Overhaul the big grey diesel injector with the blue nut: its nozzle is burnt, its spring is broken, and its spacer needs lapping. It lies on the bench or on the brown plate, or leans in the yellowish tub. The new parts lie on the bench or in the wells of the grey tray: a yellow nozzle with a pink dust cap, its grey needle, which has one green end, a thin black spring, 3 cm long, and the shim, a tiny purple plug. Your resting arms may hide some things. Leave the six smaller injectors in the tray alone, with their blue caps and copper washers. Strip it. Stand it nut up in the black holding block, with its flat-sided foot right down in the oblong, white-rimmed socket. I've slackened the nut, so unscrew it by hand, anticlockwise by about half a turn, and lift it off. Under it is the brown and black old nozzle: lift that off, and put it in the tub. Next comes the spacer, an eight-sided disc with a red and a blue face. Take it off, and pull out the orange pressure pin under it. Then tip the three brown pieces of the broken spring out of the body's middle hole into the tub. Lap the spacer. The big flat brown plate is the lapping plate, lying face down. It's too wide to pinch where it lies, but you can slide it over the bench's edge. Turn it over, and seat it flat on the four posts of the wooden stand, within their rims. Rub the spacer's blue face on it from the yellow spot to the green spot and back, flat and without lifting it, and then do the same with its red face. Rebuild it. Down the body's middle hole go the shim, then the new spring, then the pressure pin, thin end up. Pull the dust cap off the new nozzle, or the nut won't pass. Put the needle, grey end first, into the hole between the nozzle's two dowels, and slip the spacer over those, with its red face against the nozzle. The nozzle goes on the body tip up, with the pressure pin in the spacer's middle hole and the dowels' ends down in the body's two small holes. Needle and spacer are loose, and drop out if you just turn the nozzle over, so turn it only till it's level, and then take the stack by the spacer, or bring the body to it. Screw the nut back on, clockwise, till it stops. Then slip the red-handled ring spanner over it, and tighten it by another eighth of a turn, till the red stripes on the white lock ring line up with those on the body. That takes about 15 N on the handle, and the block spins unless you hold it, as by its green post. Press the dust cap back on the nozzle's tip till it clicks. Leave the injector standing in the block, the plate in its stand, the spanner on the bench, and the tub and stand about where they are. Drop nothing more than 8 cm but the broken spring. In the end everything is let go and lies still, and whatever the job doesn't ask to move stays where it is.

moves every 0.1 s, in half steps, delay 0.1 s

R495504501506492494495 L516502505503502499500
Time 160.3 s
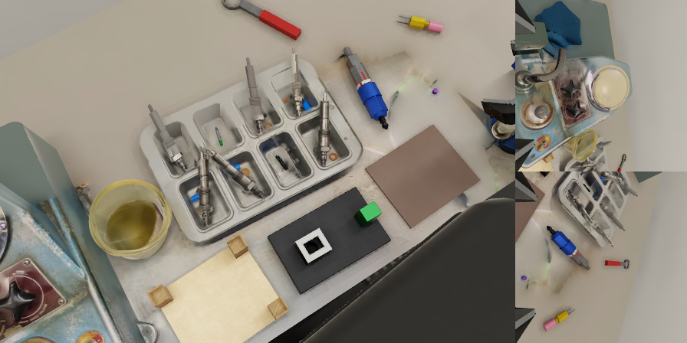C571 R590657344432560541551500586107e632637239 L415627215480559578597499526106e484640147

R490508506509482489495 L529506510504504500500
R478520510516464477481 L564514522511508502491
R468528514526450469483e562460548 L590520528514510499491
R461536514529442464472e564456561 L593520527515508498488e620512521
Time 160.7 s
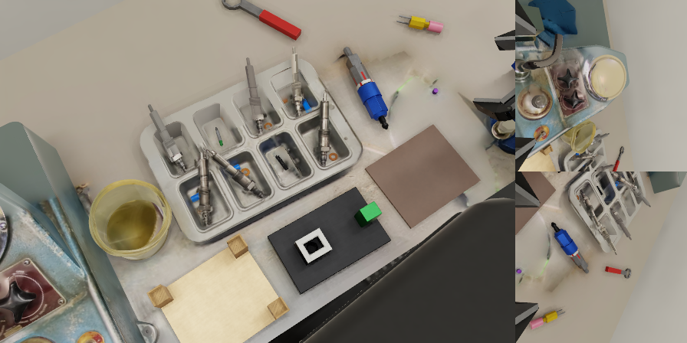C571 R587659346432564535534485593095e637634243 L424628218482555582598499522102e492642149

R466540515528442461480 L581518525513508498493e616496513
R463536515528440461479 L565518516507506500493
R462536517531440460488 L556516515508506498500
R462534517531440460493 L565518516508506498493
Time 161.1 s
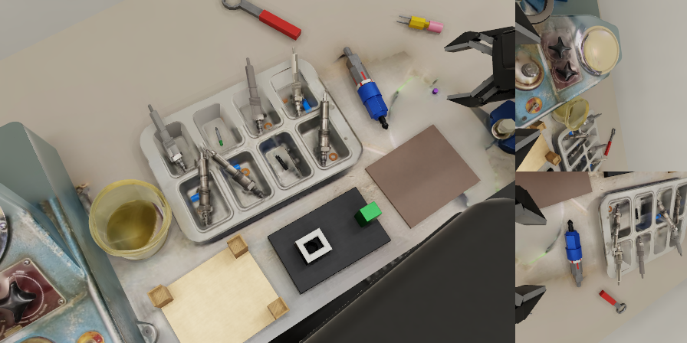C571 R580666349439576523487461591067e647626257 L439630224487546588599498515091e514638149

R462534517530440462500 L577528508505506496494e593308371
R460532520531440463500 L602540512506510494489e575290398
R460532520530440462500 L620544521509514493492
R461530519530440462500 L631542527512516491487
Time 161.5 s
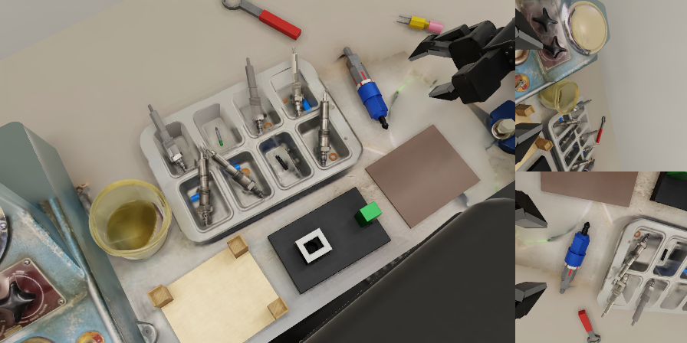C571 R572672353453586519440453565063e650618276 L454633229491538592600501509081e529609131

R462528521532440461500 L628534532517514491491e523406488
R462530521531440460500 L627532534518512492486e513436494
R462528521531438460500 L630530536517514494491
R463528522532438461500 L627526536517514494487
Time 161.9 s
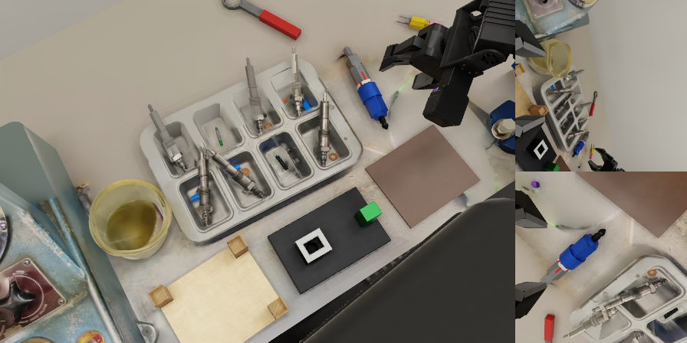C571 R564679357469592523409464522063e647607297 L478639236501527596600500499066e534592128

R463526522532440461500 L622526538519512495491e491506495
R461520523529446466500 L614536542518510497488e474530489
R452514525525452473500 L615546545516514496492
R465508519517468482500 L597560553514510497492
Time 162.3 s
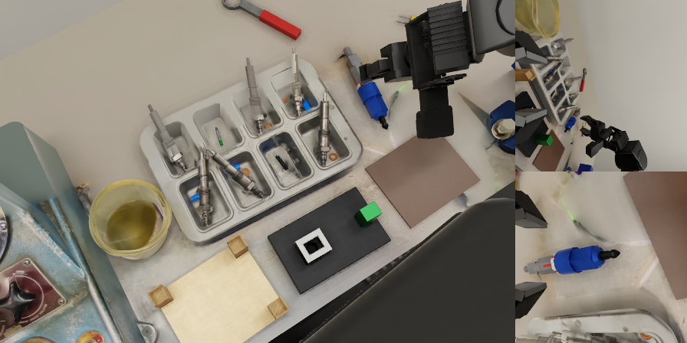C571 R559685361484593533403492477063e638607309 L502646243510516598600500490052e534595129

R475502511511480490500 L582574558513506498500e477596519
R490500506505490496500 L564584561510504499500e465604523
R495500501 L559594558504508500500
L540586554
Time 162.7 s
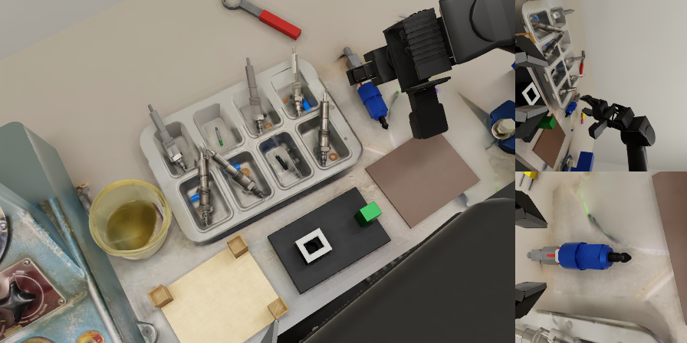C571 R555686362486592537407500464063e633612311 L518663254514510599599500486046e531612133

L529576550e464580537
L518550536e452560518
L517532522
L509514512
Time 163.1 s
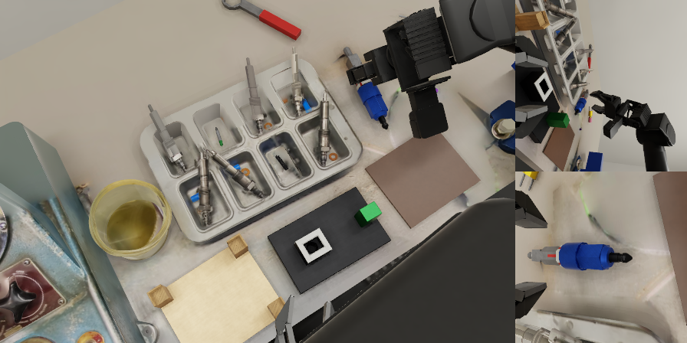C571 R555686363486592537407500464063e633612311 L523676261514509599599500486046e526625139

L504504505e486510501
Le488506497
hold
hold
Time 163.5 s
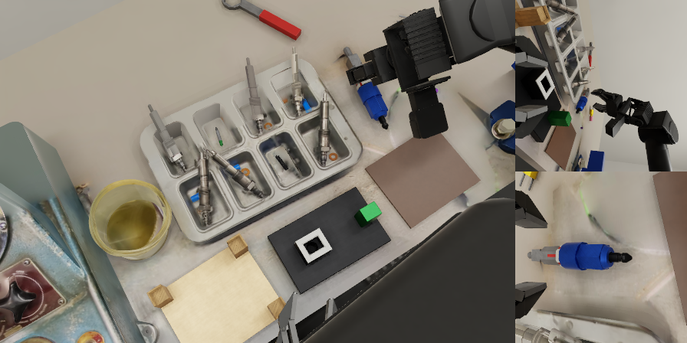C571 R555686363486592537407500464063e633612311 L524677262515509598599500485046e524627140

hold
R499512506500502500495
R497524510500502500495
R494540515500500500487
R490548520500500500489
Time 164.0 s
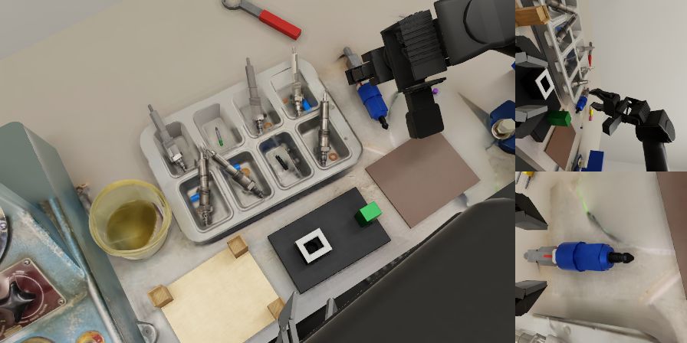C571 R554690364486592538406500465058e632614311 L524677262515509598599500485046e523627140

R493542516500502500488
R493530512500502500493
R496514507
R497504501
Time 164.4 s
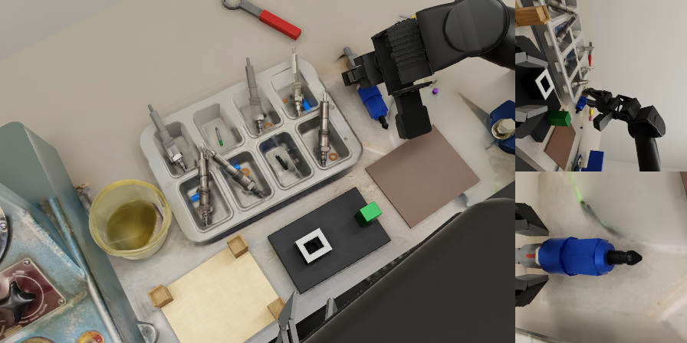C571 R553697367486592538406500465046e628619311 L524677262515509598599500485046e523627140

R500500500500500500460
R500500500500500500460
R500500500500500500467
R500500500500500500473
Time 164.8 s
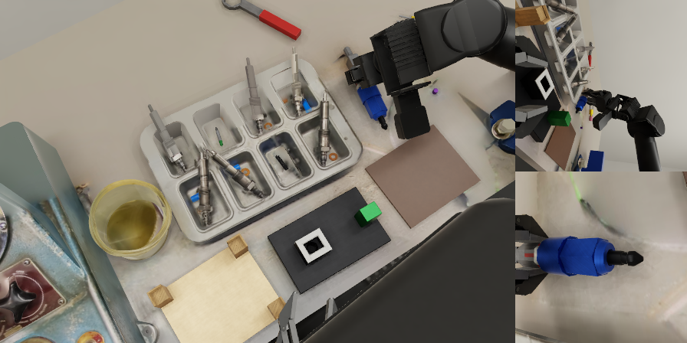C571 R553697367486592538406500465028e627619311 L524677262515509598599500485046e523627140

R500500500500500500473
R500500500500500500473
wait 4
R500482500
R500462500
R495440492495504504490
R493430484490508506490
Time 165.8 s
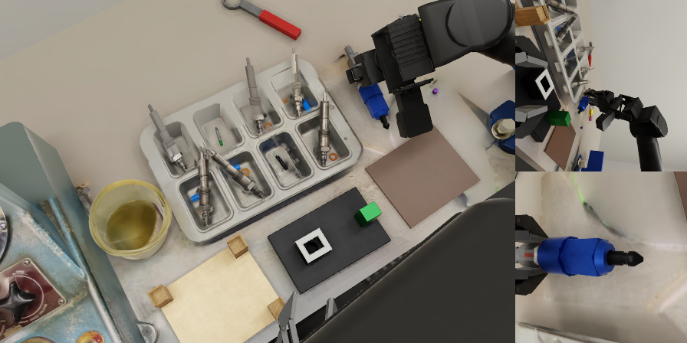C571 R553693366486592536406499466028e628618311 L524677262515509598599500485046e523627140

R484444456478518510490
R477460433466528515490
R470470405451536520490
R465470391443540522490
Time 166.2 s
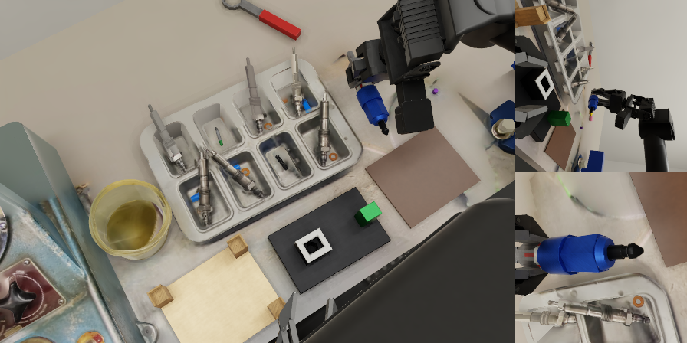C571 R549683355483597518402486483028e631616310 L524677262515509598599500485046e523627140

R465470384440542522490
R463470382440542522490
R464470381440542522490
R465470379438542521490
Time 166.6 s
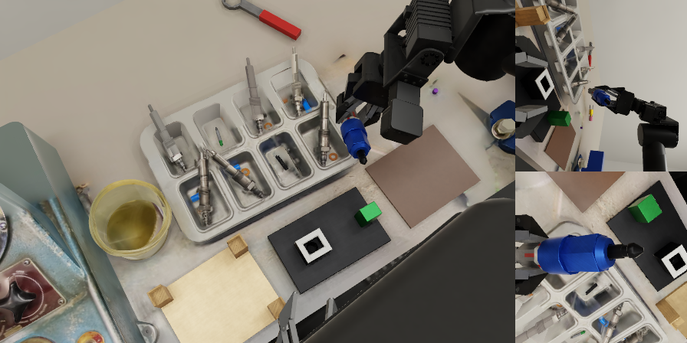C571 R541677332467593484407471523028e634620303 L524677262515509598599500485046e523627140

R466470377438542521490
R465470379440542522490
R465468379438542521490
R465466379438542521490
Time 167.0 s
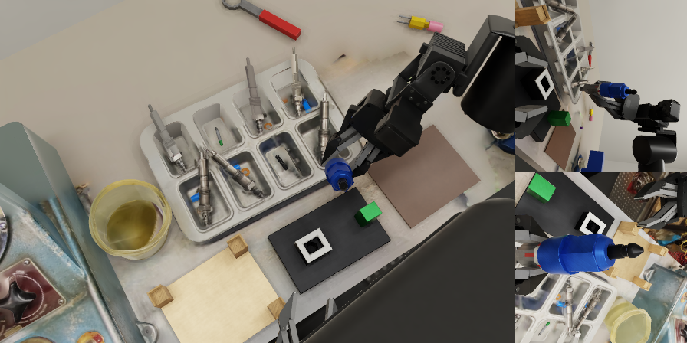C571 R533670308445573461425476562028e639627288 L524677262515509598599500485046e523627140

R469470391446538521490
R474474403452532518490
R482494429462524512490
R487512448473516510490
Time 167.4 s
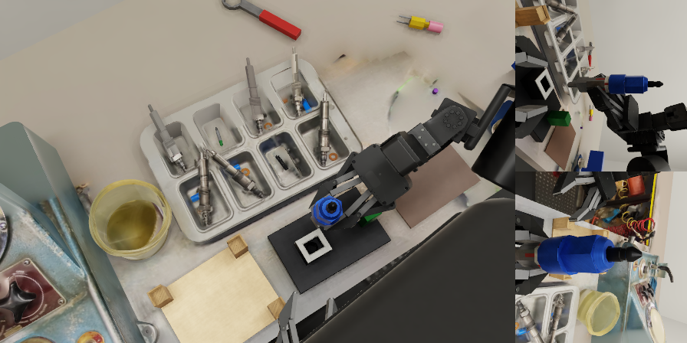C571 R527665288425549455446494584028e640633267 L524677262515509598599500485046e523627140

R495526474486508503490
R498530487495502501490
R499518497
R499504497
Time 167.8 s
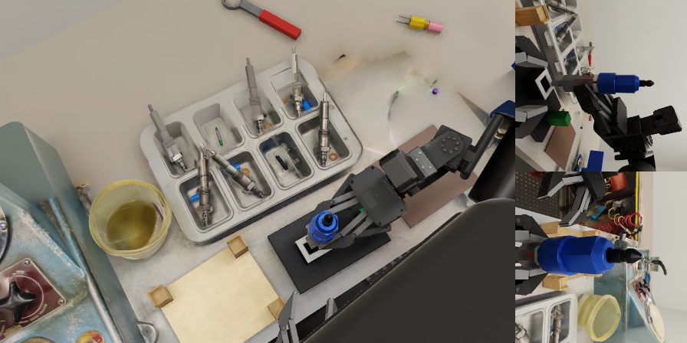C571 R526670283422543455451500587028e640635260 L524677262515509598599500485046e523627140

hold
hold
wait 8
R502514501497500501490
R503528499495498501490
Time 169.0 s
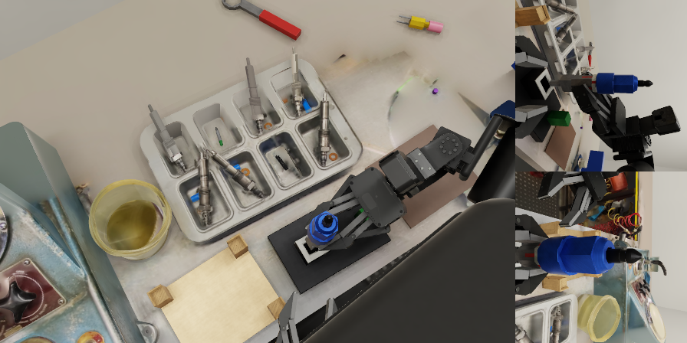C571 R526670283421542455450500587028e639635260 L524677262515509598599500485046e523627140

R504540500493498500490
R502542501
R500534500
R500524500
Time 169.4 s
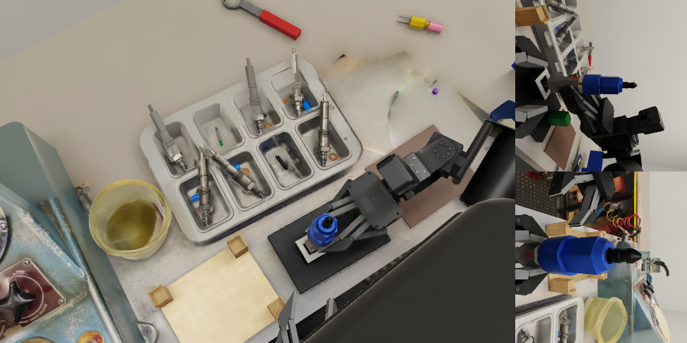C571 R526677283421540453450502586028e638636260 L524677262515509598599500485046e523627140

R499518502
R500520500
R500518500
R500518500
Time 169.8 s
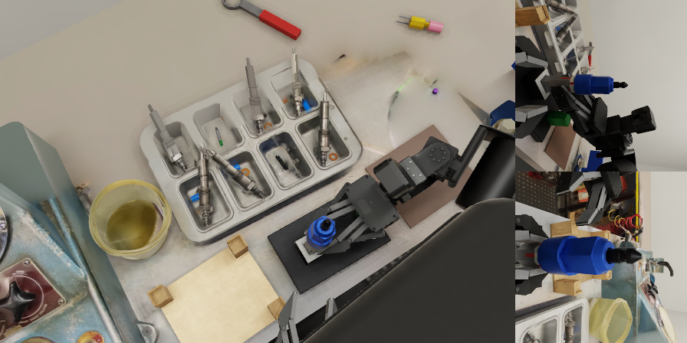C571 R526681283421540453450502586028e637637260 L524677262515509598599500485046e523627140

R500516500
R500516500
R500512500
R500510500
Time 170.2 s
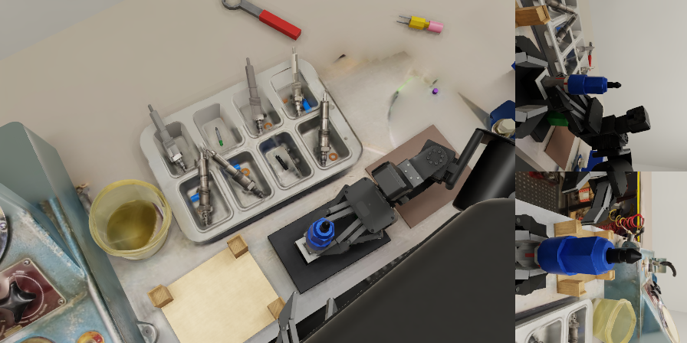C571 R526683283421540453450502586028e636638260 L524677262515509598599500485046e523627140

R500508500
R500506500
R500504500
R500504500
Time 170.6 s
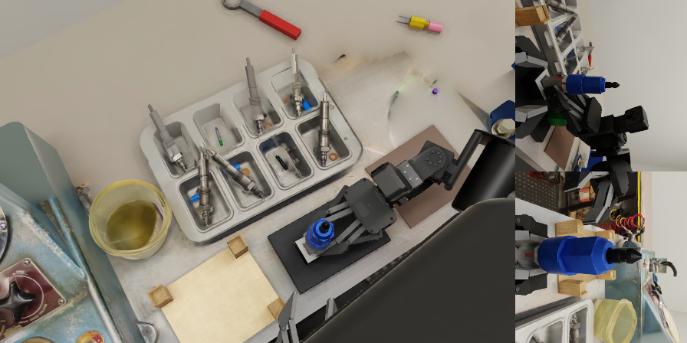C571 R526684283421540453450502586028e635638260 L524677262515509598599500485046e523627140

R500504500
R500504500
R500504500
R500504500
R500504500
R500504500
R500504500
R500504500
R500504500
R500504500
R500504500
R500504500500500500523
R500504500500500500523
R502504501498500499521
R502504501498500499507
R502504501
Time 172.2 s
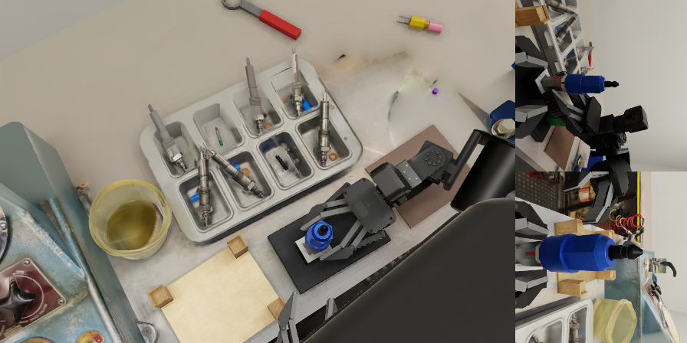C571 R526684283421539453450502586049e635638260 L524677262515509598599500485046e523627140

hold
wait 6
R512490507
R522480513
R544470531506500494495
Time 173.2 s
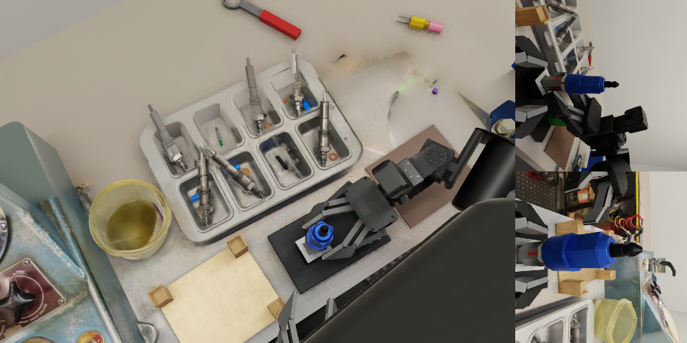C571 R527683284421539452450503586050e636637260 L524677262515509598599500485046e523627140

R559466542508500491495
R563482558516498477472
R559502565523498465474
R562510583533496452462
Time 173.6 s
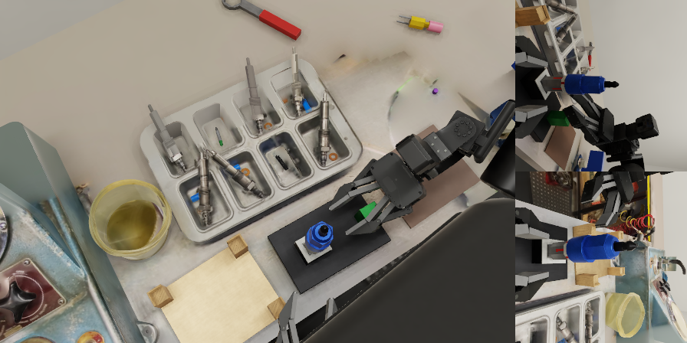C571 R538679294427552455450503586033e642631265 L524677262515509598599500485046e523627140

R568518596538494444475
R569516606542494441487
R569516606542494441500
R563516598540492445500
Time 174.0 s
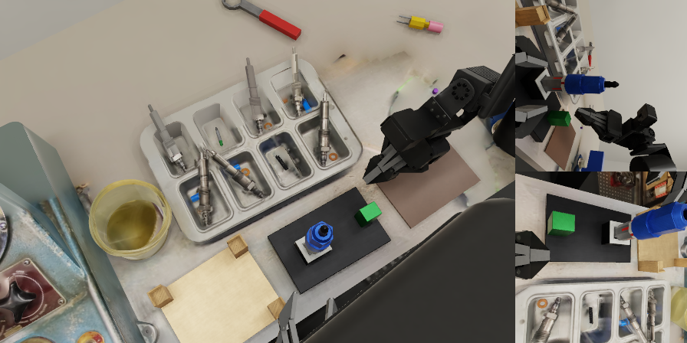C571 R553684313456586472449502586000e646622281 L524677262515509598599500485046e523627140

R560514594537492445500
R548510575529494455500
R538508565526494464500
R526506543516496477500
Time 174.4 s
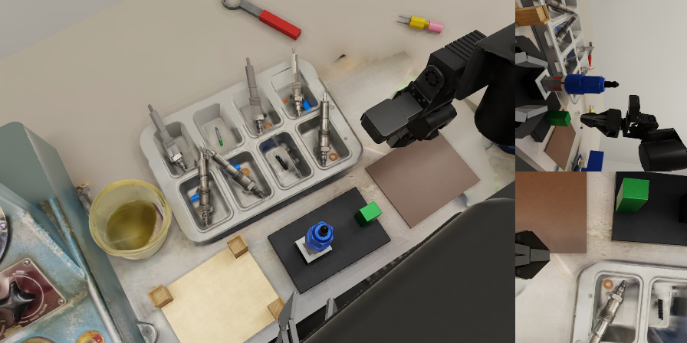C571 R565688330491599494446501584000e643614298 L524677262515509598599500485046e523627140

R514504527509498485500
R505500515506500494500
R501500505
R501498503
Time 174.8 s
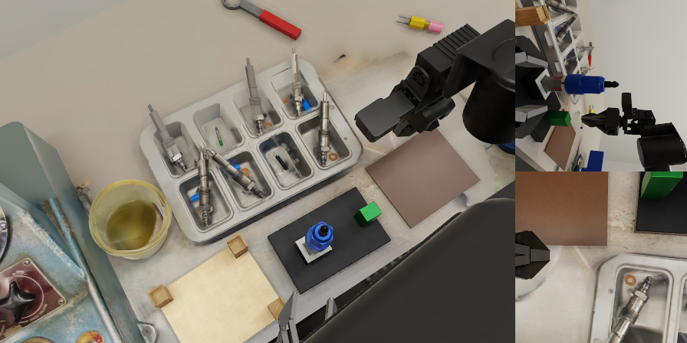C571 R568688335500600500445500584000e641613302 L524677262515509598599500485046e523627140

hold
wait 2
R500514500
R500532500
R500548496
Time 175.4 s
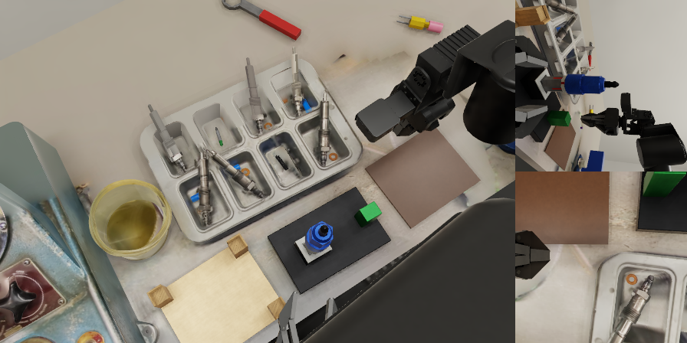C571 R568690335500600500445500584000e641614301 L524677262515509598599500485046e523627140

R499552497
R504540489
R509526485
R520514466
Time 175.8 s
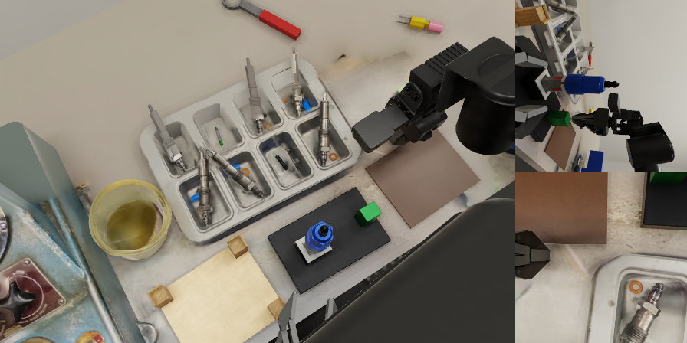C571 R569698334500600500445500584000e640617299 L524677262515509598599500485046e523627140

R529506452
R538502441
R540502440
R534504450
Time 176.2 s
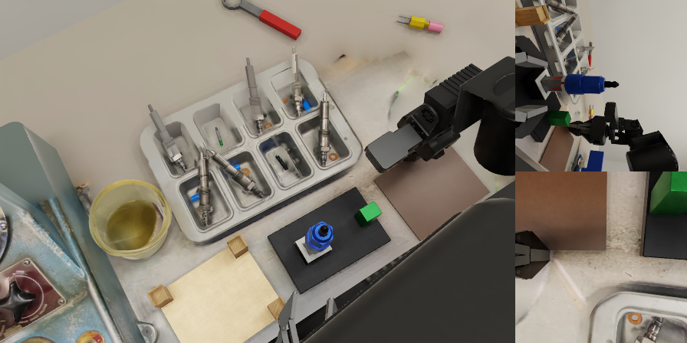C571 R574699326499600501445499584000e645613296 L524677262515509598599500485046e523627140

R528504461
R515486479
R505468491
R506460490509500505514
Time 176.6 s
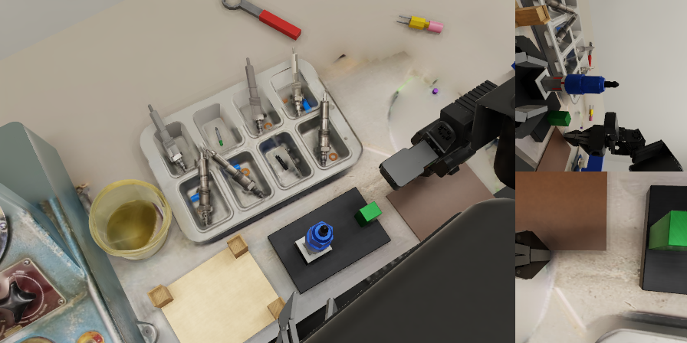C571 R578697320500600500445500584000e649608293 L524677262515509598599500485046e523627140

R514462480517500510506
R530480453526500515508
R540494440532500521500
R555502416534502525510
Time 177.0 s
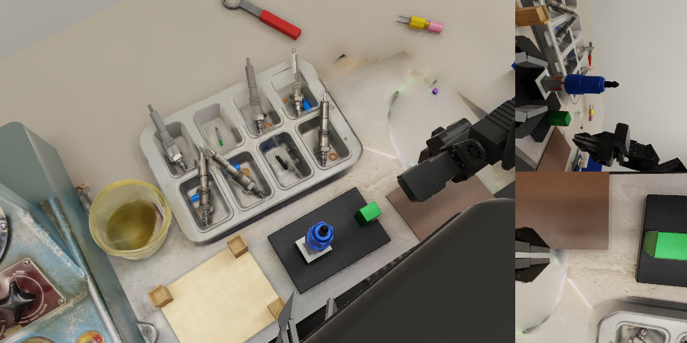C571 R579690318488598519446478581007e655601283 L524677262515509598599500485046e523627140

R560500415540502526508
R563502410537504524512
R560502415534504525508
R561504417535502523512
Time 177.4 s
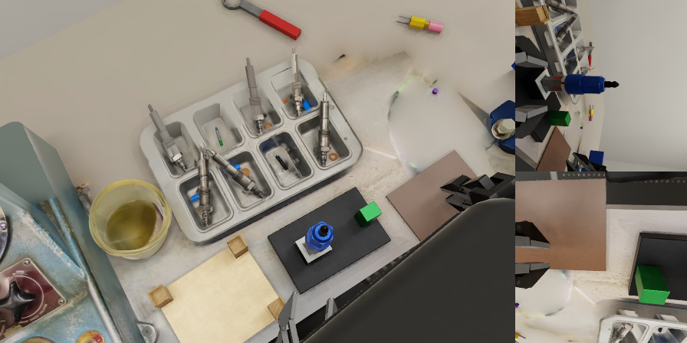C571 R587688305468581548455442568019e662588253 L524677262515509598599500485046e523627140

R560504419537502524508
R555510423540502526511
R552512428544502528508
R535532449548502533507
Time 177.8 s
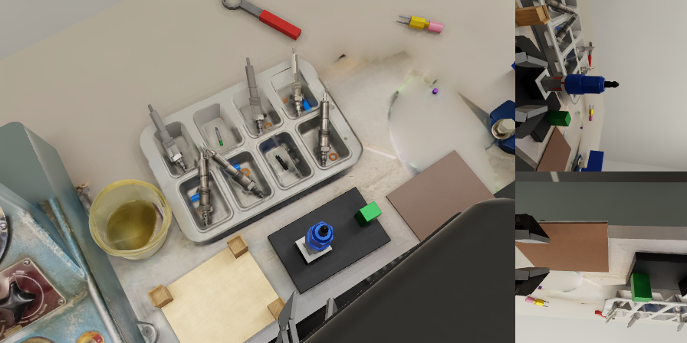C571 R597687291454554570470416545031e659583236 L524677262515509598599500485046e523627140

R521550468551502535500
R505558491549502531500
R496558502542502527500
R493542508530500520500
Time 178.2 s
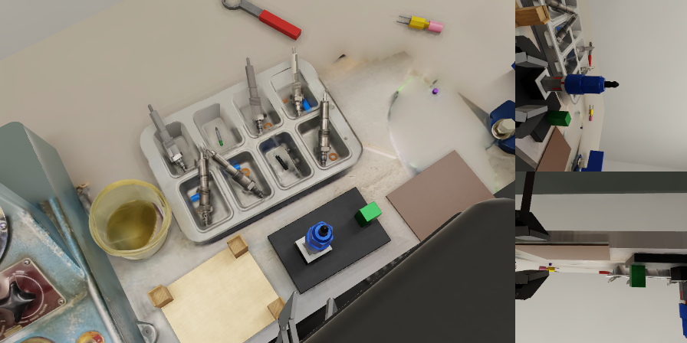C571 R601695285446514583492401512036e652603229 L524677262515509598599500485046e523627140

R493530508519500511500
R496514502509500505500
R497506501
hold
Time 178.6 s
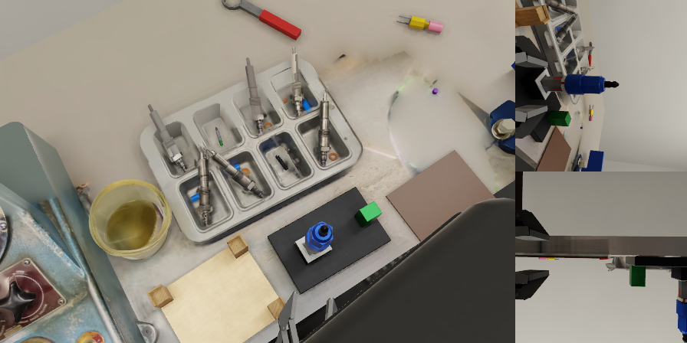C571 R600699286445500584500400500036e647616229 L524677262515509598599500485046e523627140

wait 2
R492502509
R484500523
R474498540500500500493
R468496551502502501493
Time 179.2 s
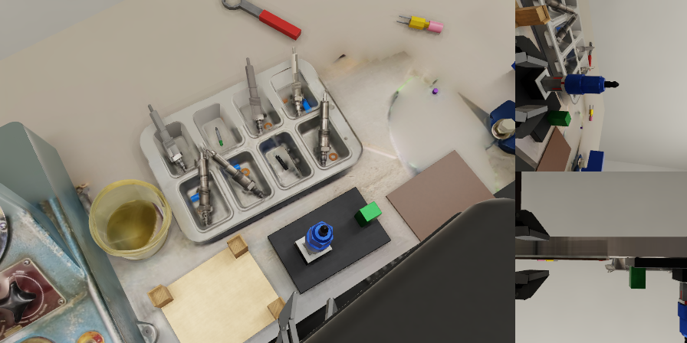C571 R598700289445501584500400501035e646616230 L524677262515509598599500485046e523627140

R473496545502502501492
R480496534
R490498517
R497496510
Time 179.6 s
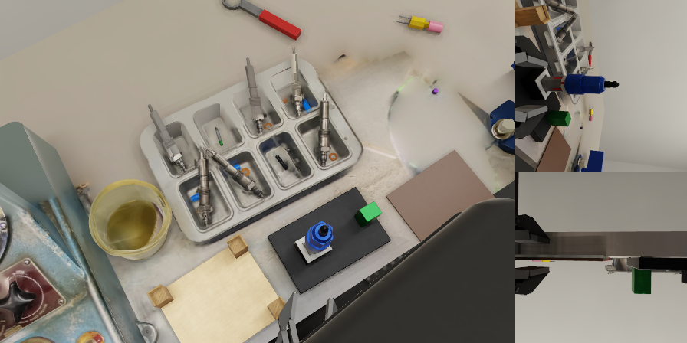C571 R593700296446501584500400501027e646618231 L524677262515509598599500485046e523627140

R501498503501500498474
R501498503501500498474
R501498503500500500483
R502502501500500500495
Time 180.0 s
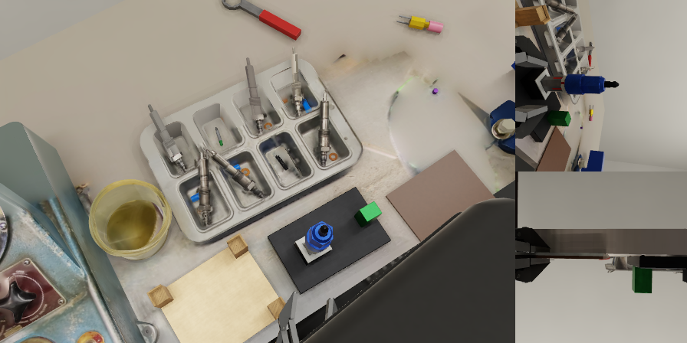C571 R593699297446500584500400500006e646619231 L524677262515509598599500485046e523627140

R502502501500500500495
R502502501500500500495
hold
hold
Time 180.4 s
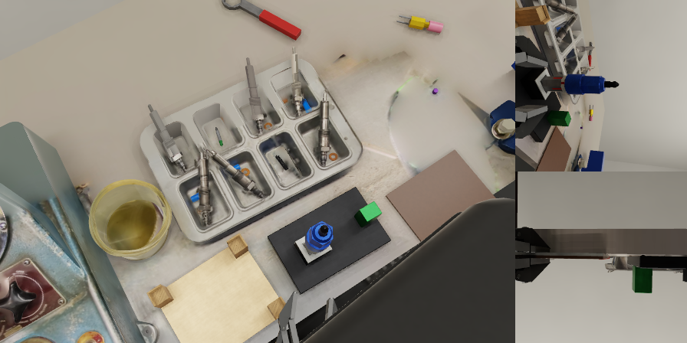C571 R593699297446500584500400500006e646618232 L524677262515509598599500485046e523627139

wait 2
R499484502497498501495 L493492508495500492500
R495466504496498502495 L487486513490502485500
R474434517486486515495 L478466524481506473491e464494479
R454414531476478528495 L472456532473508463491e451502478
R434400549469466540495 L474444536475512464489
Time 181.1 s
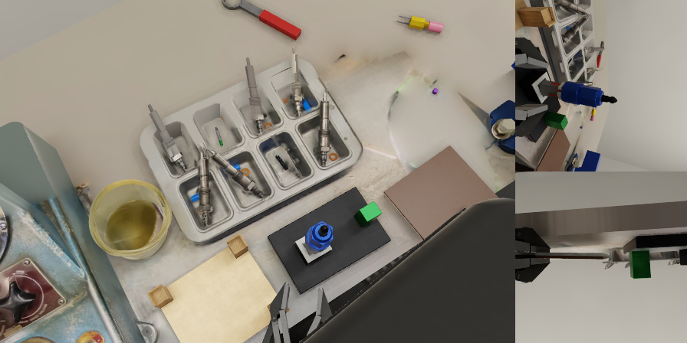C571 R590692299442504581507401510006e651612236 L520675266519518596597482484041e521627138

R420402552461460546495 L470444538477510465493
R413406553454456547495 L464448537479506469494e468542527
R410412546448454544495 L463450539481504470500e460558544
R412422538445454542495 L465456535480508474500
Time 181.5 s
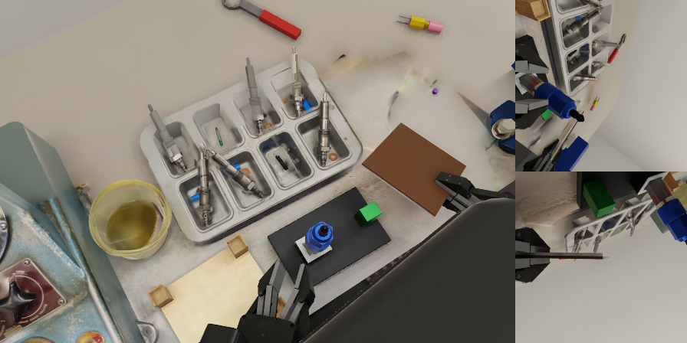C571 R574675309421506561530416546006e659602258 L516666272532530590587453484031e515632141

R415430533443454538495 L461454538482506475500
R421442527439454531495 L461454538486504477500
R422446521439454529495 L462456536487502478500e488566614
R432456516445458523495 L463460534487502478500e477558621
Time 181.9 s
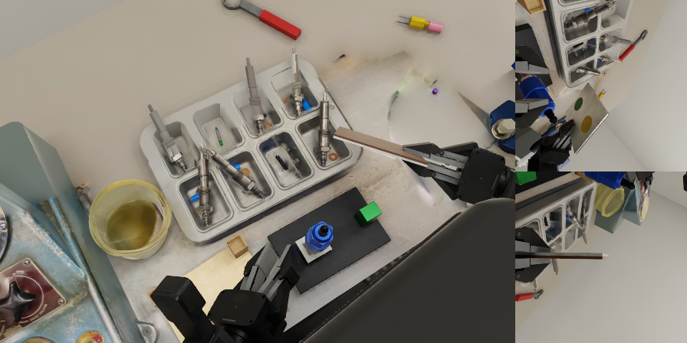C571 R558663315405505531526456586006e656599285 L512659277545535582574434488030e512645158

R441460514450464517495 L461466535486502480500
R444464511452468514495 L461466535484500479500
R444462508451468513495 L461468530481502477500e399526575
R440464506445464509495 L459462534478506471500e356512550
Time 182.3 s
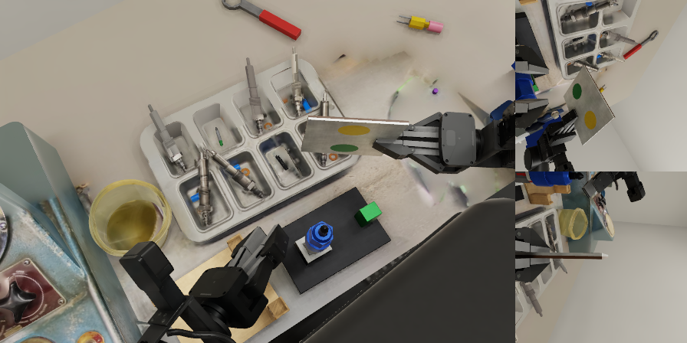C571 R547658318400502504504495600006e650601297 L509653282551537578564424494030e504653175

R439462505440460506495 L452458537472508465500e319496530
R439462505439458501495 L446450544460512453500e290474536
R439462505440456499495 L440450550451516445500e295456550
R442464507445458495495 L440456550451516450500e332450559
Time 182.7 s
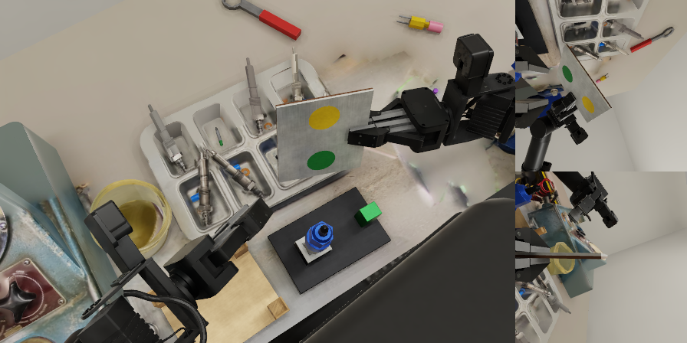C571 R536654318403498475477541588006e646604302 L503643288564532569542409503030e479653182

R447466510450462494495 L446460547459512459500e379450558
R452470511452462490495 L466472533477506477500
R452472511452462487495 L483484520487504487500
R452470511451460485495 L494494510494502494500
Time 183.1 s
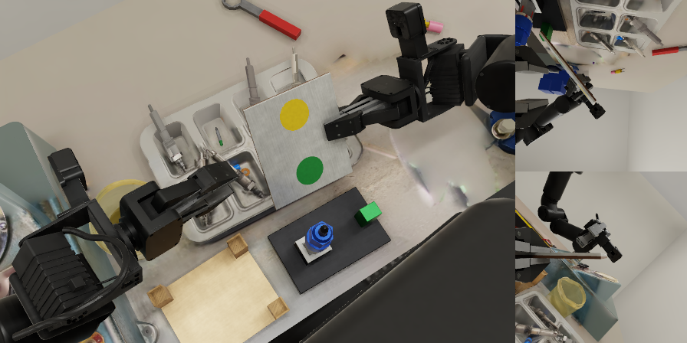C571 R528651318414491451461574555006e637612306 L495636295577528557518404524030e458645191

R452470511450458482495 L497500505
R450470510448454478495
R450470510446450473495
R454472507453454474495
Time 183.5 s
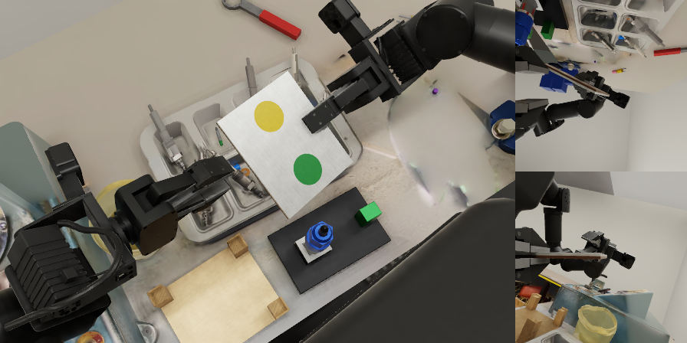C571 R521648319431481430466594508006e617621316 L494635296578528556517405525030e456645192

R456474507460460476495
R468484502475472483495
R477488500486480489495
R491494499491490495495e470480515 Le490494497
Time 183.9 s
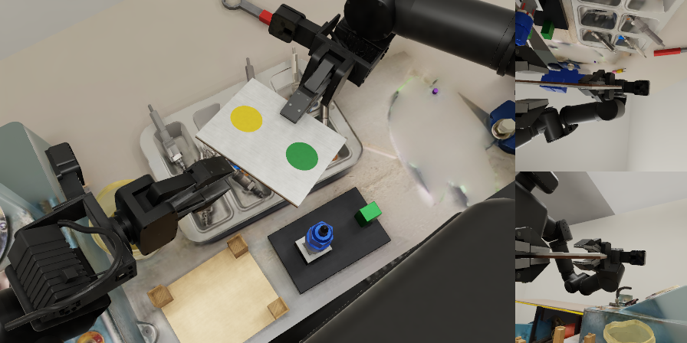C571 R515645320446472421482596478006e595620324 L494635296578528556517405525030e456645192

R495496497e489486510 Le490494497
hold
hold
hold
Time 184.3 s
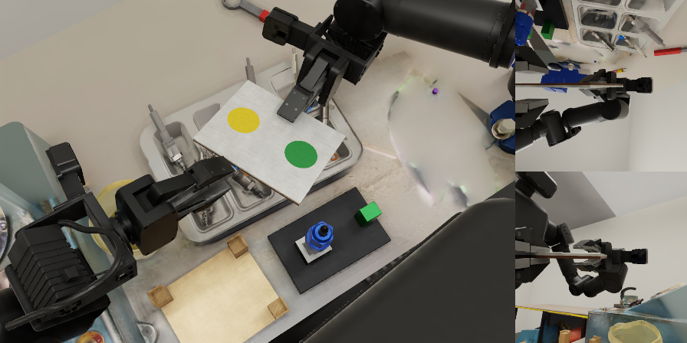C571 R514645320447471420484596475006e591618325 L494635296578528556517405525030e455644192

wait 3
L510502506
L521506512
L538510523501498498493
L547514530501496498493
L545510522502498497494
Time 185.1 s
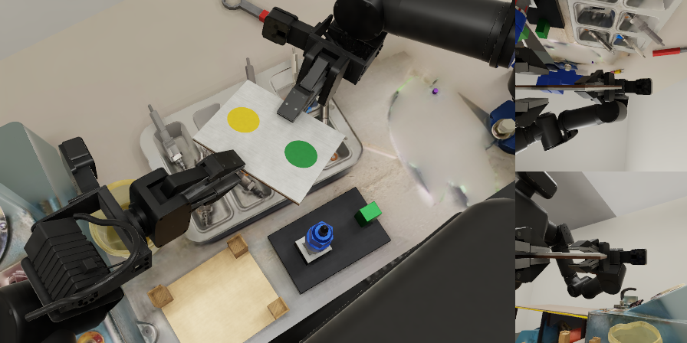C571 R514644319448470420484596475006e591617325 L498638300577529557517405525026e458646194

L535506516
L518504509
L508502502
L502502501498500499477
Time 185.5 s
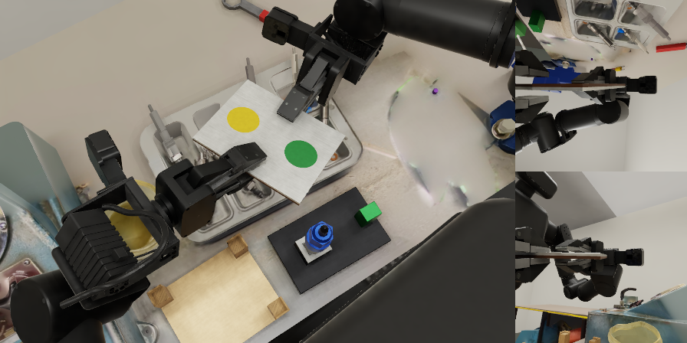C571 R514644320448470420484596475006e591617325 L504639303577528558516404524023e462648196

L502502501498500499477
L502500501500500500487
L500500500500500500495
L501500498500500500495
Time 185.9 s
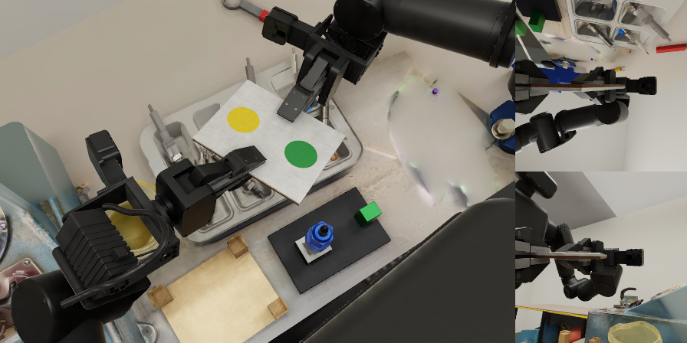C571 R514644319448471420484596475006e591617325 L504639303576528558516404525006e462648196

L501500498500500500495
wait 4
R500500500500500500521
R500500500500500500521
R500502500501500498517
R501506498501500498505 L501496503
R501506498 L501494503
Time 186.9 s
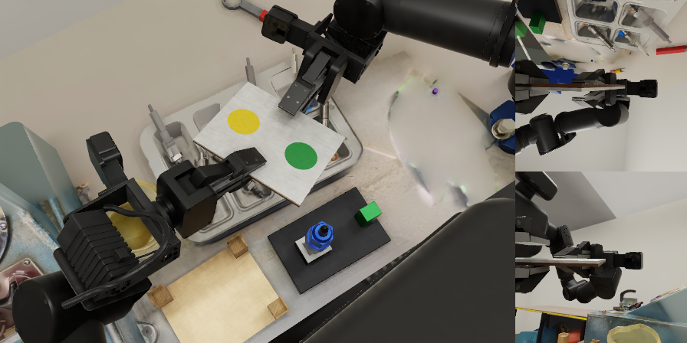C571 R514643320448470420483595475025e591617325 L504640303576529558516405525006e463648196

R501506498 L501494503
R501508498 L501494503
R501508498 L502494501
R501506498 L502494501
R501506498 L500494500
R501506498 L499494502
R501506498 L499494502
R501506498 L499496502
R501506498 L499496502
R500504500 L502494501
L502494501
L501494503
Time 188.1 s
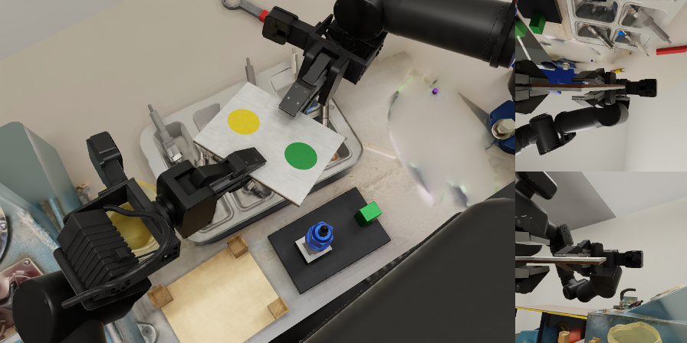C571 R514644320447470420484595475025e591617326 L504640303576529558516405525006e463648196

L499496502
L499496502
L501494503
L501494503
R507504511 L491490488
R514508523 L483486474
R523514521514502492506 L474498454504486500495
R528518512527502486506 L475512443507476500495
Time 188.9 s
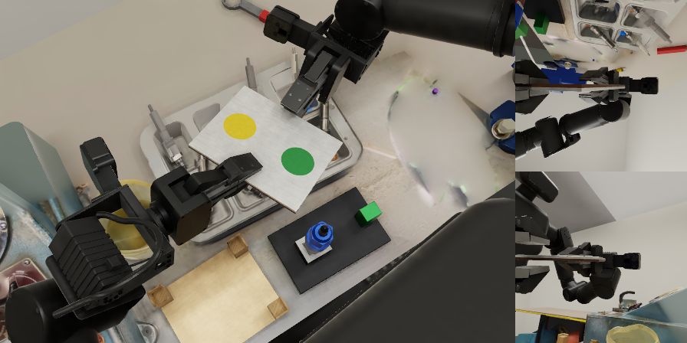C571 R515645322447471420484596476026e592613328 L502638299576528559516404524006e464648191

R523506486537506485514 L483540427509460496495
R514502464546510481511 L488558418513446498495
R516494458549510480517 L495568406513440494495
R519496456547508479512 L496568405512438491495e703436344
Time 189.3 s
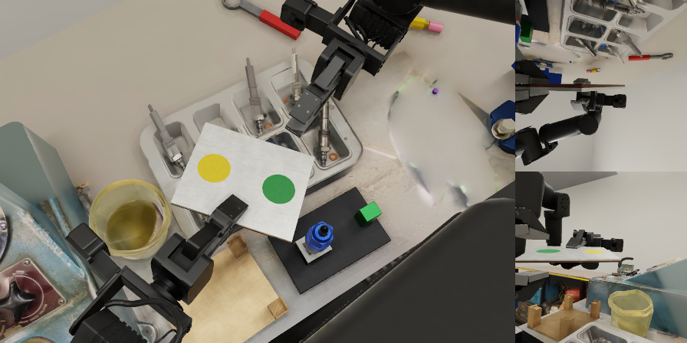C571 R518648318441503419497600506040e605606329 L498646287554521582512402518006e484649167

R519498453547506479510 L495566411510442492495e678408369
R517500452549508480505 L500560414509448493495
R518500450552508480500 L497560415512444496495
R519500448553508478500 L495564411513440494495e625382454
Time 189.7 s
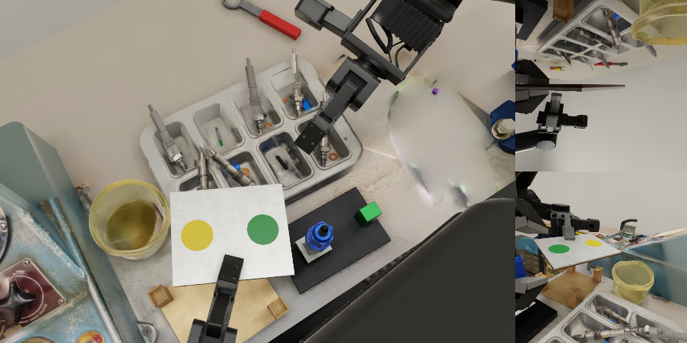C571 R520649309439540432514590541052e621598325 L496658271517510598505401509006e518634145

R517498447553508478500 L499570416511446493495e566408463
R518498446553508478500 L509576426509456493495
R518500443555508477500 L509580454505472496495
R517498440555506477500 L507582476502484497495e489524510
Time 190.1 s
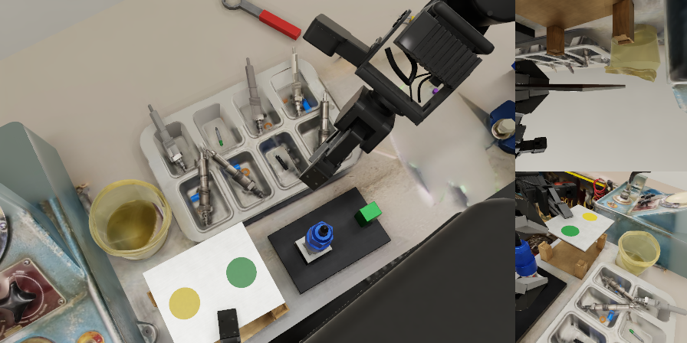C571 R523651300445573460532563570052e630591322 L494671255482501598501400501006e534619140

R516498438554506476500 L500560496503494499495e469534505
R515498439554506476500 L502538504
R513496435547504479500 L499514506
R512498437543502482500e409580527 L497502505e466510487
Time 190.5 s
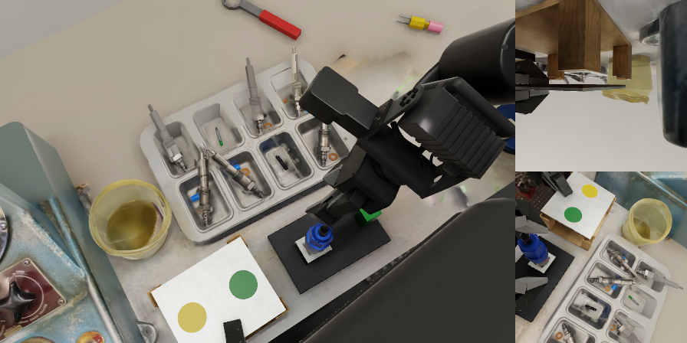C571 R526651292459591498547523585052e626594323 L495683253477501597499400501006e531623141

R508500451530500485500e419570519 L498496503e458508480
R503500455514498492500 L505496503
R502500480508500498500 L502496504
R502500489e486492508 L498496503e487504495
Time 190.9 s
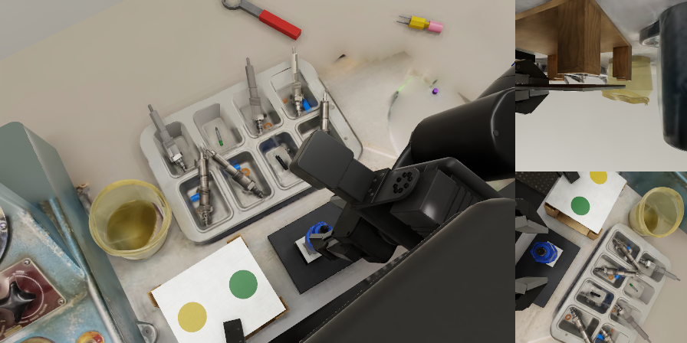C571 R528651284467593518550501587052e613604327 L495683253477501597499400501006e526624139

L498496503e487504495
L500496504
L498498503
L499498502
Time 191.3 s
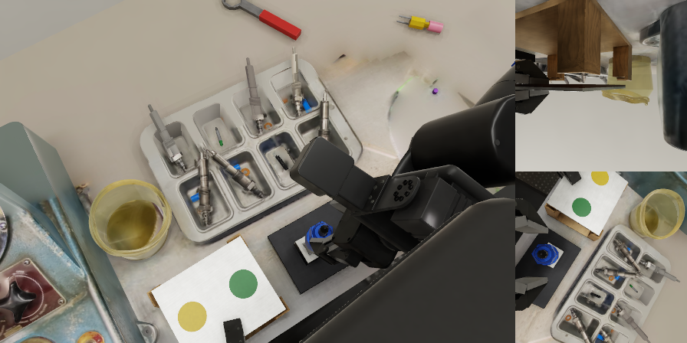C571 R528651284467593518549500587052e612603328 L495683253477501597499400501006e525625138

hold
L499496502
L499496502
L499496502
L499496502
L499496502
L499496502
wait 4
L498506499499498502495
L499514497499496502495
L499520497
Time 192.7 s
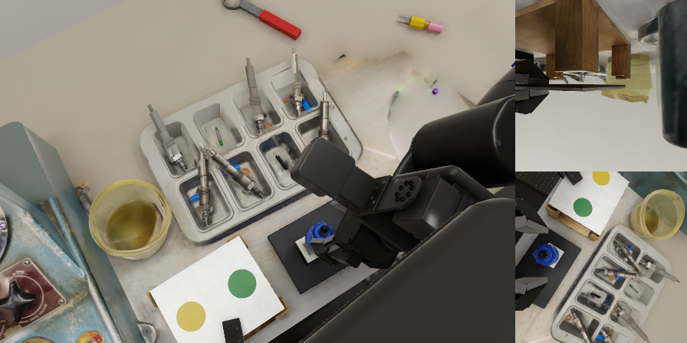C571 R528651284467593518549500587052e612603328 L494683253477500597500400500006e524625138

L501518498e464516495
L500514500e451516489
L506512501
L504508500
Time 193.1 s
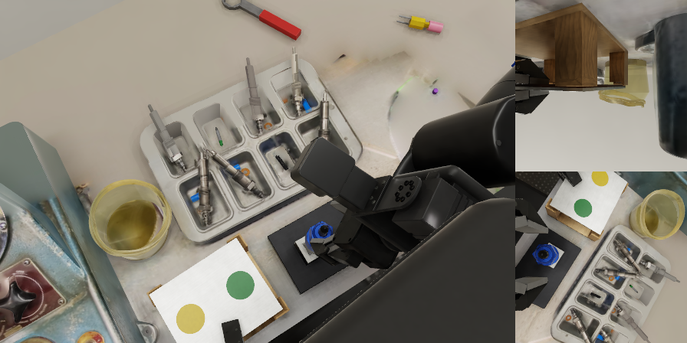C571 R528651284467593518549500587052e612603328 L494686253475500597501400500006e520627138

hold
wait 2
L500502500500498500515
L500502500500500500515
L500502500500500500512
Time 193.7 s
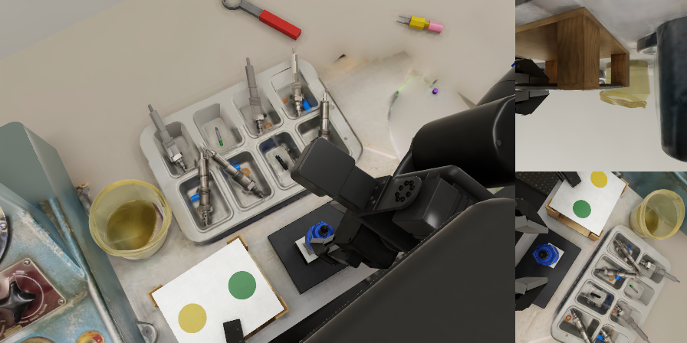C571 R528651284467593518549500587052e612603328 L494686253475500597501400500012e519627138

L501504498
L501506498
L501506498
L501506498
L504506481
L510506464
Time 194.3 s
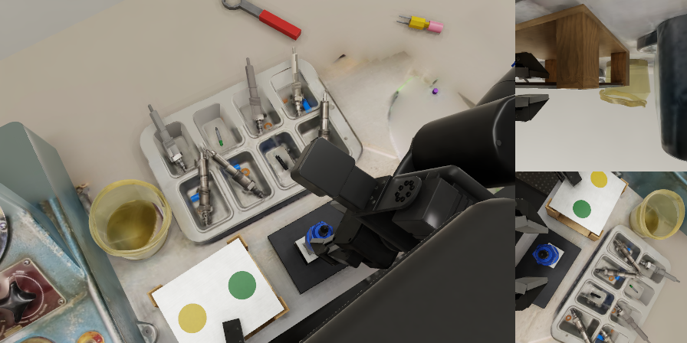C571 R528651284467593518549500587052e612603328 L495686253475499597501400499019e519627137

L516506442496500502500
L521504429495502504500e479462464
L530492457493508528500e482476475
L541480494491514550500
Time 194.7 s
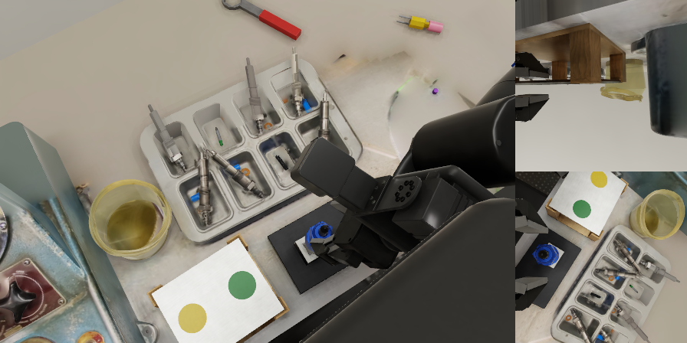C571 R528651284467593518549500587052e612603328 L497685243476498597507400500019e518623133

L544474517494514561509
L543476521492514568509
L542484527492516568510e496516511
L541490533494516569506e487524513
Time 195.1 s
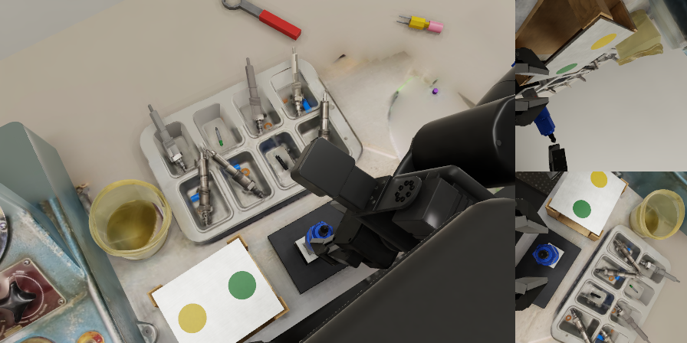C571 R528651284467593518549500587052e612603328 L506679246490496599552415502028e519623134

L542496539493518570507
L541500541493516570505
L535498539493514570507
L533498538493514570505e480518507
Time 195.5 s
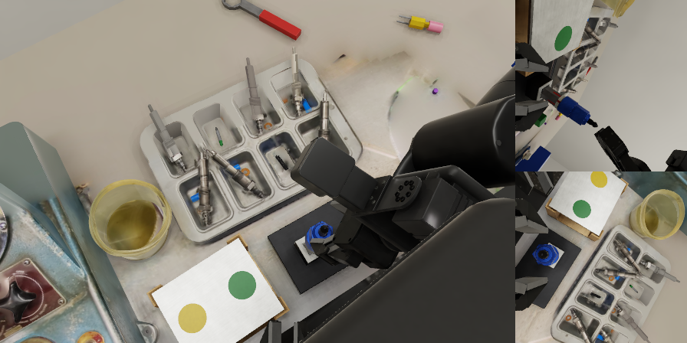C571 R528651284467593518549500587052e612603328 L516678254505499600588452495036e518627137

L528496535495514562507e468516502
L530496532497516556505
L519498523496508537500
L508498514498502522500
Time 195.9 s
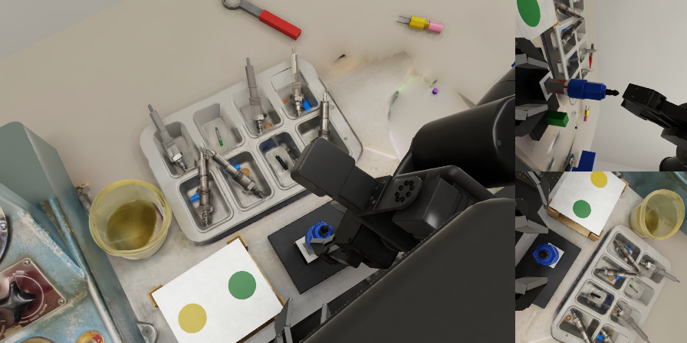C571 R528651284467593518549500587052e612603328 L523678261514507599599493486043e515629137

L501500505498500511500e479504497
L497502501e477504496
hold
hold
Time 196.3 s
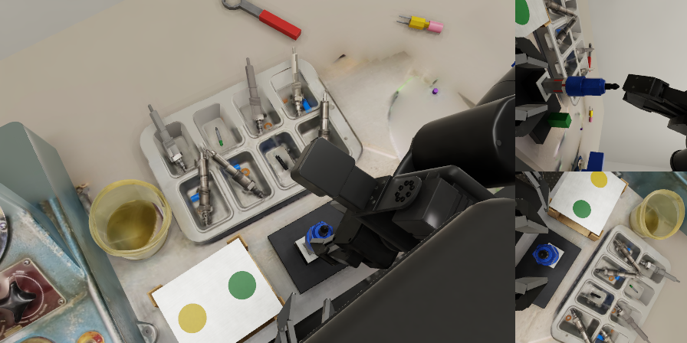C571 R528651284467593518549500587052e612603328 L523677262514508599599500486044e513629137

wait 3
R499516502
R497534501
R500558500
R498572499498502496500
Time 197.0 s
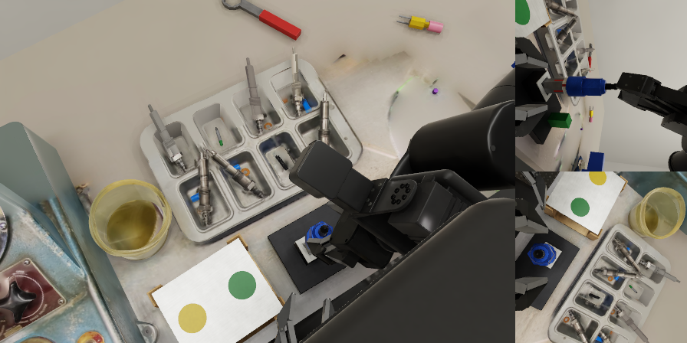C571 R527655284466592519550500587052e612604327 L523677262514509599599500486044e513629137

R500562496e496516495
R501546494e494508499
R500522500
R500508500
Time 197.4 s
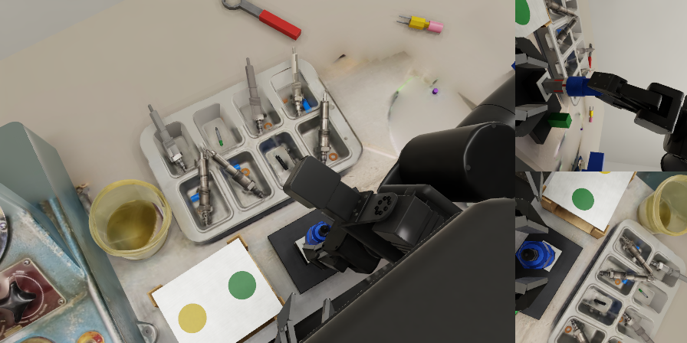C571 R527665284468593518550500586052e612607326 L523677262514509599599500486044e513629137

R498502499500500500460
R498502499500500500460
R500502500500500500460
R500502500500500500472
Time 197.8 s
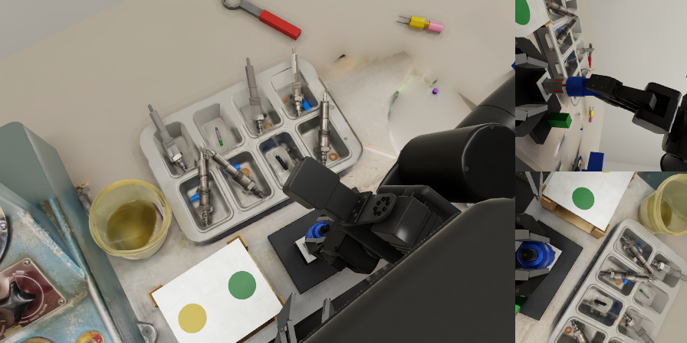C571 R527666284468593518550500586030e612607326 L523677262514509599599500486044e513629137

R500502500500500500471
R500502500500500500471
hold
hold
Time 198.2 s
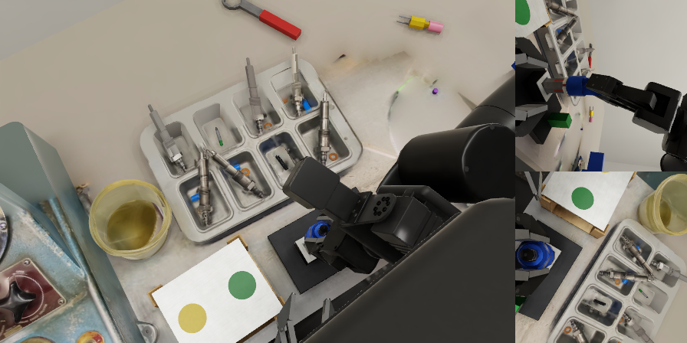C571 R527665284467593519550500586030e612607326 L523677262514509599599500486044e513629137

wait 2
R501502498500488500490
R501500498500476500490
R500500500499458497490
R498500499499446497490
R497500501500440500490
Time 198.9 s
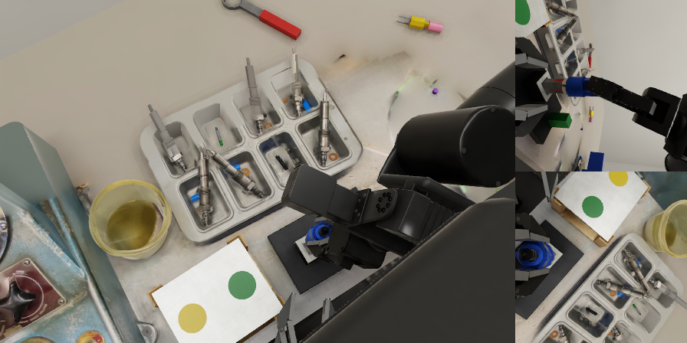C571 R527665284464593511529500596030e612603327 L523678262514509599599500486044e513629137

R500500500500438500490
R500500500500442500490
R500500500501446498490
R500500500501452498490
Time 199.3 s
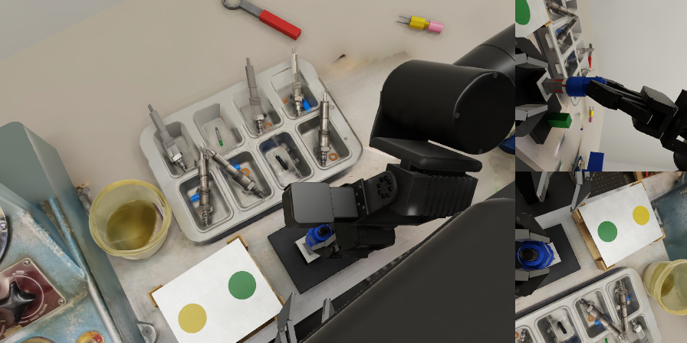C571 R526665283463593495486500599030e611597330 L523678262514509599599500486044e513629137

R501498498501456498490
R501498498500462500490e490506501
R501498498500466500490e495506501
R501500498500468500490
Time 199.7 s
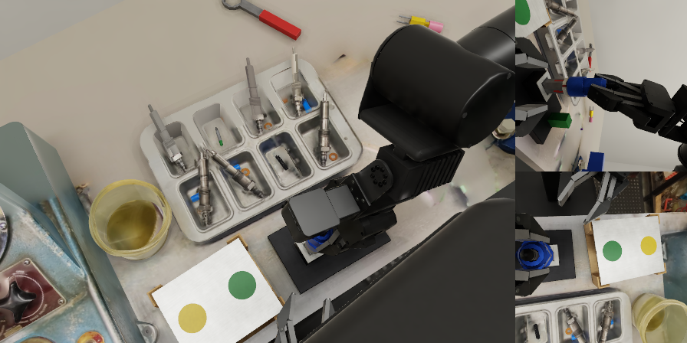C571 R527665283466593484457500590030e608596331 L523678262514509599599500486044e513629137

R502498497500468500490
R502498497503468499490
R502500497503470499490
R502498497500468500490
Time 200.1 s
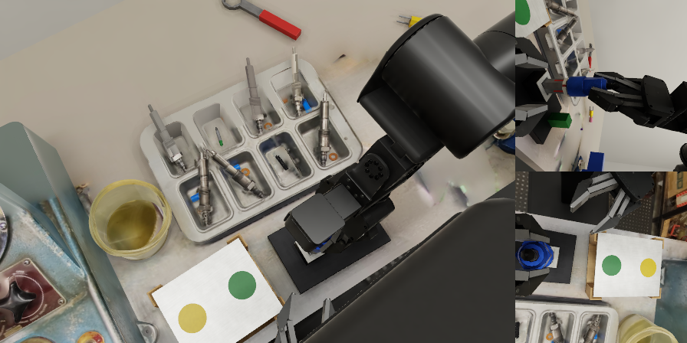C571 R527665283471593477438500578030e608595331 L523678262514509599599500486044e513629137

R502498497500468500490
R504500500500466500490
R503500499500462500490
R504500500501456498490
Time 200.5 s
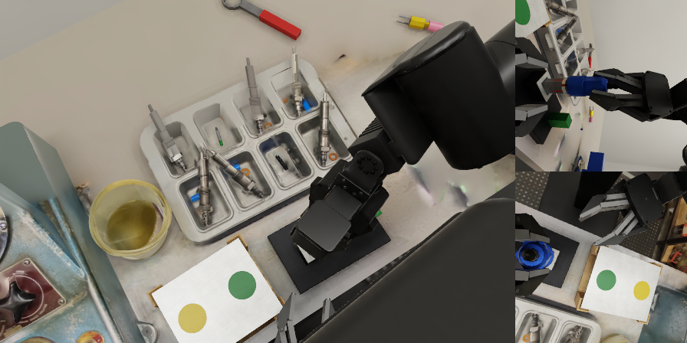C571 R527665282477593470420500561030e608591332 L523678262514509599599500486044e513629137

R503500502501450498490
R502500501500444500490
R502500501502442501490
R501500503502440501490
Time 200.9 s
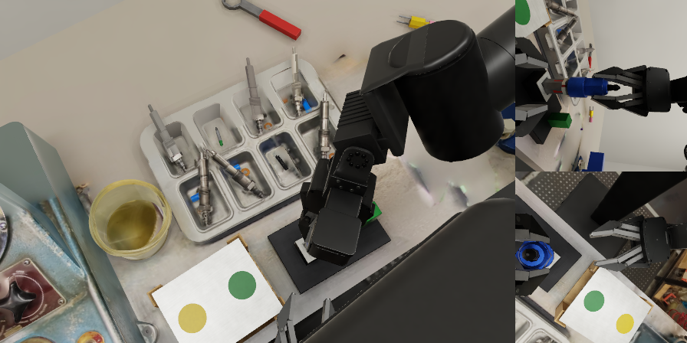C571 R527665282490593464404500527030e606586333 L523678262514509599599500486044e513629137

R501500503500440500490e468506507
R501500503501438498490e461512507
R497502501500440500490
R497500501500438500490
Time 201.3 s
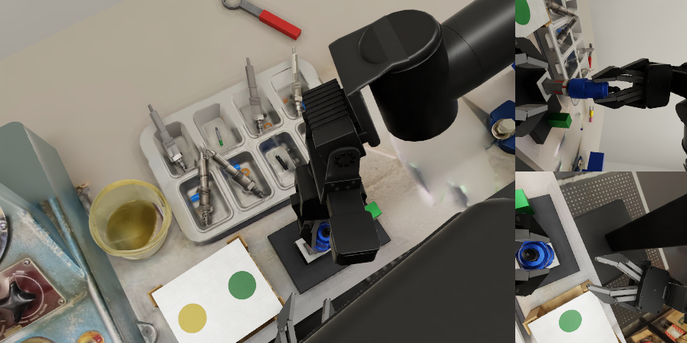C571 R528664282507593464402500482030e599586334 L523678262514509599599500486044e513629137

R499500502500436500490
R497500501500432500490
R497500501500432500490e431520499
R497500501500434500490e433522495
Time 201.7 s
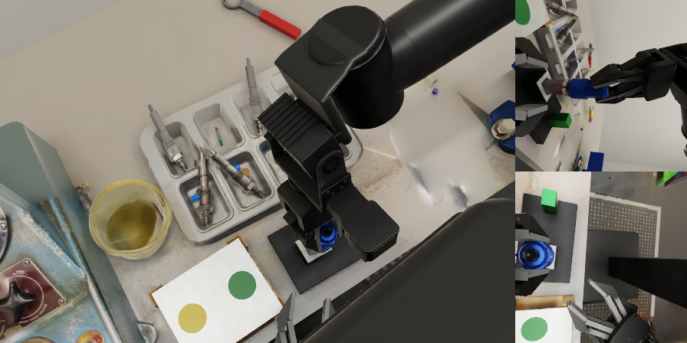C571 R529664283523593471421500438030e587587335 L523678262514509599599500486044e513629137

R497502498498438499490
R495500497500456500490
R495500497500472500490
R498500499500486500490
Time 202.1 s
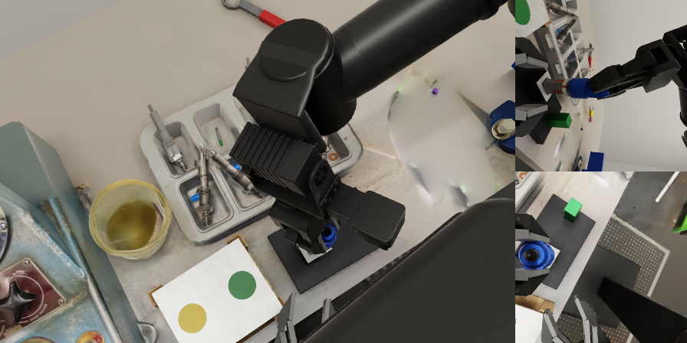C571 R529664283532593482449500414030e576589334 L523678262514509599599500486044e513629137

hold
R498498499
R498496499
R498490499
R498486499
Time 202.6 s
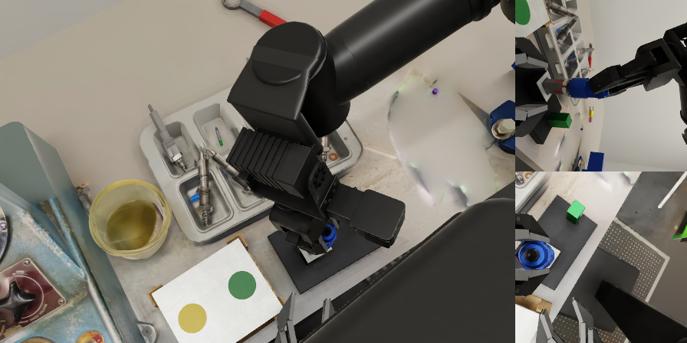C571 R528664283533593483453501412030e574589334 L523678262514509599599500486044e513629137

R498488499
R497492501e497480501
R500494500e499480502
R502494504
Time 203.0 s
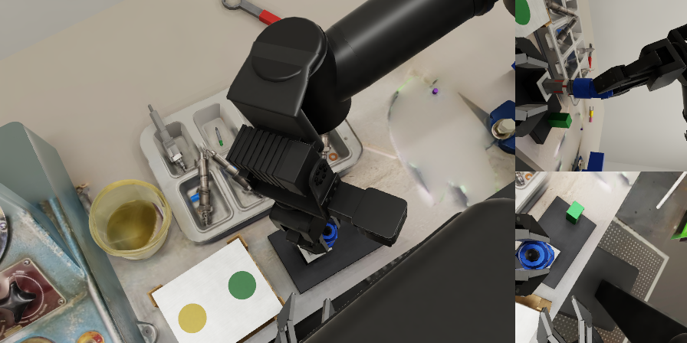C571 R528662283533593483453501412030e574587334 L523678262514509599599500486044e513629137

R498494496
R492494493
R495494497
R499492502
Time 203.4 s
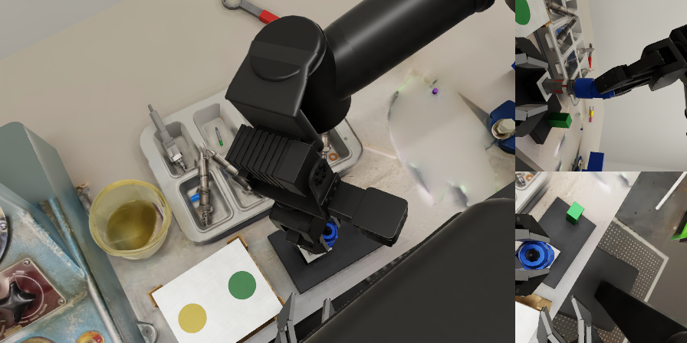C571 R528662283533593483453501412030e574586334 L523678262514509599599500486044e513629137

R499486502
R498482499
R498480499
R498480499
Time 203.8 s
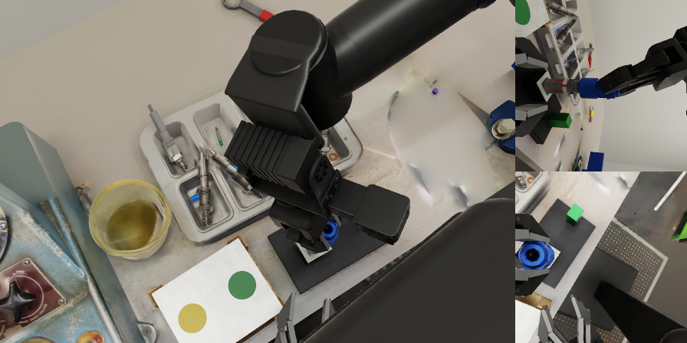C571 R529659283534593483453501412030e574584334 L523678262514509599599500486044e513629137

R498486499e499480502
R497494501e497484501
hold
hold
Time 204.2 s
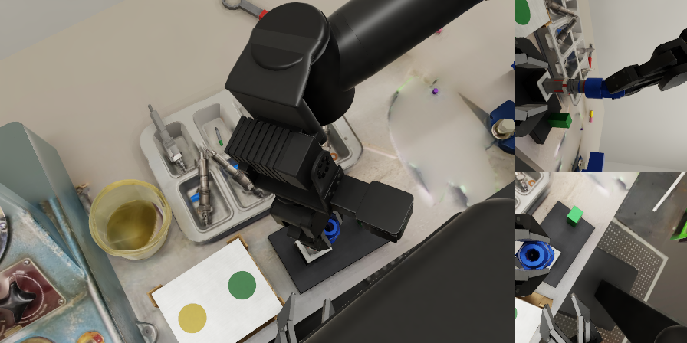C571 R528657283533593483453501412030e574582334 L523678262514509599599500486044e513629137

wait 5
R498490499
R500482500
R500466500
R500452500
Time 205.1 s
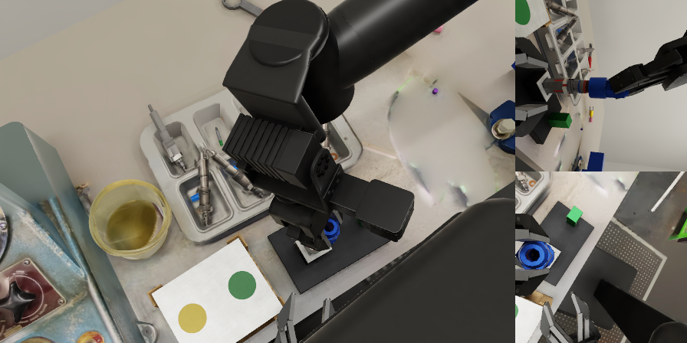C571 R528655283534593483453500412030e574580334 L523678262514509599599500486044e513629137

R499432502
R498418503
R508446514501510503490
R520478526501520503490
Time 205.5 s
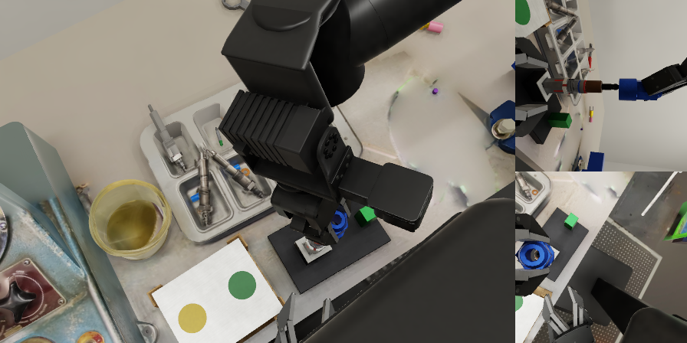C571 R529642283533592482452500412030e578574334 L523678262514509599599500486044e513629137

R546516544500538500490e597494504
R564538557500552500490e629508498
R581552571501562498490
R585556572501566498490
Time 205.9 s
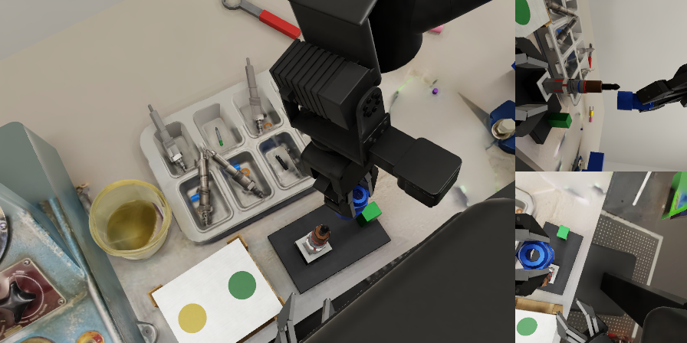C571 R538645292526593474429500429030e597574334 L523678262514509599599500486044e513629137

R588558571498566499490
R588558571498566499490
R586560574498568499490
R586560574498568499490e607534426
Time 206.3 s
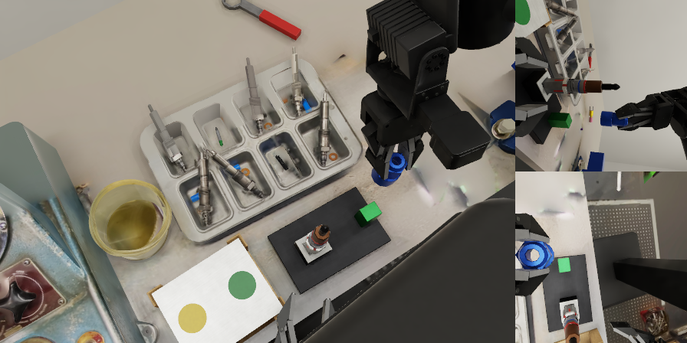C571 R554657308512593465405500468030e625580325 L523678262514509599599500486044e513629137

R584560571499566497490
R581560567499562497490
R564570552498548499490
R549580539499536497490
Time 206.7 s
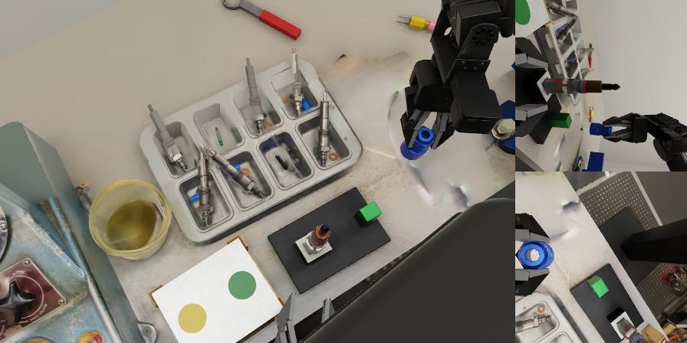C571 R569669322495593463401499511030e640584314 L523678262514509599599500486044e513629137

R532586517499520497490
R519588507499508497490
R511566497
R508544495
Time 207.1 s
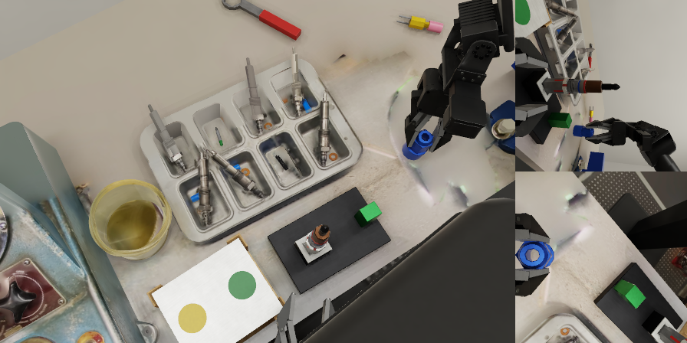C571 R574685326491593464403499524030e640586314 L523678262514509599599500486044e513629137

R502524497
R504516498
R504508498
R504504498
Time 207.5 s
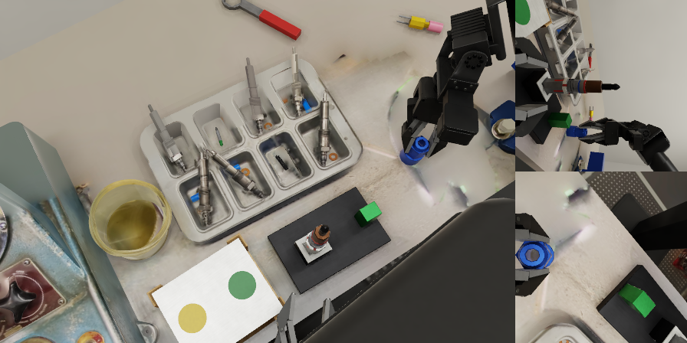C571 R574689326491593464403500523030e637587317 L523678262514509599599500486044e513629137

hold
hold
R501502498500500500521
R501502498500500500521
R500500500500500500519
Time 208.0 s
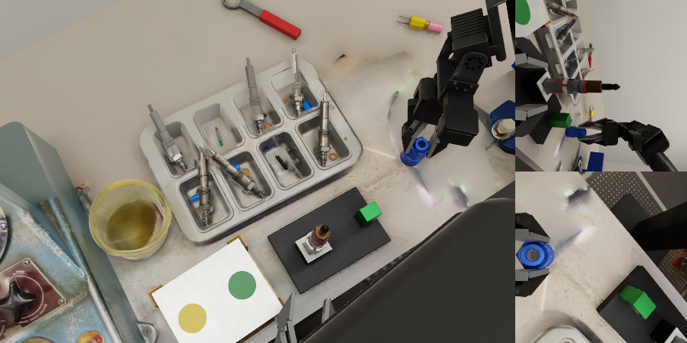C571 R574690326491593464403500523037e637587317 L523678262514509599599500486044e513629137

R500500500500500500507
hold
hold
hold
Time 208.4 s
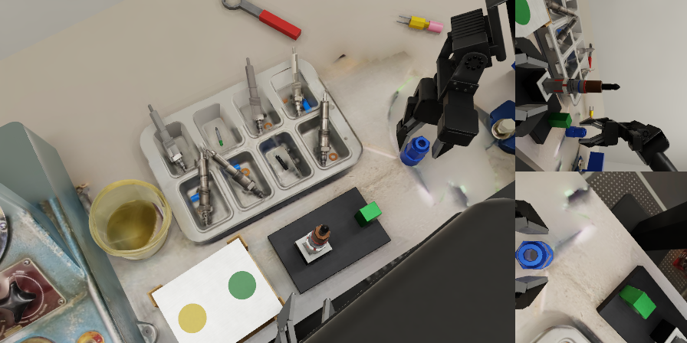C571 R574690326491593464403500523050e637587316 L523678262514509599599500486044e512630137

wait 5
R500486500 L499496506497508501500
R500472500 L497492512493516503500
R499446502 L491478527489534510500
R499430502 L488470539485548514500
R497442505 L480456549483556518500
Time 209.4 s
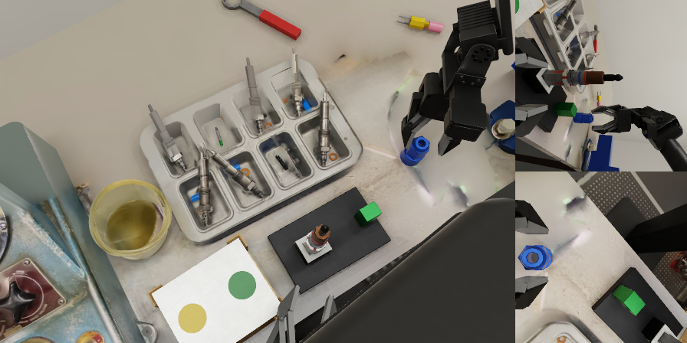C571 R575683325492593463403501523050e640586314 L524677265532518593594501467044e506631138

R494462506 L480452553482562519500
R498482503 L477448558483562520500
R499494502 L476448560486560520500
L485452556490550517500
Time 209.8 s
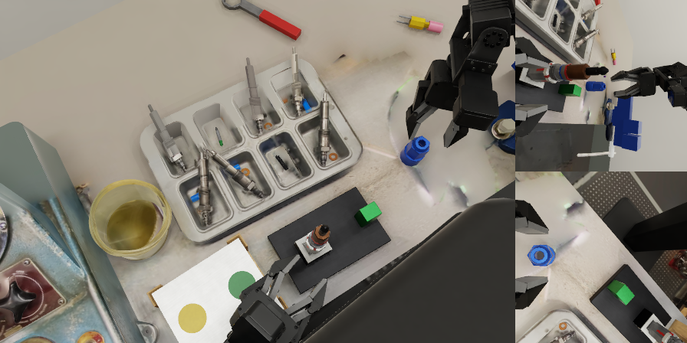C571 R574676326491593464403500523050e643585311 L523671272566537565570500429044e488642150

L492460553494540515500
L517472550497524510500
L534482548500512507500
L542488532502506501496
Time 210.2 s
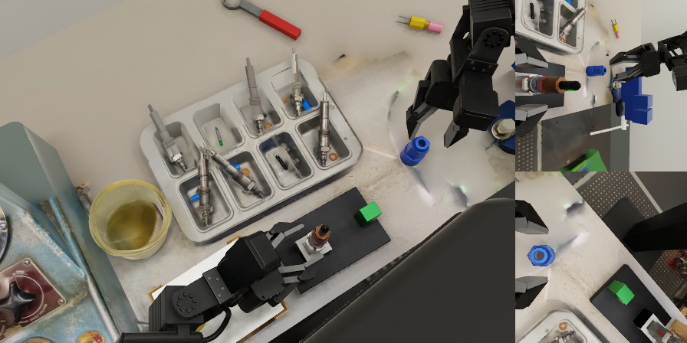C571 R574676325491593464403500523050e643585311 L523666281576547545552499414044e475650172

L531492523
L516496512
L506498506
L501498503500500500460
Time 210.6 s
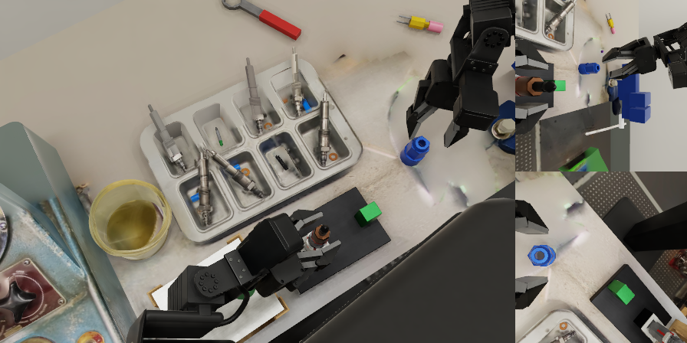C571 R574676326491593464403500523050e643585311 L528665284577547544550500413040e476652178

L501498503500500500460
L501496503502500501472
L501496503502500501479
L501496503500500500479
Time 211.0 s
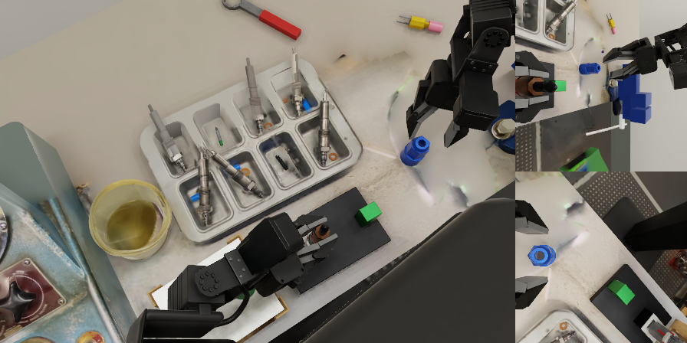C571 R574676326491593464403500523050e643585311 L528665285576547544550500414021e476652178

L501496503500500500479
L502496501
L502496501
hold
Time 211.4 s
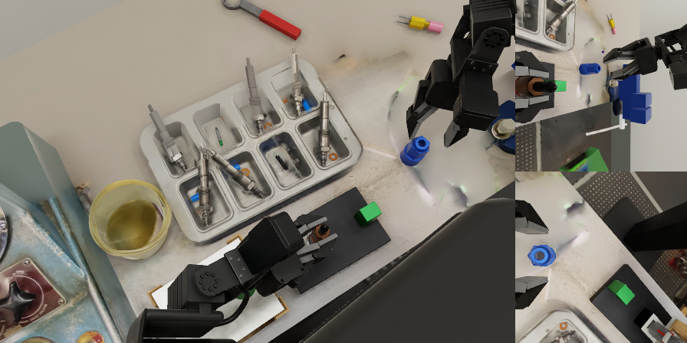C571 R574676326491593464403500523050e643585311 L528665285576547544550499414021e476652178

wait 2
L502494501
L502490501
L501478503
L499470502
L499456502
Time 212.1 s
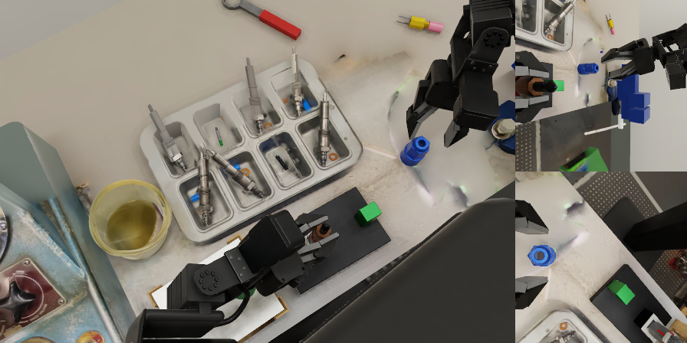C571 R574676326491593464403500523050e643585311 L528662285576547544550499414021e476652179

L499450502
L468462507499498506490
L437478512494494510490
L393494520489488519490
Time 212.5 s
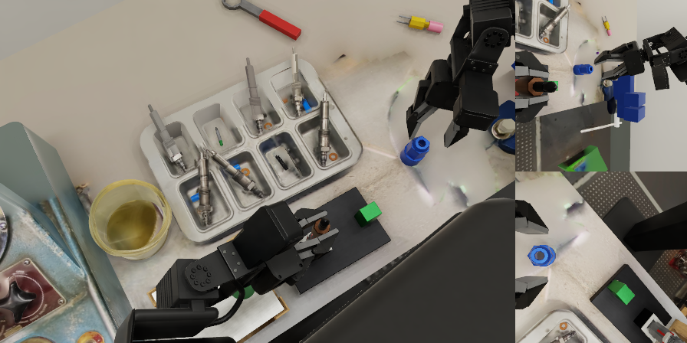C571 R574676326491593464403500523050e643585311 L525655285575550543551498414021e473652183

L370502523487486522490
L357506524486484524490
L356508523485484526490
L356506523485484526490
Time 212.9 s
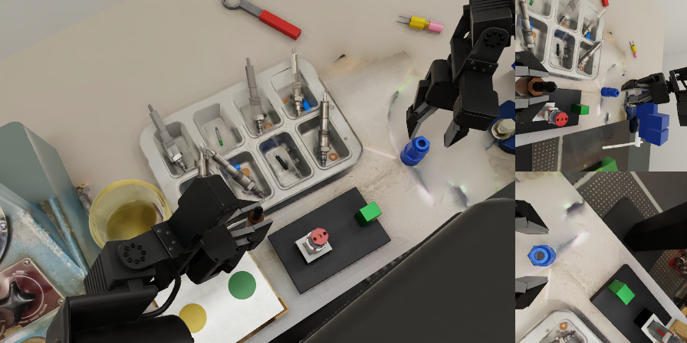C571 R574676326491593464403500523050e643585311 L501656288563564543559497419021e461647189

L356504523485484526490
L356504523485484526490
L357504522484486523490
L373512518484486523490
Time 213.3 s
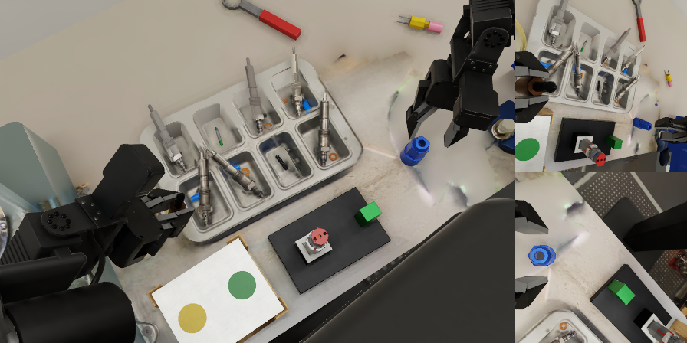C571 R574676326491593464403500523050e643585311 L474658292547578540567498426021e447638194

L386520516484488523490
L425546509481492524490
L449568507478496524490
L480586502478500522490
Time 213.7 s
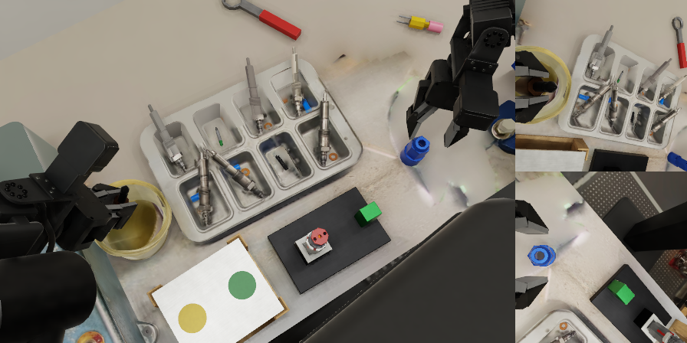C571 R574676326491593464403500523050e643585311 L454665294531589533573500431021e440631199

L492590502479500520490
L503590499479500520490
L503586499480500518490
L503562499486502512490
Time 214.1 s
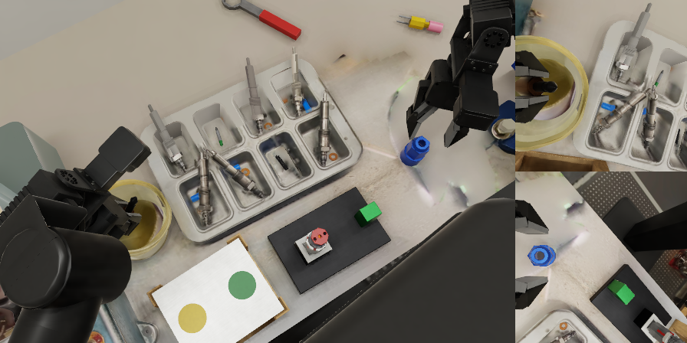C571 R574676326491593464403500523050e643585311 L452683294517597519573501432021e441631205

L500540500490500508490
L498516503495500504490
L501504503
hold
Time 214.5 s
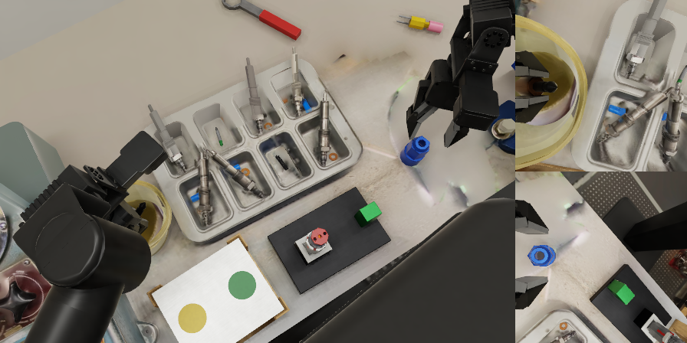C571 R574676326491593464403500523050e643585311 L452691294512598513573500431021e443632209

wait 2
L500500500500500500514
L500500500500500500511
L500500500500500500509
hold
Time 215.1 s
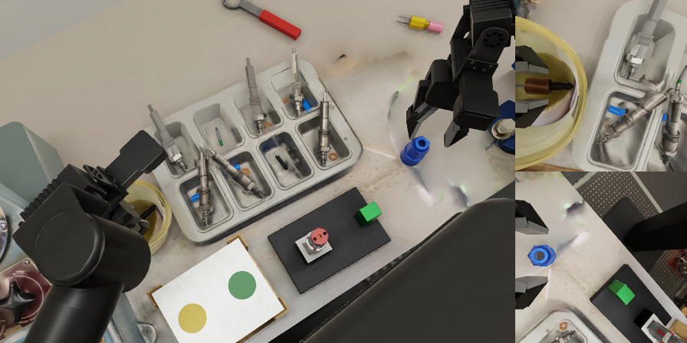C571 R574676326491593464403500523050e643585311 L452690294512598513573500431030e443631209

hold
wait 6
R491496492496504502500 L500484500504500498500
R483494485492510505500 L500466500506500494500
R463490464484520511495 L497428501513498487500
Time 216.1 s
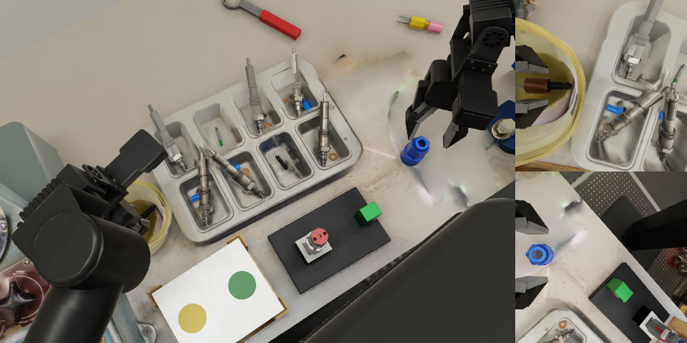C571 R573676325489592463403499526050e643585311 L453688294513598514572500431031e442631208

R446488447475530518495 L497398501520498482500
R431484429468538523493 L498390499525498482500
R423480419464544525500 L506400494523496481500
R419478412461544526500 L528434484525492482500
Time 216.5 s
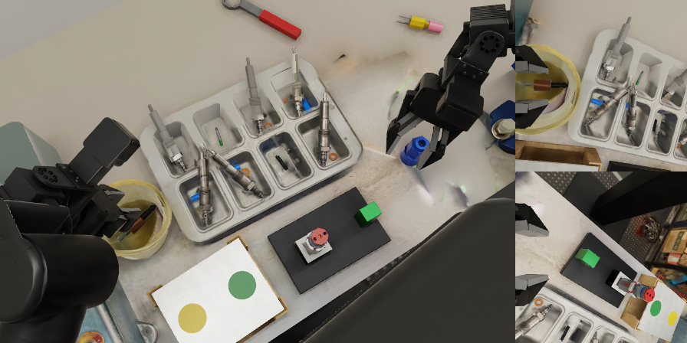C571 R560672314466581452413492549045e645585309 L454669294525593527573500431031e440630202

R420480411461544526500 L548460475528488484500
R425482416464542525500 L585490455533482480500
R431482417465540523500 L607504445539476477500
R444484430470530519500 L626516433540476472500
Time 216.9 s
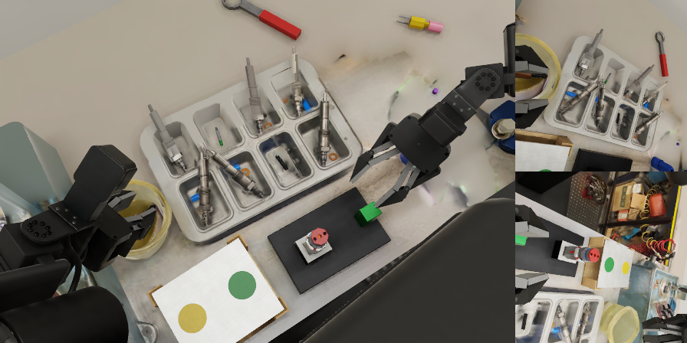C571 R543667298435558451436493576043e646586308 L465660291530580552580509440031e450638188

R454488440475524515500 L627516431538476471500
R470494461482516510500 L623518431536476470500
R482496471489508507500 L618518431535476472500
R492498486496504502500 L612522429532476473500
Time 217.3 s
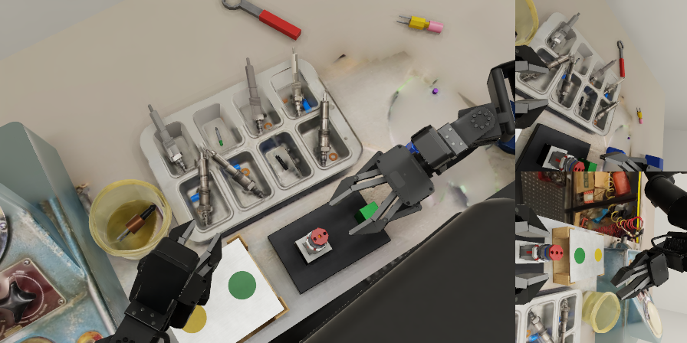C571 R534665289422544455449499586043e644588310 L488660281530554578589513457031e485646160

R497500493 L608524432530476473500
L605528432527478474500
L606524435526480476500
L597536443524484479500e520444458
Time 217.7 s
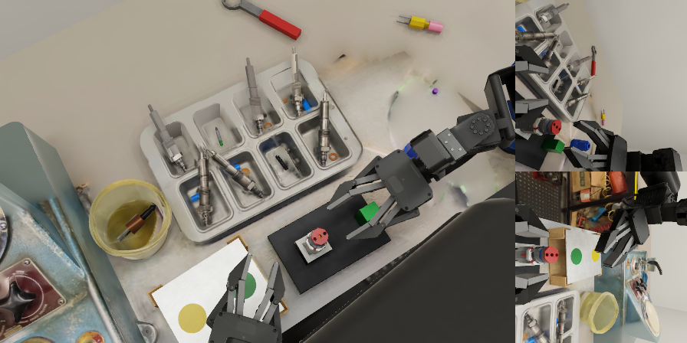C571 R534665288422543455450500587043e643588311 L508660271522526594596508475031e511630137

L587548452523486481500e499480486
L562570467514492488500
L540584480507496492500
L513564494
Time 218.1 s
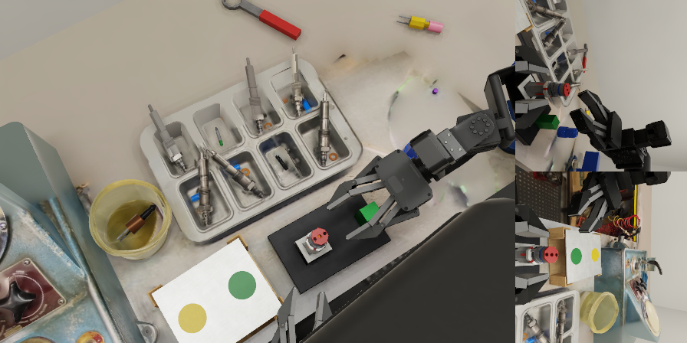C571 R534665288422543455450500587043e643588311 L522670263515510598599501485031e514625134

L503546499e475528515
L498518503e477516507
L502506501
hold
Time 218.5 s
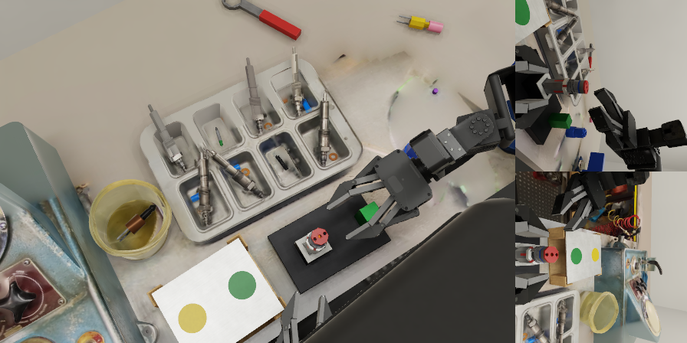C571 R534665288422543455450500587043e643588311 L523678263514509599599500486031e511630137

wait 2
R491502495
R485506491
R473508479
R463512473
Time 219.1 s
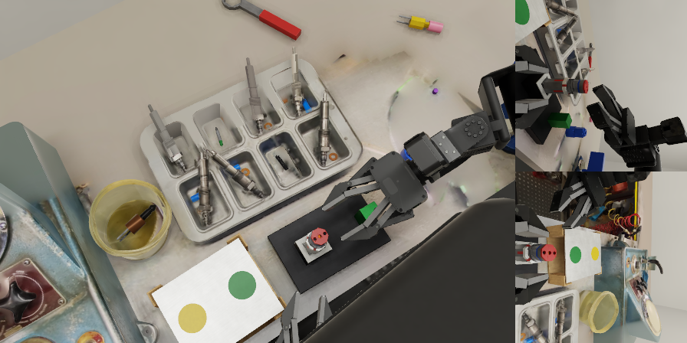C571 R531666287421543456451499587043e641589313 L523678262515509599599500485031e511630137

R468508472
R477506477
R489502487
R497500493
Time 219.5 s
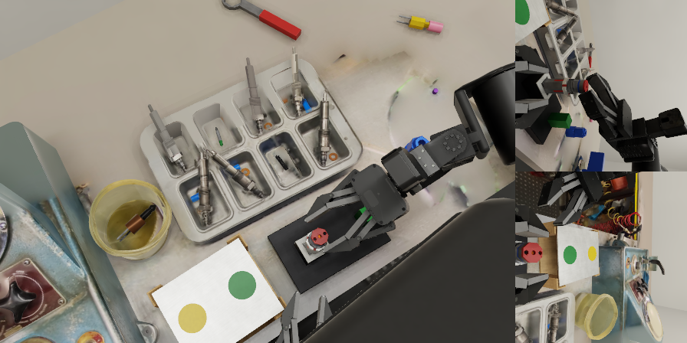C571 R526667283421543456451500587043e635591318 L523678262515509599599500485031e511630137

R499498497497500501460
R499498497497500501460
R501498498500500500469
R501498498500500500478
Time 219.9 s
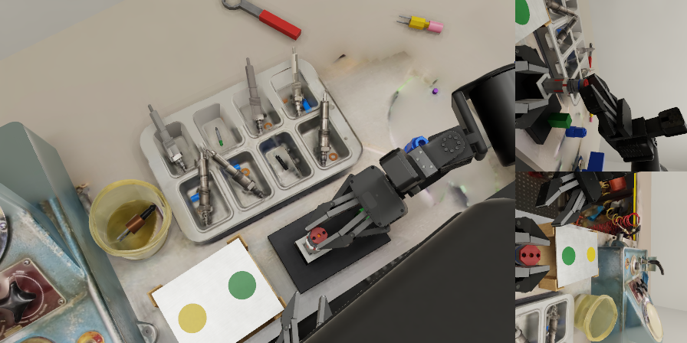C571 R525667283421543455451501587024e635592318 L523678262515509599599500485031e511630137

R501498498500500500477
R500500500500500500477
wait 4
R500492500
R500486500
R498470499
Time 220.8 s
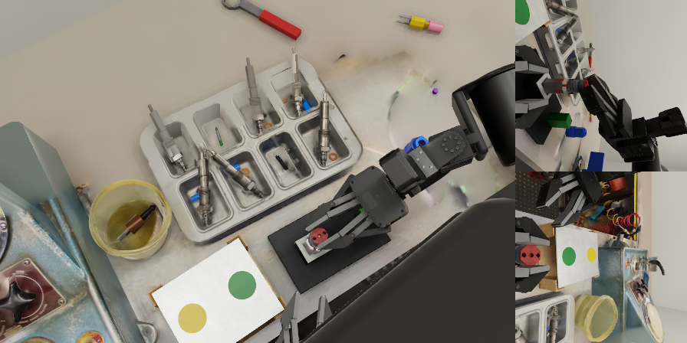C571 R525667283422543455451501587024e635591318 L523678262515509599599500485031e511630137

R498458499 Le482504499
R475466487501490503490 Le479504499
R453482474501482503490
R424500452501472503490
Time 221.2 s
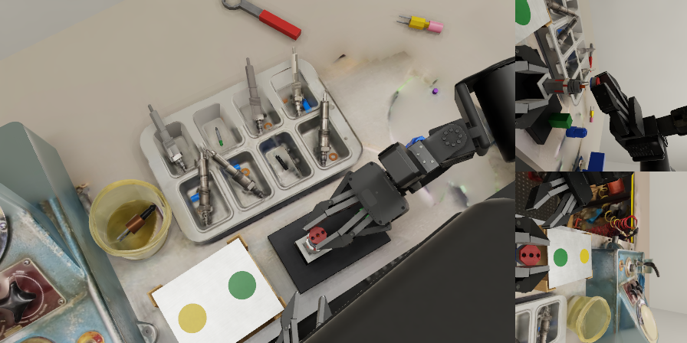C571 R523662281423543452448501585024e634591318 L523678262514509599599500485031e509630137

R407514442502466501490
R397520434502460501490e352550556
R398522432500460500490e354558534
R395520430499462502490
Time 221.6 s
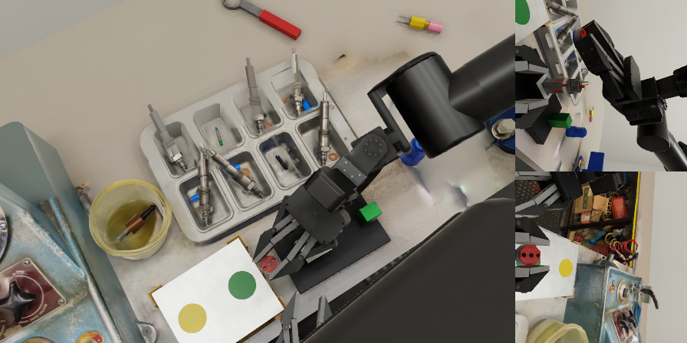C571 R505665270437543436429501570024e609597330 L523678262515509599599500485031e508630137

R395520430499460502490 Le488504500
R407520442499466502490 L498490508500508500500e474506501
R418520451501472503490e394548474 L497478517500518500500
R446538466499480502490e431554468 L490454536502532501494
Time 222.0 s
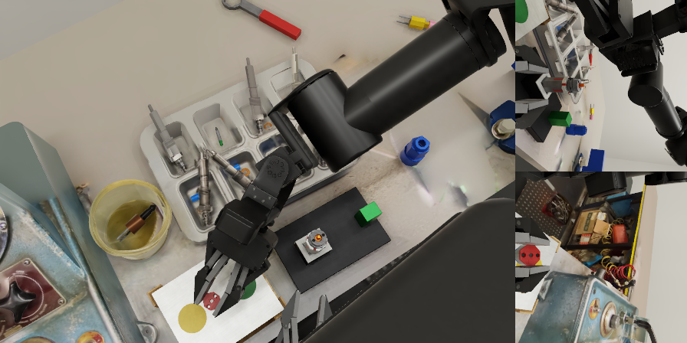C571 R485669258456543421413501550024e581606330 L523677263519510598598499481031e505631137

R463550476497490501490 L483440548502542501494
R486554489 L488446563505534503494
R497540493 L501464568505522503500
R502528497 L513482557503510502500
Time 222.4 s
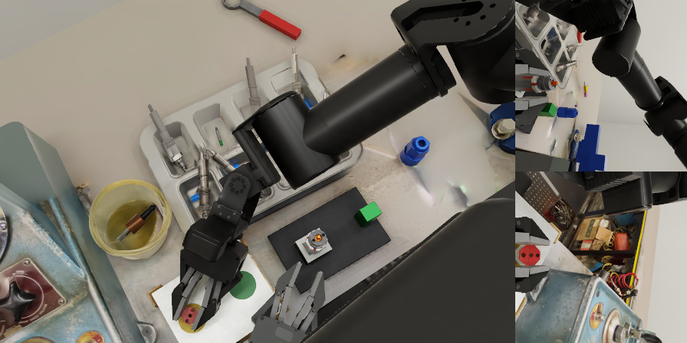C571 R479678254461543418410500544024e571614325 L523668273542510590591499458025e495636141

R502516497 L513488545
R502506497 L510496522
L504498509
hold
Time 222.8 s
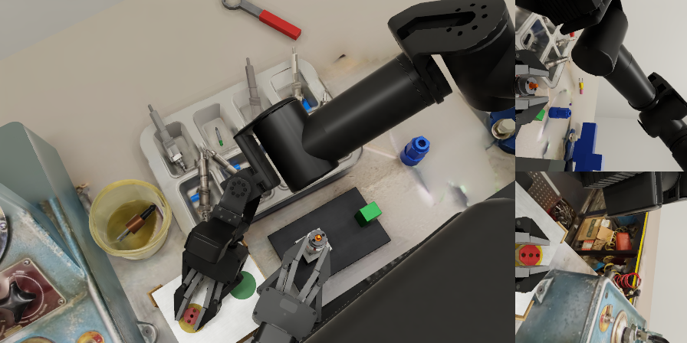C571 R479681254461543418410501544024e571616324 L525666280544509589590500456024e495641147

hold
hold
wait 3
R500500500500500500517
R500500500500500500517
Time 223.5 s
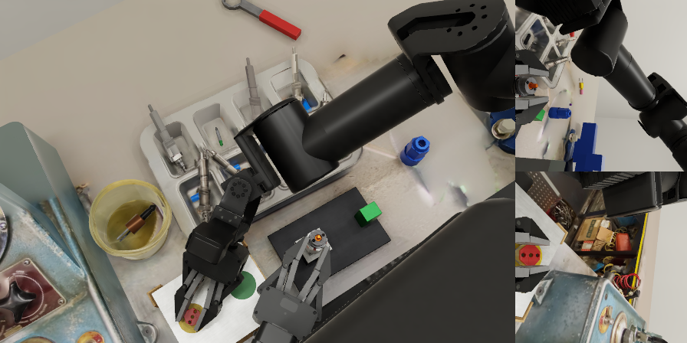C571 R479681254461542418410501543024e571616324 L525667280544509589590500456024e496641147

R500500500500500500516
R500500500500500500506
hold
hold
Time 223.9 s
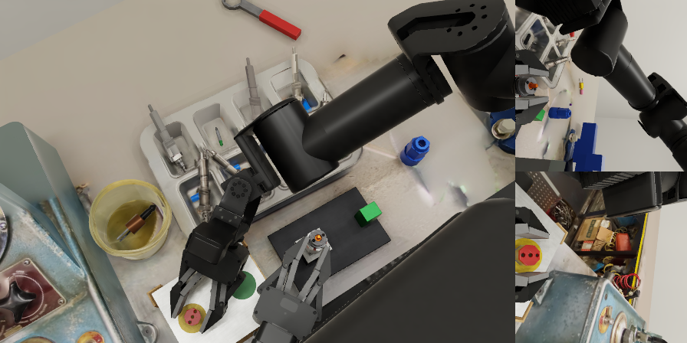C571 R479681254461542418410501543040e571616324 L525667280544509589590500456024e496641147

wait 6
R500480500 L502502504
R500460500 L504504509
R498452503 L506504517
R497456505 L510506522
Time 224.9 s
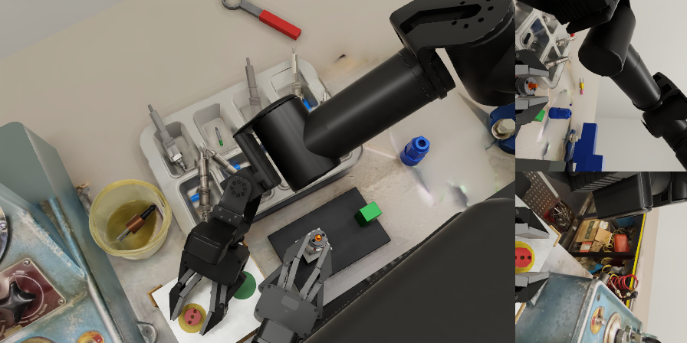C571 R479677253461542418410501543040e571614325 L525667281544509589590500456024e496642148

R497474505 L511504521
R497490505 L509502517
R500500504 L504500509
L501500505
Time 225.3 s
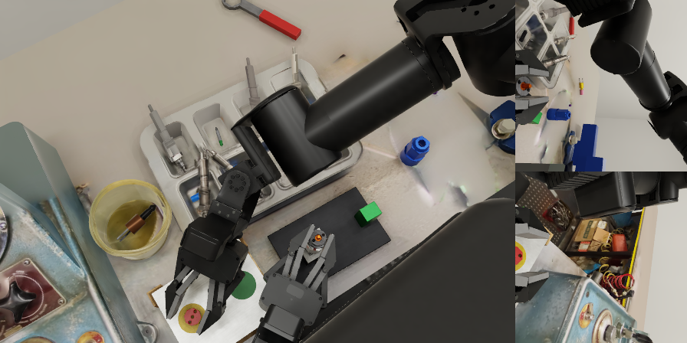C571 R479673253461542418410501543040e572611327 L527668285544509589590500456024e497644152

L499500502500500500476
L500500500500500500476
L500500500500500500486
L500500500500500500495
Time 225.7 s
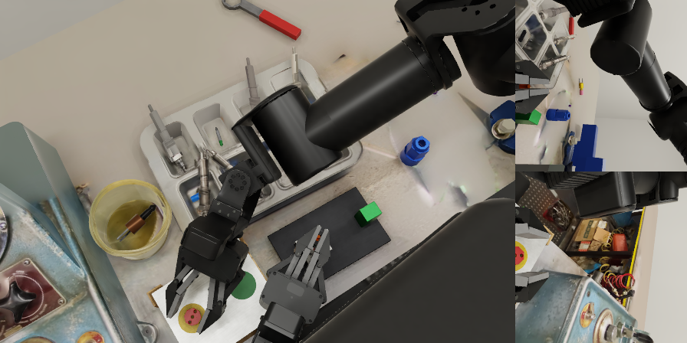C571 R479673254461542418410501543040e572611327 L527668285544509589590500456005e498644152

L500500500500500500495
L500500500500500500495
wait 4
R506496513 L500494500
R514492527 L500490500
R529482561 L501480498
R541474587 L502474497
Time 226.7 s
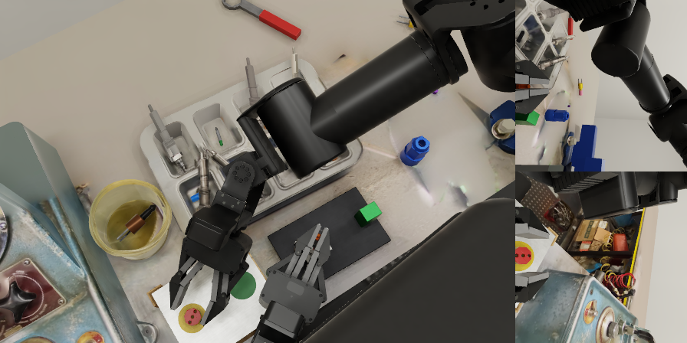C571 R481671258461542418410501543040e575610328 L527667285544509589590500456005e497644152

R547472609 L494470483
R548468610e574484509 L488472470
R548470615e574490505 L476496446498498499495
R551474614 L470518429496494500495
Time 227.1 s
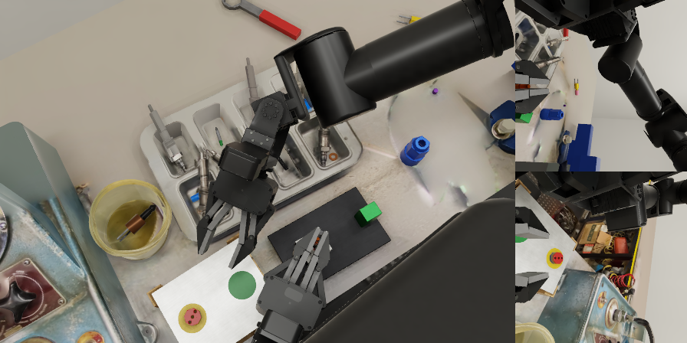C571 R491665278462542418409501542040e588605331 L525661282544508590590500456005e497641147

R562488600502508501500 L481550426489482503495
R572498587502512501500 L497564431484470504495
R589522558500518500500 L511568439483468501495
R601542534501524498500e607504468 L513562447484468500495
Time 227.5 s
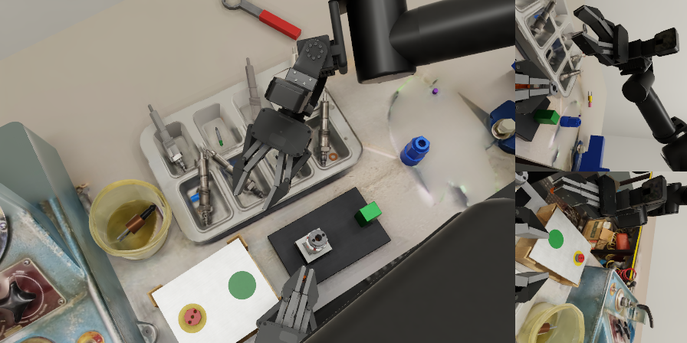C571 R504663297456542421412499548040e603602330 L521670269529515595596501471005e499632137

R611558505498528496500e612506457 L513544463487478499495
R608560494497532498500 L513526475491486499495
R595556473497536498500 L504512489497494501495
R581548462497538498500 L506504494
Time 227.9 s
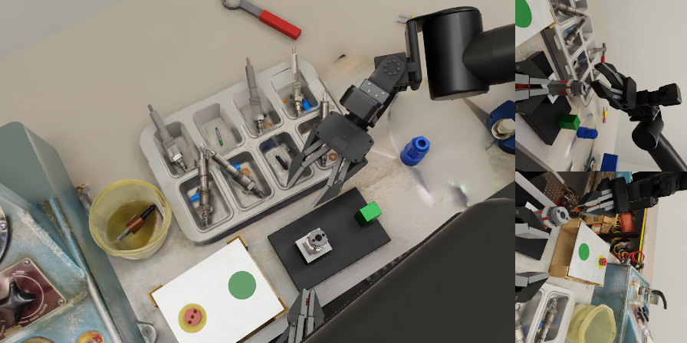C571 R523673300440543432425499566040e623601323 L523678263514522596599501485005e507627134

R556530445497538498509
R539522439497538498509
R525512447496526500508
R520510463497516498500
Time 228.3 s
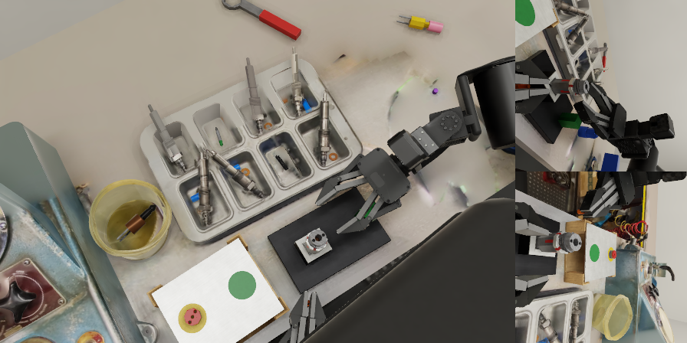C571 R533678291424542451446499584048e635598316 L523678263514523596599500485005e507627134

R507504484498508499500
R506502490
R502502497
R502502497
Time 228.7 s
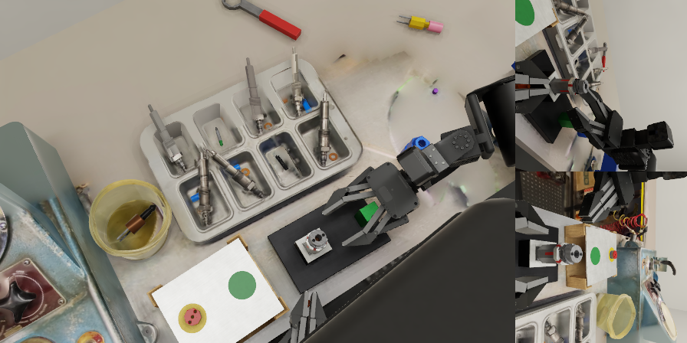C571 R534679288421542455450500587050e637598314 L523678263514522596599500485005e507627134

R502502497
R502502497
R502502497
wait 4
R491504495
R483510490
R471518483
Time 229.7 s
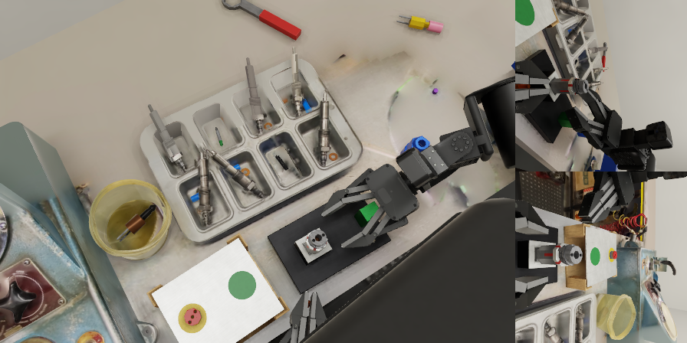C571 R533680287421542455450500587050e636598315 L523678262514522596599500485005e507627134

R464522479
R470518480
R479512485
R490508494
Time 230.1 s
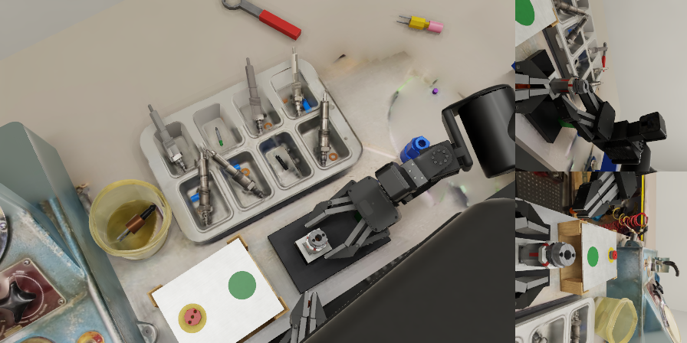C571 R527683284421542455450501587050e632603317 L523678262514522596599500485005e507627134

R497504498
R499502502501502498460
R500502500501502498460
R500498500500500500461
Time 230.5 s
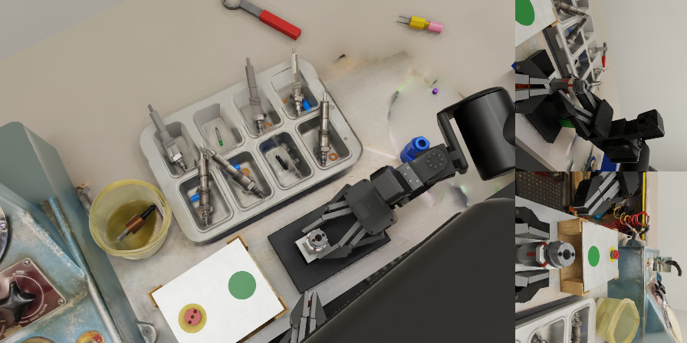C571 R526684283421543455451501587034e631604317 L523678262514522596599500485005e507627134

R502500501500500500474
R502500501500500500473
R500500500500500500473
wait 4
R502482501
R502464501
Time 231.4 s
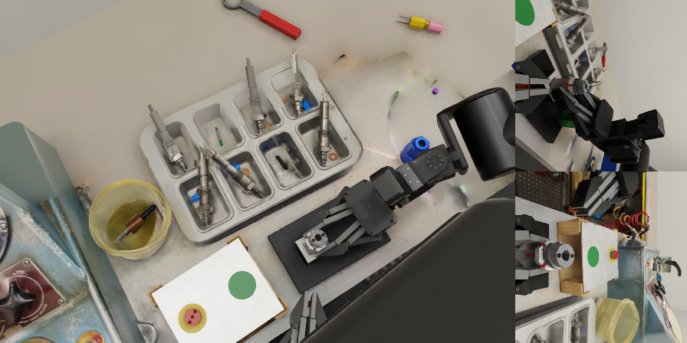C571 R526684283421543455451501587028e632603317 L523678262514522596599500485005e507627134

R499436502
R499420502
R485420502498504503490
R471432506492506505490
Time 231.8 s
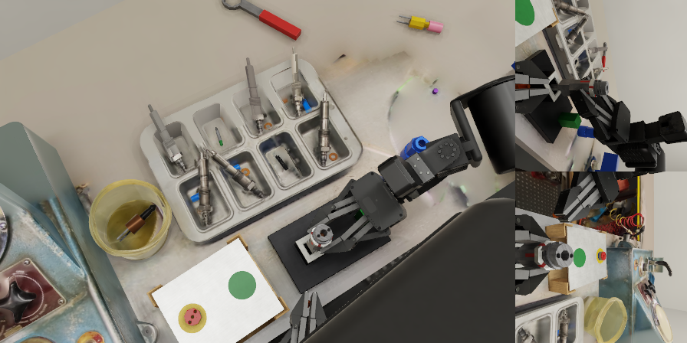C571 R526672283421543455451502587028e636598316 L523678262514522596599500485005e507627134

R437454504482514508490
R411470505473522510490
R386478500463526511490
R373478501458528512490
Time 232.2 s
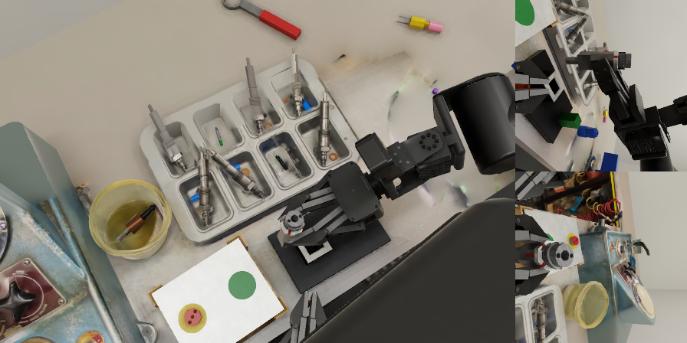C571 R512664285414532461463514592028e631601318 L523678262514522596599500485005e507627134

R368478498457530514490e422594502
R368478498455530513490e422600486
R371480498447530510490
R371478498442528507490
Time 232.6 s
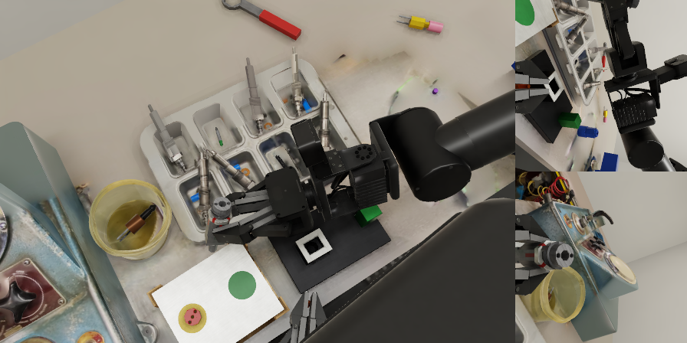C571 R486660286405514474482541589028e615618319 L523678262514522596599500485005e507627134

R373480494431526503490
R375478491423524501490
R397482485416514497490e430566446
R414484484411508493490e446556447
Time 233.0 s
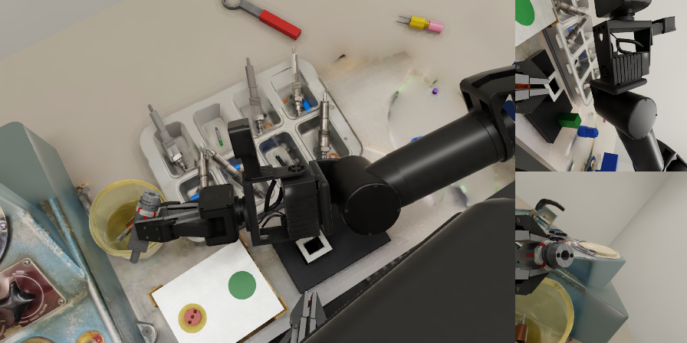C571 R462658285401505487497581558028e597633312 L523678262514522596599500485005e507627134

R437486493407506491490
R449484493407504491490
R467484501409504492490
R480482507409506492490e496532451
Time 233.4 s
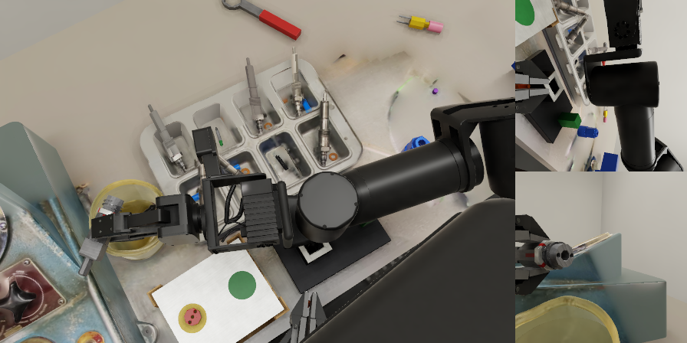C571 R449656283401505488505600494028e589641304 L523678262514522596599500485005e507627134

R490486513409506492490e506532448
R496486514411506493490
R498490522416504492490
R496486526416504492490
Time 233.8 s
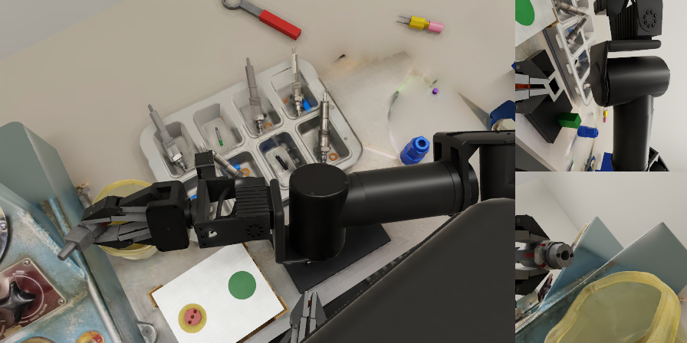C571 R447654285401504488511575435028e588647294 L523678262514522596599500485005e507627134

R495486527427504494490e492532423
R496490526436504494490e488534411
R498496522453506497490
R500496516473506498490
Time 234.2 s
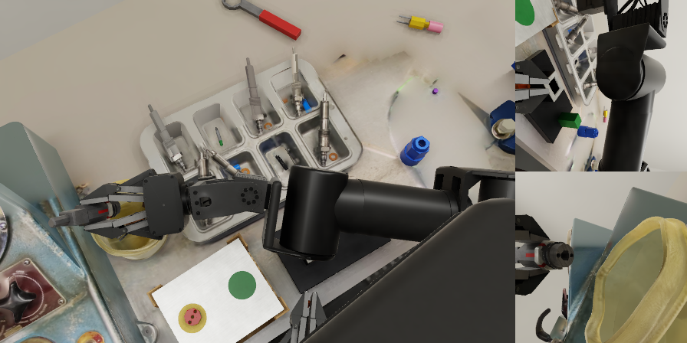C571 R447653289401504487513534407028e587652283 L523678262514522596599500485005e507627134

R500496507487502499490e492508467
R501492503e495506476
R500494504
R499494502
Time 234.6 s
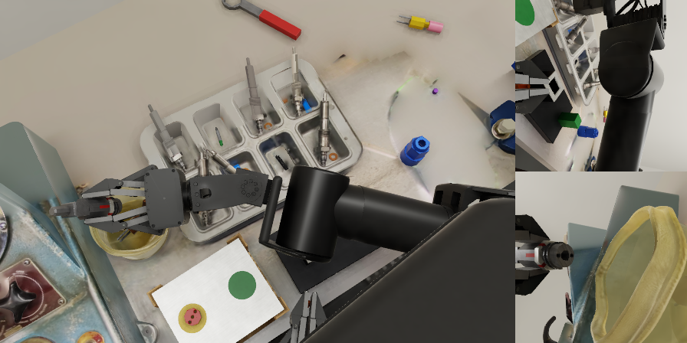C571 R447653290401504488512525404028e586653277 L523678262514522596599500485005e507627134

R500494500
R500494500
R499494497512500503490
R500496496523500504490
R502498485549498508490e506498506
R503502479569496509490e510496518
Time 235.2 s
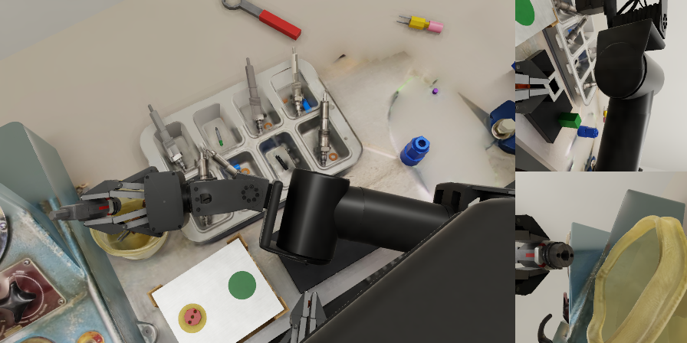C571 R447653289401503489511538408028e587653278 L523678262514522596599500485005e507627134

R505504473578496509490
R504504474585496509490
R503506479587494510490
R502506485589494511490
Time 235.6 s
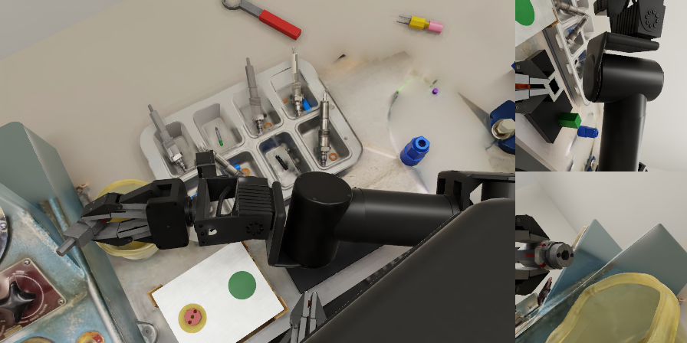C571 R448654285401503489509583445028e589651284 L523678262514522596599500485005e507627134

R509508493590496509490
R516504493590496509490
R533502499592494510490
R546500504589494511490
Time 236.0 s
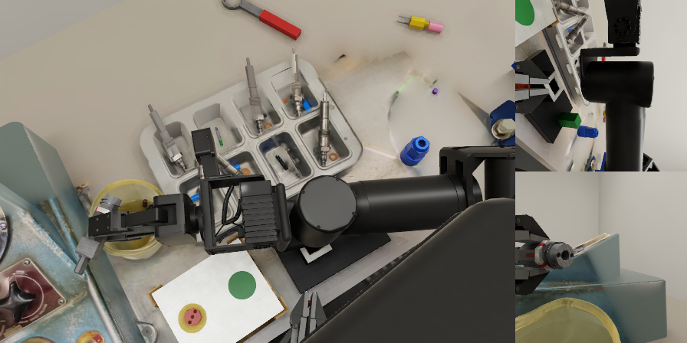C571 R450656283401504489503600509028e592648292 L523678262514522596599500485005e507627134

R558502511583496510490e555480526
R565502508578494509490e560478520
R585506506571488505490
R598508507568484503490
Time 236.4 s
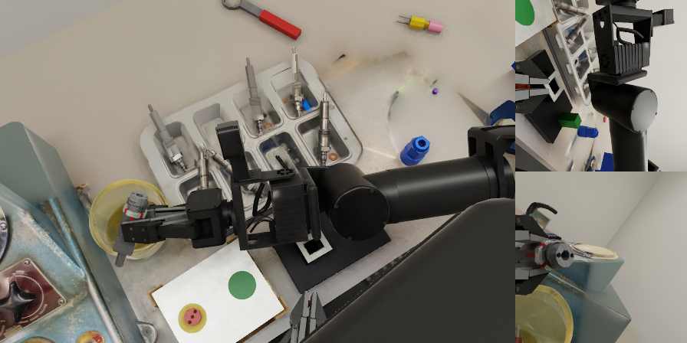C571 R462657285401504487495577564028e602642298 L523678262514522596599500485005e507627134

R614510505566476499490
R623510501560472496490
R630512501553470492490e598412528
R630514496547468491490e592408518
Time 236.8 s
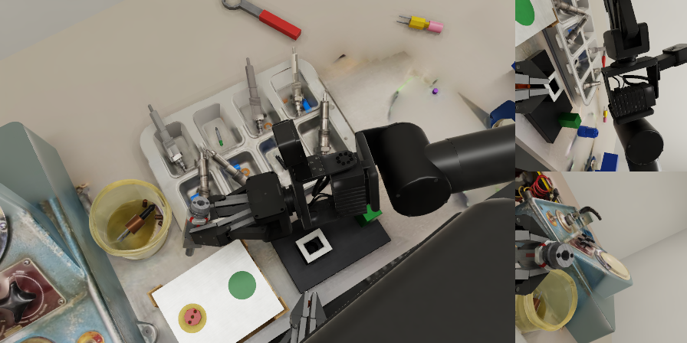C571 R485659285405514473481541589028e620628307 L523678262514522596599500485005e507627134

R629514498544470489490
R629514498542470488490
R619510496539472489490
R608512494534474490490
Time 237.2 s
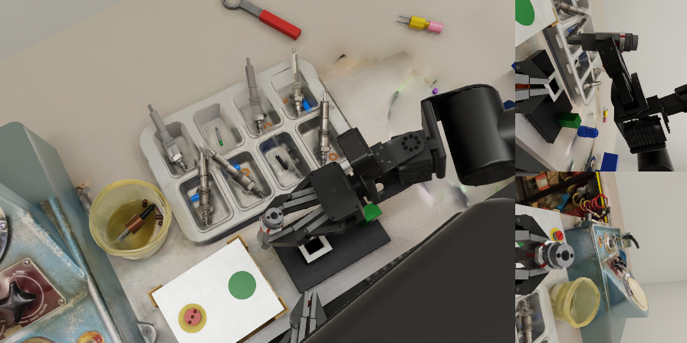C571 R511662284414531460462513592028e636610310 L523678262514522596599500485005e507627134

R580520494523480493490
R558532497516486493490
R531536500509494496490
R512534503
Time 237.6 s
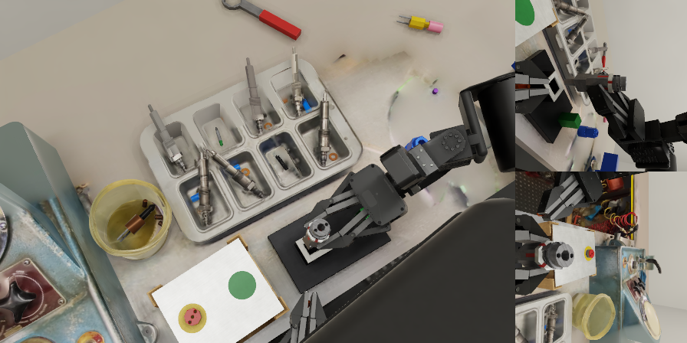C571 R526667283421542455451501587028e641598310 L523678262514522596599500485005e507627134

R501518498
R499504497
hold
hold
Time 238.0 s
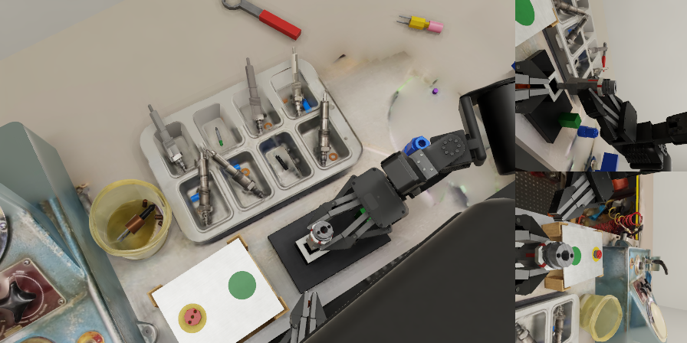C571 R527671283421543456451500587028e641600309 L523678262514522596599500485005e507627134

R498512499501498498490
R500524500502496497490
R500534500
R499536502
R500530500
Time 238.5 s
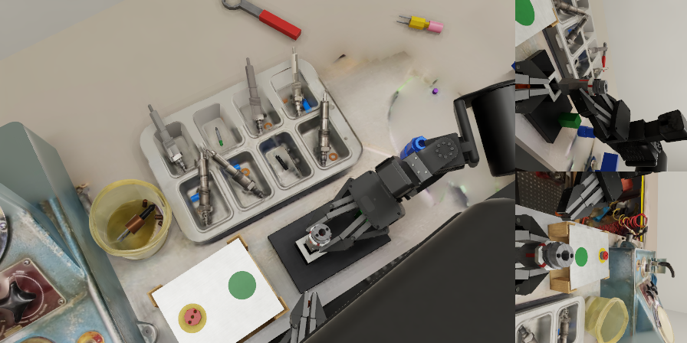C571 R527676284423545455450500586028e640603309 L523678262514522596599500485005e507627134

R500522500
R498516499
R500516500
R502516501
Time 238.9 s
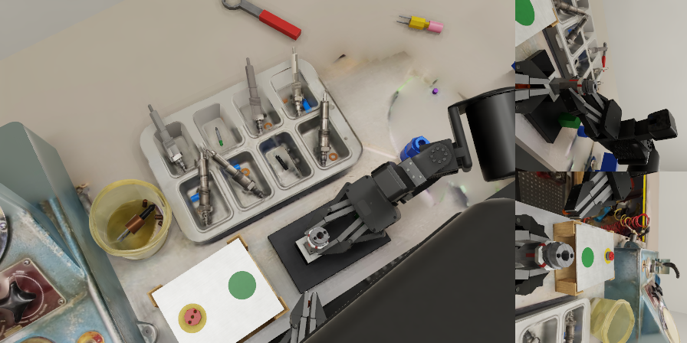C571 R527680283423544455450500586028e639606309 L523678262514522596599500485005e507627134

R500514500
R499514502
R499512502
R500508500
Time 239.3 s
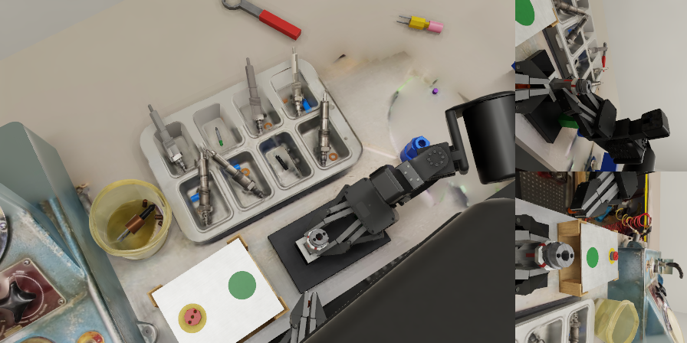C571 R527683283423545455450500586028e638608308 L523678262514522596599500485005e507627134

R500506500
R499506502
R499504502
hold
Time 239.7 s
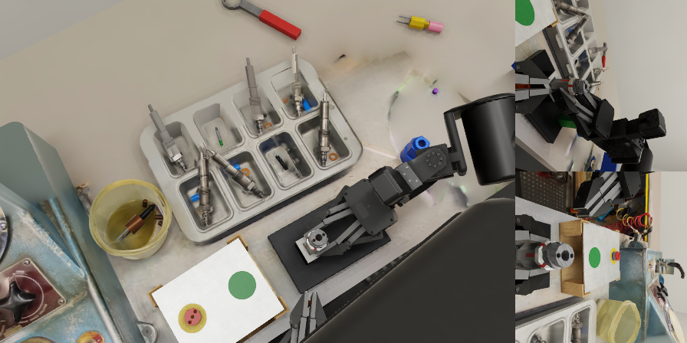C571 R527684283423544455450500586028e638609308 L523678262514522596599500485005e507627134

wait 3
R500502500501498498523
R502502501501498498523
R500500500502500501521
R500498500502500501507
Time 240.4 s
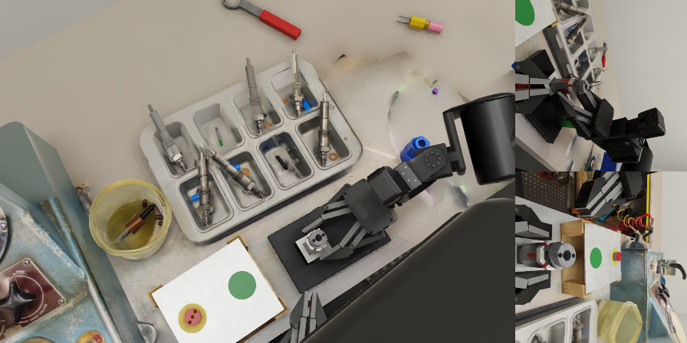C571 R527684283423545455449500586046e638609308 L523678262514522596599500485005e507627134

hold
hold
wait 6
R512488507
R526476515
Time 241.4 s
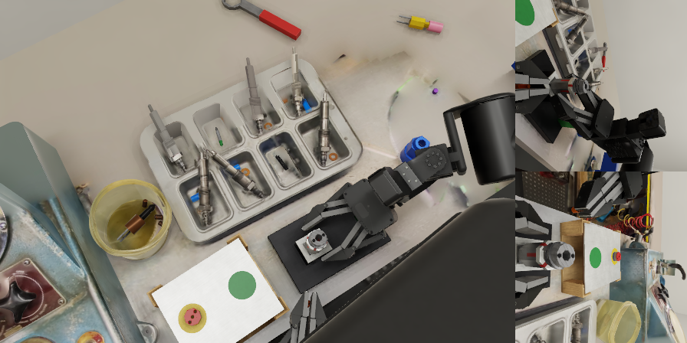C571 R527684284423545455449500586050e638608308 L523678262514522596599500485005e507627134

R530458520499498502500
R528448519497496501500
R493440500498488503500
R456436483497482505500
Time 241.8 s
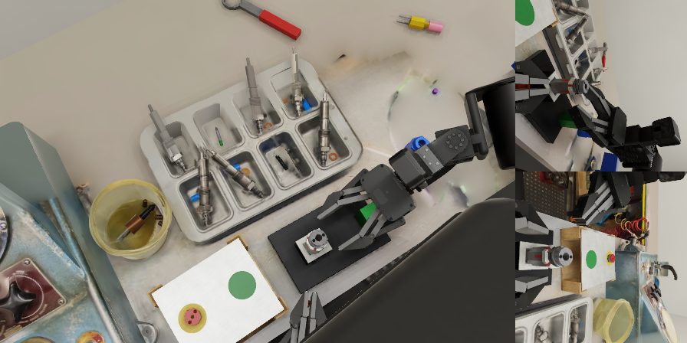C571 R532676286425545452446501584050e640602309 L523678262514522596599500485005e507627134

R416432462495476509493
R394434451495470509493
R376450442493464512494
R370470444493464512500e381630501
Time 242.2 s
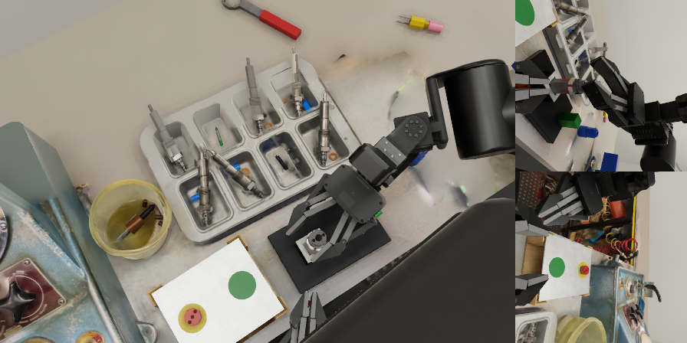C571 R517665278435540436431503572044e632610312 L523678262514522596599500485005e507627134

R372506445493466512500e359630486
R375526444491468511500
R394542451491472507500
R409542457494476506500
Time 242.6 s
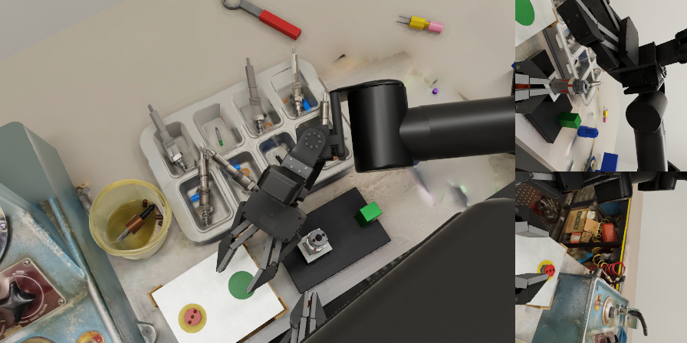C571 R494668266451533420415501553043e607632310 L523678262514522596599500485005e507627134

R439534473495484504500
R460522481496490502500e442524477
R481512493e474514485
R490502497
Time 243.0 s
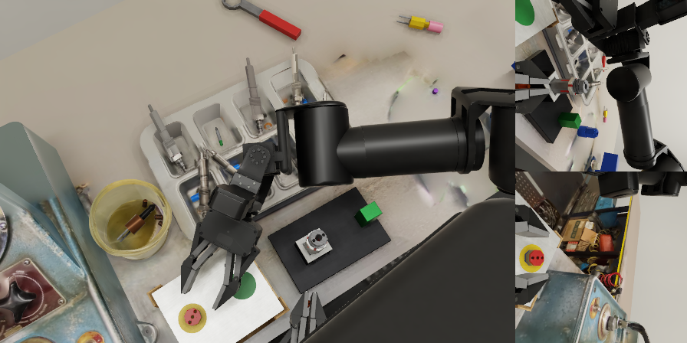C571 R483674261459530414410501543043e590639306 L523678262514522596599500485005e507627134

hold
hold
hold
R495504492
R494510487
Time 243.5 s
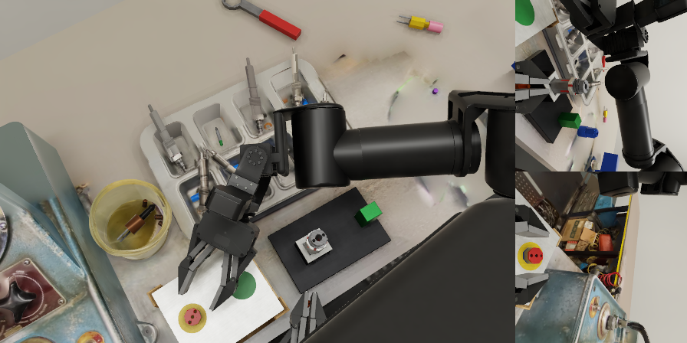C571 R483674261459530414410501543043e589640305 L523678262514522596599500485005e507627134

R488522477
R486532468
R489528472
R492522482
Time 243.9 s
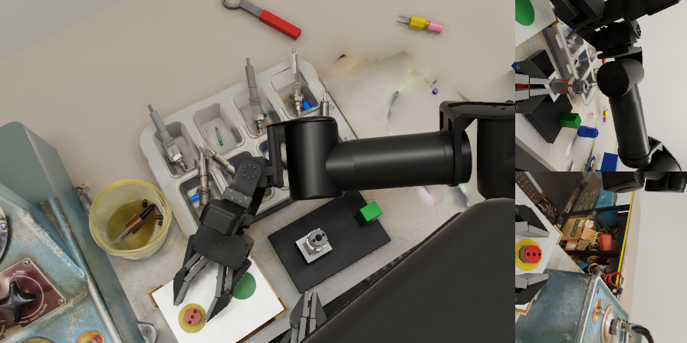C571 R480679257459530414410501543043e586642303 L523678262514522596599500485005e507627134

R495510492
R499504495
R499500497500500500460
R499500497500500500460
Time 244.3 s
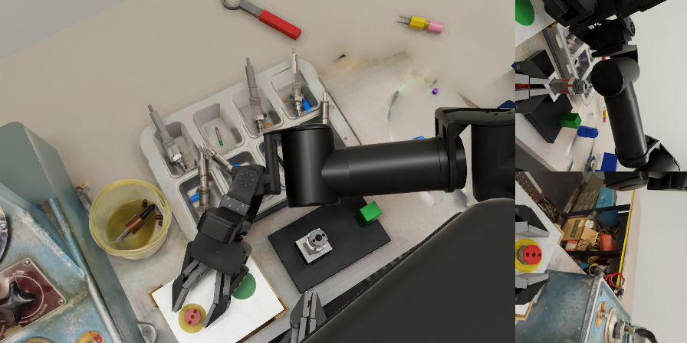C571 R480681255459529414410501543038e585643302 L523678262514522596599500485005e507627134

R499500497500500500469
R499500497500500500478
R499500497500500500478
R501500498500500500478
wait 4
R498502499
R497504498
R498502499
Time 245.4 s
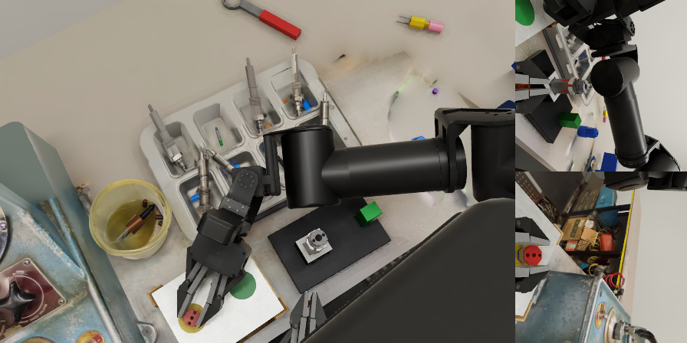C571 R480681255459529414410501543024e585643302 L523678262514522596599500485005e507627134

hold
R503502502
R509502505
R518502513
R525502517
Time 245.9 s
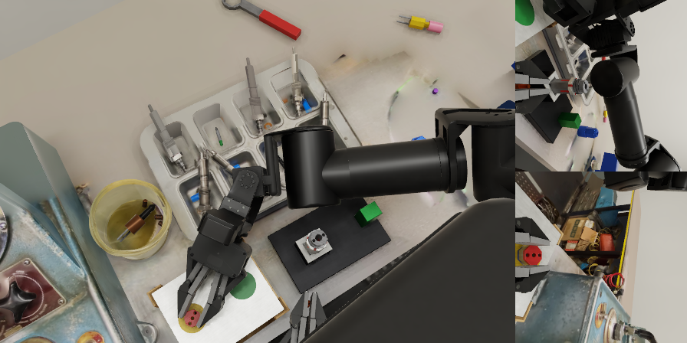C571 R480681255459529414410501543024e586643302 L523678262514522596599500485005e507627134

R529502522
R532502521
R532502521
R530502520
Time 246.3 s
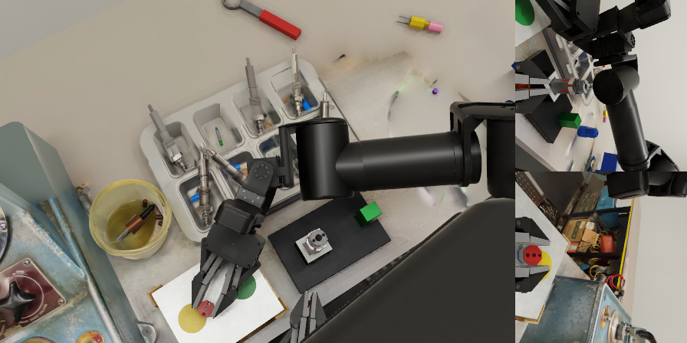C571 R486681259459529414410501543024e590641303 L523678262514522596599500485005e507627134

R529502522
R531502523
R532502521
R530502520e528498496
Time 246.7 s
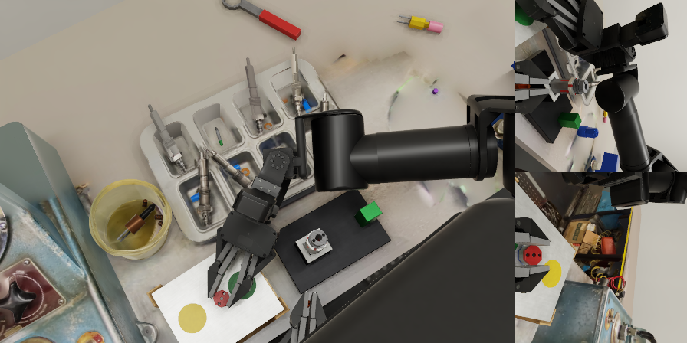C571 R491681262459529414410501543024e595640305 L523678262514522596599500485005e507627134

R530502520e526498495
R528502519
R523502516
R516502512
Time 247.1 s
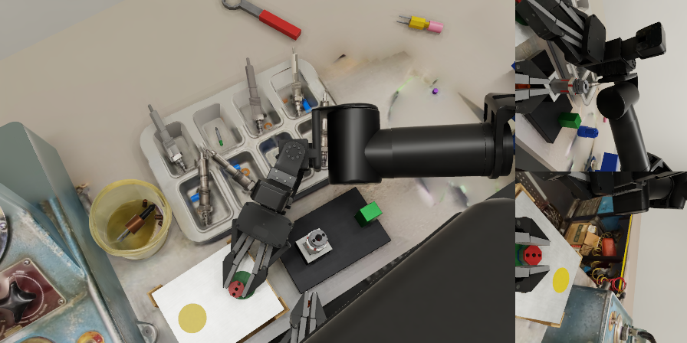C571 R497681266459529414410501543024e600640304 L523678262514522596599500485005e507627134

R504502505
R497502498
R485502491
R476502486
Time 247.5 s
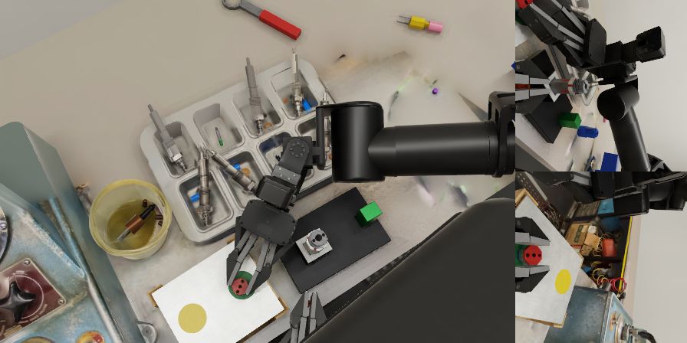C571 R497681266459529414410501543024e600639304 L523678262514522596599500485005e507627134

R471502483
R471502483
R471502483
R471502483
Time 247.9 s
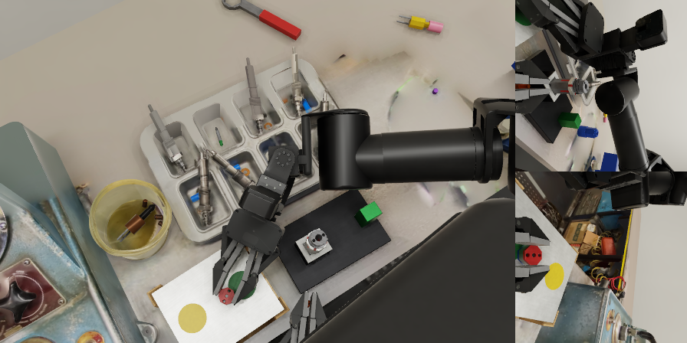C571 R492681262459529414410501543024e596641303 L523678262514522596599500485005e507627134

R469502482
R469502482
R470502484
R470502484e475512483
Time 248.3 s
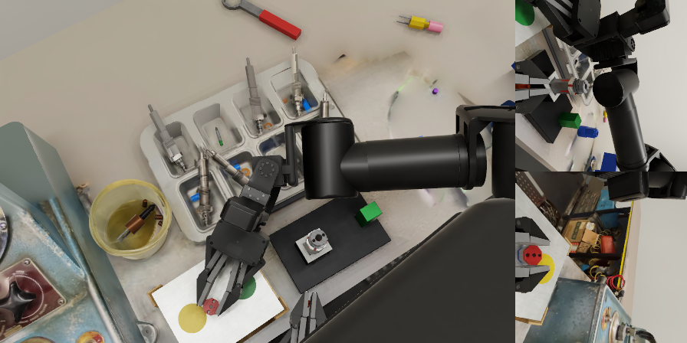C571 R486681259459529414410501543024e591643302 L523678262514522596599500485005e507627134

R471502483e476512481
R473502484
R481502489
R485502494
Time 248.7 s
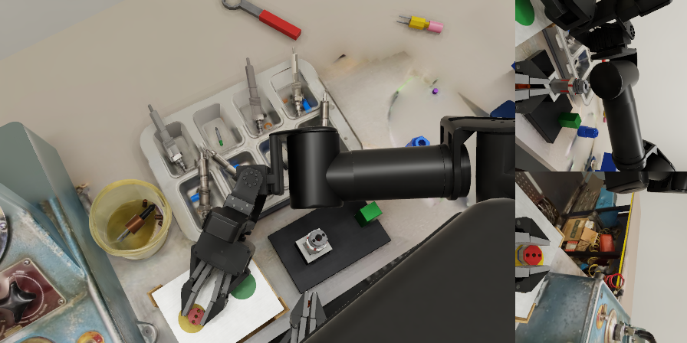C571 R481681255459529414410501543024e587644299 L523678262514522596599500485005e507627134

R492502498
R496502500
hold
hold
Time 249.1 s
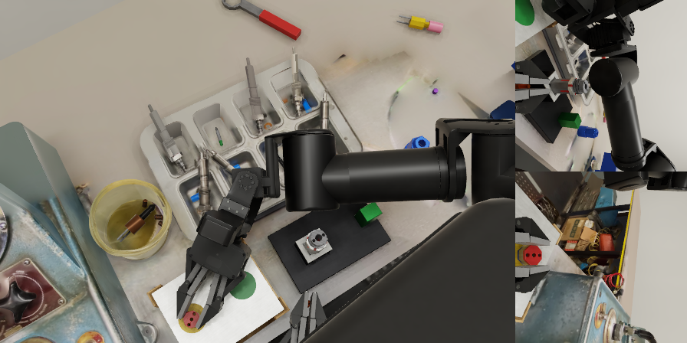C571 R479681254459529414410501543024e586644299 L523678262514522596599500485005e507627134

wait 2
R502488504502502497490
R503474507503504495490
R512474519506518478490
R519482530511532462490
R530486532512536456490
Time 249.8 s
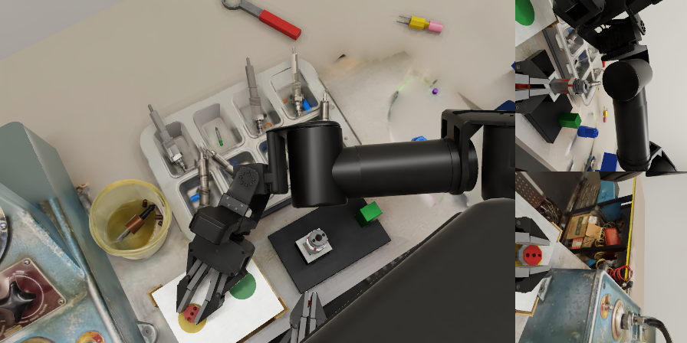C571 R480679257455539420416511553024e589643301 L523678262514522596599500485005e507627134

R529484529512536456490
R527484530512536456490
R524482530511536458490e480512486
R517482526511532462490e461520475
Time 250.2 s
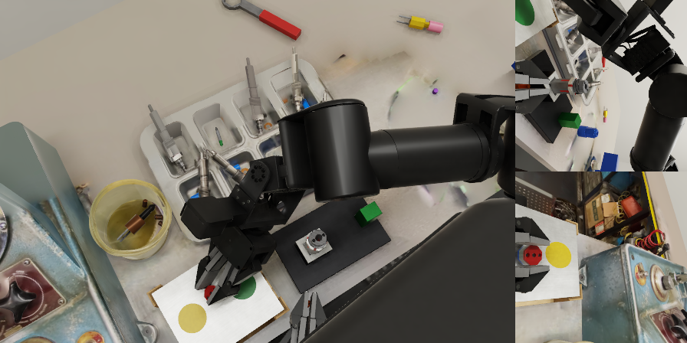C571 R487679265453563438442531575024e593641304 L523678262514522596599500485005e507627134

R513480517507530465490
R509484512505524473490
R502484508505518480490
R503492523508520479490
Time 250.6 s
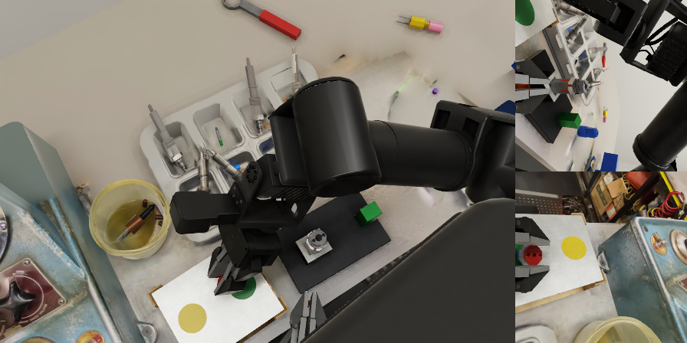C571 R490678267459576450465538586024e585643301 L523678262514522596599500485005e507627134

R505494526508522475490e463454555
R507494523508524470490e458462540
R505494524509526468490e461458542
R500496519509532461490e460444551
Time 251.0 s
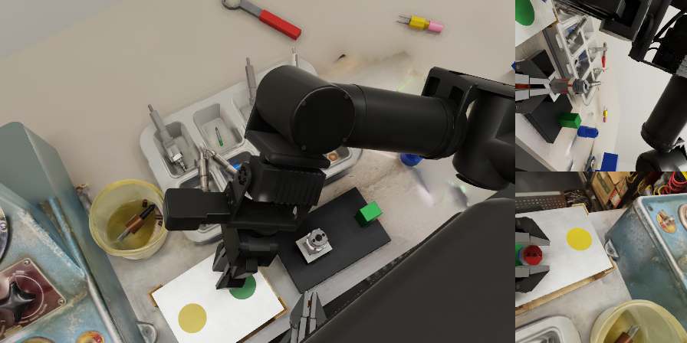C571 R491677270465584458481537591024e579636309 L523678262514522596599500485005e507627134

R503502518510534455490e457436553
R506512522515542444490e448432548
R503514518519544441490
R502510508519544441490
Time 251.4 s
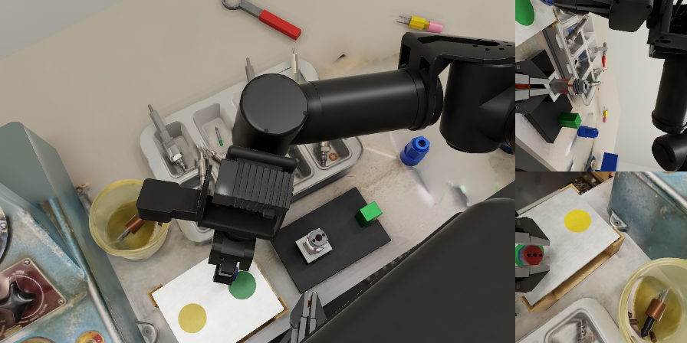C571 R492678273485595472518531594024e570626317 L523678262514522596599500485005e507627134

R501508503516544442490e430452507
R499510502512538449490e430436512
R497510510515532455490
R498514508511520474490
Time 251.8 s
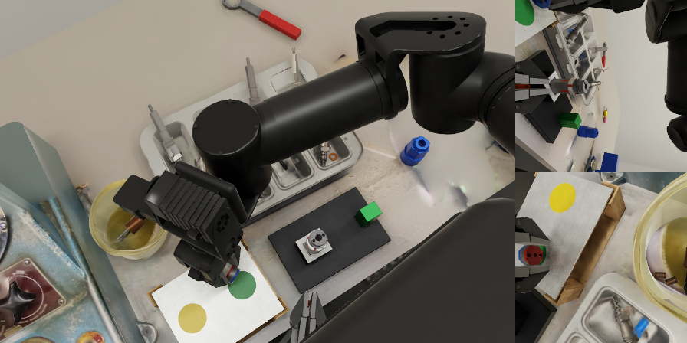C571 R492680273517597480553508585024e558617318 L523678262514522596599500485005e507627134

R498516503506508490490
R500514500e483466509
R499508497e482460510
R500504507
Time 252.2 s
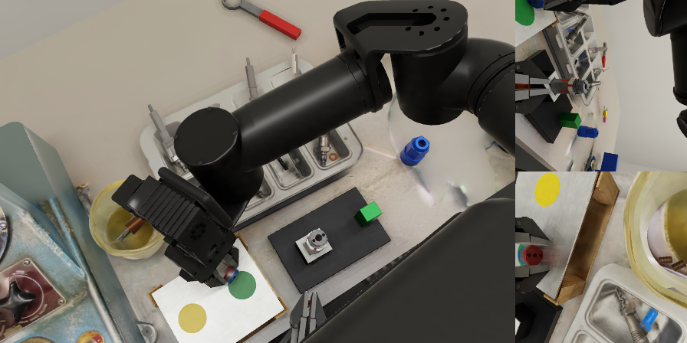C571 R492683273524595482558501581024e552612318 L523678262514522596599500485005e507627134

R502504504
R502504501
R502504501
R502504501
R502504501
R502504501
R502504501
R502504501
R502504501
R502504501
R502504501
R502504501
R502504501500500500519
R502504501500500500519
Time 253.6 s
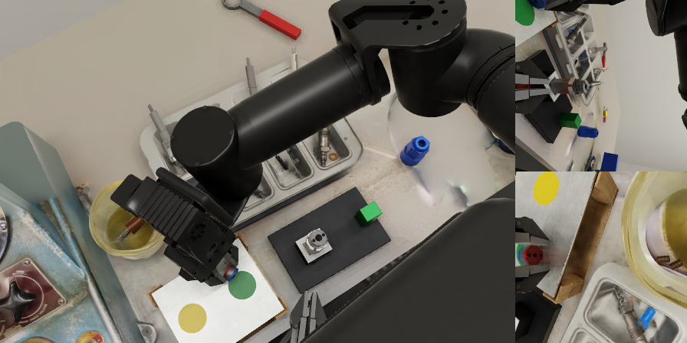C571 R492683274524596483558500581024e551609319 L523678262514522596599500485005e507627134

R502502501500500500517
R499498497499500502506
hold
hold
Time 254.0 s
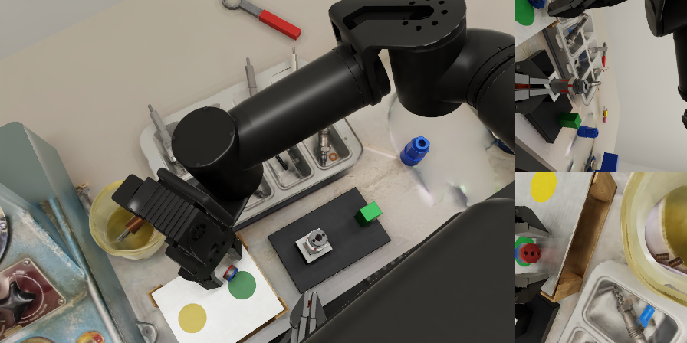C571 R492683274524596484558500582042e551609319 L523678262514522596599500485005e507627134

hold
hold
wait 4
R500482500 L497500486
R500466500 L496500472
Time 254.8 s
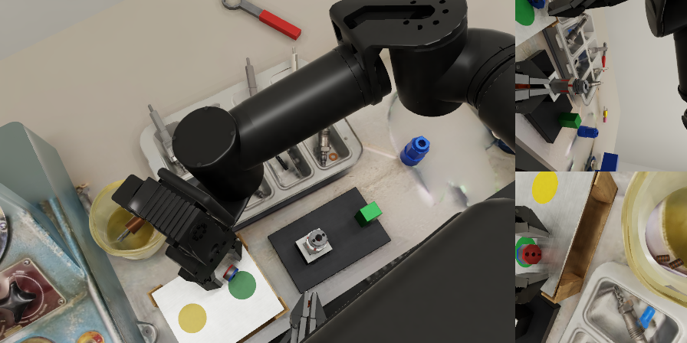C571 R492683274524596483558500581042e551608320 L523678262514522596599500485005e507627133

R498452503501490503500 L494502464
R498448503500482504500e484446511 L496504463
R495468504498454511500e465444500 L497504477
R497488510502426515500 L499504490
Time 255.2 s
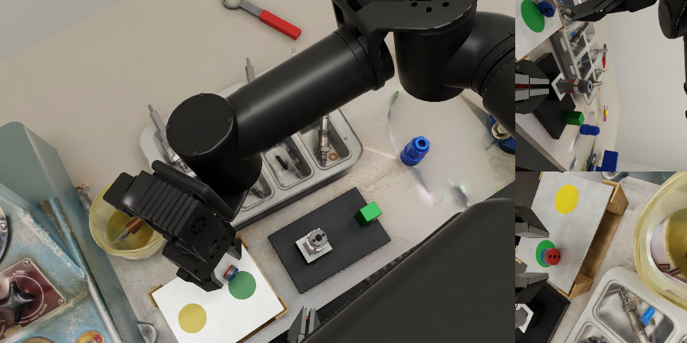C571 R492674273523596483549504587042e550603321 L522678256515522596599500485005e505623131

R496500507501414517500
R495500504499410518500
R493500503498422515500e458480473
R494500499497434512500e469488477
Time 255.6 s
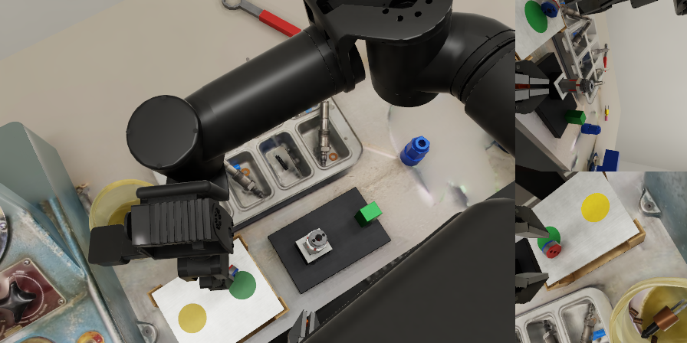C571 R492674274517598495489507599042e541599316 L522678256515522596599500485005e504623130

R495496504503446511500
R495496497500456507500
R498500492499458506500
R498494496501456505500
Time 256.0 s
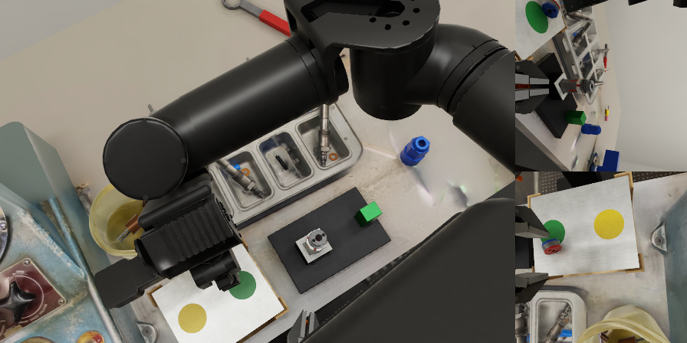C571 R492675274512599500454506588042e537598313 L522678256514522596599500485005e504623130

R498492503505454508500
R501494503506454506500
R503496499505454503500
R503498499505452503500
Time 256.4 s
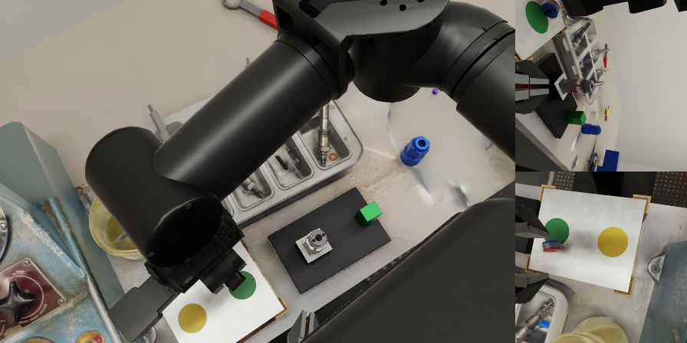C571 R491674274507600504428502570042e535589314 L522678256514522596599500485005e504623130

R504500500507450504500e496432502
R507500509509448505500e498430503
R507500509511432504500
R508500507514416504500
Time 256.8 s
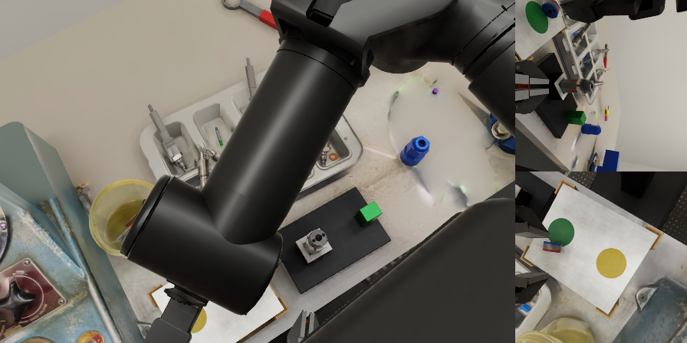C571 R491675273501600508408498539042e535579314 L522678256514522596599500485005e504623130

R513502505517404503500
R516504505520398502500
R516504507522400502500e512456503
R515504506522404502500
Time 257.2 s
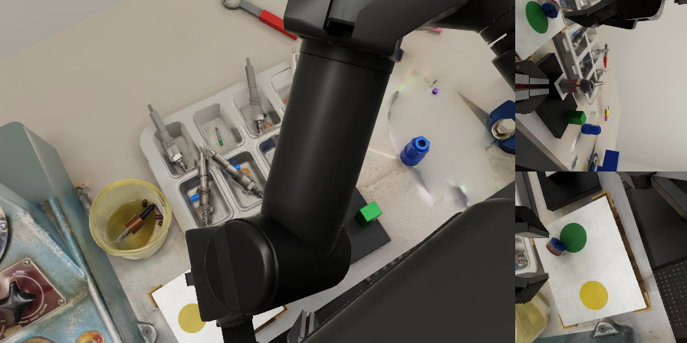C571 R491675272488598515405493469042e537568314 L522678256514522596599500485005e504623130

R513504510518420501500
R510504511516434500500e510480503
R505502508513456501500e511500509
R504502505506476501500
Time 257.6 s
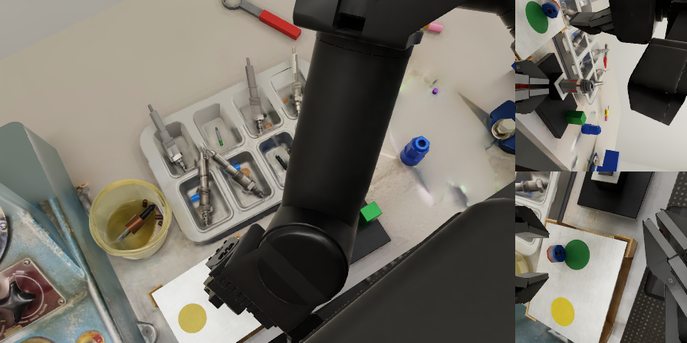C571 R493675272478596517436499423042e538562315 L522678256514522596599500485005e504623130

R503502499502490501500
hold
Re504506505
Re504506505
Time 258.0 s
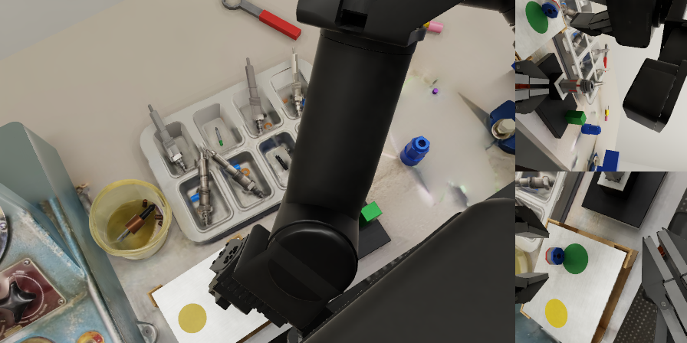C571 R494675272476596517442500419042e539563315 L522678256514522596599500485005e504623130

hold
hold
hold
R501508498
R506516494
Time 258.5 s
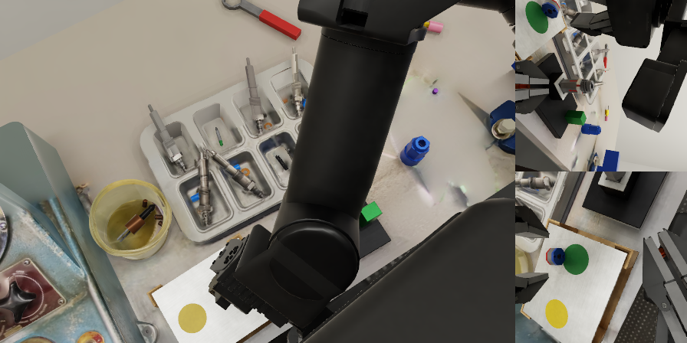C571 R494675272476596517442500419042e539564316 L522678256514522596599500485005e504623130

R513530489e504552516
R518538485e508570521
R517536487
R508524495
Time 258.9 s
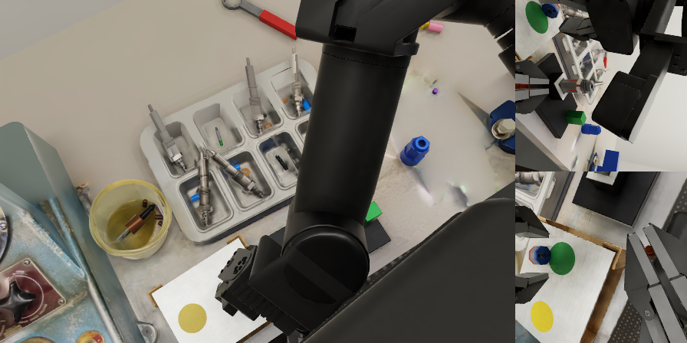C571 R496681270476595517442500418042e540572318 L522678256514522596599500485005e504623130

R499512502e510526511
R498504499e510522511
R501502498498502499460
R498500499500500500460
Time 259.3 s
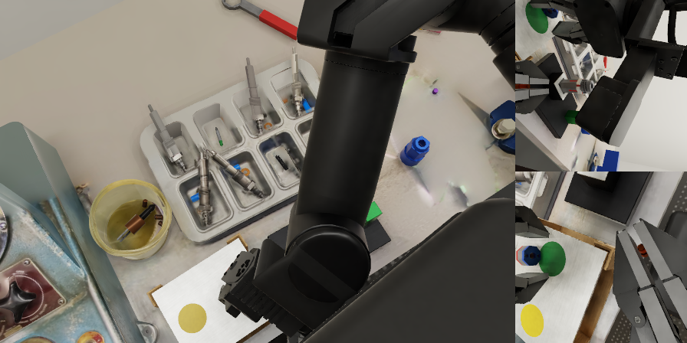C571 R497683270476596517442500419036e541577319 L522678256514522596599500485005e504623130

R499500502500500500470
R499500502500500500478
R499500502500500500478
R499500502500500500477
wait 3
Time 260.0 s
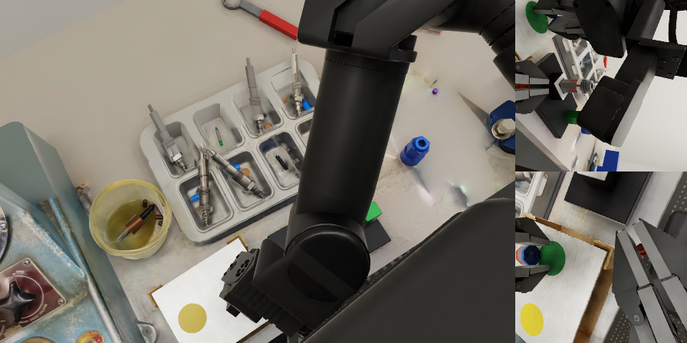C571 R497683270476596517442500418024e542577320 L522678256514522596599500485005e504623130

hold
R495486504
R492470505
R485470498483512497490e548522533
R484480488465524493490e568548545
R480492486449536488490
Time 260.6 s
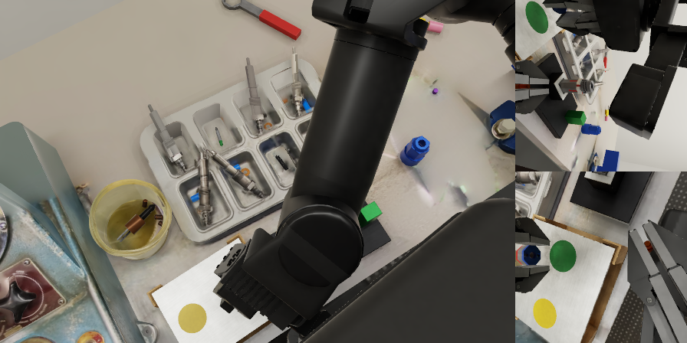C571 R495679270479597511438496422024e546578323 L522678256514522596599500485005e504623130

R478496478443538487490
R475496483441542486490
R478498482441542486490e556576515
R476500481441542486490e554580507
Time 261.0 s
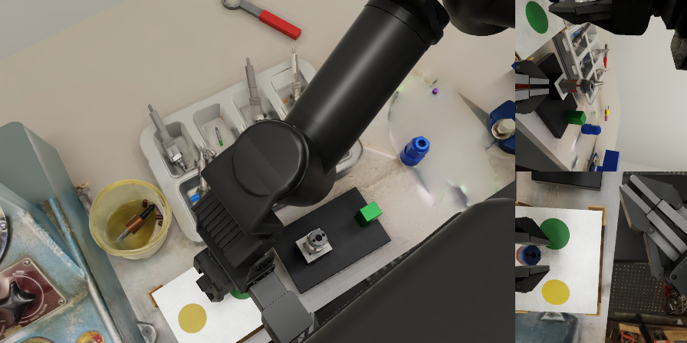C571 R492677266488596475418476448024e558588329 L522678256514522596599500485005e504623130

R479502476439540485490
R479500481441540486490
R478500482442540484490
R481502482442540484490
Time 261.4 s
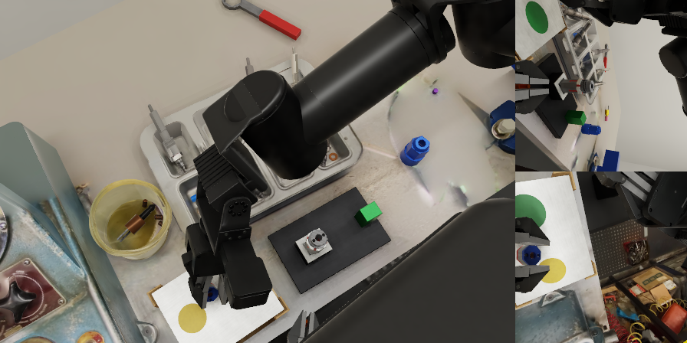C571 R487676262485579441405471485024e567602329 L522678256514522596599500485005e504623130

R480502479441540486490e540582475
R483502481440540483490e542584469
R483502478439540482490
R483508481445536486490
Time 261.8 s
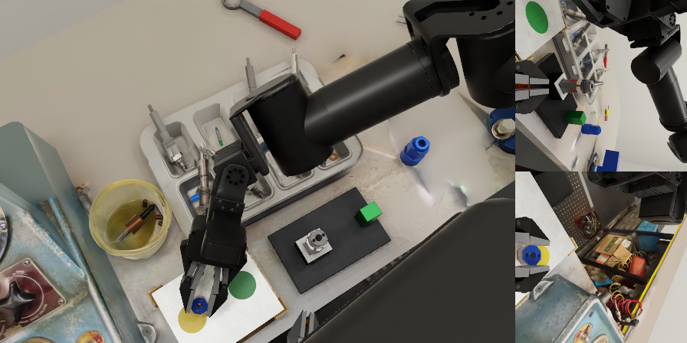C571 R482675258472551419404484523024e574616325 L522678256514522596599500485005e504623130

R487514483453532488490
R493522489473518491490
R498528492487508495490
R497512493e501520482
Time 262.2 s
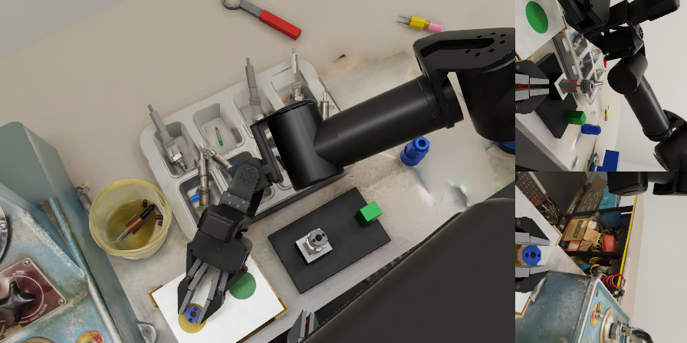C571 R480679256459531414410500543024e578626319 L522678256514522596599500485005e504623130

R501504494
R499498495
R500500496
R500500496
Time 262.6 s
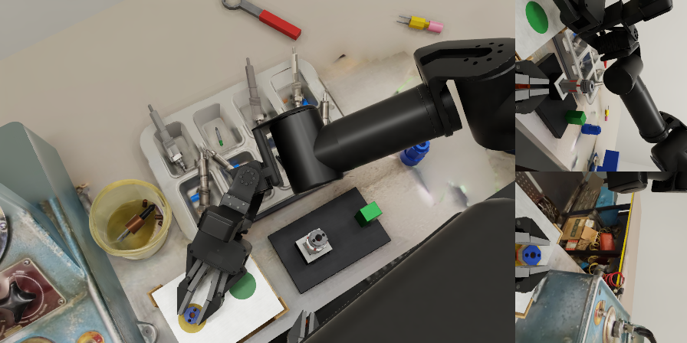C571 R480680256459530414410501543024e578628317 L522678256514522596599500485005e504623130

R500500496
R500498496
R500498496
R500498496
R500498496
R500498496
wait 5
R500504500
R498506499
R497508501
R497508501
R499506502
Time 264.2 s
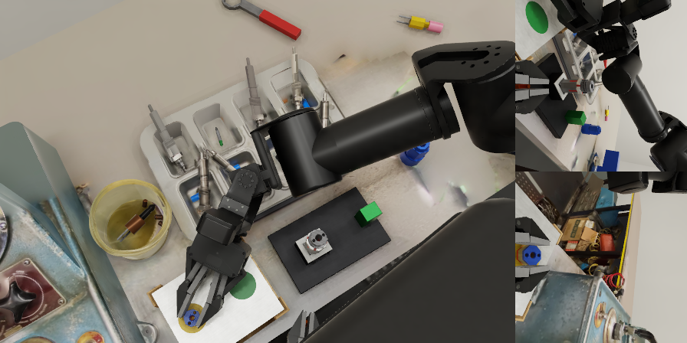C571 R480680255459530414410501543024e578629317 L522678256514522596599500485005e504623130

R500504500
R504504505
R509504508
R520504514
R528504519
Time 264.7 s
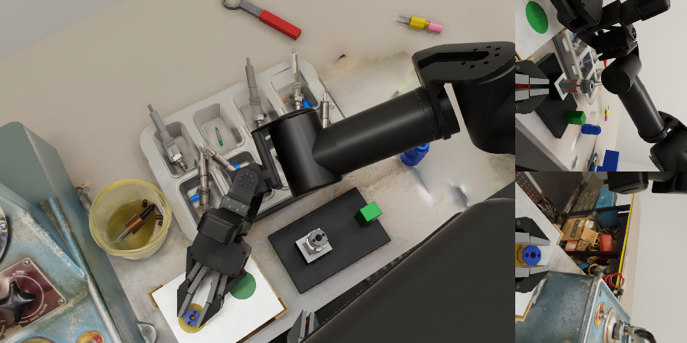C571 R480680255459529414410500543024e579629317 L522678256514522596599500485005e504623130

R532504521
R532504521
R532504521
R532504521
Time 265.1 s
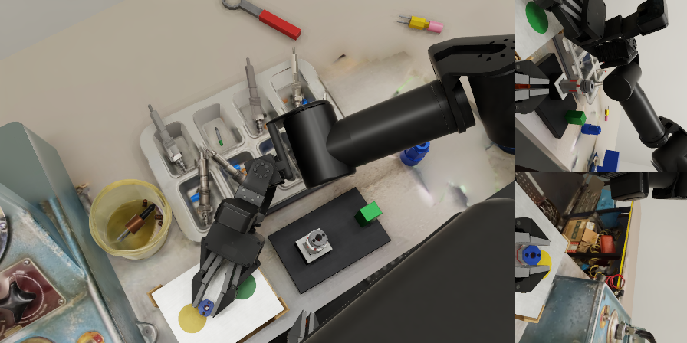C571 R486680259459529414410500543024e583627318 L522678256514522596599500485005e504623130

R532504521
R533504519e533502499
R533504519e533502499
R532504521
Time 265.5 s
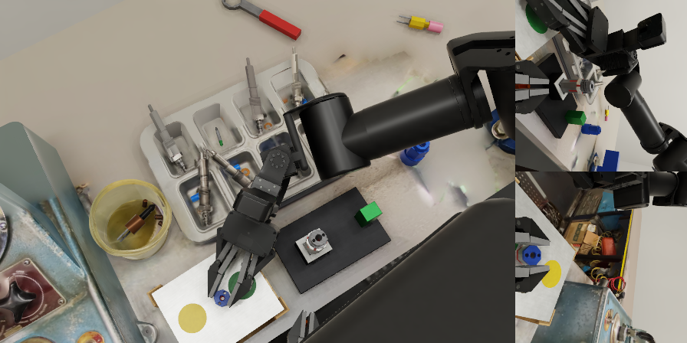C571 R491680262459529414410500543024e589627319 L522678256514522596599500485005e504623130

R531504523
R531504523
R523504516
R516504512
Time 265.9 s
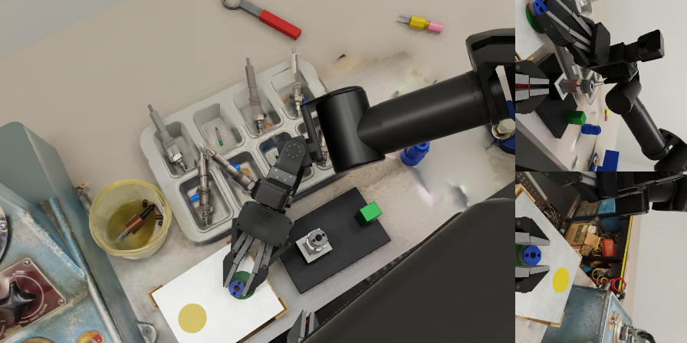C571 R497680266459529414410500543024e593626320 L522678256514522596599500485005e504623130

R507504504
R498504499
R486504492
R476504486
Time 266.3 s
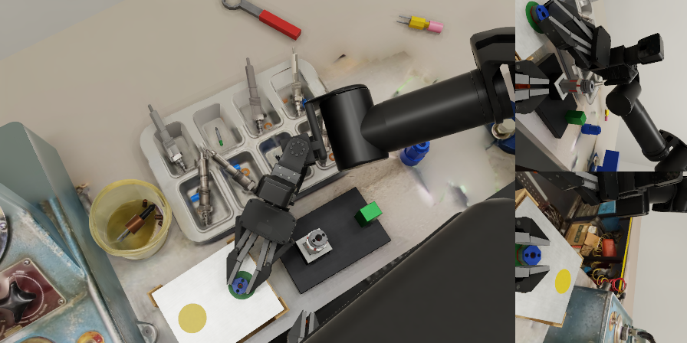C571 R497680266459529414410500543024e594626320 L522678256514522596599500485005e504623130

R473504484
R471504485
R471504485
R470504487e480516486
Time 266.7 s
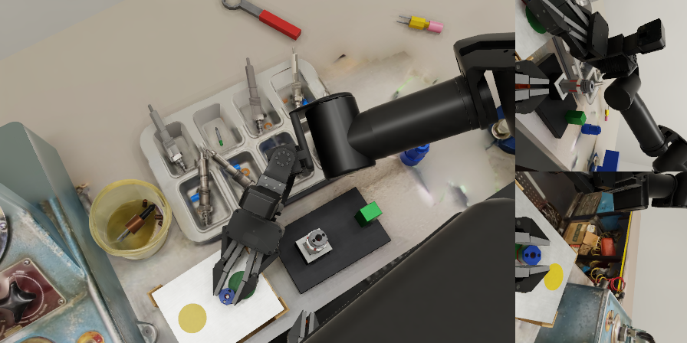C571 R492680262459529413410501543024e590627319 L522678256514522596599500485005e504623130

R470504487e481518484
R471504485
R473504484
R471504483
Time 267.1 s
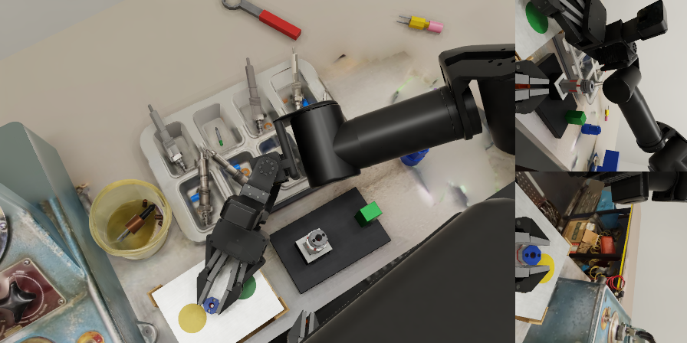C571 R486680259459529413410500543024e585630316 L522678256514522596599500485005e504623130

R473504484
R473504486
R479504492
R484504495
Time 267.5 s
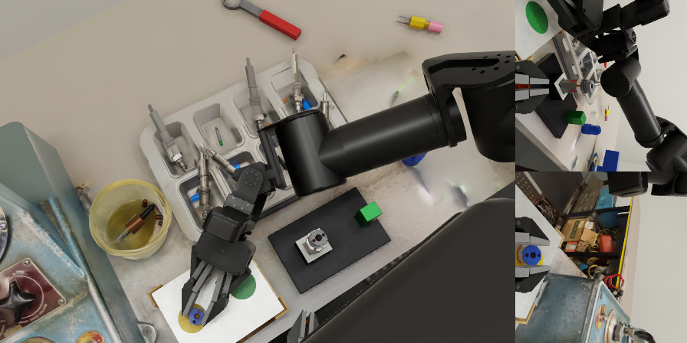C571 R481680255459529413410501543024e581631315 L522678256514522596599500485005e504623130

R493504500
R497504505
R499504506
R499504506
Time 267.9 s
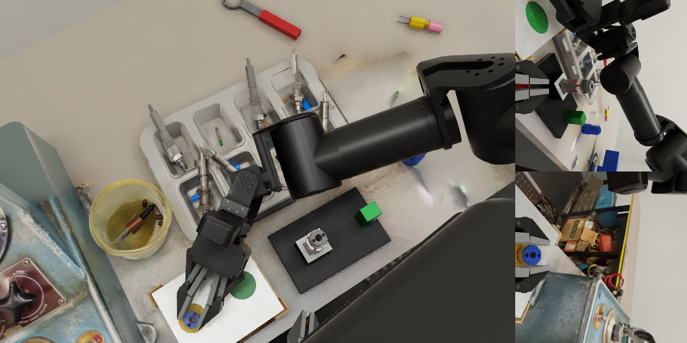C571 R480680254459529413410501543024e579632314 L522678256514522596599500485005e504623130

R499504506
R499504506
R500504504
R501504503
R501504503
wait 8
R500492504
R499482506
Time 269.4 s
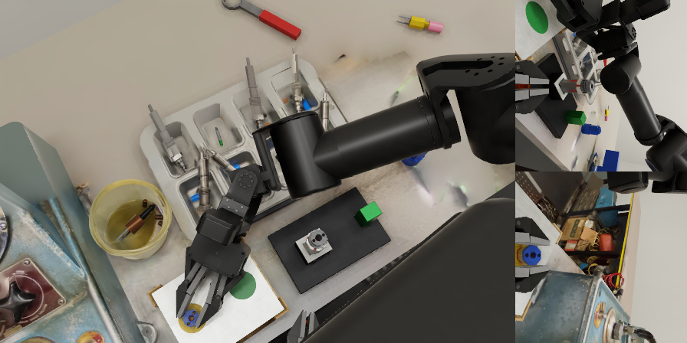C571 R479680255459529414410501543024e579631314 L522678256514522596599500485005e504623130

R490482520502496501490
R482484531498490503490
R476492532498492503490
R477500526501496503490
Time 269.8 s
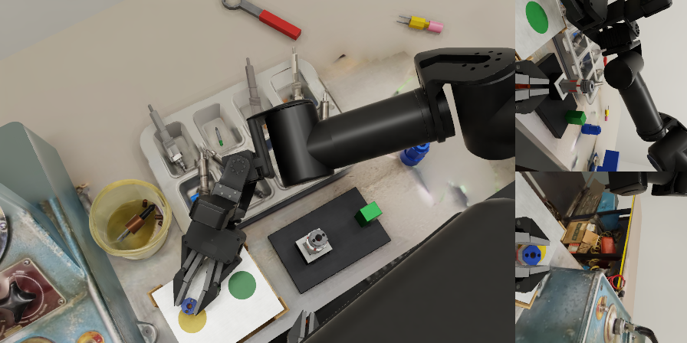C571 R478680260462530412408501540024e577630315 L522678256514522596599500485005e504623130

R487500511
R492500502
hold
R500498496
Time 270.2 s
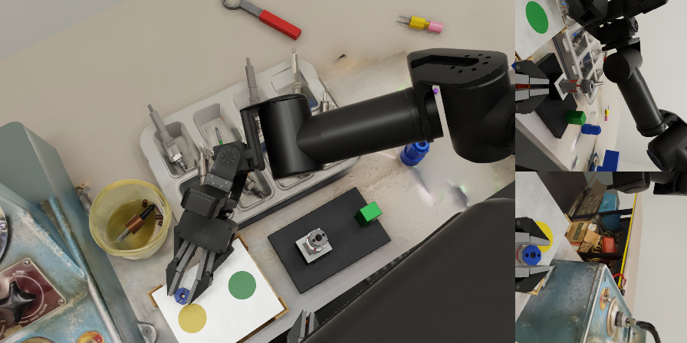C571 R476680263463530412408500539024e574630314 L522678256514522596599500485005e504623130

R502498497
R502498497
R500498496
R500498496e501508494
R502498497
R501498494
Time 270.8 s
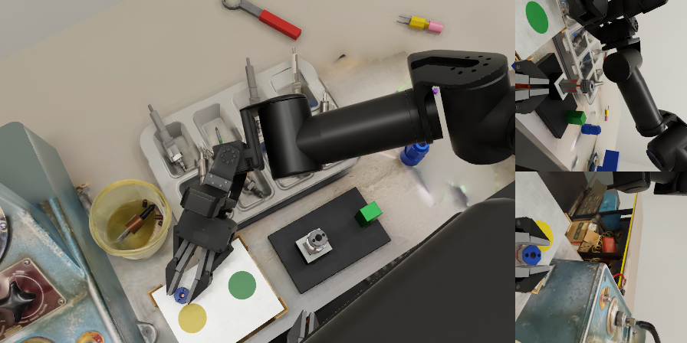C571 R475680263463530412408500539024e574631314 L522678256514522596599500485005e504623130

R501498494
R501498494
R503498495
R503498495
R503500495
R502500497
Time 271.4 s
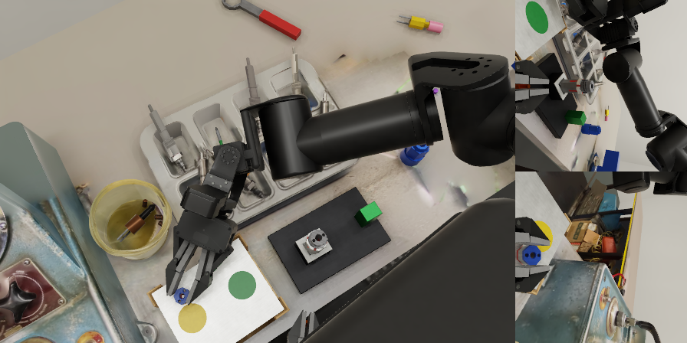C571 R475680263463530412408500539024e574631313 L522678256514522596599500485005e504623130

R502498497
R502498497497498501519
R502500497497498501519
R500498496499500502517
R499492495499500502506
R500492496
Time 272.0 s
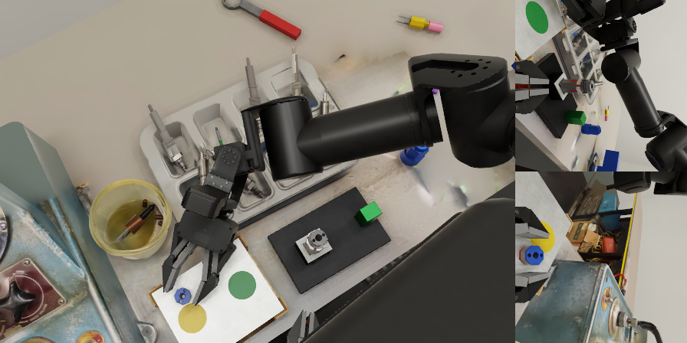C571 R476681263463530412408501539041e574632313 L522678256514522596599500485005e504623130

R499494497
R499494497
R499494497
R499494497
R499494497
R499494497
R499494497
R499496497
R499496497
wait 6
R503484511
R507470520
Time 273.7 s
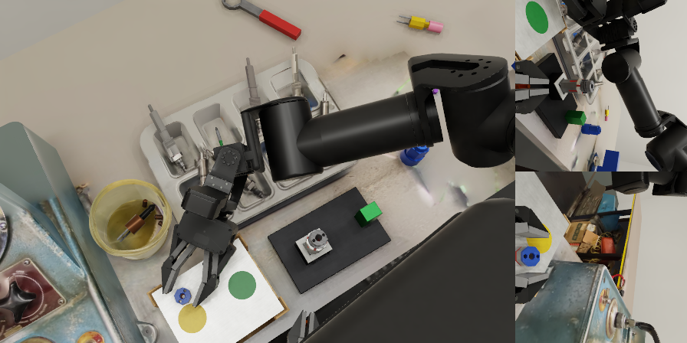C571 R476680262464529412408501538042e574631314 L522678256514522596599500485005e504623130

R519460553
R531452577
R540458605
R544464617
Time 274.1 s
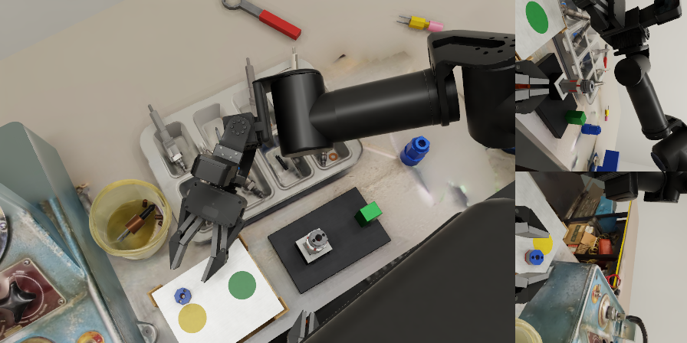C571 R481671273464529411407501538042e580627319 L522678256514522596599500485005e504623130

R556478622507504497500e553480517
R567484619513506494500e561480515
R582496605518508490493
R593506595523508486493
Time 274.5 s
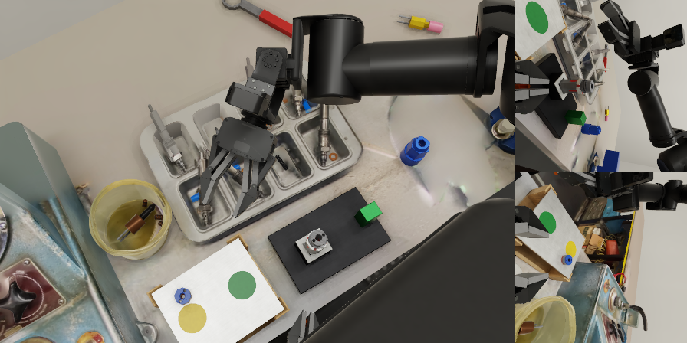C571 R493667295464535414408501539041e591621323 L522678256514522596599500485005e504623130

R603516585527510481487
R608520576531510479490
R613524572532510477489
R613524572531510479493e587460487
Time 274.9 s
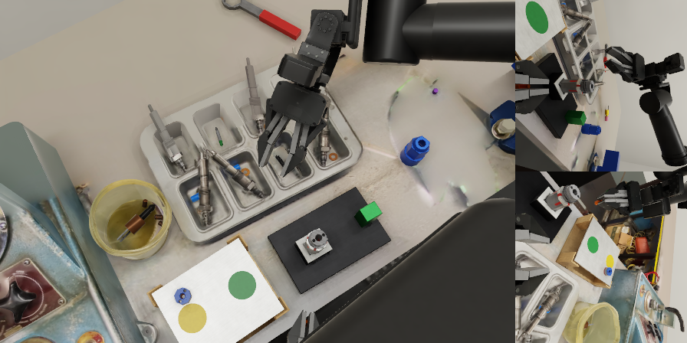C571 R513670312465556425411504545028e608611325 L522678256514522596599500485005e504623130

R613524572533510480500e584464480
R612524569531512479500
R614524570531512479500
R614524570532512477500
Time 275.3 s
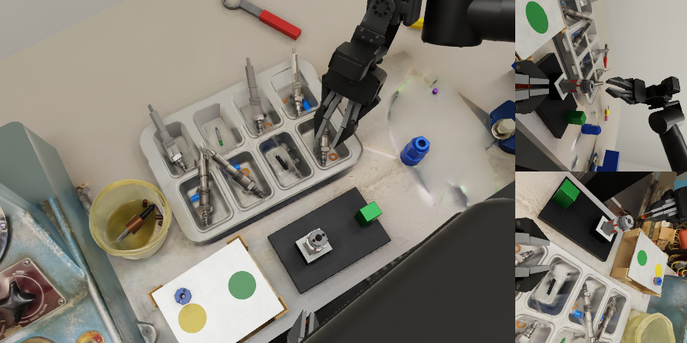C571 R536675326469576443415505553023e623602322 L522678256514522596599500485005e504623130

R615524569532512477500
R615524569531510479500
R618524568529510478500
R616524567530512476500
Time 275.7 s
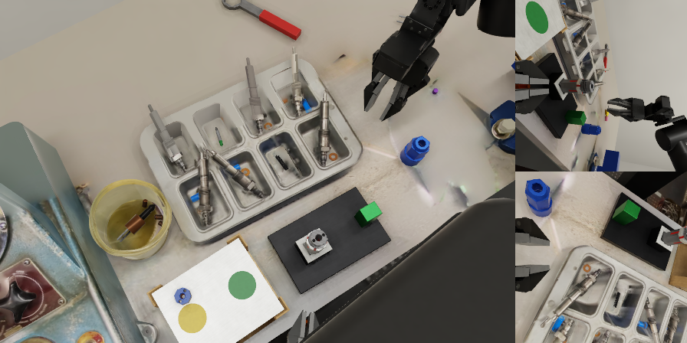C571 R558680341479591465420504560023e634593318 L522678256514522596599500485005e504623130

R614524566532512477500
R614524566531510479500
R602522556526510480500
R590518549522510483500
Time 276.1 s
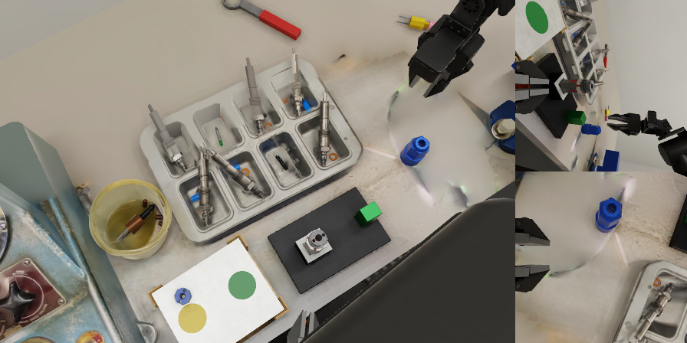C571 R580684355491599488425501566023e641587313 L522678256514522596599500485005e504623130

R562512532513506489500
R543508521509504493500
R520506510505502496500
R512504503
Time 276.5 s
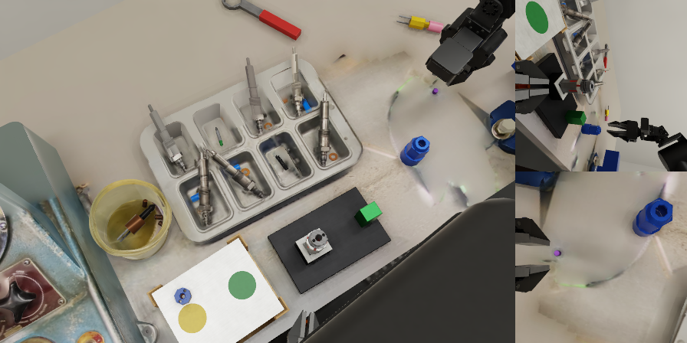C571 R590686361497600497427499569023e643585311 L522678256514522596599500485005e504623130

R504502500
R505502499
R504502500
R504502500
R504502500
R504502500
R504502500
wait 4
R500512500
R500524500
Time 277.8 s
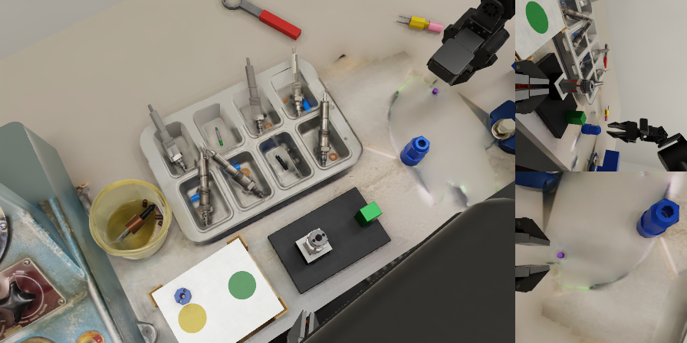C571 R591687361498600498428500569023e643585311 L522678256514522596599500485005e504623130

R498542499
R498552499
R499544497
R499532497
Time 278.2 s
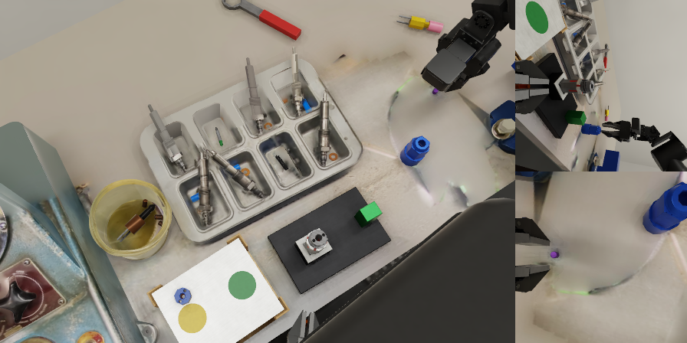C571 R591695362498600498428500569023e641588313 L522678256514522596599500485005e504623130

R497518501
R497512498
R496506500
R498504499
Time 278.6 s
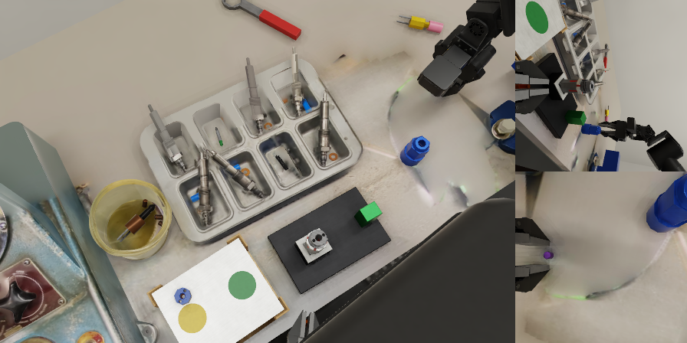C571 R591698362498600498428500569023e640591314 L522678256514522596599500485005e504623130

R498500499500500500478
R498500499500500500478
R497500501500500500487
R497500501500500500493
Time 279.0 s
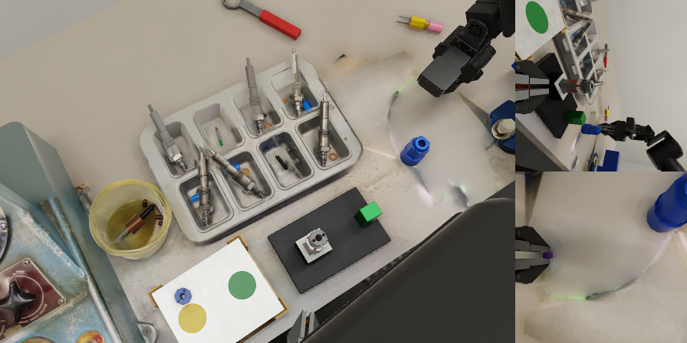C571 R592699362498600498428500569008e640591314 L522678256514522596599500485005e504623130

R496500500500500500493
R497500501500500500493
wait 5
R497482501
R498464499
R499424502
R498396503
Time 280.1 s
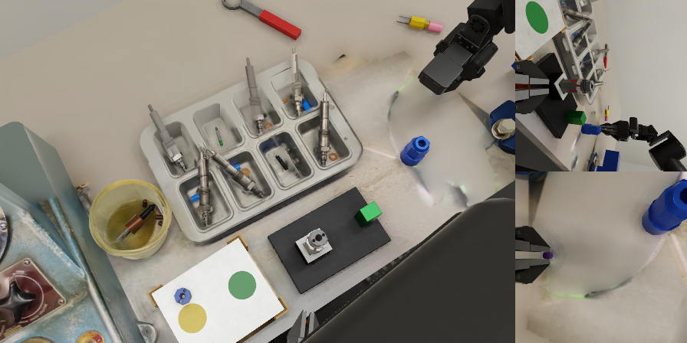C571 R591694361499600497428501569008e641588313 L522678256514522596599500485005e504623130

R487404495502494501493
R476426481502490501493
R452452448499482497493
R434468428500476496493
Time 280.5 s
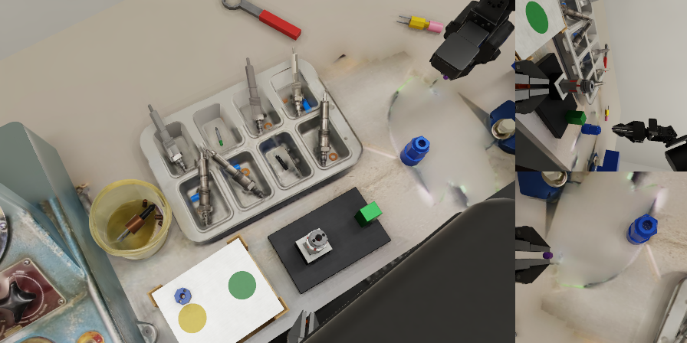C571 R588678357500600497424502565008e644582310 L522678256514522596599500485005e504623130

R416476406498468496493
R410478400497466493493
R407476398499464495493
R406478395498464496493
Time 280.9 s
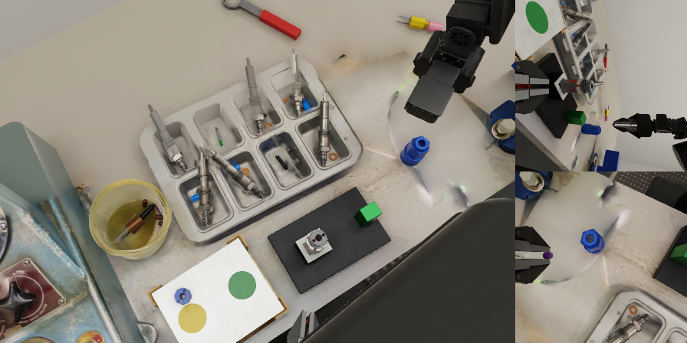C571 R573673340506600496413507548008e642585312 L522678256514522596599500485005e504623130

R408478396496466495493
R407478398496466495493
R406478395496464495493e426594530
R408478396496464495493e409600527
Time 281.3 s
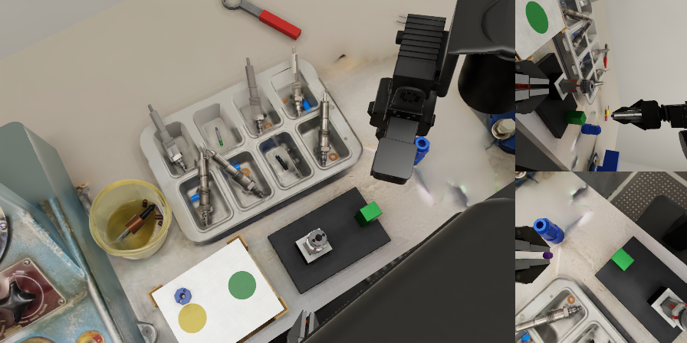C571 R555669320513599497404513526008e631596319 L522678256514522596599500485005e504623130

R408482389493466496493
R408480392496466495493
R412480398496466495493
R418476411500466496493
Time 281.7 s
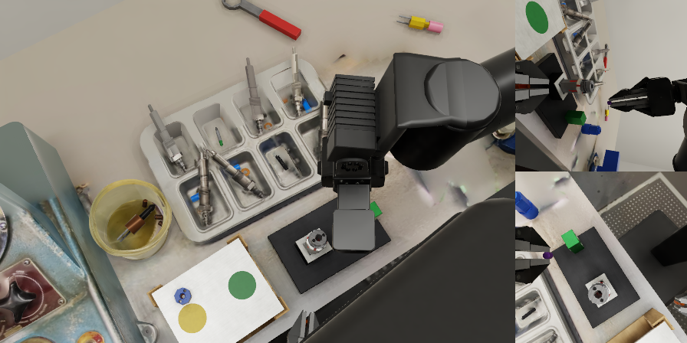C571 R538666298518598496402518503008e609610325 L522678256514522596599500485005e504623130

R438492440502474497493
R457508458502482497493
R482522480499492497493e454482507
R495526492e478474510
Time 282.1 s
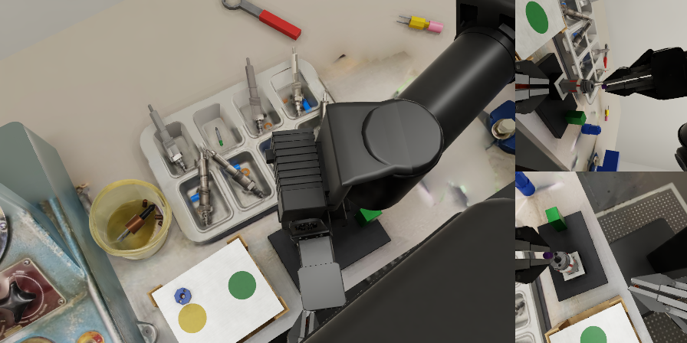C571 R526665286521598499403521487008e587608330 L522678256514522596599500485005e504623130

R501514505
R501504503
hold
hold
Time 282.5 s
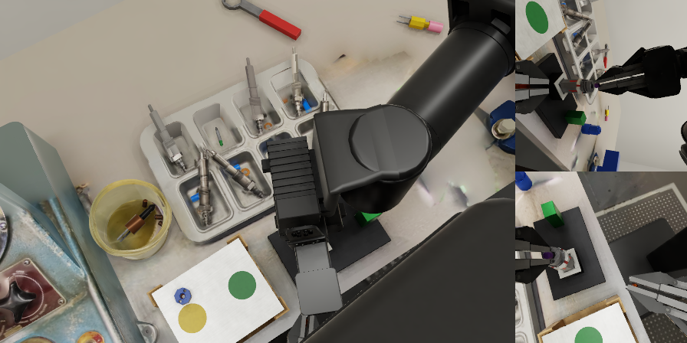C571 R526668286521598499403521486008e585605331 L522678256514522596599500485005e504623130

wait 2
R503502502
R507506504
R504508505e495476509
R502508501e487468511
R499502506
R499504502
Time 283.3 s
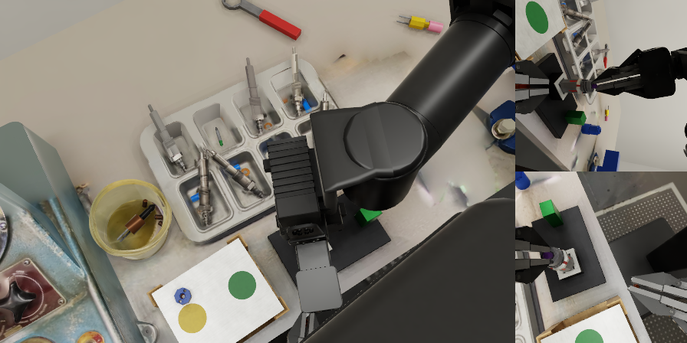C571 R526670286521598499403521487008e584601332 L522678256514522596599500485005e504623130

hold
Re484470507
Re484470507
R500498504
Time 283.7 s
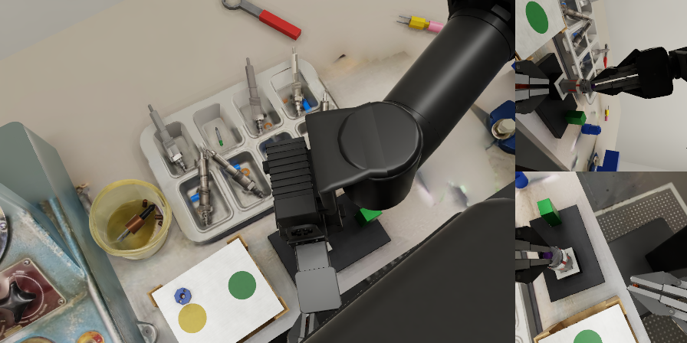C571 R526670286521598499403521487008e583599333 L522678256514522596599500485005e504623130

hold
hold
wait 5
R500500500501500503493
R500500500501500505493
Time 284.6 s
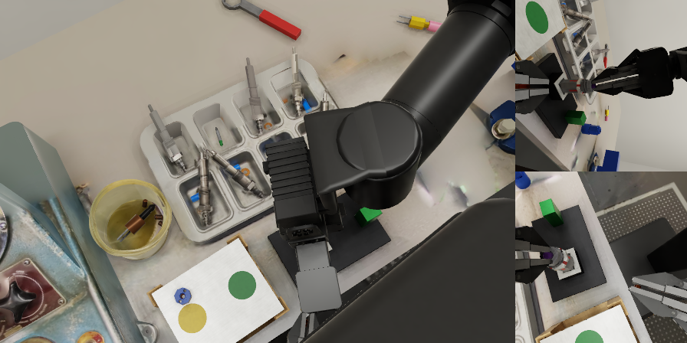C571 R526670286521598500403520486008e582597333 L522678256514522596599500485005e504623130

R502500501499500513493
R503500502499500518493e536486505
R509502501498500520493e542486504
R508500502499502521493
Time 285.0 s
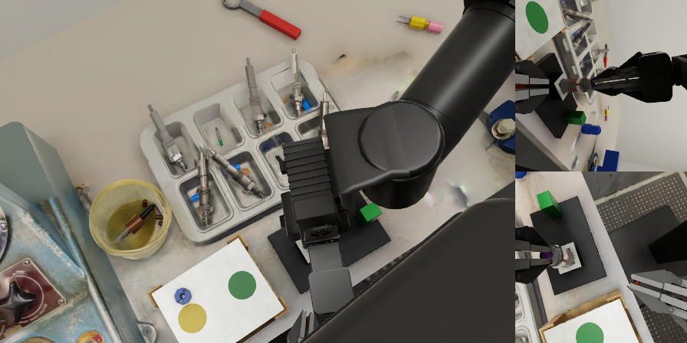C571 R526670286510599499401510486008e587596334 L522678256514522596599500485005e504623130

R507502504499502513493
R506502501499500506493
hold
hold
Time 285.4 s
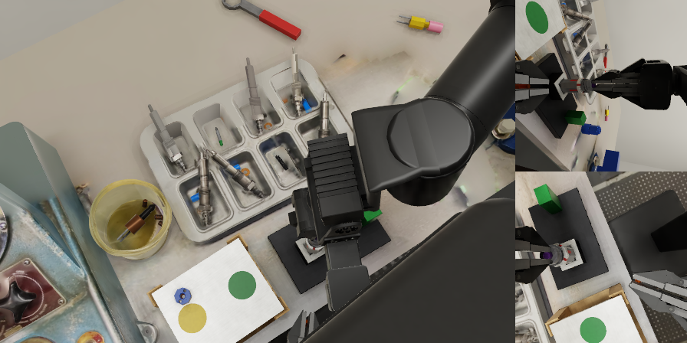C571 R526670287501600499401501486008e593595334 L522678256514522596599500485005e504623130

R503502499500500500514
R503502499500500500513
R503500499500500500511
hold
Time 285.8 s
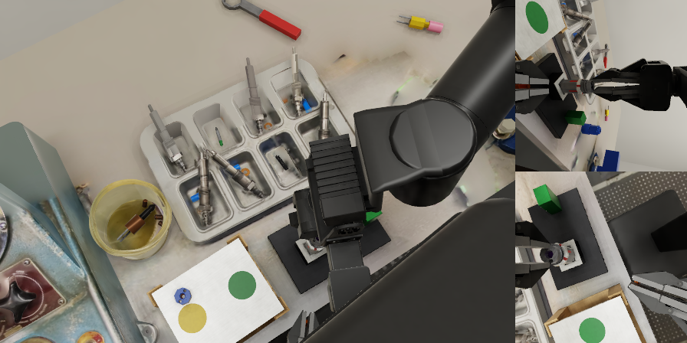C571 R527670286501600499401501486018e593595334 L522678256514522596599500485005e504623130

hold
hold
hold
R500486500
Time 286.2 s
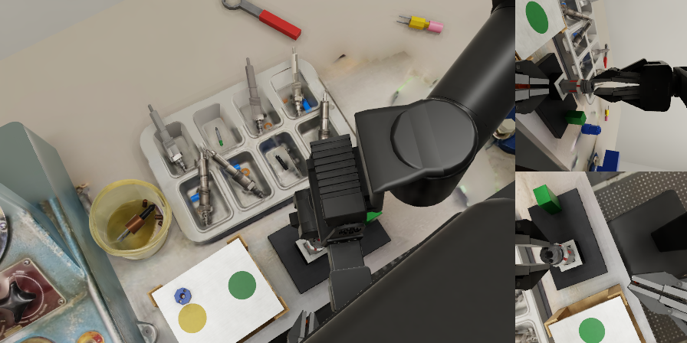C571 R527670286501600499401501486020e593595334 L522678256514522596599500485005e504623130

R500472500
R496464502
R498464503
R498478503
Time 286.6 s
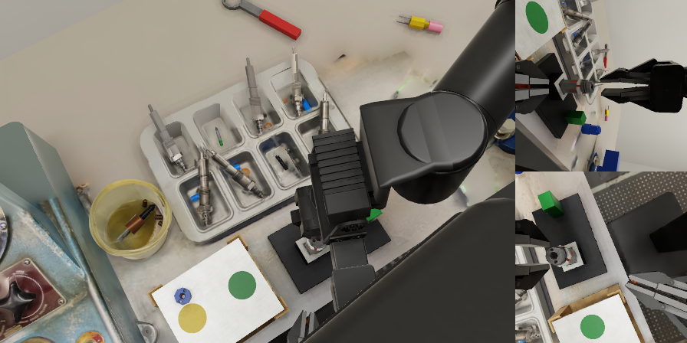C571 R527666286501600499401501486020e594593334 L522678256514522596599500485005e504623130

R496490502
hold
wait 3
R496510514500494500500
R493520528500490500500
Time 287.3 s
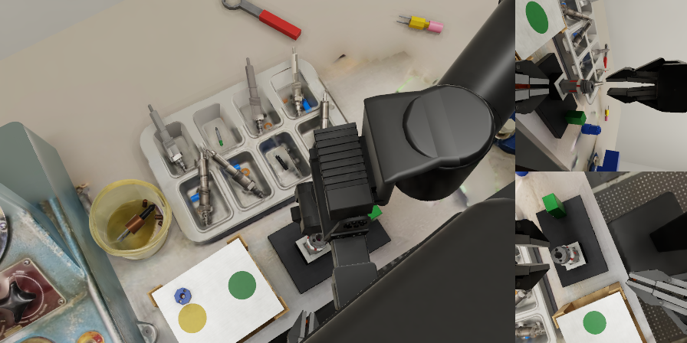C571 R527664287501600499401500485020e594592334 L522678256514522596599500485005e504623130

R485542564502480501494
R477560589502468501494
R476572611503464499500
R474576617503462499500
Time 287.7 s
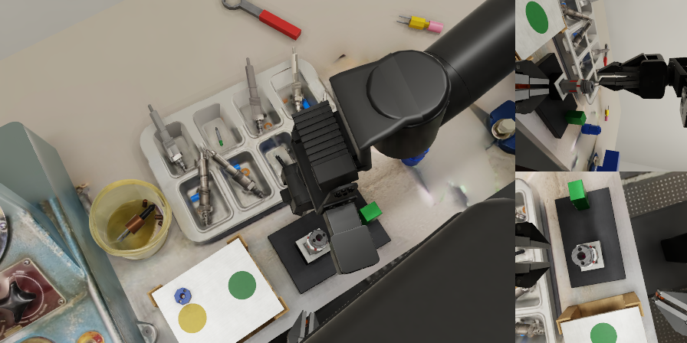C571 R523673299500600499406499466016e596591334 L522678256514522596599500485005e504623130

R478568603503466499500e472516500
R482558589504472498500e466520498
R486542555501482498500
R490528536500488500500
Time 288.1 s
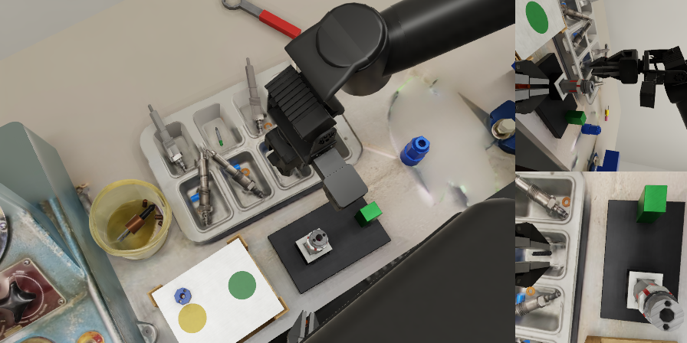C571 R518685318500600500416500445015e592592334 L522678256514522596599500485005e504623130

R498514515500494500500
R501506505
hold
hold
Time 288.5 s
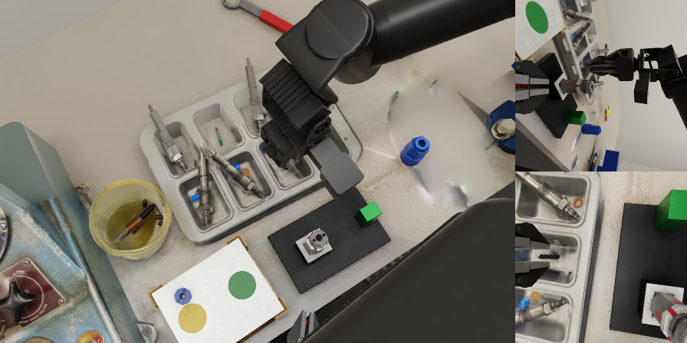C571 R517687321500600501418500442015e589593334 L522678256514522596599500485005e504623130

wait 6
R500514500
R501528498
R501544498
R499554497
R501542498
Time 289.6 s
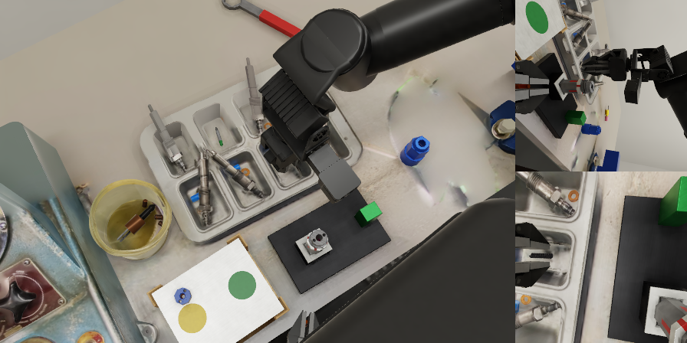C571 R517694321499600501419500442015e588596334 L522678256514522596599500485005e504623130

R502526497
R500512500
R500510500
R499506502
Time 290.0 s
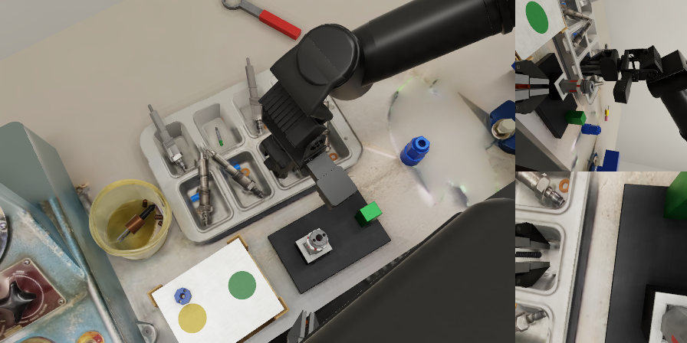C571 R517698320500600501419500442015e586598333 L522678256514522596599500485005e504623130

hold
R499500502500502500486
R501500503500502500486
R501500503500502500492
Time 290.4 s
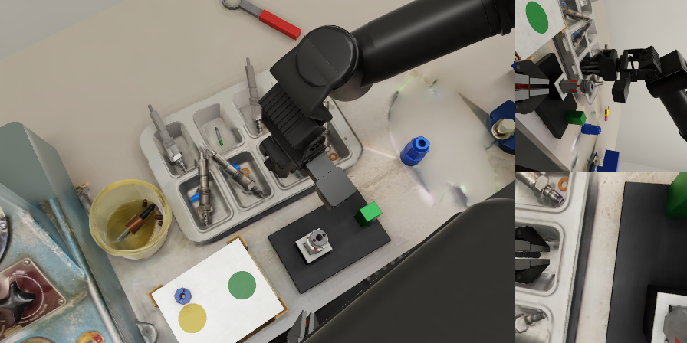C571 R517699320500600501418500442008e586598333 L522678256514522596599500485005e504623130

R499500502500502500494
R500500500498500499494
R500500500498500499494
hold
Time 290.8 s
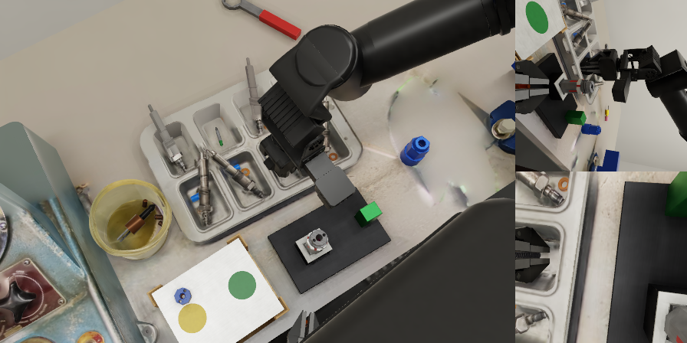C571 R517699320500600500418500443007e586598333 L522678256514522596599500485005e504623130

hold
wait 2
R502482501
R502464501
R498426503
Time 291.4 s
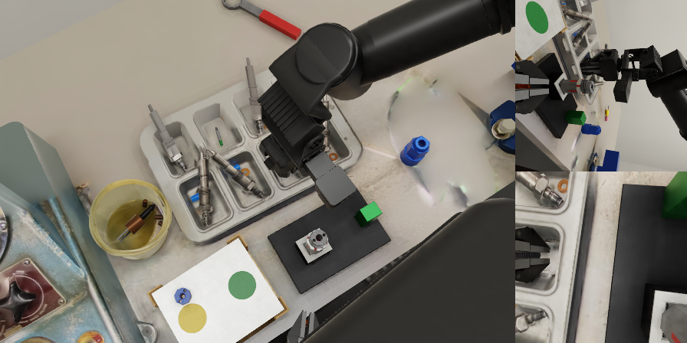C571 R518697320501600500418501443007e586597333 L522678256514522596599500485005e504623130

R496400502
R495406497491508507494
R497426489482516508494e545488499
R507452476464528509494e555506493
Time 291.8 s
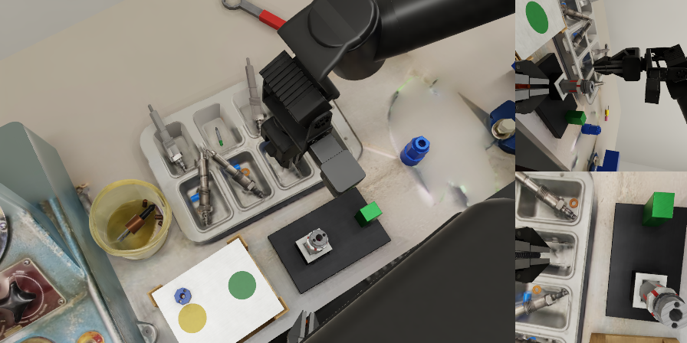C571 R517681319500600495416497446007e592592334 L522678256514522596599500485005e504623130

R509468461451538513494
R516476461444544511494
R516474461442546512494
R519474460442546512494
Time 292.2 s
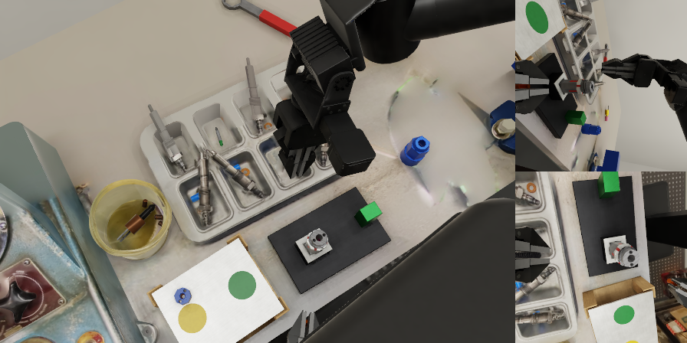C571 R519673310485591461406475476007e604593332 L522678256514522596599500485005e504623130

R519476460442546512494
R520478458442546512494
R520478458443546510494
R522478455441544509494
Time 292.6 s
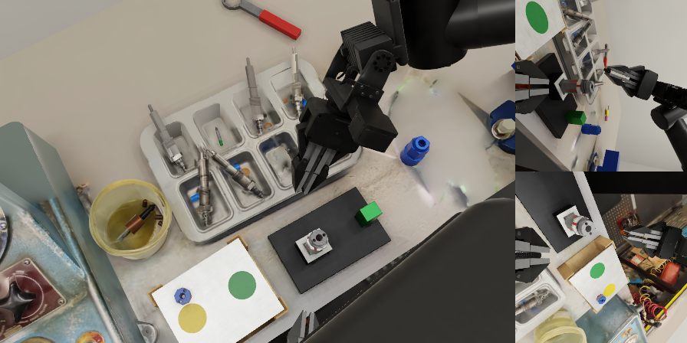C571 R521667301460566436409464521007e616596328 L522678256514522596599500485005e504623130

R521478452440542511494e557524462
R521480452440544511494e553526462
R521478452438546510494
R522478451440542511494
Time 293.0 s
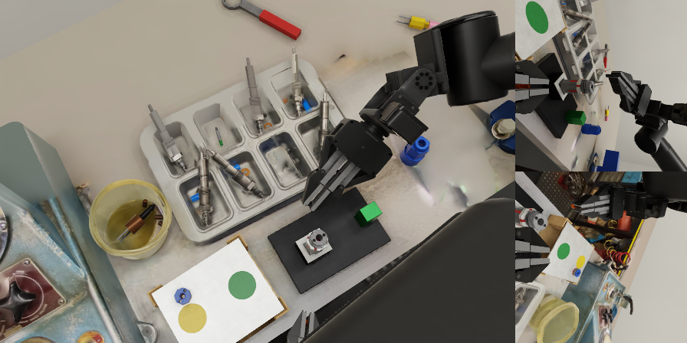C571 R523661293433531433426474562007e627600321 L522678256514522596599500485005e504623130

R522480451443540510494
R519498460454532507494
R516512470465522505494
R507524484483510501494
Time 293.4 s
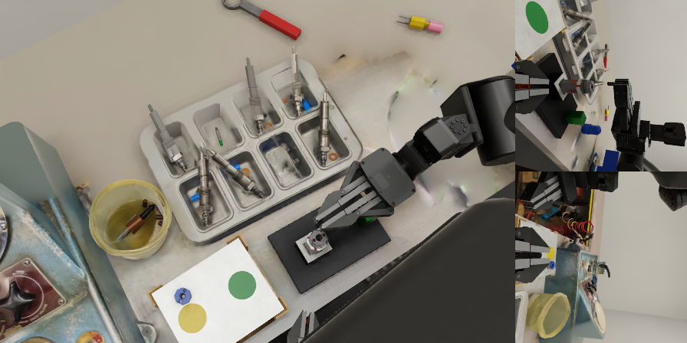C571 R526658285416503446446496584007e631605316 L522678256514522596599500485005e504623130

R503530490494502499494
R500518500
R500506500
hold
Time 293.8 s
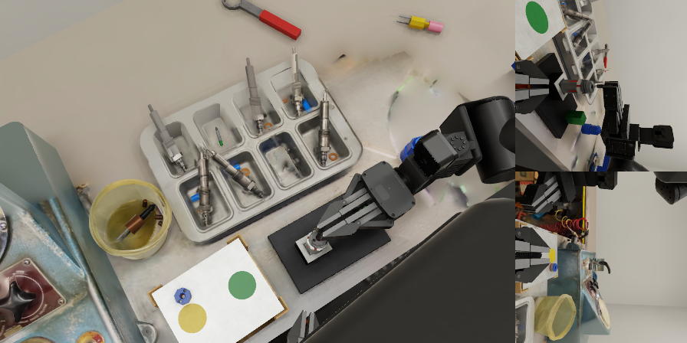C571 R527662284414500449449501586007e630609316 L522678256514522596599500485005e504623130

hold
R501504498
R500508496502500501494
R500510496
R500508500
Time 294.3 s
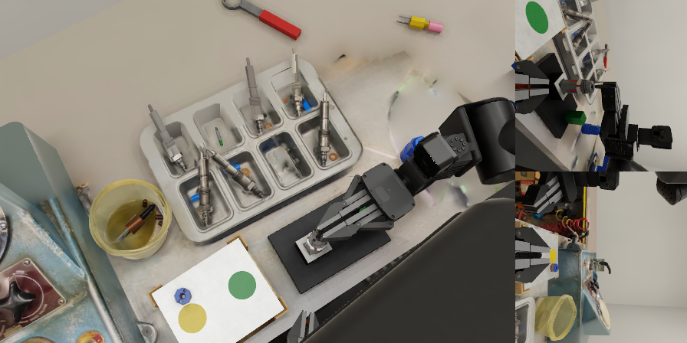C571 R527663283414500449449500586007e629610316 L522678256514522596599500485005e504623130

R499508502
R500506500
R500504500
R500504500
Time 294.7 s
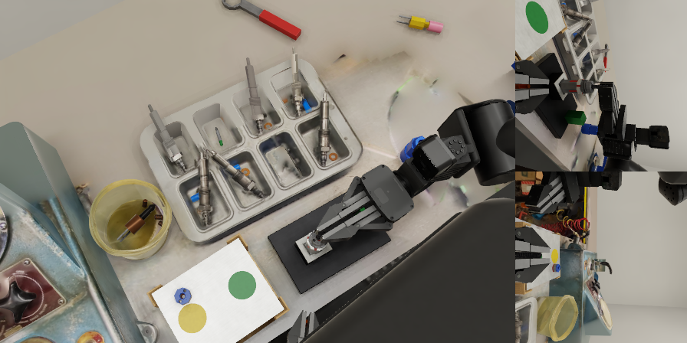C571 R527664283414500449449500586007e629611315 L522678256514522596599500485005e504623130

hold
R500502500
hold
hold
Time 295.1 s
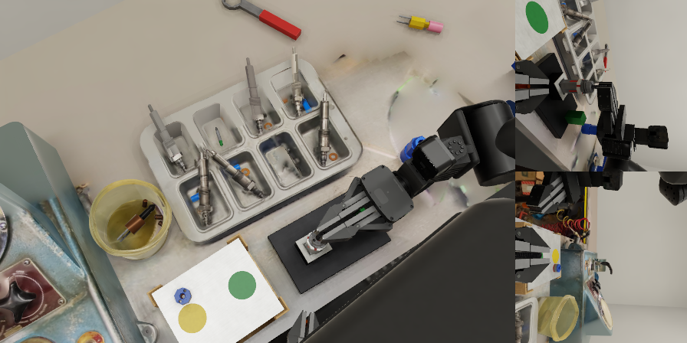C571 R527665283414500449449500586007e628611315 L522678256514522596599500485005e504623130

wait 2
R499504502
R499510502
R500512500
R500512500
R500506500
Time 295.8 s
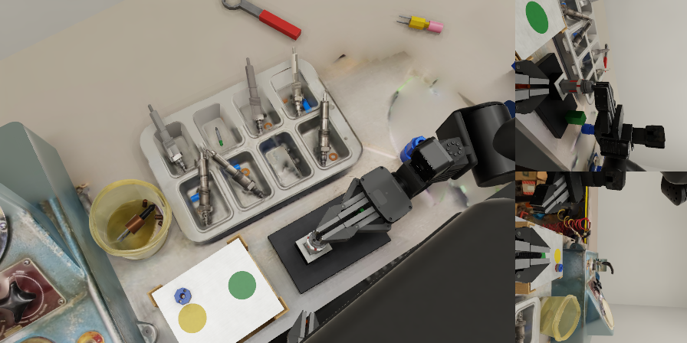C571 R527667283414500449449500586007e627612315 L522678256514522596599500485005e504623130

hold
R500500500500500500518
R500500500500500500518
R500500500500500500515
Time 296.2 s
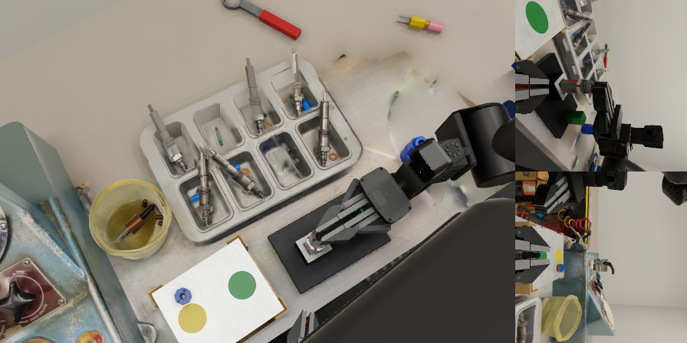C571 R527667283414500449449500586014e627613315 L522678256514522596599500485005e504623130

R500500500500500500505
hold
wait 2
R510494506
R522488513
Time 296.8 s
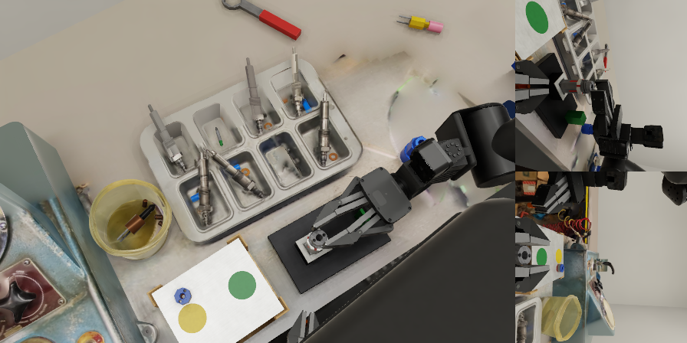C571 R527667283414500448448500586023e628612315 L522678256514522596599500485005e504623130

R547494530504502493509
R564502541508502486509
R568512545510502483515
R563518540511500481511
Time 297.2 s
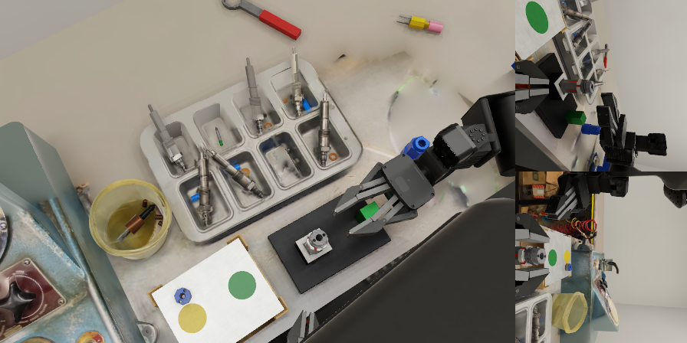C571 R537667289414507449449500586032e633606314 L522678256514522596599500485005e504623130

R544516528509500485511
R528510519506502490506
R512504507
R505502503
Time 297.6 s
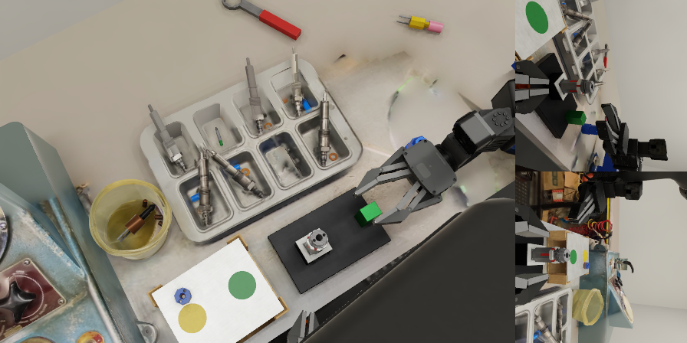C571 R545670294415517450449500586044e638600313 L522678256514522596599500485005e504623130

hold
hold
L499490509501504498495
L499480518504508498495
L495454539510518499495
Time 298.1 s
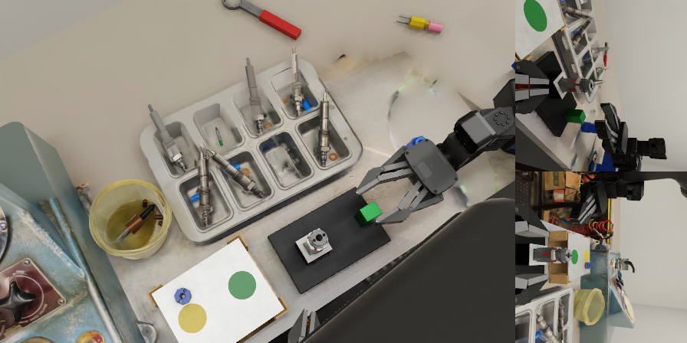C571 R545670294415518450449500586044e638600313 L522677256517522596599499483005e503624131

L494436557513528498495
L491422574515532498495
L491420578518532497495
L501440580514522499495
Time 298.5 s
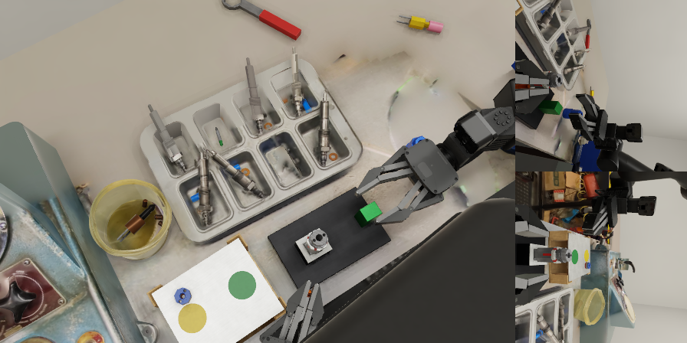C571 R545670294415518450449500586044e638600313 L523665267536514592593497464005e497630136

L515462581511514502495
L525484575507506500495
L525500568e531546561
L518512541e522526537
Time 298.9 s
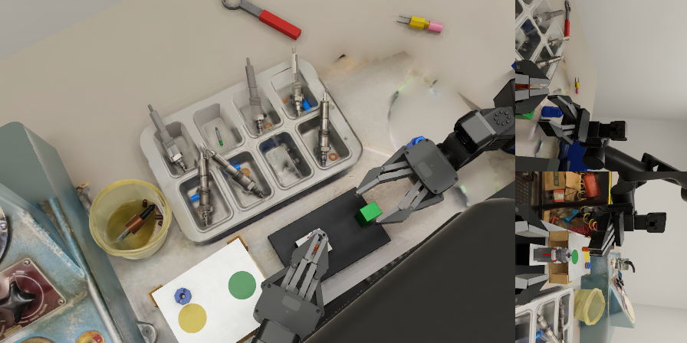C571 R545670294415518450449500586044e638600313 L526660281544509589589500455005e496641147

L506514517
L501512503
L501504503
hold
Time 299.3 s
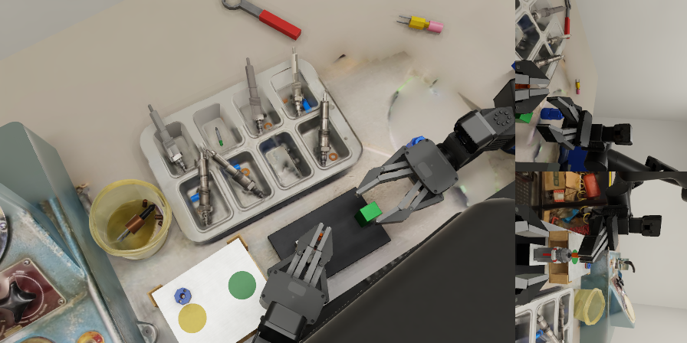C571 R545670294415518450449500586044e638600313 L527663285544509589590500455005e498644151

L501496503
L502496501
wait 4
L501502503
L501506503
L501510503
L499508502
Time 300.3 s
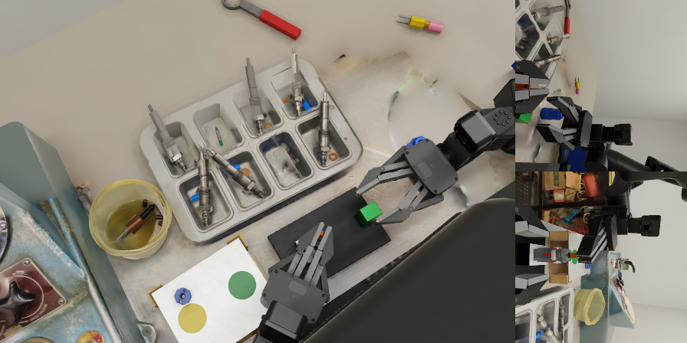C571 R545670294415518450449500586044e638600313 L528664285544509589590500455005e498644151

L499506502
L499506502
hold
hold
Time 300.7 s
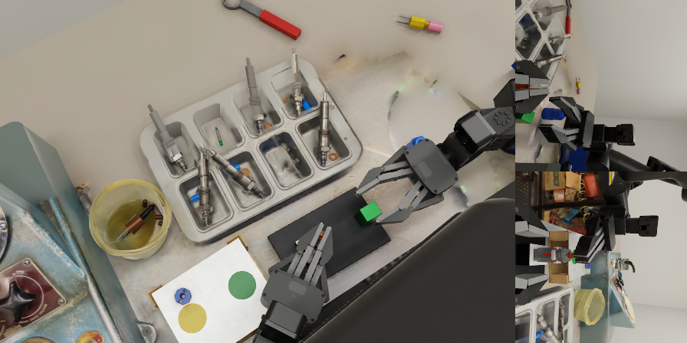C571 R545670294415518450449500586044e638600313 L528665285544509589590500455005e498644151

hold
Le490502501
Le488500500
hold
hold
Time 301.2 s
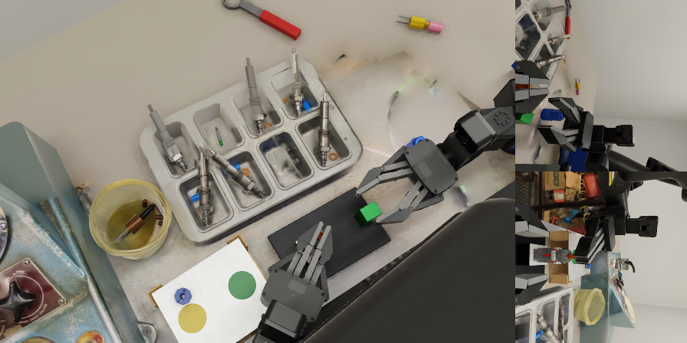C571 R545670294415518450449500586044e638600313 L528665286544508589590500456005e497644152

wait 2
L501498498
L500492500
L500486500
L501486498
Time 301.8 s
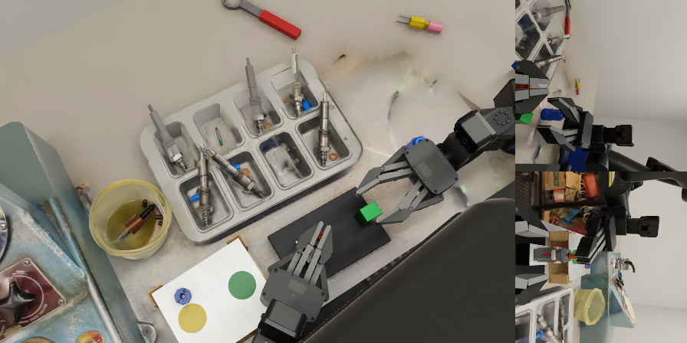C571 R545670294415518450449500586044e638600313 L527664286544508589590500456005e497644152

L501494498
L501502498
L501504498
hold
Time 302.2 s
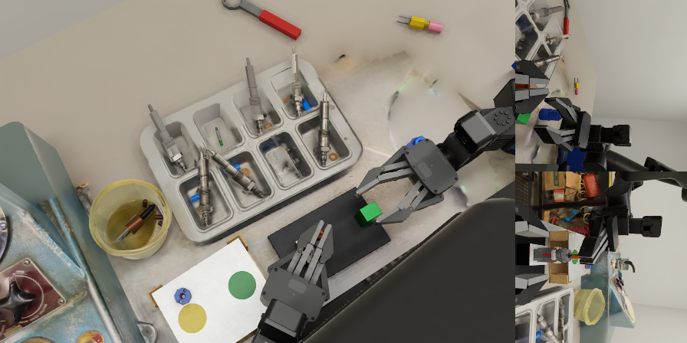C571 R545670294415518450449500586044e638600313 L527663286544508589590500456005e497644151

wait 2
L501504498
L501508498
L501510498
L500508500
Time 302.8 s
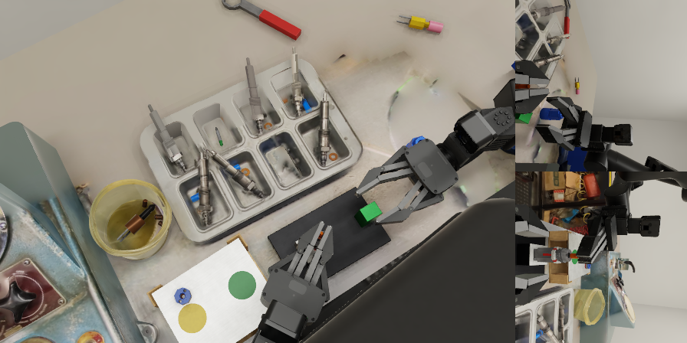C571 R545670294415518450449500586044e638600313 L528664285544508589590500455005e497644151

L500506500
L499504502
L499502502
L501502503
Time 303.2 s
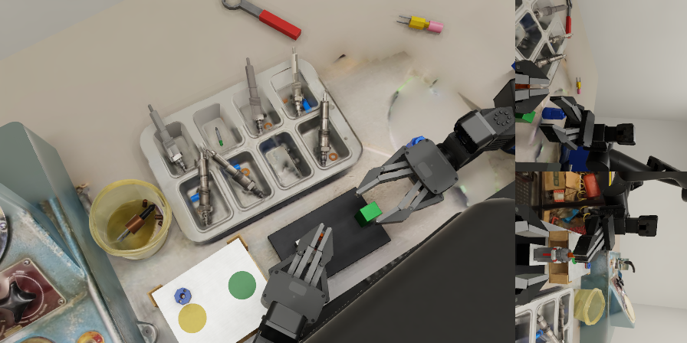C571 R545670294415518450449500586044e638600313 L528665285545509589589500455005e497644151

hold
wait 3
L499500502
L499504502
L500510500
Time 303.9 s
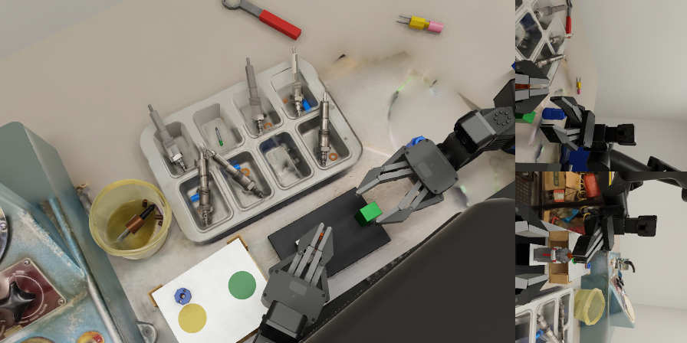C571 R545670294415518450449500586044e638600313 L528666285544508589590500455005e497644152

L500512500
L500512500
L499508502
hold
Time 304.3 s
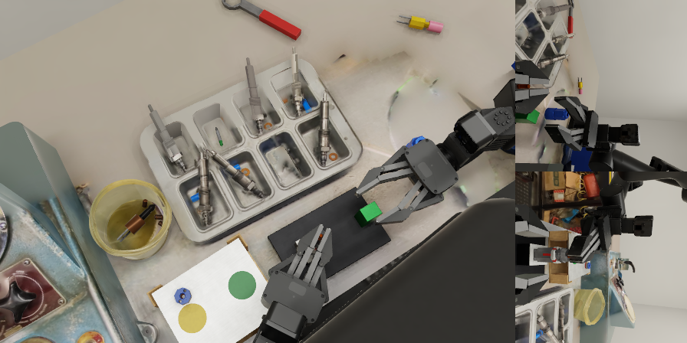C571 R545670294415518450449500586044e638600313 L528668285544509589590500455005e497644152

hold
L500500500499500497517
L500500500499500497517
L500500500500500500514
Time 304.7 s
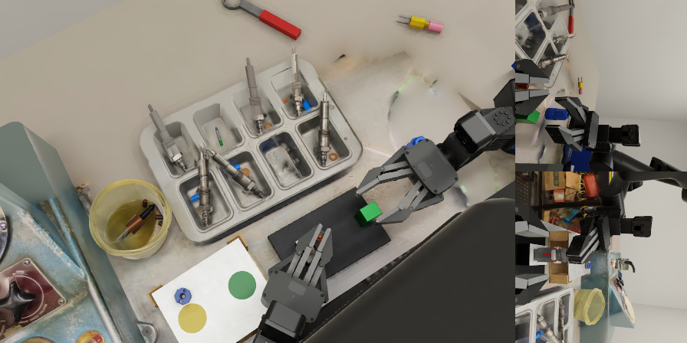C571 R545670294415518450449500586044e638600313 L528668285544508589590499455012e497645152

hold
hold
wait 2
L490494482
L482490464
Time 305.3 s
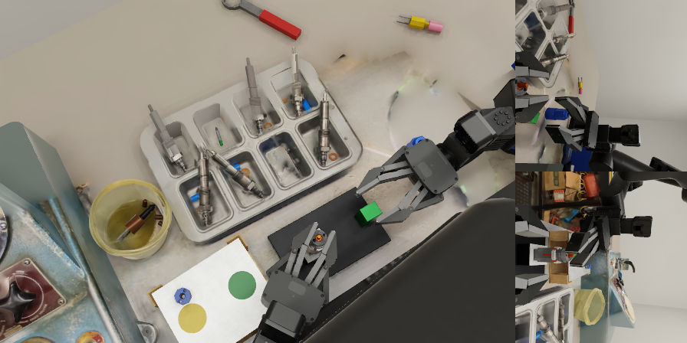C571 R545670294415518450449500586044e638600313 L528667285544508589590499455021e496644151

L467500434498500499513
L459506413497500501513
L467514427496500502516
L479516450497500501510
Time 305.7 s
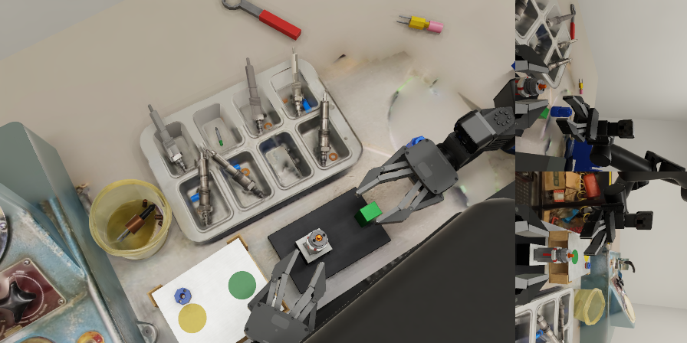C571 R545670294415518450449500586044e638600313 L521666273544508589590500456034e492638143

L491510476498500499506
L496508491
hold
hold
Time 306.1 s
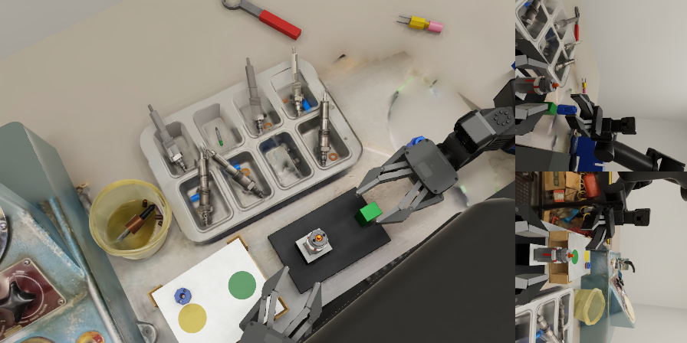C571 R545670294415518450449500586044e638599313 L520668269544508589590500456041e490634140

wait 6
R506502510500502496500
R512504523501504491500
R527510556503510479500
R538514581505514468500
R548512603508518463500
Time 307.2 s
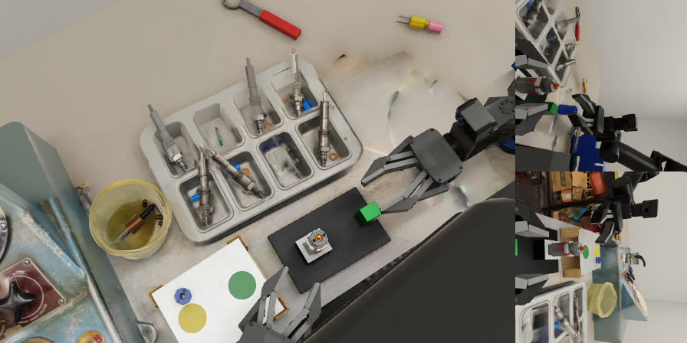C571 R549672302416528454453505588044e641595311 L519668269544508589590499456041e490634140

R550512611507520460500
R552514617508522458500
R552512617508520458500
R553512615508520458500
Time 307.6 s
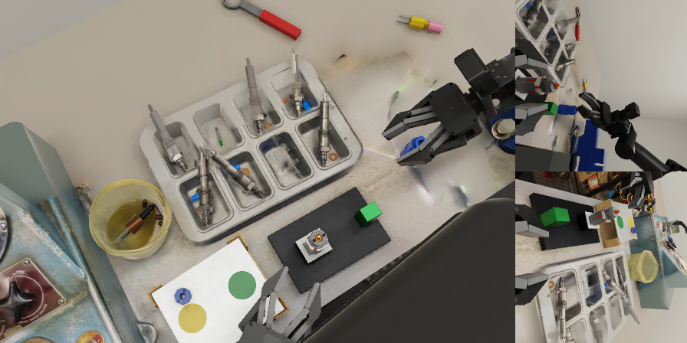C571 R561677323423555467469514594044e647585307 L519668269544508589590499456041e490634140

R552512617510520459500
R552512617511520458500
R552512620509520457500
R548510619508520458500
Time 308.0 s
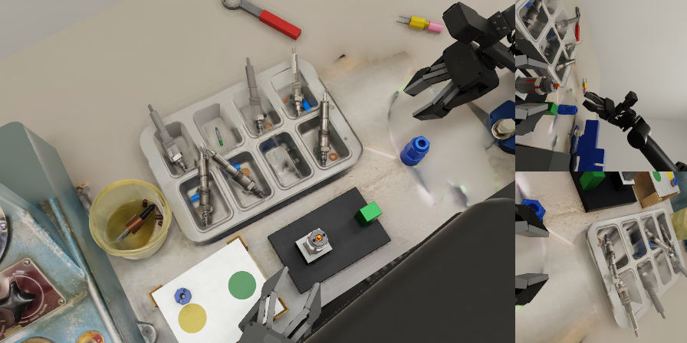C571 R573681346441579480488516598044e647582307 L519668269544508589590499456041e490634140

R546512618508518458500
R547514616508518458500
R546514618510520459500
R544514614507520460500
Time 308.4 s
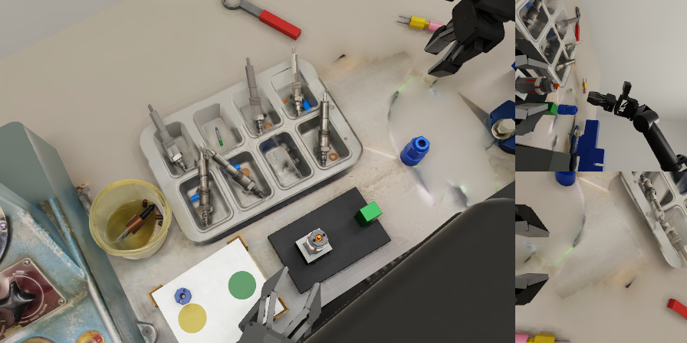C571 R585685369468594491507511599044e641586313 L519668269544508589590499456041e490634140

R543514612507520460500
R534512595508516467500e436556537
R527510576506512474500e440554527
R519518542500512484500
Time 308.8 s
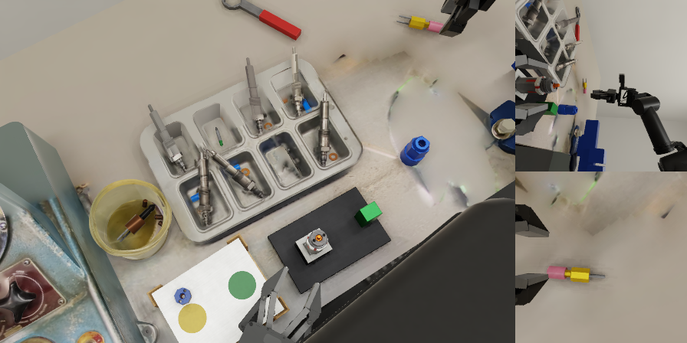C571 R595686390494600500520502598044e629594322 L519668269544508589590499456041e490634140

R511514525499508490500
R502502515
R500500504
hold
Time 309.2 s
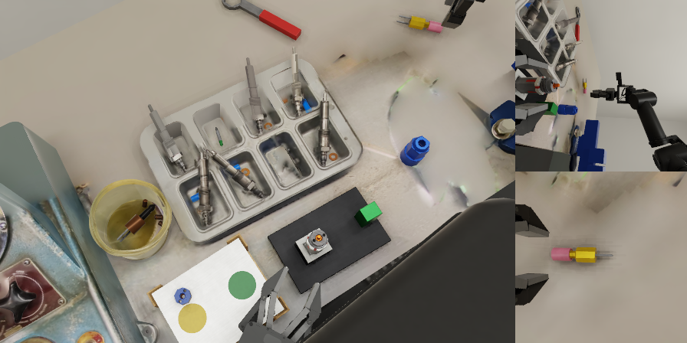C571 R597688395500600500525500597044e623598324 L519668269544508589590499456041e490634140

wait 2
R498512499
R500520500
R500538496500500500494
R503548495500500500494
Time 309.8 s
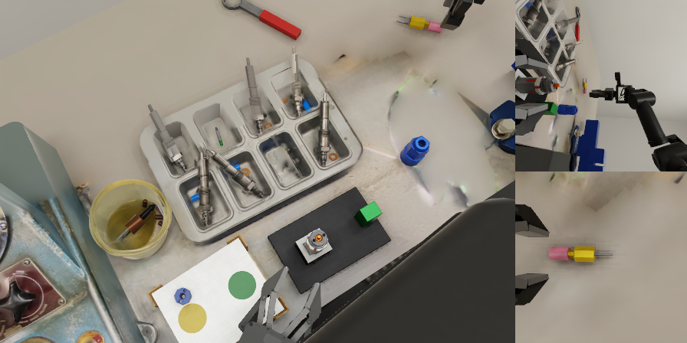C571 R597691395500600500525500597043e622599324 L519668269544508589590499456041e490634140

R501544494498500499494
R500532496
R498522499
R500516500
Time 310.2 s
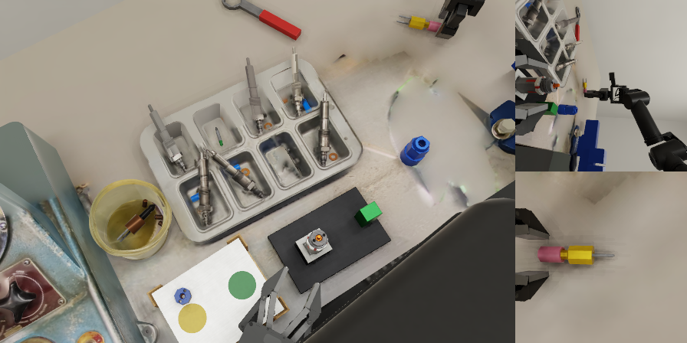C571 R597698394500600500526500597038e620602324 L519668269544508589590499456041e490634140

R500508500
R499504497
R498504499500500500463
R500502500499500502463
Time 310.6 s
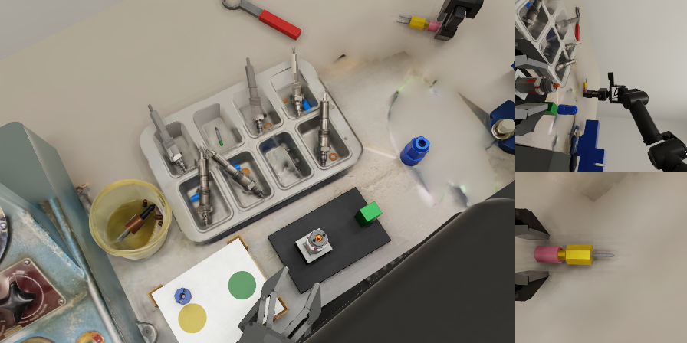C571 R597699394500600500525500597032e619603325 L519668269544508589590499456041e490634140

R500502500500500500474
R500502500500500500483
R498502499500500500483
R498502499500500500483
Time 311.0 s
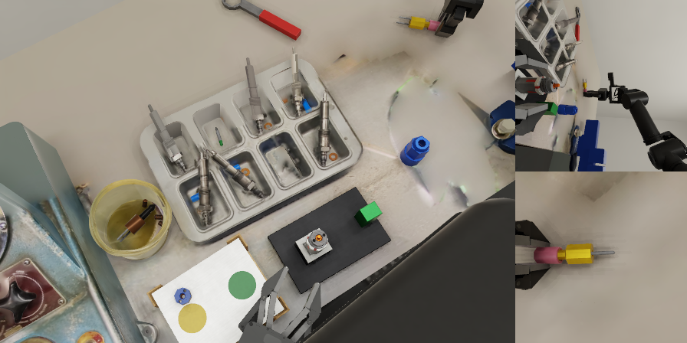C571 R597699395500600500526500597019e619603325 L519668269544508589590499456041e490634139

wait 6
R498482499 L494496506492500493500
R498464499 L488490509485500486500
R497434498499502502490 L474476520474500477500
R495414492498502503490 L466470529464502467500
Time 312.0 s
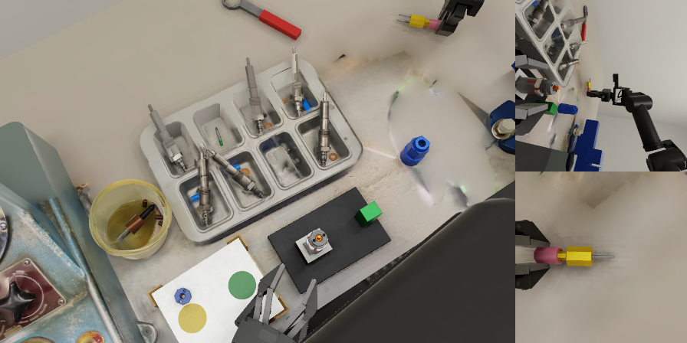C571 R597695393500600499526501597019e621601324 L518667270545513588589488456041e489635140

R470422473493506508490 L461460535462502466500
R453442454489510510490 L457458537461500468500
R429458428482510515490 L456456539465498470500e505556570
R421460413478514517490 L455456541468498472500e514568597
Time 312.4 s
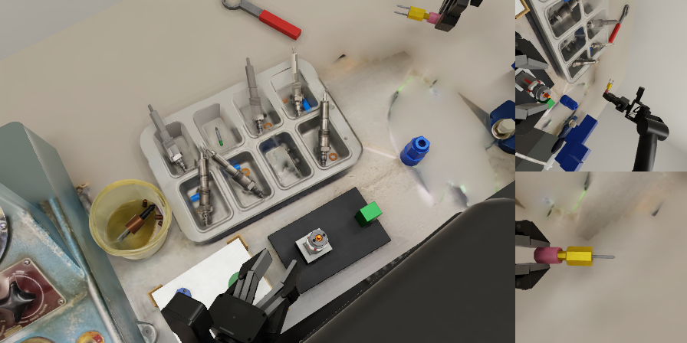C571 R589682385494599491531510595019e626595323 L512663274552527581580451465041e486640147

R415460408475514518490 L454458542471498471500
R417462409475514518490e503512495 L453458544472498472500
R419464410475514518490e500518496 L455464541475496476500
R413468404474514520490 L460464539480496479500e478528615
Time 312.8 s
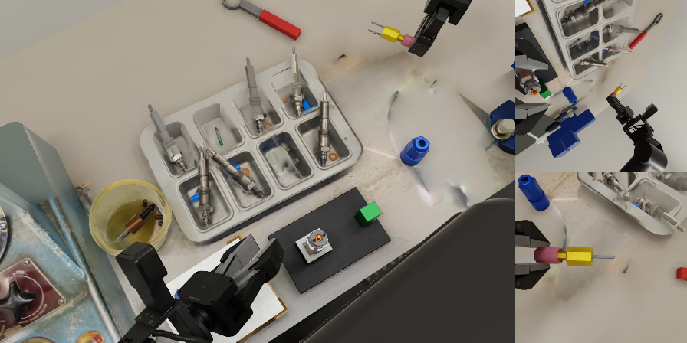C571 R572675366480595475538531587019e626596323 L506657279560535572566428480041e489651168

R415468405475514518490 L465468535482496480500e437506570
R415466408475514518490 L463482527476498481500e401490529
R418468411475514518490 L461478530467500473500e362470513
R422470416476514516490 L458482531460502469500
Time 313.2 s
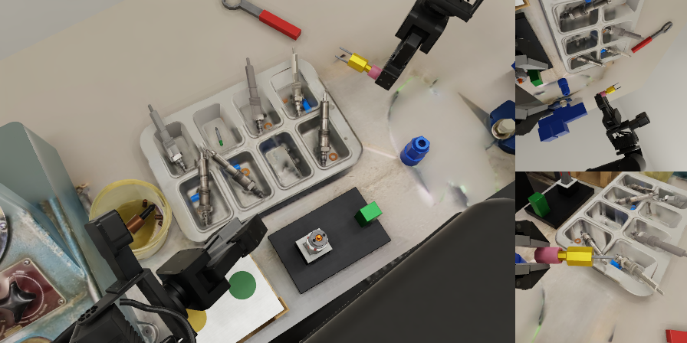C571 R554668345465585461541551575019e625601322 L501650285564535568553416493041e480653182

R427470419476516516490 L460488528459502471500
R422470416476516516490 L464482530459502471500
R421472413475516515490 L474486524470502480500e429462525
R421474406472516516490e514496492 L480494518483502490500
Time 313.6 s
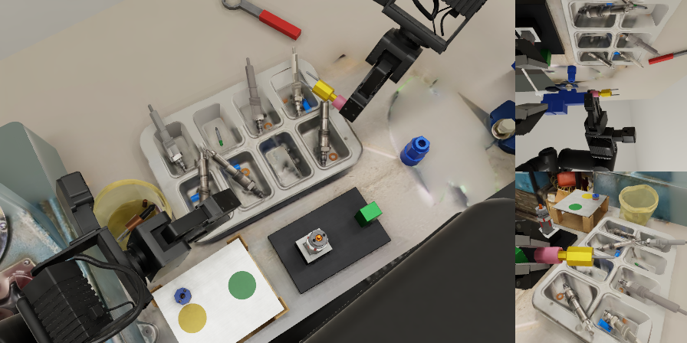C571 R537661328450572452541568560019e625605321 L494646290574536557532407517041e458645185

R425474404475514515490e515500490 L490498508493500496500
R426476405476514513490 L495500504
R421472402474514517490
R420472399472514516490
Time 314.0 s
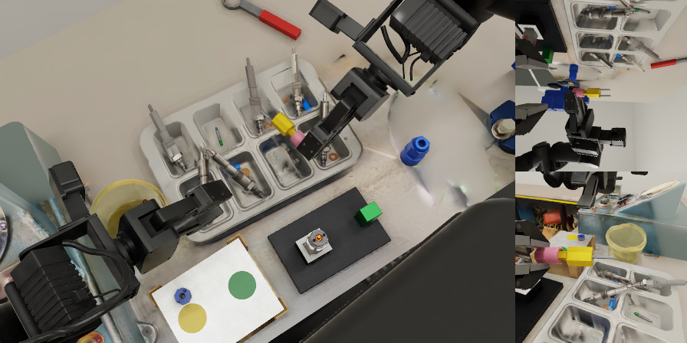C571 R520654309437556447538583542019e627607319 L492645291575536555529407521041e453642187

R430476410476512513490
R439480422481510512490
R460486446486506508490
R477490465490504506490
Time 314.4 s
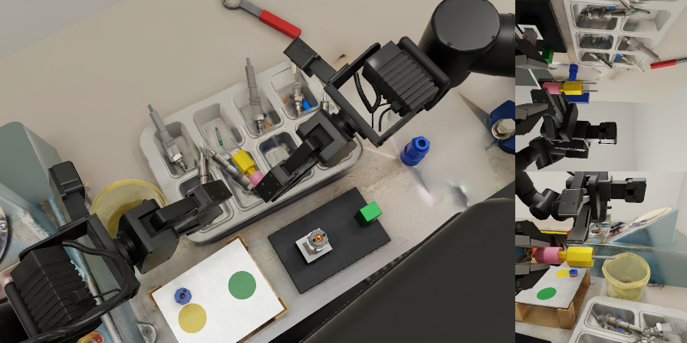C571 R506649293427541445532591526019e626613316 L492645291575536555529407521041e453642187

R488498488
R496500495
hold
hold
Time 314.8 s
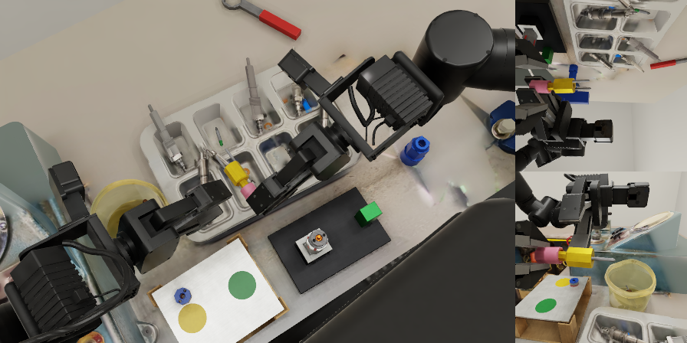C571 R504648290426538445531592522019e625615315 L492645291575536555529407522041e453643187

L509504508498502499500
L518508513
L531512523497502498500
L538514530495502497500
L536510526495502497500
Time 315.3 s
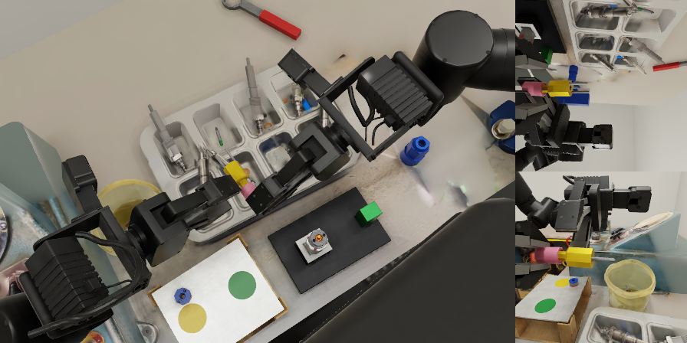C571 R504648290426538445531593522019e625615315 L496648294575538554529407524041e455644190

L529506522
L516502512
L507498504
L502498501500502500460
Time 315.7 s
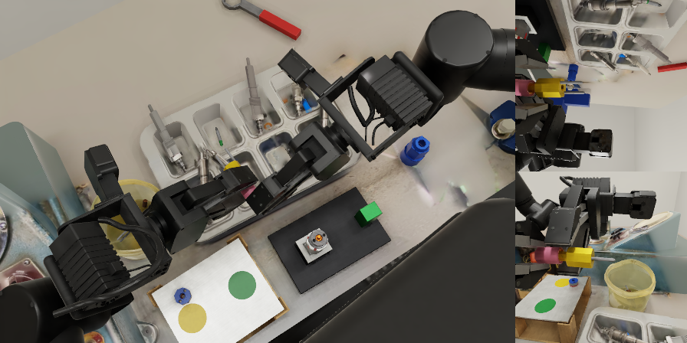C571 R504649290426538445531593522019e625615315 L500649297576538553529408526041e457645193

L502498501500502500460
L502496501500502500471
L502498501500500500479
L502498501500500500479
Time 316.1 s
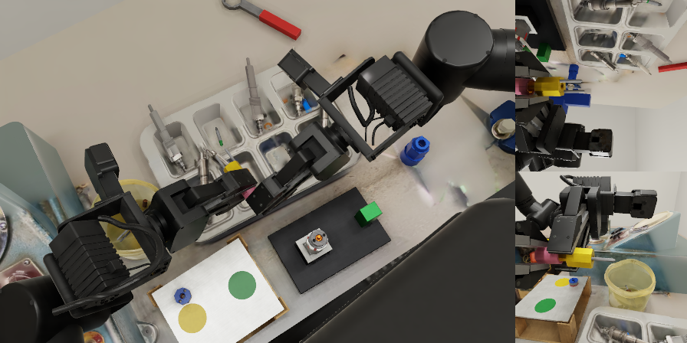C571 R504649290426538445531592522019e625615315 L501649298576538552529408526021e457645194

L502498501501500498479
hold
hold
hold
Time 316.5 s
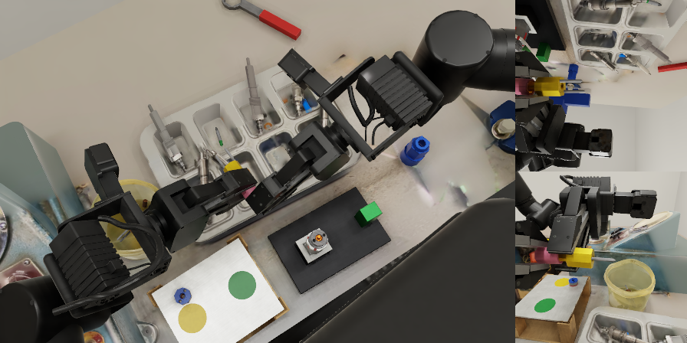C571 R504649290426538445531592522019e625615315 L500649298576538552529408526021e457645194

hold
R501498498
R502498497
R504500493
R506500490
R511500486
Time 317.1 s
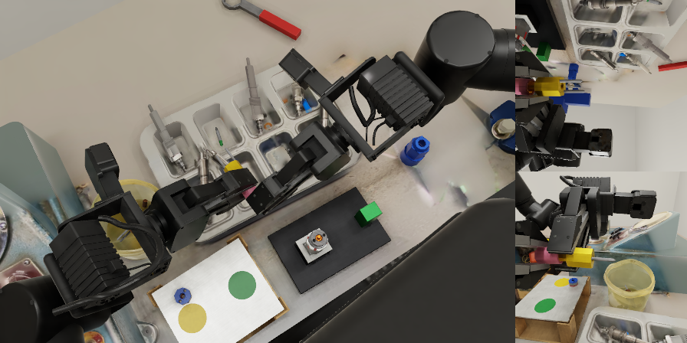C571 R504648290425538445531592522019e626615315 L501649298576538552528408525021e457645194

R513500482
R517500475
R516502473 L495502501
R518502474
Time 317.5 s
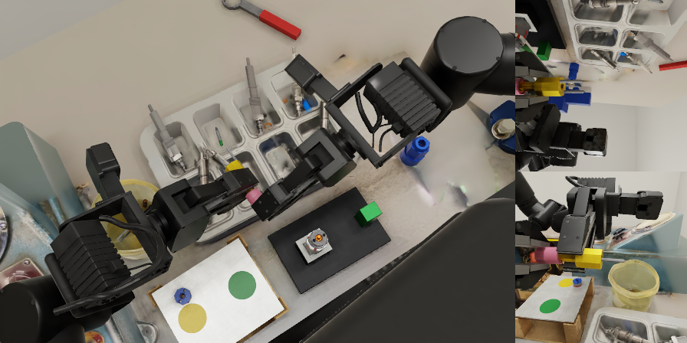C571 R506648287425538445531592522019e628613314 L501649298577537552528407525021e457645194

R522502471
R519504476
R513504482
R507502492
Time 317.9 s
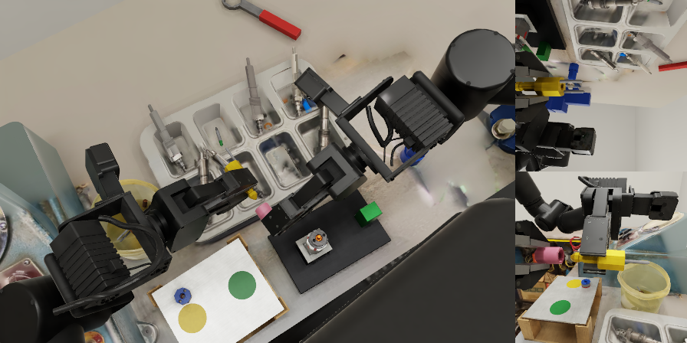C571 R509648282426538445531593522019e631611313 L501649298576538552528407526021e457645194

R504502498
hold
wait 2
R511508509503500495490
R517514519506500490490
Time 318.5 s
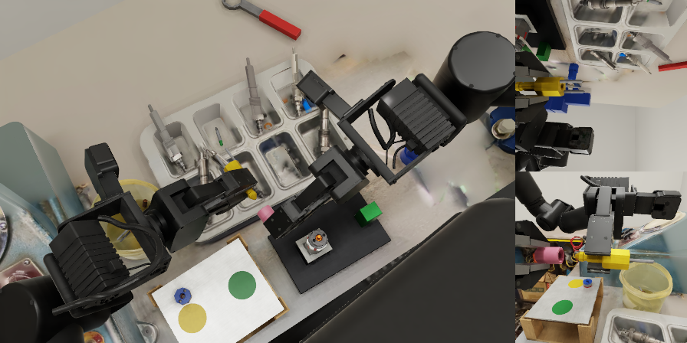C571 R510649282426538445531592522019e632610313 L501649298576538552528407525021e457645194

R536526545512502479490
R551538567519504472490
R562546588523506465490
R568548594525506461490
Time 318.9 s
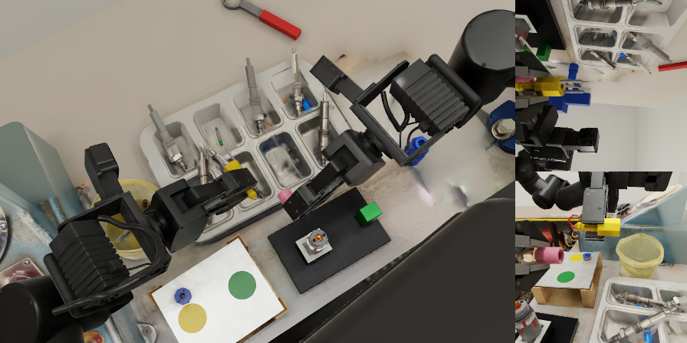C571 R518655291433555451546583530019e634604314 L501649298576538552528407525021e457645194

R570550598526508460490 L502502497507498509490
R570552593525508461490 L504504493514496515490
R570552593525506461490 L510506483525494524490
R572550594524506460490 L512510477532492533490
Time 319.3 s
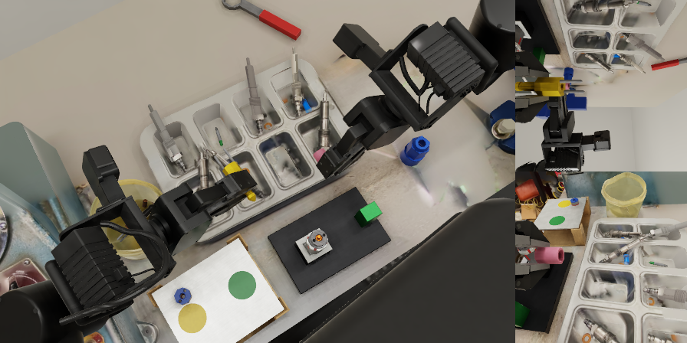C571 R533666310450580466569560541019e636598315 L500650297571541557537409519021e459646191

R570548593524506460490 L515510471535490535490
R567550591524506460490 L516510473535490535490
R566548588524506463490e485528502 L516508473533490531490
R566548588524506463490e482532503 L515508474531490530490
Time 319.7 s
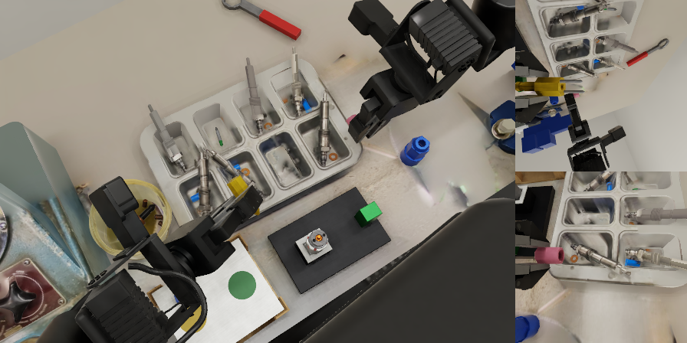C571 R548676330476596484584529546019e634599316 L501653293555542572561420500021e471650180

R557550573519506467490 L515508474529490529490e554492413
R546552560514506473490 L518506474530492527490e538478404
R529562538510504483490 L523512469528494531490
R516574521506502490490 L527514467528494531490
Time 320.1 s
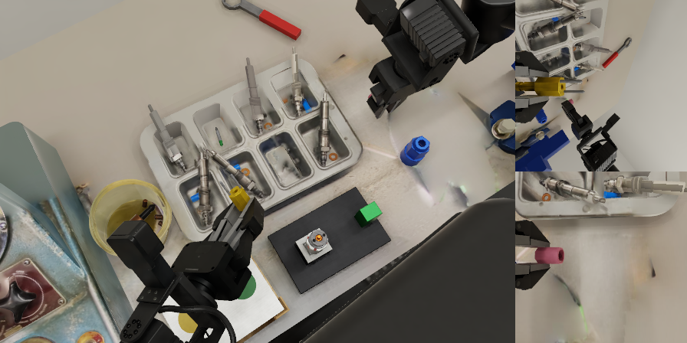C571 R560686344497600499589503545019e631605317 L501654290539535585579439489021e481649165

R505564503 L529516466530494532490
R502548497 L530520465532494533490
R499530497 L530522465532494533490
R500520496 L530526465530492532490
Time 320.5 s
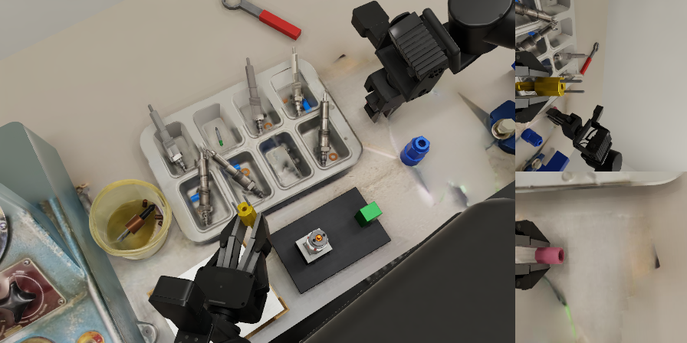C571 R561697347500600501590500544019e628610317 L503655286525520595593467483021e485641148

R500510496 L527524467530492532490e536480470
R500504496 L523522469530492532490
L517518480520494521490
L513514487512496512490
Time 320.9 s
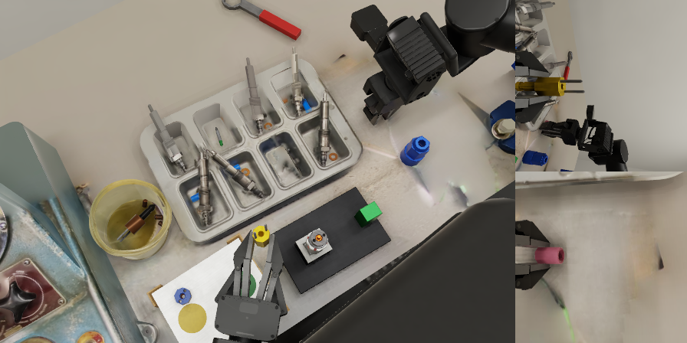C571 R561699346500600500590500544019e627611316 L506658280516504599599495484021e490637143

L506504494506498506490
L504504498
hold
hold
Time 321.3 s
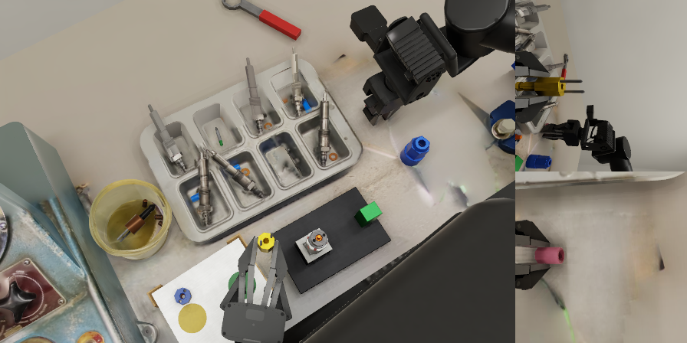C571 R561699346500600500590500544019e627611316 L507659279515501599599500485021e491637143

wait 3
R502500501500500500515
R502500501500500500515
R502500501500500500513
hold
hold
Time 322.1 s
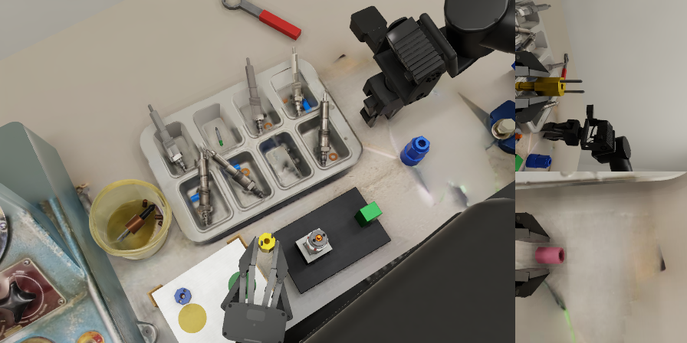C571 R561699346500600500590500544032e627611316 L507659279515501599599500485021e491637143

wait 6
R500482500
R500464500
R495438501500496500500
R491420504502494501500
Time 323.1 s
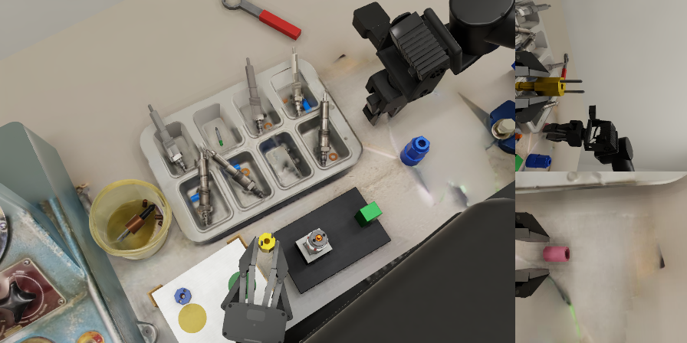C571 R562695345501600499590500544032e628609317 L507659279515501599599500485021e491637143

R475432504502478504500
R466454498501464503500
R444470492501444503492
R431474491501430503492
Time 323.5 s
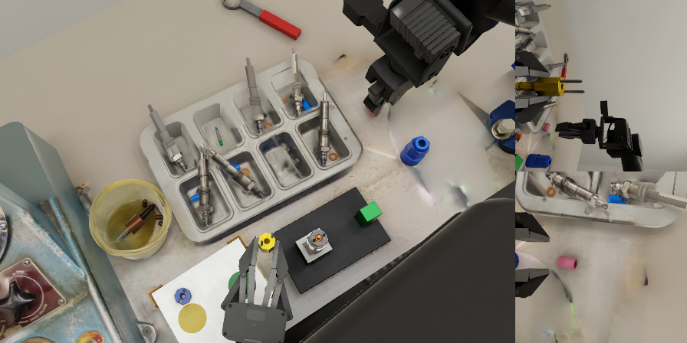C571 R558684345501600499579500562031e625607320 L507659279515501599599500485021e491637143

R428478492501434503489
R435478496502442501493
R445482495501450503493e439468536
R448484494501456503500e455434541
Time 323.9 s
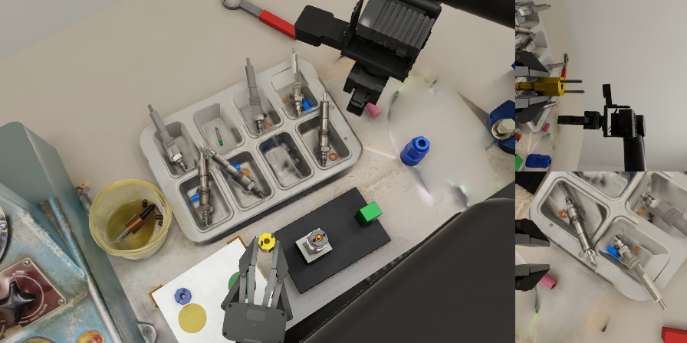C571 R546681342501600499544501590020e610610325 L507659279515501599599500485021e491637143

R455478501504454500495
R455478501506452501500
R454484496503452502500
R454490491502450501500
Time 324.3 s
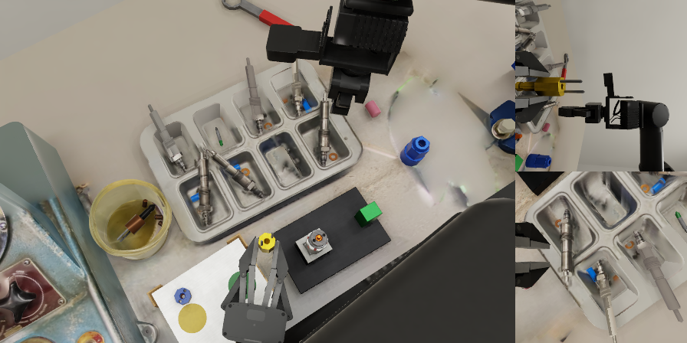C571 R538679341500600499514501599016e602599332 L507659279515501599599500485021e491637143

R449492488502446501500
R445494483502442501500e458438517
R439494485502432501500e451426515
R438494491503424499500
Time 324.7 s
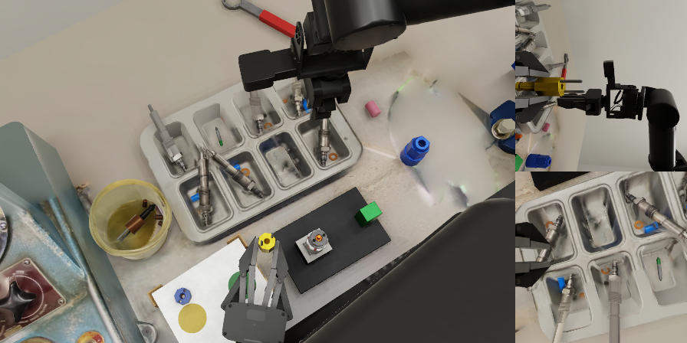C571 R528678339500600498476501597015e595590334 L507659279515501599599500485021e491637143

R435494487503420499500
R438496486503422499500
R438498486503424499500
R439502489503426499500
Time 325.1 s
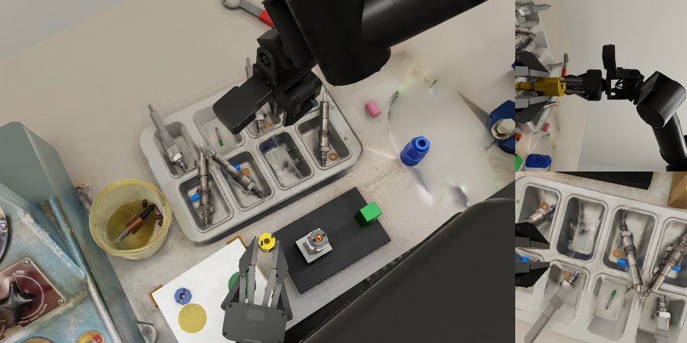C571 R514678336500600499428500569015e585580335 L507659279515501599599500485021e491637143

R436508490503424499500e452502495
R436514490503424499500e450514494
R436520483498424499500
R435520484499424497500
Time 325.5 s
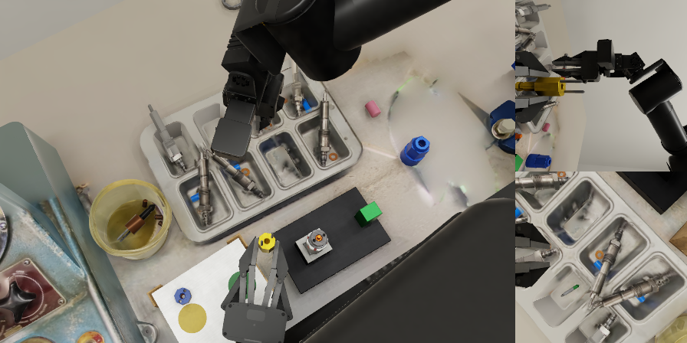C571 R501679334500600500402500520015e575579334 L507659279515501599599500485021e491637143

R442518489501434498500
R449516488500444500500e443526482
R465512493500462500500e462524486
R475508492500476500500
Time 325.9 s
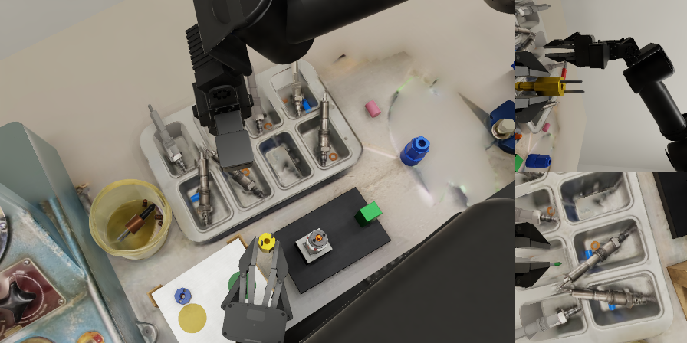C571 R491683332500600501403500476015e563582331 L507659279515501599599500485021e491637143

R488502493500488500500
R494500494
R498500496
R498500496
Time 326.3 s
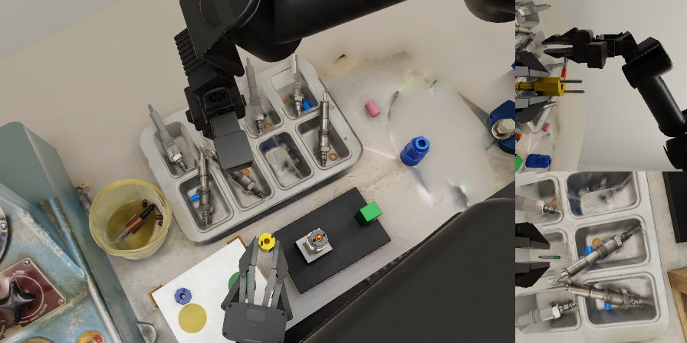C571 R489683332500600501405501469015e560584330 L507659279515501599599500485021e491637143

R498500496
R498500496
R496500495
R498500496
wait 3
R498512499498500503500
R498526499497500505500
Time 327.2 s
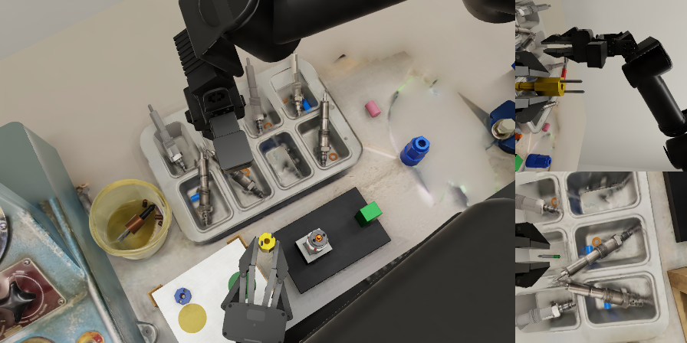C571 R488684331500600500405500469015e560584330 L507659279515501599599500485021e491637143

R501536503499502506500
R502536504499502506500
R505532503
R505528503
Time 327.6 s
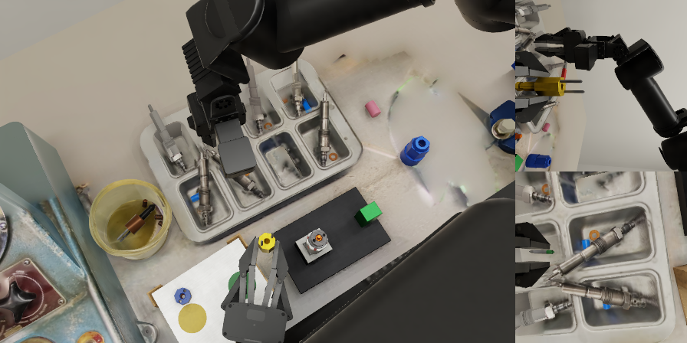C571 R487690331495600499405495469015e560588330 L507659279515501599599500485021e491637143

R502534501
R500540500
R503534499e499532495
R503524499e502526497
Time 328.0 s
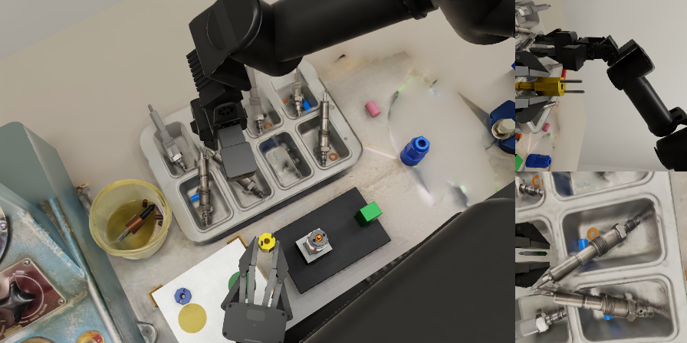C571 R488696332495600499405495469015e559592329 L507659279515501599599500485021e491637143

R501512498
R502508501
hold
hold
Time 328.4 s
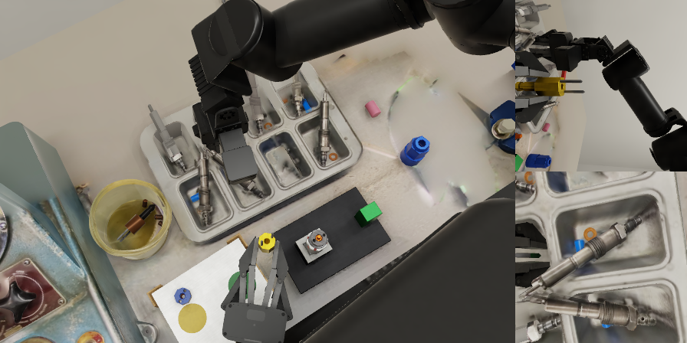C571 R488699332495600499405495469015e559595328 L507659279515501599599500485021e491637143

R498500499500500500486
R498500499500500500486
R500500500500500500492
hold
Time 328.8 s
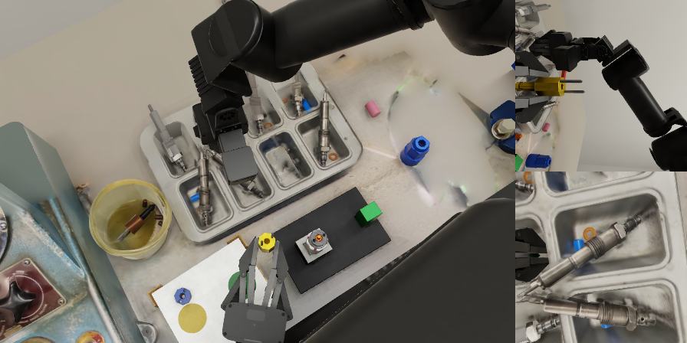C571 R488699332495600499405495469005e559595328 L507659279515501599599500485021e491637143

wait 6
R500482500
R502466501
R500426504
R501400505
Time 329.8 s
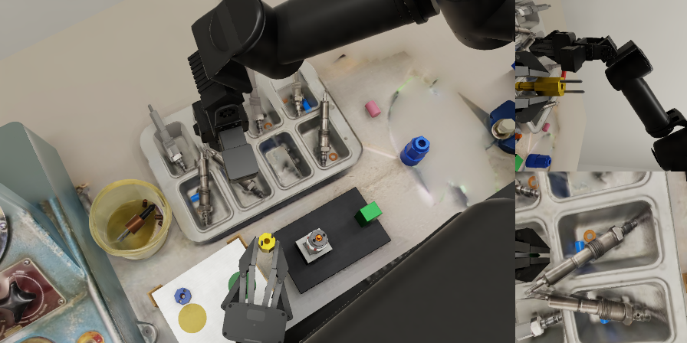C571 R489694331496600498405496469005e561592329 L507659279515501599599500485021e491637143

R502402501494504506496
R509420493487508506496e553478517
R526444476470518508496e571504517
R530456457454526515496
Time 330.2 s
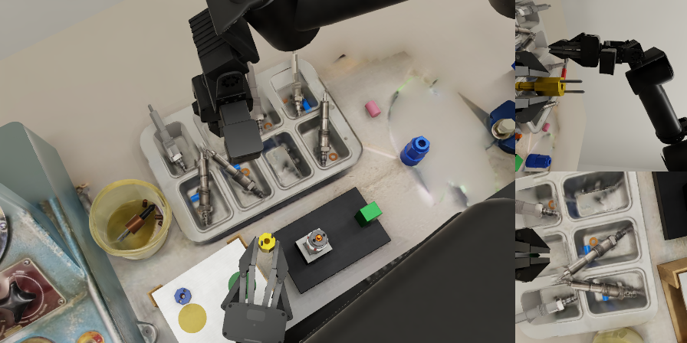C571 R490677330493599491404491474005e570585333 L507659279515501599599500485021e491637143

R543464451446534517496
R546462446440536518496
R550464444438536519496
R550464444437536516496
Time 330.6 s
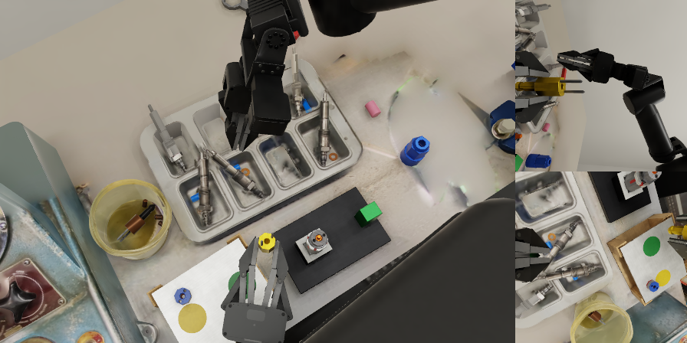C571 R497668319474587457404474505005e589589335 L507659279515501599599500485021e491637143

R550464444437536516496
R548464443438538519496e603542471
R551464442437538516496e601540463
R552466440435536515496
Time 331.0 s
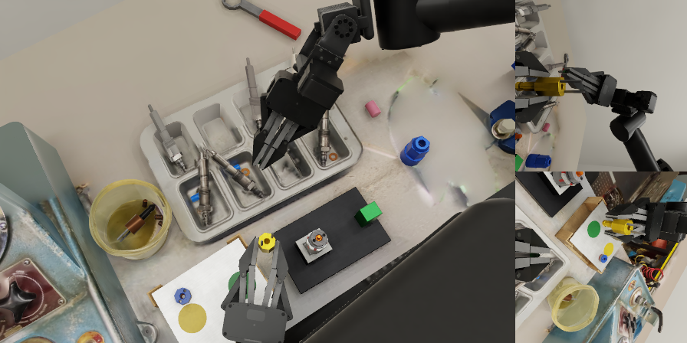C571 R506660308450556434414472542005e608595331 L507659279515501599599500485021e491637143

R551464442436536518496
R554468441437536516496
R548476447444530511496
R542480453452524511496
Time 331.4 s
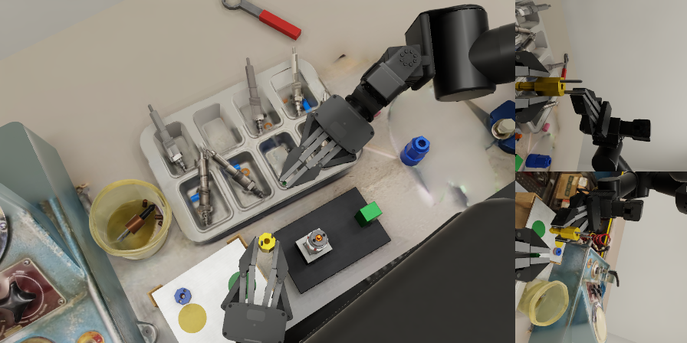C571 R515651298427518434432487572005e623600324 L507659279515501599599500485021e491637143

R528486468467516508496
R521496477480510502496
R508496491490506501496
R503498495
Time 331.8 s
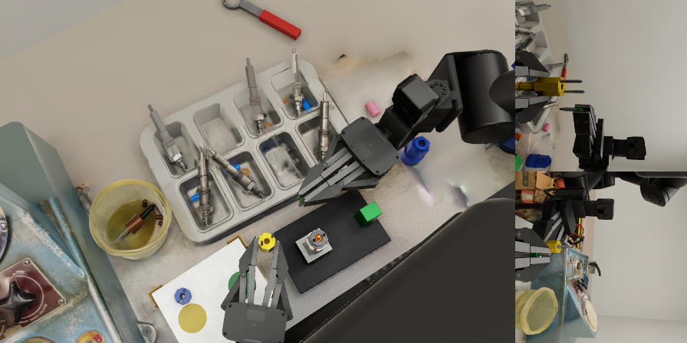C571 R520648292420501440440499580005e628602320 L507659279515501599599500485021e491637143

hold
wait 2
R494482490
R491468483
R481434470502504501496
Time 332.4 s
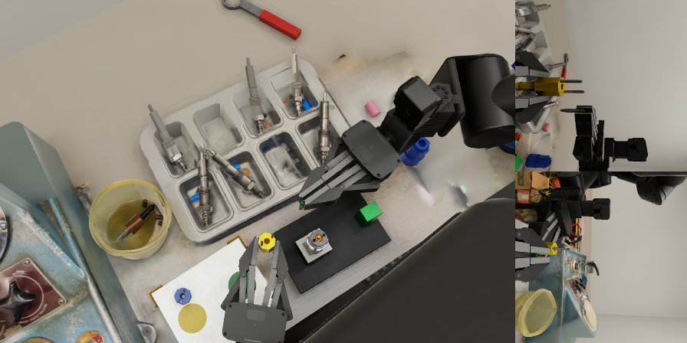C571 R519646291419500441441501581005e629601319 L507659279515501599599500485021e491637143

R471408459502508501496
R462418454
R457448456
R460492465
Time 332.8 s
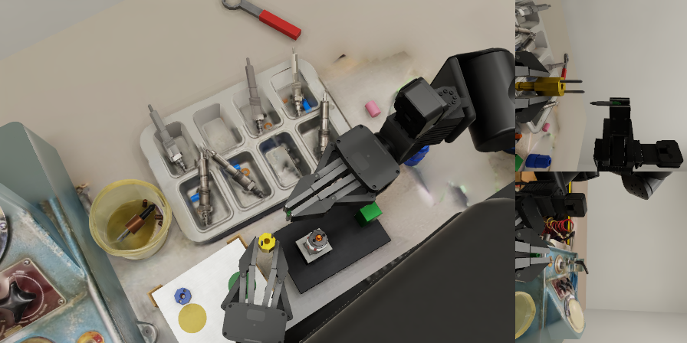C571 R513633283417500445445501583005e632596319 L507659279515501599599500485021e491637143

R470518473
R484536488e482532503
R496536495e490528497
R500528500
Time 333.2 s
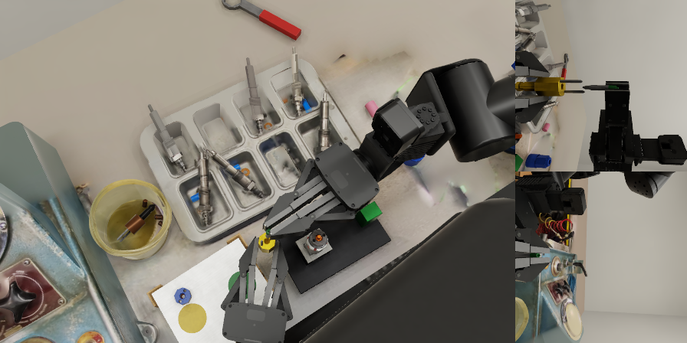C571 R508636279417500444444500583005e628601321 L507659279515501599599500485021e491637143

R500518500
R498508499
hold
hold
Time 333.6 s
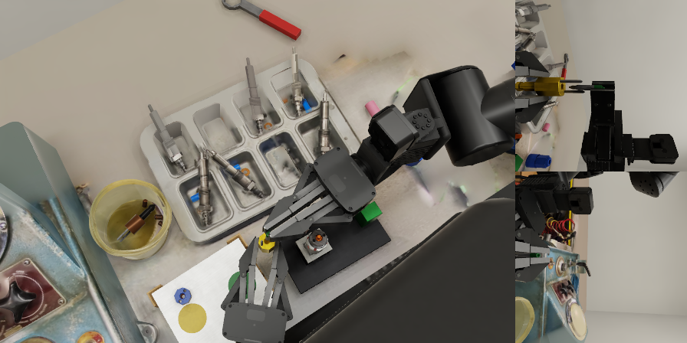C571 R508639279417500444444500583005e627603320 L507659279515501599599500485021e491637143

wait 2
R499504502501502498496
R499508502
R500508500
R500508500
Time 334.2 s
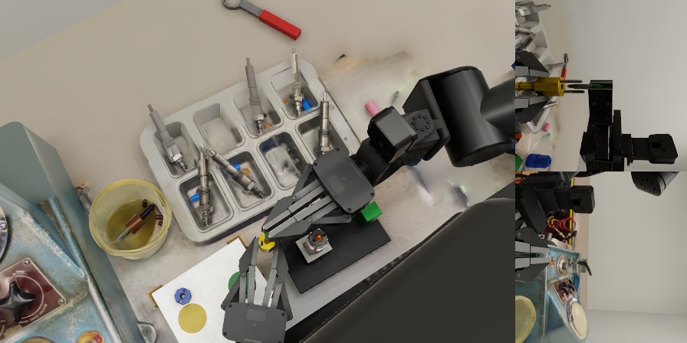C571 R508639279417501445445500583005e627603320 L507659279515501599599500485021e491637143

R500508500
R500508500
R500508500
R500508500
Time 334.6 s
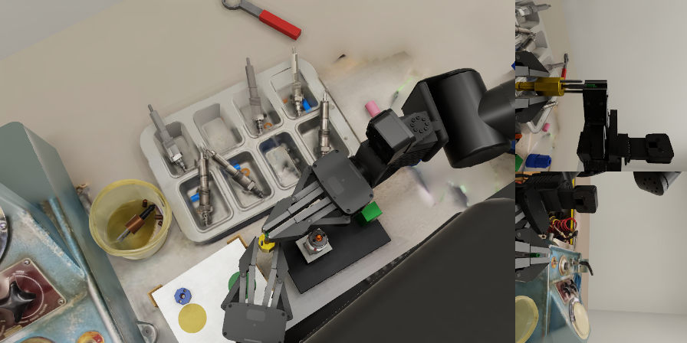C571 R508641279417501445445500583005e626604320 L507659279515501599599500485021e491637143

R500508500
R500506500
R500506500
R500506500
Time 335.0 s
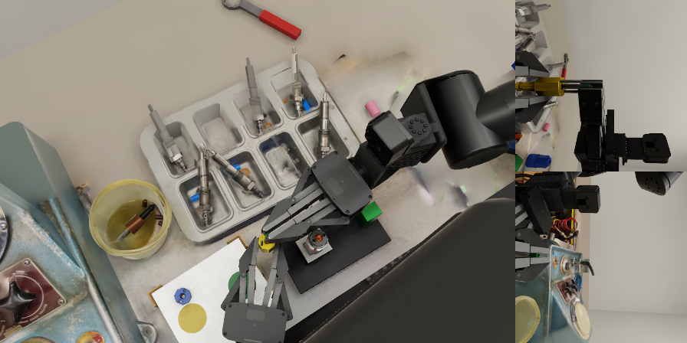C571 R508642279417501445445500583005e626604320 L507659279515501599599500485021e491637143

R500506500
R500504500
hold
R500502500
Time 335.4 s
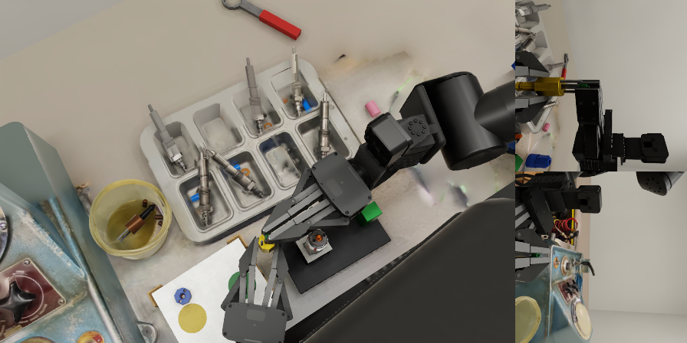C571 R508643279417501445445500583005e625605320 L507659279515501599599500485021e491637143

R500502500
R502502501
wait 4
R500502500500502500518
R500502500500502500518
R500500500500500500515
R500498500500500500505
hold
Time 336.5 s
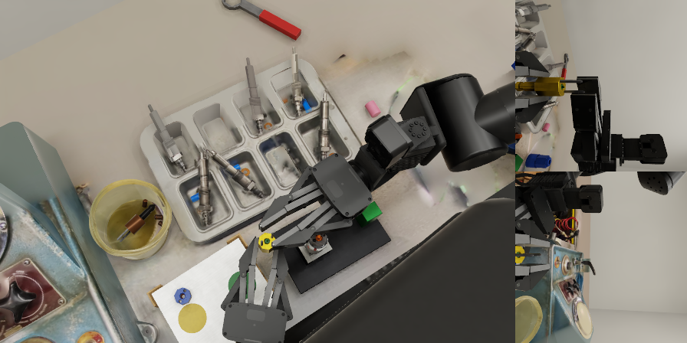C571 R508644279416501445445500584021e625605320 L507659279515501599599500485021e491637143

hold
hold
R502484501
R505468503
R528472519
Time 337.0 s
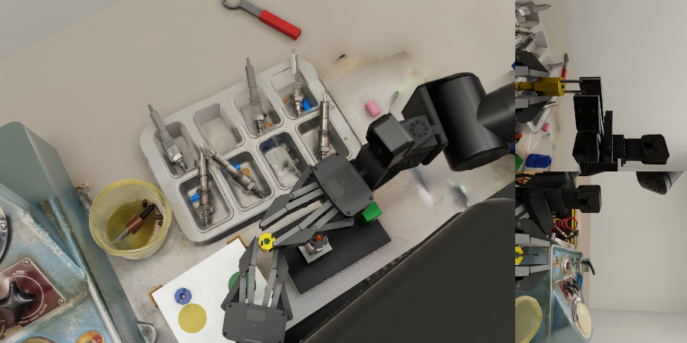C571 R508642279416501445445501584022e627604320 L507659279515501599599500485021e491637143

R550484534
R545496534
R531500526
R516500512
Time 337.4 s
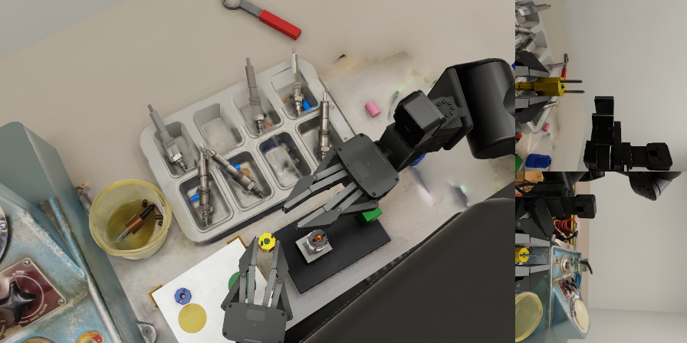C571 R516639284417501445445500583022e632599318 L507659279515501599599500485021e491637143

R506502506
hold
hold
R487504506502496497500
R473508514507492492500
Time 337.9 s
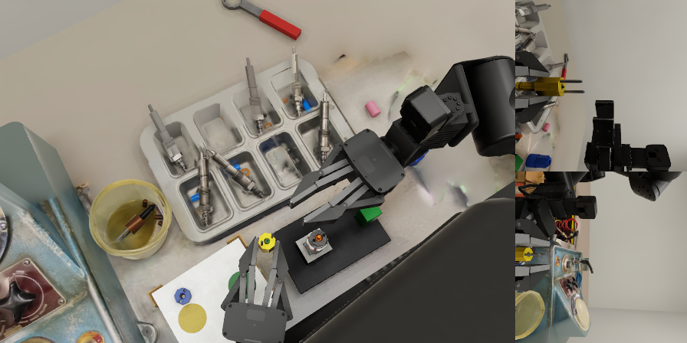C571 R517639285417502445445501583022e632598318 L507659279515501599599500485021e491637143

R438516530516480484508
R410526542522470478508
R390536537530464476512
R384552522537462473508
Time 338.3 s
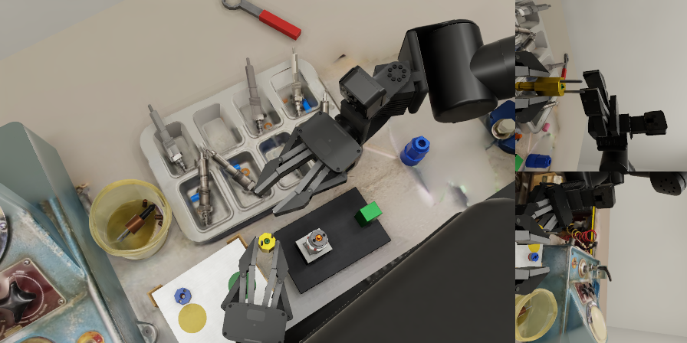C571 R505646291428520433432501573029e621600324 L507659279515501599599500485021e491637143

R399566486539462474508e357526536
R412576459538464476505e359528518
R430580426531468479505
R439576408526472483500
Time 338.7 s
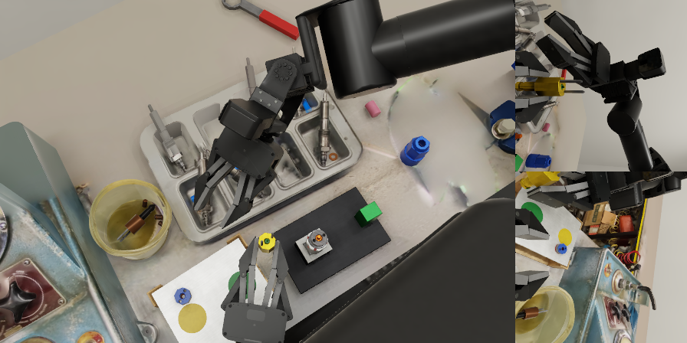C571 R487661287453550427416500554038e594605331 L507659279515501599599500485021e491637143

R456562406521478489500
R467552411514482492500
R480534437510488494500e450528479
R488520458507492497500e471524483
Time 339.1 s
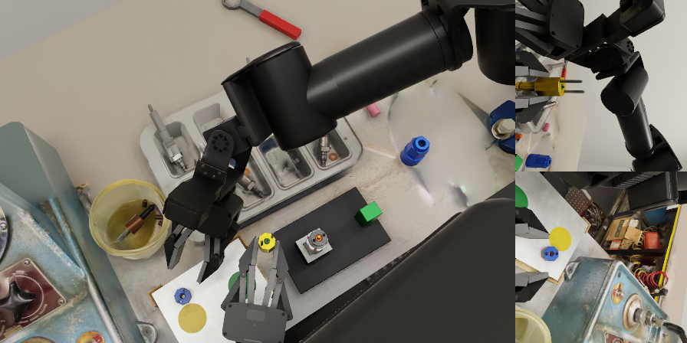C571 R478674270468563429409500541040e575608329 L507659279515501599599500485021e491637143

R494506478
R497500489
hold
hold
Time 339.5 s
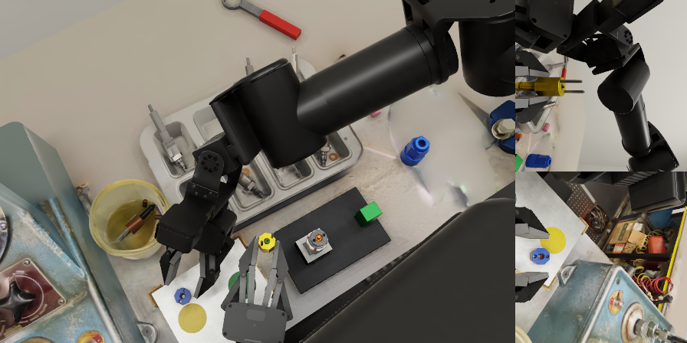C571 R477675266471565430408500539040e572611327 L507659279515501599599500485021e491637143

R497504493
R494510490
R490520482
R488528477
R491524476
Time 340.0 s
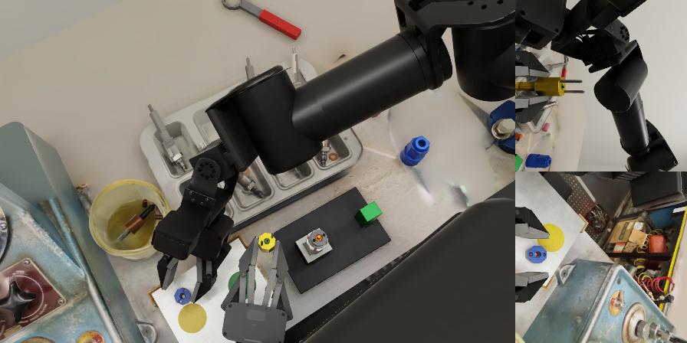C571 R476678264470565430408500539040e570612326 L507659279515501599599500485021e491637143

R494520483
R496514488
R498510492
R499504495
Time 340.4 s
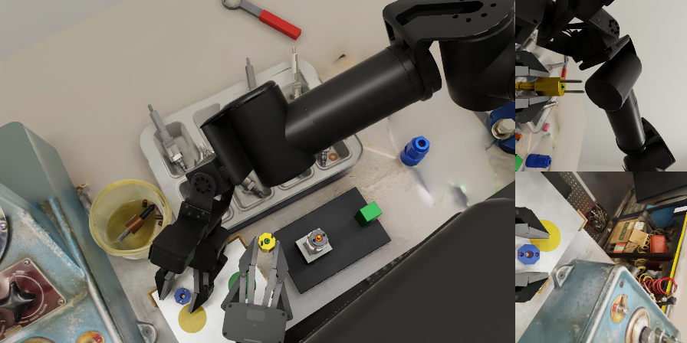C571 R475681261471565430408500539040e568615324 L507659279515501599599500485021e491637143

hold
R499500497500500500461
R501502498500500500461
R500502500500500500472
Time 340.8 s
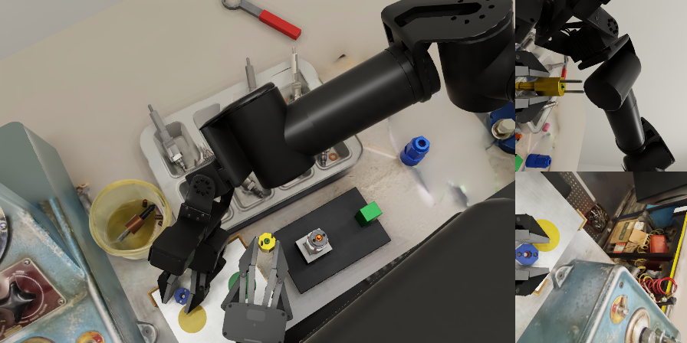C571 R475682261471565430408500539027e568615324 L507659279515501599599500485021e491637143

R500500500500498500478
R500500500500498500477
R500502500500500500477
hold
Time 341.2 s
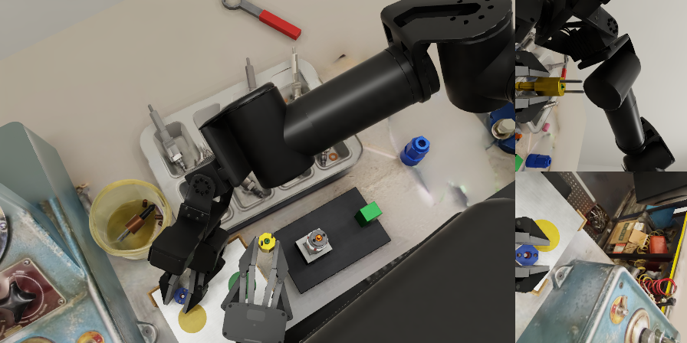C571 R475682261471565429408500538024e567615324 L507659279515501599599500485021e491637143

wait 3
R504484505
R506468510
R511448539500504500490
R516440568499508502490
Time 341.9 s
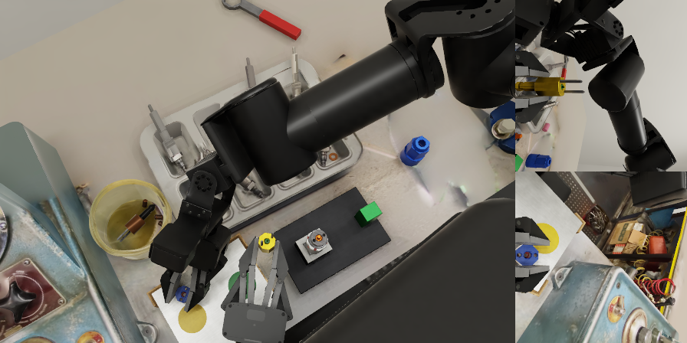C571 R476678262471565429408501539024e570613325 L507659279515501599599500485021e491637143

R526436597501512503490
R532434607502516501490
R541420599502522501490e595466520
R549410585502526501490e606466514
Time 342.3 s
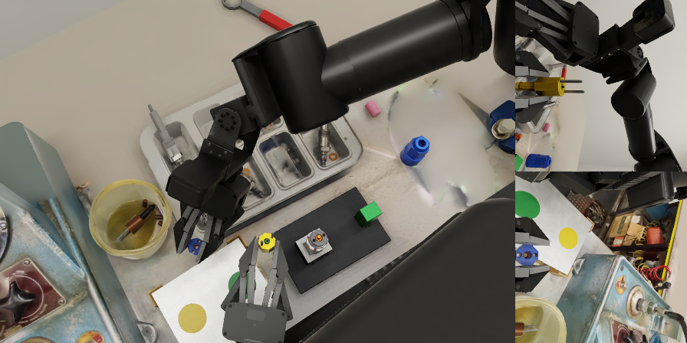C571 R482666280464565433412501548024e583605331 L507659279515501599599500485021e491637143

R560400559499528502490
R567400544501532503490
R582410511502532504490
R594426486503534502490
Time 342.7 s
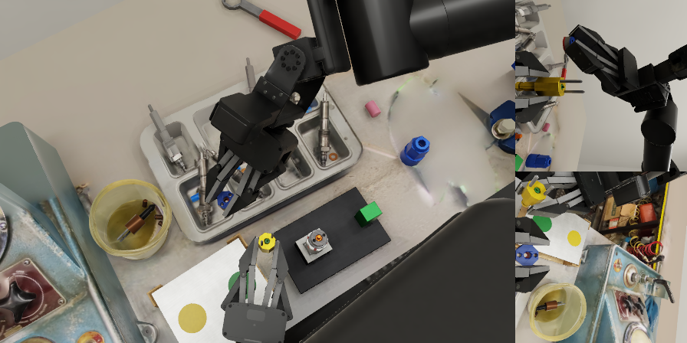C571 R494648291450564442425501566024e605597331 L507659279515501599599500485021e491637143

R590450465502528501490
R579466461502522501490
R557482467500514500490e564486466
R538490476501508498490e540494475
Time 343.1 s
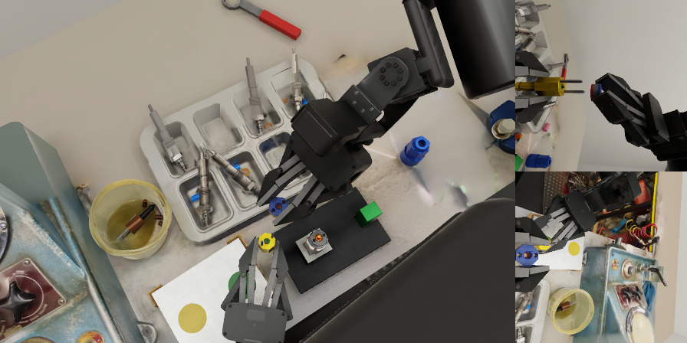C571 R510639285440564453439500579024e625589325 L507659279515501599599500485021e491637143

R517496487
R506498494
hold
hold
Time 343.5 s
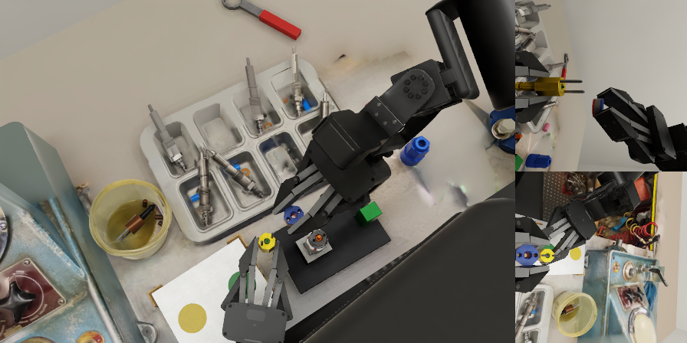C571 R513639283439565455441501581024e629589323 L507659279515501599599500485021e491637143

R498498496
R494498494
R483498485499498502490
R475496480
R470498480
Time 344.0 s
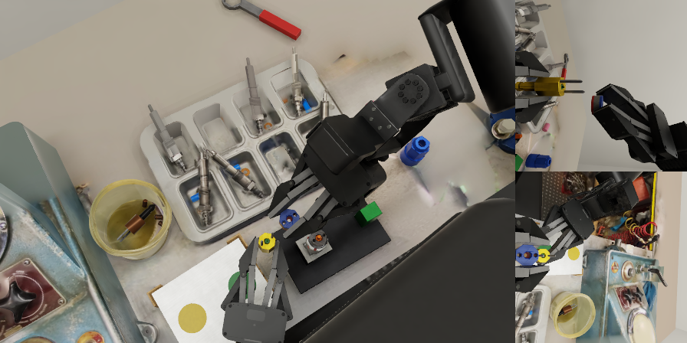C571 R511639281439565455441501581024e626590324 L507659279515501599599500485021e491637143

R468496479498500503490
R475500483
R483504485
R491504492
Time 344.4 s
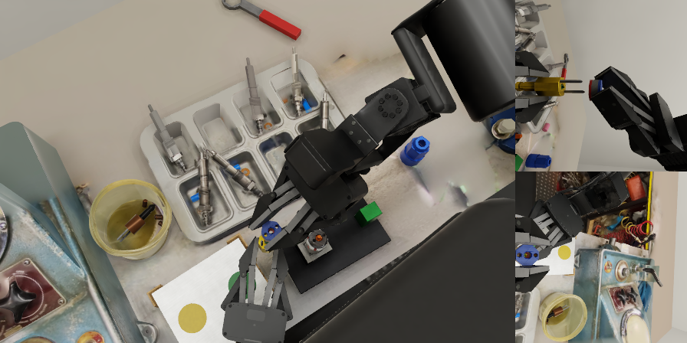C571 R506639278437563454441500581024e620593327 L507659279515501599599500485021e491637143

R498502496
hold
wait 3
R500502500
R498506499
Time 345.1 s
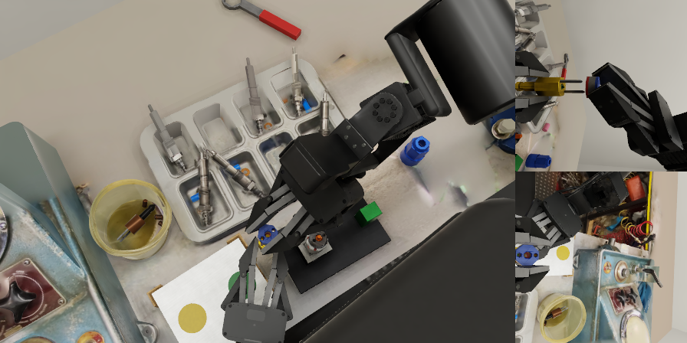C571 R505639277438563454441501581024e619594327 L507659279515501599599500485021e491637143

R498508499
R498506499
R498504499
R499504497
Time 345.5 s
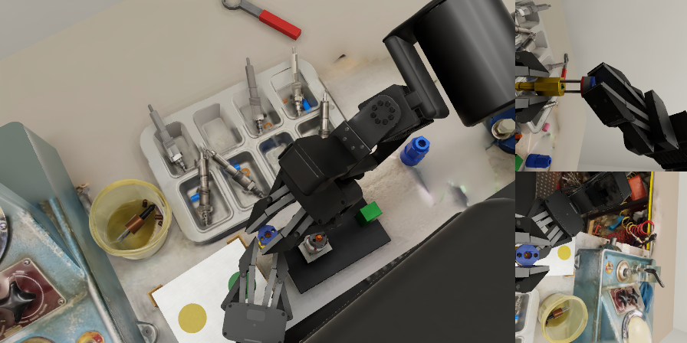C571 R505641277438563454441501581024e619594327 L507659279515501599599500485021e491637143

hold
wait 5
R499500502
R500502500
R500506500
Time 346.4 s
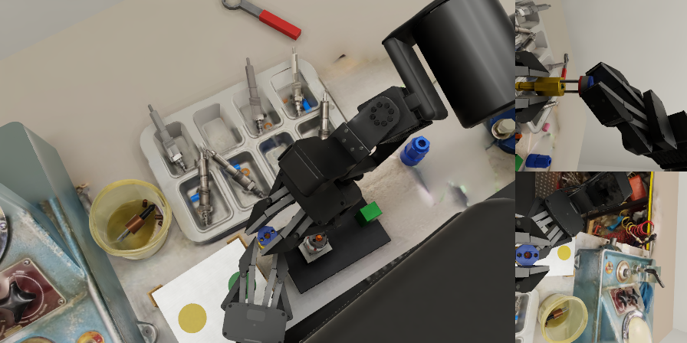C571 R505641277438563454441501581024e619595327 L507659279515501599599500485021e491637143

R500508500
R500510500
R500512500500498500490
R500514500
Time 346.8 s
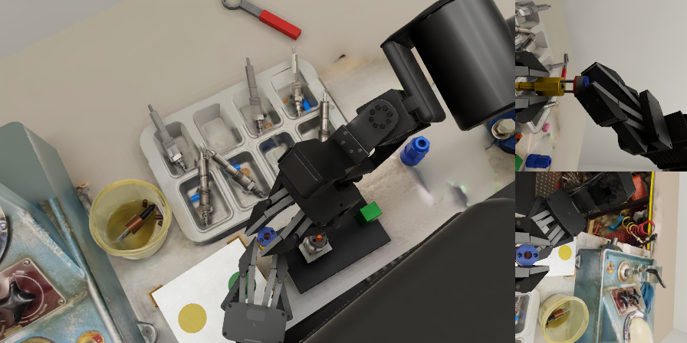C571 R505643277438563454441500580024e619595327 L507659279515501599599500485021e491637143

R500514500
R500512500
R500510500
R500506500
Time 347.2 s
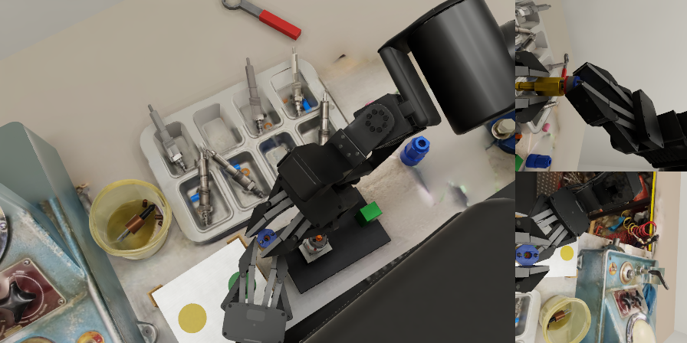C571 R505645277438563453440500580024e619596327 L507659279515501599599500485021e491637143

hold
hold
hold
R500500500500500500515
R500500500500500500515
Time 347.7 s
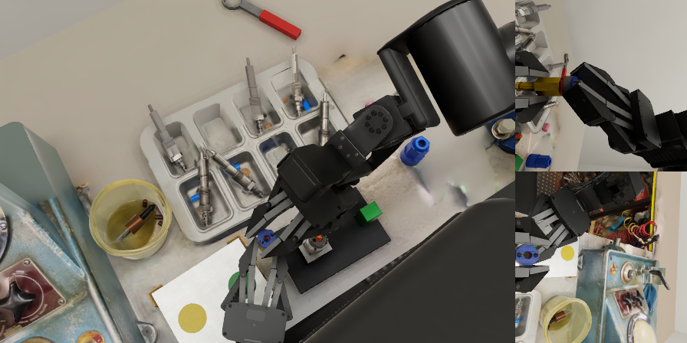C571 R505646277438563453440500580024e619597327 L507659279515501599599500485021e491637143

R500500500500500500514
R500500500500500500505
hold
hold
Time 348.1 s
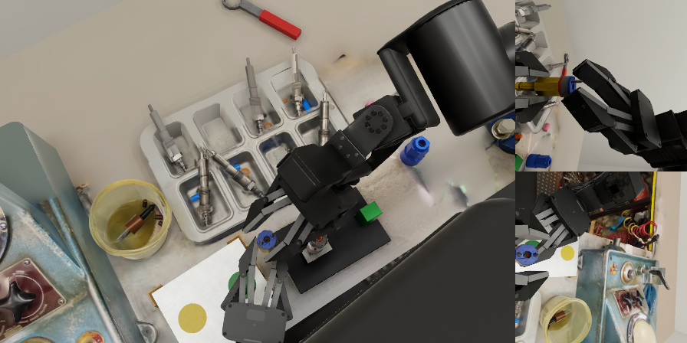C571 R505646277438563453440500580038e619596326 L507659279515501599599500485021e491637143

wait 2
R510494506
R520490514
R536482529
R547476538
R538484534
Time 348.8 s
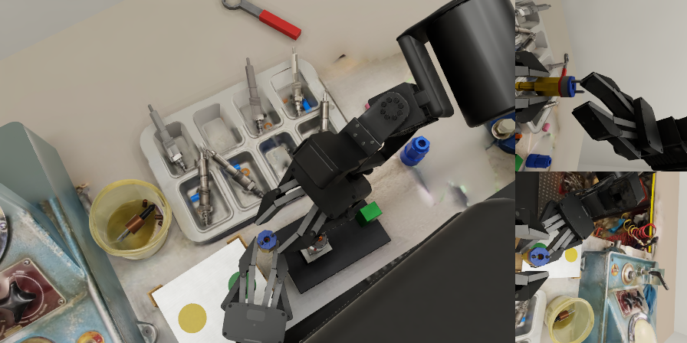C571 R510644280438563452440501580038e625593324 L507659279515501599599500485021e491637143

R525492524
R513496510
R505498503
hold
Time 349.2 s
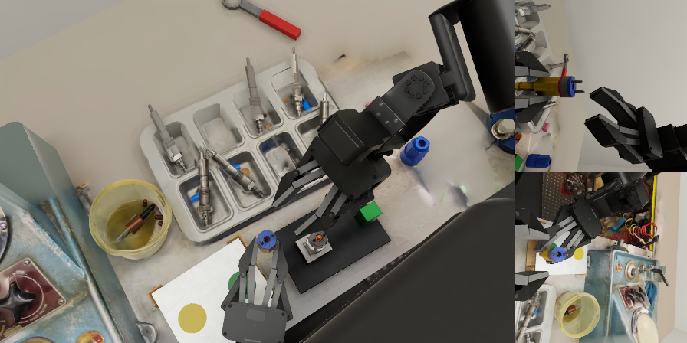C571 R515642284438563453440501580038e631589321 L507659279515501599599500485021e491637143

hold
R500500504508494507500 L500498504495502492490
R497500510513490513500 L497496510488504486490
R493504519525480524505 L493492516477508477490
R489506531538472534505 L488488521471512471490
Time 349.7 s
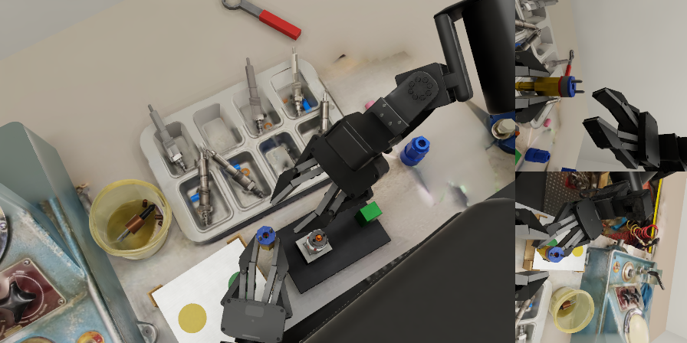C571 R513641286436562455436488576038e632590320 L507659280517507598598490483021e491638143

R489510533543470537506 L486480524470512468490
R488510535545470538500 L485480526470512468490
R489512538544468540500 L483476529472512469490
R485510540544468540500 L480476530471510471490e507552579
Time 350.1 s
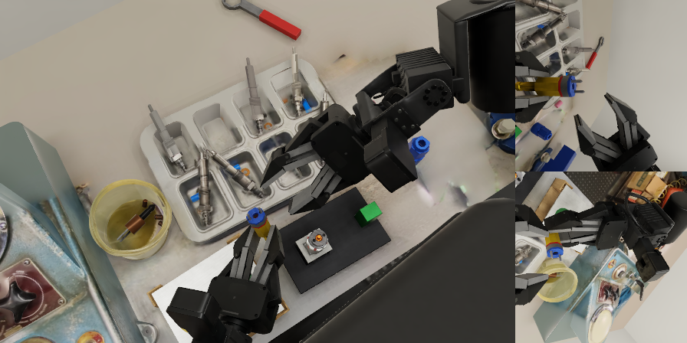C571 R510642293428556458431447548044e633591319 L507658284531524592590460480021e488641149

R484510539545468541500 L476476532471510471490e512558600
R482508538545468541500 L475472534472508469490
R483508541545468541500e473530510 L471476534472508472490
R480504542547468542500e471532510 L472476535475508471490
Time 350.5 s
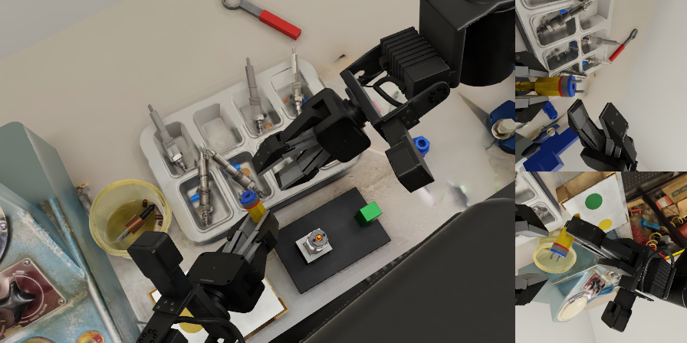C571 R507643300423547457445417509044e629594321 L506656288547537581575436486021e489651167

R482504538540472538500 L473478533479506476490e474518610
R483502532536476533500 L477478531481504477490e440502569
R487500525526484523500 L479494523475508476490
R491496515515490514500 L487494522472510472490
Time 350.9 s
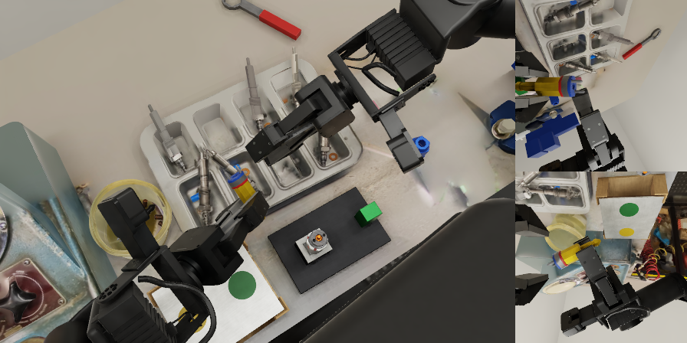C571 R504644306420539454469408475044e624599323 L503652292558539571561421494021e484654187

R495496509508496507500 L486496524470512473490e380466522
R497496505 L487496522468512472490e382458523
R499498502 L484502516475510483490
L490500513484506488490
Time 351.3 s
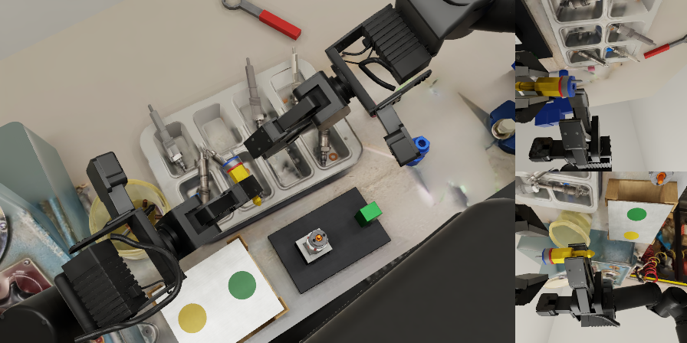C571 R503644307420538453474408469044e623599324 L502650296572538558542410508021e465649193

L494498506492504493490
L496500502
hold
hold
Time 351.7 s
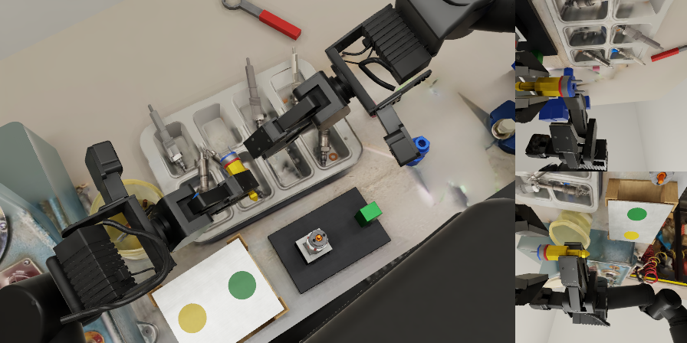C571 R503644307420538453474408469044e623599324 L501650298574538555538408512021e461647196

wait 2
R492504498
R484508493
R471516483497500498496
R464524479
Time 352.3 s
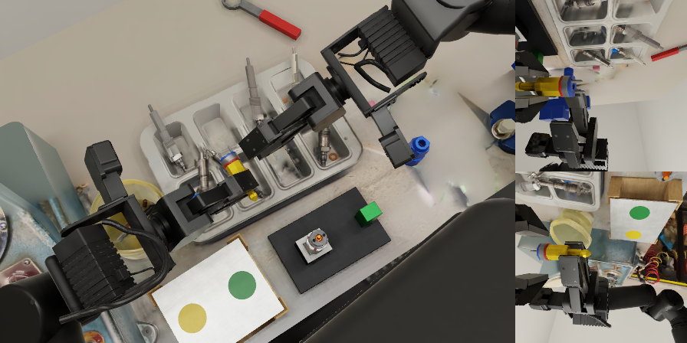C571 R501644307420538454474408469044e621600324 L501650298575538555538408512021e461647196

R468522479498500496495
R477518484
R489510491
R496506495
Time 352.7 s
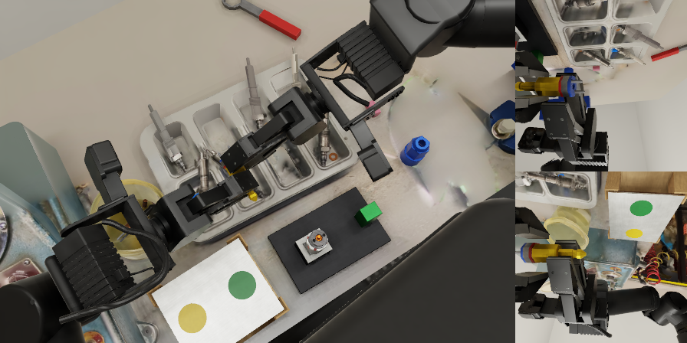C571 R496647304420539454473409470040e617604325 L501650298575538555538408512021e461647196

R500504500498500499461
R500504500498500499461
R500504500498500499473
R499502497500500500477
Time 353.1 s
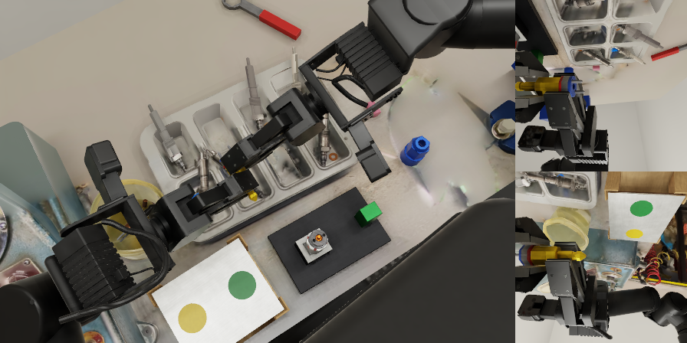C571 R495648304420539454473409470024e617604325 L501649298575538555538408511021e461647196

R499502497500500500477
R499502497500500500477
hold
hold
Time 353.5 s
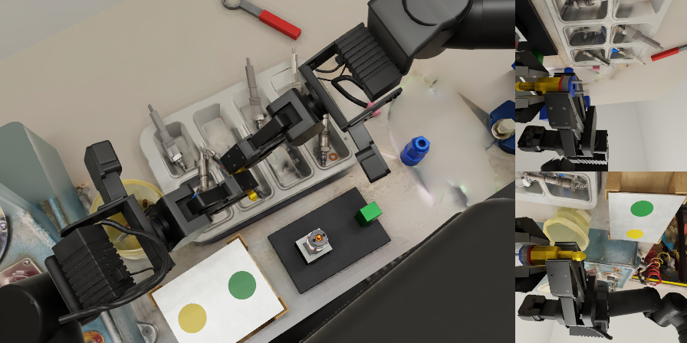C571 R495648304420539454473409470024e617604325 L501650298575538555538408512021e460647196

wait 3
L500500500500500500517
L500500500500500500517
L500500500500500500515
hold
hold
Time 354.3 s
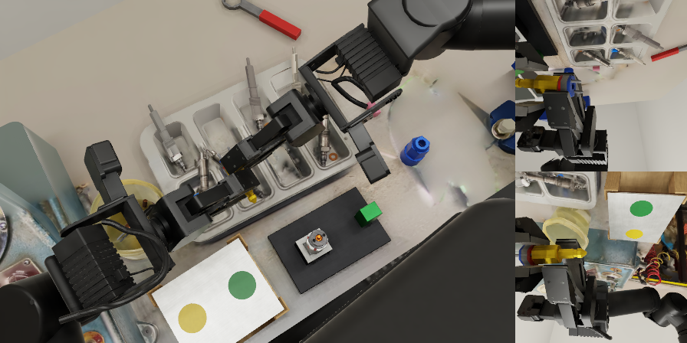C571 R495648304420539454473409470024e617604325 L501650298575538555538408512037e460647195

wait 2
L486492489
L471486478
L461486475
L465486477
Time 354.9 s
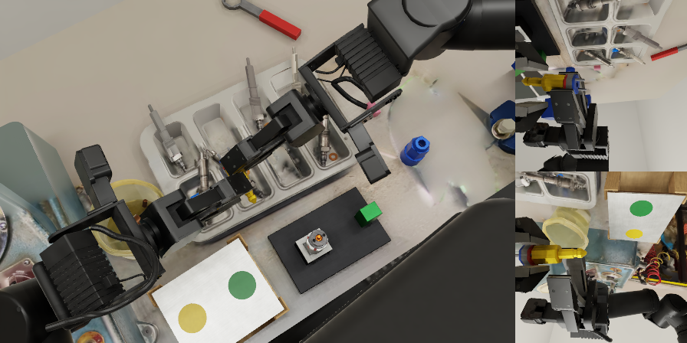C571 R495648303420539454473409470024e617604325 L498648295575538554538408511037e458646194

L478494487
L491500495
hold
hold
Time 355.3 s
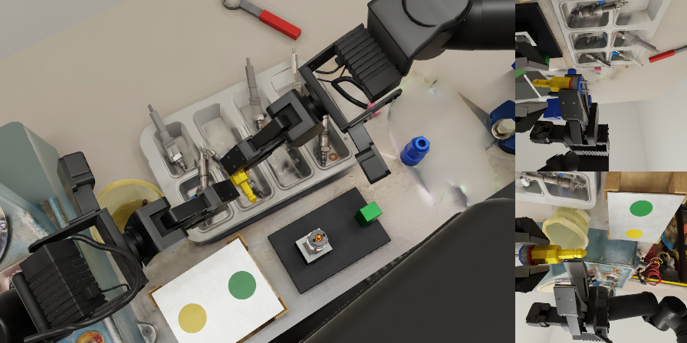C571 R495648303420539454473409470024e617604325 L494646293575538554538408511037e456645191

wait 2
R504502498489502496490 L501506494507496509500
R508502495479504492490 L507510488512494514500
R514508492463508485490 L522516476524492526500
R519512488448510481490 L527526467534490537500
R522518487445512479490 L530520465534490532500e592528431
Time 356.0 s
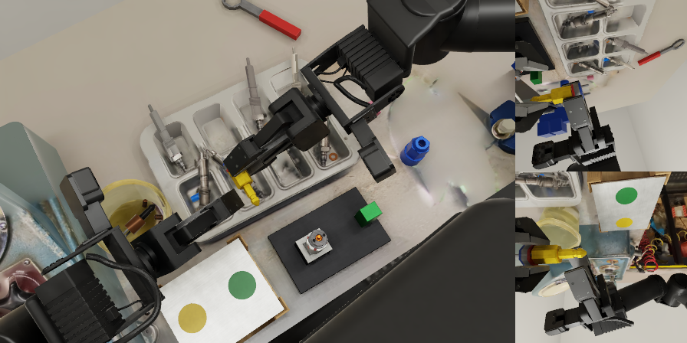C571 R497648302421534449465407491024e617605325 L496650290565543563554416502037e464648186

R522518487445512479490 L526516469529490526500e577512422
R523516486443512478490 L520518470522492525500
R523518488444512476490 L521516473518494520500
R524518487446512477490e517524480 L524514472520492521500e534476404
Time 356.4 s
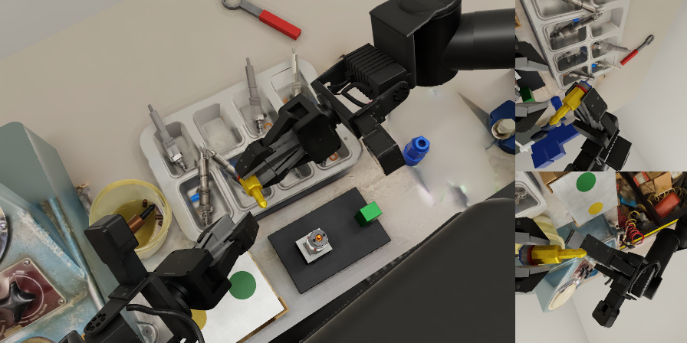C571 R501650299421524444453418531024e618608323 L499654285551541575571430490037e479651172

R524518487446512477490e521524477 L525516470522492525500e522458385
R524518487443514478490 L538528460525496529500
R523518488443514478490 L542530457527494530500
R525518485444512476490 L549534452525494529500
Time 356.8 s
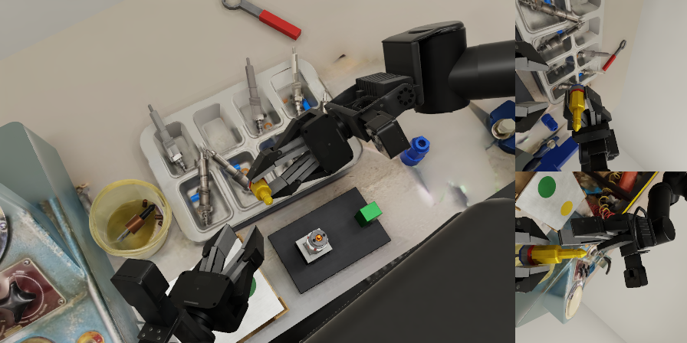C571 R505652297419513443447445564024e621612320 L500656281536534587585450484037e485643152

R525516482444510476490 L549534452525494529500
R534516478445510479490 L546538453527494532500
R542518472447512480490 L544540454528492535500
R557518462461508484490 L555554451525492531500
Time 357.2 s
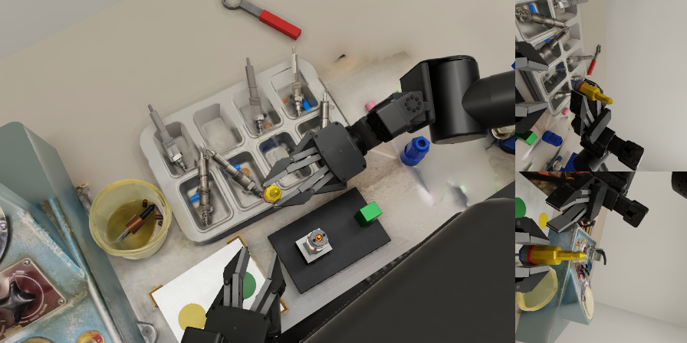C571 R510654294415503447448484584024e626612317 L506661274522521595596479482037e491632138

R567516454477504488490 L565564450524492526500
R569512455490502494490e545484471 L569570455514496515500e555504505
R569514455e541488471 L569570462505498508500e552510510
R544526473 L549550476
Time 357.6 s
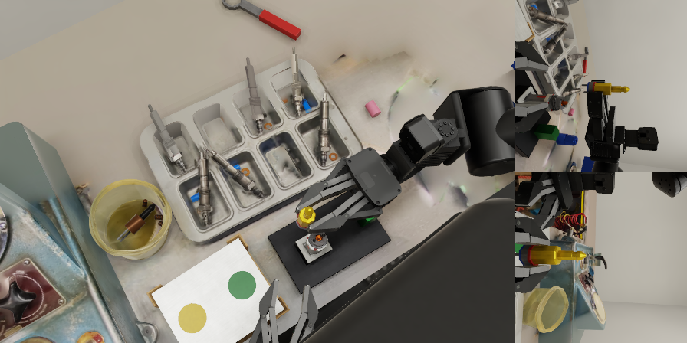C571 R522657286414501449449499586024e633610312 L517672265515509598599500485037e498631136

R522538487 L534534485
R504532498 L516514496
R502522497 L507504500
R501510498
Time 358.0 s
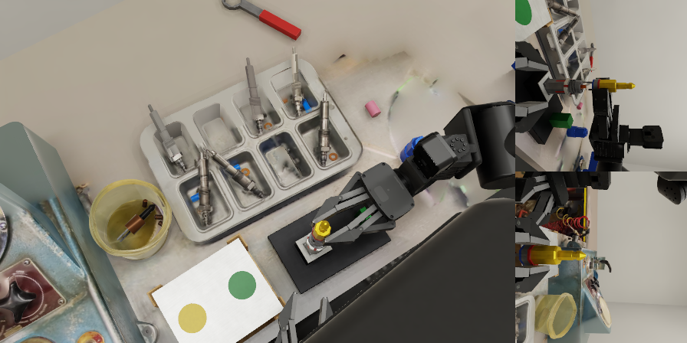C571 R526662284414501450450500586024e634612310 L523678262515510598599500485037e502631137

R501504498
hold
hold
R503504499498498503490
R505508499
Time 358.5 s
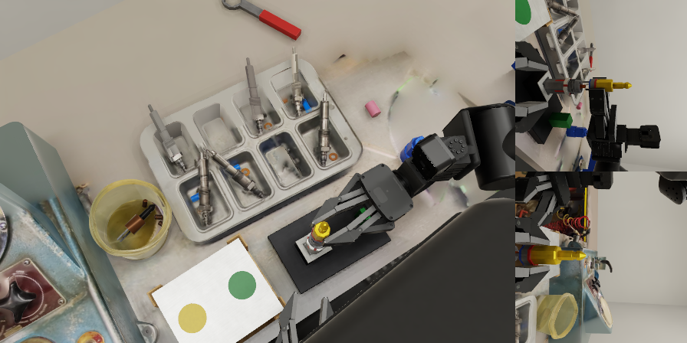C571 R526663284414501449449500586024e634613310 L523678262515509598599500485037e502631137

R503512499
R501508498
R500506500
R501506498
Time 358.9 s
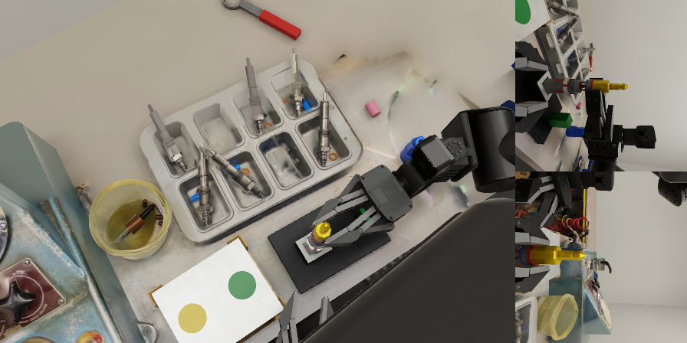C571 R527665284414500449449500586024e633614309 L523678262514509599599500485037e503631137

R501506498
hold
hold
hold
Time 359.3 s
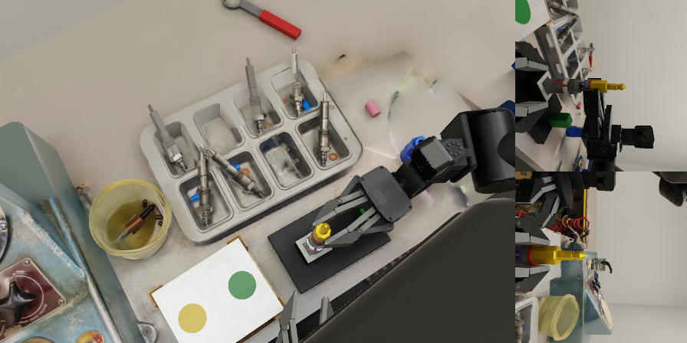C571 R527666283414500449449500586024e633615309 L523678262515509599599500485037e503631137

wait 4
R500504500
R500506500
R500506500
R500506500
R500506500
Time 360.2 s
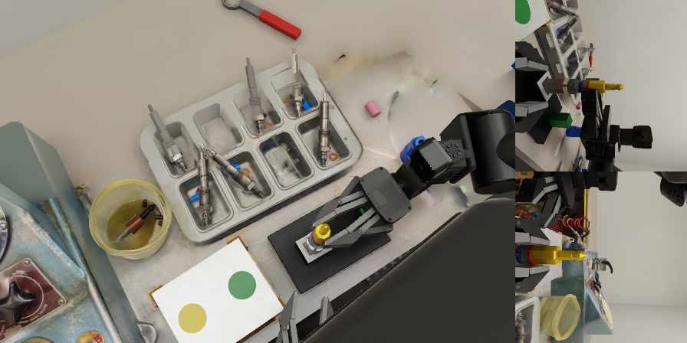C571 R527667283414500449449500586024e632616309 L523678262515509599599500485037e503631137

R500506500
R500504500
hold
hold
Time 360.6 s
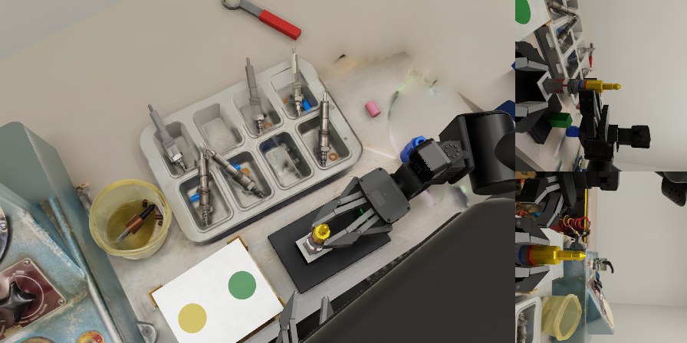C571 R527668284414500449449500586024e632617309 L523678262515509599599500485037e503631137

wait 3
R500502500499500502517
R500502500499500502517
R500502500498500499515
R500500500498500499506
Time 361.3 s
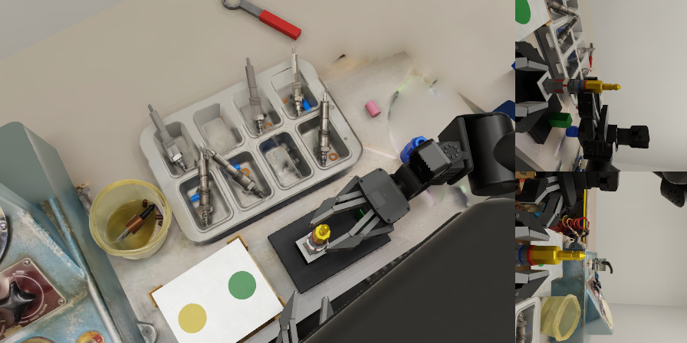C571 R527668283414499449449500586037e631617309 L523678262515509599599500485037e503631137

hold
hold
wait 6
R515498509
R531494518
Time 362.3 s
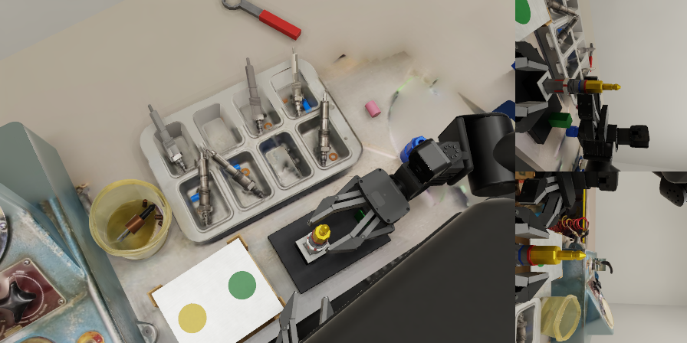C571 R527667283414498449449501586040e632616309 L523678262515509599599500485037e503631137

R551498535510494494500
R562502544517490487500
R566510565533480476514
R567514570547470468514
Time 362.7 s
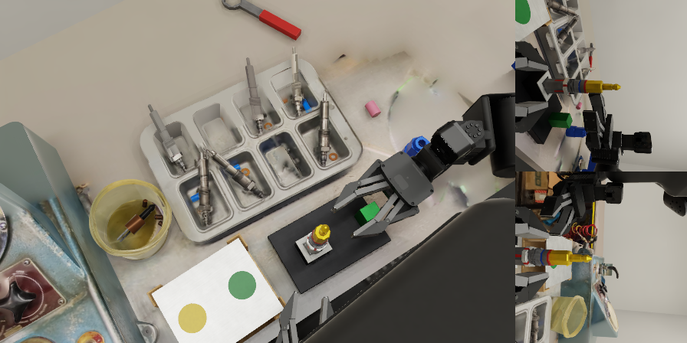C571 R538668289418509443443498582042e636609310 L523678262515509599599500485037e503631137

R568512582555466466512
R569512583555464466505
R568512585556464464500
R567512587556464464500
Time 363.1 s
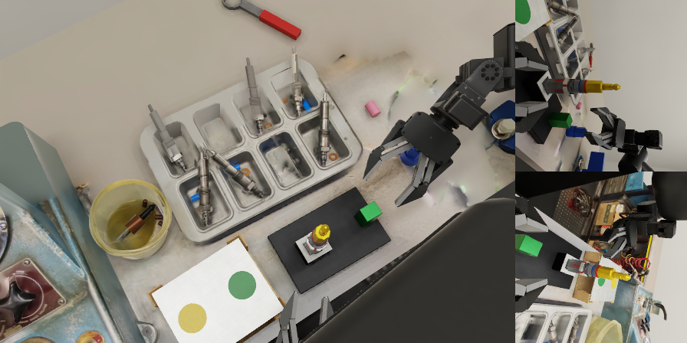C571 R554673303443551435421490561055e640594312 L523678262515509599599500485037e503631137

R565508583555464466500
R566510581554464464500
R554506569545470471500
R542504558537476478500
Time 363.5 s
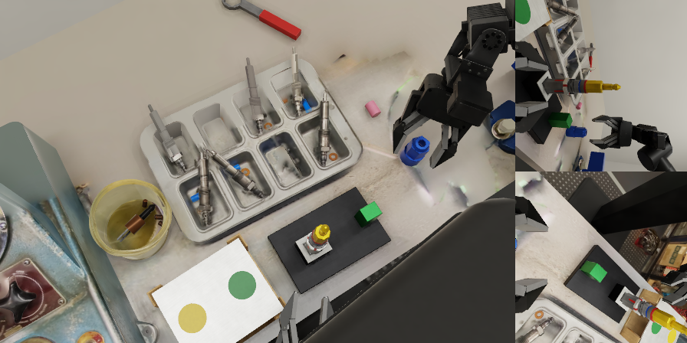C571 R569677319478584451406495534055e642587312 L523678262515509599599500485037e503631137

R529504538525484485500
R514502523517490491500
R507500511507496497500
R501498505
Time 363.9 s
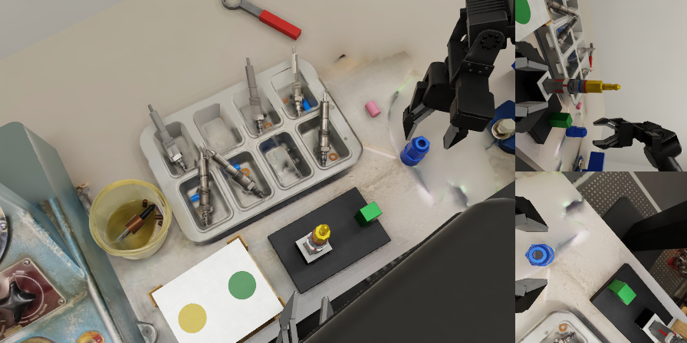C571 R574678325491593463403500524055e642586312 L523678262515509599599500485037e503631137

R500498504
hold
hold
hold
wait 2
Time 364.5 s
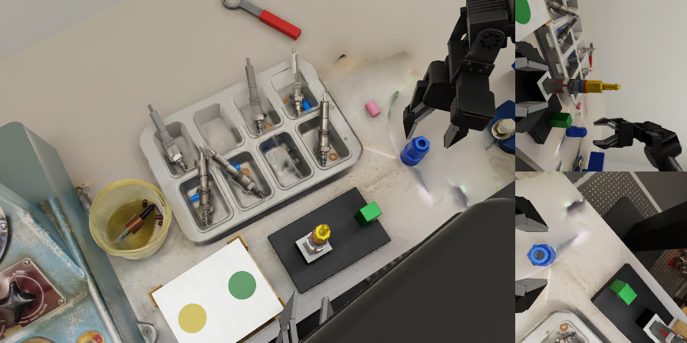C571 R574678326491593463403500524055e642586312 L523678262515509599599500485037e503631137

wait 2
R500512500
R500524500
R500546496500500500494
R501560494498500499494
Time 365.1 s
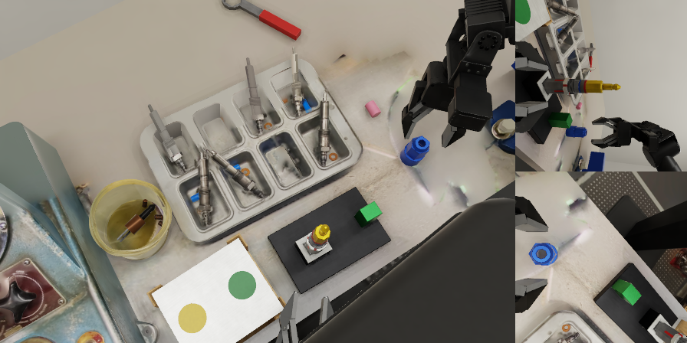C571 R574681327491593464403499524055e641587313 L523678262515509599599500485037e503631137

R502552492498500499493
R501540494498500499495
R501522494
R501510494
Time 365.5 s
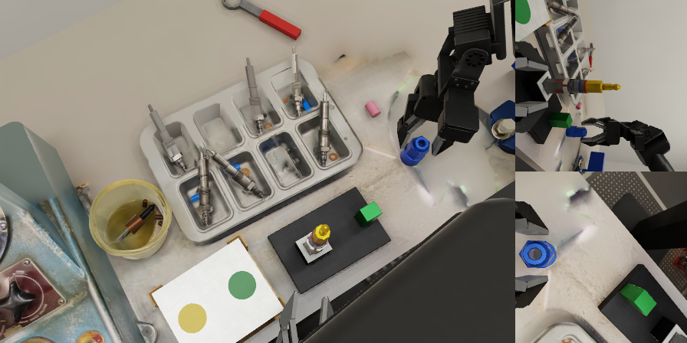C571 R574689326491593464403500524048e639591314 L523678262515509599599500485037e503631137

R501502498500500500460
R501502498500500500460
R501502498500500500464
R501502498500500500472
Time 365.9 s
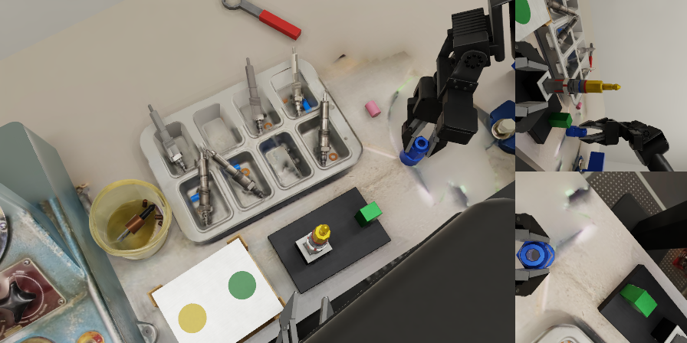C571 R574690326491593464403500524030e639592314 L523678262515509599599500485037e503631137

R501502498500500500471
R501502498500500500471
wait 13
R501484498
R501466498
R496426500500498500490
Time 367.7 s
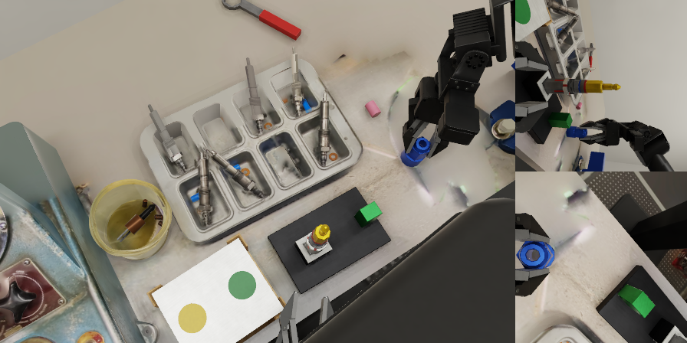C571 R575688326491593463403500524030e640590314 L523678262515509599599500485037e503631137

R488398500502494501490
R468402491503478502490
R455418478502466501490
R427428454501446503490
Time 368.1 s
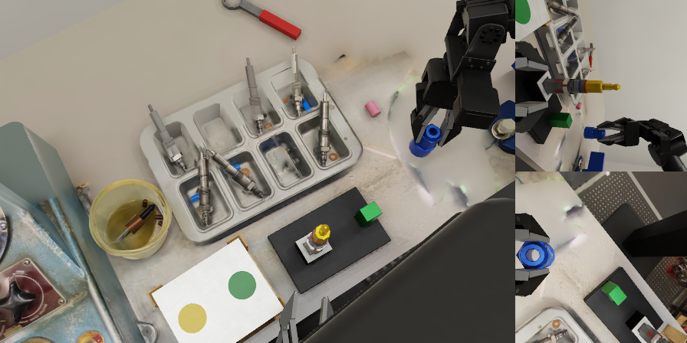C571 R572671323496593463401502514030e641586313 L523678262515509599599500485037e503631137

R408434443501430503490
R394436435500422504490
R393434434499422506490
R398436437500424507490
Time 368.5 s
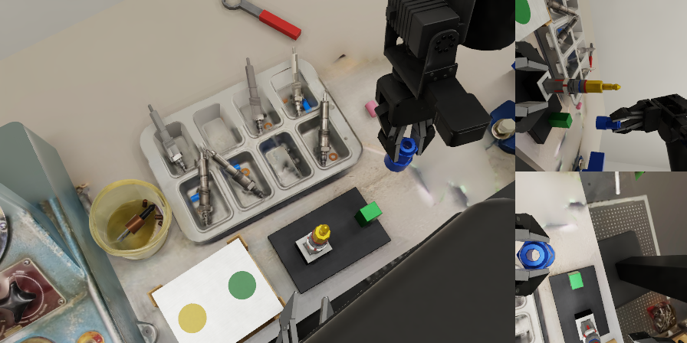C571 R556659312515592465406503467030e627595322 L523678262515509599599500485037e503631137

R404440438501428505490
R407440438501428503490
R408436447503426502490
R420446459503436502490
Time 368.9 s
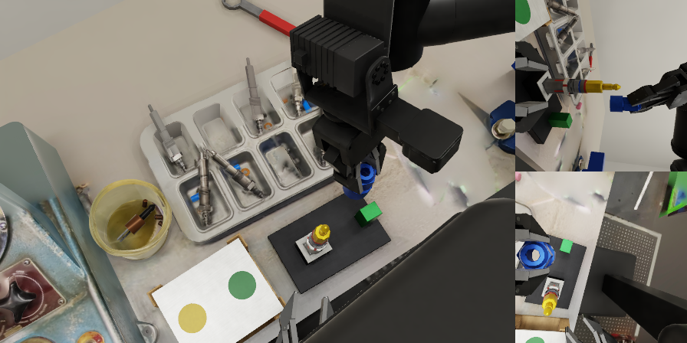C571 R538647298529592474435499424030e600597332 L523678262515509599599500485037e503631137

R436456467504450500490
R459472478504468500490e414444500
R472480488504478500490e444454497
R487490499503490499490
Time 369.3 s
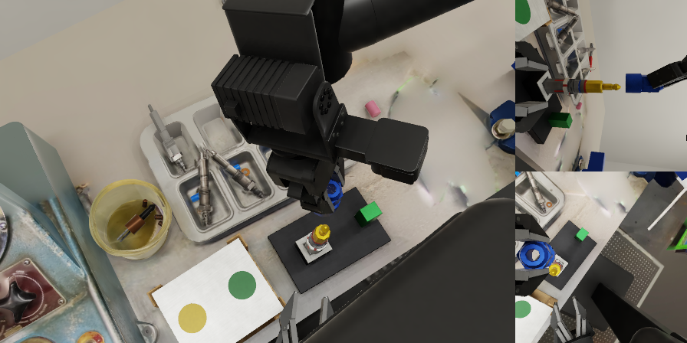C571 R527640291534593485461499408030e578586335 L523678262515509599599500485037e503631137

R493496500
hold
hold
hold
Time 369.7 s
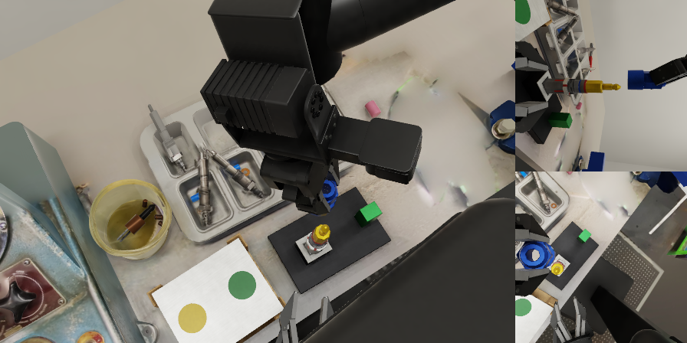C571 R525639291535593487464500407030e575582334 L523678262515509599599500485037e503631137

Re496468500
Re489440498
R501496505e485424494
R500496507e483424490
R499496509e486438489
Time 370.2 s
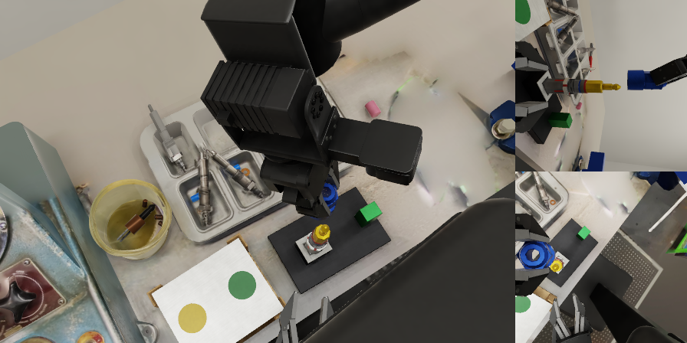C571 R525639290535593485464499407030e573573334 L523678262515509599599500485037e503631137

R499498509
R501498505
hold
hold
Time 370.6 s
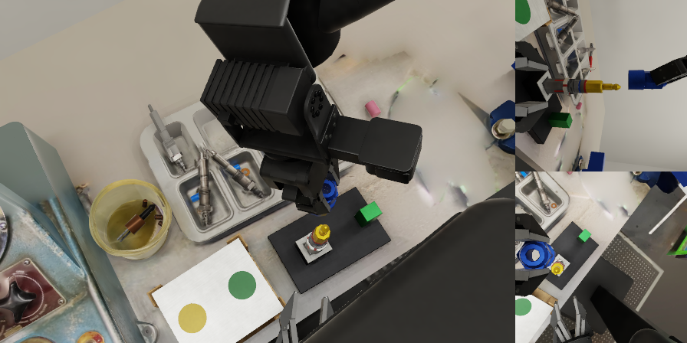C571 R525639291535593487464500407030e571567333 L523678262515509599599500485037e503631137

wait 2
R503502488
R507502476500498500490
R512512465500494500490
R511520458500494500490
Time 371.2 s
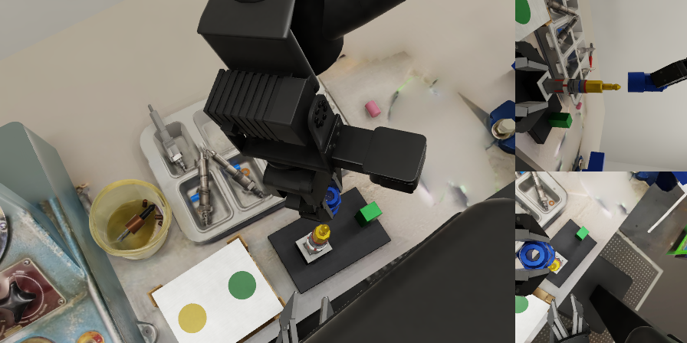C571 R526640288535593487465500406030e571567332 L523678262515509599599500485037e503631137

R508536470e483508497
R504548489e485518498
R503554499
R500556500
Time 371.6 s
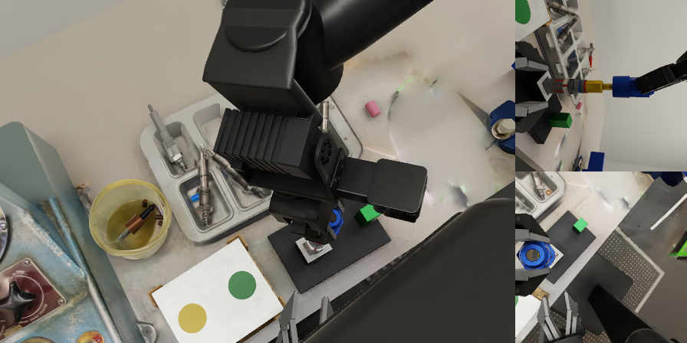C571 R528647284535593488467500406030e568569332 L523678262515509599599500485037e503631137

R499550497
R499542497
R501528498
R500518500
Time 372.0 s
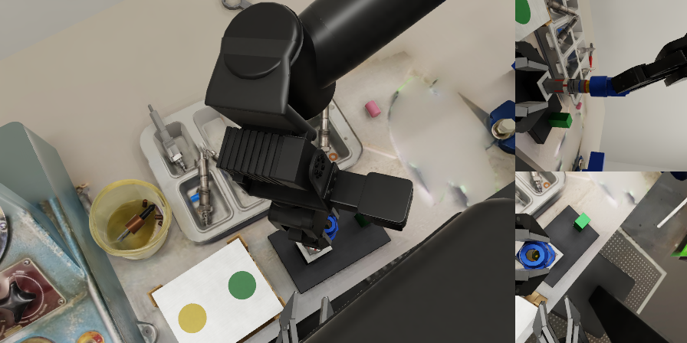C571 R528656284535593488467500406030e567574332 L523678262515509599599500485037e503631137

R498510499500506500490
R498508499500512500490
R500506500500520500490
R501506498498528499490
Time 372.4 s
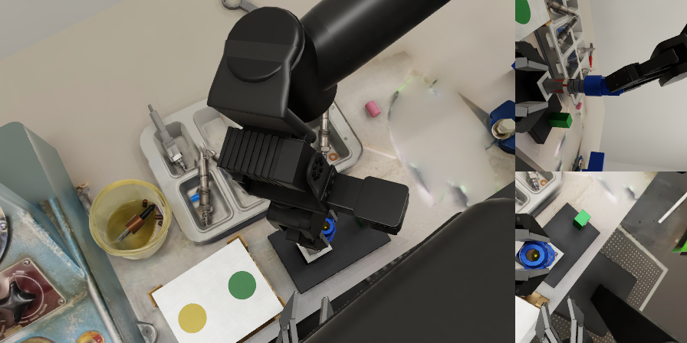C571 R527658284534593486461500408030e568576333 L523678262515509599599500485037e503631137

R503508499498530499490
R503508499500530500490
R503506499500524500490
R503504499500516500490
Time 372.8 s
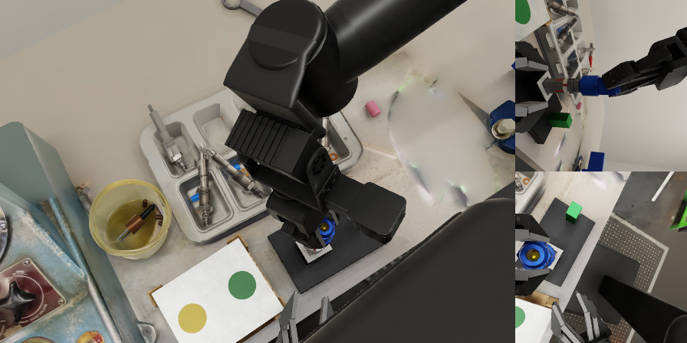C571 R527659284531593479444500417030e573576334 L523678262515509599599500485037e503631137

R500502500500508500490
hold
hold
hold
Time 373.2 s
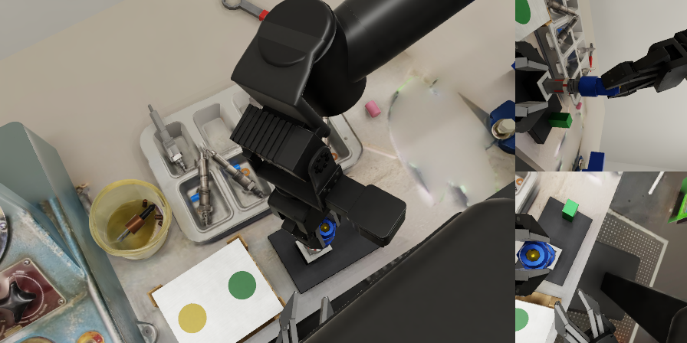C571 R528660283530593478440500420030e575576334 L523678262515509599599500485037e503631137

R500504500498490499490
R500510500498480499490
R500514500500478500490
R500516500500482500490
R498512499500490500490
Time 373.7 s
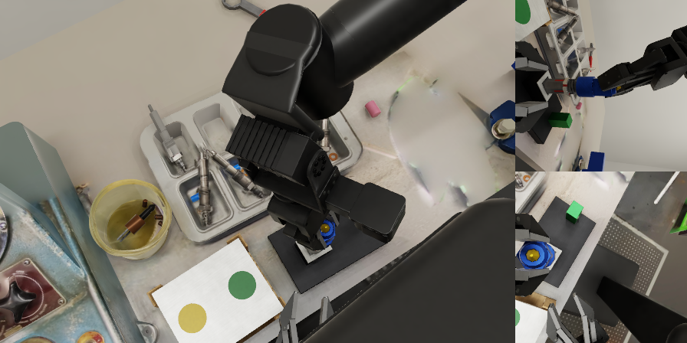C571 R528661284532593480450499414030e572577334 L523678262515509599599500485037e503631137

R498508499
R500504500
hold
hold
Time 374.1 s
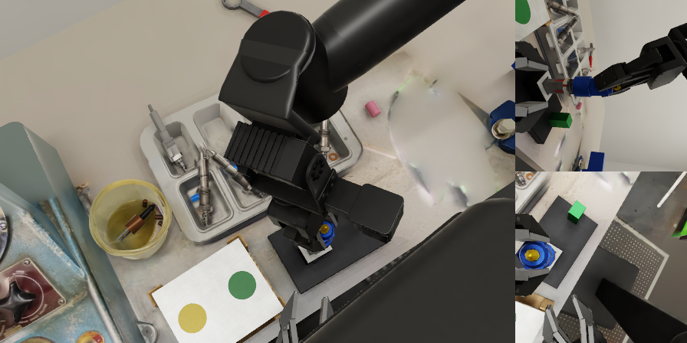C571 R528663283533593481452499412030e570578334 L523678262515509599599500485037e503631137

hold
R500504500
R500506500
R500506500
R500506500
R500504500500510500490
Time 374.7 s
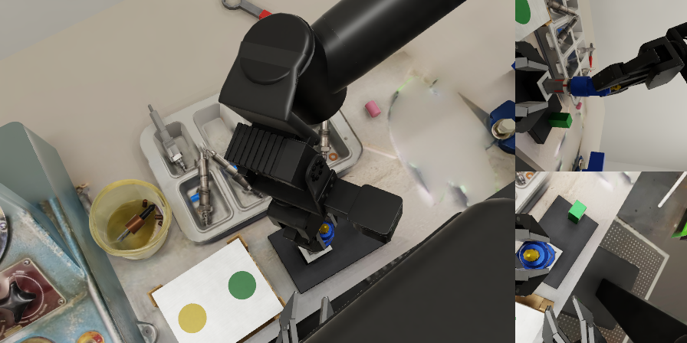C571 R528664284533593481452499412030e571579334 L523678262515509599599500485037e503631137

R501502498500522500490
R500502500500546500490
R500502500500562500490
R502502501500566500490
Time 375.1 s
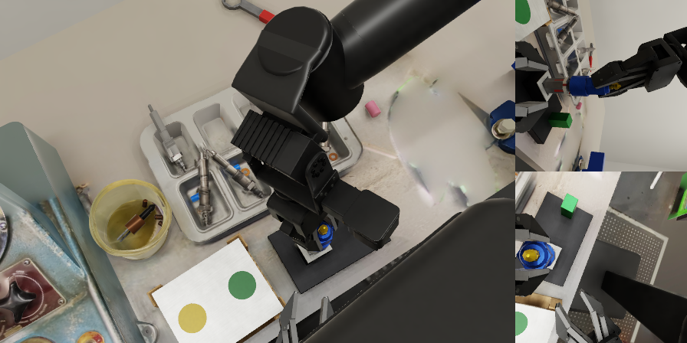C571 R527664283528593475433500425030e576579335 L523678262515509599599500485037e503631137

R500502500500564500490
R500502500500562500490
R500502500500562500490
R502502501501560503490
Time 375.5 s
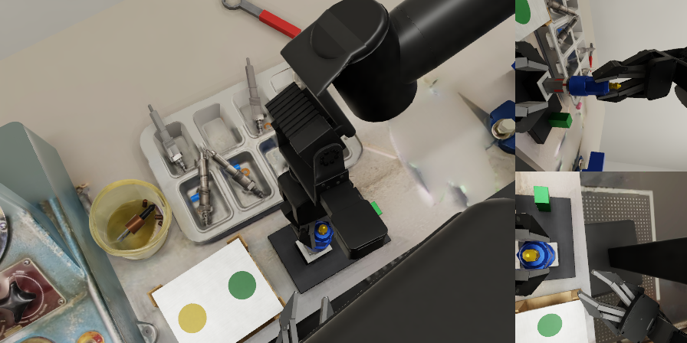C571 R527664283514592465407500463030e590579335 L523678262515509599599500485037e503631137

R502502501501558503490
R500502500500558500490
R500502500500558500490
R500502500502558501490
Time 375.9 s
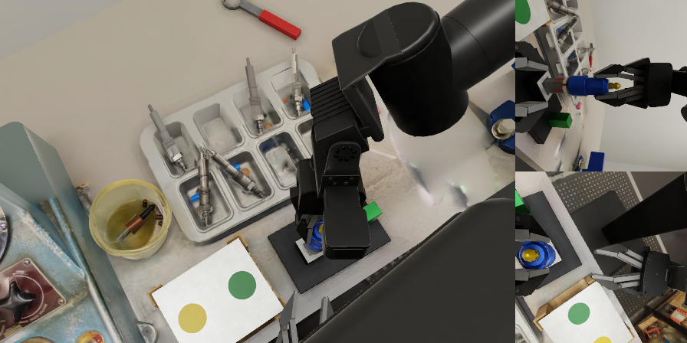C571 R527664283498592462400500505030e601580334 L523678262515509599599500485037e503631137

R502502501500558500490
R502502501500556500490
R502502501500554500490
R502502501502546501490
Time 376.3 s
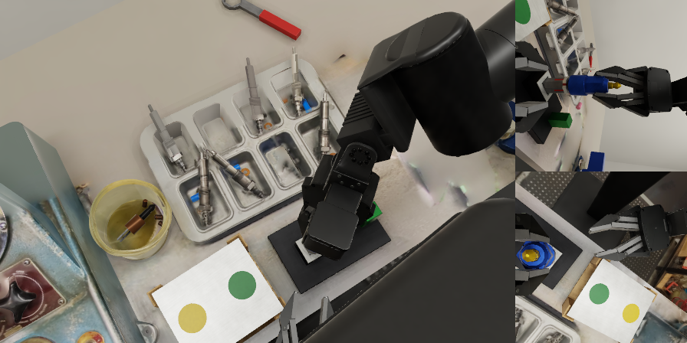C571 R527664283483592466411500545030e607582333 L523678262515509599599500485037e503631137

R502502501500540500490
R502502501500536500490
R500502500500534500490
R500502500501532498490
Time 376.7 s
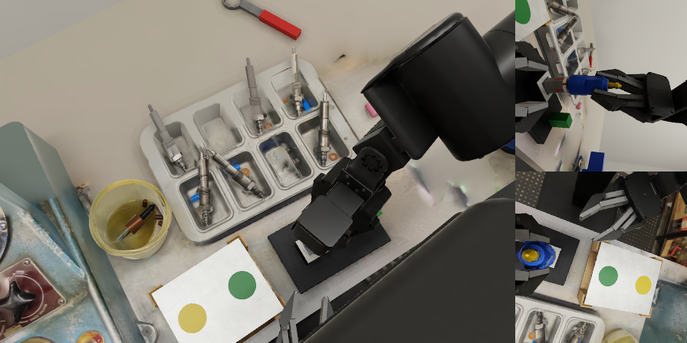C571 R527665283473592473427499569030e608586332 L523678262515509599599500485037e503631137

R502502501501530498490
R500502500500530500490
R500502500498530499490
R502502501498530499490
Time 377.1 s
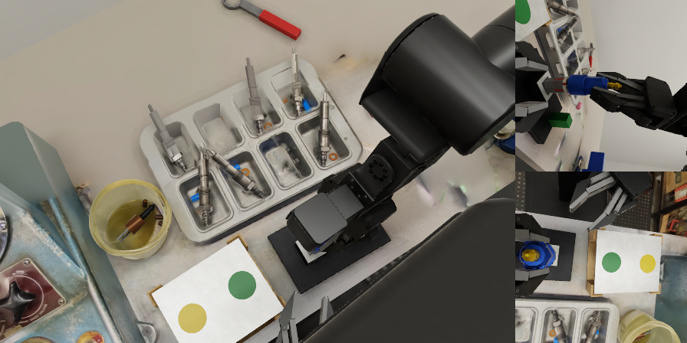C571 R527665283468593480445499583030e608589332 L523678262515509599599500485037e503631137

R500502500500530500490
R500502500500532500490
R500502500498534499490
R502502501498538499490
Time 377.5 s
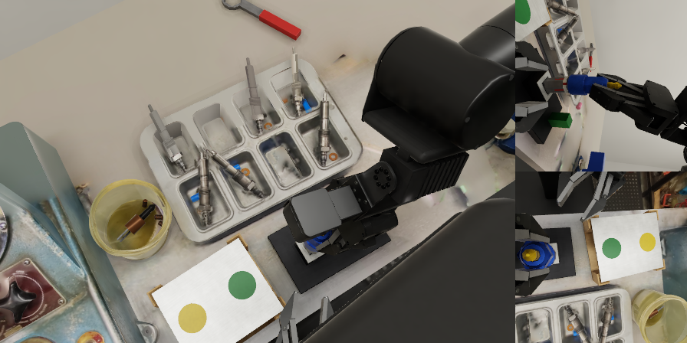C571 R526665284464593488465499594030e608591332 L523678262515509599599500485037e503631137

R502502501498542499490
R502502501498546499490
R503502499500550500490
R503502499500554500490
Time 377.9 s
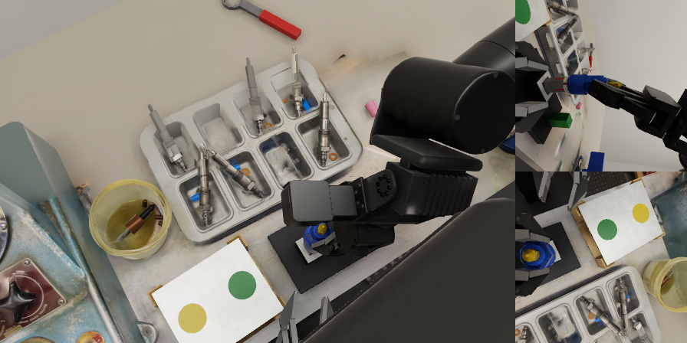C571 R526665284462593499496499600030e610594331 L523678262515509599599500485037e503631137

R503504499499556502490
R502504497499554502490
R504504498498552499490
R502502497498538499490
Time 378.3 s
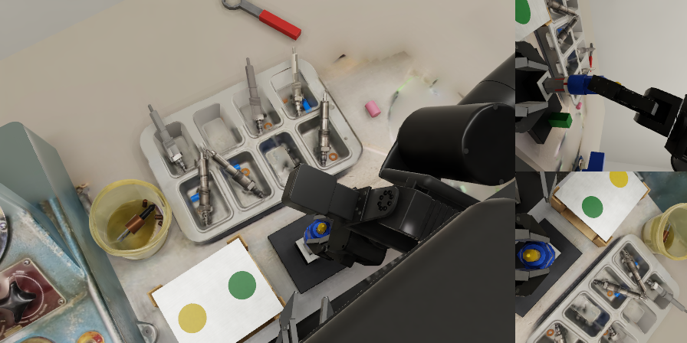C571 R527665284464592514536499593030e611599329 L523678262515509599599500485037e503631137

R502502497498524499490
R502502497500512500490
R500502496
Re495492504
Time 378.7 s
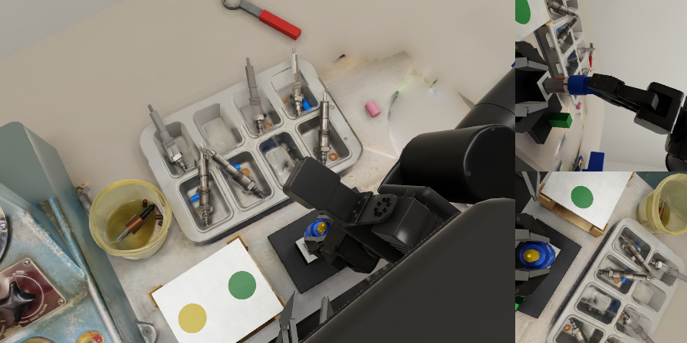C571 R527665284467592520550499586030e610603328 L523678262515509599599500485037e503631137

Re495490504
hold
hold
hold
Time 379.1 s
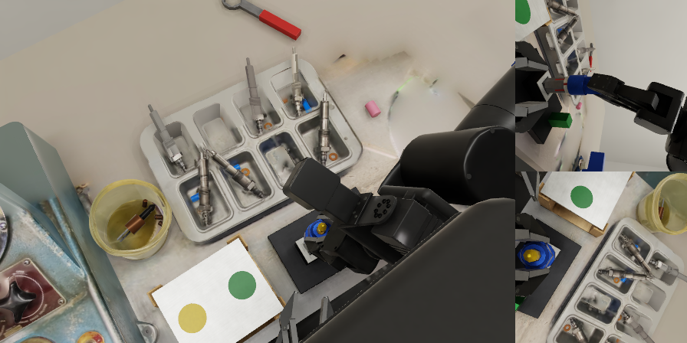C571 R527665284467592520551499586030e609602329 L523678262515509599599500485037e503631137

hold
R501502498498498499523
R501502498498498499523
R503502499500500500521
R502500501500500500507
hold
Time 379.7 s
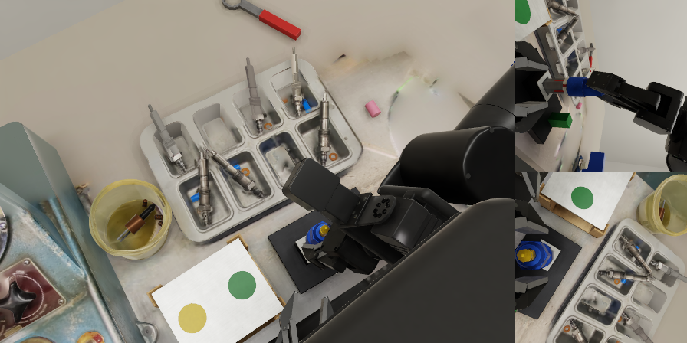C571 R527665284467592520550499587051e609602329 L523678262515509599599500485037e503632137

hold
hold
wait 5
R497484501 L511502509503502499500
R495468501 L523504516
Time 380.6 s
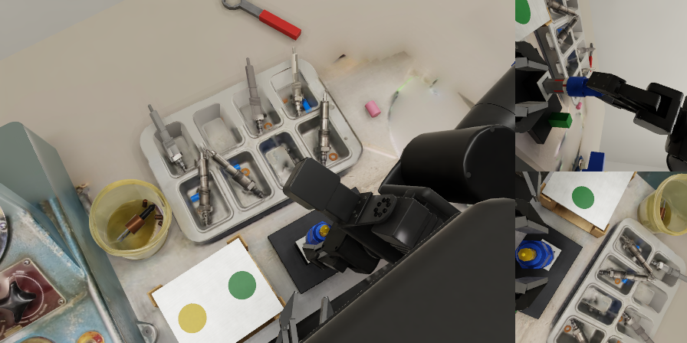C571 R527665284468593519550500587052e609601329 L524678263515509599599500485037e503632137

R487438506 L546506532503508499500
R483416509 L563510542504510498500
R479434532e495436516 L568510554505510499505
R480464549e512436507 L568510557505510499505
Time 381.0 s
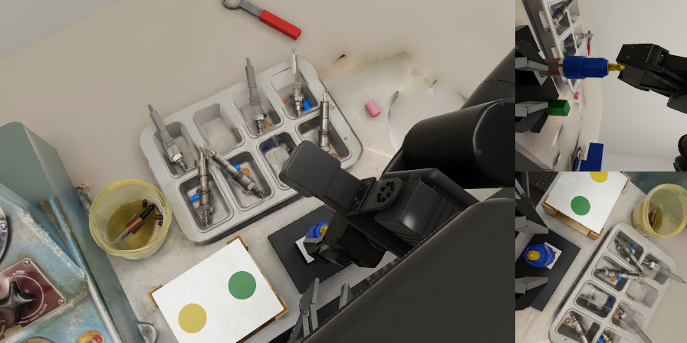C571 R525654285468593518550500587052e608596331 L533680269520507598598499480038e506637143

R489502589 L561508566505508499506
R490526610 L556508570504508500500
R492538628501506498494 L542504574503506499506e497540568
R493540626499506497494 L530502574e485538568
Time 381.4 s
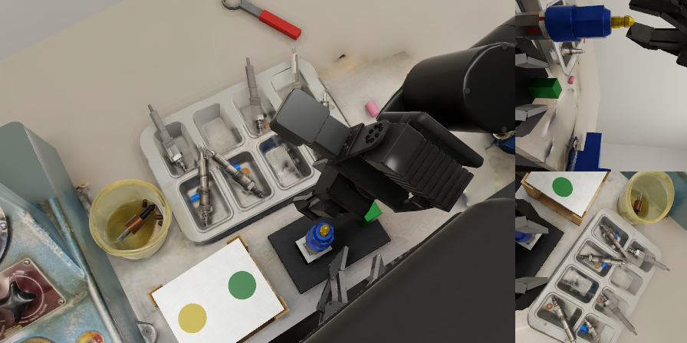C571 R523654301467593518548501587051e614587331 L545682281525504597597499475044e511644155

R492540630501506498494 L519500558
R493540629 L511498539
R494540627 L503500518
R494542624500504496500 L503500507e467512513
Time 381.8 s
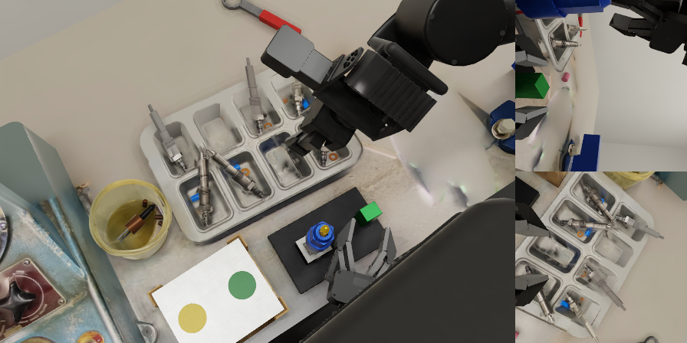C571 R521662326467593518550501587045e616586330 L548682291526504596597499474048e510649163

R492542623e466492515 Le457512509
R489540624
R494540624
R493540621
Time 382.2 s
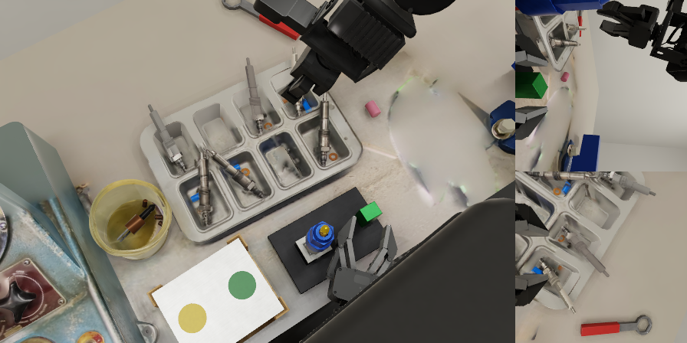C571 R519670350469593518550501586045e609585332 L549682292526504596597499474048e505650165

R493544621499504497500 Le473506507
R492544619 Le469506509
R494546620
R494546620
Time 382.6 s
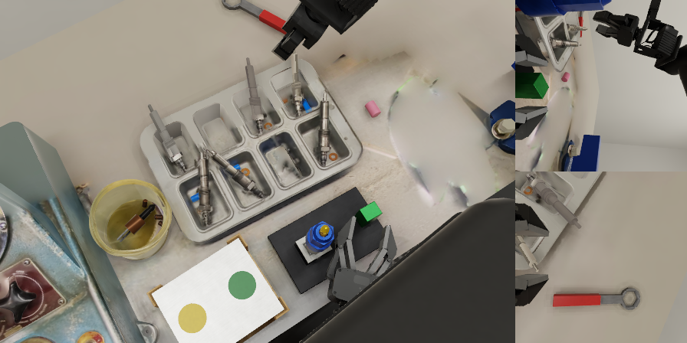C571 R517678374469593517551501586045e597587334 L549683292526504596597499474048e502651166

R496542605500504496500
R494534592
R495524562 Le479504508
R497518540 Le473504510
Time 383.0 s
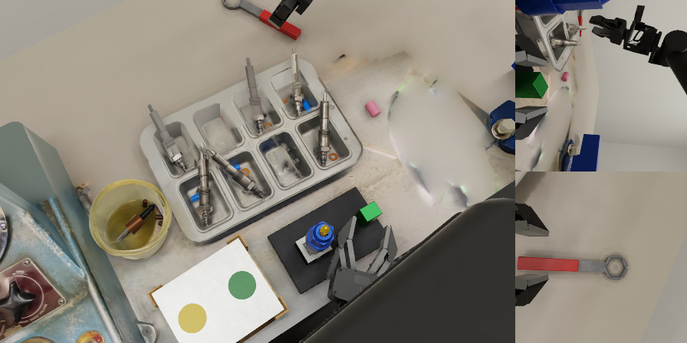C571 R515685394470594517552501585045e581590335 L549683292526504597597499474048e501651166

R499512518
R499506506
R502504501
hold
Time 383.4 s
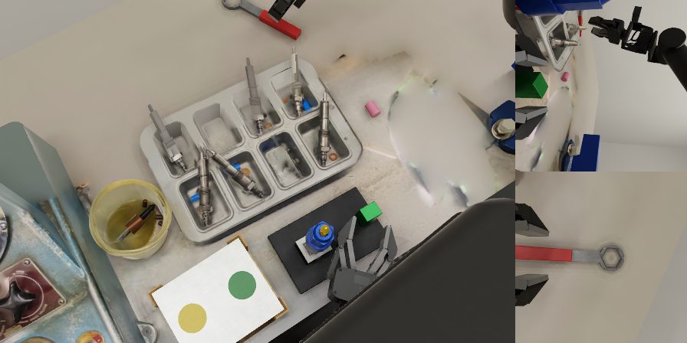C571 R515686398471594518553500585045e576592334 L549682292526504596596499474048e498652167

R500514500
R498524499500502500500
R500540496500506500495
R498550496500508500495
R499544495498504499495
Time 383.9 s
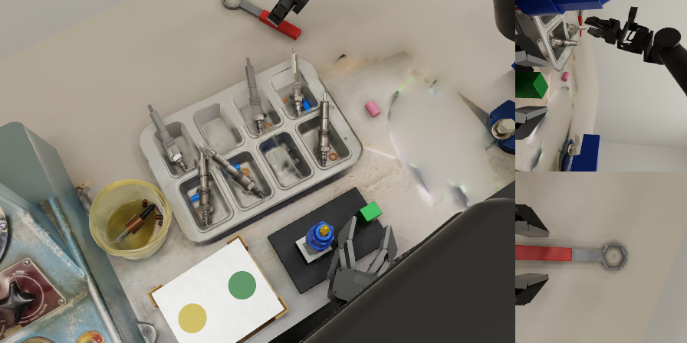C571 R515691398471594519555500583043e574595333 L549682292526504596596499474048e498652167

R497532493498502499500
R500518500
R500514500
R500510500
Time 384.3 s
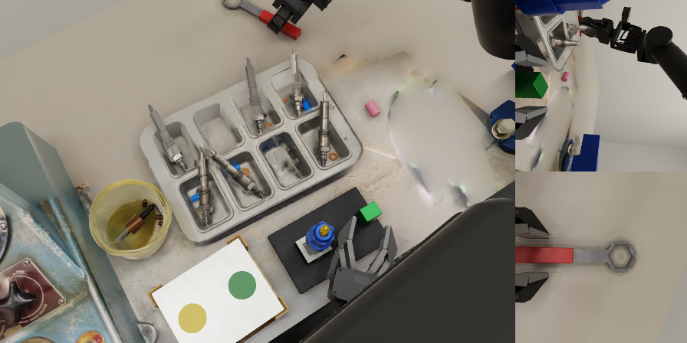C571 R515697397472594519557501582040e571599331 L549682292526504596596499474048e498652167

R500512500
R500508500
R500504500
R500502500503500499461
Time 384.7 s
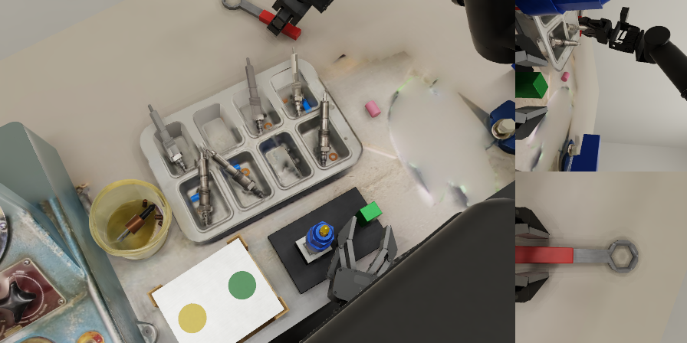C571 R515698397472594519557501582040e570600331 L549682292526504596596499474048e498652167

R500502500503500499461
R498500499500500500473
R500500500500500500481
R500500500500500500481
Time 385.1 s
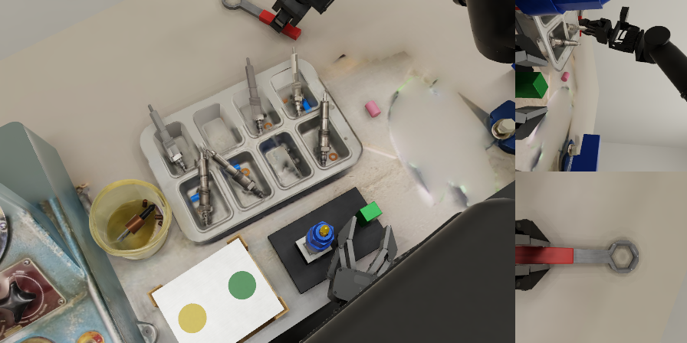C571 R515698397472594519557500582020e571600331 L549682292526504596596499474048e498652168

R500500500500500500481
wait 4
R502482501 L500504504
R503464499 L501506510
R502420497499498502490 L506512522502502501500
R502388489499496502490 L509514531
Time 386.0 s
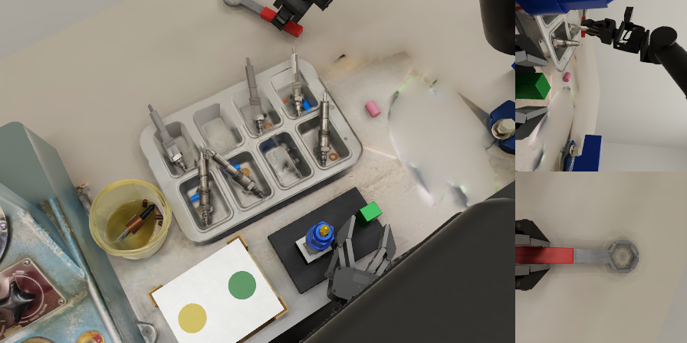C571 R516694396473594519557500582020e574596332 L549684293526504596596500473048e498652169

R501384479502482504490 L509518536
R500398465502468504490 L512518535501502498500e492512549
R507426437502446501490 L510512527e484510542
R509442419502428501490 L505512519
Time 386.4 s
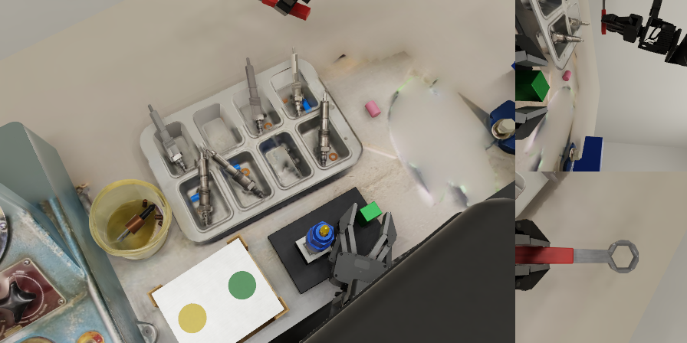C571 R517674390469594513541501591020e587583335 L551687299527503596596499473048e499654176

R510452397500414500490 L502512508
R513450389500406500490 L499512502
R514450387502404501490 L499512497e483502509
R516452386502406501490 L499512497e479502511
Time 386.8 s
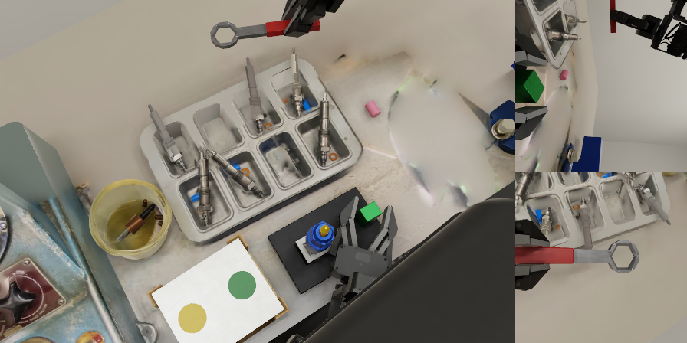C571 R519664369467594492479501598020e600574334 L551687301527502596596499473048e497655180

R516452386500406500490 L502514497498504503460
R514450387500404500490 L499514497496502502460
R514452390502404501490 L499514497496500502463
R515454388501404503490 L499512497497500501464
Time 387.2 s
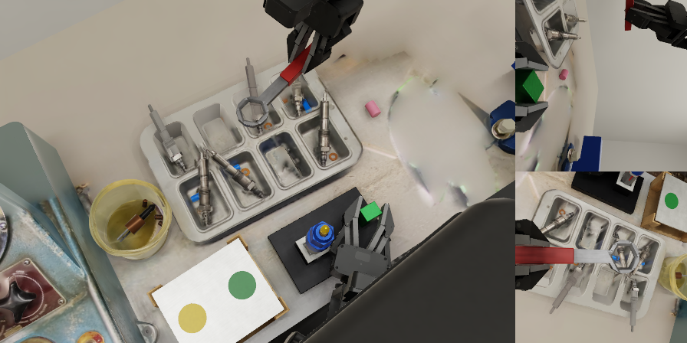C571 R522655346480594473421501561020e606569332 L551687301528502596596500472036e495655181

R514458394499414502490 L499512497497500501464e486500508
R512462402500422500490 L499514497497500501464e483500509
R509474407500448500490 L500512496
R506484408500470500490 L499512497
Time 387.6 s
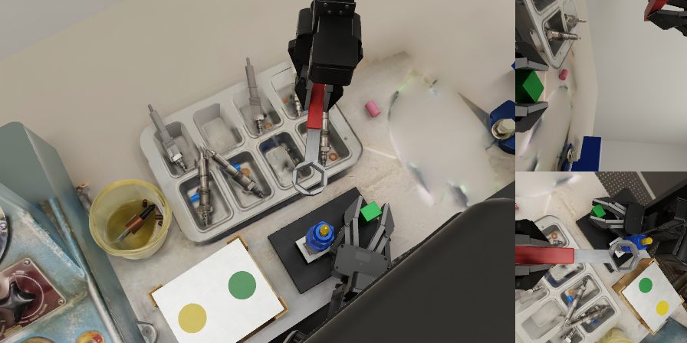C571 R525647325498594466400501508020e605566332 L551687301528502596596500472036e493655182

R507504425500486500490 L499514497
R506518443 L499514497
R506536471 L499514497e485500505
R505546487 L499512497e484500507
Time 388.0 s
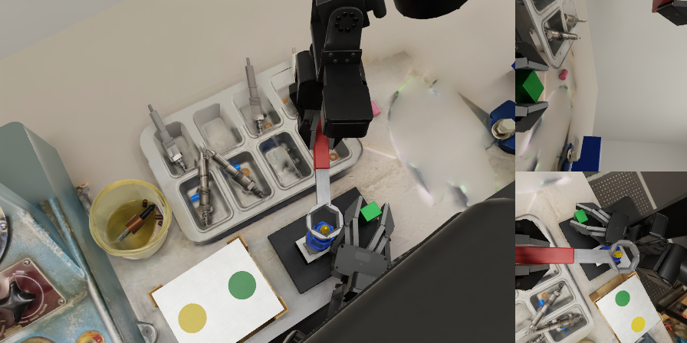C571 R526648312500594466400500499020e605565332 L551687301528501596596500472036e493655182

R503542495 L500512496
R502530497 L500514496
R501516498 L500514496
R501506498 L499514497
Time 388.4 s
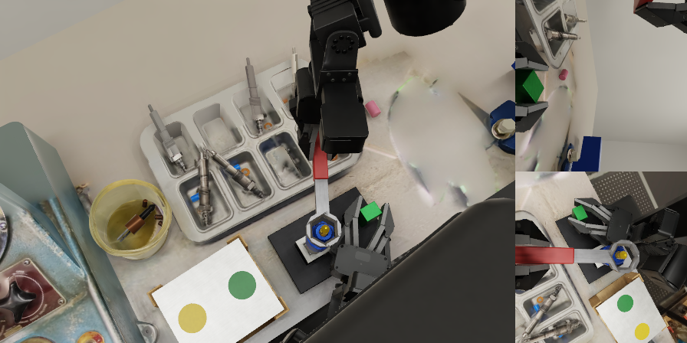C571 R527655311501594466400501499020e603567333 L551687301528501596596500472036e491655184

L499512497
L500514496
L500514496
L500514496
L499514495
L500512496
L499514497
L500514496
L500514496
L500514496
L498514496
R502506501500502500490 L499510497
R503512502 L499508497
R503520502 L499506497
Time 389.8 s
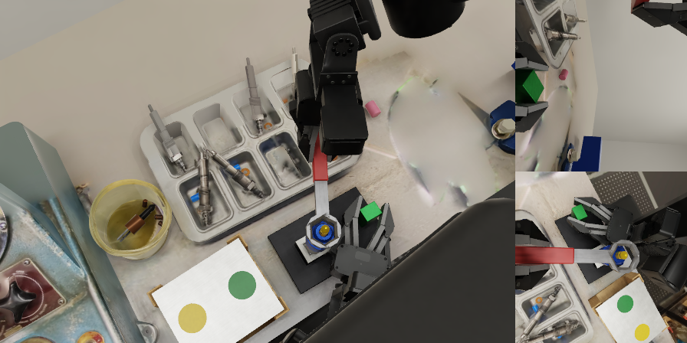C571 R527656311501594466400500499020e603567333 L551687301528502596596500472036e491655184

R503522502 L500504500
R503522499
R501522498
R501520498 Le486500508
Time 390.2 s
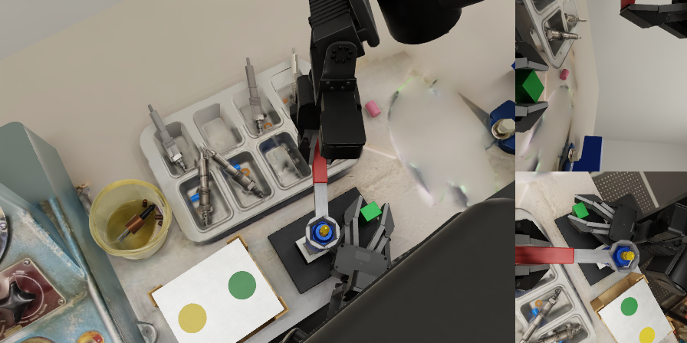C571 R527660311500594466400500499020e602569333 L551687301528502596596500472036e491655183

R502518501 Le485500510
R502514501
R500512500
R501508498
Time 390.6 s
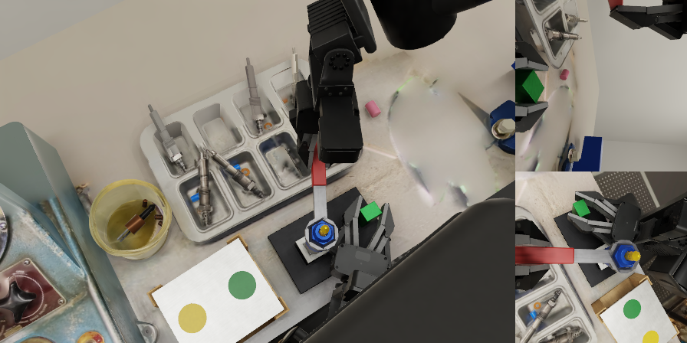C571 R527664311501594466400500499020e601570334 L551687301528503596596499472036e489655185

R501506498
hold
hold
hold
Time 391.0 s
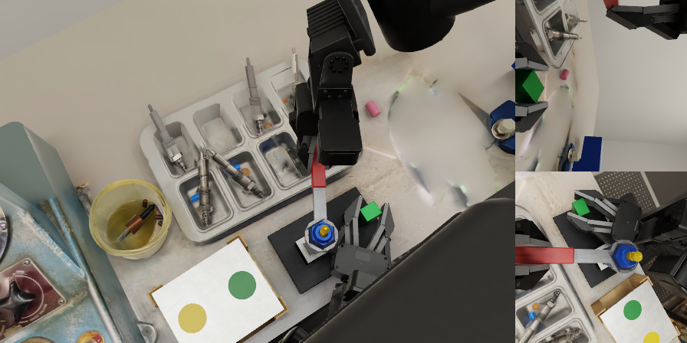C571 R527664311501594466400500499020e601570334 L551687301528503596596499472036e489655185

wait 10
R509500501500510500490
R516500500500518500490
R524496498499524502490
R526496495499528502490
R529496494500530500490
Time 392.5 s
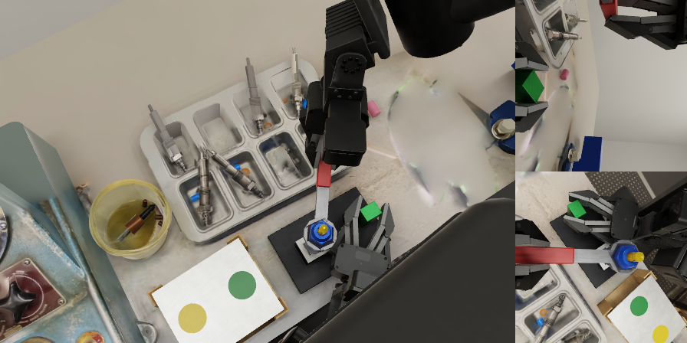C571 R530665311496594466401500513020e607571332 L551687301528503596596499472036e489655185

R530496492500530500490
R532498489498530499490
R530500488498530499490
R530498485498530499490
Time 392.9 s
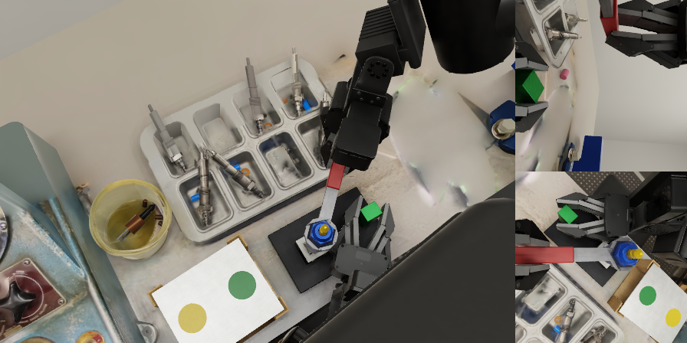C571 R536665310489594469406500533021e618572329 L551687301529503596596500471036e489655185

R531498483497530501490
R529500482497530501490
R530500481498530499490
R527498479498528499490
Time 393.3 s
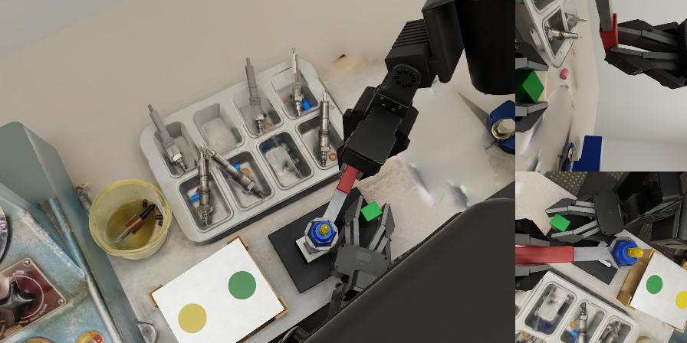C571 R541665308482594472415499552021e628575324 L551687301529503596596500471036e489655185

R528498477497530498490
R527500474496530500490
R526500471496530500490
R525500470497530498490
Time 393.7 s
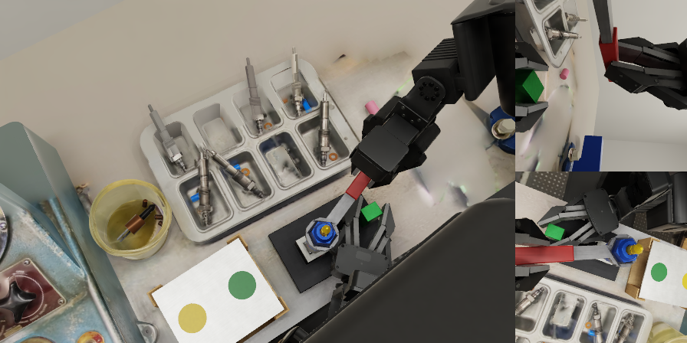C571 R545664305476594477428499569022e635579319 L551687301529503596596500471036e489655185

R524500468497528498490
R522500467496528500490
R521500464496528500490
R518500466496522500490
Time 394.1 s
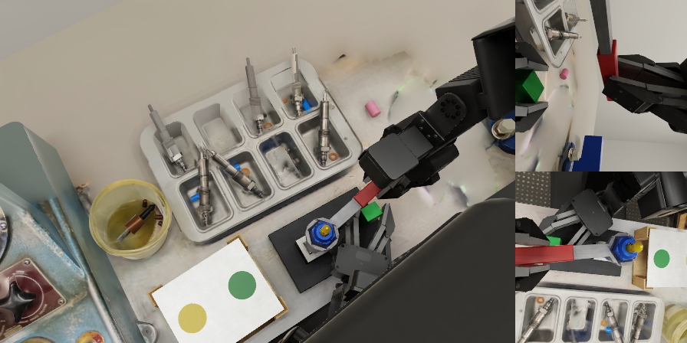C571 R549665301471594483445498583023e640582314 L551687301529503596596500471036e489655185

R514500469496518500490
R510500476497510498490
R508500479495500497478
R504500486495492497477 L497502501
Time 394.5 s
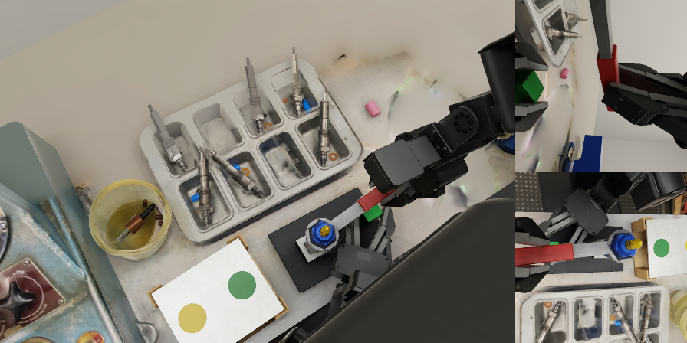C571 R550664300469594487454497589024e642583313 L552687301529503596596500471036e489655185

R503502490492486498477 L497502501
R498504499494480499490 L496502500
R492504505496478500490 L496502500
R491502507497482498490 L497502501
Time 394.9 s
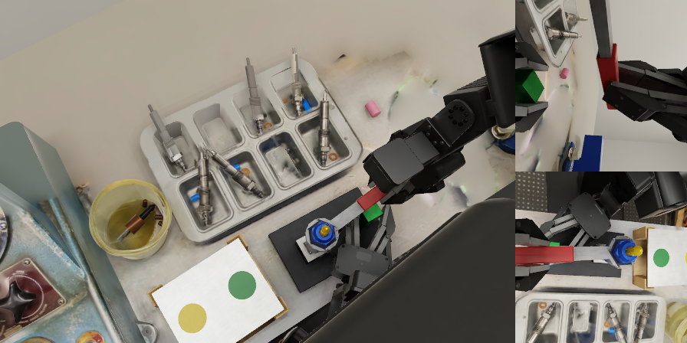C571 R550664300471594482445499583021e641583313 L552687301529503596596500471036e489655185

R492500509498486499481 L497502501
R494500506500492500481 L496502500
R497500501500498500481 L497502501
L497502501
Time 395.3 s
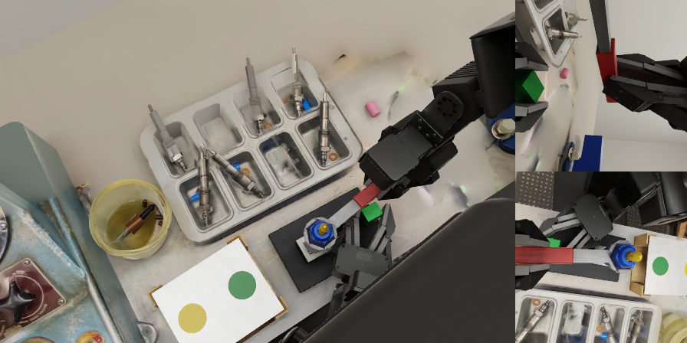C571 R549665301474594479438500578020e639582315 L552687301529503596596500471036e489655185

L497502501
L496502500
L496502500
L497502501
L497502501
L497502501
L496502500
L496502500
L497502501
L497502501
R500496500 L497502501499500502514
R500490500 L496502500499500502510
R501480498 L493488491500500500508
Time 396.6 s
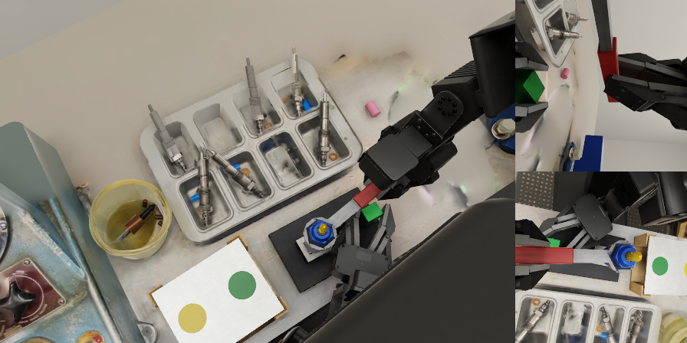C571 R549664301474594479438501578020e639581315 L552687301529503596596500471041e489655184

R499472497 L492474482
R498466499 L487466448
R497464501 L483468420
R497452501 L473482400500500500500
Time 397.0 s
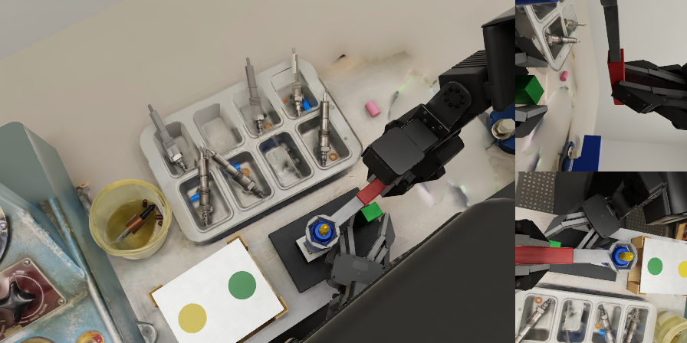C571 R549659301474594478438501578020e641581314 L548684295528504596596500472045e484653178

R500438500 L471484397501498498500
R506448510 L444480399498492499494
R514464520 L421478402496488500494
R535508535501496503490 L415474419496486500500e460442415
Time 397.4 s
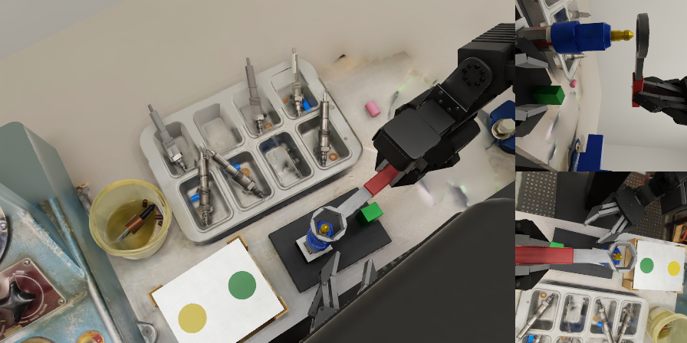C571 R550649302475594479438501578020e644583310 L538682275523506597597500477042e476647163

R551542547498494503490 L421478434496486500500e471446427
R576574552491496499490 L446480454498490499500
R582580562493496500490 L466486471
R586582567494496499490 L487486490
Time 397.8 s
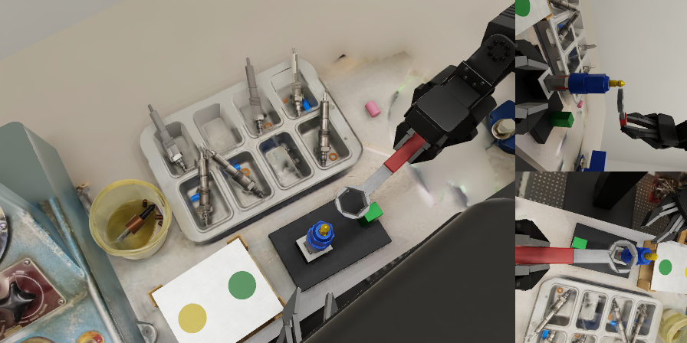C571 R560656313473594478433498574020e653590297 L524679264515510598599500485040e469638151

R586580567496494500490 L497488498
R580580564496494500490 L502488501
R578578560497496498490 L502488501
R558590544 L503488502
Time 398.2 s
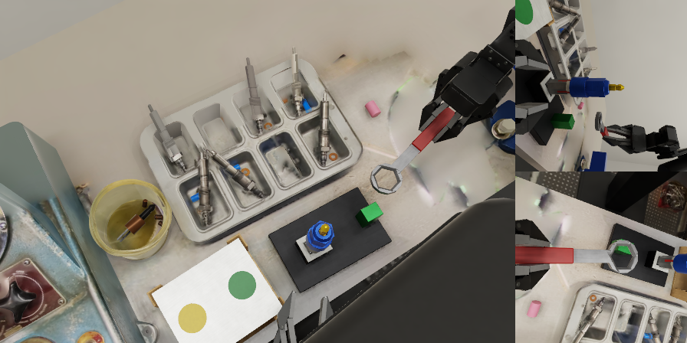C571 R575671327473593474429499570020e654590294 L523679263515510598599500485040e468636150

R541604529498498499490 L503488502
R525602505497496498490 L502490501
R516590496496498495490 L502490501
R508564491 L503490502
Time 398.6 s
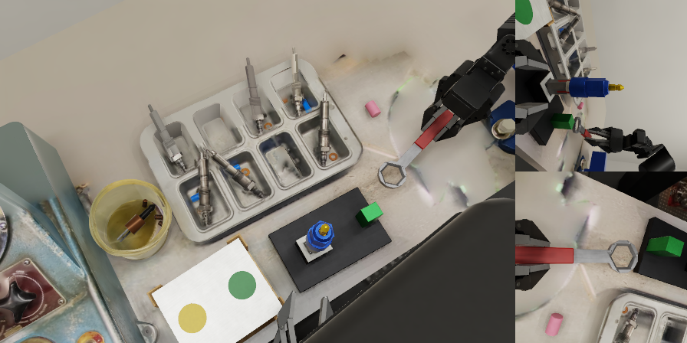C571 R581690334473593475428498570020e649588303 L523679263515510598599500485040e468636150

R510546492 L503488502
R507528492 L503488502
R507518492 L503490502
R503508495 L502490501
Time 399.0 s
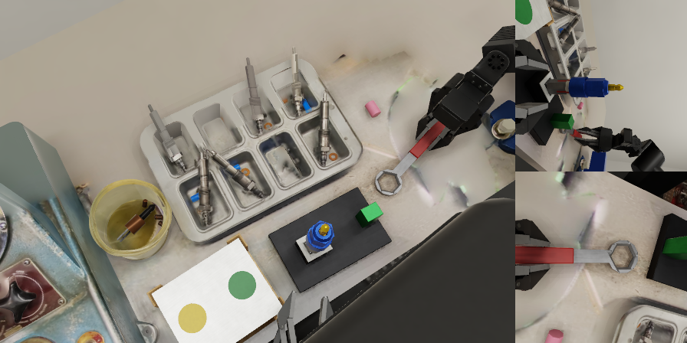C571 R582698333474593474428499569020e644587310 L523679263515510598599500485040e468636150

R503504495 L502490501
R501502494 L503488502
R501502494 L503488502
R503502495 L503490502
R503502495 L502490501
R501502494 L502490501
R501502494 L503490502
R502502497 L503490502
R502502497 L502488501
R503502495 L503488502
R501502494 L503488502
R501502494 L503490502
R501502494 L502490501
R501502494e500500500 L502490501
R502504492e500500500 L503490502
R504504493e500500500 L503490502
R504504493e500500500 L503488502
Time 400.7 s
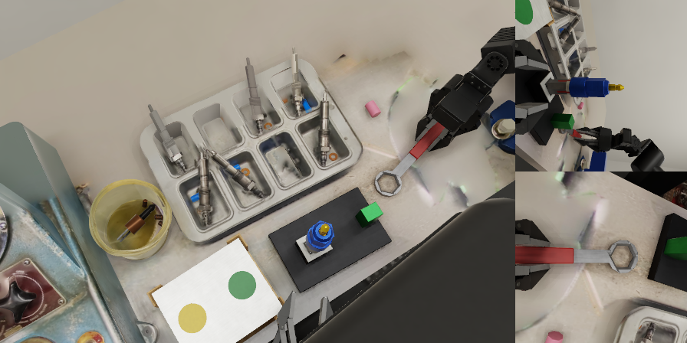C571 R582698333474593474428500569020e643587311 L523679263515510598599500485040e468636150

R503504495 L503488502
R503504495 L503488502
R503504495 L503490502
R505504496 L503490502
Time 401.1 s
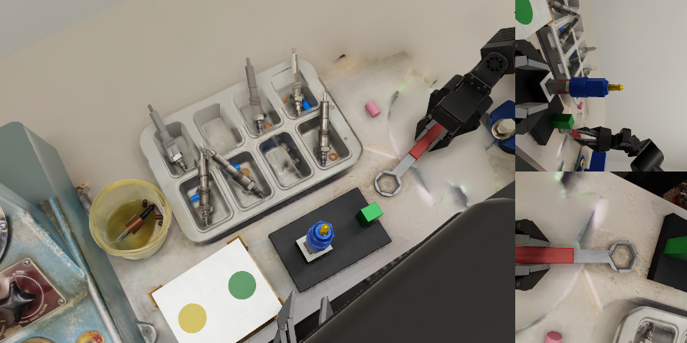C571 R582699333474593473428499569020e643587311 L523679263515509598599500485040e468636150

R505504496 L502492501
R505502496 L502492501
R505502496 L502492501
R505502496 L502492501
R505502496 L502492501
R505502496 L502492501
R505502496 L502492501
R504502498 L502494501
R503502499
hold
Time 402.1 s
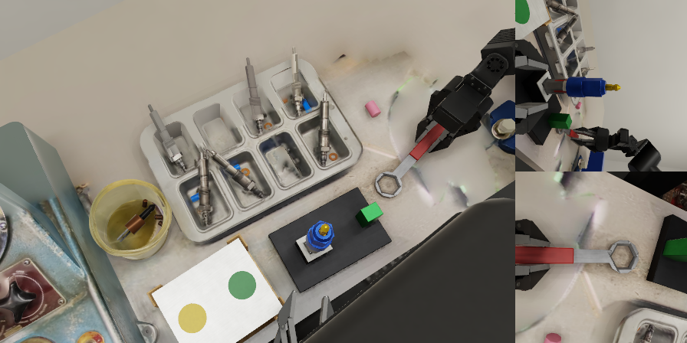C571 R582699333474593473428500569020e643587311 L523678263515509598599500485040e468636150

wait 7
R503502499500500500517
R503502499500500500517
R503502499500500500515
R499500502500500500505
hold
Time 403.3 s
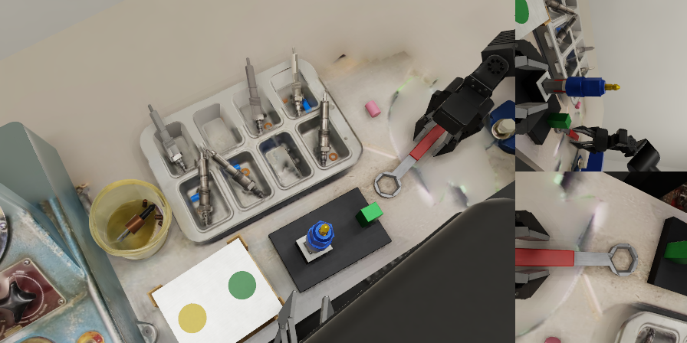C571 R582699332474593473427500569035e644587310 L523678263515508598599500485040e468636150

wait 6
R499484502
R499468502
R492450505503496502500
R489440507505492503500
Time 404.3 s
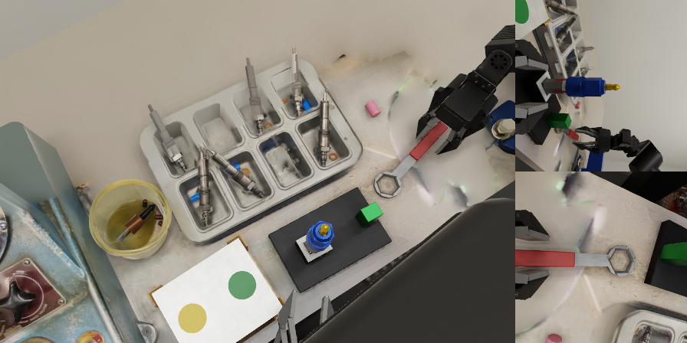C571 R583695332476593472427501568035e645587308 L523678263515508598599500485040e468636150

R474458517511472502500
R464482525516456500500
R455494529520442498505
R456500532523434497505
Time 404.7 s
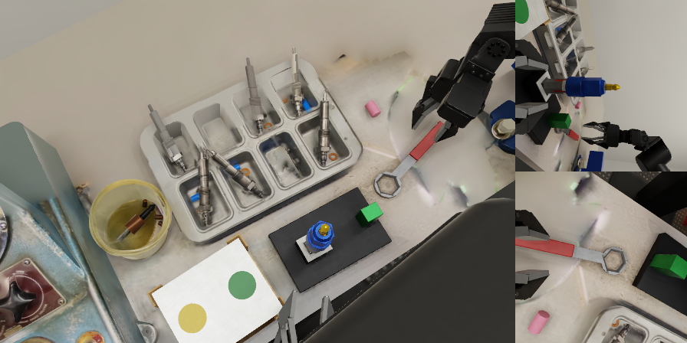C571 R578689336482595475413496549036e643586310 L523678263515508598599500485040e468636150

R453500532524430495500
R454500531522432494500
R452500530521432496500
R453500532523432497500
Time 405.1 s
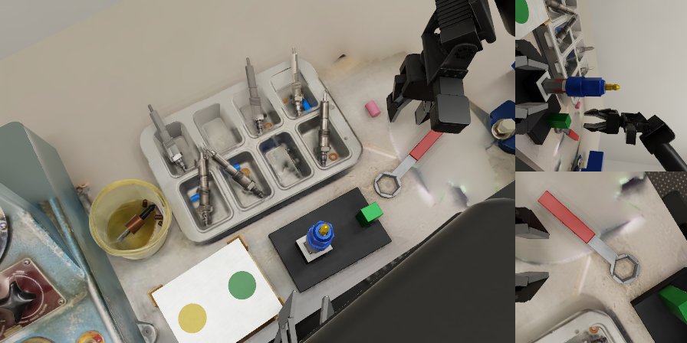C571 R569689342494599486400494501040e629581323 L523678263515508598599500485040e468636150

R458500528521440496500
R463500522516448496500
R476500513511466497500
R483500509507480500500
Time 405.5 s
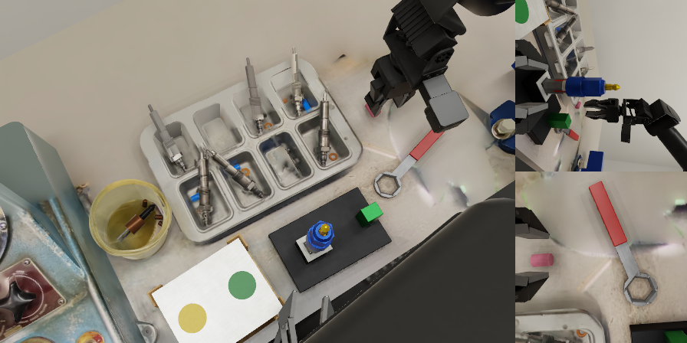C571 R561689348500600498408499462040e617578329 L523678263515508598599500485040e468636150

R493500503503490499500
hold
hold
hold
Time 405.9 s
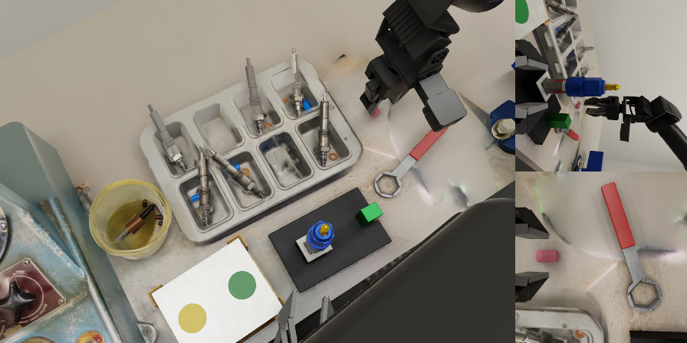C571 R560689348500600500410500456040e615578331 L523678263515508598599500485040e468636150

hold
R500516500
R497530501500498500500
R499542502500496500495
R499548502500496500495
R502536501
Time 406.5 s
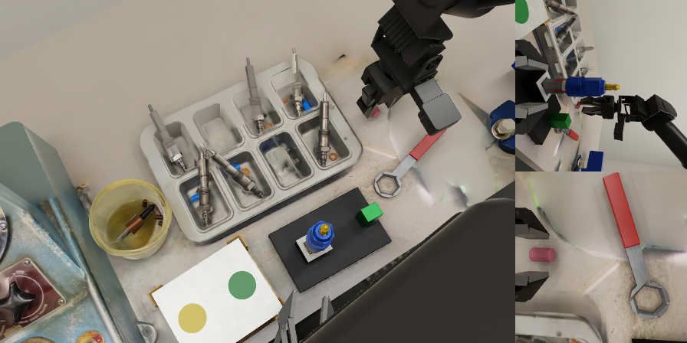C571 R559695349499600500411500454038e612580332 L523678263515508598599500485040e468636150

R504524498
R502510501
R503504499
R500502500500502500465
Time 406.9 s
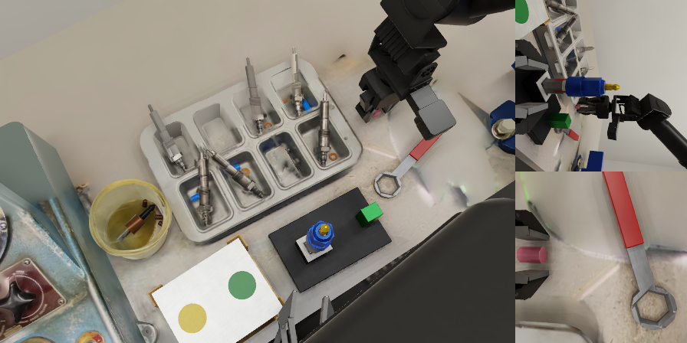C571 R559699349500600500411500454036e609581332 L523678263515508598599500485040e468636150

R500502500500502500465
R502502501500500500476
R502500501500500500483
R502500501501500498483
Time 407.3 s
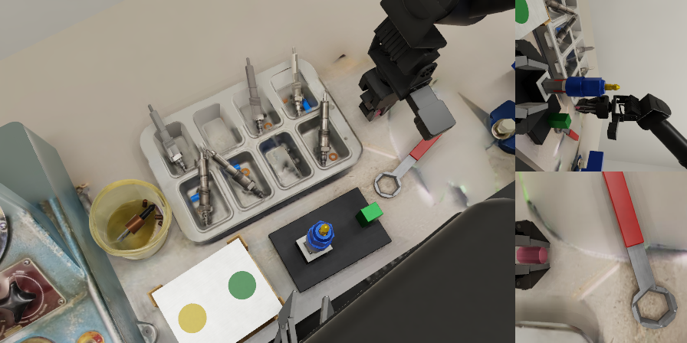C571 R559699349500600500411500454019e609581332 L523678263515508598599500485040e468636150

R502500501501500498483
hold
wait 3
R500482500
R500466500
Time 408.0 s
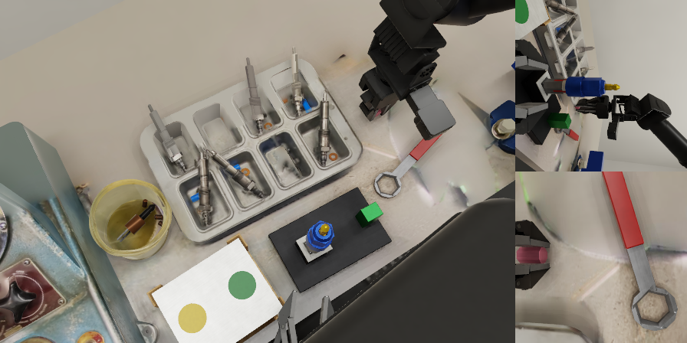C571 R559699349501600500411501454019e610581332 L523678263515508598599500485040e468636150

R496434495496504502490
R494414490492506505490
R484420476479516511490
R478434459468526514490
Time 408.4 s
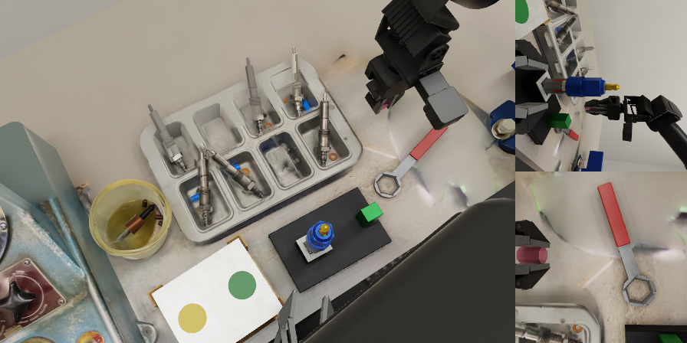C571 R559686346499600494410497458019e615577330 L523678263515508598599500485040e468636150

R477446445456534516490
R474448431446542517490
R473450428443544517490
R476452423442544519490
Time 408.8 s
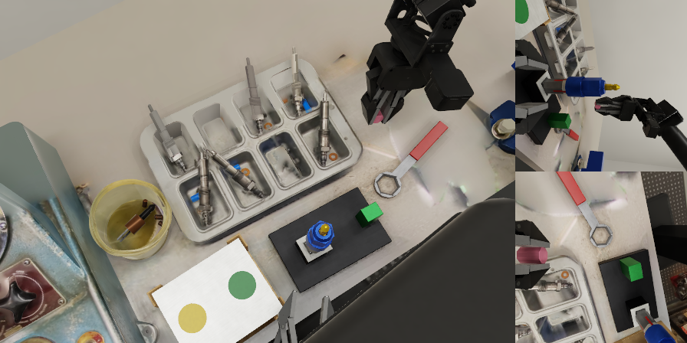C571 R552674333482591463404476487019e620577328 L523678263515508598599500485040e468636150

R476454423442544519490
R478454419441542516490
R477454417440542518490
R477452417440544518490
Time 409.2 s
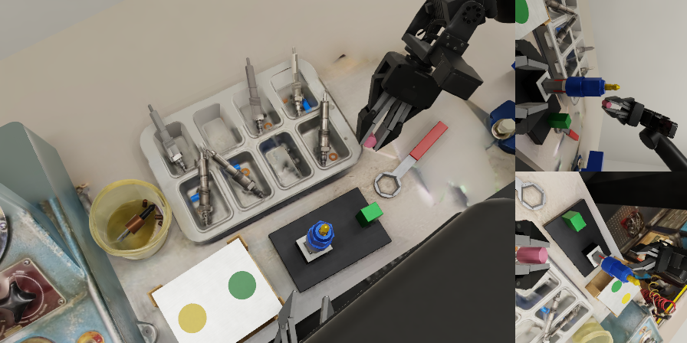C571 R545663317454566440411466530019e627581324 L523678263515508598599500485040e468636150

R476452416439544517490
R475452417440542518490
R475452417440542518490
R476450416438542519490
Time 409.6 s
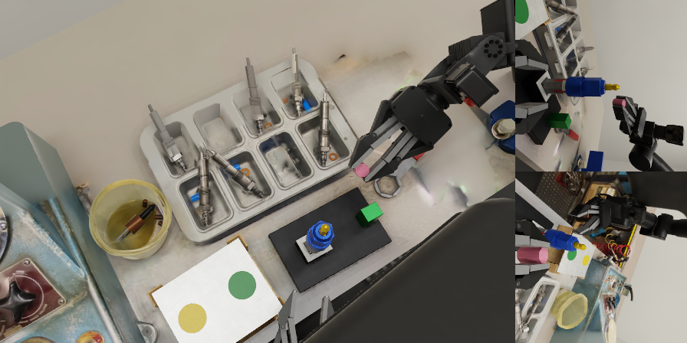C571 R539653302428531438431476569019e636586318 L523678263515508598599500485040e468636150

R478458424447536515490
R478466431455530513490
R461480444472518509490
R450496447485504502490
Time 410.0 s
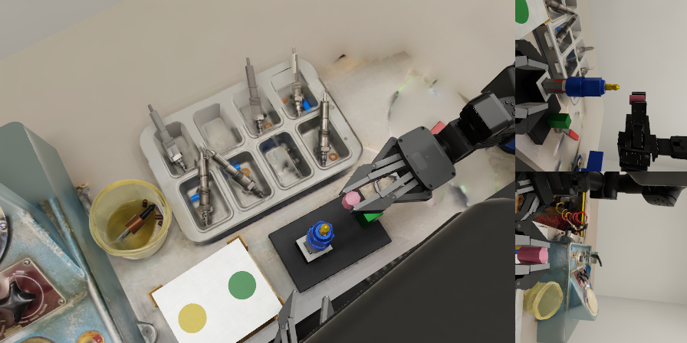C571 R533644289411503454454497589019e636589317 L523678263515508598599500485040e468636150

R462510466
R482522483
R496518495
R499506497
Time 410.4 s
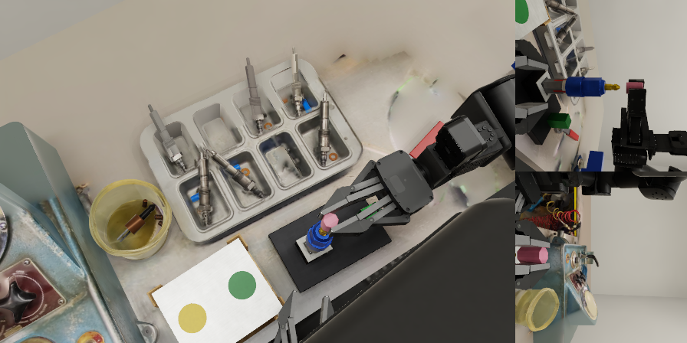C571 R527647283411500454454500589019e628592323 L523678263515508598599500485040e468636150

hold
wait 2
R499502502503500502490
R498506499506500501490
R498508499
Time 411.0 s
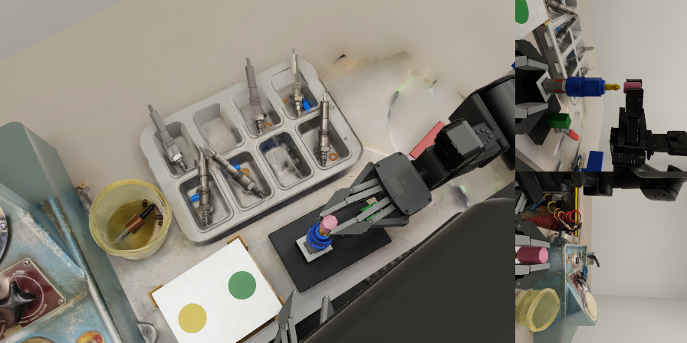C571 R526647283411500454454499589019e627593323 L523678263515508598599500485040e468636150

R500508500
R500508500
R500506500
R500506500
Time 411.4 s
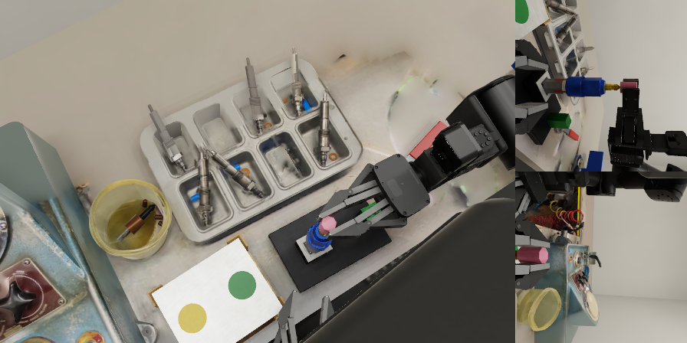C571 R526649283411501454454498589019e626594324 L523678263515508598599500485040e468636150

R500506500
R500506500
R500506500
R500504500
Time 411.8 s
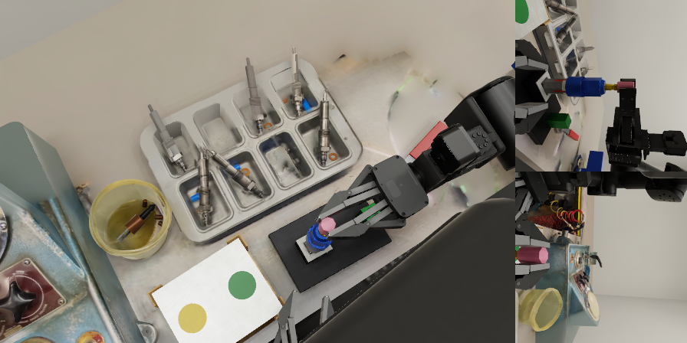C571 R526650283411501454454498589019e625594324 L523678263515508598599500485040e468636150

R500502500
hold
R500502500
hold
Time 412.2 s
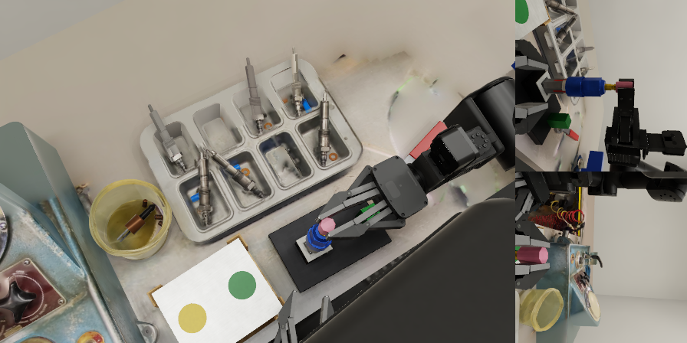C571 R526651283411501454454498589019e625595324 L523678263515508598599500485040e468636150

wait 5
R500502500
R500504500
R500506500
R500506500
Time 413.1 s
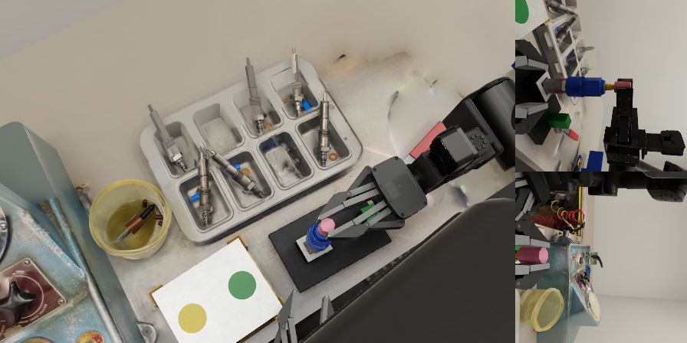C571 R526651283411501454454498589019e624595324 L523678263515508598599500485040e468636150

R500506500
R500508500
R500510500
R500510500
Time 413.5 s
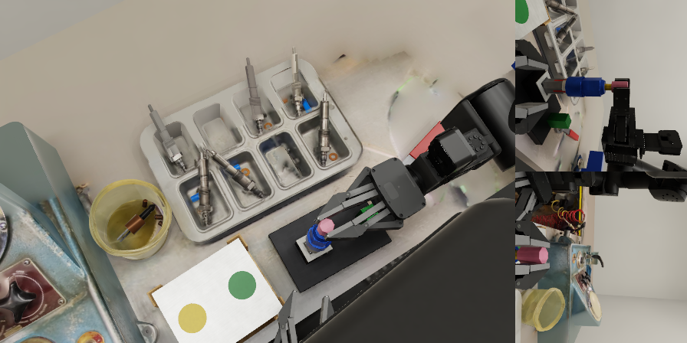C571 R526652283411501454454498589019e623596325 L523678263515508598599500485040e468636150

R502512501
R502512501
R500508500
R500506500
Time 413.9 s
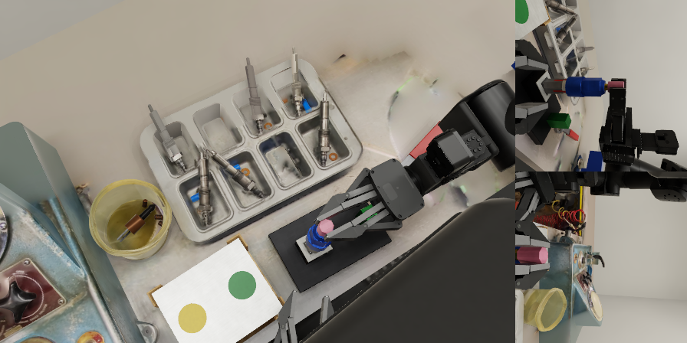C571 R526654283411501454454498589019e622597325 L523678263515508598599500485040e468636150

hold
hold
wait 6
R500502500500500500522
R500502500500500500522
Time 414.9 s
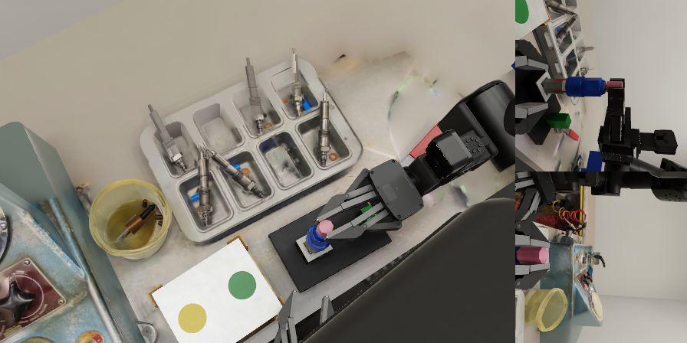C571 R526655283411501454454498589020e622598325 L523678263515508598599500485040e468636150

R500500500500500500520
R500498500499500502507
hold
hold
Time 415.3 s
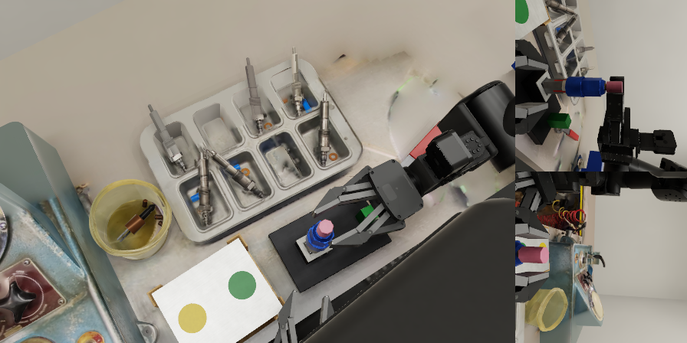C571 R526655283411501454454498589040e621598325 L523678263515508598599500485040e468636150

hold
hold
R513496505
R525496513
R552496531503498495500
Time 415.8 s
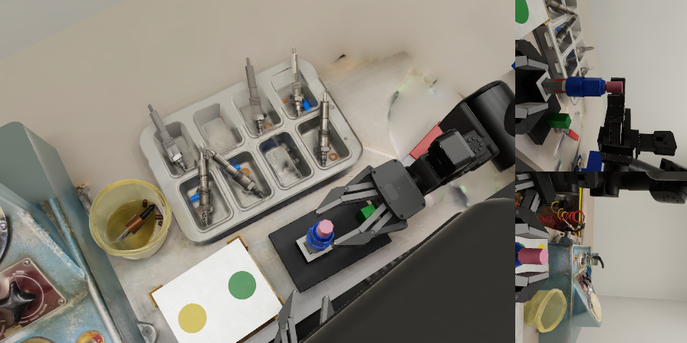C571 R528654284411500454454498589040e623597324 L523678263515508598599500485040e468636150

R571494545506494490500
R570496558513488482508
R560500559519482476508
R553496564522478476512
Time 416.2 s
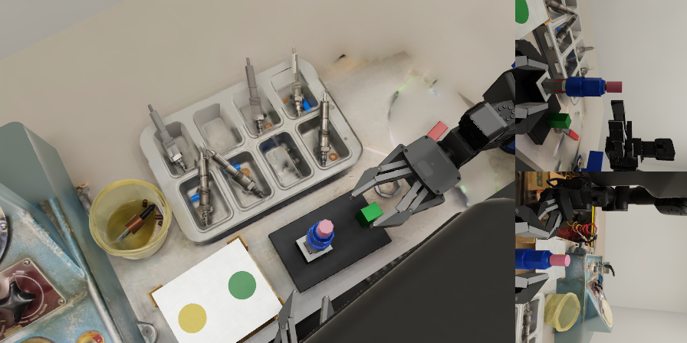C571 R542655291417512445445499583044e635591318 L523678263515508598599500485040e468636150

R551494567523478474508
R542492562522480478510
R534490555520484482507
R524496538513488487506
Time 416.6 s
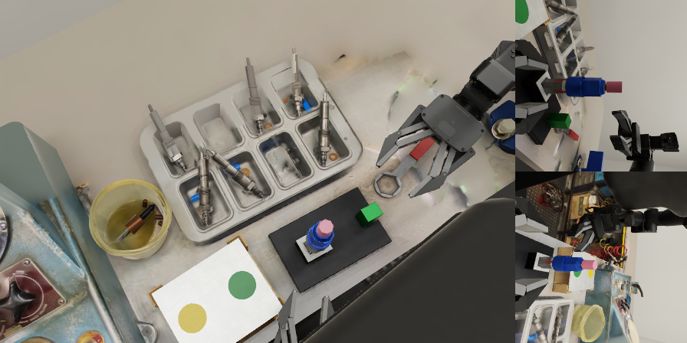C571 R553656302433536435431500572056e648589305 L523678263515508598599500485040e468636150

R513496524509492493500
R507500511505496496500
R501500505
hold
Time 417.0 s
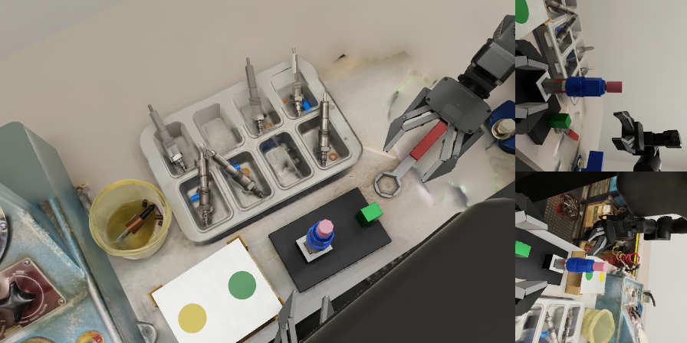C571 R556656306438543434427500569060e648589304 L523678263515508598599500485040e468636150

hold
hold
hold
hold
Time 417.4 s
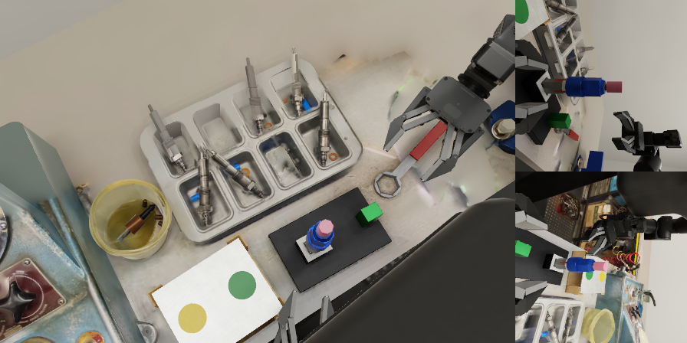C571 R556656306438543434427500569060e648589304 L523678263515508598599500485040e468636150

hold
hold
hold
hold
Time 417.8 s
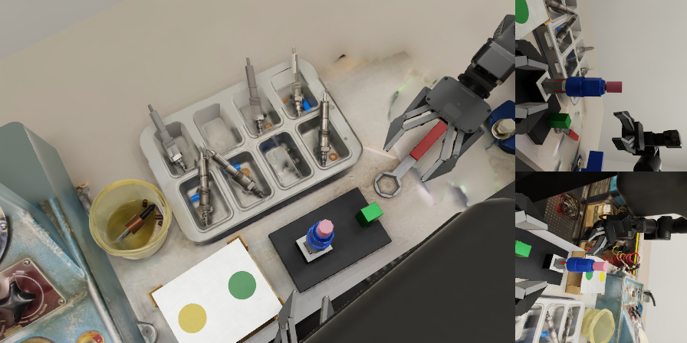C571 R556656306438543434427500569060e649589304 L523678263515508598599500485040e468636150

hold
hold
hold
hold
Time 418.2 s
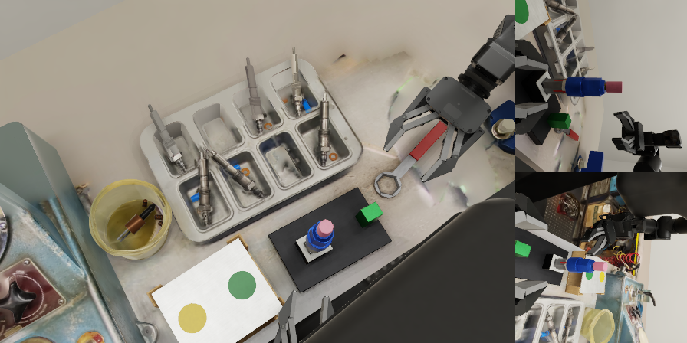C571 R556656306438543434427500569060e649589304 L523678263515508598599500485040e468636150

done
